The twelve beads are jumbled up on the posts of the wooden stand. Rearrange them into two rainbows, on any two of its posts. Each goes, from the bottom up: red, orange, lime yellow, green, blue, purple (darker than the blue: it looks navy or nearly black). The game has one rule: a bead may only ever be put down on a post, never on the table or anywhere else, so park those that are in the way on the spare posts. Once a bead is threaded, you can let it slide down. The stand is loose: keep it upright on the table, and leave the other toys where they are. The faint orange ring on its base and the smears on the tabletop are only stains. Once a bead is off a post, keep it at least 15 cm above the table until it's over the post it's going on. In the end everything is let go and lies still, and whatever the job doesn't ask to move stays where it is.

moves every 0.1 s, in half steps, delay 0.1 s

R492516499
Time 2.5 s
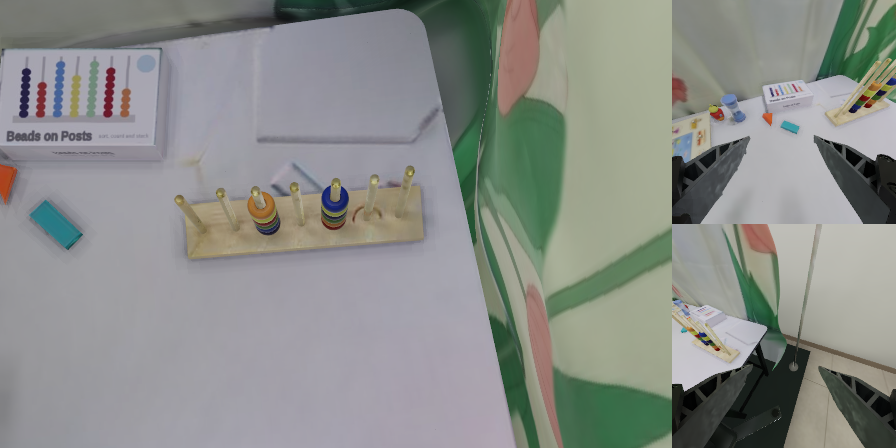C577 R604728312462559571588499547079e628692188 L403761289520560578597501474079e415715165

R483530499
R462562497496502498500
R446584494495504498500
R420602489494502499500
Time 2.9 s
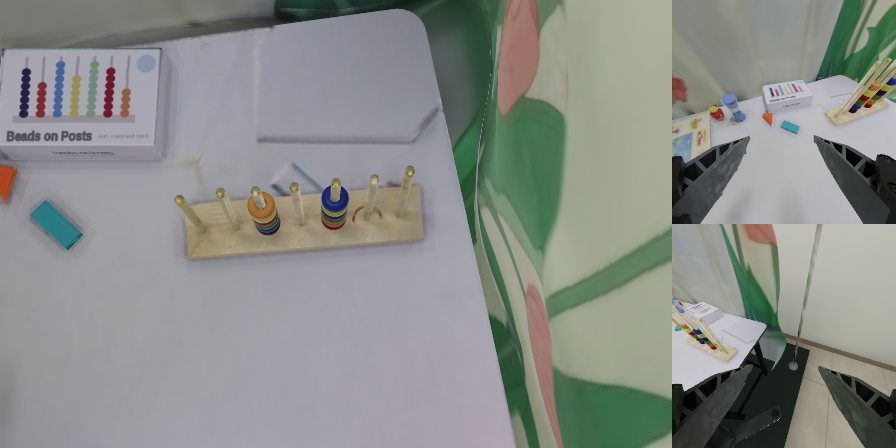C577 R599737312464560572589499545079e628692188 L403761289520560578597501474079e415715165

R406610490494504499500
R392610488494504499500
R384602486494502499500
R373588486494502499460
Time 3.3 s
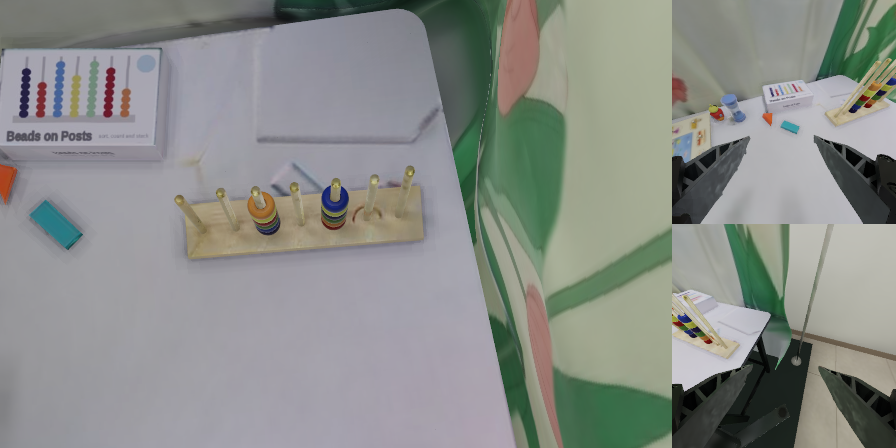C577 R582758310469562572592498540079e630692198 L403761289520560578597501474079e415715165

R367580485496502500460
R354564484497500501472
R351556481497498497491
R339542478498496495500e381474778
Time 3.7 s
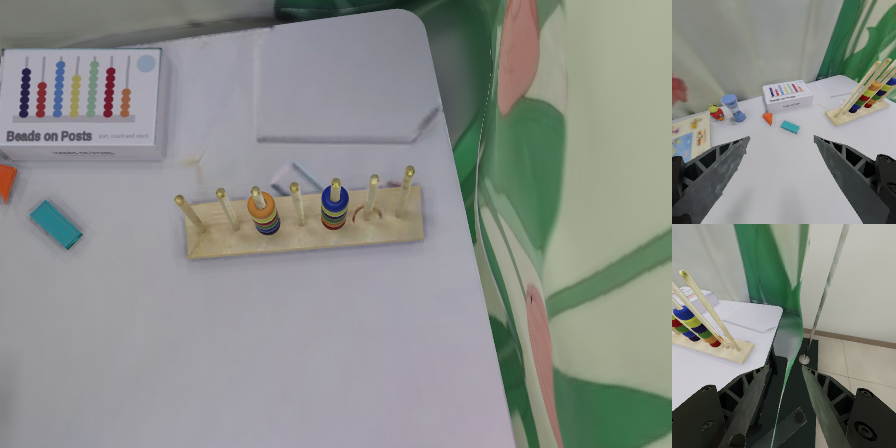C577 R559772310474562574594501533038e630687231 L403761289520560578597501474079e415715165

R317540468497496497500e352530734
R305524461499494502500e344564676
R316508461500494504500
R337490473503498503500
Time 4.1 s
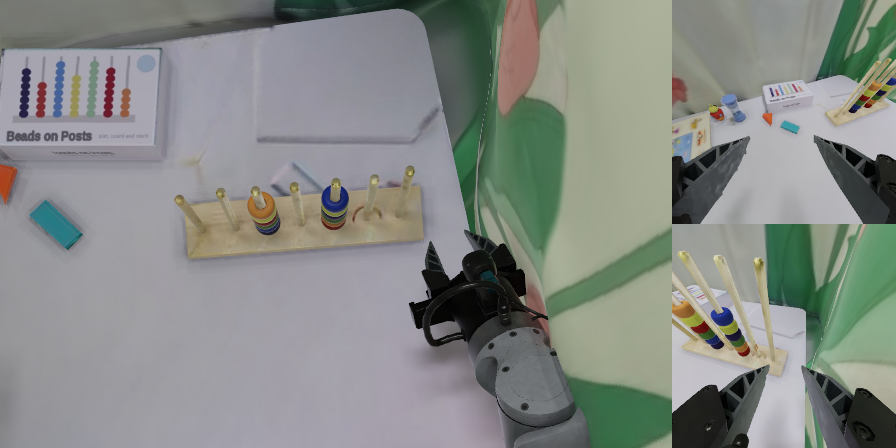C577 R529776308477561576595498530038e606689271 L403761289520560578597501474079e415715165

R341474479507498505500
R360468480507498505500
R379466482507498505500
R405468487505498504500
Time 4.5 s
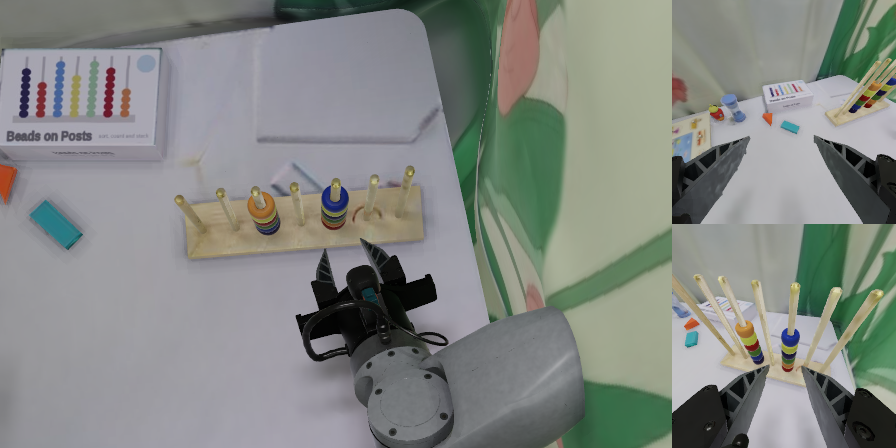C577 R502770305477557579596499529038e581698283 L403761289520560578597501474079e415715165

R424472489504498502500
R450482494
R467488495502498501500
R488496497
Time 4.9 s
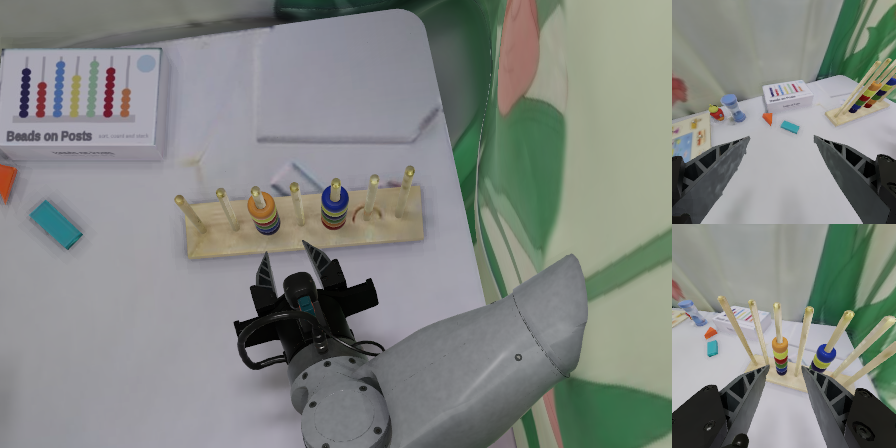C577 R488765303475555580595500530038e569700285 L403761289520560578597501474079e415715165

hold
hold
hold
R494508515
R487516529
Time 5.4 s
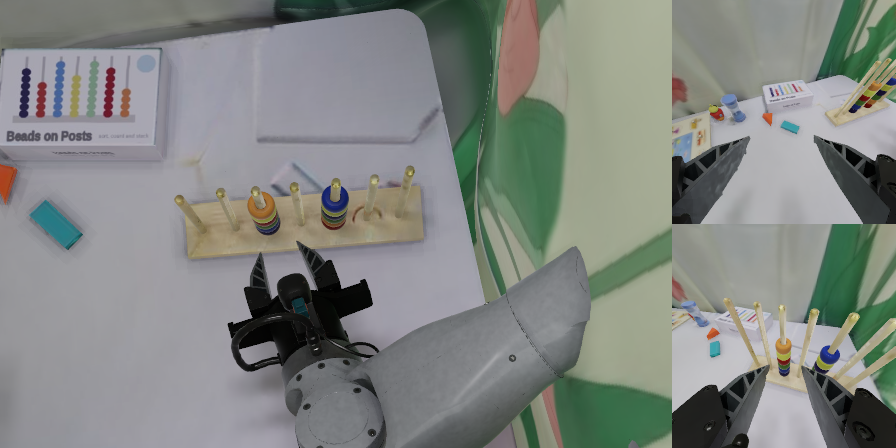C577 R487765303475555580595500530038e568700285 L403761289520560578597501474079e415715165

R480524546502502501500
R476530555
R479528548
R486522537
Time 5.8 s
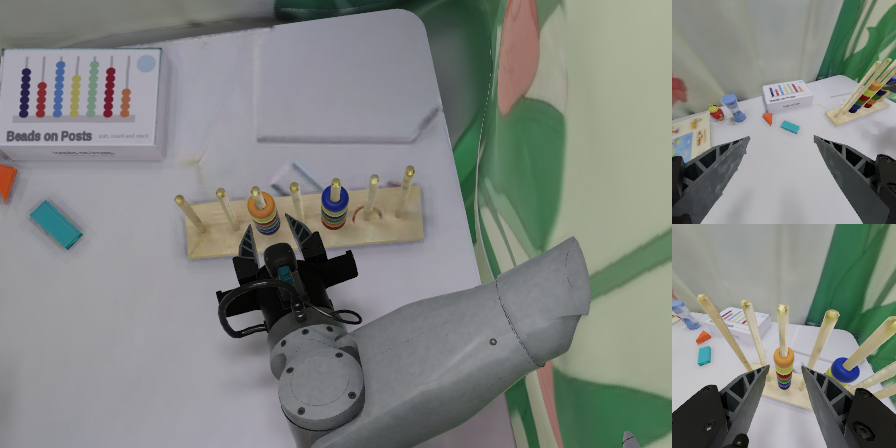C577 R484770313476554581596499529038e566702285 L403761289520560578597501474079e415715165

R490516524e488494501
R494512515e488490503
R494504508500498500495
R497500503499500502495
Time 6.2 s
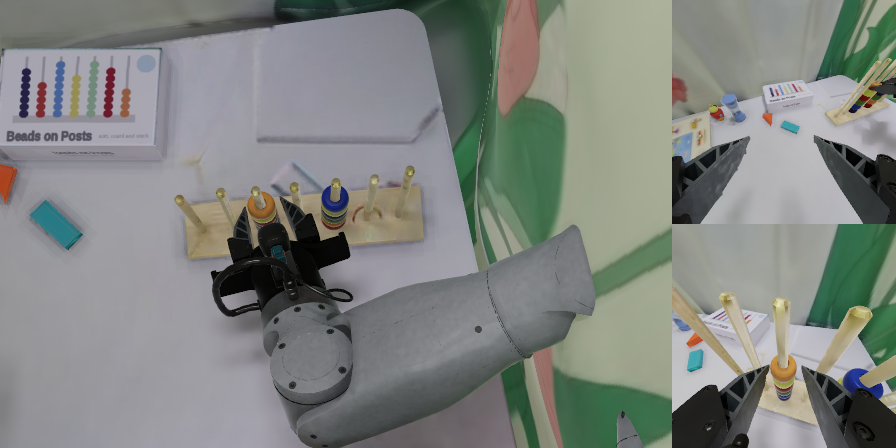C577 R482773317476554580596499529037e564701285 L403761289520560578597501474079e415715165

R497500501499500502482
R497500501500500500484
R498500499500500500490
R498500499500498500490
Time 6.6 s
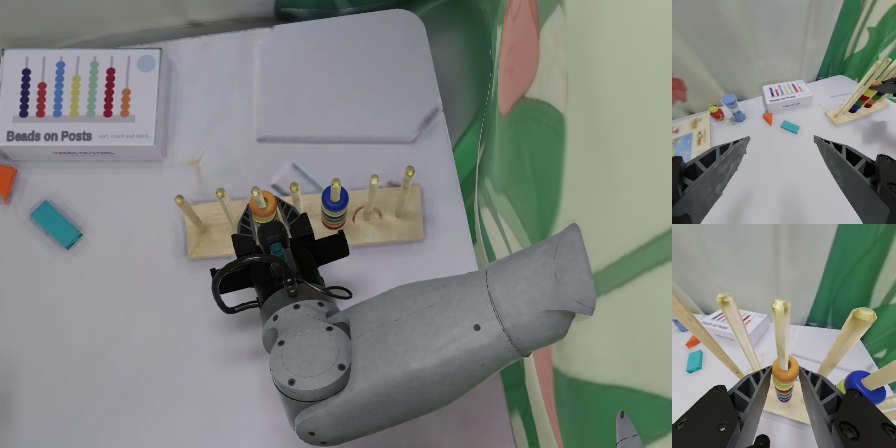C577 R482773318476554580596500529028e564701285 L403761289520560578597501474079e415715165

R498500499500500500491e495492502
Re495492502
hold
hold
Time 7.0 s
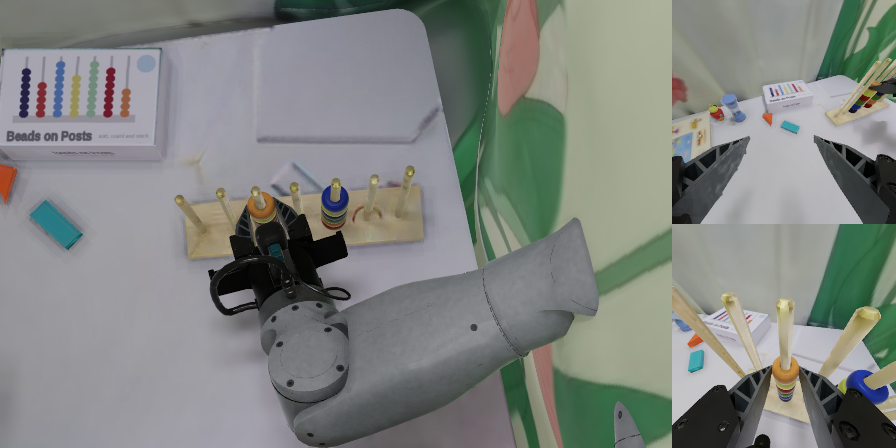C577 R482773317476554580596500529028e563700285 L403761289520560578597501474079e415715165

R502486501
R502472501
R501446498
R500426496
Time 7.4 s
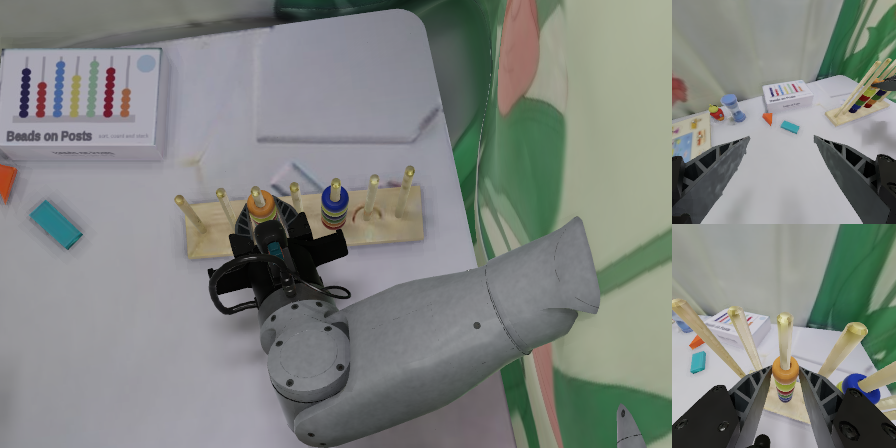C577 R482770317476555580596499529028e564698286 L403761289520560578597501474079e415715165

R497408497
R499400497e510428507
R504408500e511426505
R508414501
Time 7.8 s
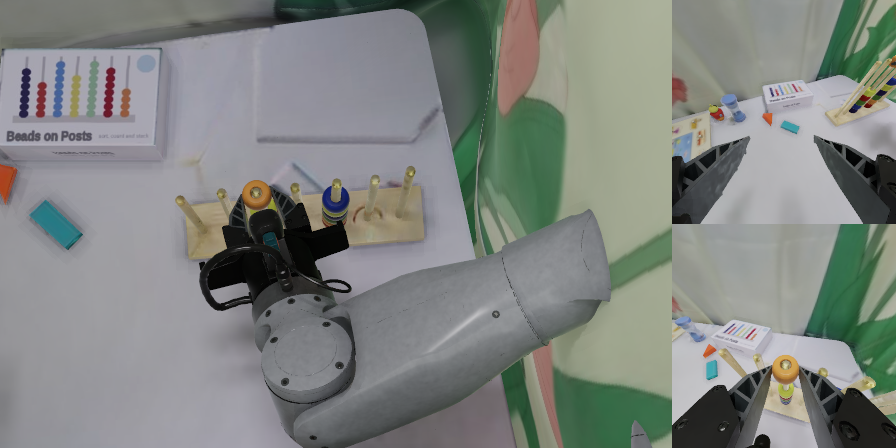C577 R482753316476555580596500529028e567688287 L403761289520560578597501474079e415715165

R531444503
R552468505
R577488509e569456487
R587496512e579454480
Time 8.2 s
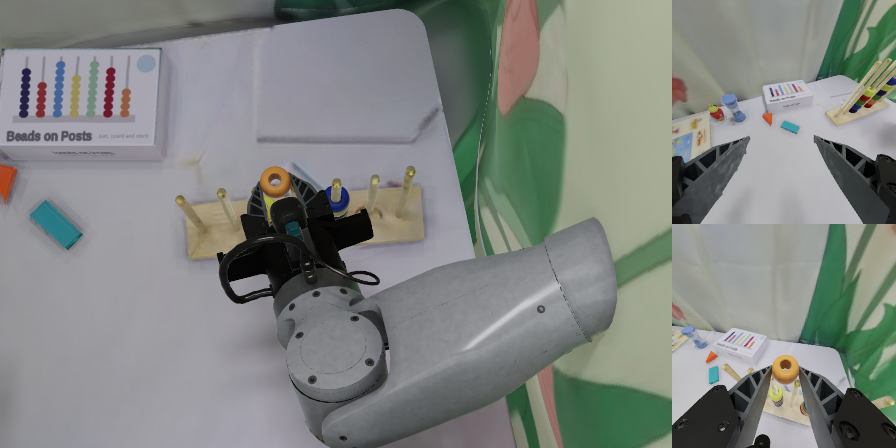C577 R489744316476555580596500529028e574680286 L403761289520560578597501474079e415715165

R573508512
R552522510
R527528503
R512528499
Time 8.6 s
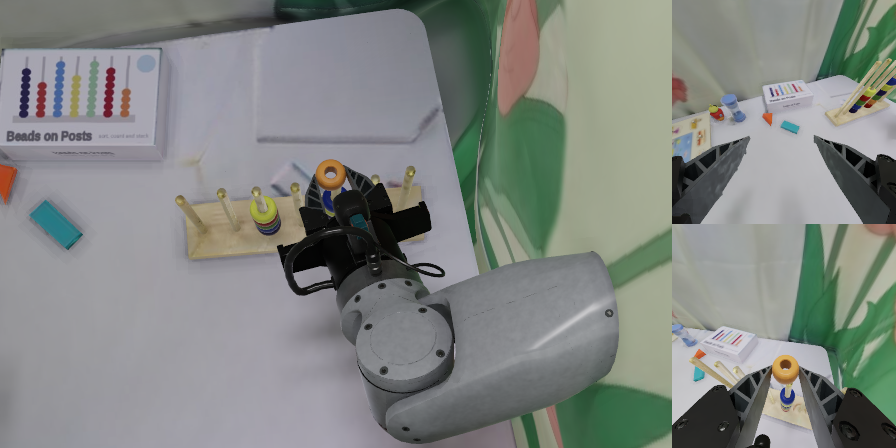C577 R501746318476554581596499529028e585676284 L403761289520560578597501474079e415715165

R501516498e492494503
R499506497e493490501
hold
hold
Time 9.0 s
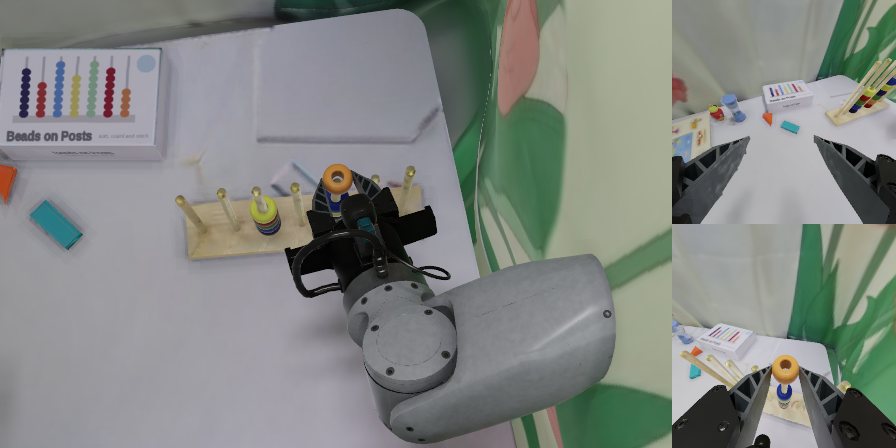C577 R502749318476554581596499529028e584676284 L403761289520560578597501474079e415715165

hold
R497506501
R499510502
R499516502
R500522500
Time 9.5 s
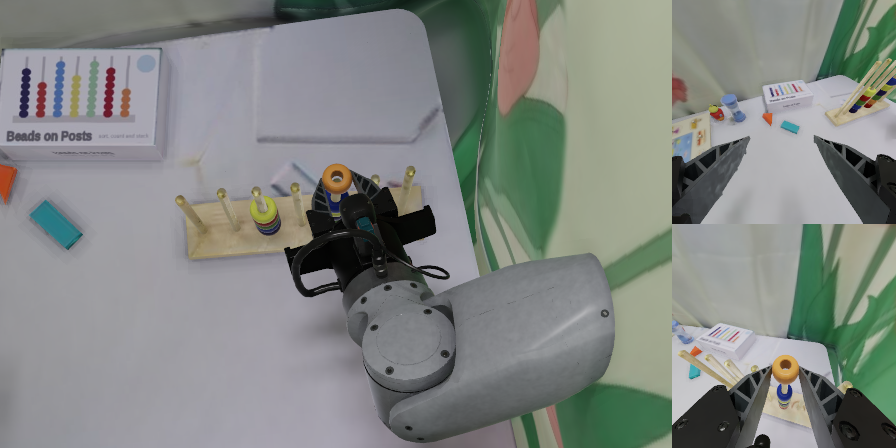C577 R502750318476554581596499529028e584676284 L403761289520560578597501474079e415715165

R501524498
R501524498e485498504
R498516499e488494503
R497504501
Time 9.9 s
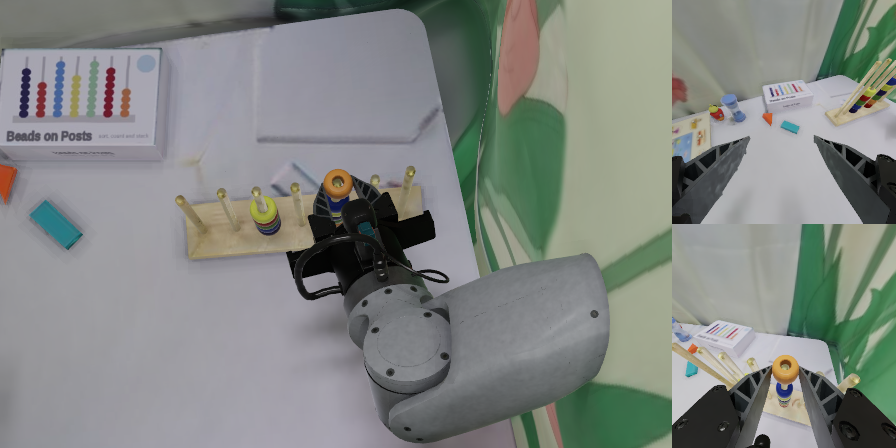C577 R502754318476554580596500528028e582678284 L403761289520560578597501474079e415715165

hold
hold
hold
R500500500500498500514
R500502500500500500510
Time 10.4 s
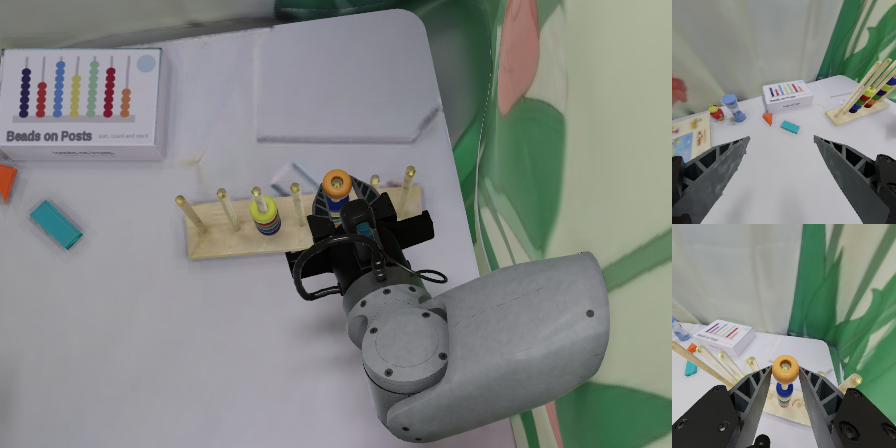C577 R502754318476554580596500529029e581678285 L403761289520560578597501474079e415715165

R501512487502500501506
R499520473
R479544463504500500500
R460556463508498501500e412540516
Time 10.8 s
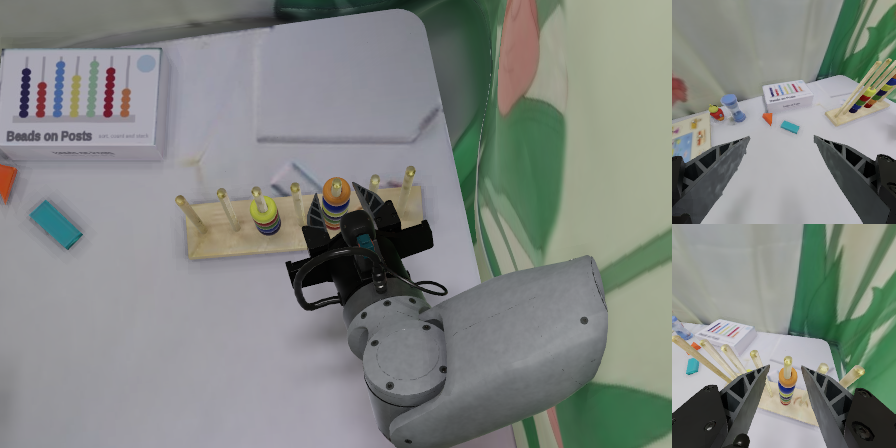C577 R501756316476552582596500528037e578680285 L403761289520560578597501474079e415715165

R441572470506496501500e399554511
R429574482508496501500
R438564488510498502500
R448554488508498501500
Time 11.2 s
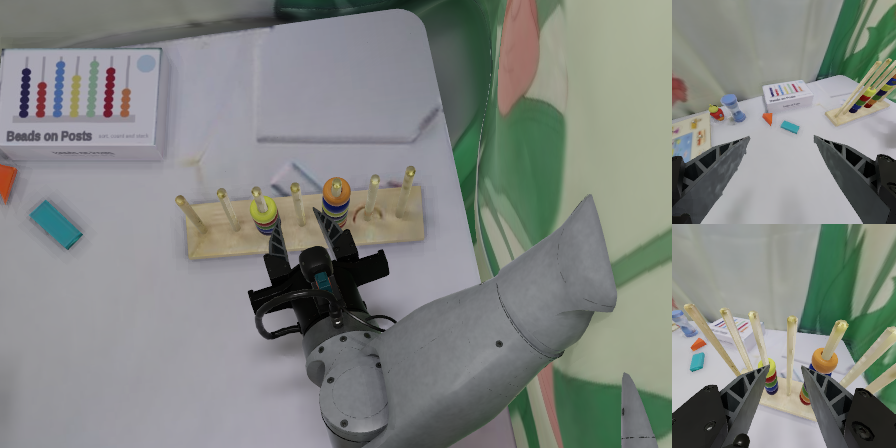C577 R490769312474546585596500529037e562690287 L403761289520560578597501474079e415715165

R466536492
R481524494504500502500
R493510497e496522494
R499506497e503514497
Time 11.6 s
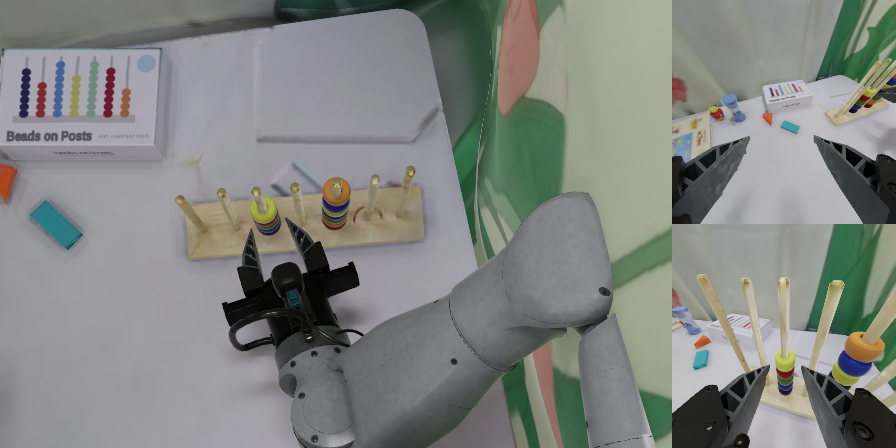C577 R484775311472542586595500530037e554697286 L403761289520560578597501474079e415715165

hold
hold
hold
R499506513
R495512522
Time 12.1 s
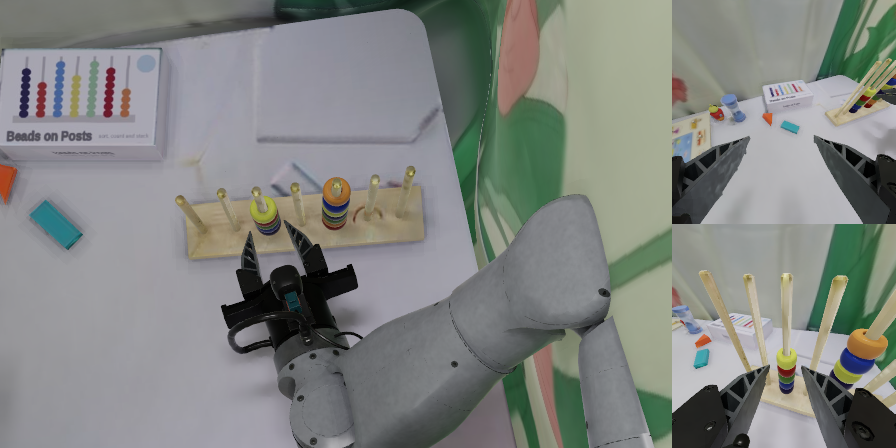C577 R484775311473542587595500530037e554699285 L403761289520560578597501474079e415715165

R491516526
R491516526
R494510519
R497506512
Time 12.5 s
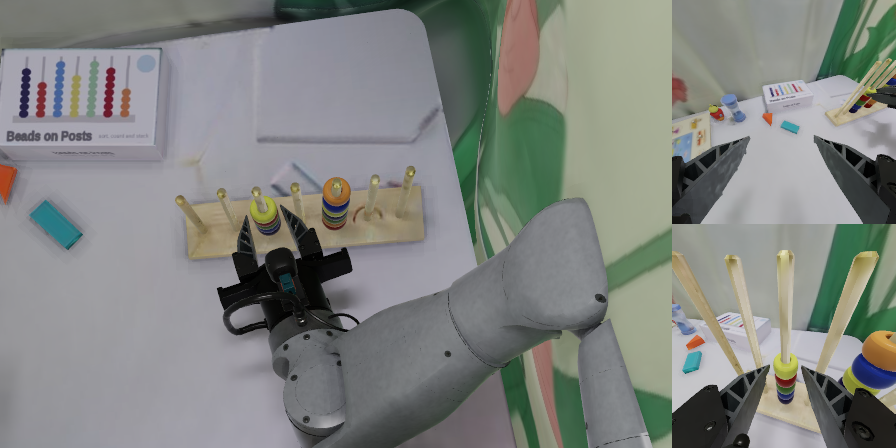C577 R482778316473542587595500530037e554700285 L403761289520560578597501474079e415715165

R496504505500500500495
R497502501500500500495
R496500498500500500482
R498500499500500500484
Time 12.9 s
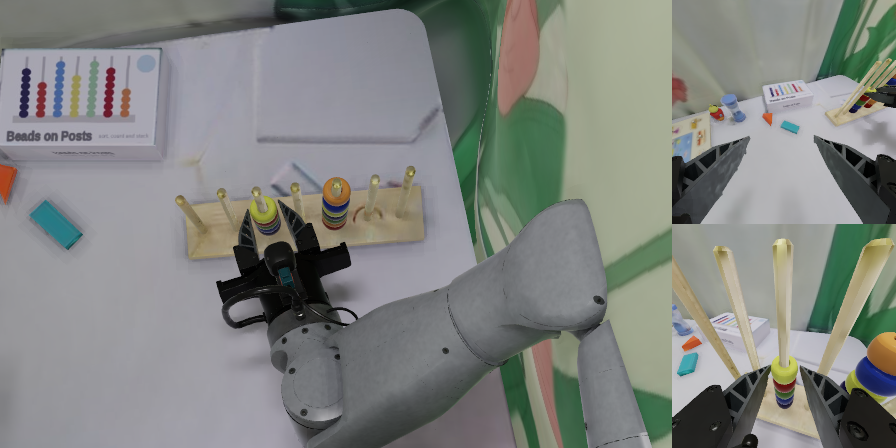C577 R482779318473542587596500529031e554701285 L403761289520560578597501474079e415715165

R498502499498500499490e507506499
R500502500498500499491
R503500499500500500491
R501500498
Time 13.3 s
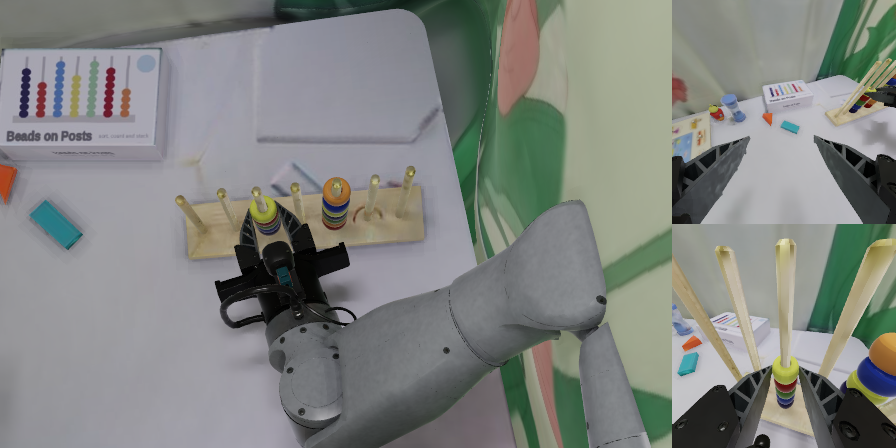C577 R482779318474542587596500529028e555702285 L403761289520560578597501474079e415715165

hold
hold
R500488500
R500476500
R501452503
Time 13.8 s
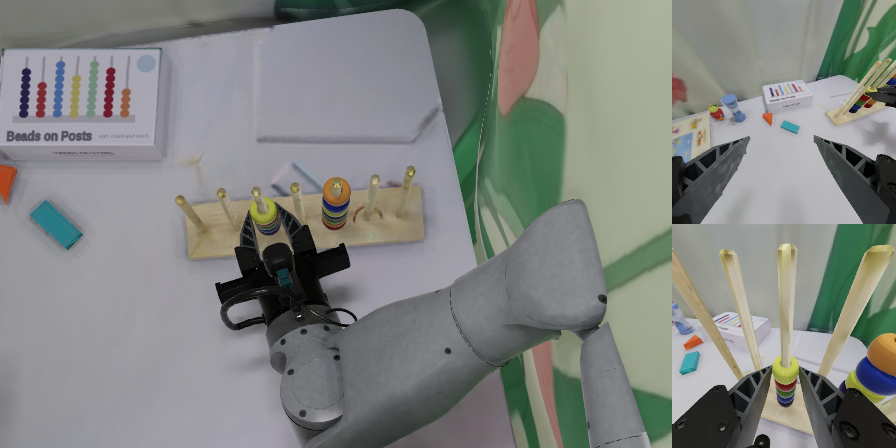C577 R482778317473542587595499530028e555700285 L403761289520560578597501474079e415715165

R501434503
R499418502
R498410499
R498404499
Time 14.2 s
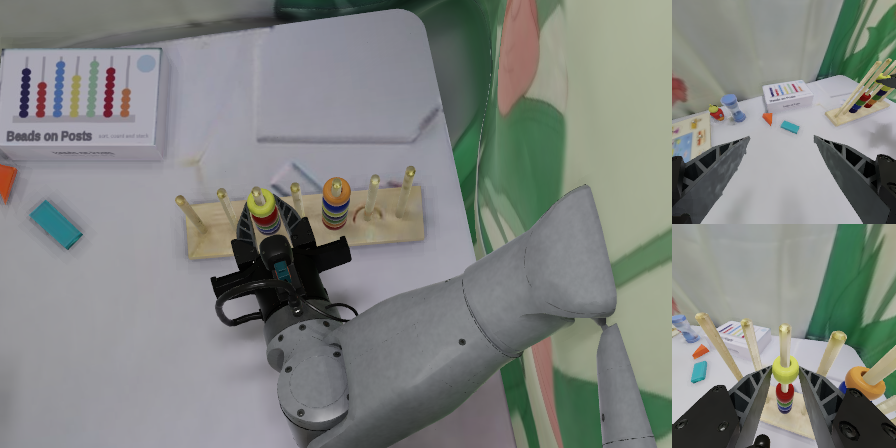C577 R482765317474543586596499530028e558692287 L403761289520560578597501474079e415715165

R498404499
R494416499
R487428499e496438498
R467452496e467452496
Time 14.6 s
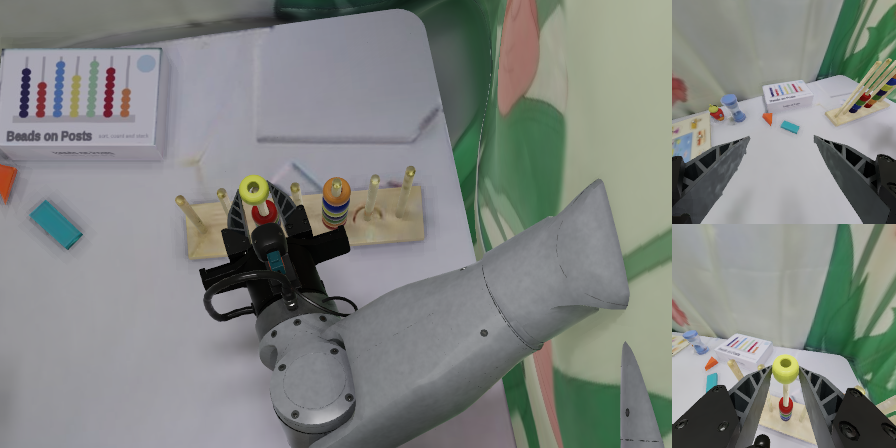C577 R482749316474543586596499529028e560682287 L403761289520560578597501474079e415715165

R441466494
R427484492
R421494492
R434512491e430494485
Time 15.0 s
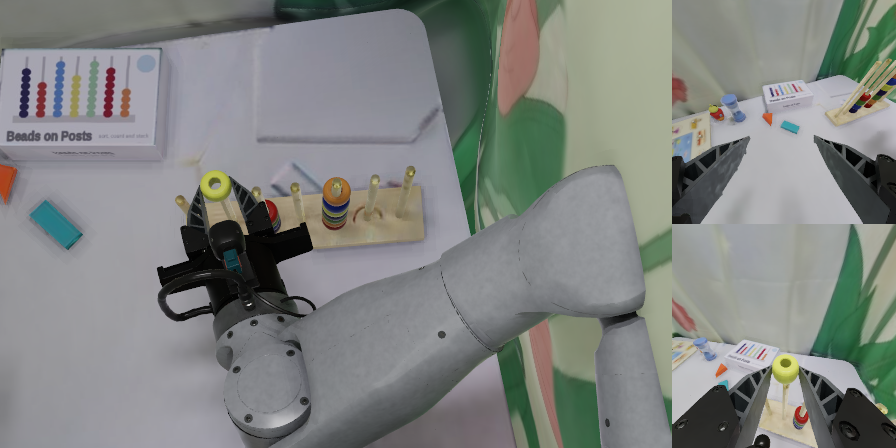C577 R471743315474542587596499529028e551678286 L403761289520560578597501474079e415715165

R451524492e437490484
R471518496
R486518496
R496512500
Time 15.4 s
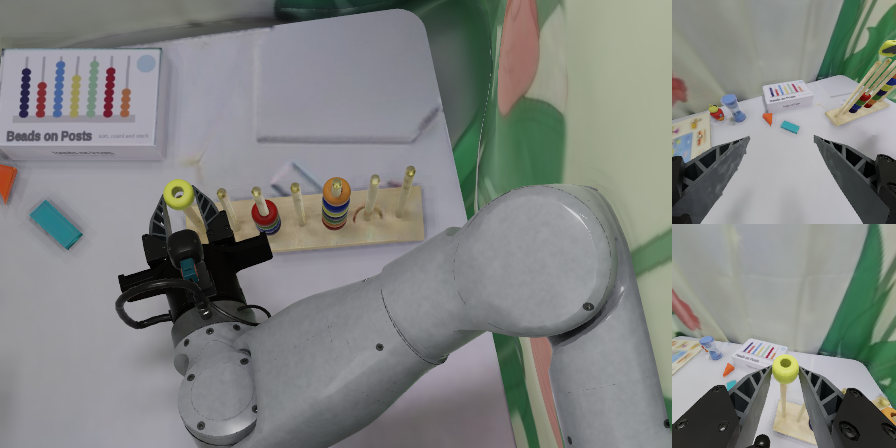C577 R463747314474542587596499529028e541678284 L403761289520560578597501474079e415715165

R496504500e491488496
R496498500e493486497
R496494500
R496496500
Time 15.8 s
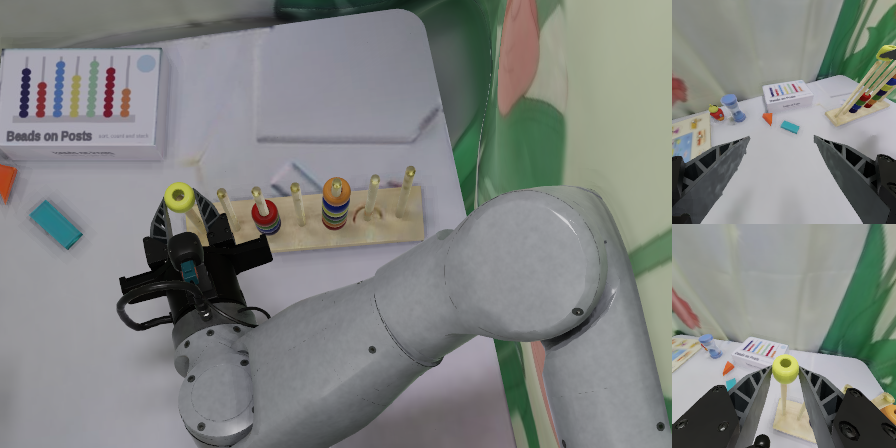C577 R463749314474543587596499529028e540677284 L403761289520560578597501474079e415715165

R497498501
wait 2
R497498501
R497498503
R497502503
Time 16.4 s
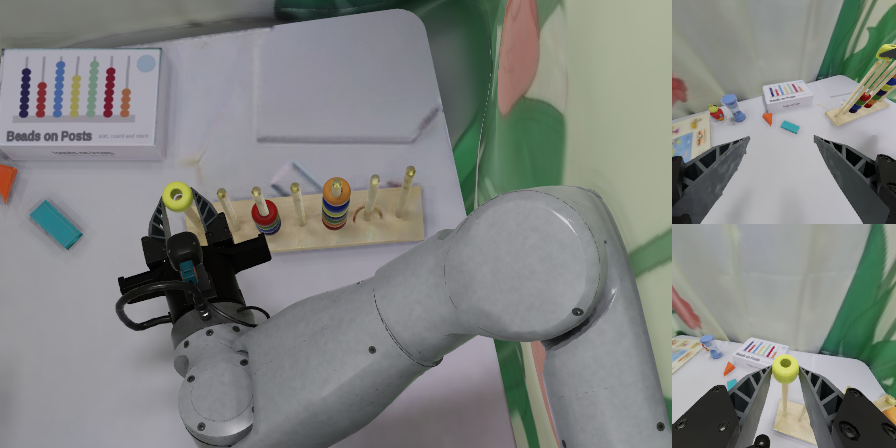C577 R463748314474542587596499529028e539677283 L403761289520560578597501474079e415715165

R497506501e484482493
R498514499e480482491
R497514501
R500522500
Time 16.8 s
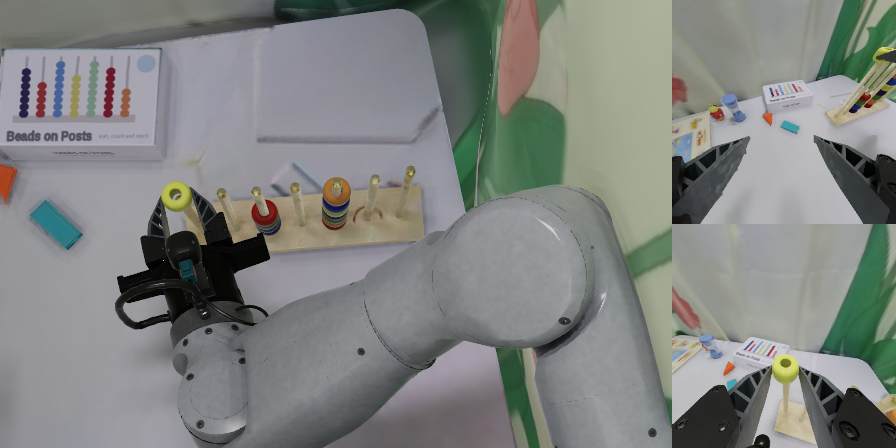C577 R463750314474542587596500529028e537676282 L403761289520560578597501474079e415715165

R501524498
R501516498
R499506497
hold
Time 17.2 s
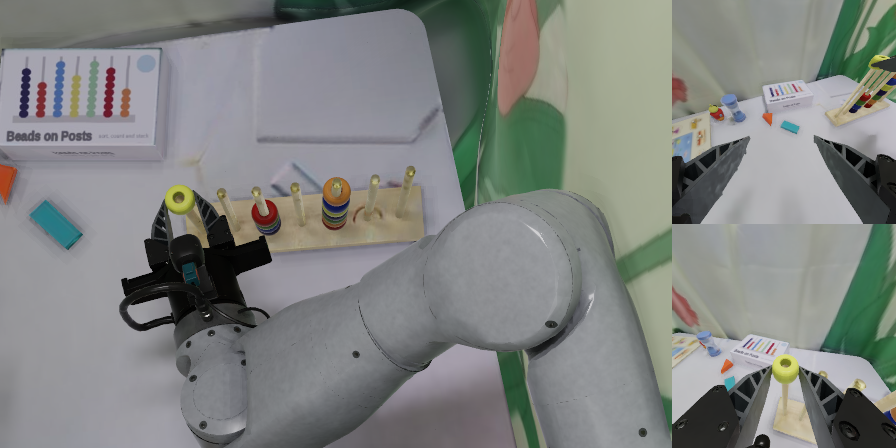C577 R463753314474542587596499529028e536677282 L403761289520560578597501474079e415715165

hold
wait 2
R500502500499500502514
R500502500500500500509
R506514487500500500506
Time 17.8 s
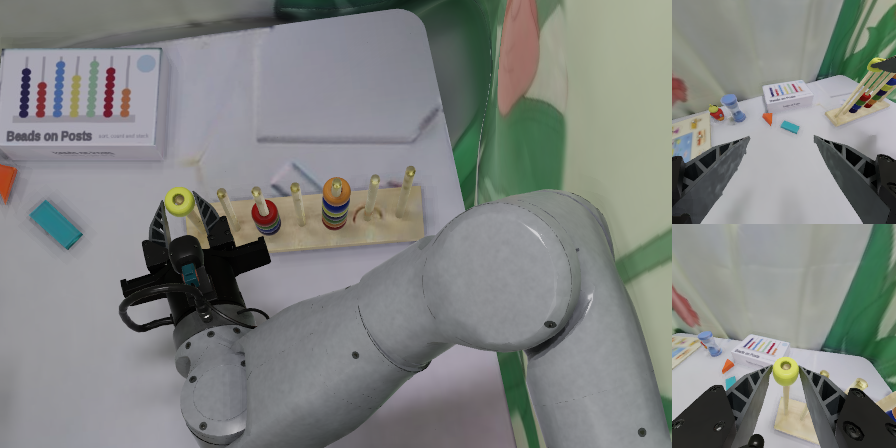C577 R462753314473542587596500530034e536678282 L403761289520560578597501474079e415715165

R510526476
R535556474
R556578481
R575592493
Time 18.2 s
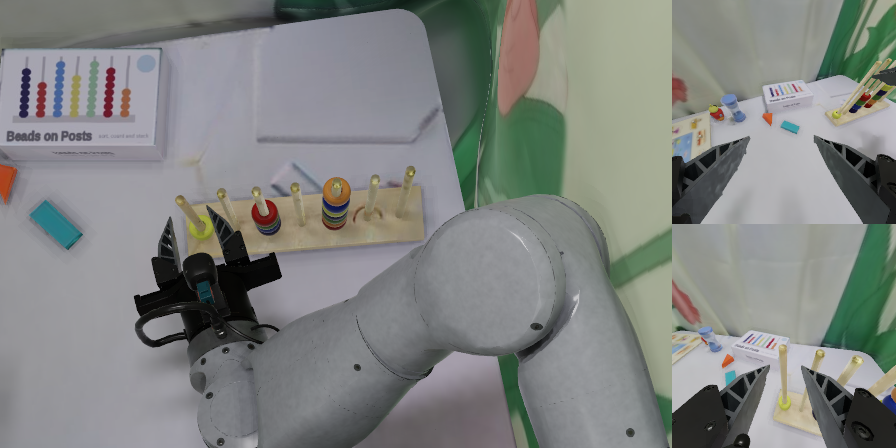C577 R466760311472541587595501530037e535681282 L403761289520560578597501474079e415715165

R577590503
R567576507e543558512
R554562506e550560511
R546546505
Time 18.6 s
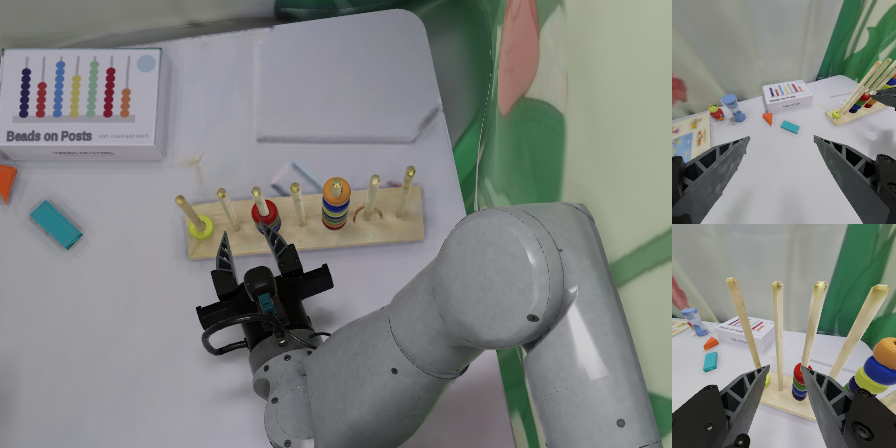C577 R478775311471541587595500531037e540690283 L403761289520560578597501474079e415715165

R531532503
R514514502
R508506501e514512502
Re514508502
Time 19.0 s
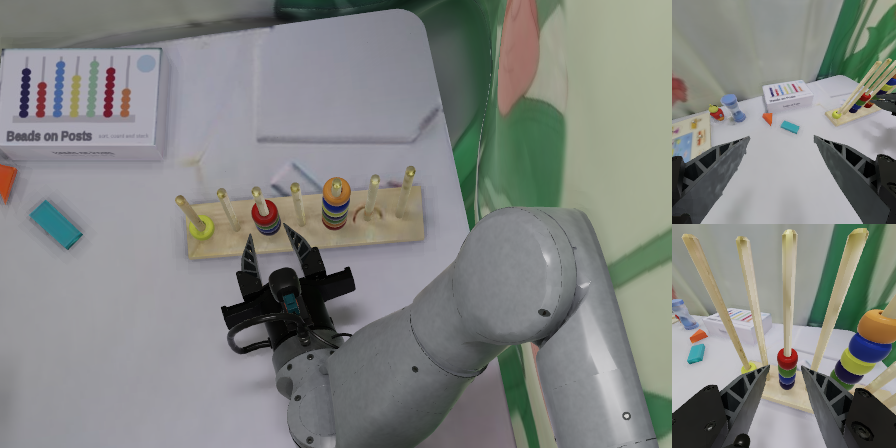C577 R483781311473542587595500530037e543695284 L403761289520560578597501474079e415715165

R505502502
hold
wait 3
R500506511
R497512523
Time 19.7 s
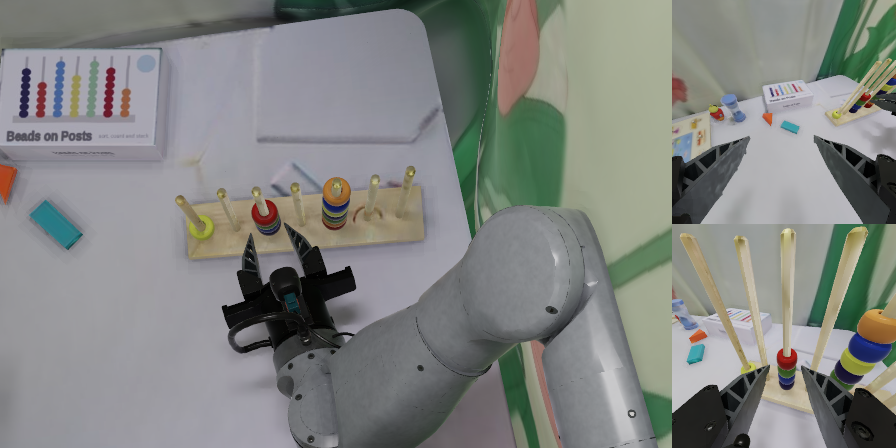C577 R483781312473542587596500530037e545696284 L403761289520560578597501474079e415715165

R493514525
R491512525e529530499
R492510518e529530499
R501510512
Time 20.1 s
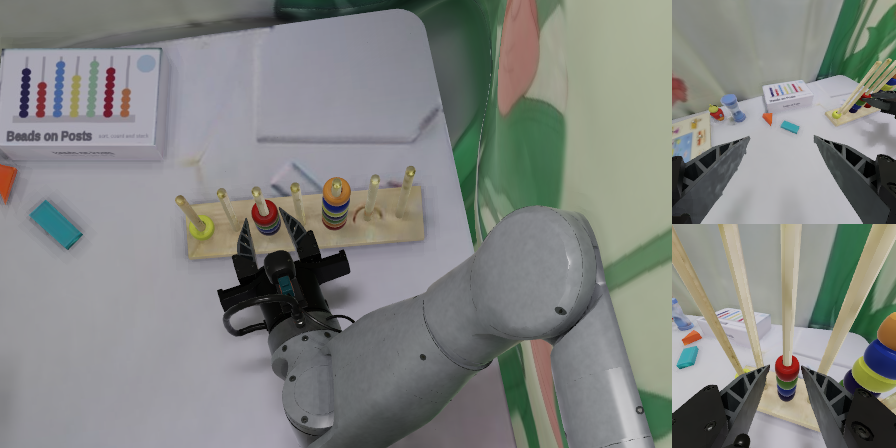C577 R482783317473542587595499530037e548699284 L403761289520560578597501474079e415715165

R498506504
R497502501
R496500500500498500481
R496500500500498500481e516514498
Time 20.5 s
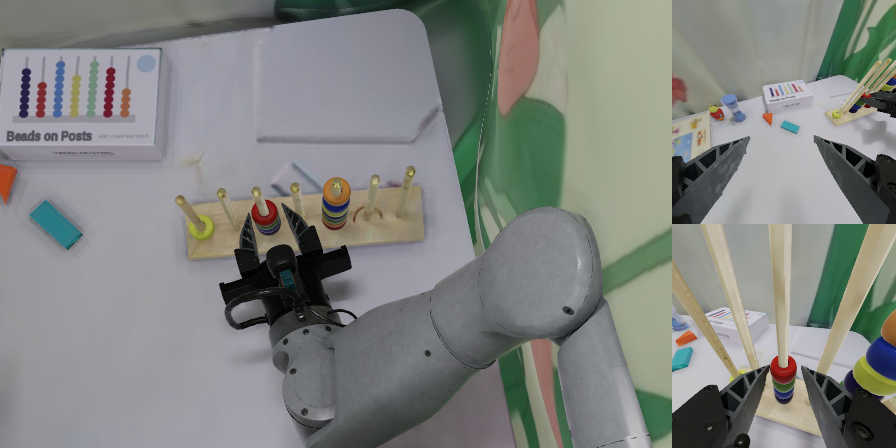C577 R482784318474542587596500529033e550701284 L403761289520560578597501474079e415715165

R496500500499498502489e516514498
R504504500497502501491
R498500499500500500491
R496500498500498500491
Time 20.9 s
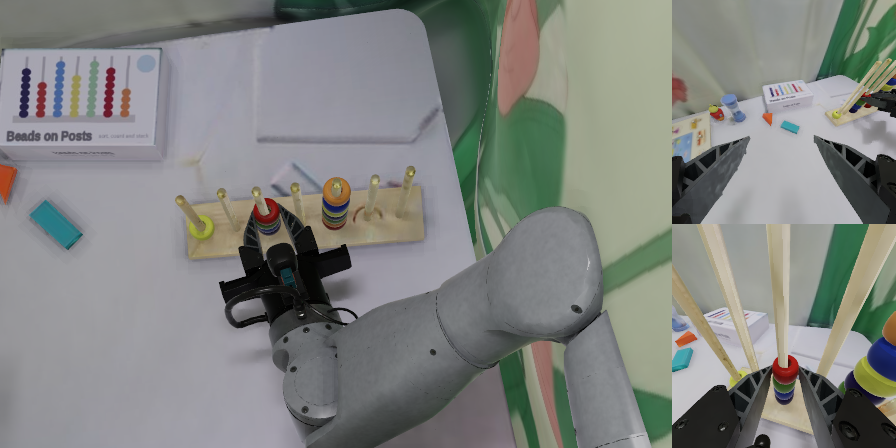C577 R482784318474542587596500529028e551702284 L403761289520560578597501474079e415715165

hold
hold
hold
hold
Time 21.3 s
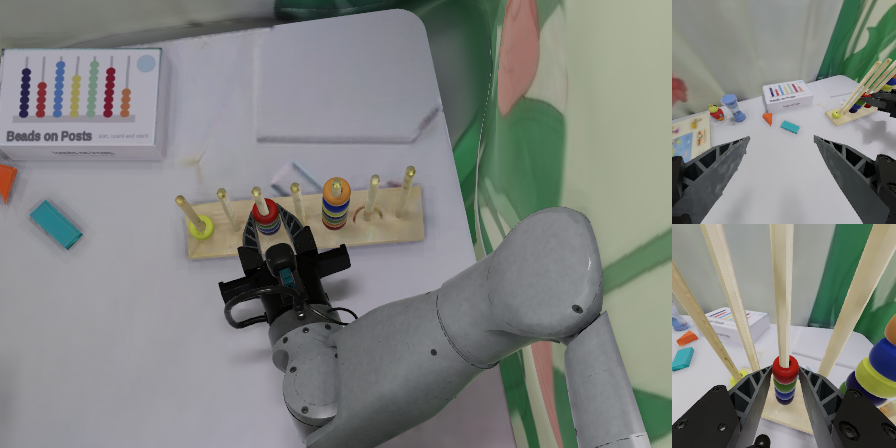C577 R482784318473542587596500529028e552702284 L403761289520560578597501474079e415715165

R498488499
R500476500
R501454503
R504438502
R502420501
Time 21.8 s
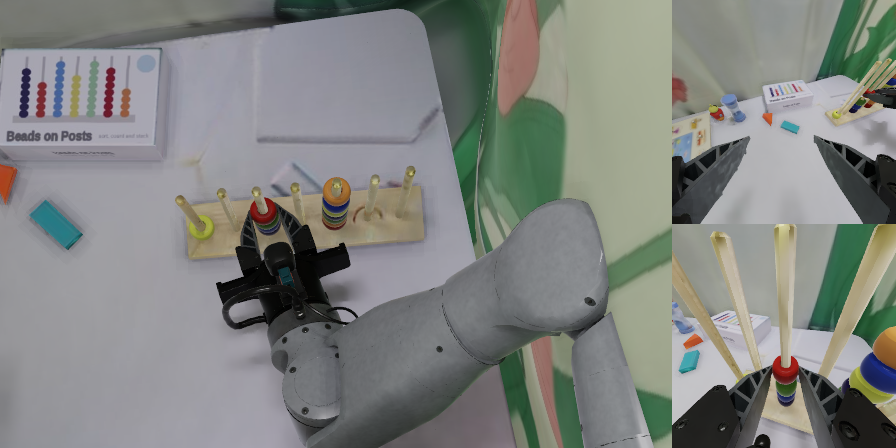C577 R482778317473543586595500530028e553698285 L403761289520560578597501474079e415715165

R502410501e524448510
R502406501e525444509
R502408501
R502408501
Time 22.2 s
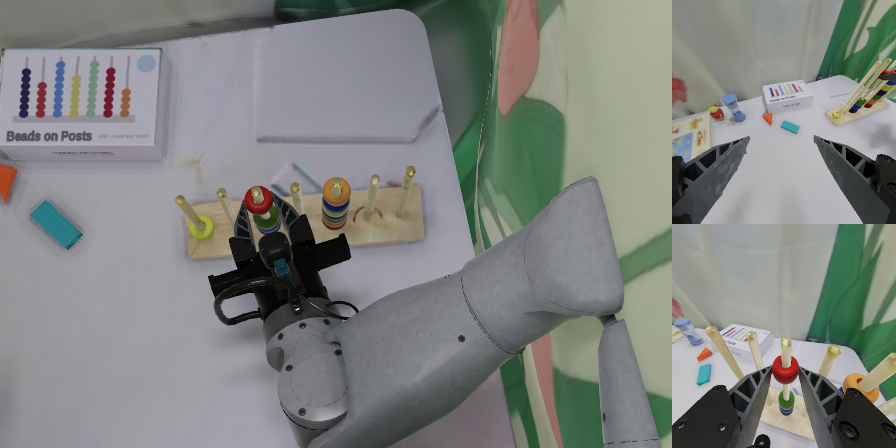C577 R482762316473543586595500530028e557688287 L403761289520560578597501474079e415715165

R502408501
R514426504
R524444504e518440495
R551470507e529444493
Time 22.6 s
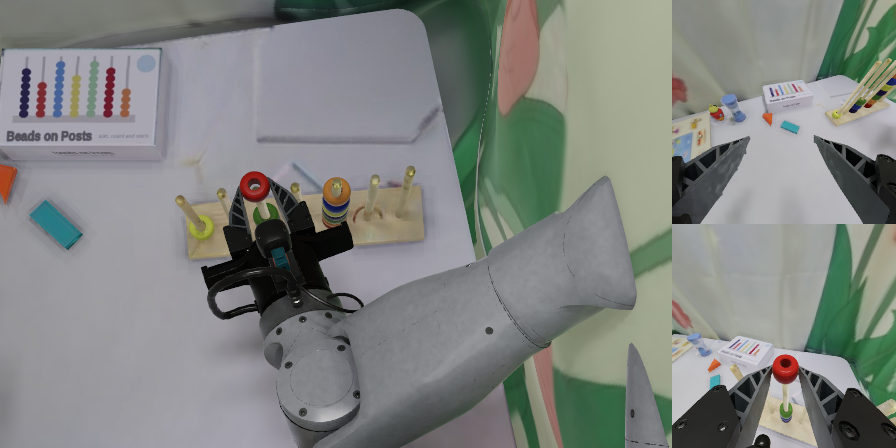C577 R483747316473543586595501530028e562678287 L403761289520560578597501474079e415715165

R562480512
R588492514
R600496515
R596500516
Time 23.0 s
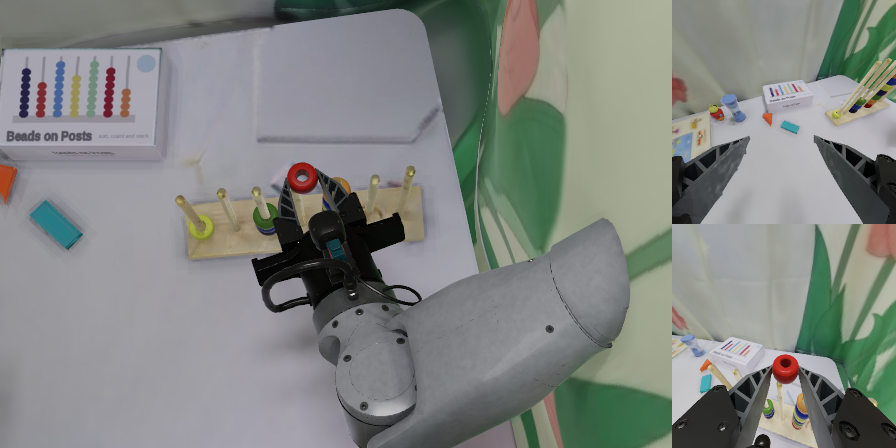C577 R496743317472542586595500531028e572670285 L403761289520560578597501474079e415715165

R586500513e569476478
R559512510e539490486
R538526508
R518528504
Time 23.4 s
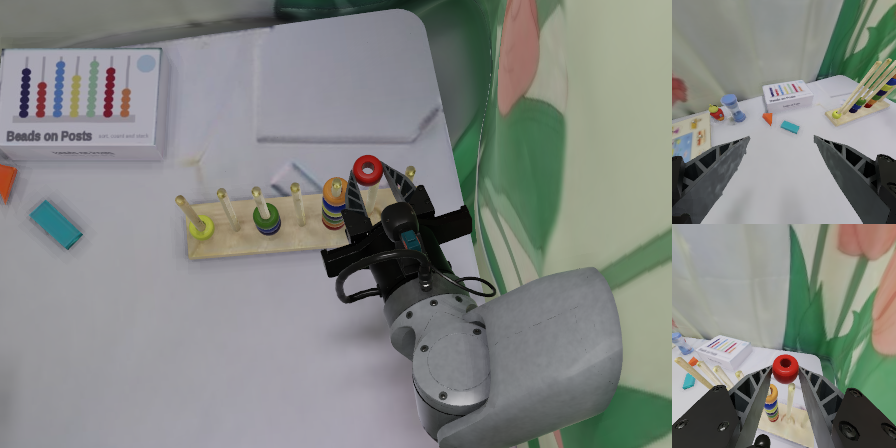C577 R510745319472542586595500530028e584667282 L403761289520560578597501474079e415715165

R510526502
R502512501
R500506500
hold
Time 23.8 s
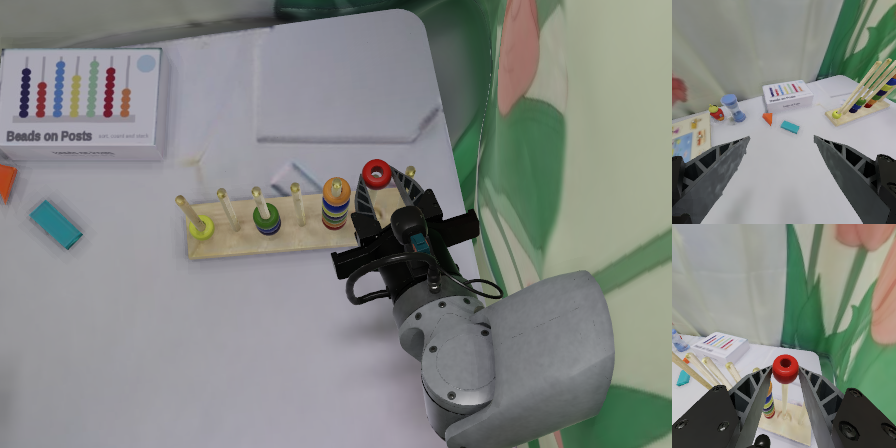C577 R512749319473543586595500530028e584669283 L403761289520560578597501474079e415715165

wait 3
R502504501
R502508501
R502516501
R502520501
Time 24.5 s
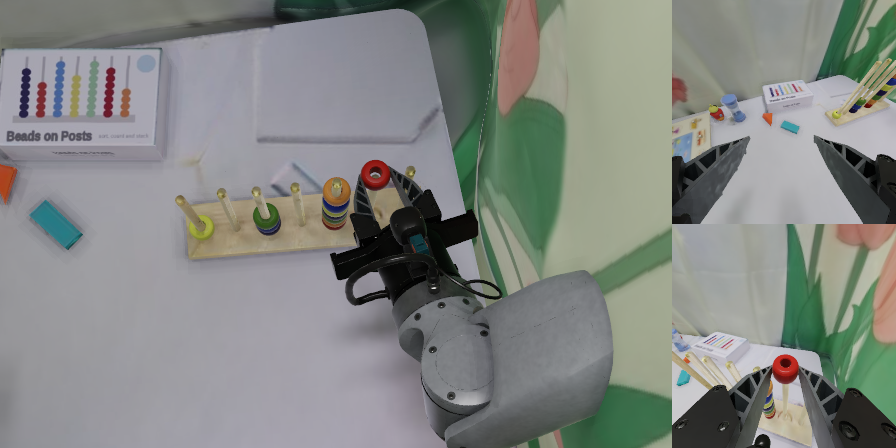C577 R512750320472542586595501530028e584670283 L403761289520560578597501474079e415715165

R503524499
R503524499e503530503
R503516499e508524501
R504508500
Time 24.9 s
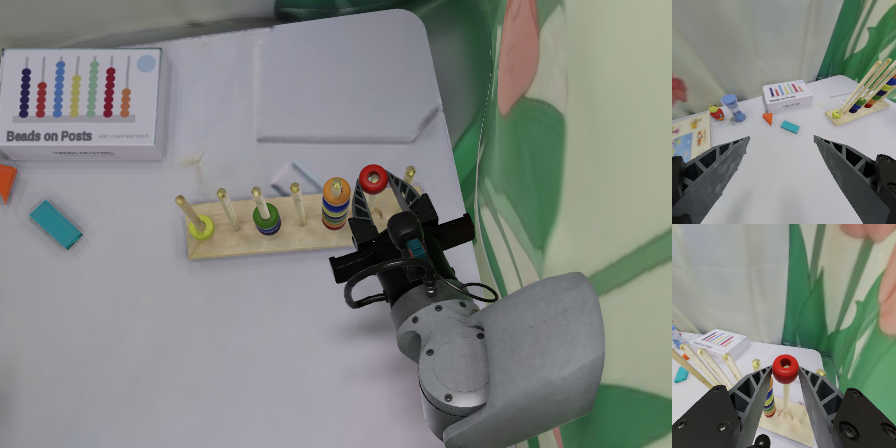C577 R512754319472542586595500531028e583673284 L403761289520560578597501474079e415715165

hold
hold
hold
hold
R501500503500502500514
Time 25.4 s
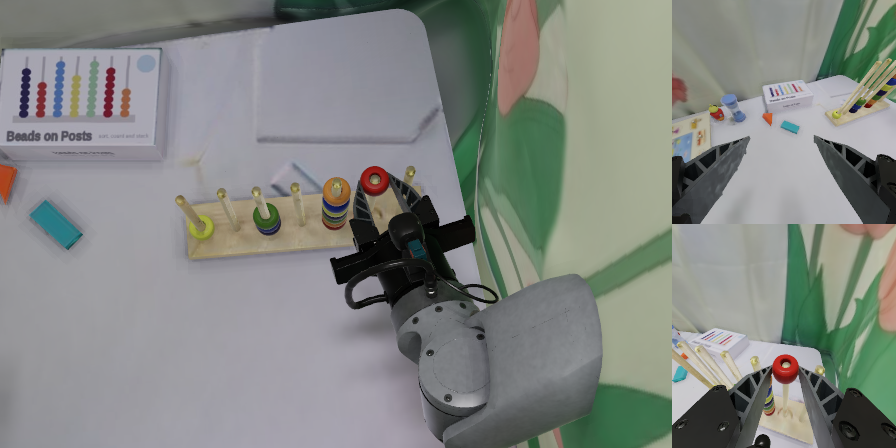C577 R512755319473542586595500530028e583674284 L403761289520560578597501474079e415715165

R502500501500502500510
R500508489498500499506
R497514477
R485528465496500498500
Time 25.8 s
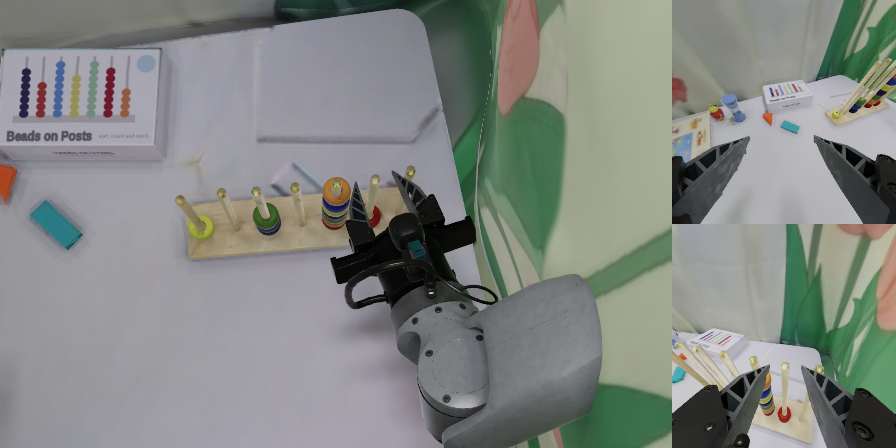C577 R512755319474542587596500529037e583676284 L403761289520560578597501474079e415715165

R473540462493500497500e474548510
R464538473493498497500e477548507
R465534485492500499500
R473524492
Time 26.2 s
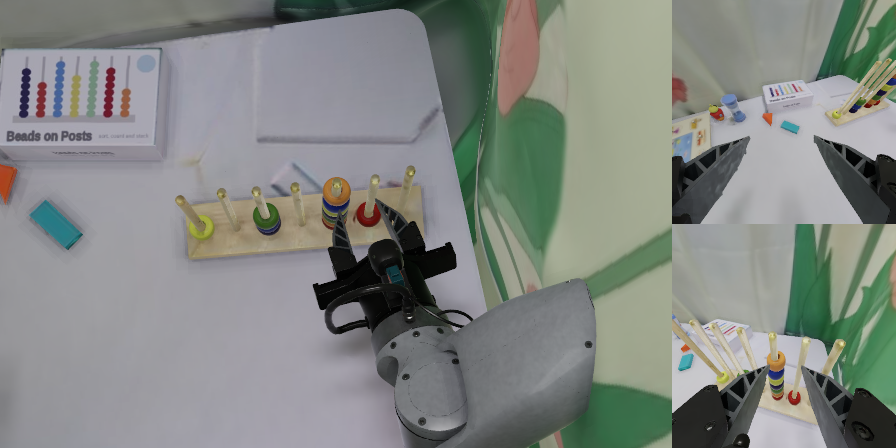C577 R507762313474546585596500529037e578682286 L403761289520560578597501474079e415715165

R480514496496498498500
R490508498
R494500499
R496500498
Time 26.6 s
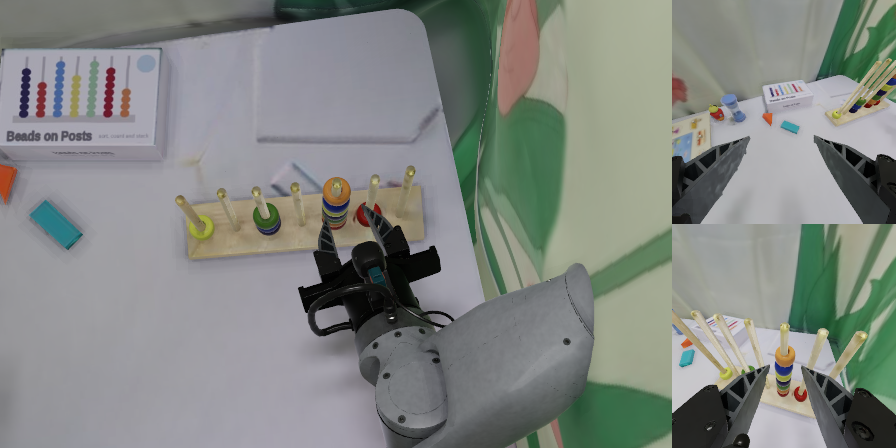C577 R505764313475548584596499529037e575684286 L403761289520560578597501474079e415715165

hold
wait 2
R494506513
R491512525
R493514532
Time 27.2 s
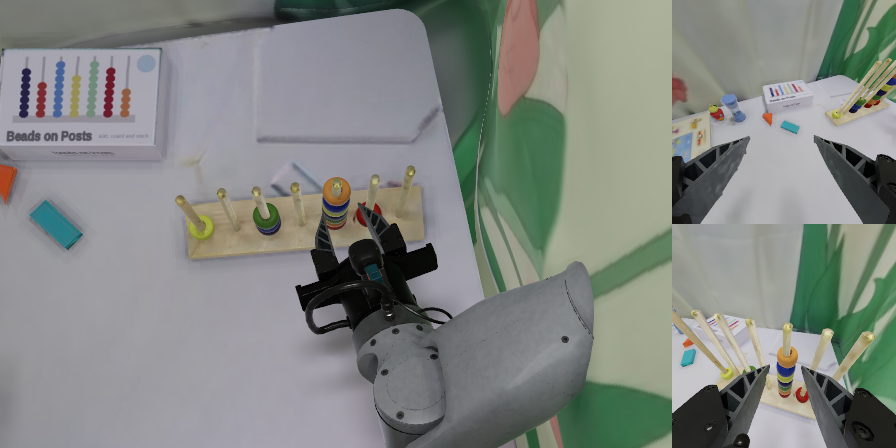C577 R503765314474549583595499530037e575685286 L403761289520560578597501474079e415715165

R493516532
R495512522
R496508514
R498504505499500502495
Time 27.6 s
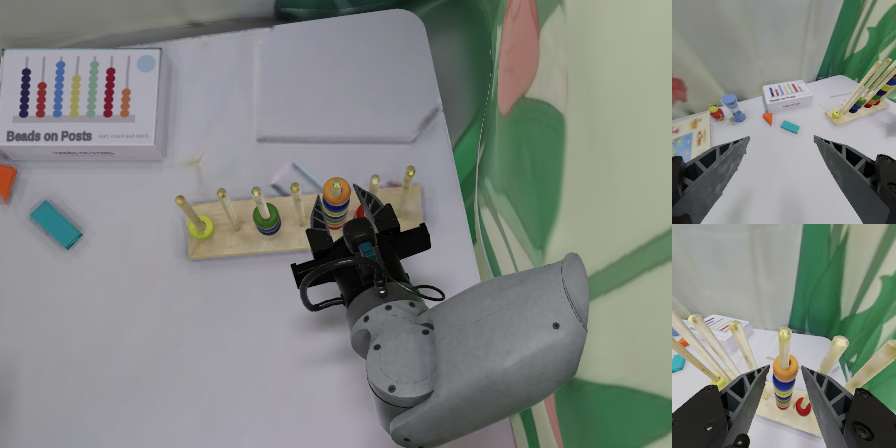C577 R502767319474548584596499530037e575686286 L403761289520560578597501474079e415715165

R498502504499500502495
R501502503500500500482
R502500501500500500484
R500500500500500500491
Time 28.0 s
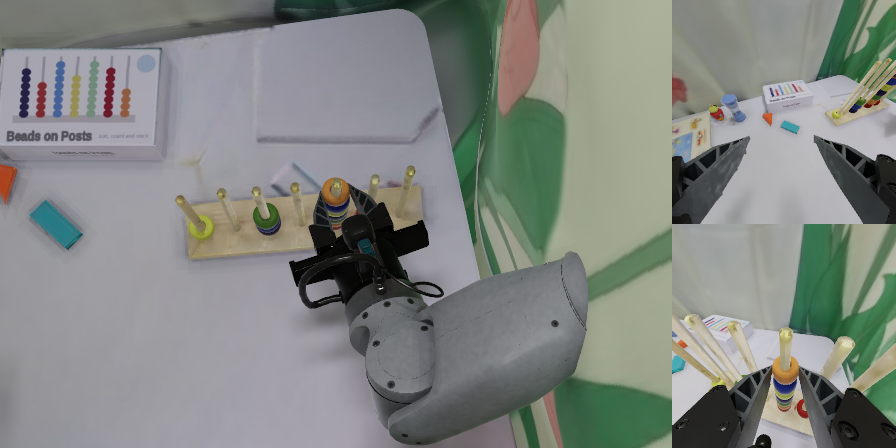C577 R502768320474549583595500530027e576686286 L403761289520560578597501474079e415715165

R500500500500500500491
R500500500500500500491
hold
R501490498
R501478498
R501454498
R503438499
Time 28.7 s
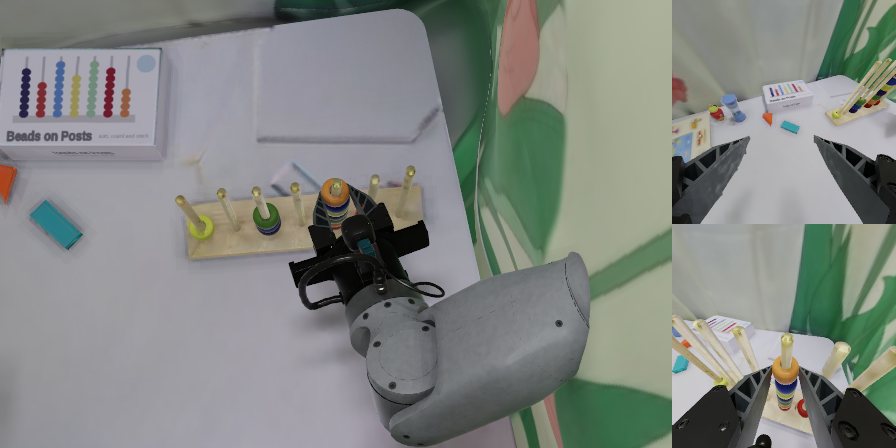C577 R502765319474549583595500530027e577684286 L403761289520560578597501474079e415715165

R503420499
R504412500
R510420502
R518434504
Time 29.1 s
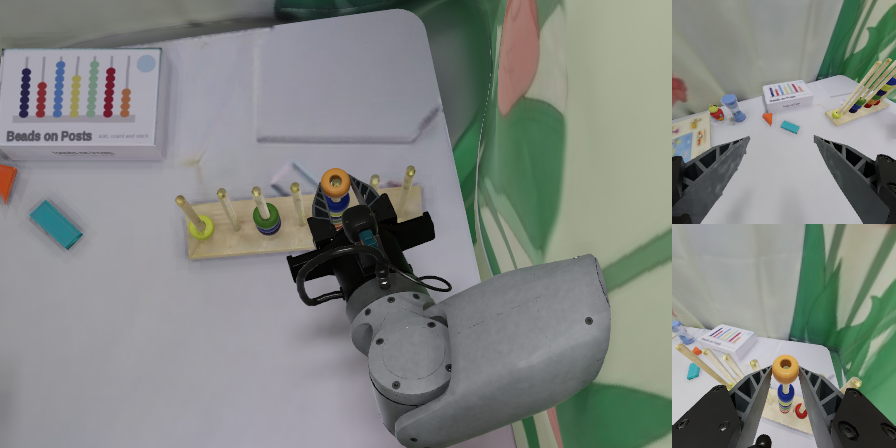C577 R502751318473549583595500531027e581675284 L403761289520560578597501474079e415715165

R536462507
R549480508e545470478
R547508507e531486485
R534522506
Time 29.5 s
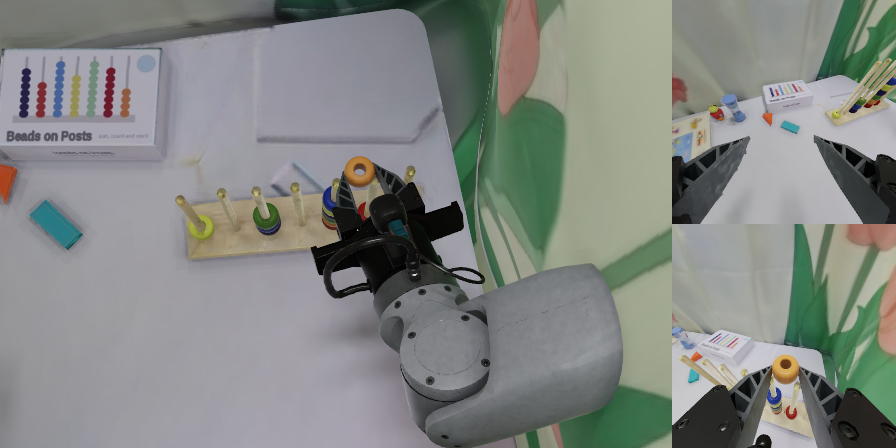C577 R509745319473549583595500530027e589670281 L403761289520560578597501474079e415715165

R517528501
R509526500
R502514501
R502506501
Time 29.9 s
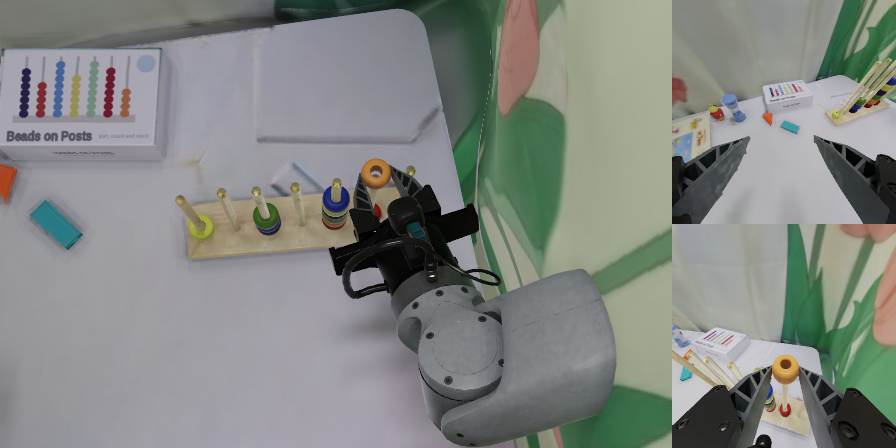C577 R512749319474549583595500530027e590671281 L403761289520560578597501474079e415715165

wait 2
R500504500
R500508500
R500514500
R500520500
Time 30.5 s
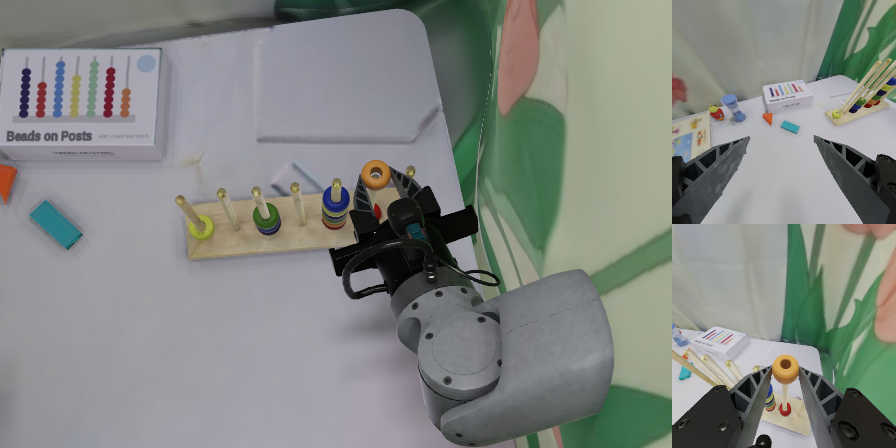C577 R512750319474548583595500530027e590672281 L403761289520560578597501474079e415715165

R503524499
R503524499
R502514501
R502506501
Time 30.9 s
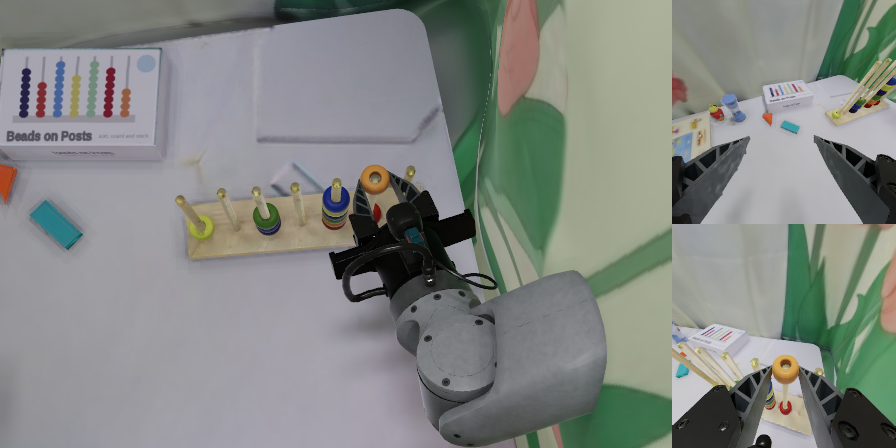C577 R512754319474549583595500530027e588674282 L403761289520560578597501474079e415715165

hold
hold
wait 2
R502500501500502500514
R502502501500502500510
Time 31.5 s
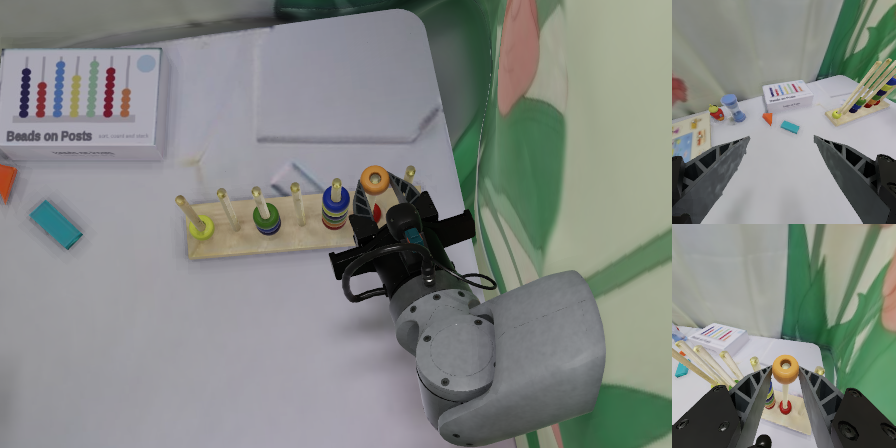C577 R512755319474549583595500530028e588675282 L403761289520560578597501474079e415715165

R499510487502500501506
R499518473
R486544463503500499500
R470560463504500500500
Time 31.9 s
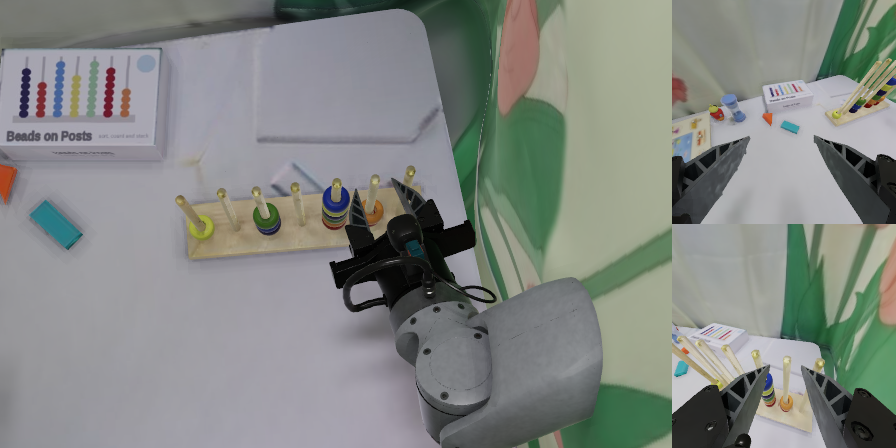C577 R512757317474546585596500529037e585677283 L403761289520560578597501474079e415715165

R462568472504498502500
R463562484504498502500
R475542493e483562499
R483528495503500499500e502552495
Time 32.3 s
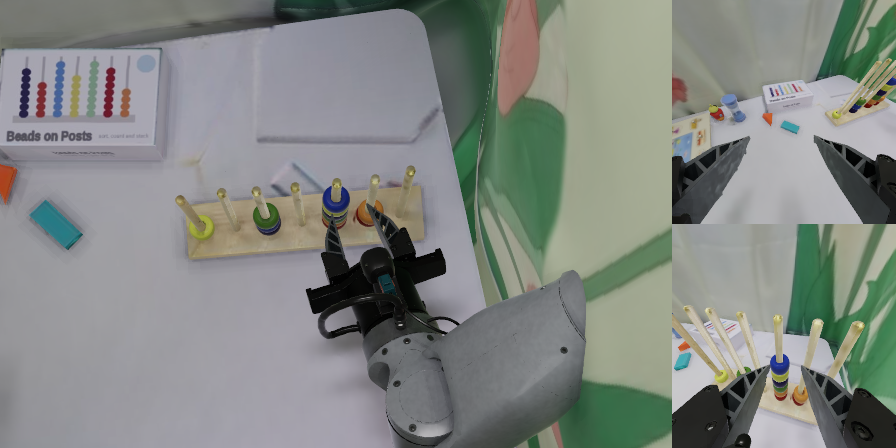C577 R505767313473543586595500530037e574688286 L403761289520560578597501474079e415715165

R498514499
R503508499
hold
hold
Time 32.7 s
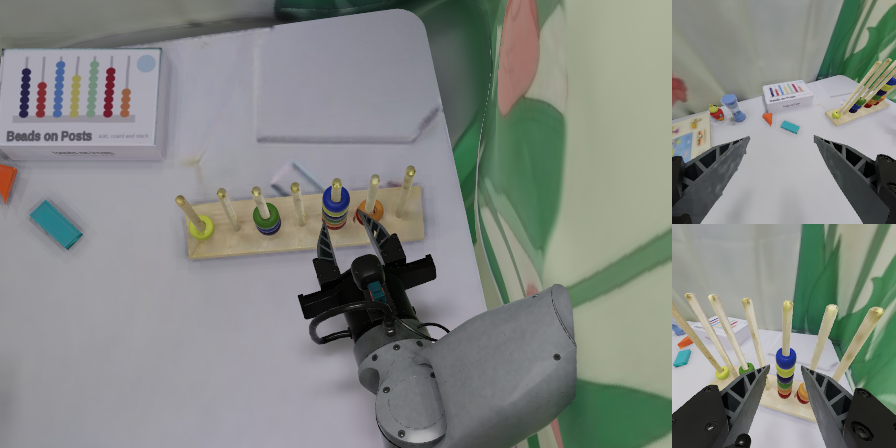C577 R504770313474542587596499529037e574694286 L403761289520560578597501474079e415715165

R497504512
R494510524
R491512526
R491514526e513516495
R492510518e516516494
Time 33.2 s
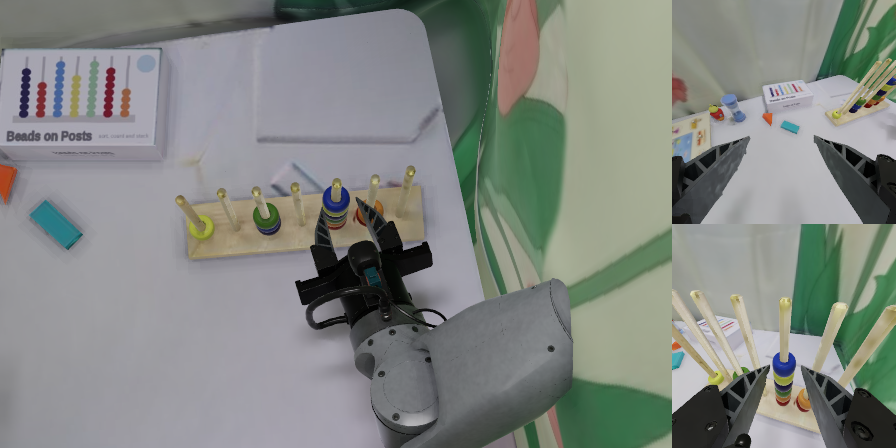C577 R503772317474542587596499529037e574695286 L403761289520560578597501474079e415715165

R499508513
R498504505
hold
R498500499497498501481
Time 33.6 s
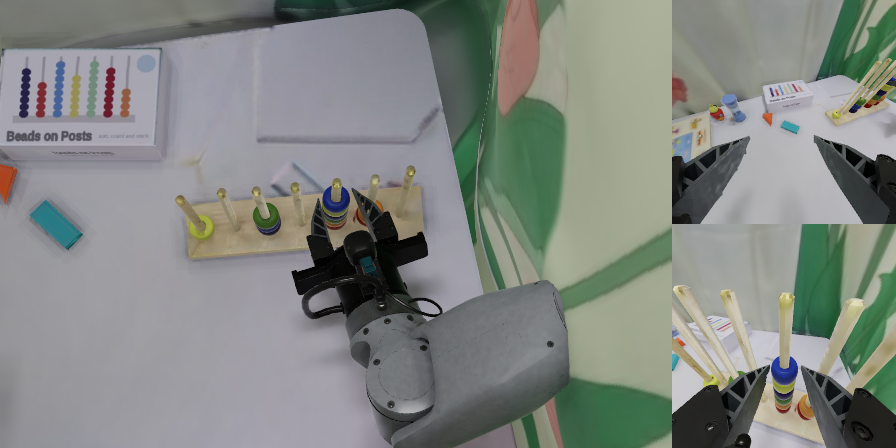C577 R502773319474542587596499529037e576697285 L403761289520560578597501474079e415715165

R498500499497498501481
R499498502500500500489
R498500499500500500491
R498500499500500500491
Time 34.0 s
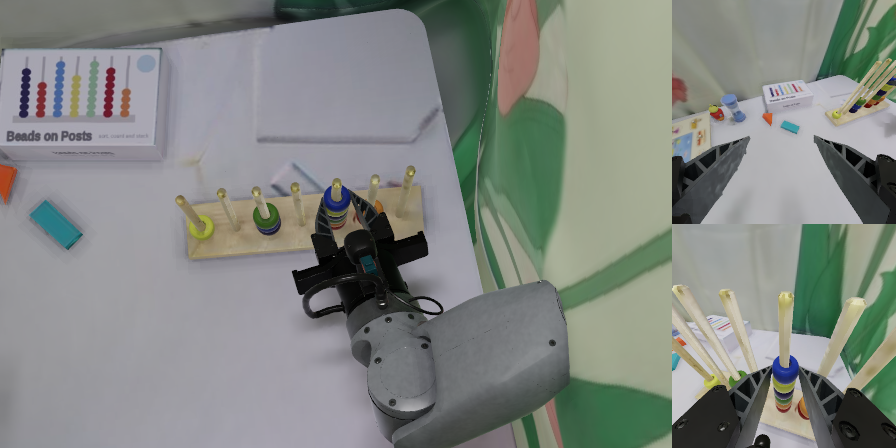C577 R502773319474542587596500529028e576697285 L403761289520560578597501474079e415715165

R500500500500500500491
hold
R500486500
R500474500
R500448500
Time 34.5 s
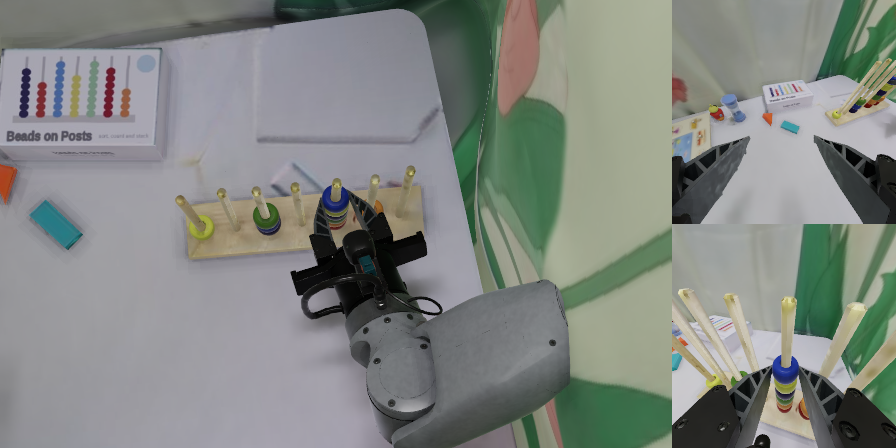C577 R502772319473542587596500530028e577695285 L403761289520560578597501474079e415715165

R503428499
R501410498
R503404499
R506408501
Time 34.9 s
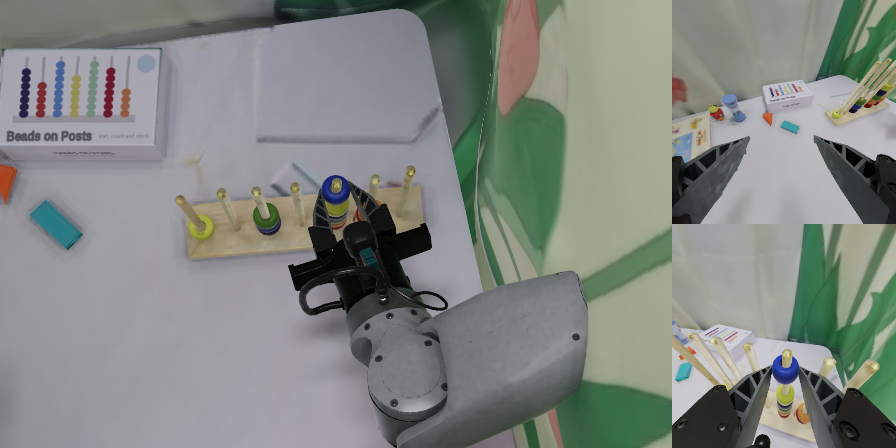C577 R502758318474543586596499530028e580687285 L403761289520560578597501474079e415715165

R510416502
R532444507
R552468512
R574490515
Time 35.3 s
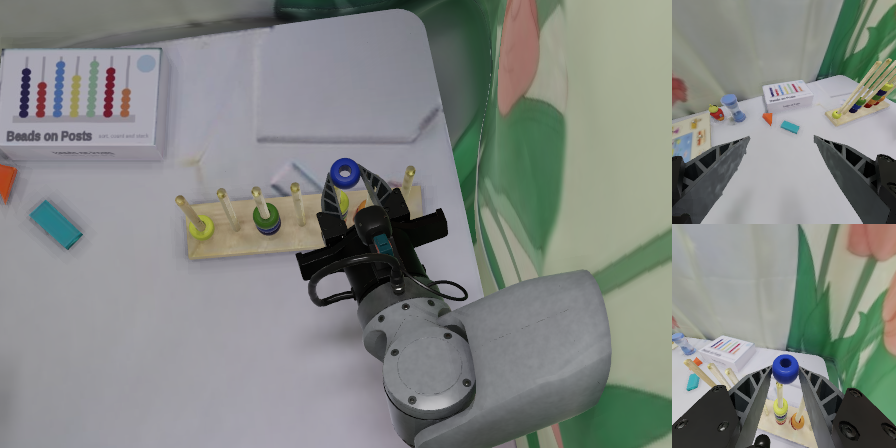C577 R506744319473542587595500530028e588678282 L403761289520560578597501474079e415715165

R582496516
R568514514
R548528510
R524532504
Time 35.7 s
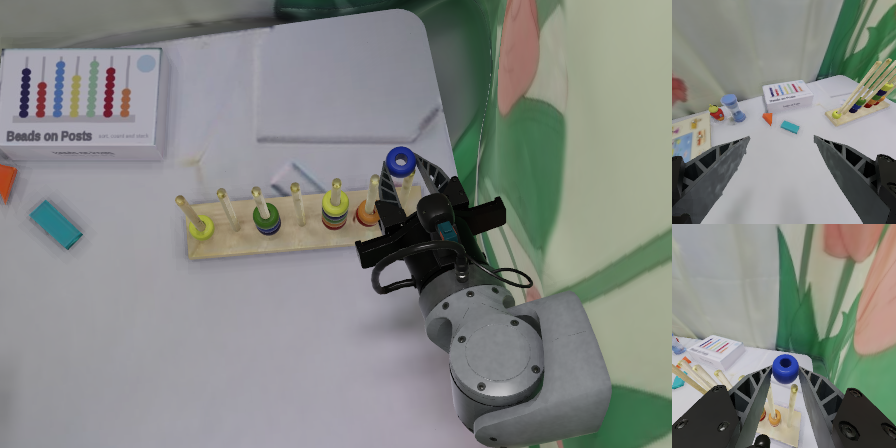C577 R519745321473542587595500530028e601676276 L403761289520560578597501474079e415715165

R511530500
R501516498
R499508497e505510498
Re506508496
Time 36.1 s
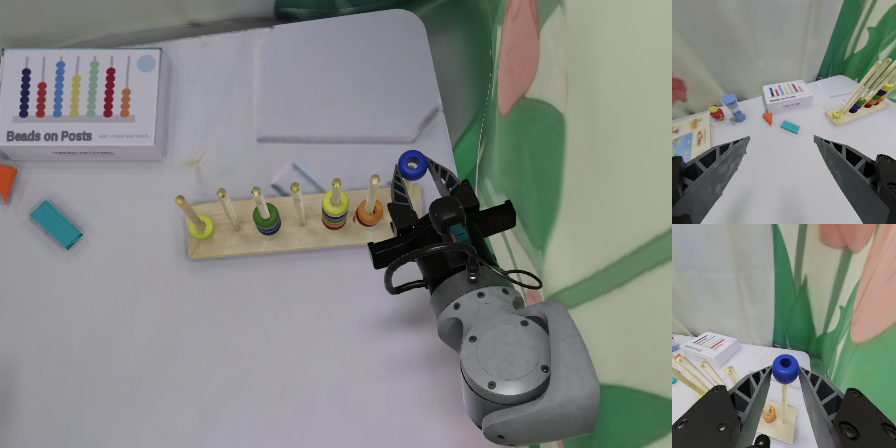C577 R521749322474542587596499529028e602678275 L403761289520560578597501474079e415715165

hold
hold
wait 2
R501504503
R501510503
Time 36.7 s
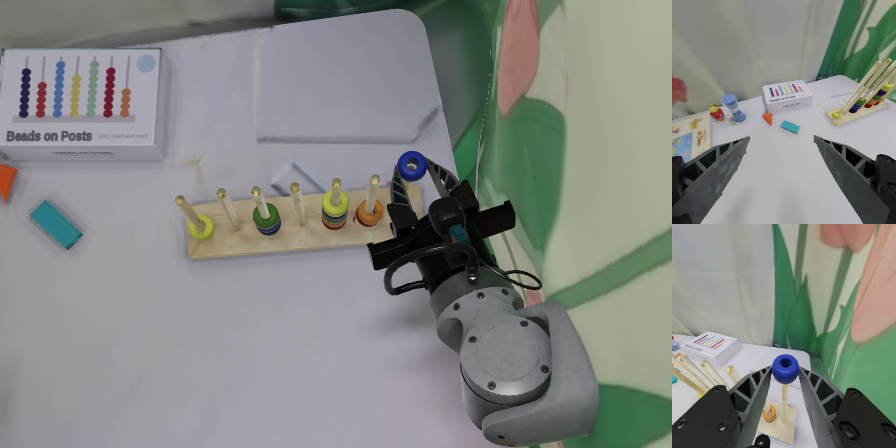C577 R521749322474542587596500529028e603679275 L403761289520560578597501474079e415715165

R502518501
R501522498
R499524497
R499526497
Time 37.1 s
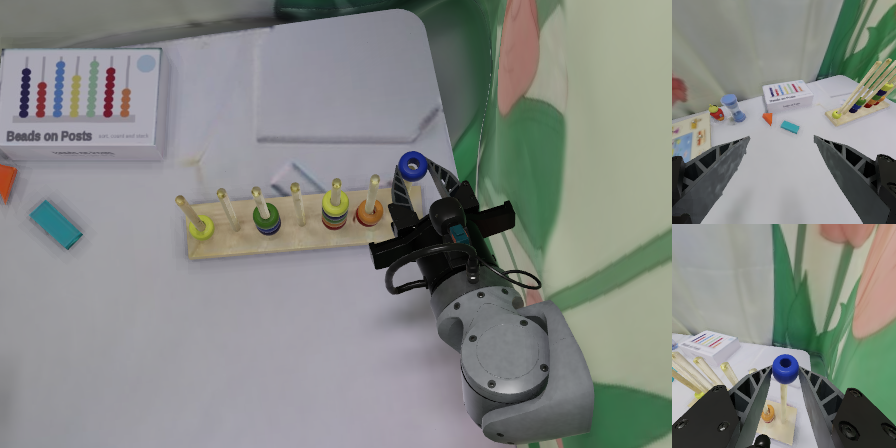C577 R521752322474542587596500529028e602680275 L403761289520560578597501474079e415715165

R499518497
R499508497
hold
hold
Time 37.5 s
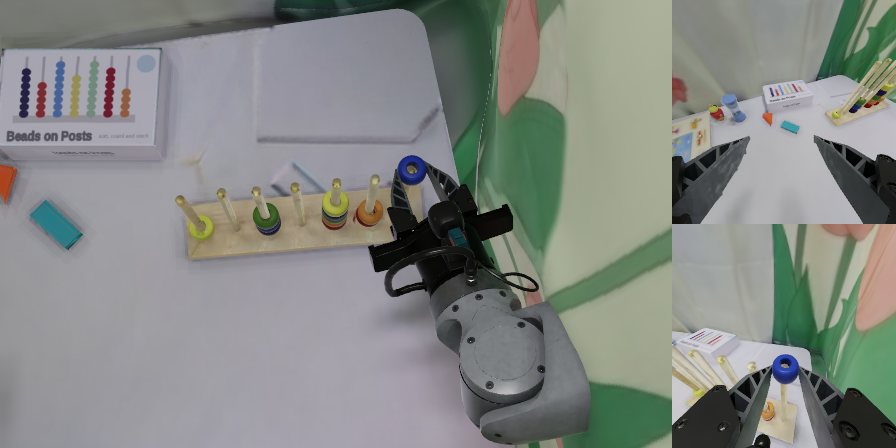C577 R521755322474542587596500529028e601682276 L403761289520560578597501474079e415715165

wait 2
R500502500500500500514
R500502500500500500510
R500510485500500500506
R498516469
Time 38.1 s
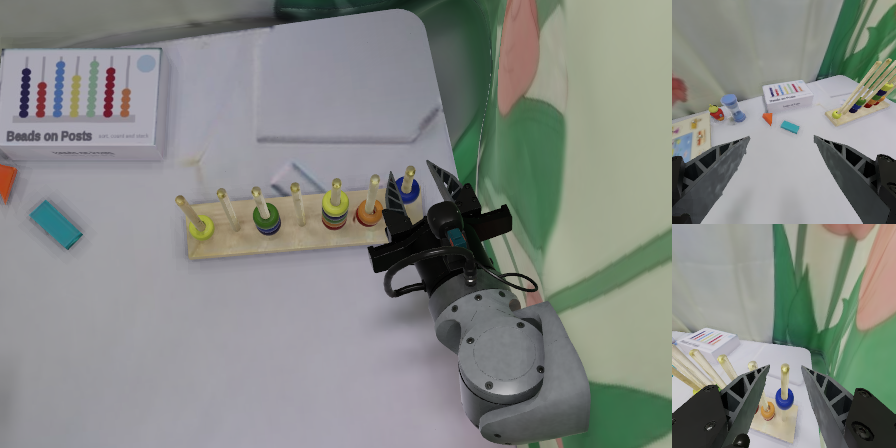C577 R521755322473542587596500529037e600683277 L403761289520560578597501474079e415715165

R484538456
R468552453
R446568468
R432574481e431582518
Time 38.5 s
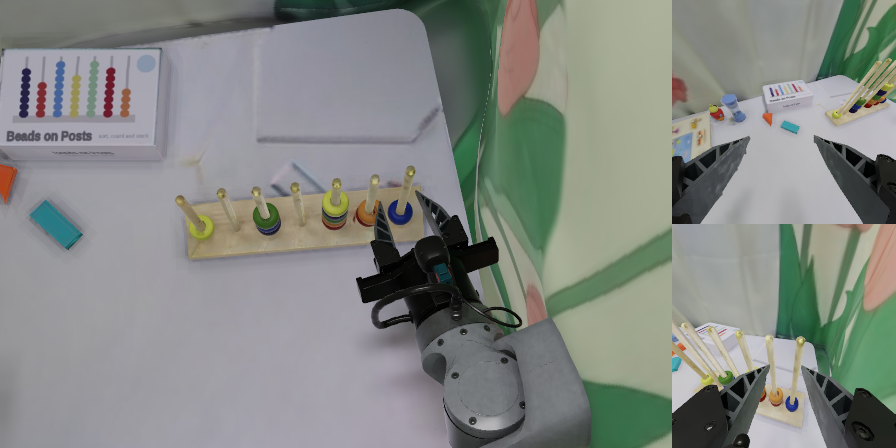C577 R517762315474542587596500529037e594689280 L403761289520560578597501474079e415715165

R434562491e444576508
R448556490
R466534494
R478522495
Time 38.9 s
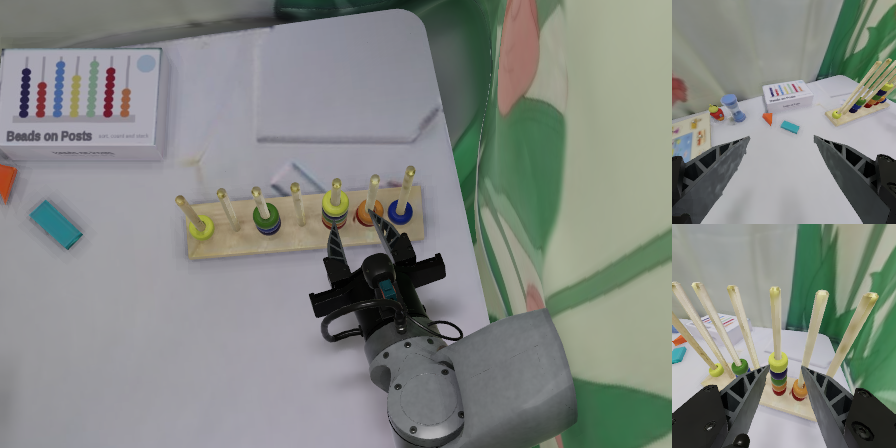C577 R506774313473542587596500530037e583702282 L403761289520560578597501474079e415715165

R492510499
Re504510495
Re509506495
R504500502
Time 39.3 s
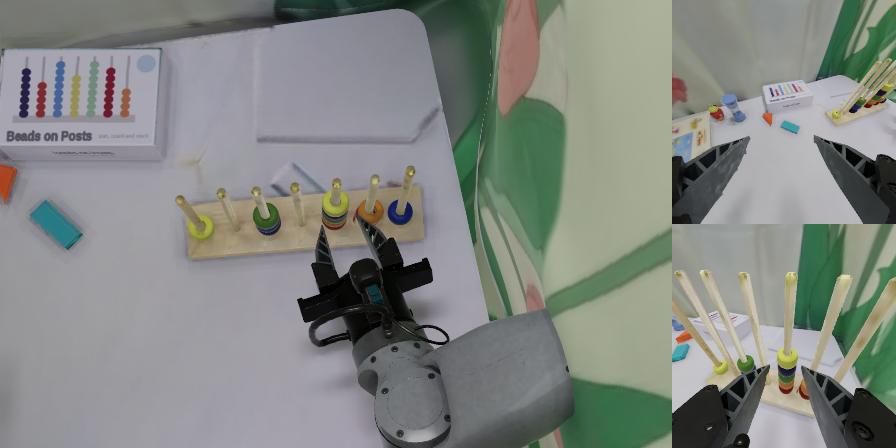C577 R503776313473542587595500530037e581704282 L403761289520560578597501474079e415715165

hold
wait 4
R499504513
R494510524
R490512528
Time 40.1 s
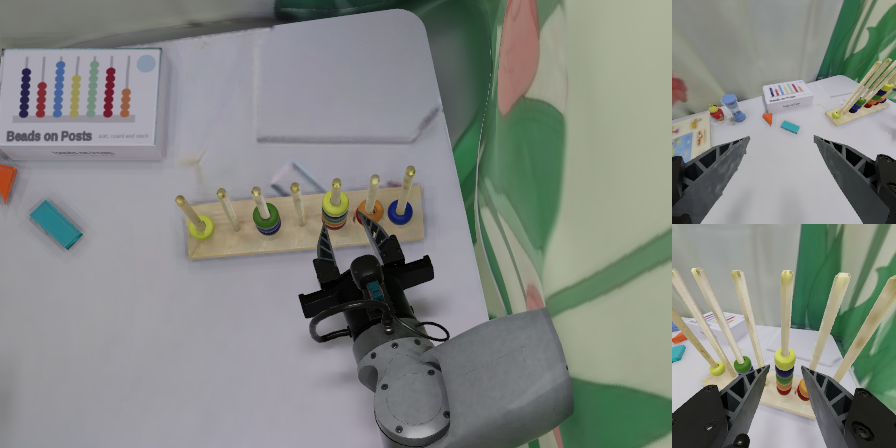C577 R504776315474542587596500529037e581705282 L403761289520560578597501474079e415715165

R489514526
R490510518e504512495
R492506509e505512493
R497504503499498502495
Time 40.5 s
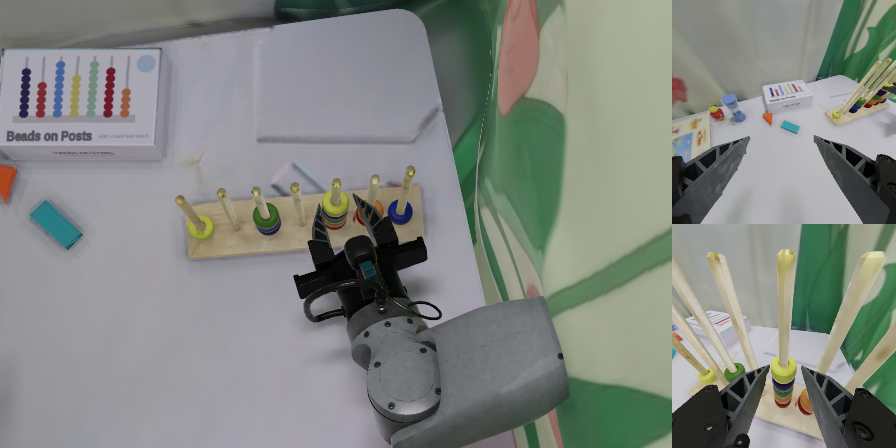C577 R502778319474542587596499529037e581706281 L403761289520560578597501474079e415715165

R497504501499498502495
R498502499500500500482
R496502498500500500484
R496500498500500500490
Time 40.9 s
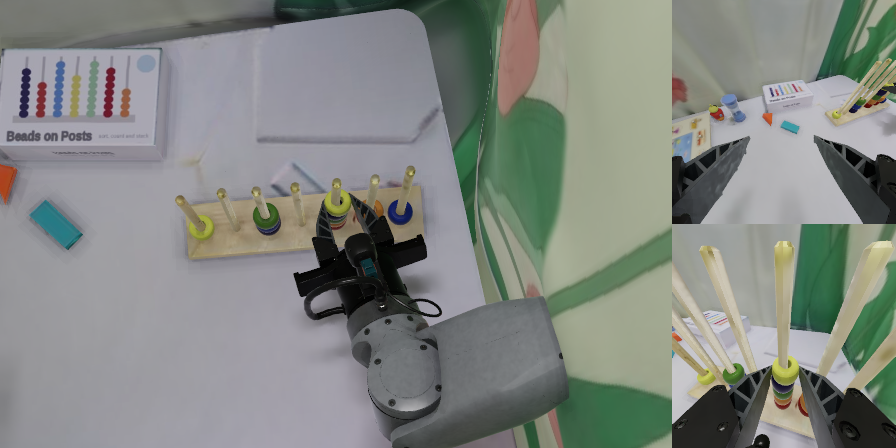C577 R502779320474542587596500529028e581707281 L403761289520560578597501474079e415715165

R498500499500498500491
R498500499500498500491
hold
R498488499
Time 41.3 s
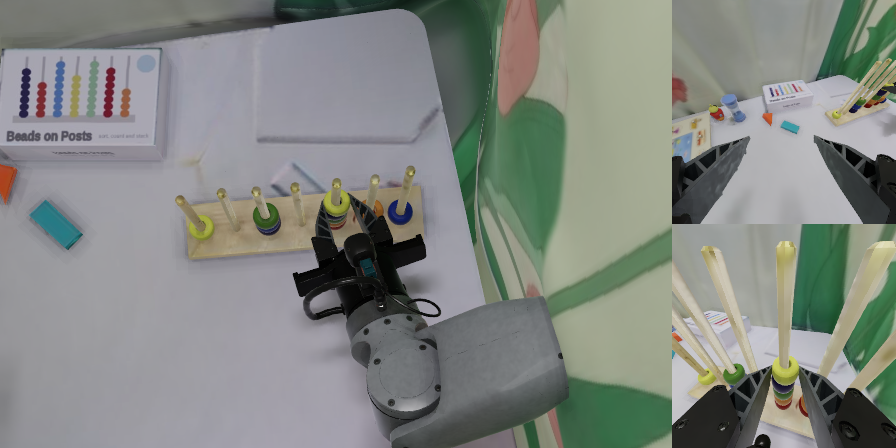C577 R502779320474542587596500529027e581706281 L403761289520560578597501474079e415715165

R497476501
R501454503
R503434503
R503416503
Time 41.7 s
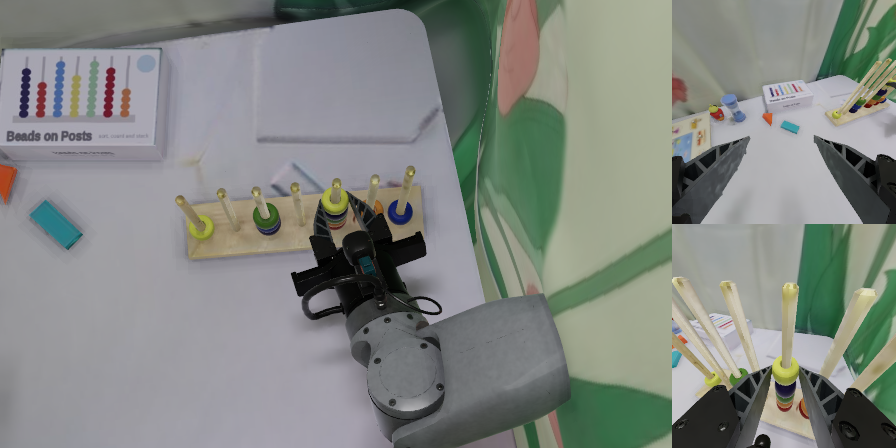C577 R502773319473543586595499530027e583703281 L403761289520560578597501474079e415715165

R504408502e531462498
R502406501e532464497
R504408500
R510416502
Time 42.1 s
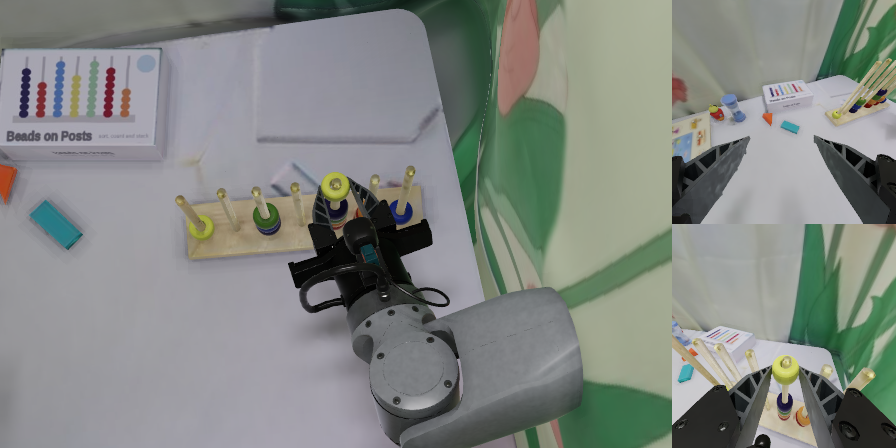C577 R502756319473543586595499530027e588695281 L403761289520560578597501474079e415715165

R514426502
R534454506
R549476508
R549508508
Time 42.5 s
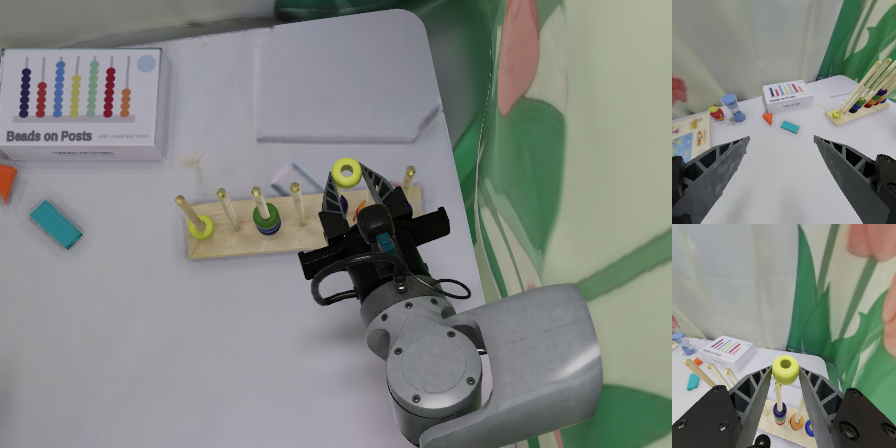C577 R506744319473542586595500530027e594689280 L403761289520560578597501474079e415715165

R538526508
R521530503
R508526501
R500514500
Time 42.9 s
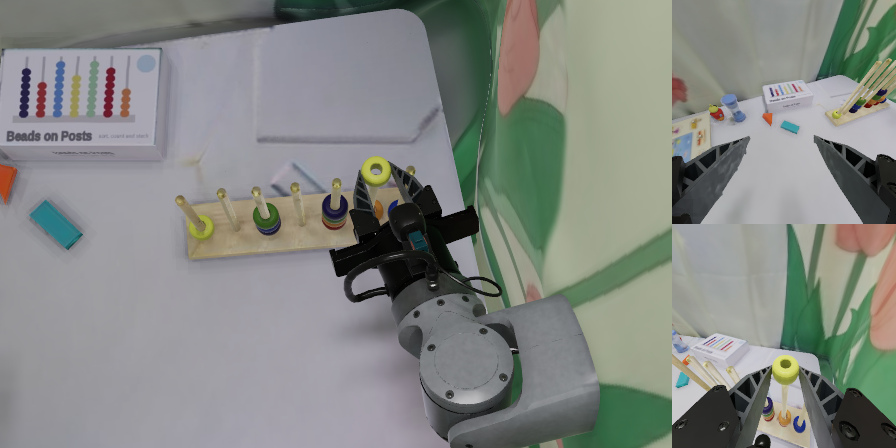C577 R512748320473542587595499530027e600689277 L403761289520560578597501474079e415715165

R500506500
hold
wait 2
R500504500
R500508500
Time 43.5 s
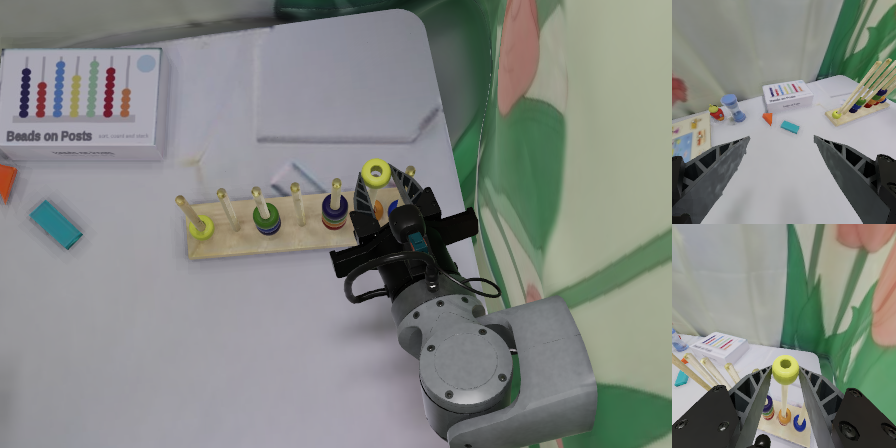C577 R512749320473542587595500530027e600690277 L403761289520560578597501474079e415715165

R500516500
R500520500
R499524497
R499524497
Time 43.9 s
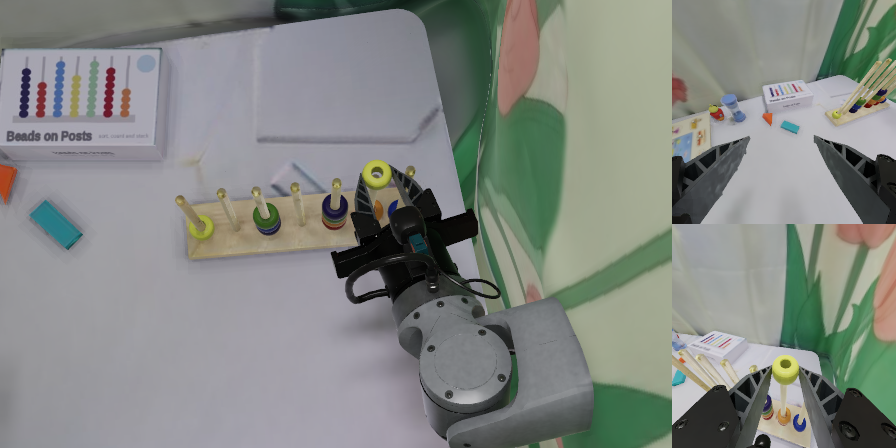C577 R512752320473542587595500530027e599691277 L403761289520560578597501474079e415715165

R499516497
R498506499
hold
hold
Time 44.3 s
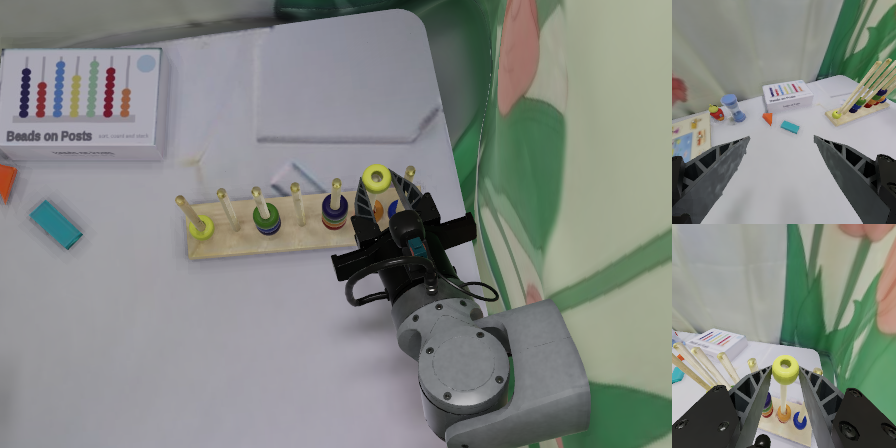C577 R512754320473542587595499530027e599692277 L403761289520560578597501474079e415715165

R498502499499500502514
R498502499499500502510
R497512486498500499506
R497518472
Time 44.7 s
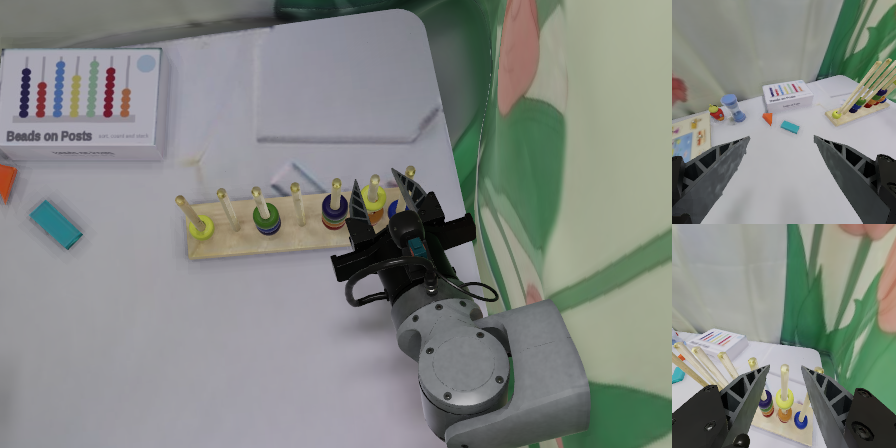C577 R512755320473542587595500530037e598693277 L403761289520560578597501474079e415715165

R481540463495502498500
R462558462492500499500
R431576474490498498500
R415586485490500498500
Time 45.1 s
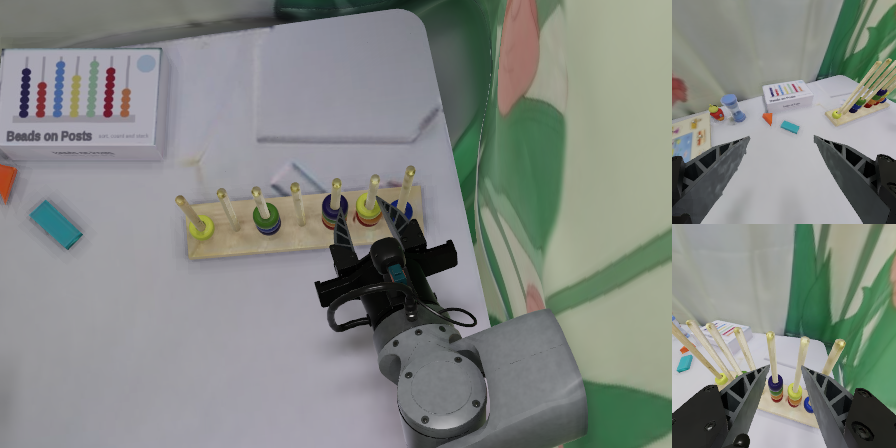C577 R507764314474545585596500530037e591699279 L403761289520560578597501474079e415715165

R411580489492500499500e414576502
R417576490490500498500e423570492
R432564490490500498500
R445550491492500499500
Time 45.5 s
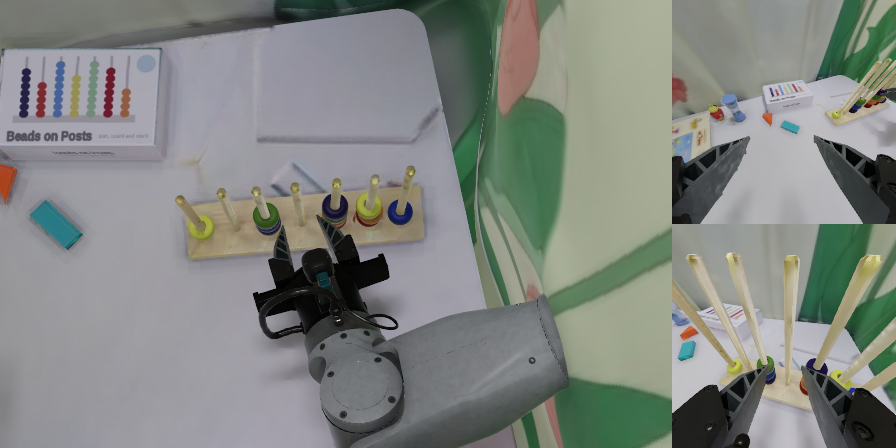C577 R491779313475551582596500529037e575712280 L403761289520560578597501474079e415715165

R461532494494500499500
R476520496
R488508497
R496504498
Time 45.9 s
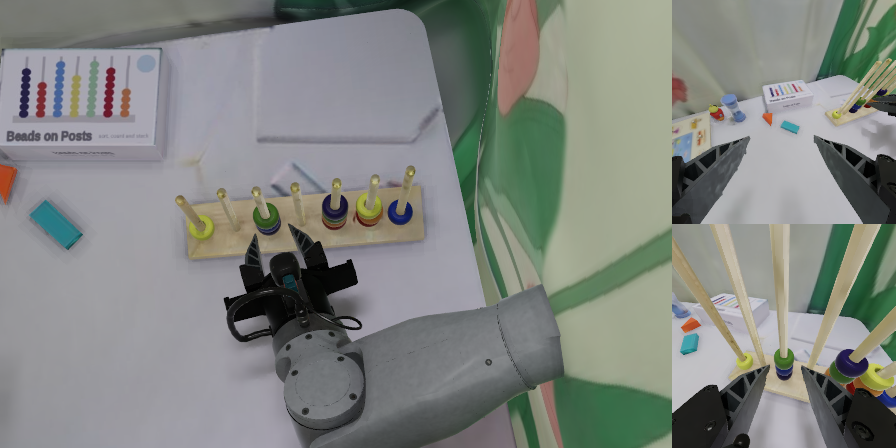C577 R484785312475554581596500529037e568716279 L403761289520560578597501474079e415715165

hold
hold
R496508509
R493516521
R492518527
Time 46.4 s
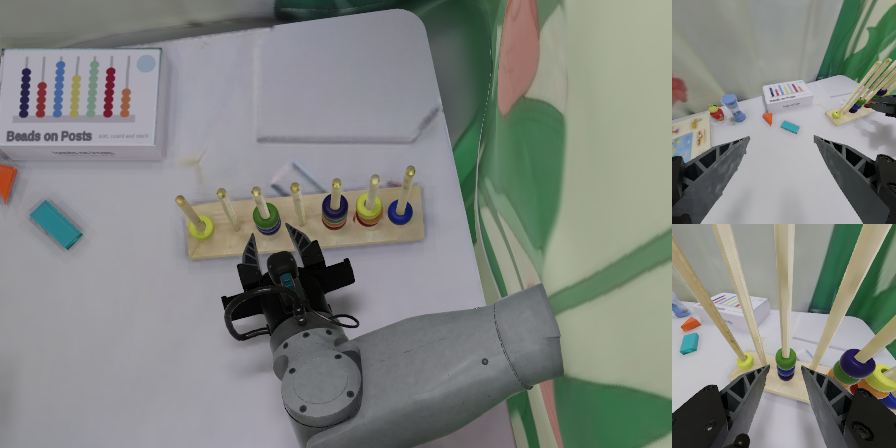C577 R483786313475554580596500529037e568716279 L403761289520560578597501474079e415715165

R492518527498498499500
R494514519
R499508513
R498504504500502500495
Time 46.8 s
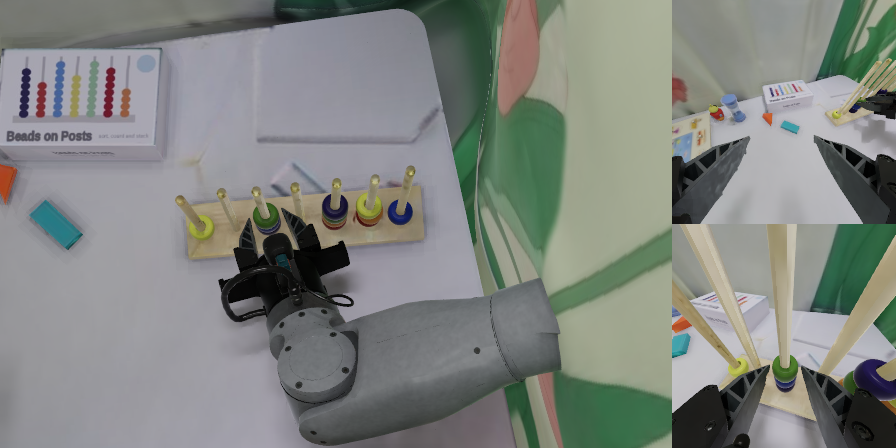C577 R482789318475555580595500530037e567717279 L403761289520560578597501474079e415715165

R497502501500502500495
R500500500500500500482
R502500501500500500484
R502500501500500500490
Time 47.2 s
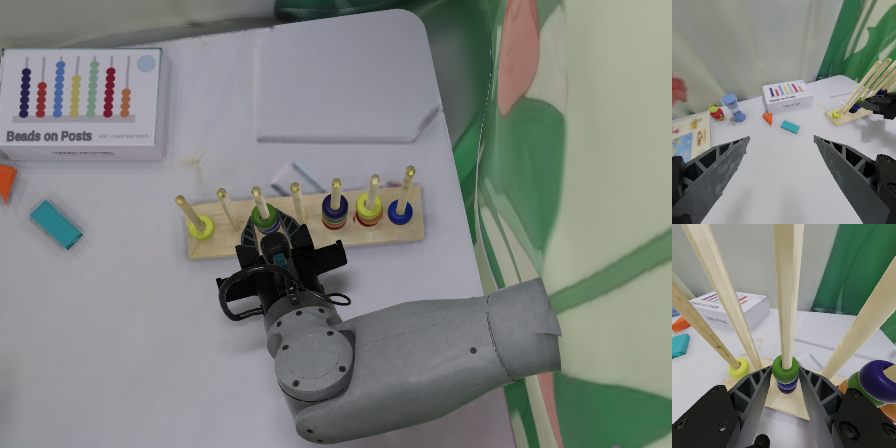C577 R481790318475555580595500530028e566717279 L403761289520560578597501474079e415715165

R502500501500500500491
R502500501500500500491
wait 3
R500488500
R500476500
R502454501
R504436502
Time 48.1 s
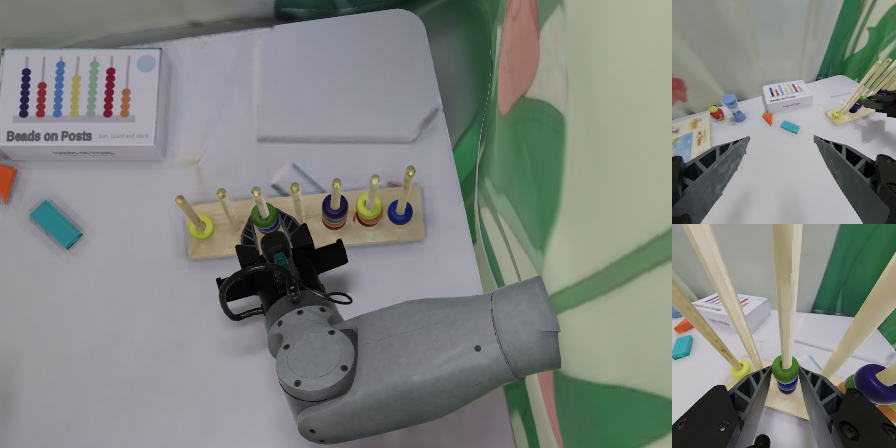C577 R482787318474555579595500531028e567715280 L403761289520560578597501474079e415715165

R502412501
R502398501
R500388500
R500388500
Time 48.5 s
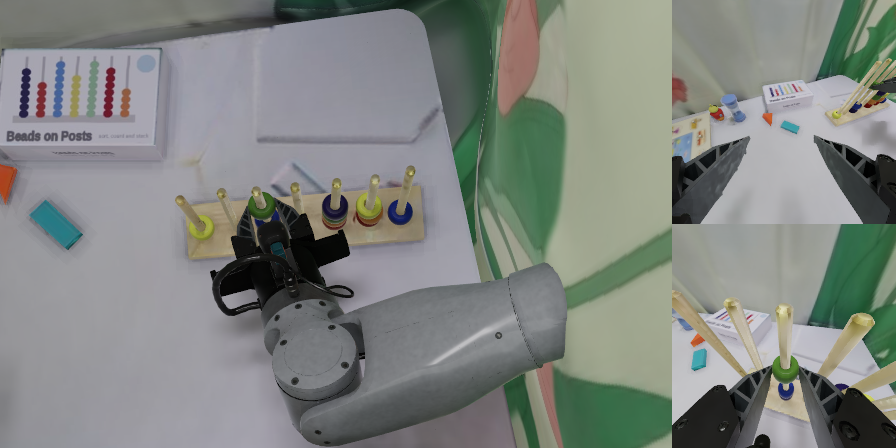C577 R482770317475555579595500530028e570708283 L403761289520560578597501474079e415715165

R499392497
R500398500
R510420502
R520438504e516450507
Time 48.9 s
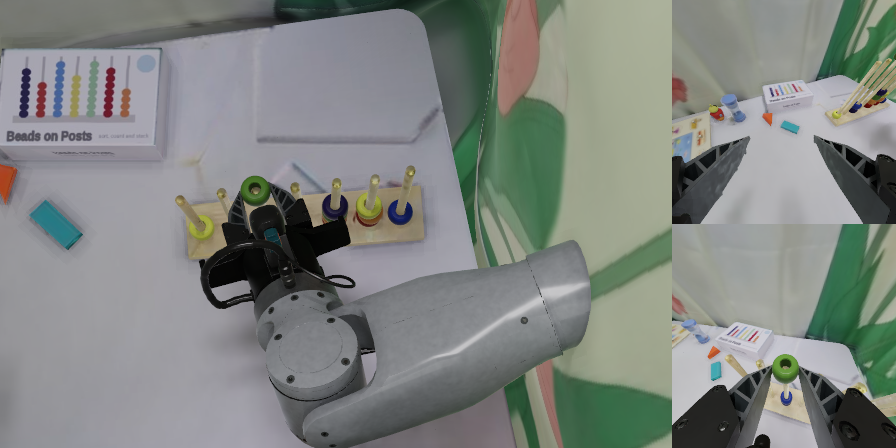C577 R482750316474555579595501531028e573698285 L403761289520560578597501474079e415715165

R547466507e539452500
R564478513
R588496512
R603498514
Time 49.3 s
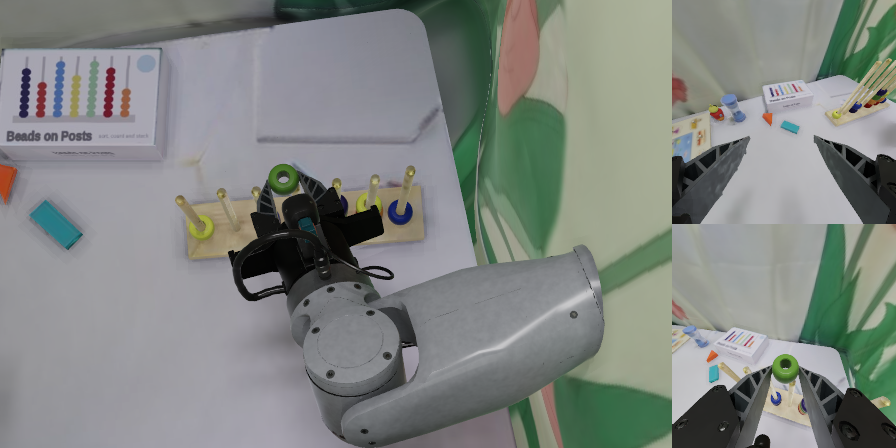C577 R491744317474555580595501531028e583691284 L403761289520560578597501474079e415715165

R600502515
R588500514e580474461
R561514511e550484471
R542526509
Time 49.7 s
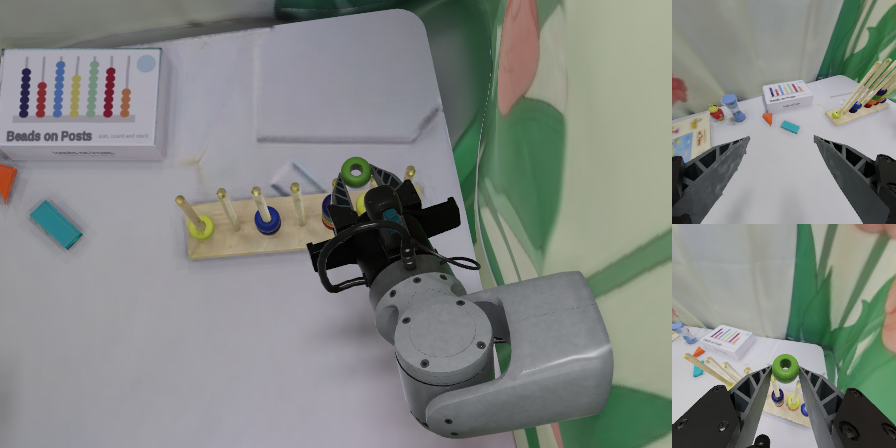C577 R508745319474555580595501531028e599687277 L403761289520560578597501474079e415715165

R521530503
R510528502
R502514501
R500506500
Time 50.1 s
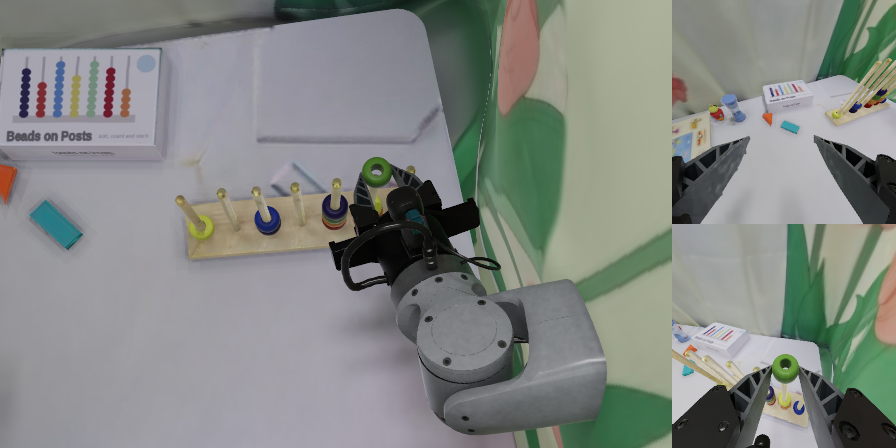C577 R512749320475555580595500530028e603688275 L403761289520560578597501474079e415715165

hold
hold
R498504499
R498508499
R500516500
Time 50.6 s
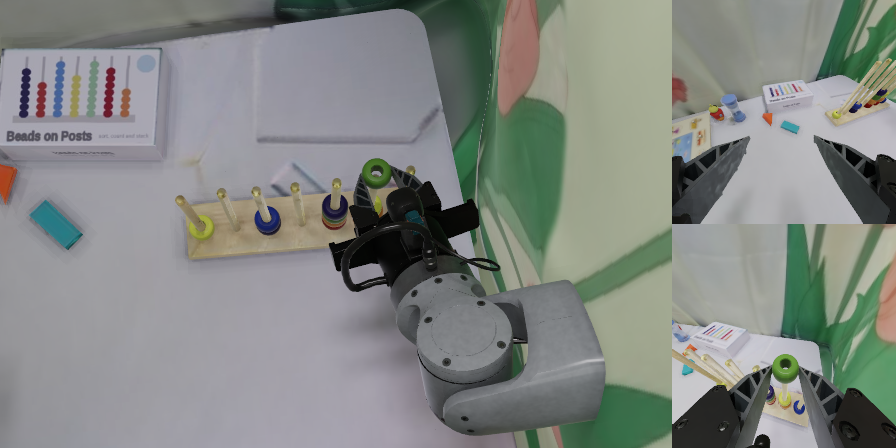C577 R512750320475555580595500530028e602688275 L403761289520560578597501474079e415715165

R500520500
R500524500
R498524499
R500516500
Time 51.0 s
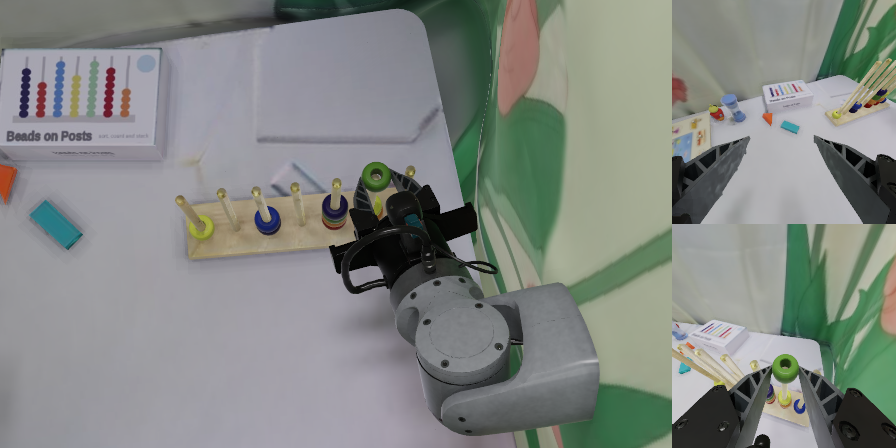C577 R512753320475554580595500530028e602690275 L403761289520560578597501474079e415715165

R498506499
hold
hold
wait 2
R500502500500500500514
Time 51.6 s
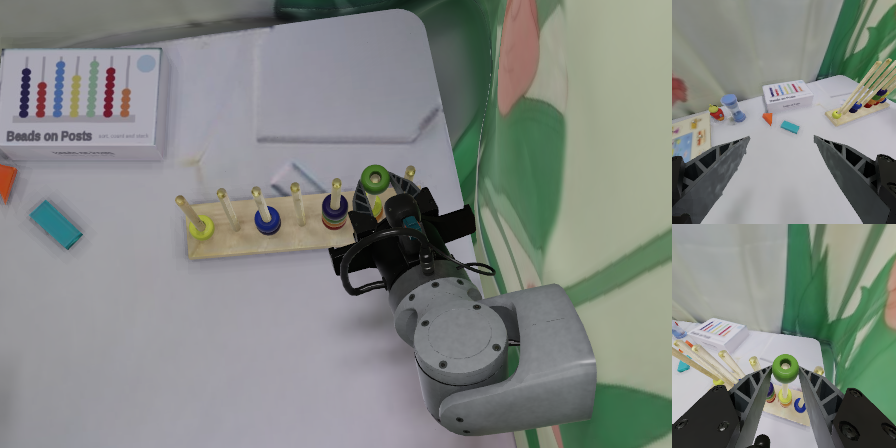C577 R512755319475555580595500530028e601691276 L403761289520560578597501474079e415715165

R502502501500500500510
R503512488502500501506
R505522474
R515556465503502499500
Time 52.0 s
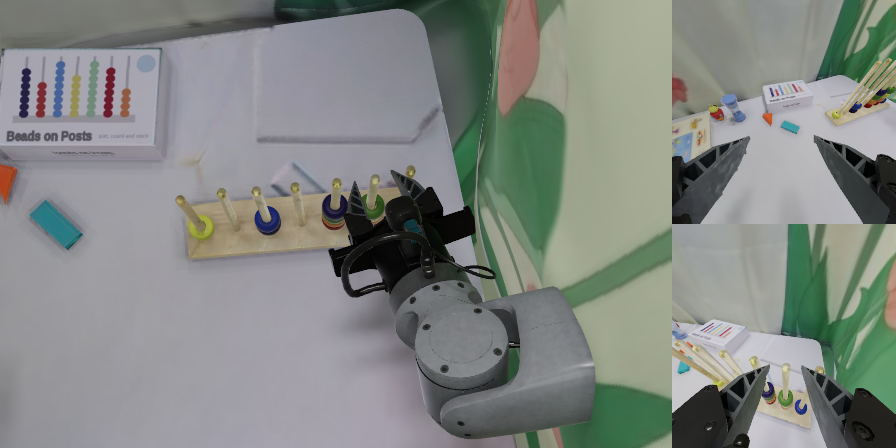C577 R512756319474553581595501530037e601692275 L403761289520560578597501474079e415715165

R521578468504500500500
R531612479503500499500
R536626492504500500500
R536626498507502499500
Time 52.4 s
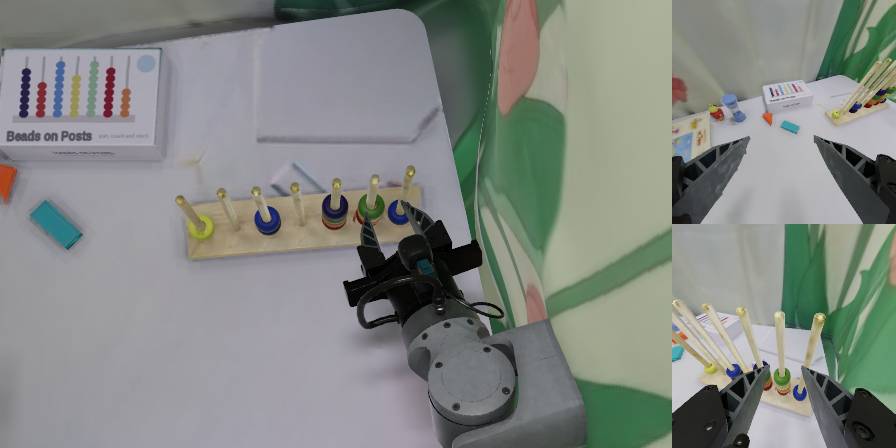C577 R516771315473548583595501530037e600701274 L403761289520560578597501474079e415715165

R532616497506502501500
R524594495504498500500e491556481
R521576496504498500500e494548480
R514550497
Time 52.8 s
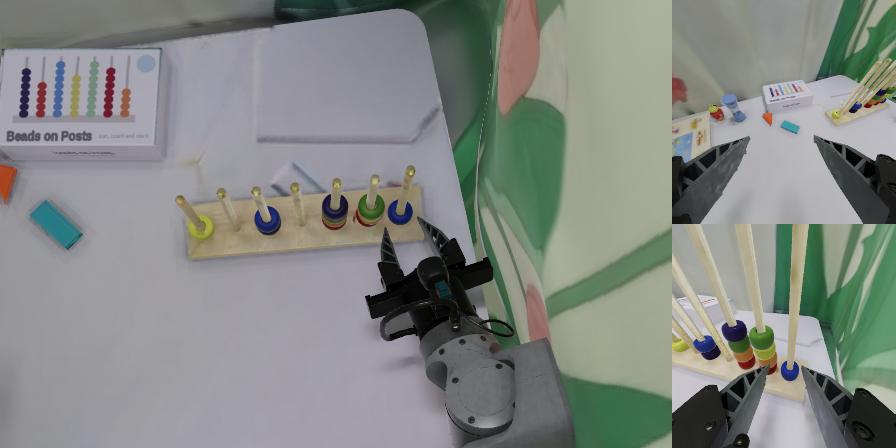C577 R522791315473543586595500530037e597712272 L403761289520560578597501474079e415715165

R508532497503500499500
R501514498
R501508498
hold
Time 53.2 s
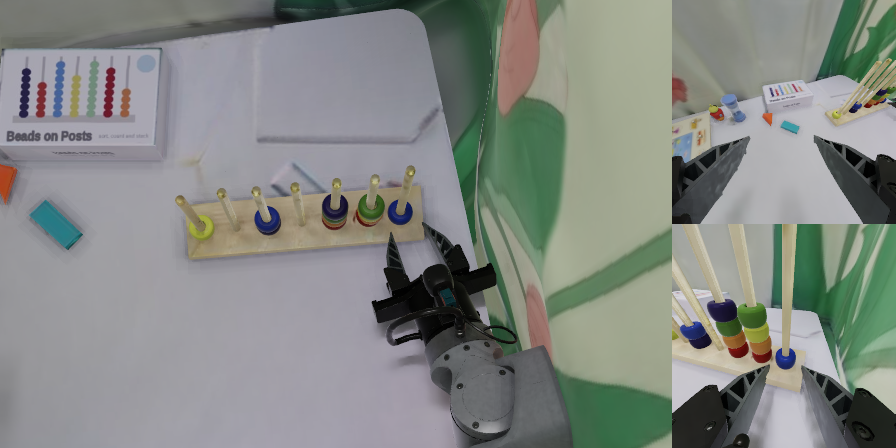C577 R523797315473542587595499530037e596716270 L403761289520560578597501474079e415715165

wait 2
R499504506
R496508514
R494510519
R492510523499502502500
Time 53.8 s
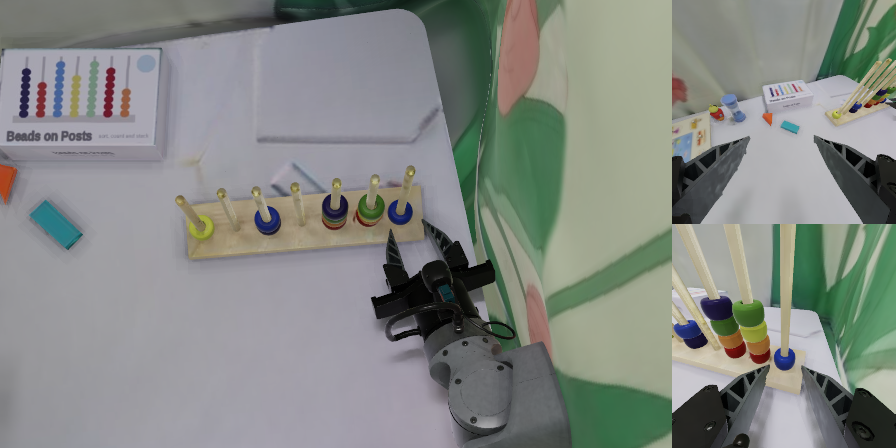C577 R523798317473542587595499530037e595716270 L403761289520560578597501474079e415715165

R493508521
R490506518
R493504510
R495502507
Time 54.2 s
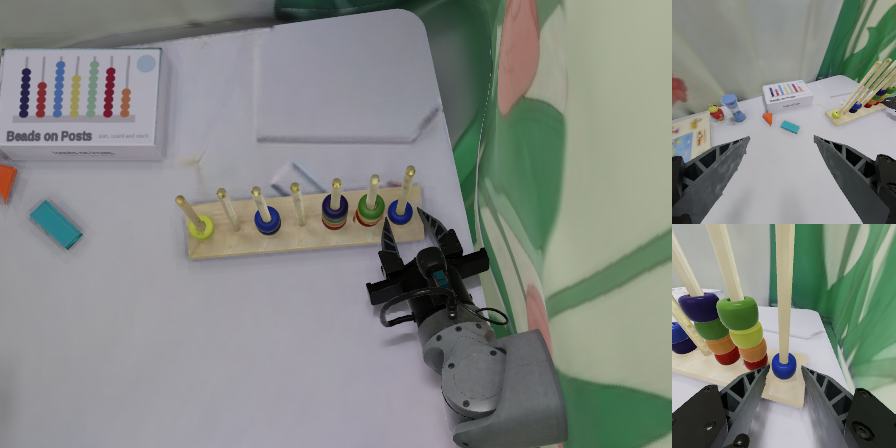C577 R522800321474542587596500529037e594717271 L403761289520560578597501474079e415715165

R497502503500498500495
R497502501500498500495
R497502501500500500482
R498500499500500500484
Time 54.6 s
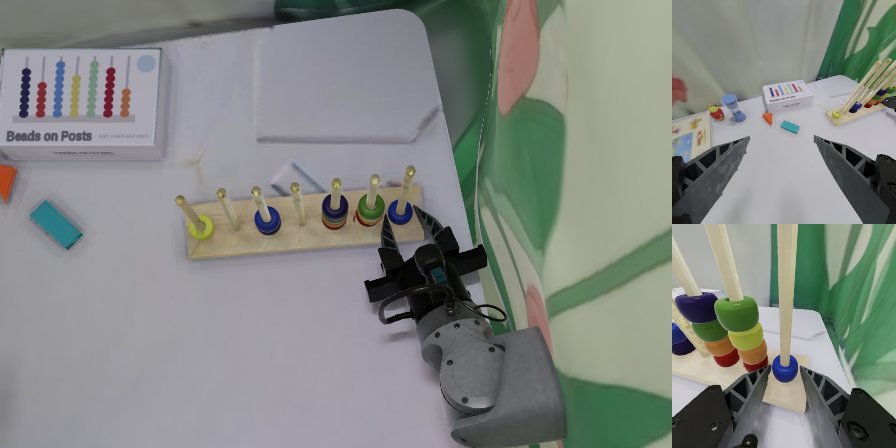C577 R521800321473542587596500529030e593717271 L403761289520560578597501474079e415715165

R498500499500500500491
R500500500500500500491
R500500500500500500491
hold
R502486501
R501472503
R502444505
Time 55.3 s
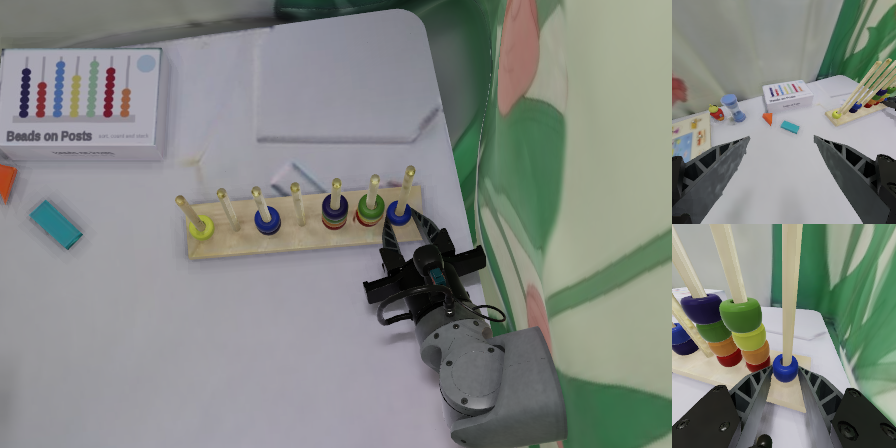C577 R521799321473542586595500530027e594716271 L403761289520560578597501474079e415715165

R504424506
R502400505
R504386506
R502378505
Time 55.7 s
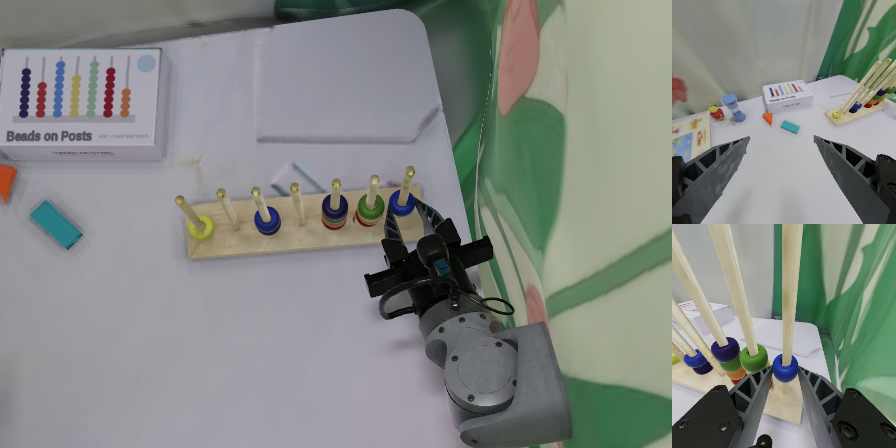C577 R521783321473543586595500530027e600707272 L403761289520560578597501474079e415715165

R503376508
R503374508e546448481
R503374508e544452475
R503390503
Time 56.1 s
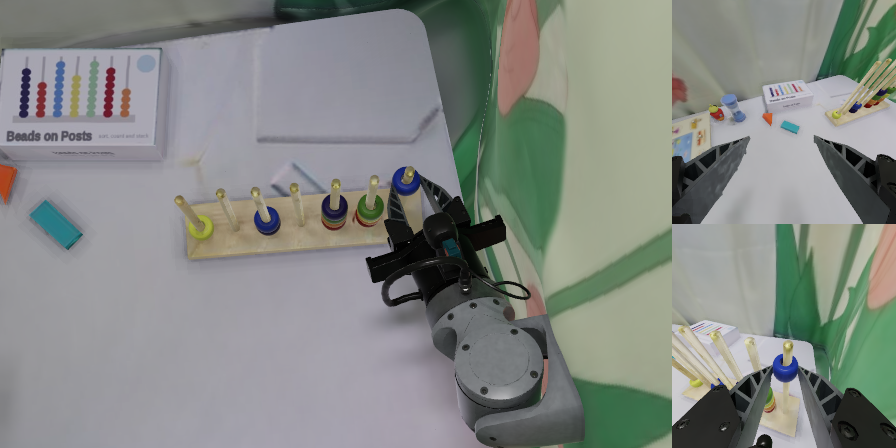C577 R521760321473543586595500530027e607696270 L403761289520560578597501474079e415715165

R498404504
R479436497
R460458491
R452496485
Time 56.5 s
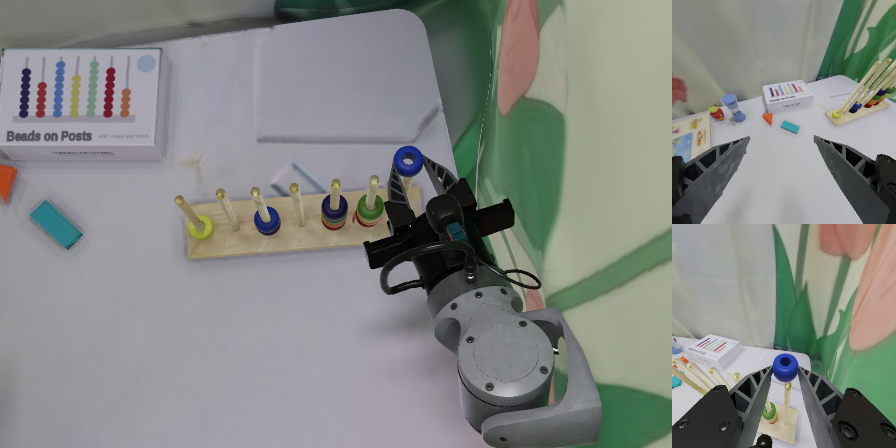C577 R519744321474542587596500529027e610691269 L403761289520560578597501474079e415715165

R455520487
R476532494
R491530496
R500516500
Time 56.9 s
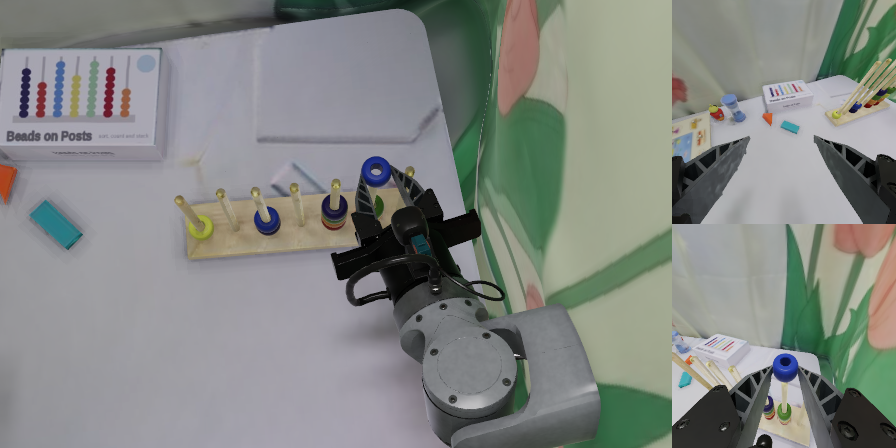C577 R512747319473542587595500530027e603693274 L403761289520560578597501474079e415715165

R500508500
hold
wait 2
R499506502
R499510502
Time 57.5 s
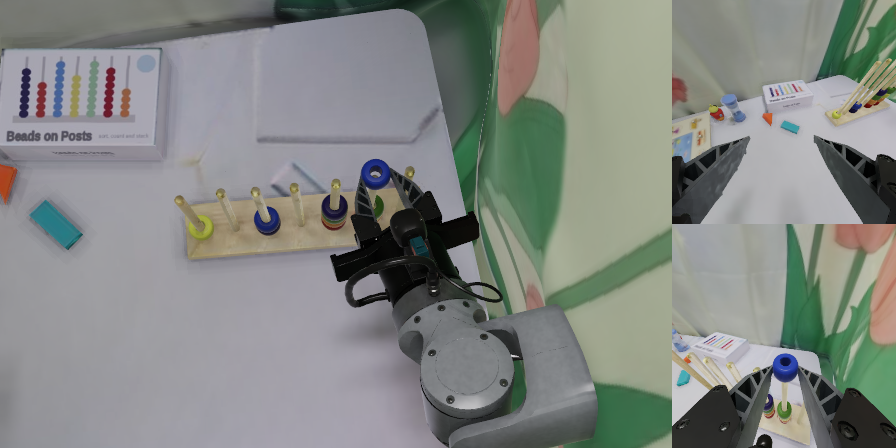C577 R512749319473542587596500530027e602694274 L403761289520560578597501474079e415715165

R499516502
R500520500
R498524499
R498526499
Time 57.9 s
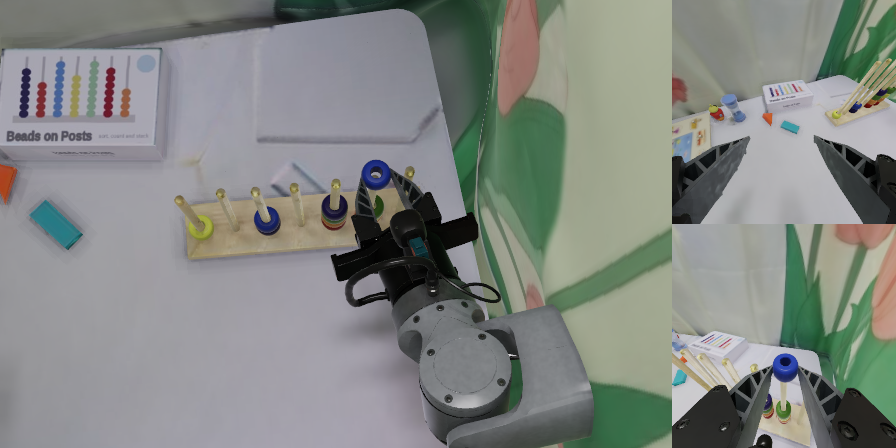C577 R512752319474542587596500529027e602696275 L403761289520560578597501474079e415715165

R498516499
R499506497
hold
hold
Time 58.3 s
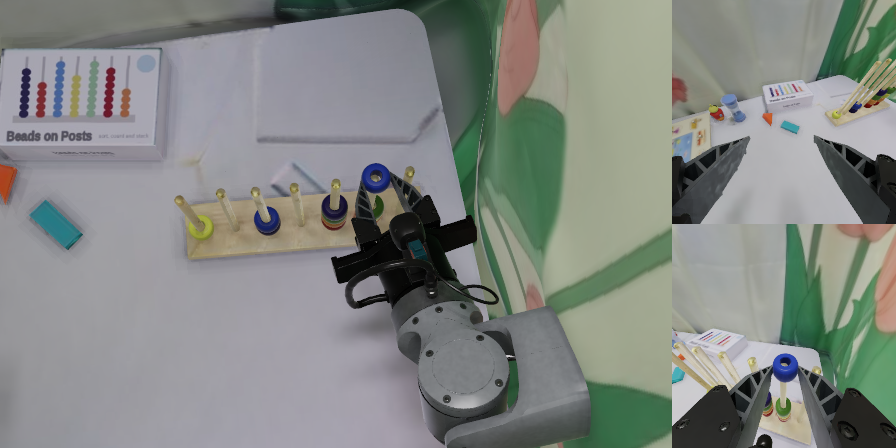C577 R512754319474542587596500529027e601697275 L403761289520560578597501474079e415715165

R498502499500500500514
R498502499500500500510
R499510487498500499507
R500518476496502498500
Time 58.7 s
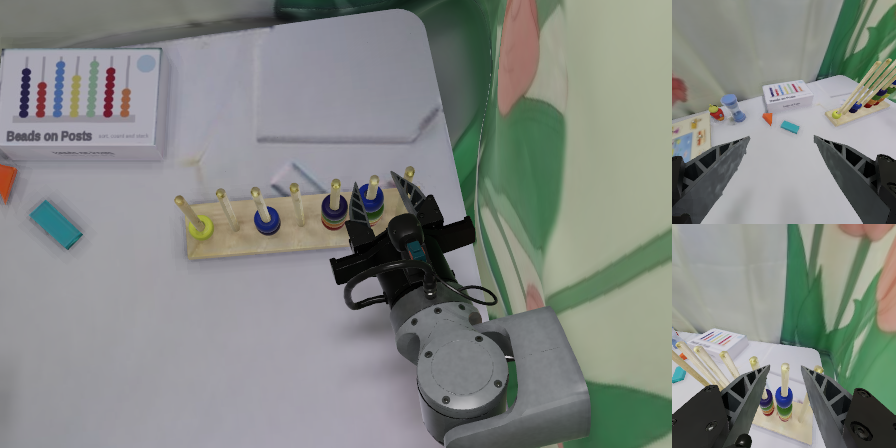C577 R512755319473542587596500529036e600698275 L403761289520560578597501474079e415715165

R490544467492504499500
R480564465490504498500
R471582476489504495500
R464586488488504497500e451562503
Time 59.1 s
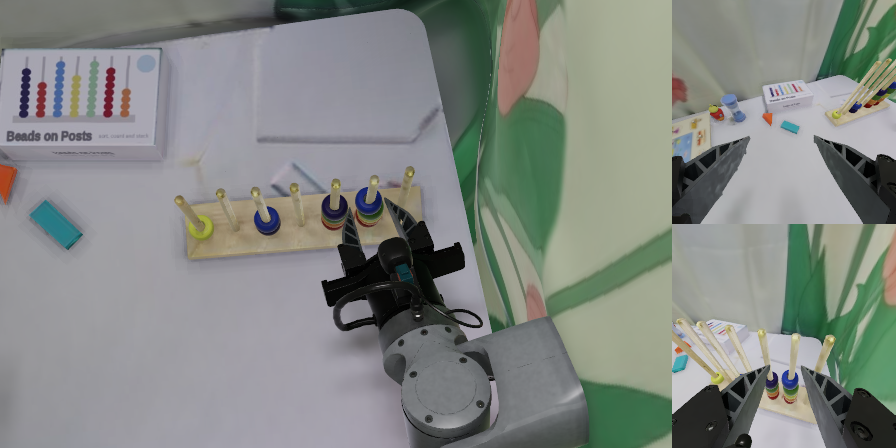C577 R510764314476547585596500527036e595703276 L403761289520560578597501474079e415715165

R469574495488504497500e460554498
R475562493488504497500
R479538497494504499500
R484522497496502500500
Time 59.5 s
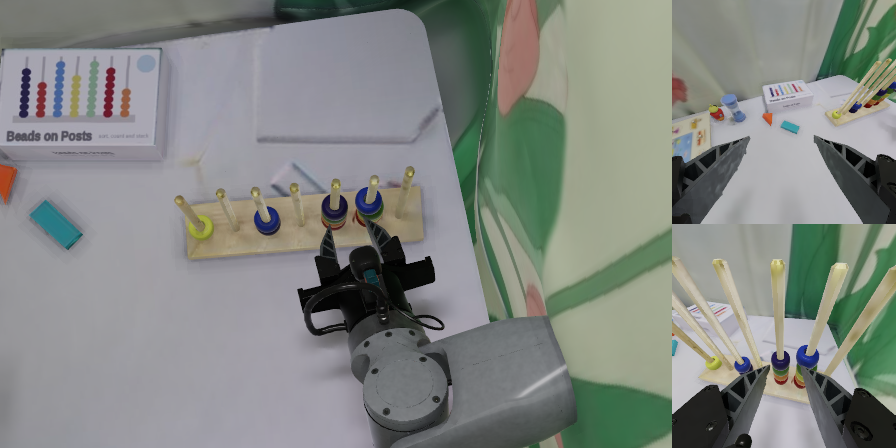C577 R505778313480553582597500524036e588712277 L403761289520560578597501474079e415715165

R492510499
R496502500
hold
hold
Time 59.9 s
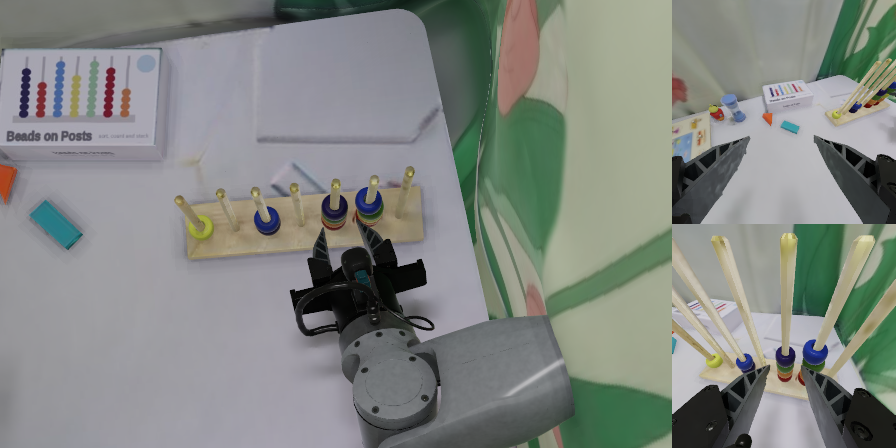C577 R503780312481555582597500523036e586713277 L403761289520560578597501474079e415715165

hold
R499504508
R495510515
R494514524
R491516525
R494512524
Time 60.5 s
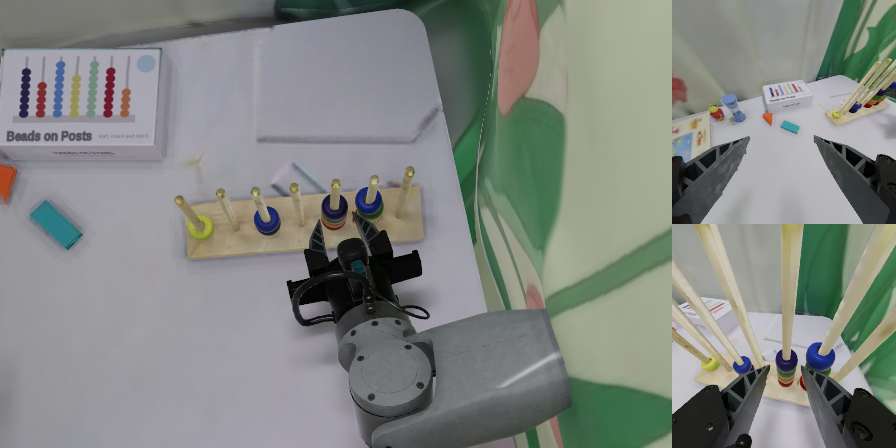C577 R502782316481555581597500523036e585714277 L403761289520560578597501474079e415715165

R496510518
R497508512
R499506508
R498502504
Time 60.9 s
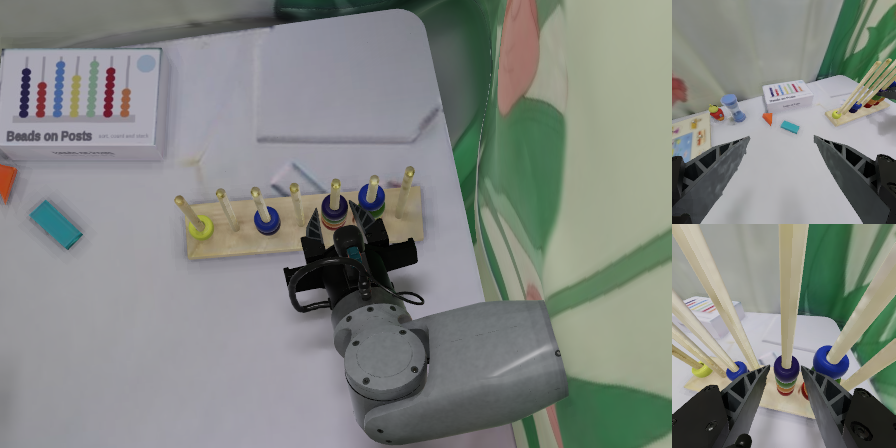C577 R501784319481555581597500523036e584714277 L403761289520560578597501474079e415715165

hold
R502500501501500498481
R502500501501500498481
R502500501500502500489
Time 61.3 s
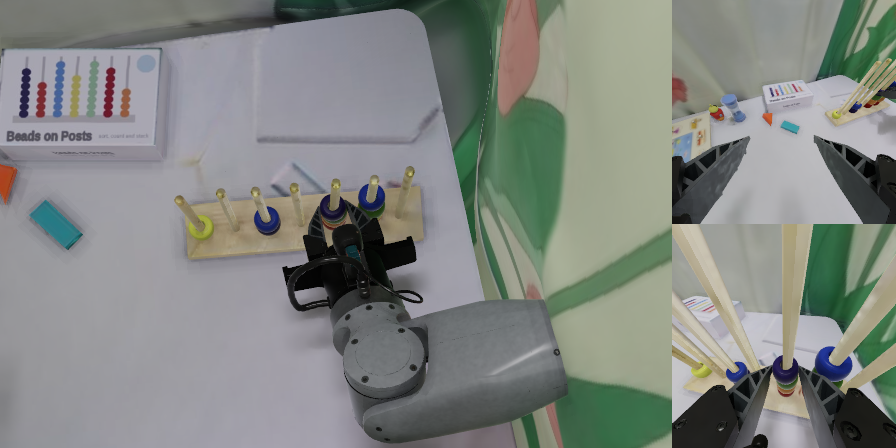C577 R501784319481555581597500523028e584714277 L403761289520560578597501474079e415715165

R504500502500502500490
R504500502500500500490
R502500501500500500490
hold
R503488499
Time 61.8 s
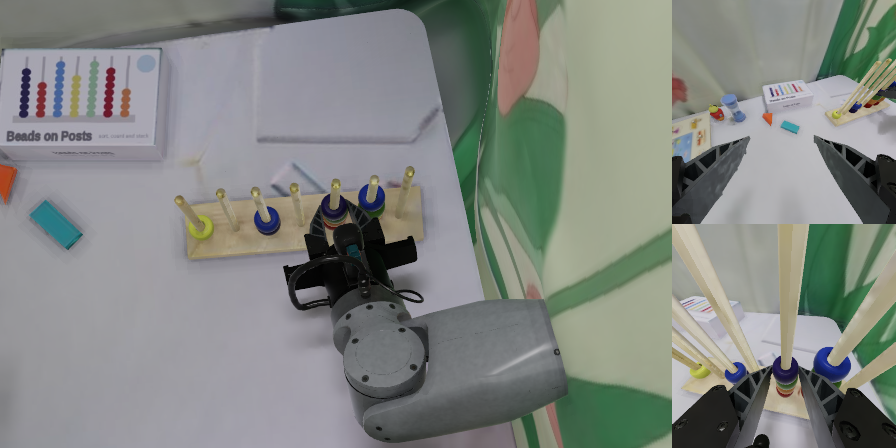C577 R501784320481555582597500523028e584714277 L403761289520560578597501474079e415715165

R503474499
R504448500
R504430500
R503406499
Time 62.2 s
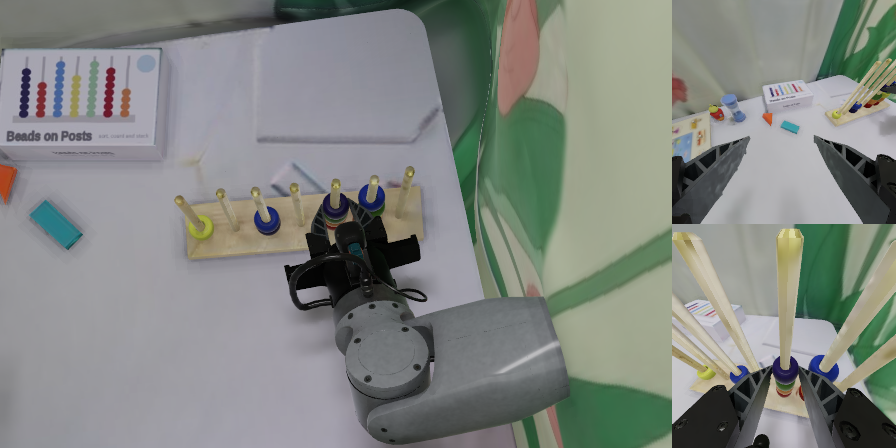C577 R502778319481555581597500523028e586711278 L403761289520560578597501474079e415715165

R503392499
R500384500
R500384500
R504400502
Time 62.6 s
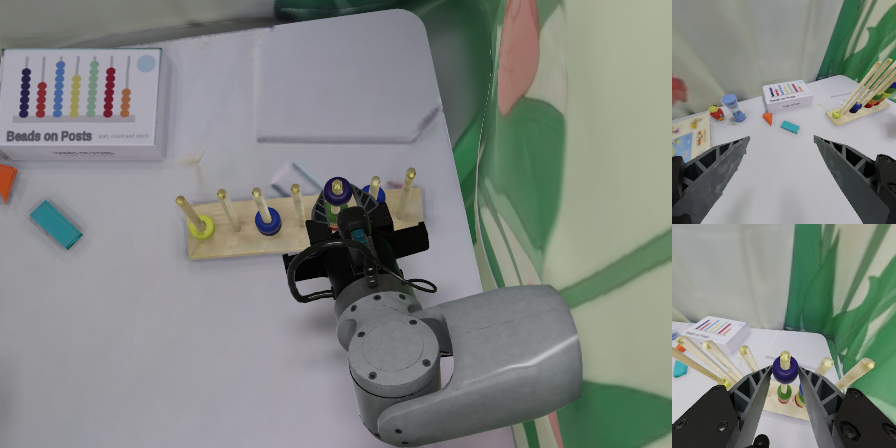C577 R503758318481556581597500523028e590702279 L403761289520560578597501474079e415715165

R507416503
R529446504
R545468507
R547502507e544476480
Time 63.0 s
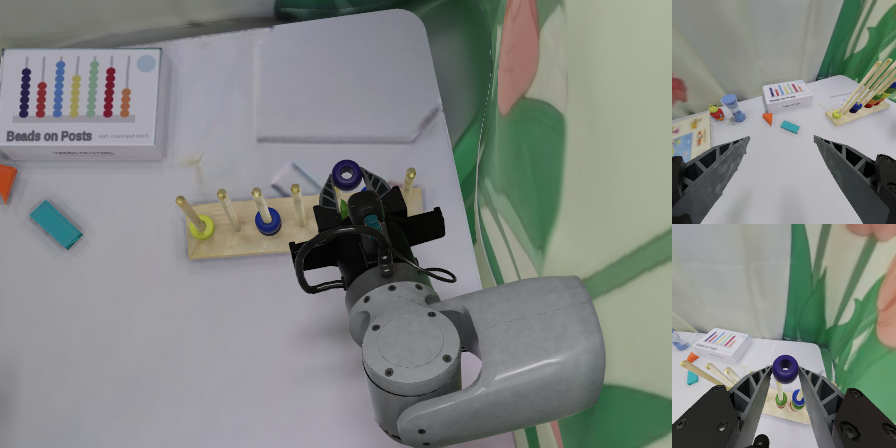C577 R506744318481555581597500523028e594695279 L403761289520560578597501474079e415715165

R541524507e531484483
R522528505
R508524501
R500514500
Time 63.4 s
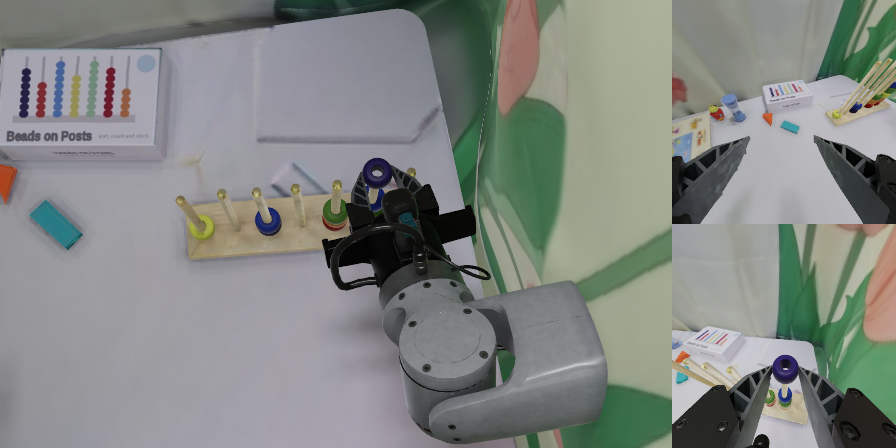C577 R512747319481555582597500523028e600693276 L403761289520560578597501474079e415715165

R498506499
hold
hold
hold
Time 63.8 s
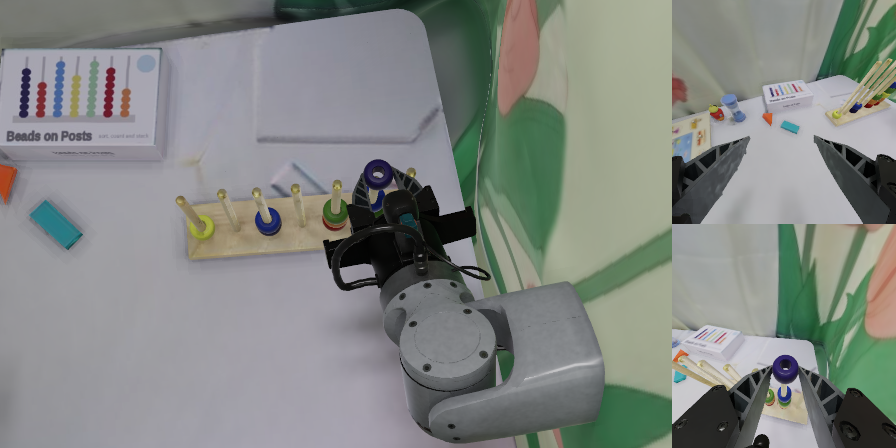C577 R513748319481555582597500523028e600693276 L403761289520560578597501474079e415715165

hold
R498506499
R497512501
R498520499
R500522500
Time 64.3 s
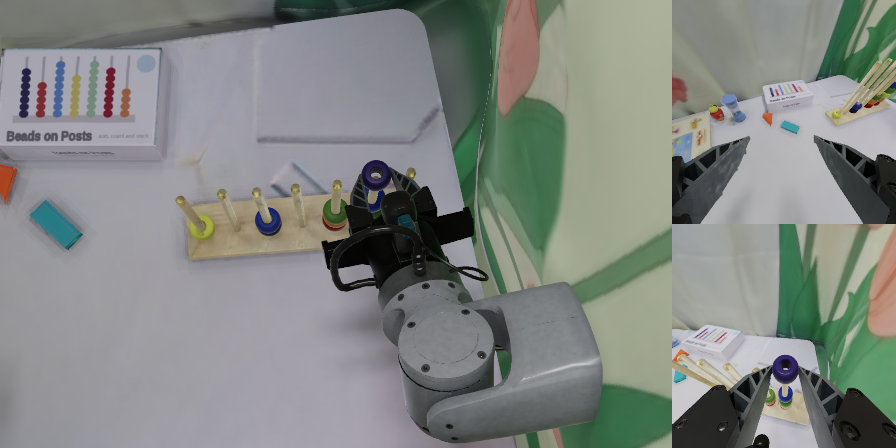C577 R512750319481554582597500523028e600694276 L403761289520560578597501474079e415715165

R501524498
R500522500
R500514500e491498505
R500506500e493494506
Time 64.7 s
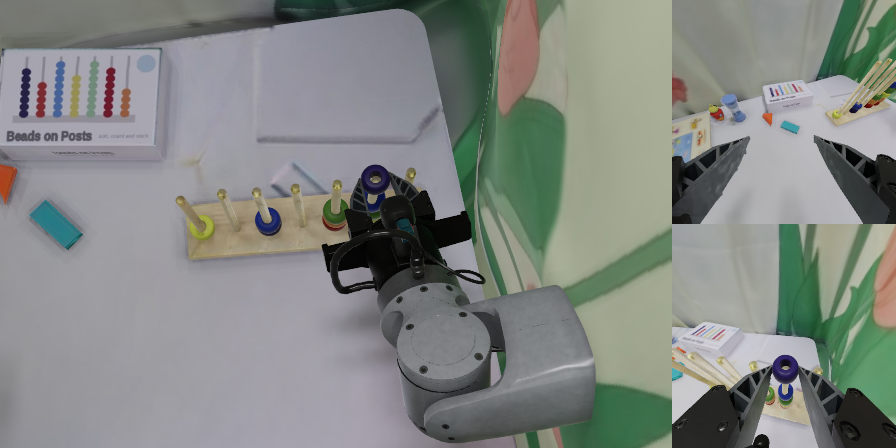C577 R512754319481555582597500523028e599696276 L403761289520560578597501474079e415715165

hold
hold
hold
R500500500500500500514
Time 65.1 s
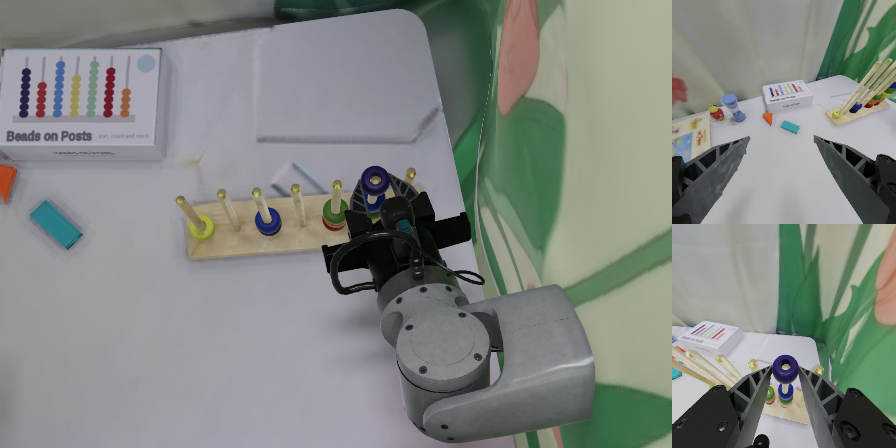C577 R512754319481555582597500523028e599695277 L403761289520560578597501474079e415715165

R500502500500500500509
R500512485502500501506
R500522470
R493558460504500500500
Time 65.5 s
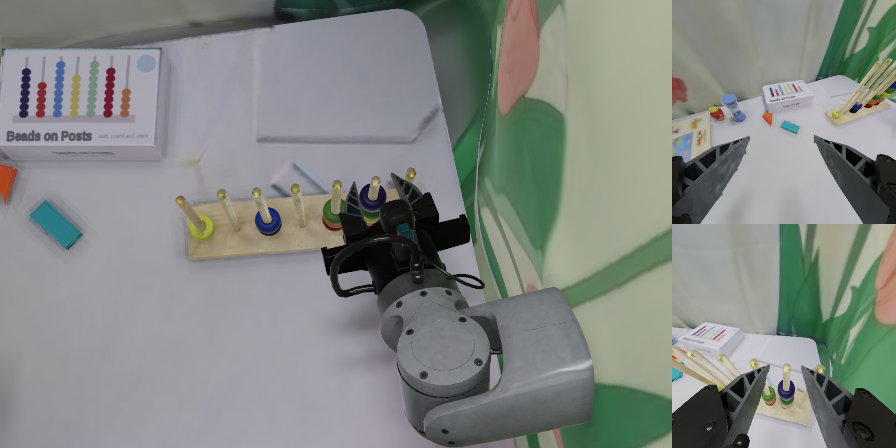C577 R512755318480553582597500523037e598697277 L403761289520560578597501474079e415715165

R483582464508500501500
R474610474507500499500
R467614486507500499500
R472600490507500499500
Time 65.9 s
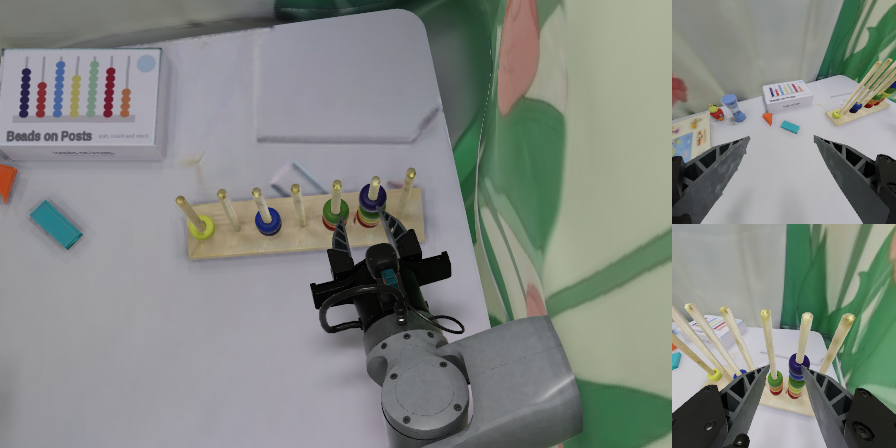C577 R508771314480547586597500523037e590707277 L403761289520560578597501474079e415715165

R476580490506500501500
R485554494504500500500e482554477
R489534495504500500500e495544476
R497518497
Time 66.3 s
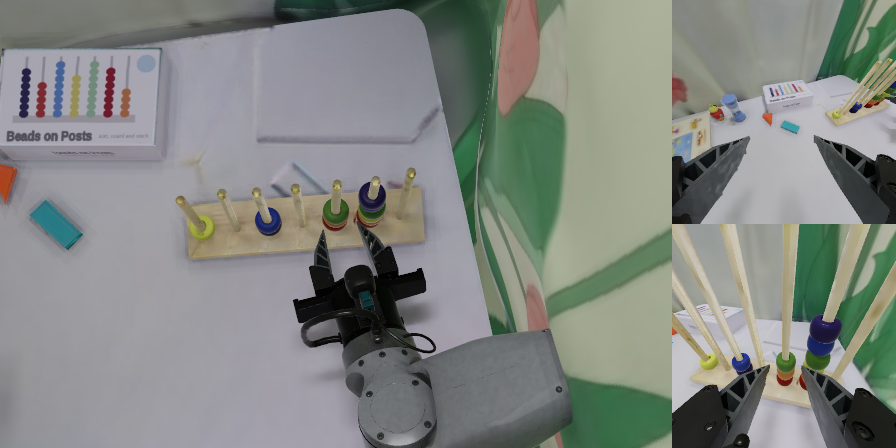C577 R503784313479542588597499523037e583718275 L403761289520560578597501474079e415715165

R500508496
hold
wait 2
R499502508
R497506516
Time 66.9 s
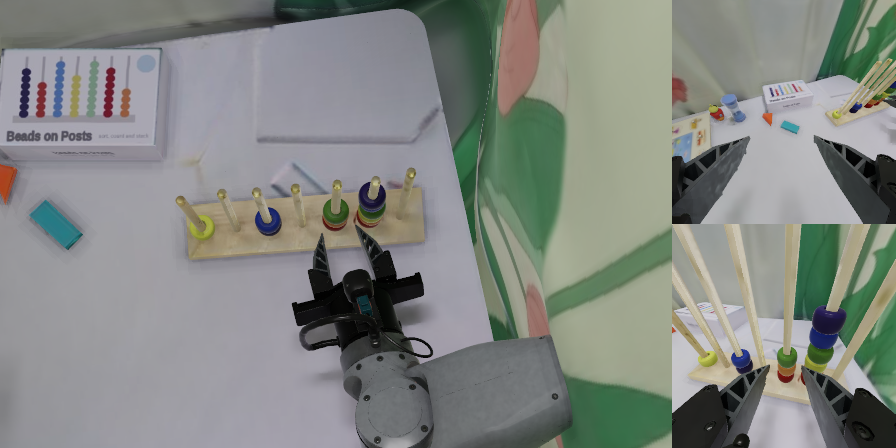C577 R503786313480542588597499523037e582721274 L403761289520560578597501474079e415715165

R494510524
R493512525
R495510522e503514488
R496508518e506516487
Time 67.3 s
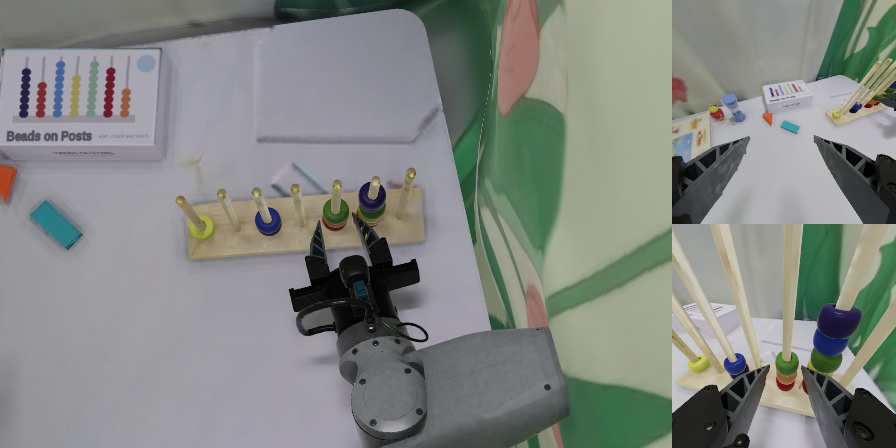C577 R502788317479542589597499523037e581721274 L403761289520560578597501474079e415715165

R501510512
R501506507
R501502503498502499495
R501502503497502501495
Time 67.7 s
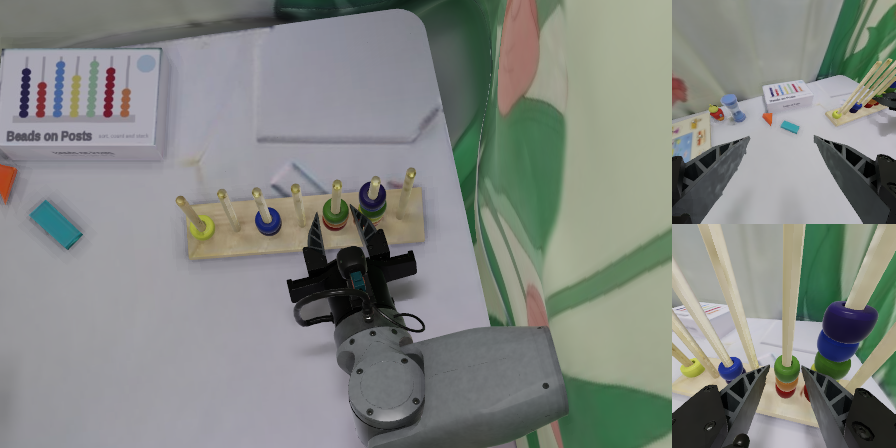C577 R502789319480542589597499522037e582723272 L403761289520560578597501474079e415715165

R501500503500500500482
R502502501500500500484
R502502501500500500490e508510491
R503502499500500500490e508508491
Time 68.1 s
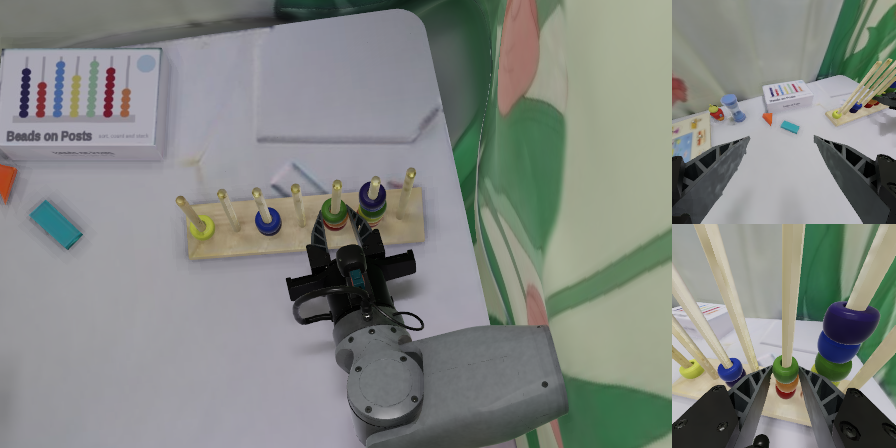C577 R501789319480542588598500522028e582723272 L403761289520560578597501474079e415715165

R504502500500500500490
hold
hold
R501490498
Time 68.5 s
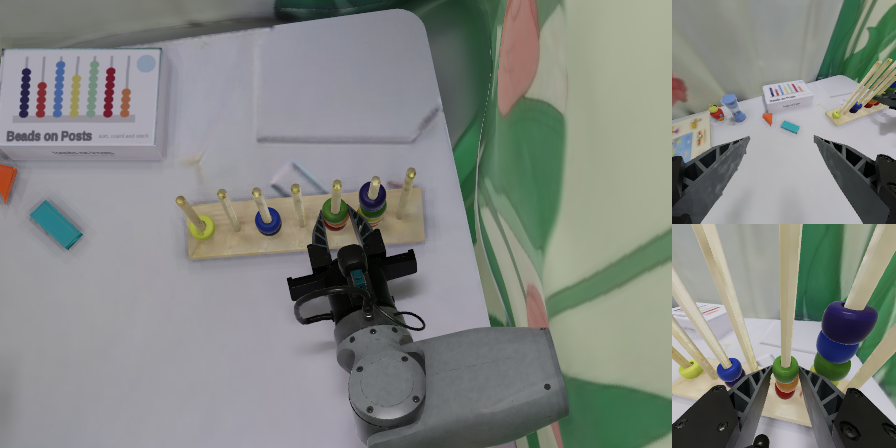C577 R502789319480542589598500522028e583723272 L403761289520560578597501474079e415715165

R503478499
R504454502
R505436504
R502412501
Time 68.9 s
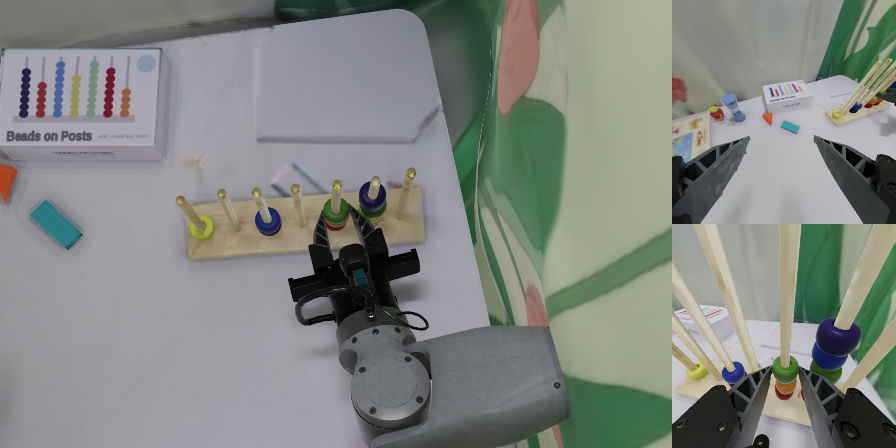C577 R502784319480543588597500523028e585721272 L403761289520560578597501474079e415715165

R502398501e532476501
R502390501e533478499
R506392501
R503392499
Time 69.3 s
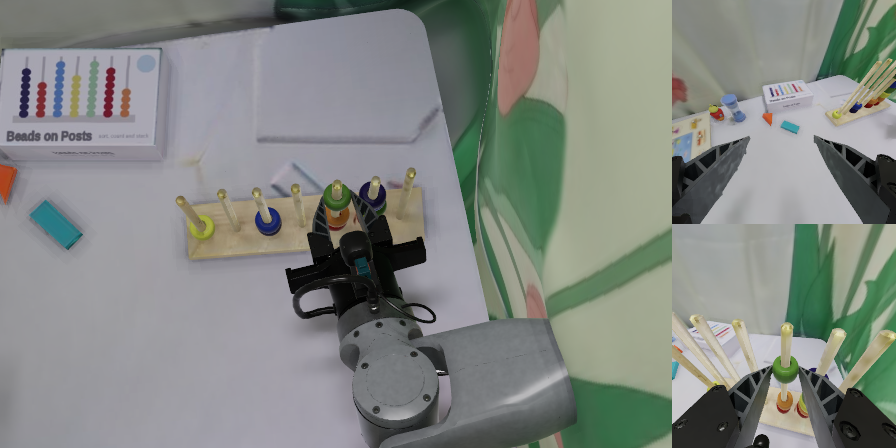C577 R503765318480543588597499523028e590716273 L403761289520560578597501474079e415715165

R500392500
R508412501
R515428505e524484495
R536458507e541490481
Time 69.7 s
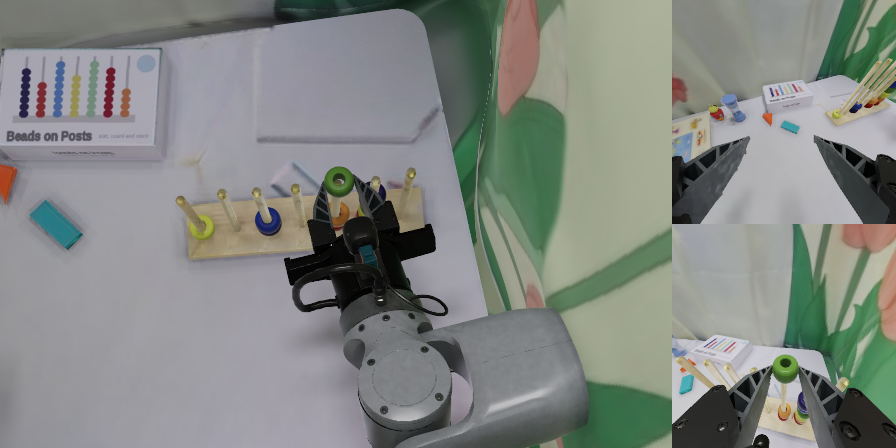C577 R503747317479543588597500523028e594709275 L403761289520560578597501474079e415715165

R551482507
R545510507
R534524506
R519528502
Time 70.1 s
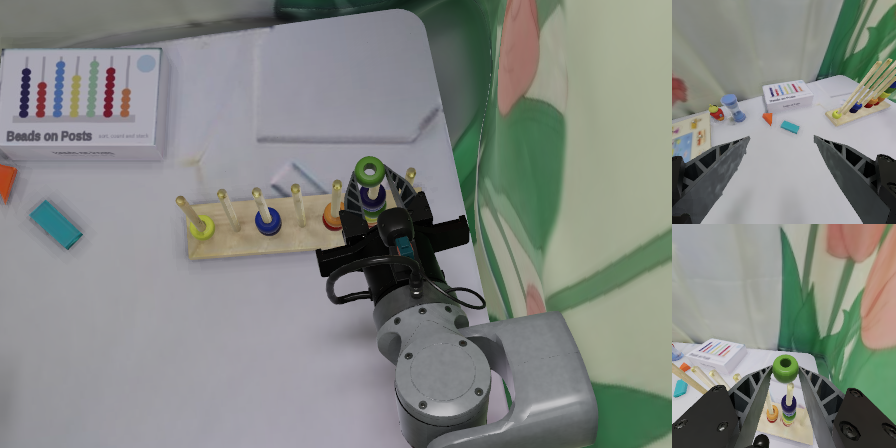C577 R511745318479542588597500523028e601707271 L403761289520560578597501474079e415715165

R508524501
R500512500
hold
hold
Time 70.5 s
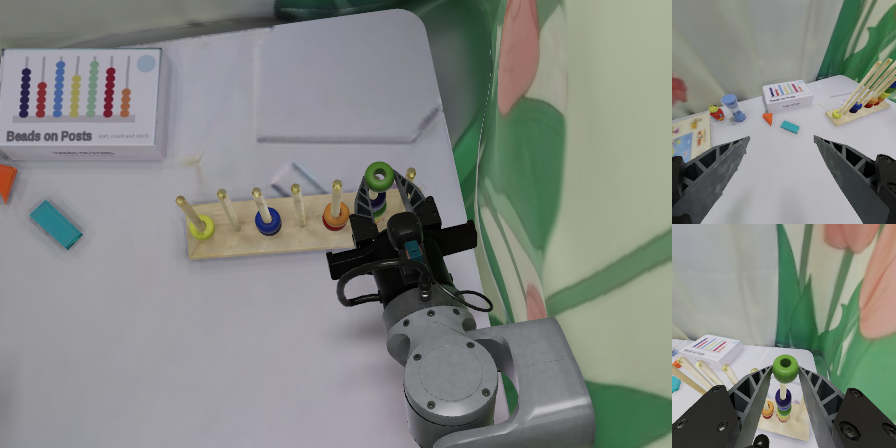C577 R513749319480542588598500522028e603708269 L403761289520560578597501474079e415715165

hold
hold
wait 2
R498500504
R496500505
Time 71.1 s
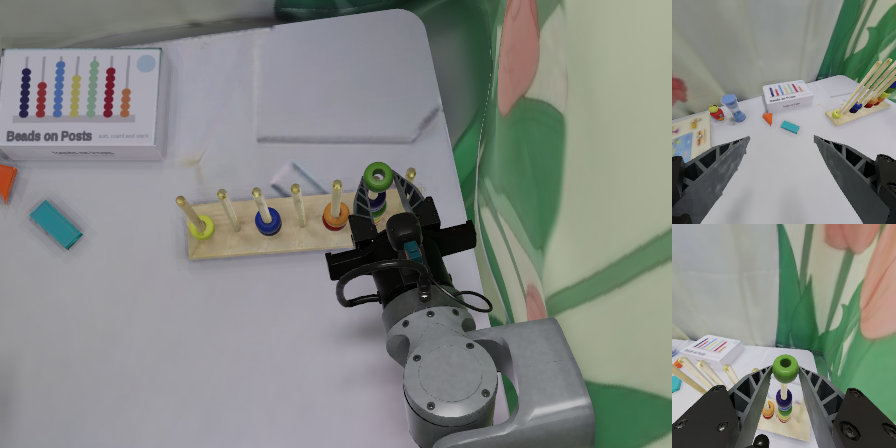C577 R513749319480542588597500522028e603708269 L403761289520560578597501474079e415715165

R497502503
R498506499
R500514500
R500520500
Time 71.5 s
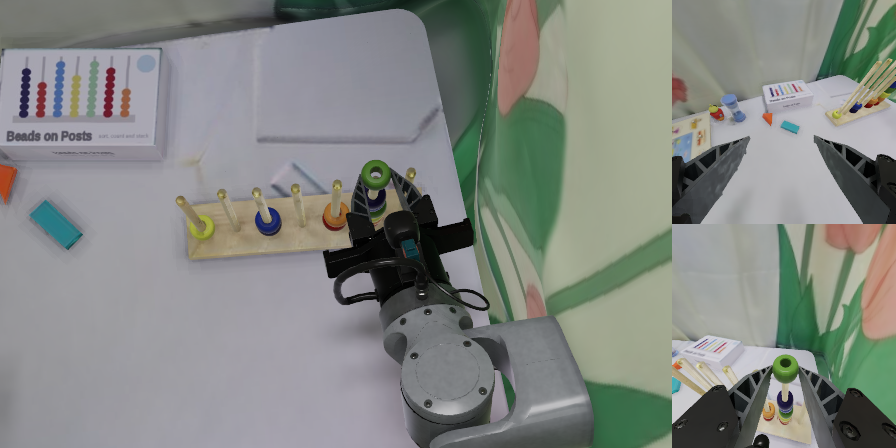C577 R512749319480542589598500522028e602709269 L403761289520560578597501474079e415715165

R501524498
R501524498e501522487
R501516498e502518490
R503510499
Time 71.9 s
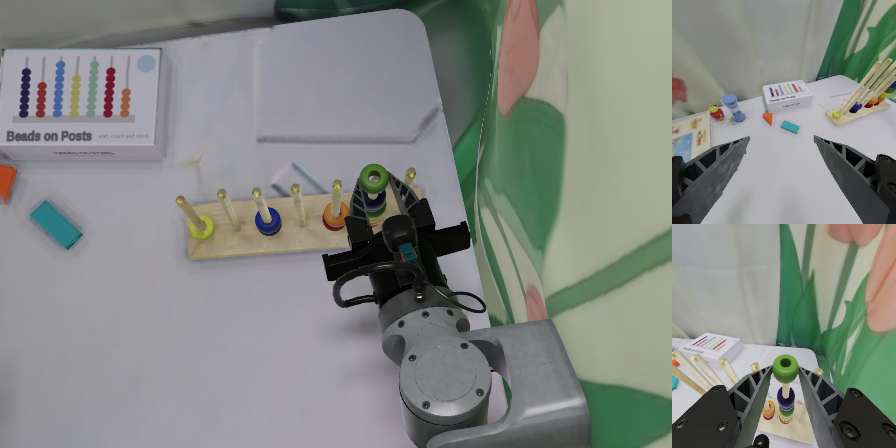C577 R512753319479542589597500523028e602711269 L403761289520560578597501474079e415715165

hold
hold
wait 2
R502500501500500500514
R502500501500500500509
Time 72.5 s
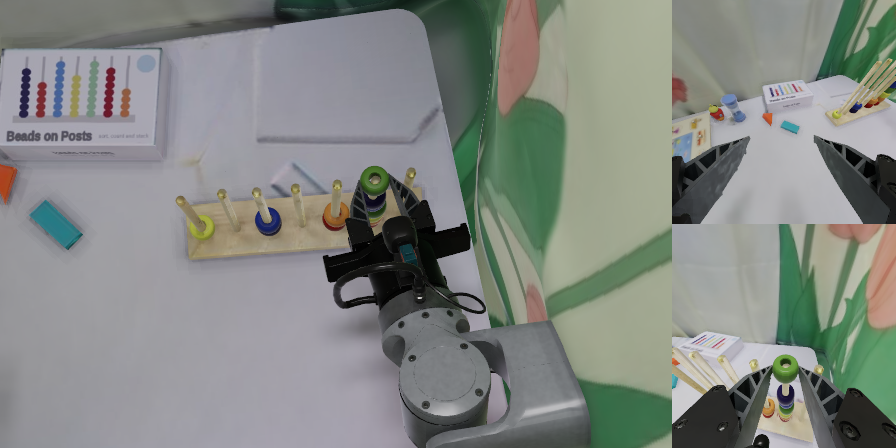C577 R512754319480542588597500522029e602712268 L403761289520560578597501474079e415715165

R499510487500500500505
R496518474
R478540464
R459552465498498499500e459554493
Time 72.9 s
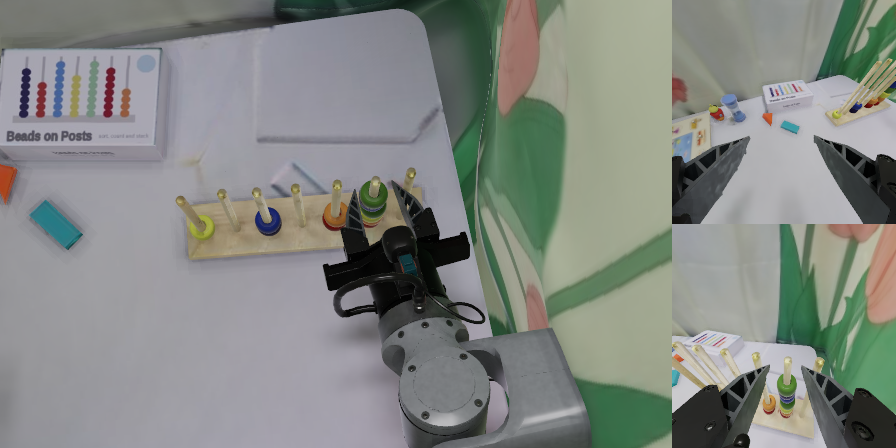C577 R511756316480541589597500522037e600715268 L403761289520560578597501474079e415715165

R431572474e435570493
R414582482496496498500
R401582487
R396580487499494502500
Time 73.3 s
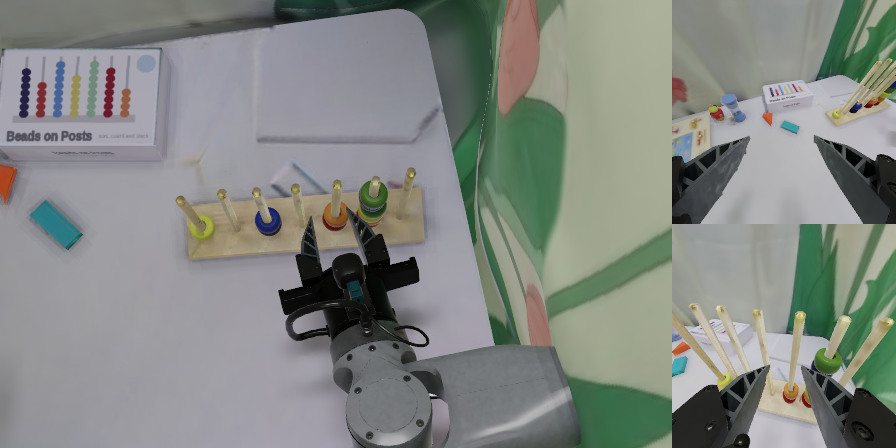C577 R498770313479542588597499524037e588726267 L403761289520560578597501474079e415715165

R396580487499494502500e407562473
R398580488e407558464
R410576487496496498500
R414566487
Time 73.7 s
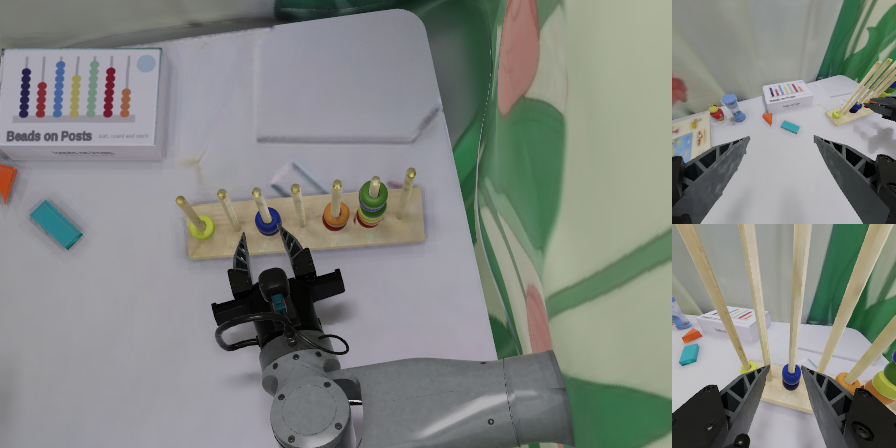C577 R479786312476542588596499527037e570736263 L403761289520560578597501474079e415715165

R432550492
R443540490499496502500
R462526492e467514477
R478518495e478512480
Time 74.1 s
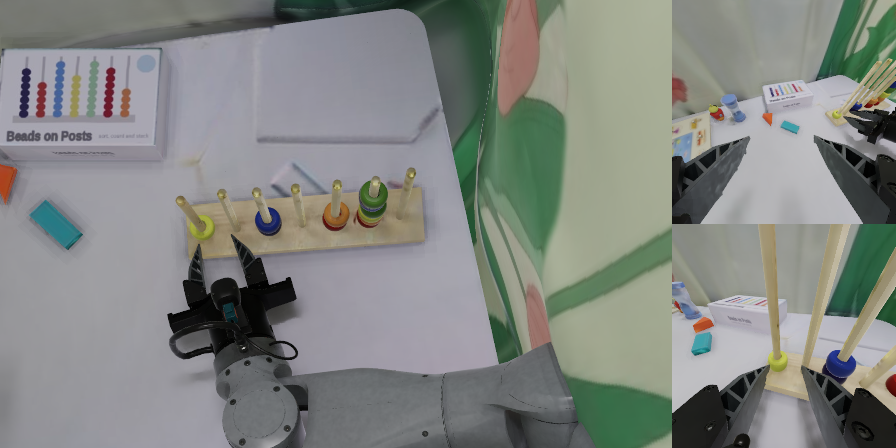C577 R466795311474542587596500529037e557740259 L403761289520560578597501474079e415715165

R491510496
R495504498
hold
hold
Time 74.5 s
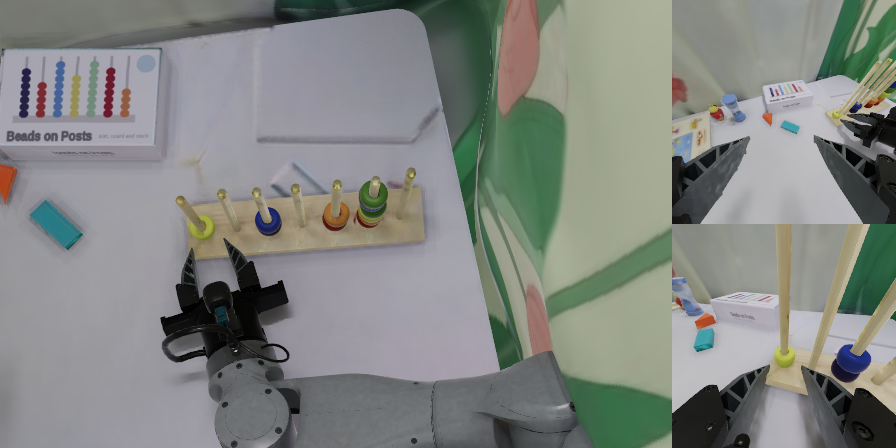C577 R465797311474542587596500529037e555741257 L403761289520560578597501474079e415715165

hold
R495504511
R492508523
R492512529
R491510531
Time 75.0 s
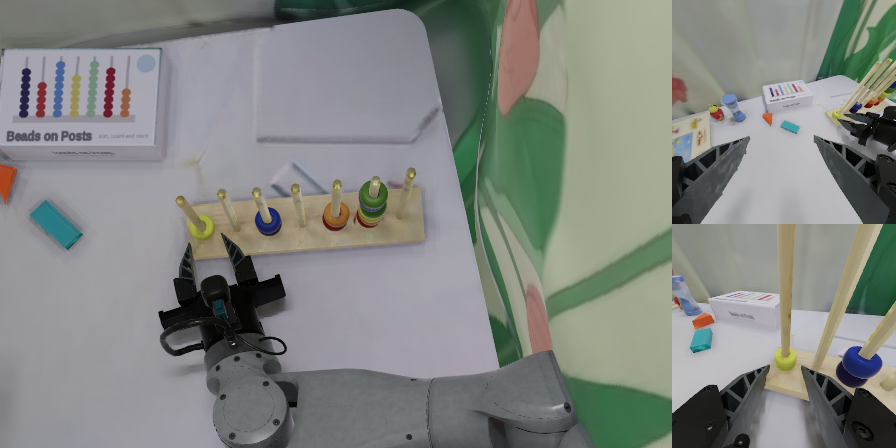C577 R464799313473542587596500530037e554741257 L403761289520560578597501474079e415715165

R493508521
R496504514
R498502505
R498500504
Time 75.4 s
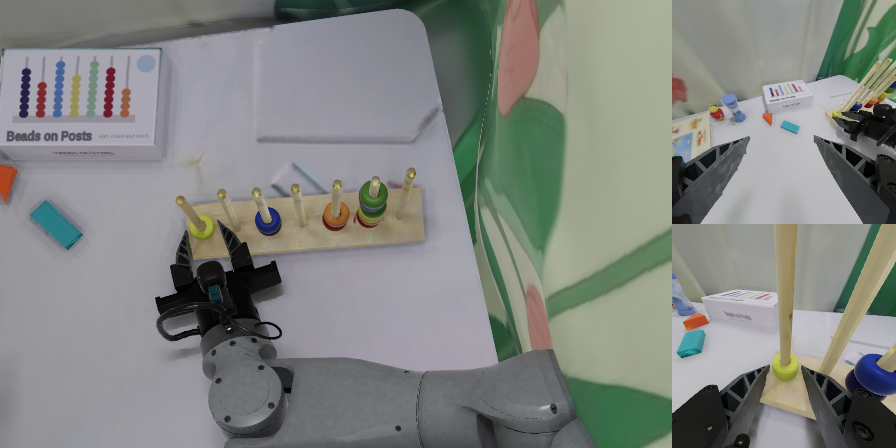C577 R462800317473542587596500529037e551741257 L403761289520560578597501474079e415715165

R499500502500500500481
R499498502500500500481
R499498502500500500489
R499500502500500500491
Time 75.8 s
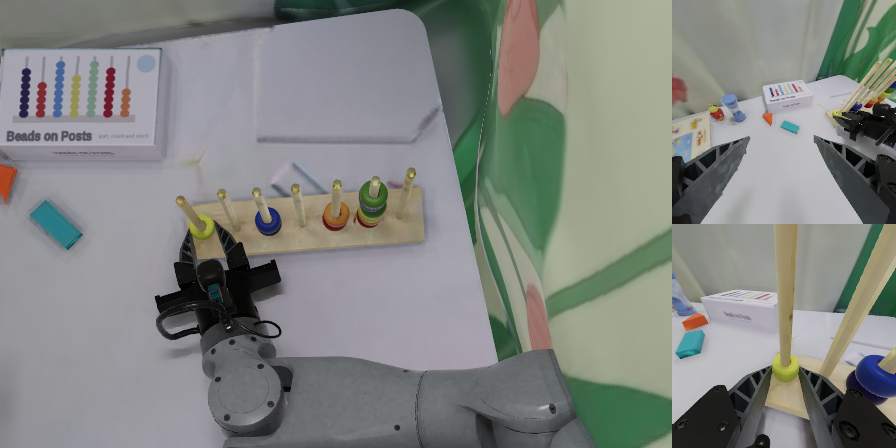C577 R462800317473542587596500529028e551741257 L403761289520560578597501474079e415715165

R500500500500500500491
R500500500500500500491
R501486498
R502474496
R503448497
R506432496
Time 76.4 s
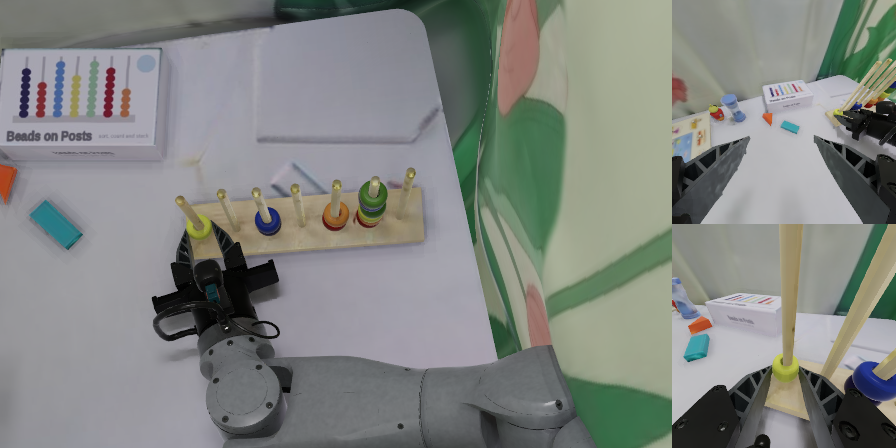C577 R462797316473542586595500530028e553740258 L403761289520560578597501474079e415715165

R503408497
R504394495
R503384497
R503384497
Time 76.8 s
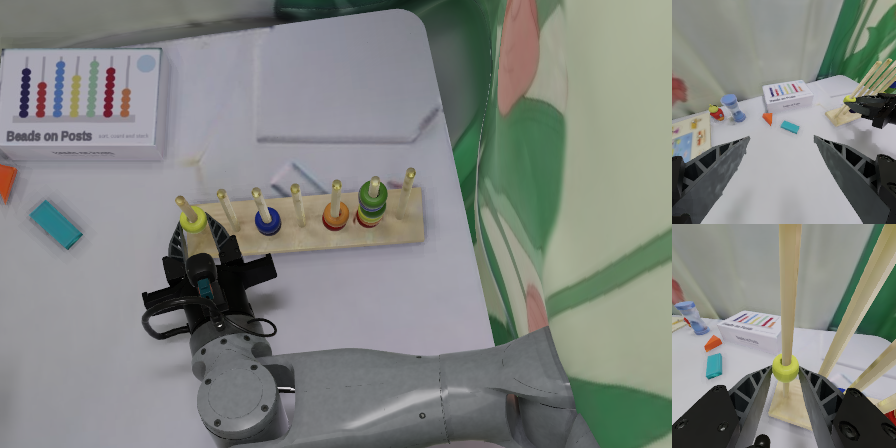C577 R462778315473543586596500530028e557737263 L403761289520560578597501474079e415715165

R503384497e509492508
R502382495e501498503
R503400493
R503412493
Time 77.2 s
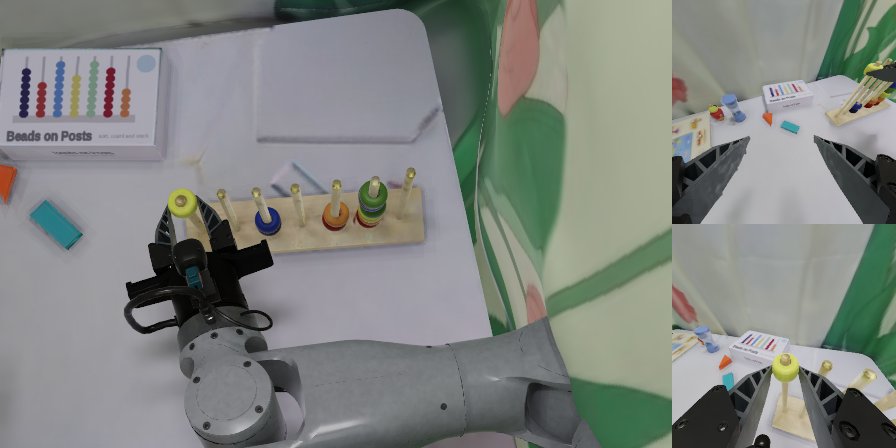C577 R463756314473543586596499530028e559734266 L403761289520560578597501474079e415715165

R520434498
R536452503e526512490
R570480511e560522478
R592500510
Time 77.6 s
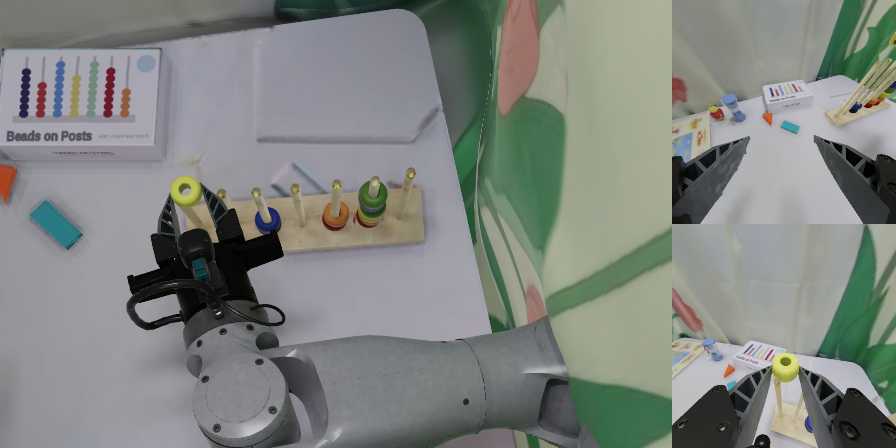C577 R468743313473542587595500530028e563733266 L403761289520560578597501474079e415715165

R614508515
R625504518
R617504516e614490465
R603504514e599488458
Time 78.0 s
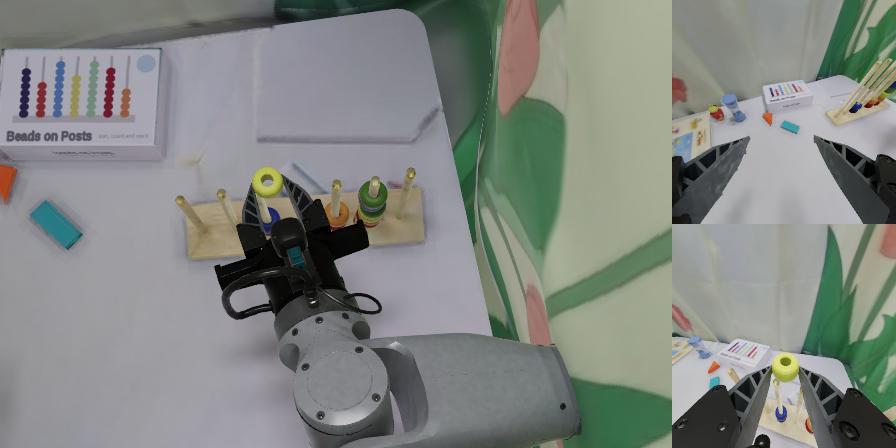C577 R488743316472542587595501530028e582733263 L403761289520560578597501474079e415715165

R575522509
R556532507
R530532502
R513528499
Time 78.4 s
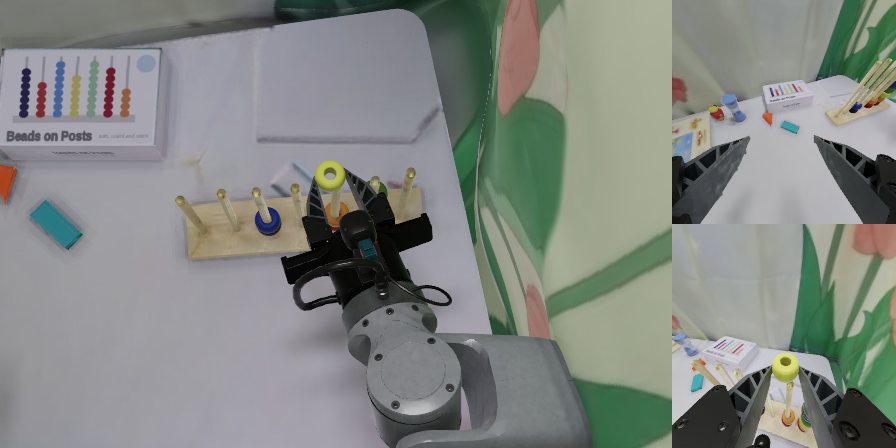C577 R501746318473542587596501529028e596731257 L403761289520560578597501474079e415715165

R503518499e499510487
R503510499e499510488
hold
hold
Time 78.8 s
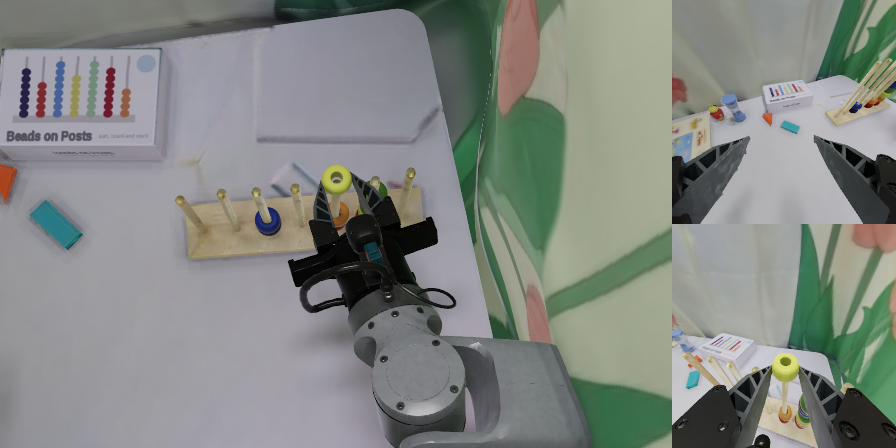C577 R502749318473542587596500529028e597732255 L403761289520560578597501474079e415715165

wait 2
R499504502
R500508504
R501516503
R500522500
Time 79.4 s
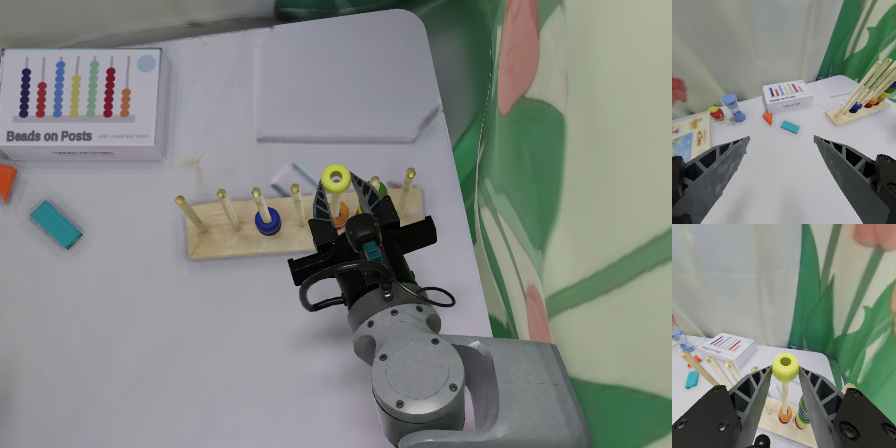C577 R502750318473542587596500529028e597733254 L403761289520560578597501474079e415715165

R501526498
R503526499e498512484
R503516499e499512487
R502510496
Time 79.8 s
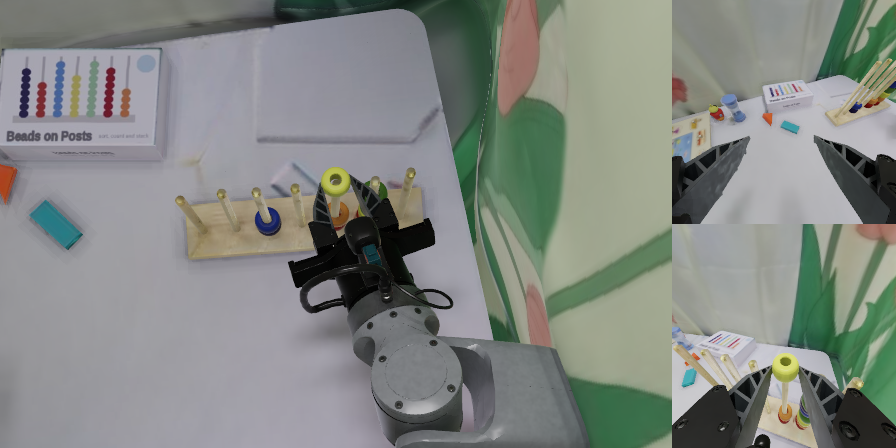C577 R502754318473542587596500530028e597734253 L403761289520560578597501474079e415715165

hold
hold
hold
R500500500500500500514
R500502500500500500510
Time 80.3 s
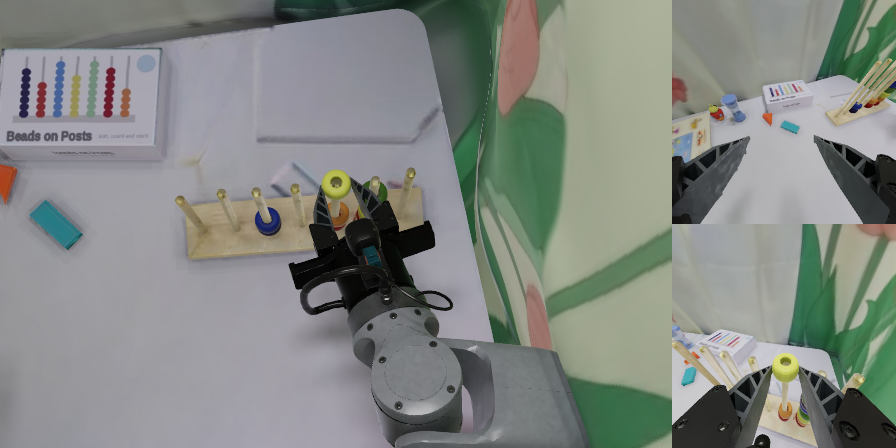C577 R502754318473542587596500529029e597734252 L403761289520560578597501474079e415715165

R505508489500502500506
R508516477
R524530469498504499500
R541540470499508497500e526506461
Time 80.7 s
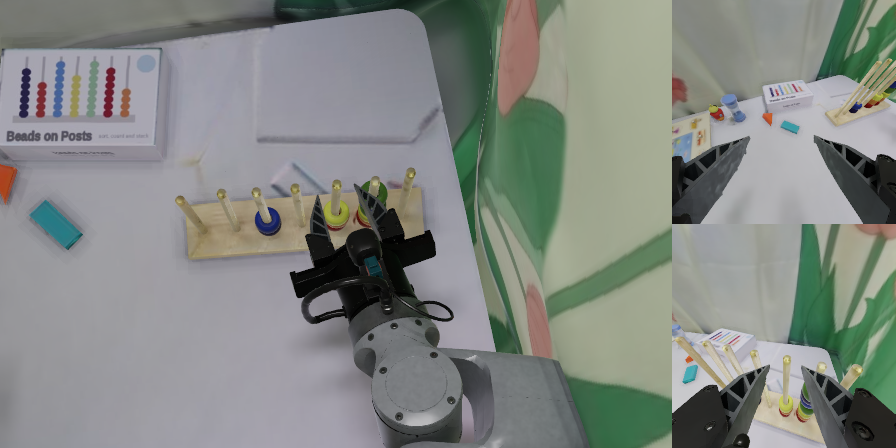C577 R503756315474542587596500529037e598735250 L403761289520560578597501474079e415715165

R548542484499508497500e528502462
R548540495498508499500
R538526503498506499500
R525518502499504497500
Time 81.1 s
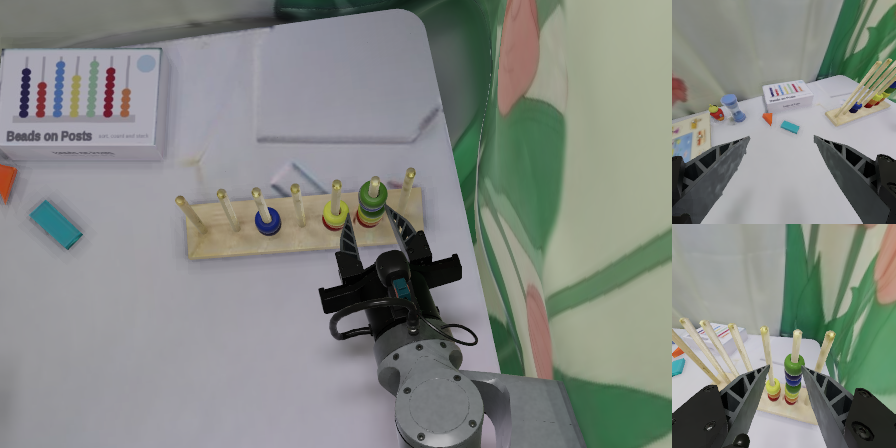C577 R511763313478542588597500524037e603735244 L403761289520560578597501474079e415715165

R513506501
R504504500
hold
hold
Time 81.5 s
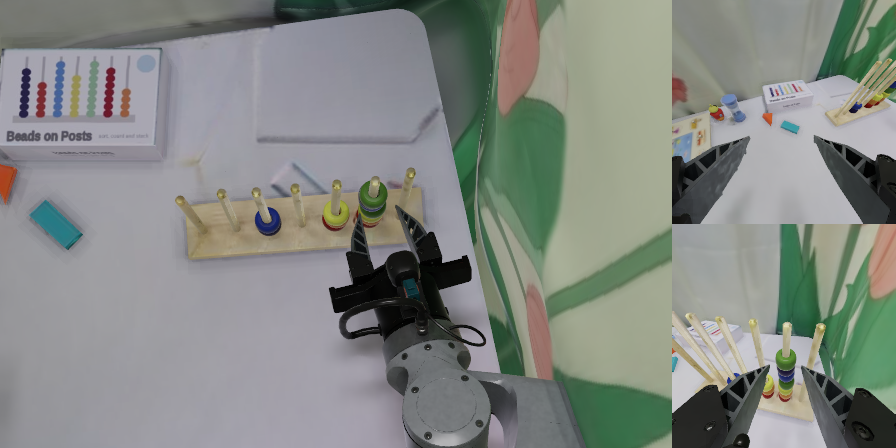C577 R513764313480542588597499522037e604734244 L403761289520560578597501474079e415715165

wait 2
R500506511
R497512523
R494512528
R492508529
R493506521
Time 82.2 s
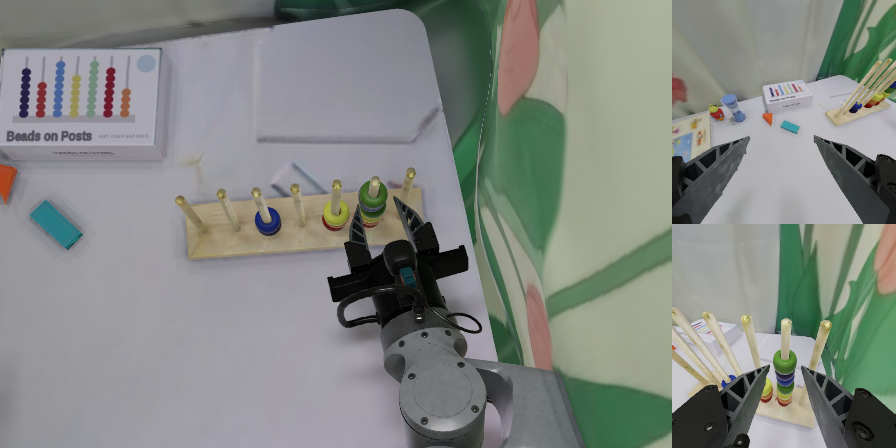C577 R513767317480543588597499523037e603735245 L403761289520560578597501474079e415715165

R496502514
R497500507499500502495
R498498505499500502495
R498498504500500500482
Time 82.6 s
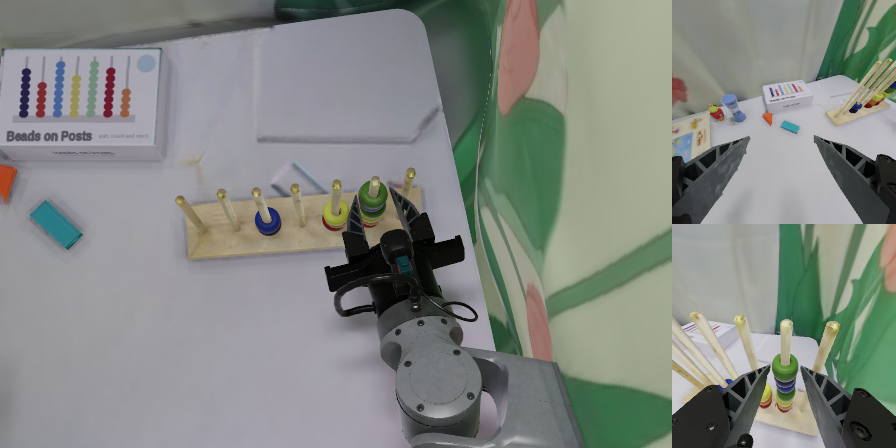C577 R512768319480543588597499522034e602735245 L403761289520560578597501474079e415715165

R499498502500500500484
R499498502500500500490
R499498502500500500490
R499498502500500500491
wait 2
R502488501
R501478503
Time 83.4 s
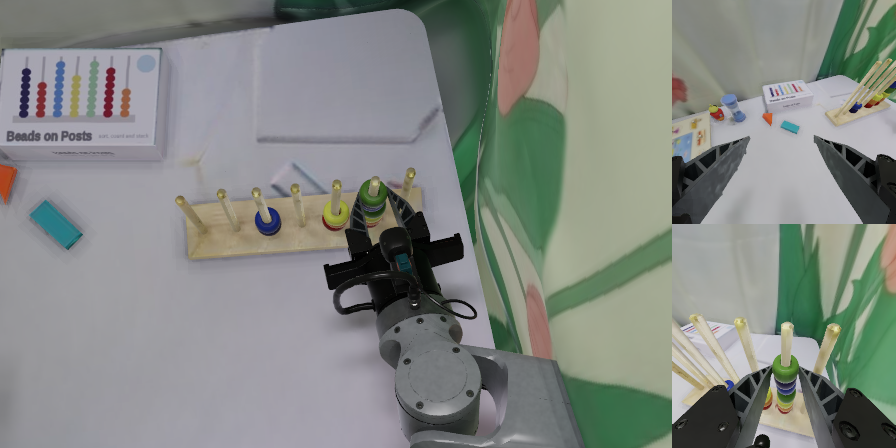C577 R512768319480543588597499523028e602735246 L403761289520560578597501474079e415715165

R503454503
R505440504
R503422503
R503412499
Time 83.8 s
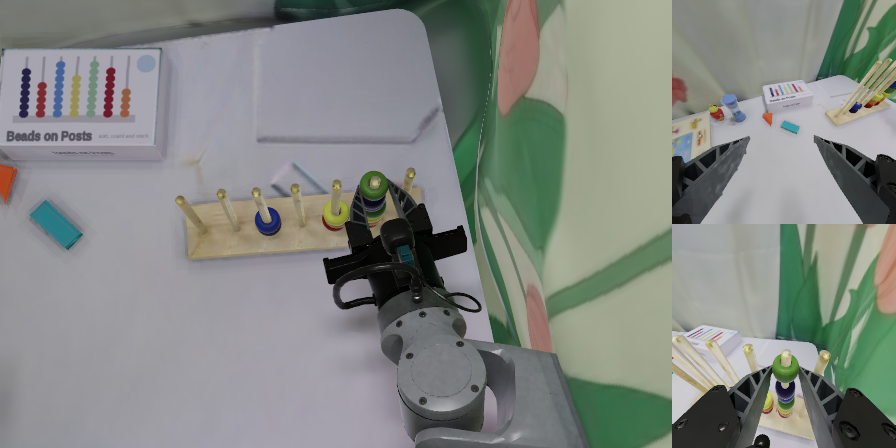C577 R512759319480544588597499523028e602734248 L403761289520560578597501474079e415715165

R495420498
R486434498
R467462496e457526508
R450480495e441538505
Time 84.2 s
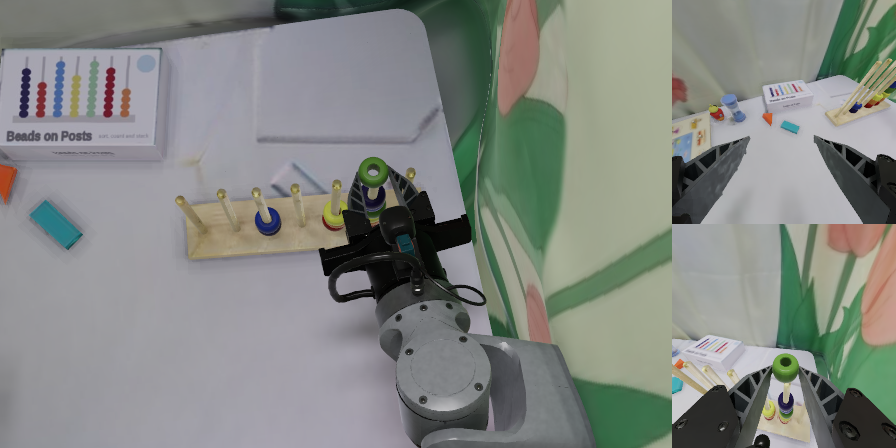C577 R510745319480543588597499523028e600733251 L403761289520560578597501474079e415715165

R455512493
R466526494
R483530495
R493526497e493518477
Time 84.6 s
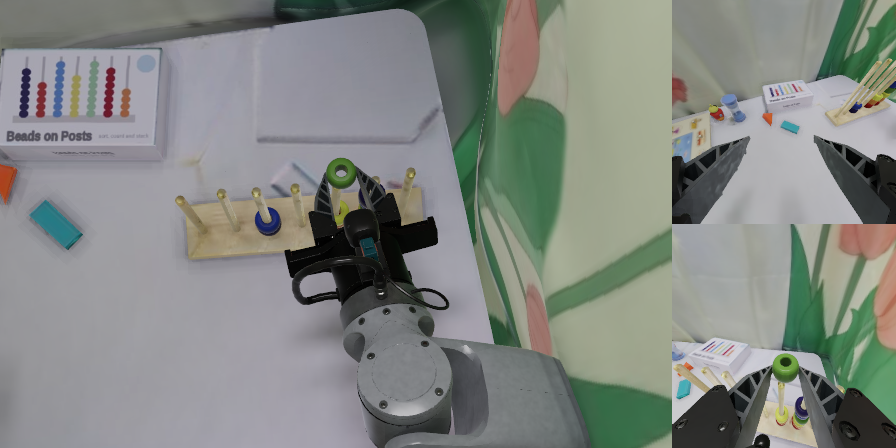C577 R503746318480542588598499522028e592738251 L403761289520560578597501474079e415715165

R498514499e496514479
R500510496
R499502497
hold
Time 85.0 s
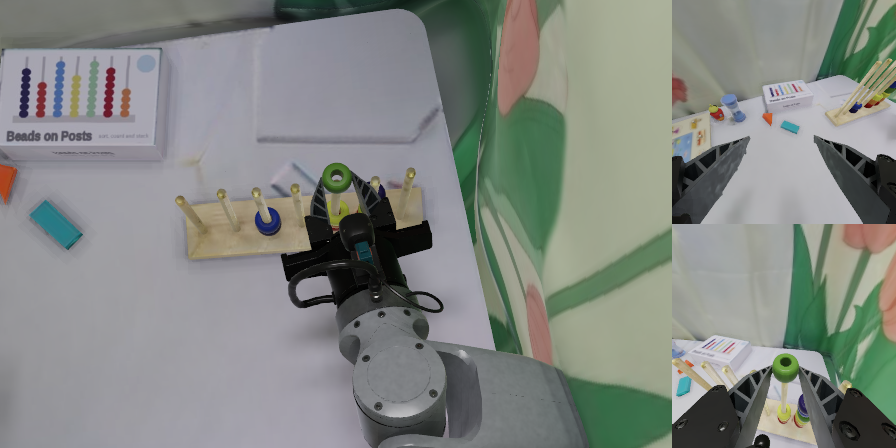C577 R502749318480543588597499522028e591740248 L403761289520560578597501474079e415715165

hold
R500504500
R500508500
R498516499
R499522497e497512477
R501526498e499514473
R502530496
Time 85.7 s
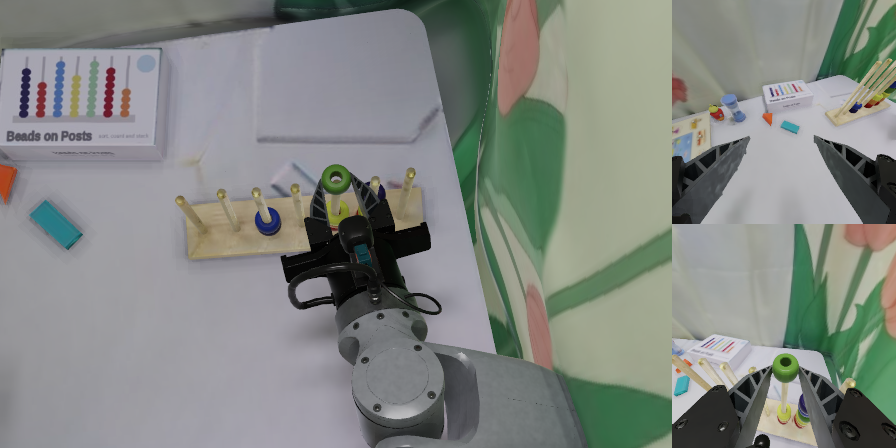C577 R502751318480542588597499523028e591741246 L403761289520560578597501474079e415715165

R501518498
R500508500
hold
hold
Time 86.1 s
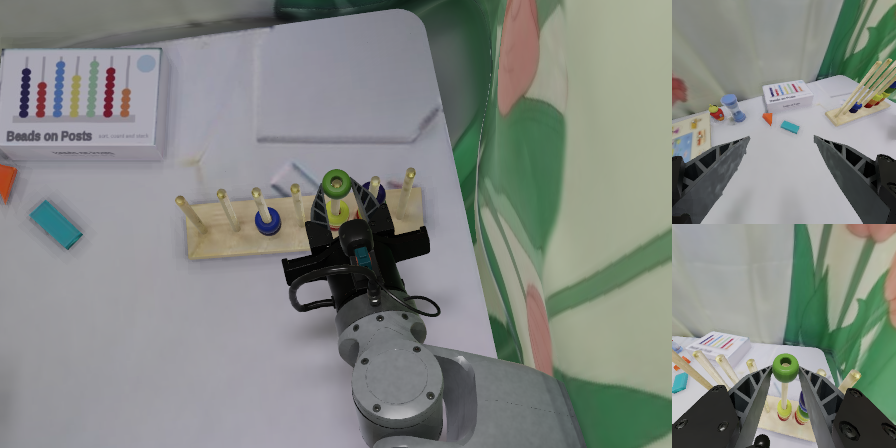C577 R502754318480543588597499522028e591742245 L403761289520560578597501474079e415715165

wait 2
R500502500500500500514
R501502498500500500509
R499512487500500500506
R499520473
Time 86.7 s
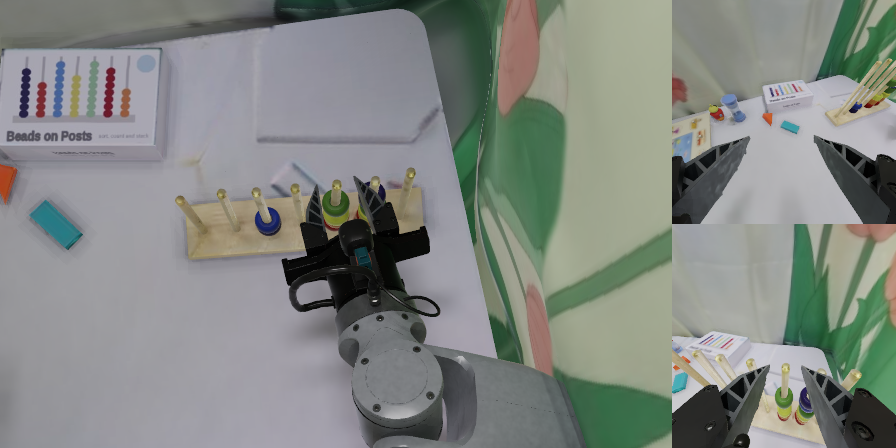C577 R502755318480542588597499522037e591743244 L403761289520560578597501474079e415715165

R484548467e489520465
R475570467e477526462
R454600476
R442610488
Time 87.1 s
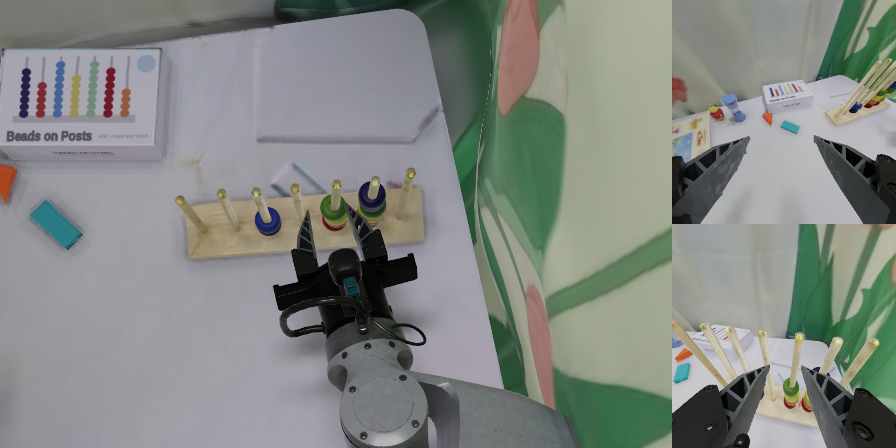C577 R499765313480542589598499522037e588746239 L403761289520560578597501474079e415715165

R441604496
R443594495
R455572498
R462558497
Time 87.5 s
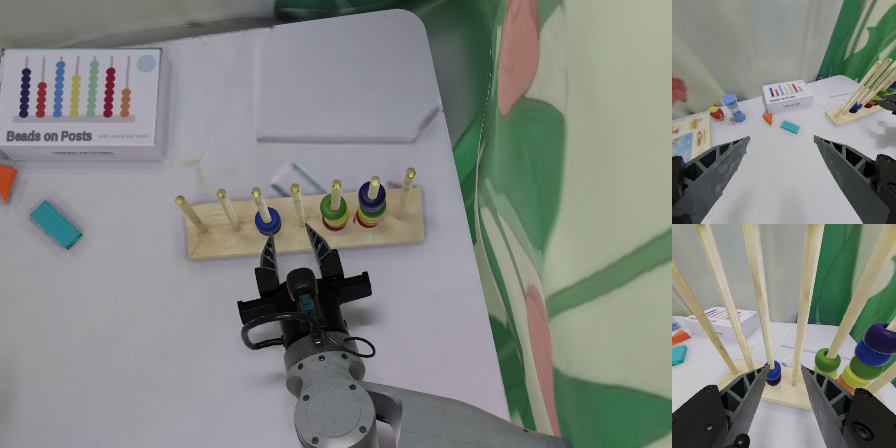C577 R488785312480542588597499522037e578749238 L403761289520560578597501474079e415715165

R475536498
R483522499
R491508500
R496502500
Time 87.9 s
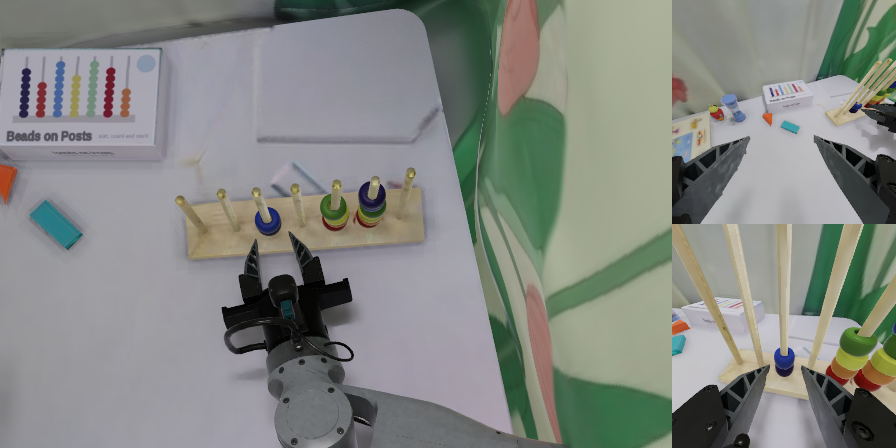C577 R484792312480543588597499522037e572751237 L403761289520560578597501474079e415715165

hold
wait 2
R495504511
R492508523
R494510528502500501500
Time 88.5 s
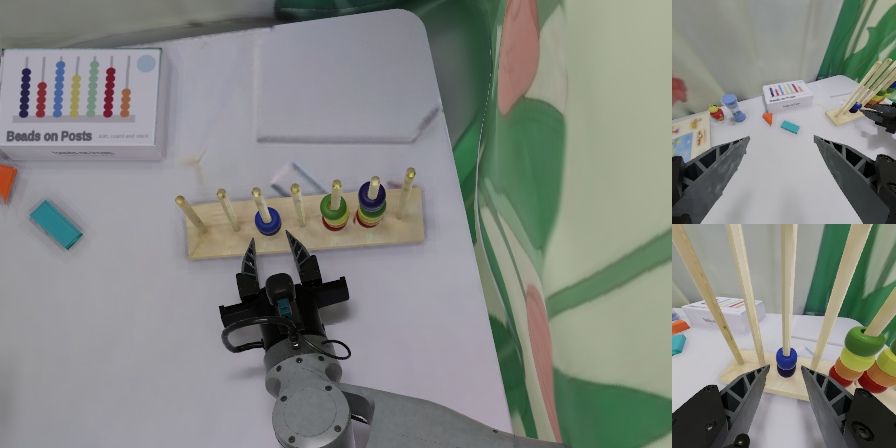C577 R483793313480543588597499523037e571751238 L403761289520560578597501474079e415715165

R495510531
R497510523
R498504514
R499502506499502502495
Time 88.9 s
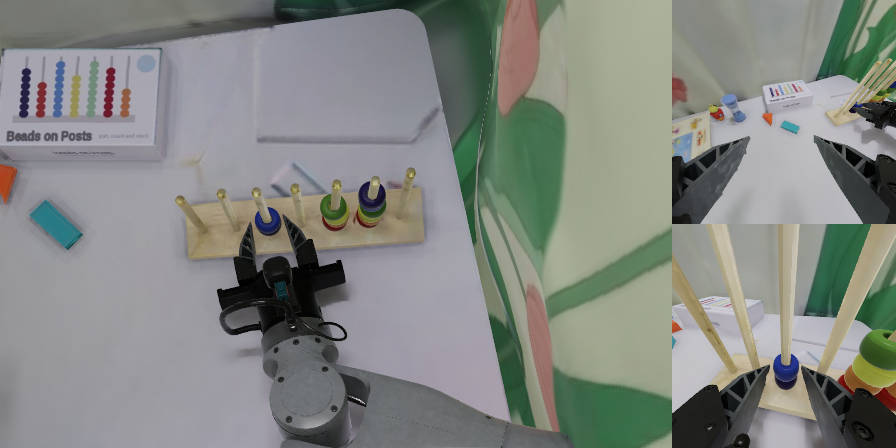C577 R482795318479542588597499523037e569750240 L403761289520560578597501474079e415715165

R500500504499502502495
R501500503500500500482
R499500502500500500484
R502500501500500500490
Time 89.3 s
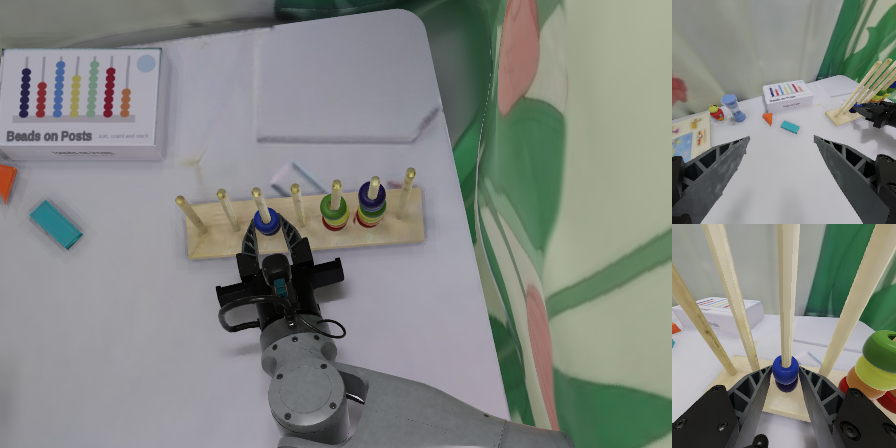C577 R482795318480542589597500523028e569750240 L403761289520560578597501474079e415715165

R502500501500500500490
R502500501500500500490
hold
R502488501
R502474501
R502448501
R504430502
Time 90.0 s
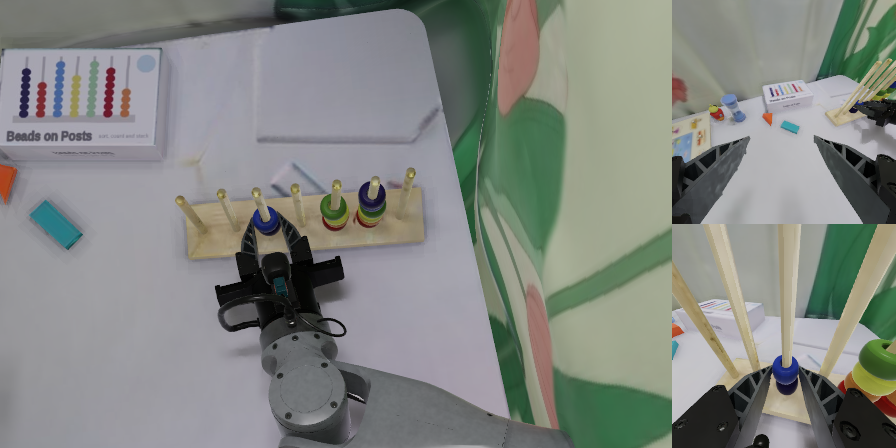C577 R482791318479542588597500523028e570750240 L403761289520560578597501474079e415715165

R503406499
R503394497
R500384496
R500382496
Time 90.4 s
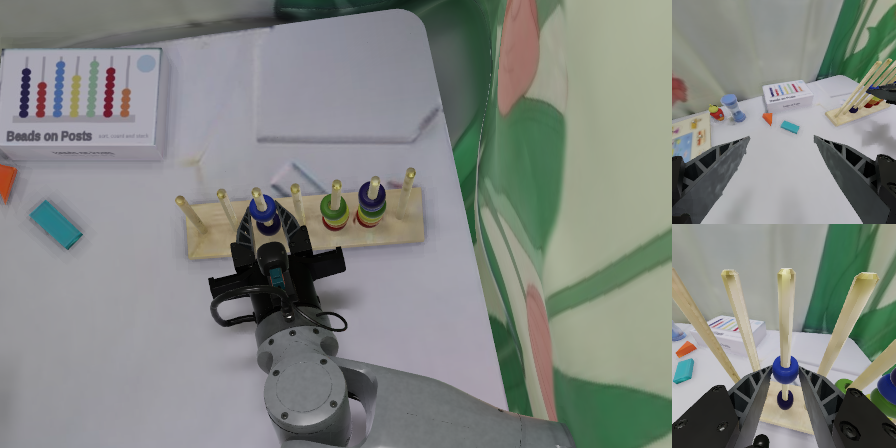C577 R482773317480543588597499523028e572749242 L403761289520560578597501474079e415715165

R500384496
R500386496
R505406498
R509424500e475510482
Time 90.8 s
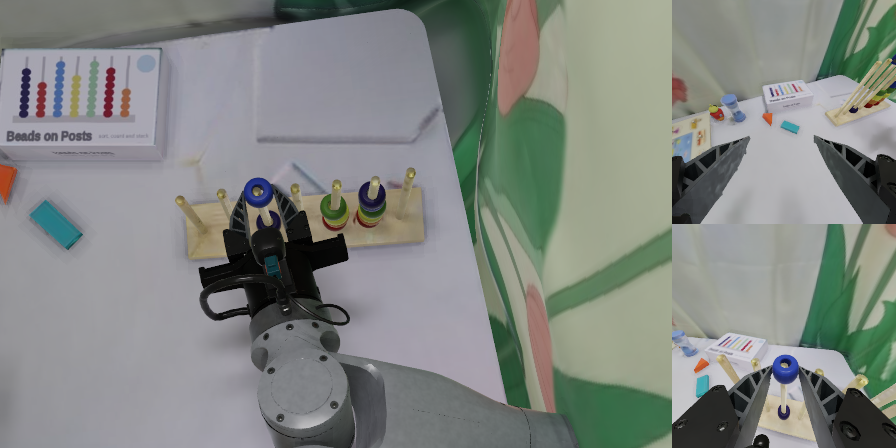C577 R483752316480542588597499523028e570749244 L403761289520560578597501474079e415715165

R536454503e501512468
R554480502
R576496507
R584500508
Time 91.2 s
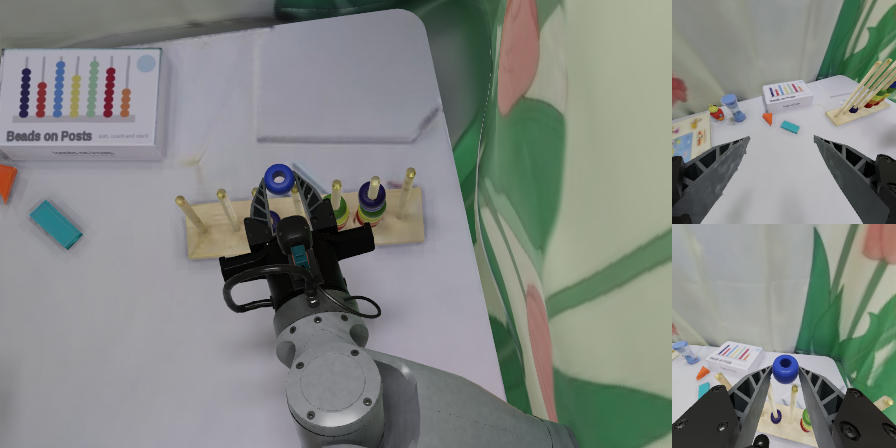C577 R490743317479542588597500523028e572750240 L403761289520560578597501474079e415715165

R568516508e560496467
R548530506e545498467
R525536498
R513526499
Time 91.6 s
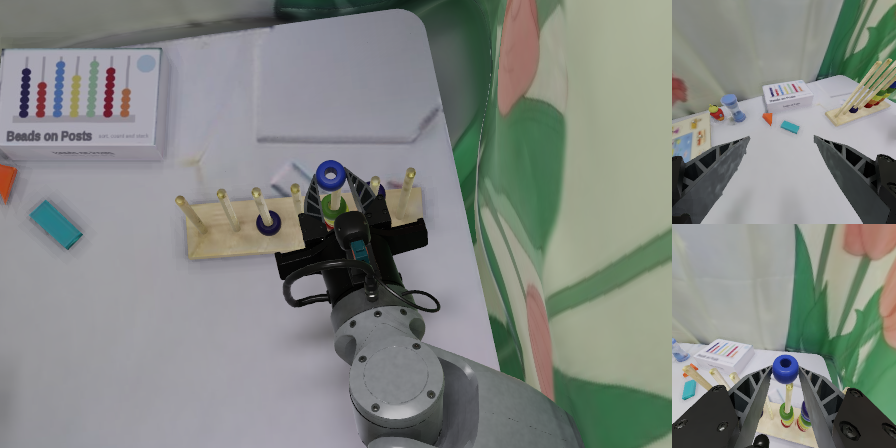C577 R501746318479541589597500523028e583749236 L403761289520560578597501474079e415715165

R504516500
R500508500
hold
hold
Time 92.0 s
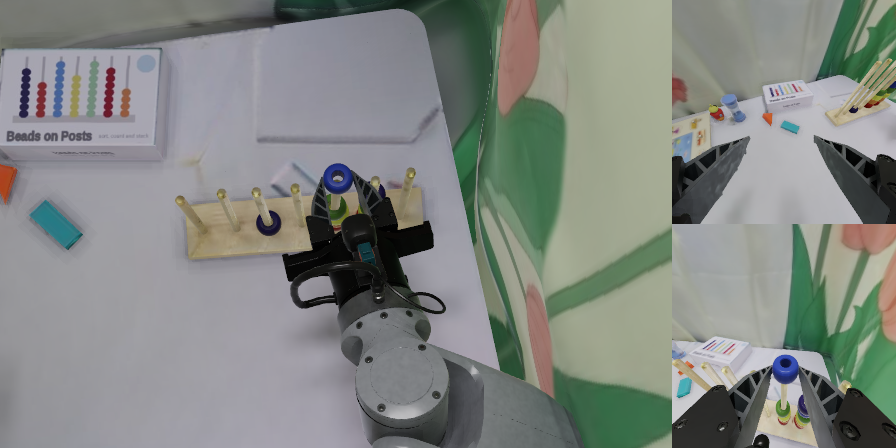C577 R503749318480542589597500522028e585748235 L403761289520560578597501474079e415715165

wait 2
R500504500
R500508500
R500516500
R500522500
R500524500
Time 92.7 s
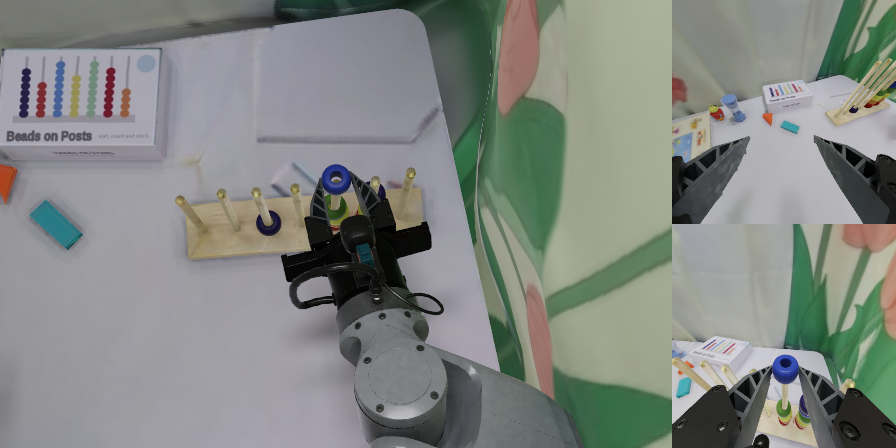C577 R502750318479541589597500523028e586748234 L403761289520560578597501474079e415715165

R503524499
R503516499
R503508499
hold
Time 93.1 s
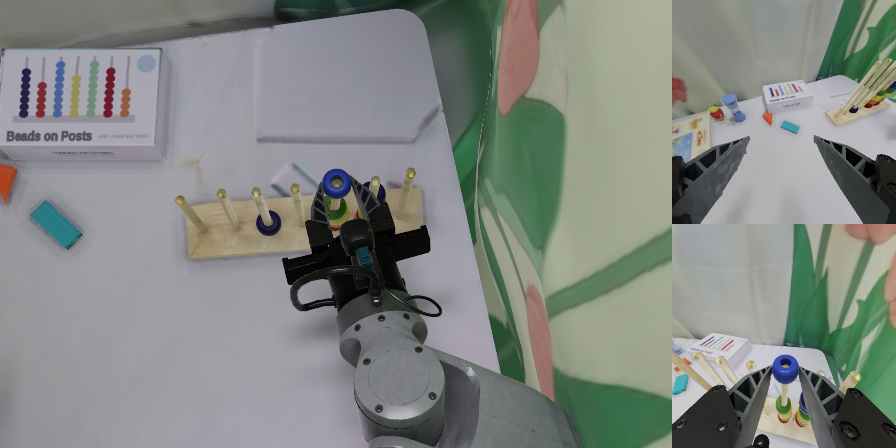C577 R502754318480542589597500523028e587748234 L403761289520560578597501474079e415715165

hold
R500502500500500500514
R500504500500500500509
R500514485498502499505
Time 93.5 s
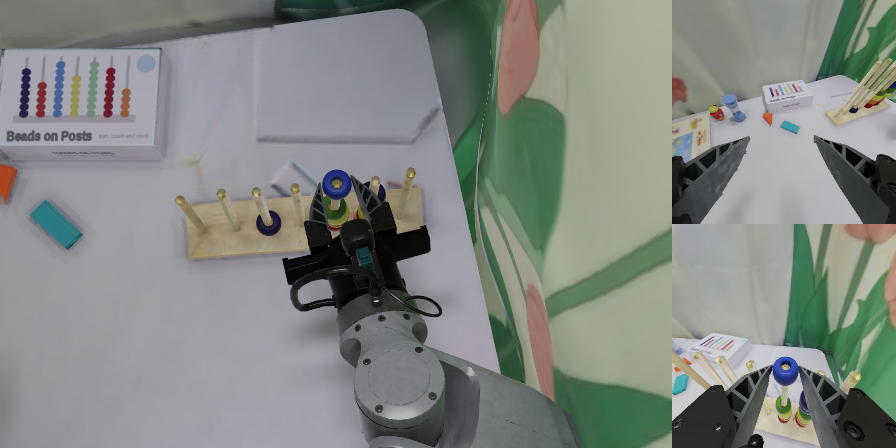C577 R502754318479542589597500523034e587748234 L403761289520560578597501474079e415715165

R499524471
R484554467500504500500
R472580470500508500500
R452612479496508498500
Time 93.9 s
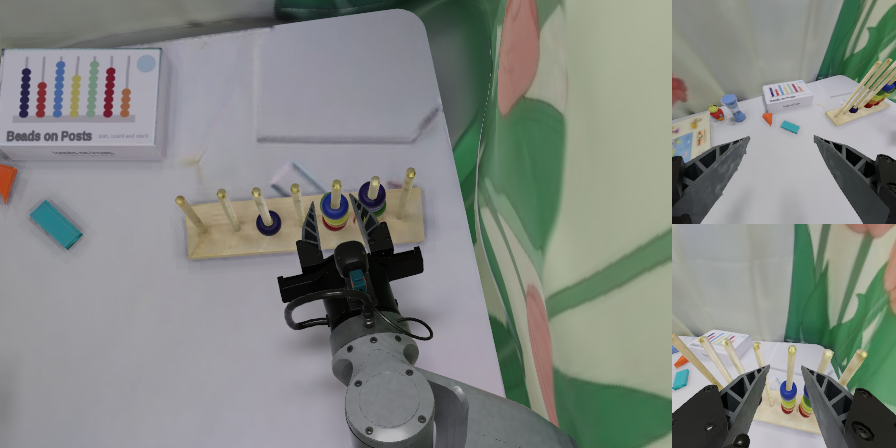C577 R500761314481541589598500520037e585749231 L403761289520560578597501474079e415715165

R441620490496510498500
R439616495498508499500
R440604498498508499500
R452584501498508499500
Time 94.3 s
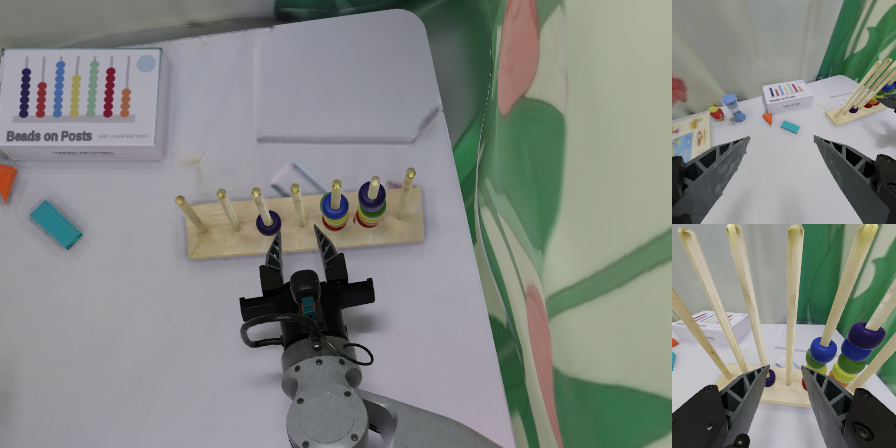C577 R490784312488542590599500513037e573753229 L403761289520560578597501474079e415715165

R457566499499506502500
R470542500500506500500
R481526498
R490508502
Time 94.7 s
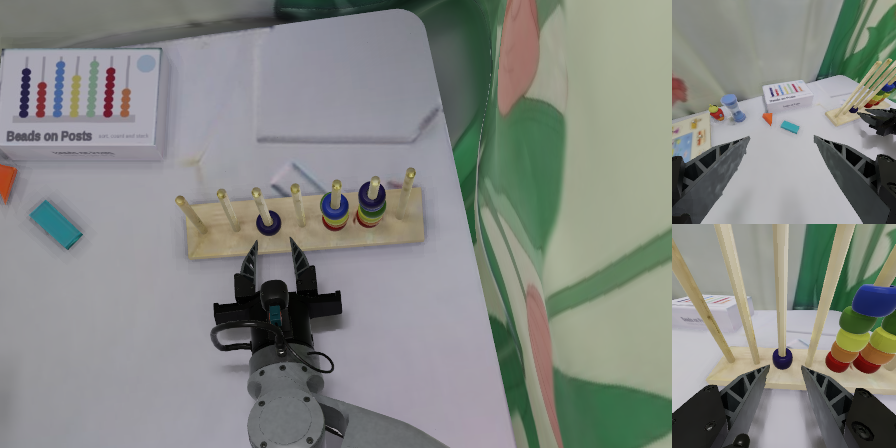C577 R484797312492542590600500509037e562754229 L403761289520560578597501474079e415715165

hold
hold
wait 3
R499504513
R499508523
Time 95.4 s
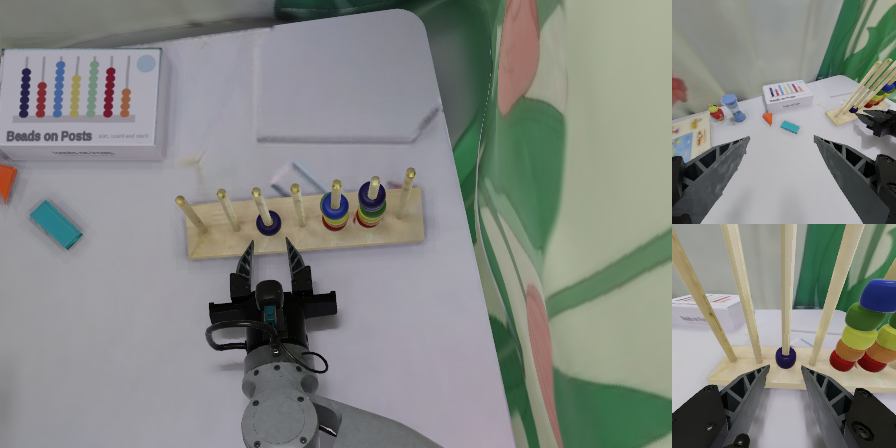C577 R483798312492542590600499509037e560753229 L403761289520560578597501474079e415715165

R498510530
R495512531
R497508523
R498504514
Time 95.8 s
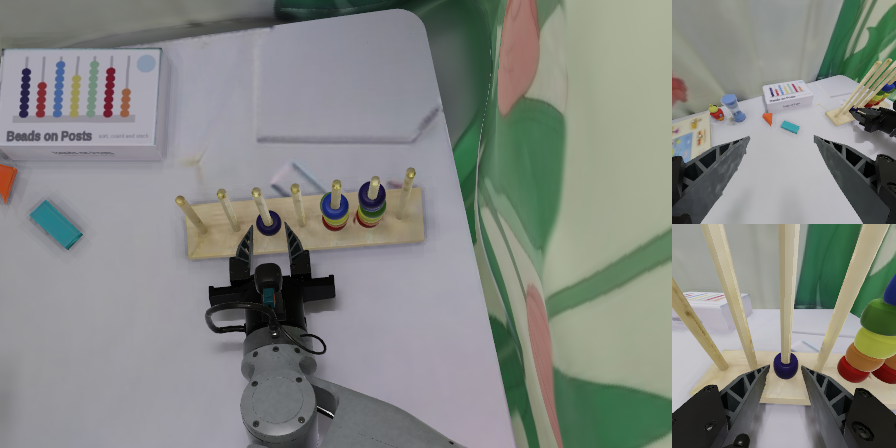C577 R482800317493542590600499509037e558753231 L403761289520560578597501474079e415715165

R499502506499500502495
R499502502499500502495
R499500502500500500482
R499502502500500500484
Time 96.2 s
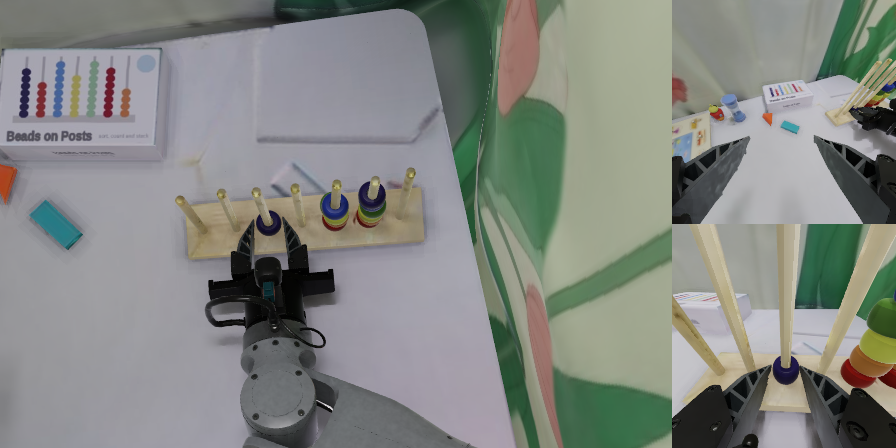C577 R482800319492542590600500508031e558753232 L403761289520560578597501474079e415715165

R500500500500500500490
R500500500500500500490
R500500500500500500490
hold
R500488500
R501476498
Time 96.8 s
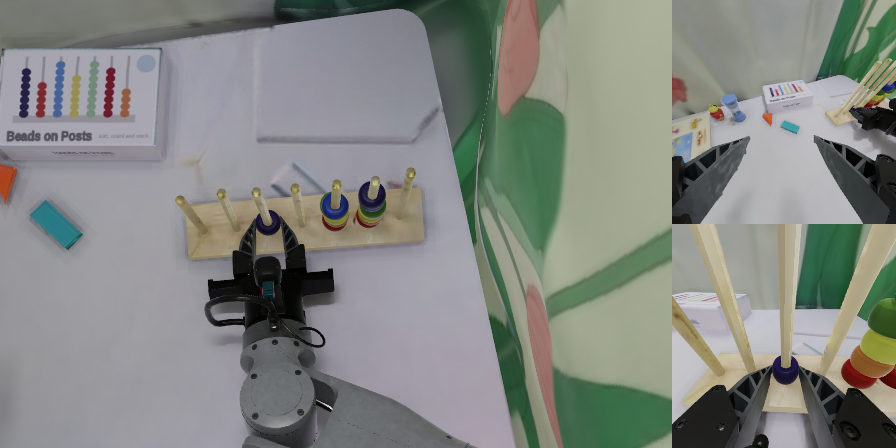C577 R482800319492542590600500509028e558753232 L403761289520560578597501474079e415715165

R503454497
R505440498
R503416497
R504402495
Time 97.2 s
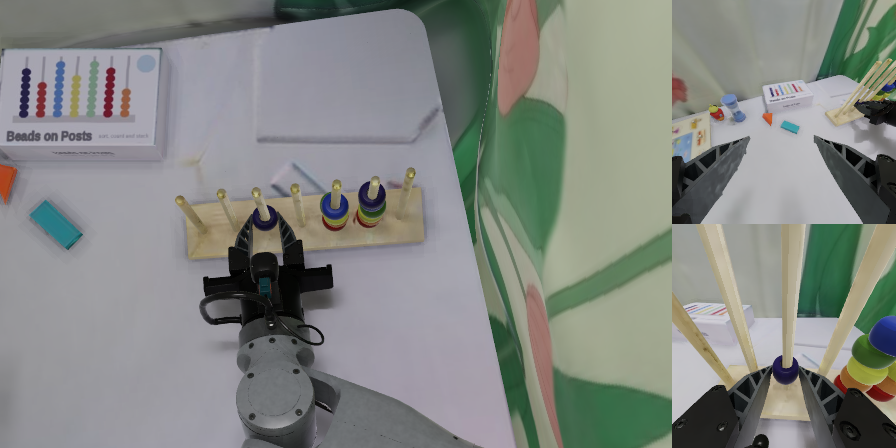C577 R482790318492542590600499509028e560753232 L403761289520560578597501474079e415715165

R502392495
R502392495
R502390496
R500388496
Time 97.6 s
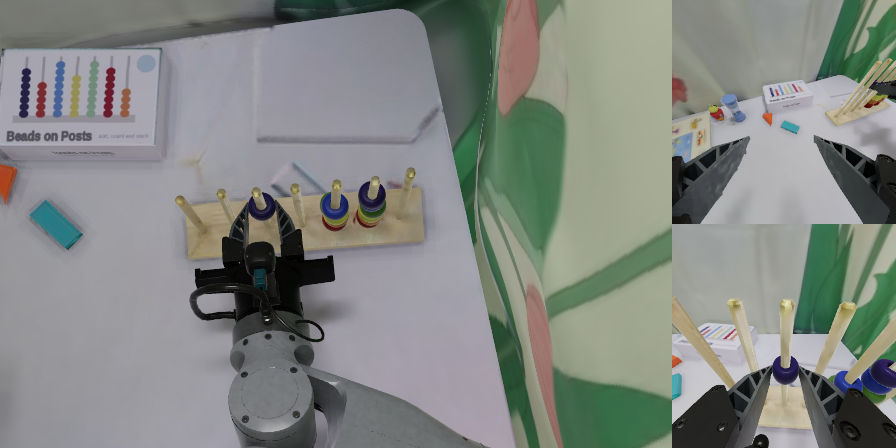C577 R482769317493543590600499509028e561753233 L403761289520560578597501474079e415715165

R500392496
R498398495e460502481
R507420499e465504470
R515444496
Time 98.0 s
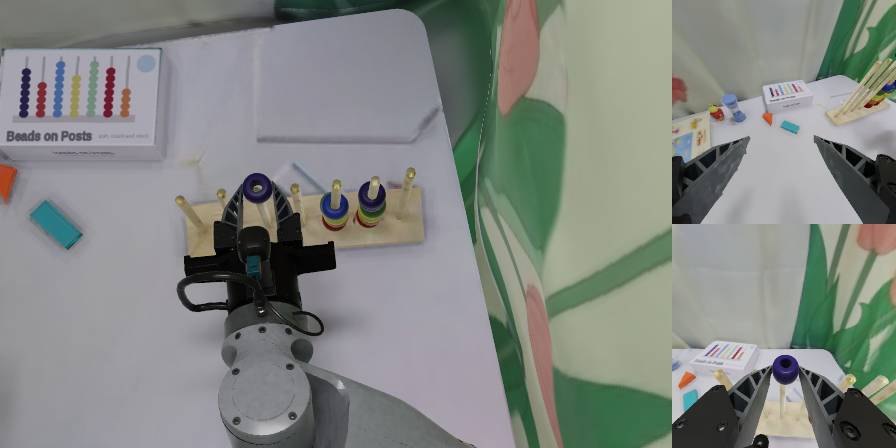C577 R483749316493542591600498509028e557753232 L403761289520560578597501474079e415715165

R541470501
R563484506
R578500510
R579502508e557506470
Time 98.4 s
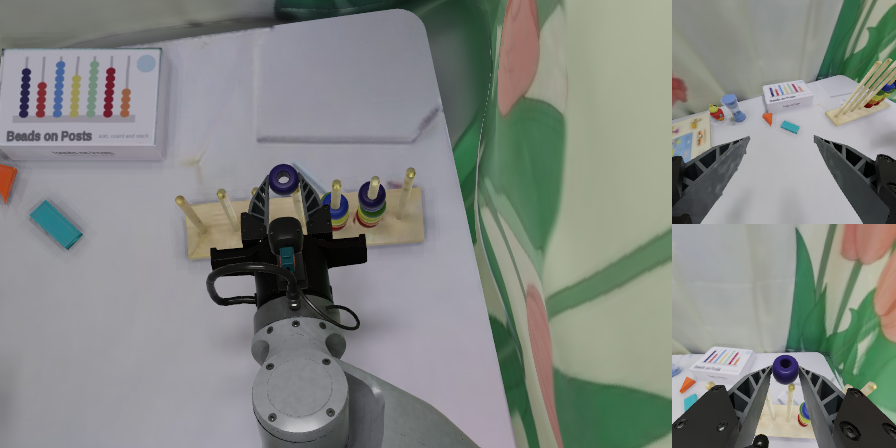C577 R491743317492542590600500509028e559753229 L403761289520560578597501474079e415715165

R563516506e547504468
R543532501
R522532501
R511524500
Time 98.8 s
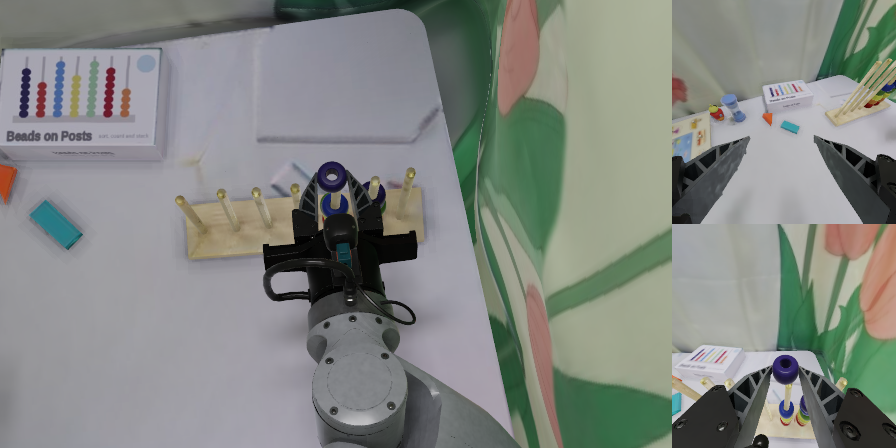C577 R502746318492542590600500509028e568754225 L403761289520560578597501474079e415715165

R502514501
R500508500
hold
hold
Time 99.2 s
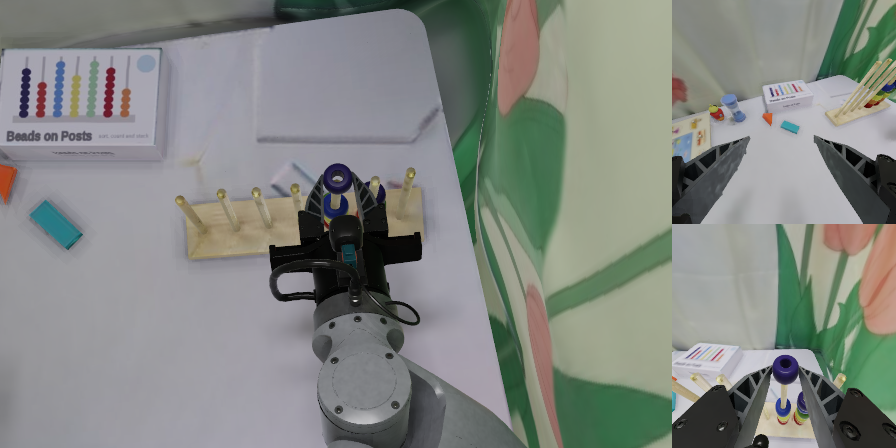C577 R503748318493542590600500508028e570754224 L403761289520560578597501474079e415715165

hold
R498506499
R499510502
R500518500
R502520501
R501524498
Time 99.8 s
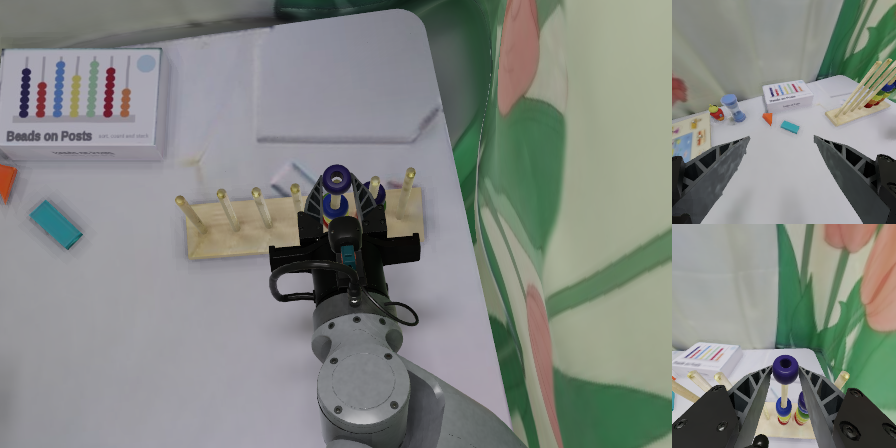C577 R502750319492542590600500508028e571754224 L403761289520560578597501474079e415715165

R500524500
R500516500
R501506498
hold
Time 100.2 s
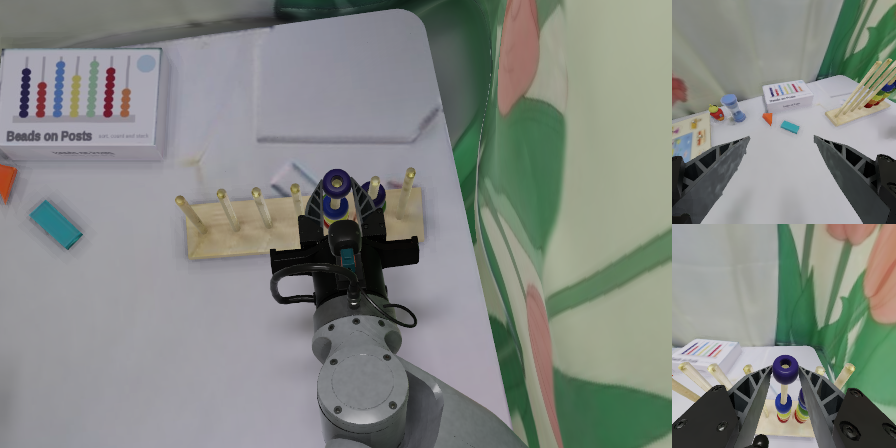C577 R503754319493542590600500508028e572754224 L403761289520560578597501474079e415715165

hold
hold
R500500500500500500514
R500502500500500500509
R503500484500500500505
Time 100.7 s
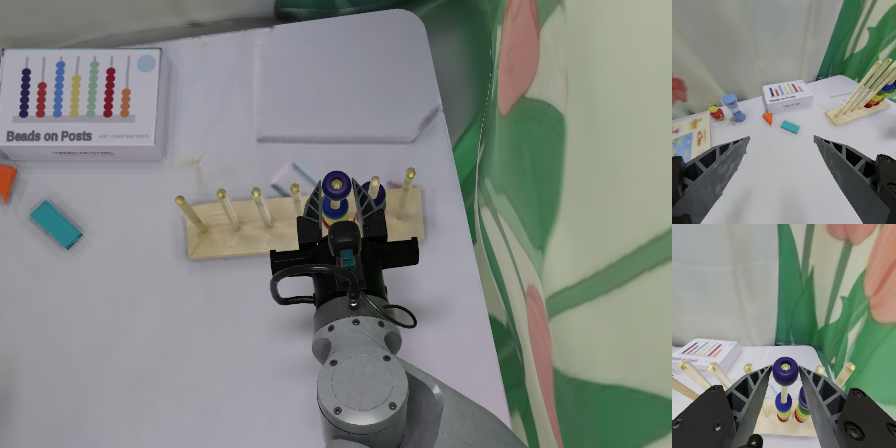C577 R502754318493542590600500508034e572754223 L403761289520560578597501474079e415715165

R504500465
R503500473500500500540e512500488 Le500500500
R502502490500500500540e512498507 Le500500500
R504500500500500500527e515496522 Le500500500
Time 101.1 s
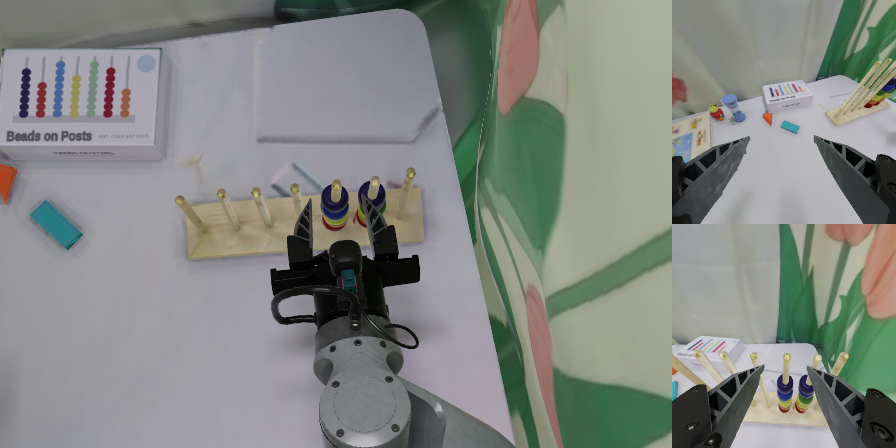C577 R503754314492542590600500509060e574753221 L403761289520560578597501474079e415715165

R504498502500500500508e514494528 Le500500500
R513502466
R513502466e524496495 Le500500500
R504510480e520494513 Le500500500
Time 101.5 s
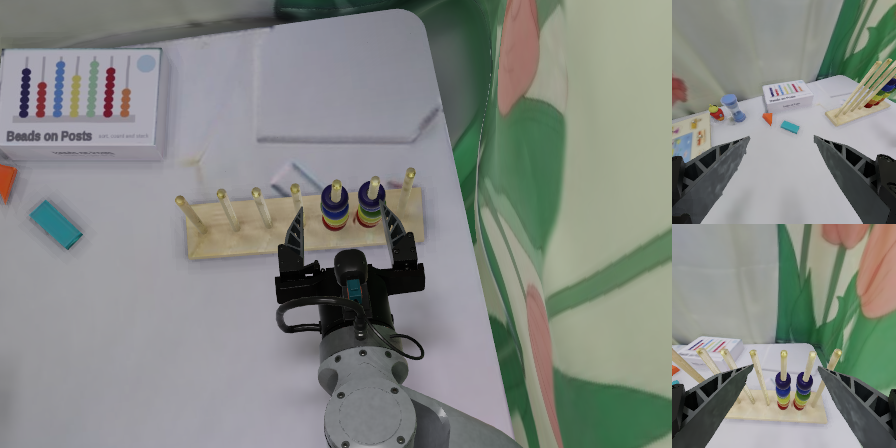C577 R504754311492542591600500509077e578753224 L403761289520560578597501474079e415715165

R503502499e513494530 Le500500500
Re512492532 Le500500500
Re512492532 Le500500500
Re512490532 Le500500500
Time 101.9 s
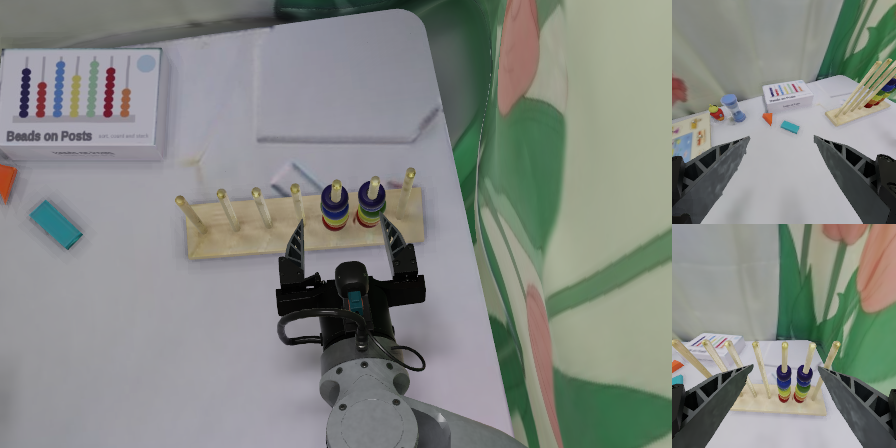C577 R504755309491542590600500509077e581751227 L403761289520560578597501474079e415715165

Re513490534 Le500500500
Re513488536 Le500500500
Re513488536 Le500500500
R512508464
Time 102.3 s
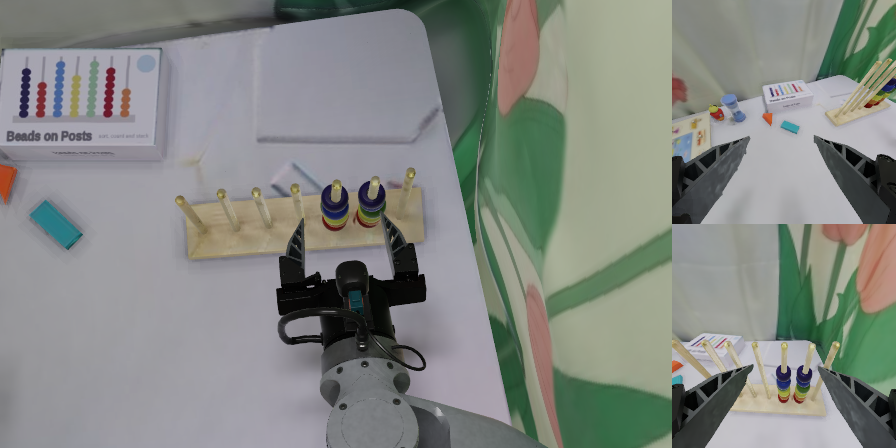C577 R504755309492542590600500509077e583750231 L403761289520560578597501474079e415715165

R512508464e523490508 Le500500500
R505512478e516488522 Le500500500
R503504499e510486537 Le500500500
Re509486539 Le500500500
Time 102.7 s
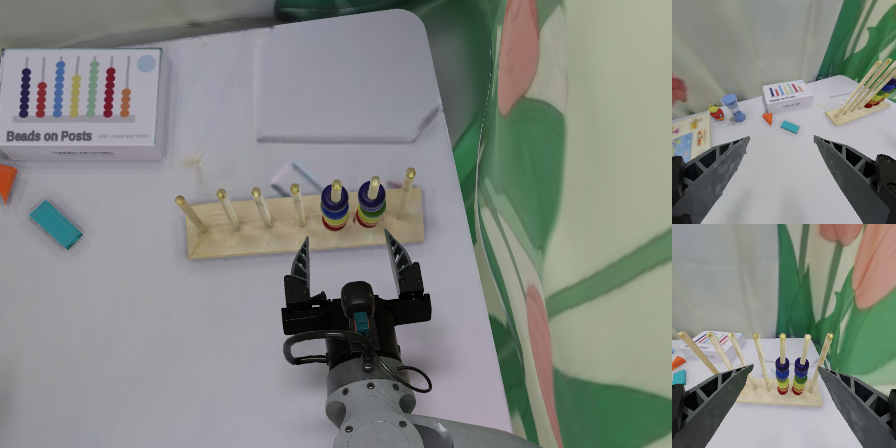C577 R505755305491542590600501509077e586749233 L403761289520560578597501474079e415715165

R503504499e507486538 Le500500500
R504504500e508484536 Le500500500
R504504502e507486534 Le500500500
hold
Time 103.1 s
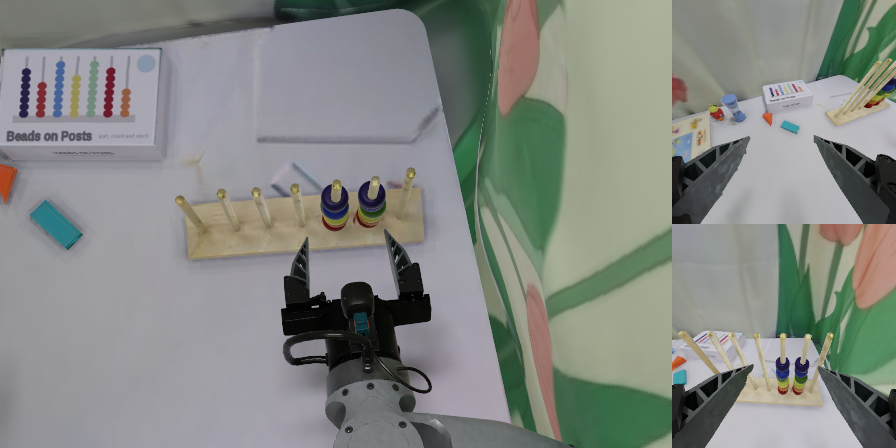C577 R505755305491542590600501509077e587747238 L403761289520560578597501474079e415715165

hold
R501504498
hold
hold
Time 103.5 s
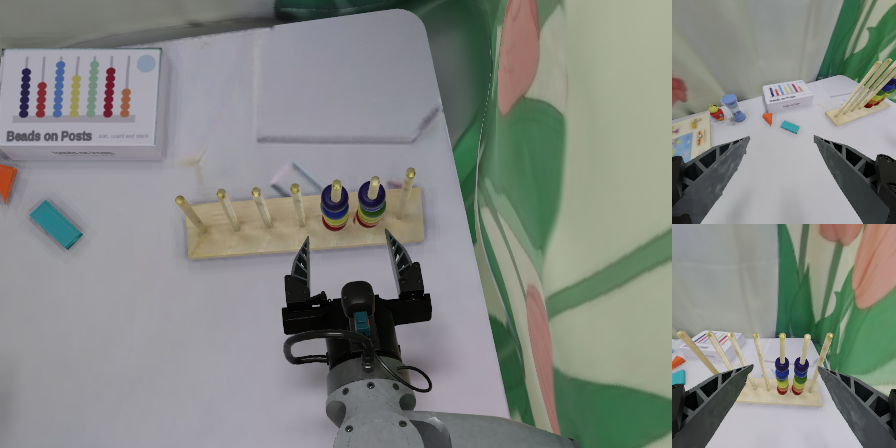C577 R505756305492542590600500509077e587746240 L403761289520560578597501474079e415715165

hold
hold
hold
hold
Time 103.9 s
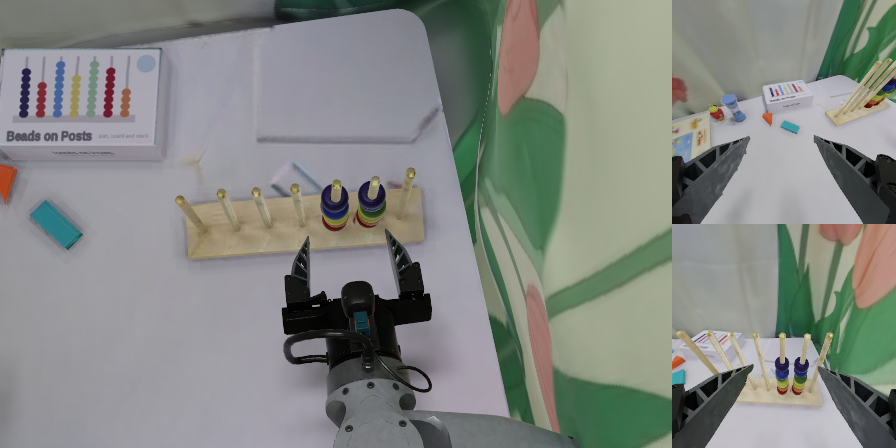C577 R505756305492542590600500509077e587745241 L403761289520560578597501474079e415715165

hold
hold
hold
hold
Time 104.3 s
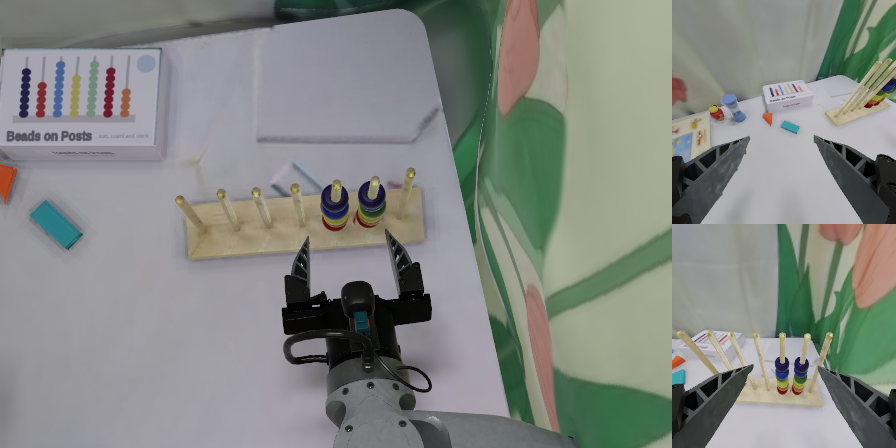C577 R505756305492542590600500509077e587745241 L403761289520560578597501474079e415715165

hold
hold
hold
hold
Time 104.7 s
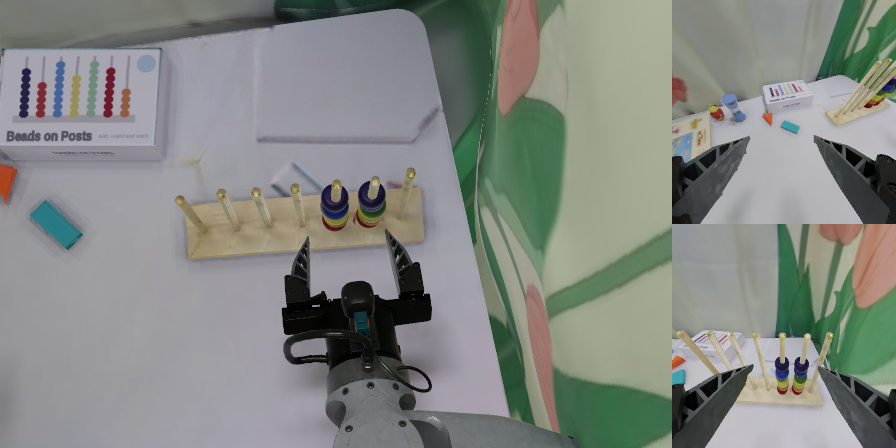C577 R505756305492542590600500509077e587745241 L403761289520560578597501474079e415715165

hold
hold
hold
hold
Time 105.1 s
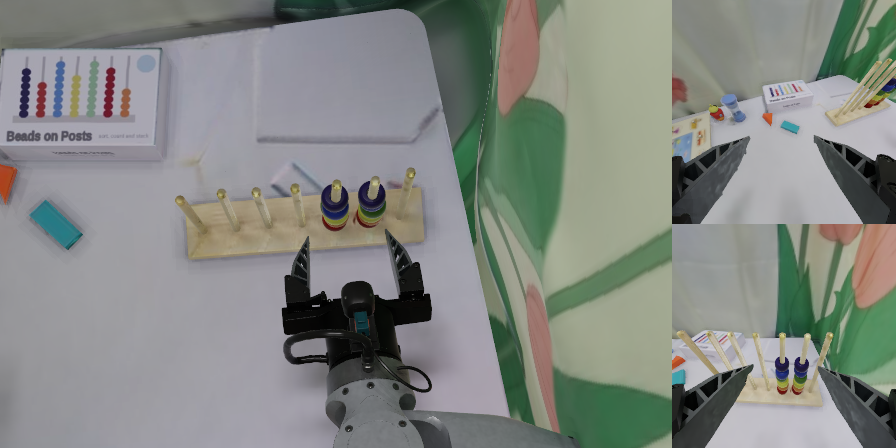C577 R505756305492542590600500509077e587745241 L403761289520560578597501474079e415715165

done
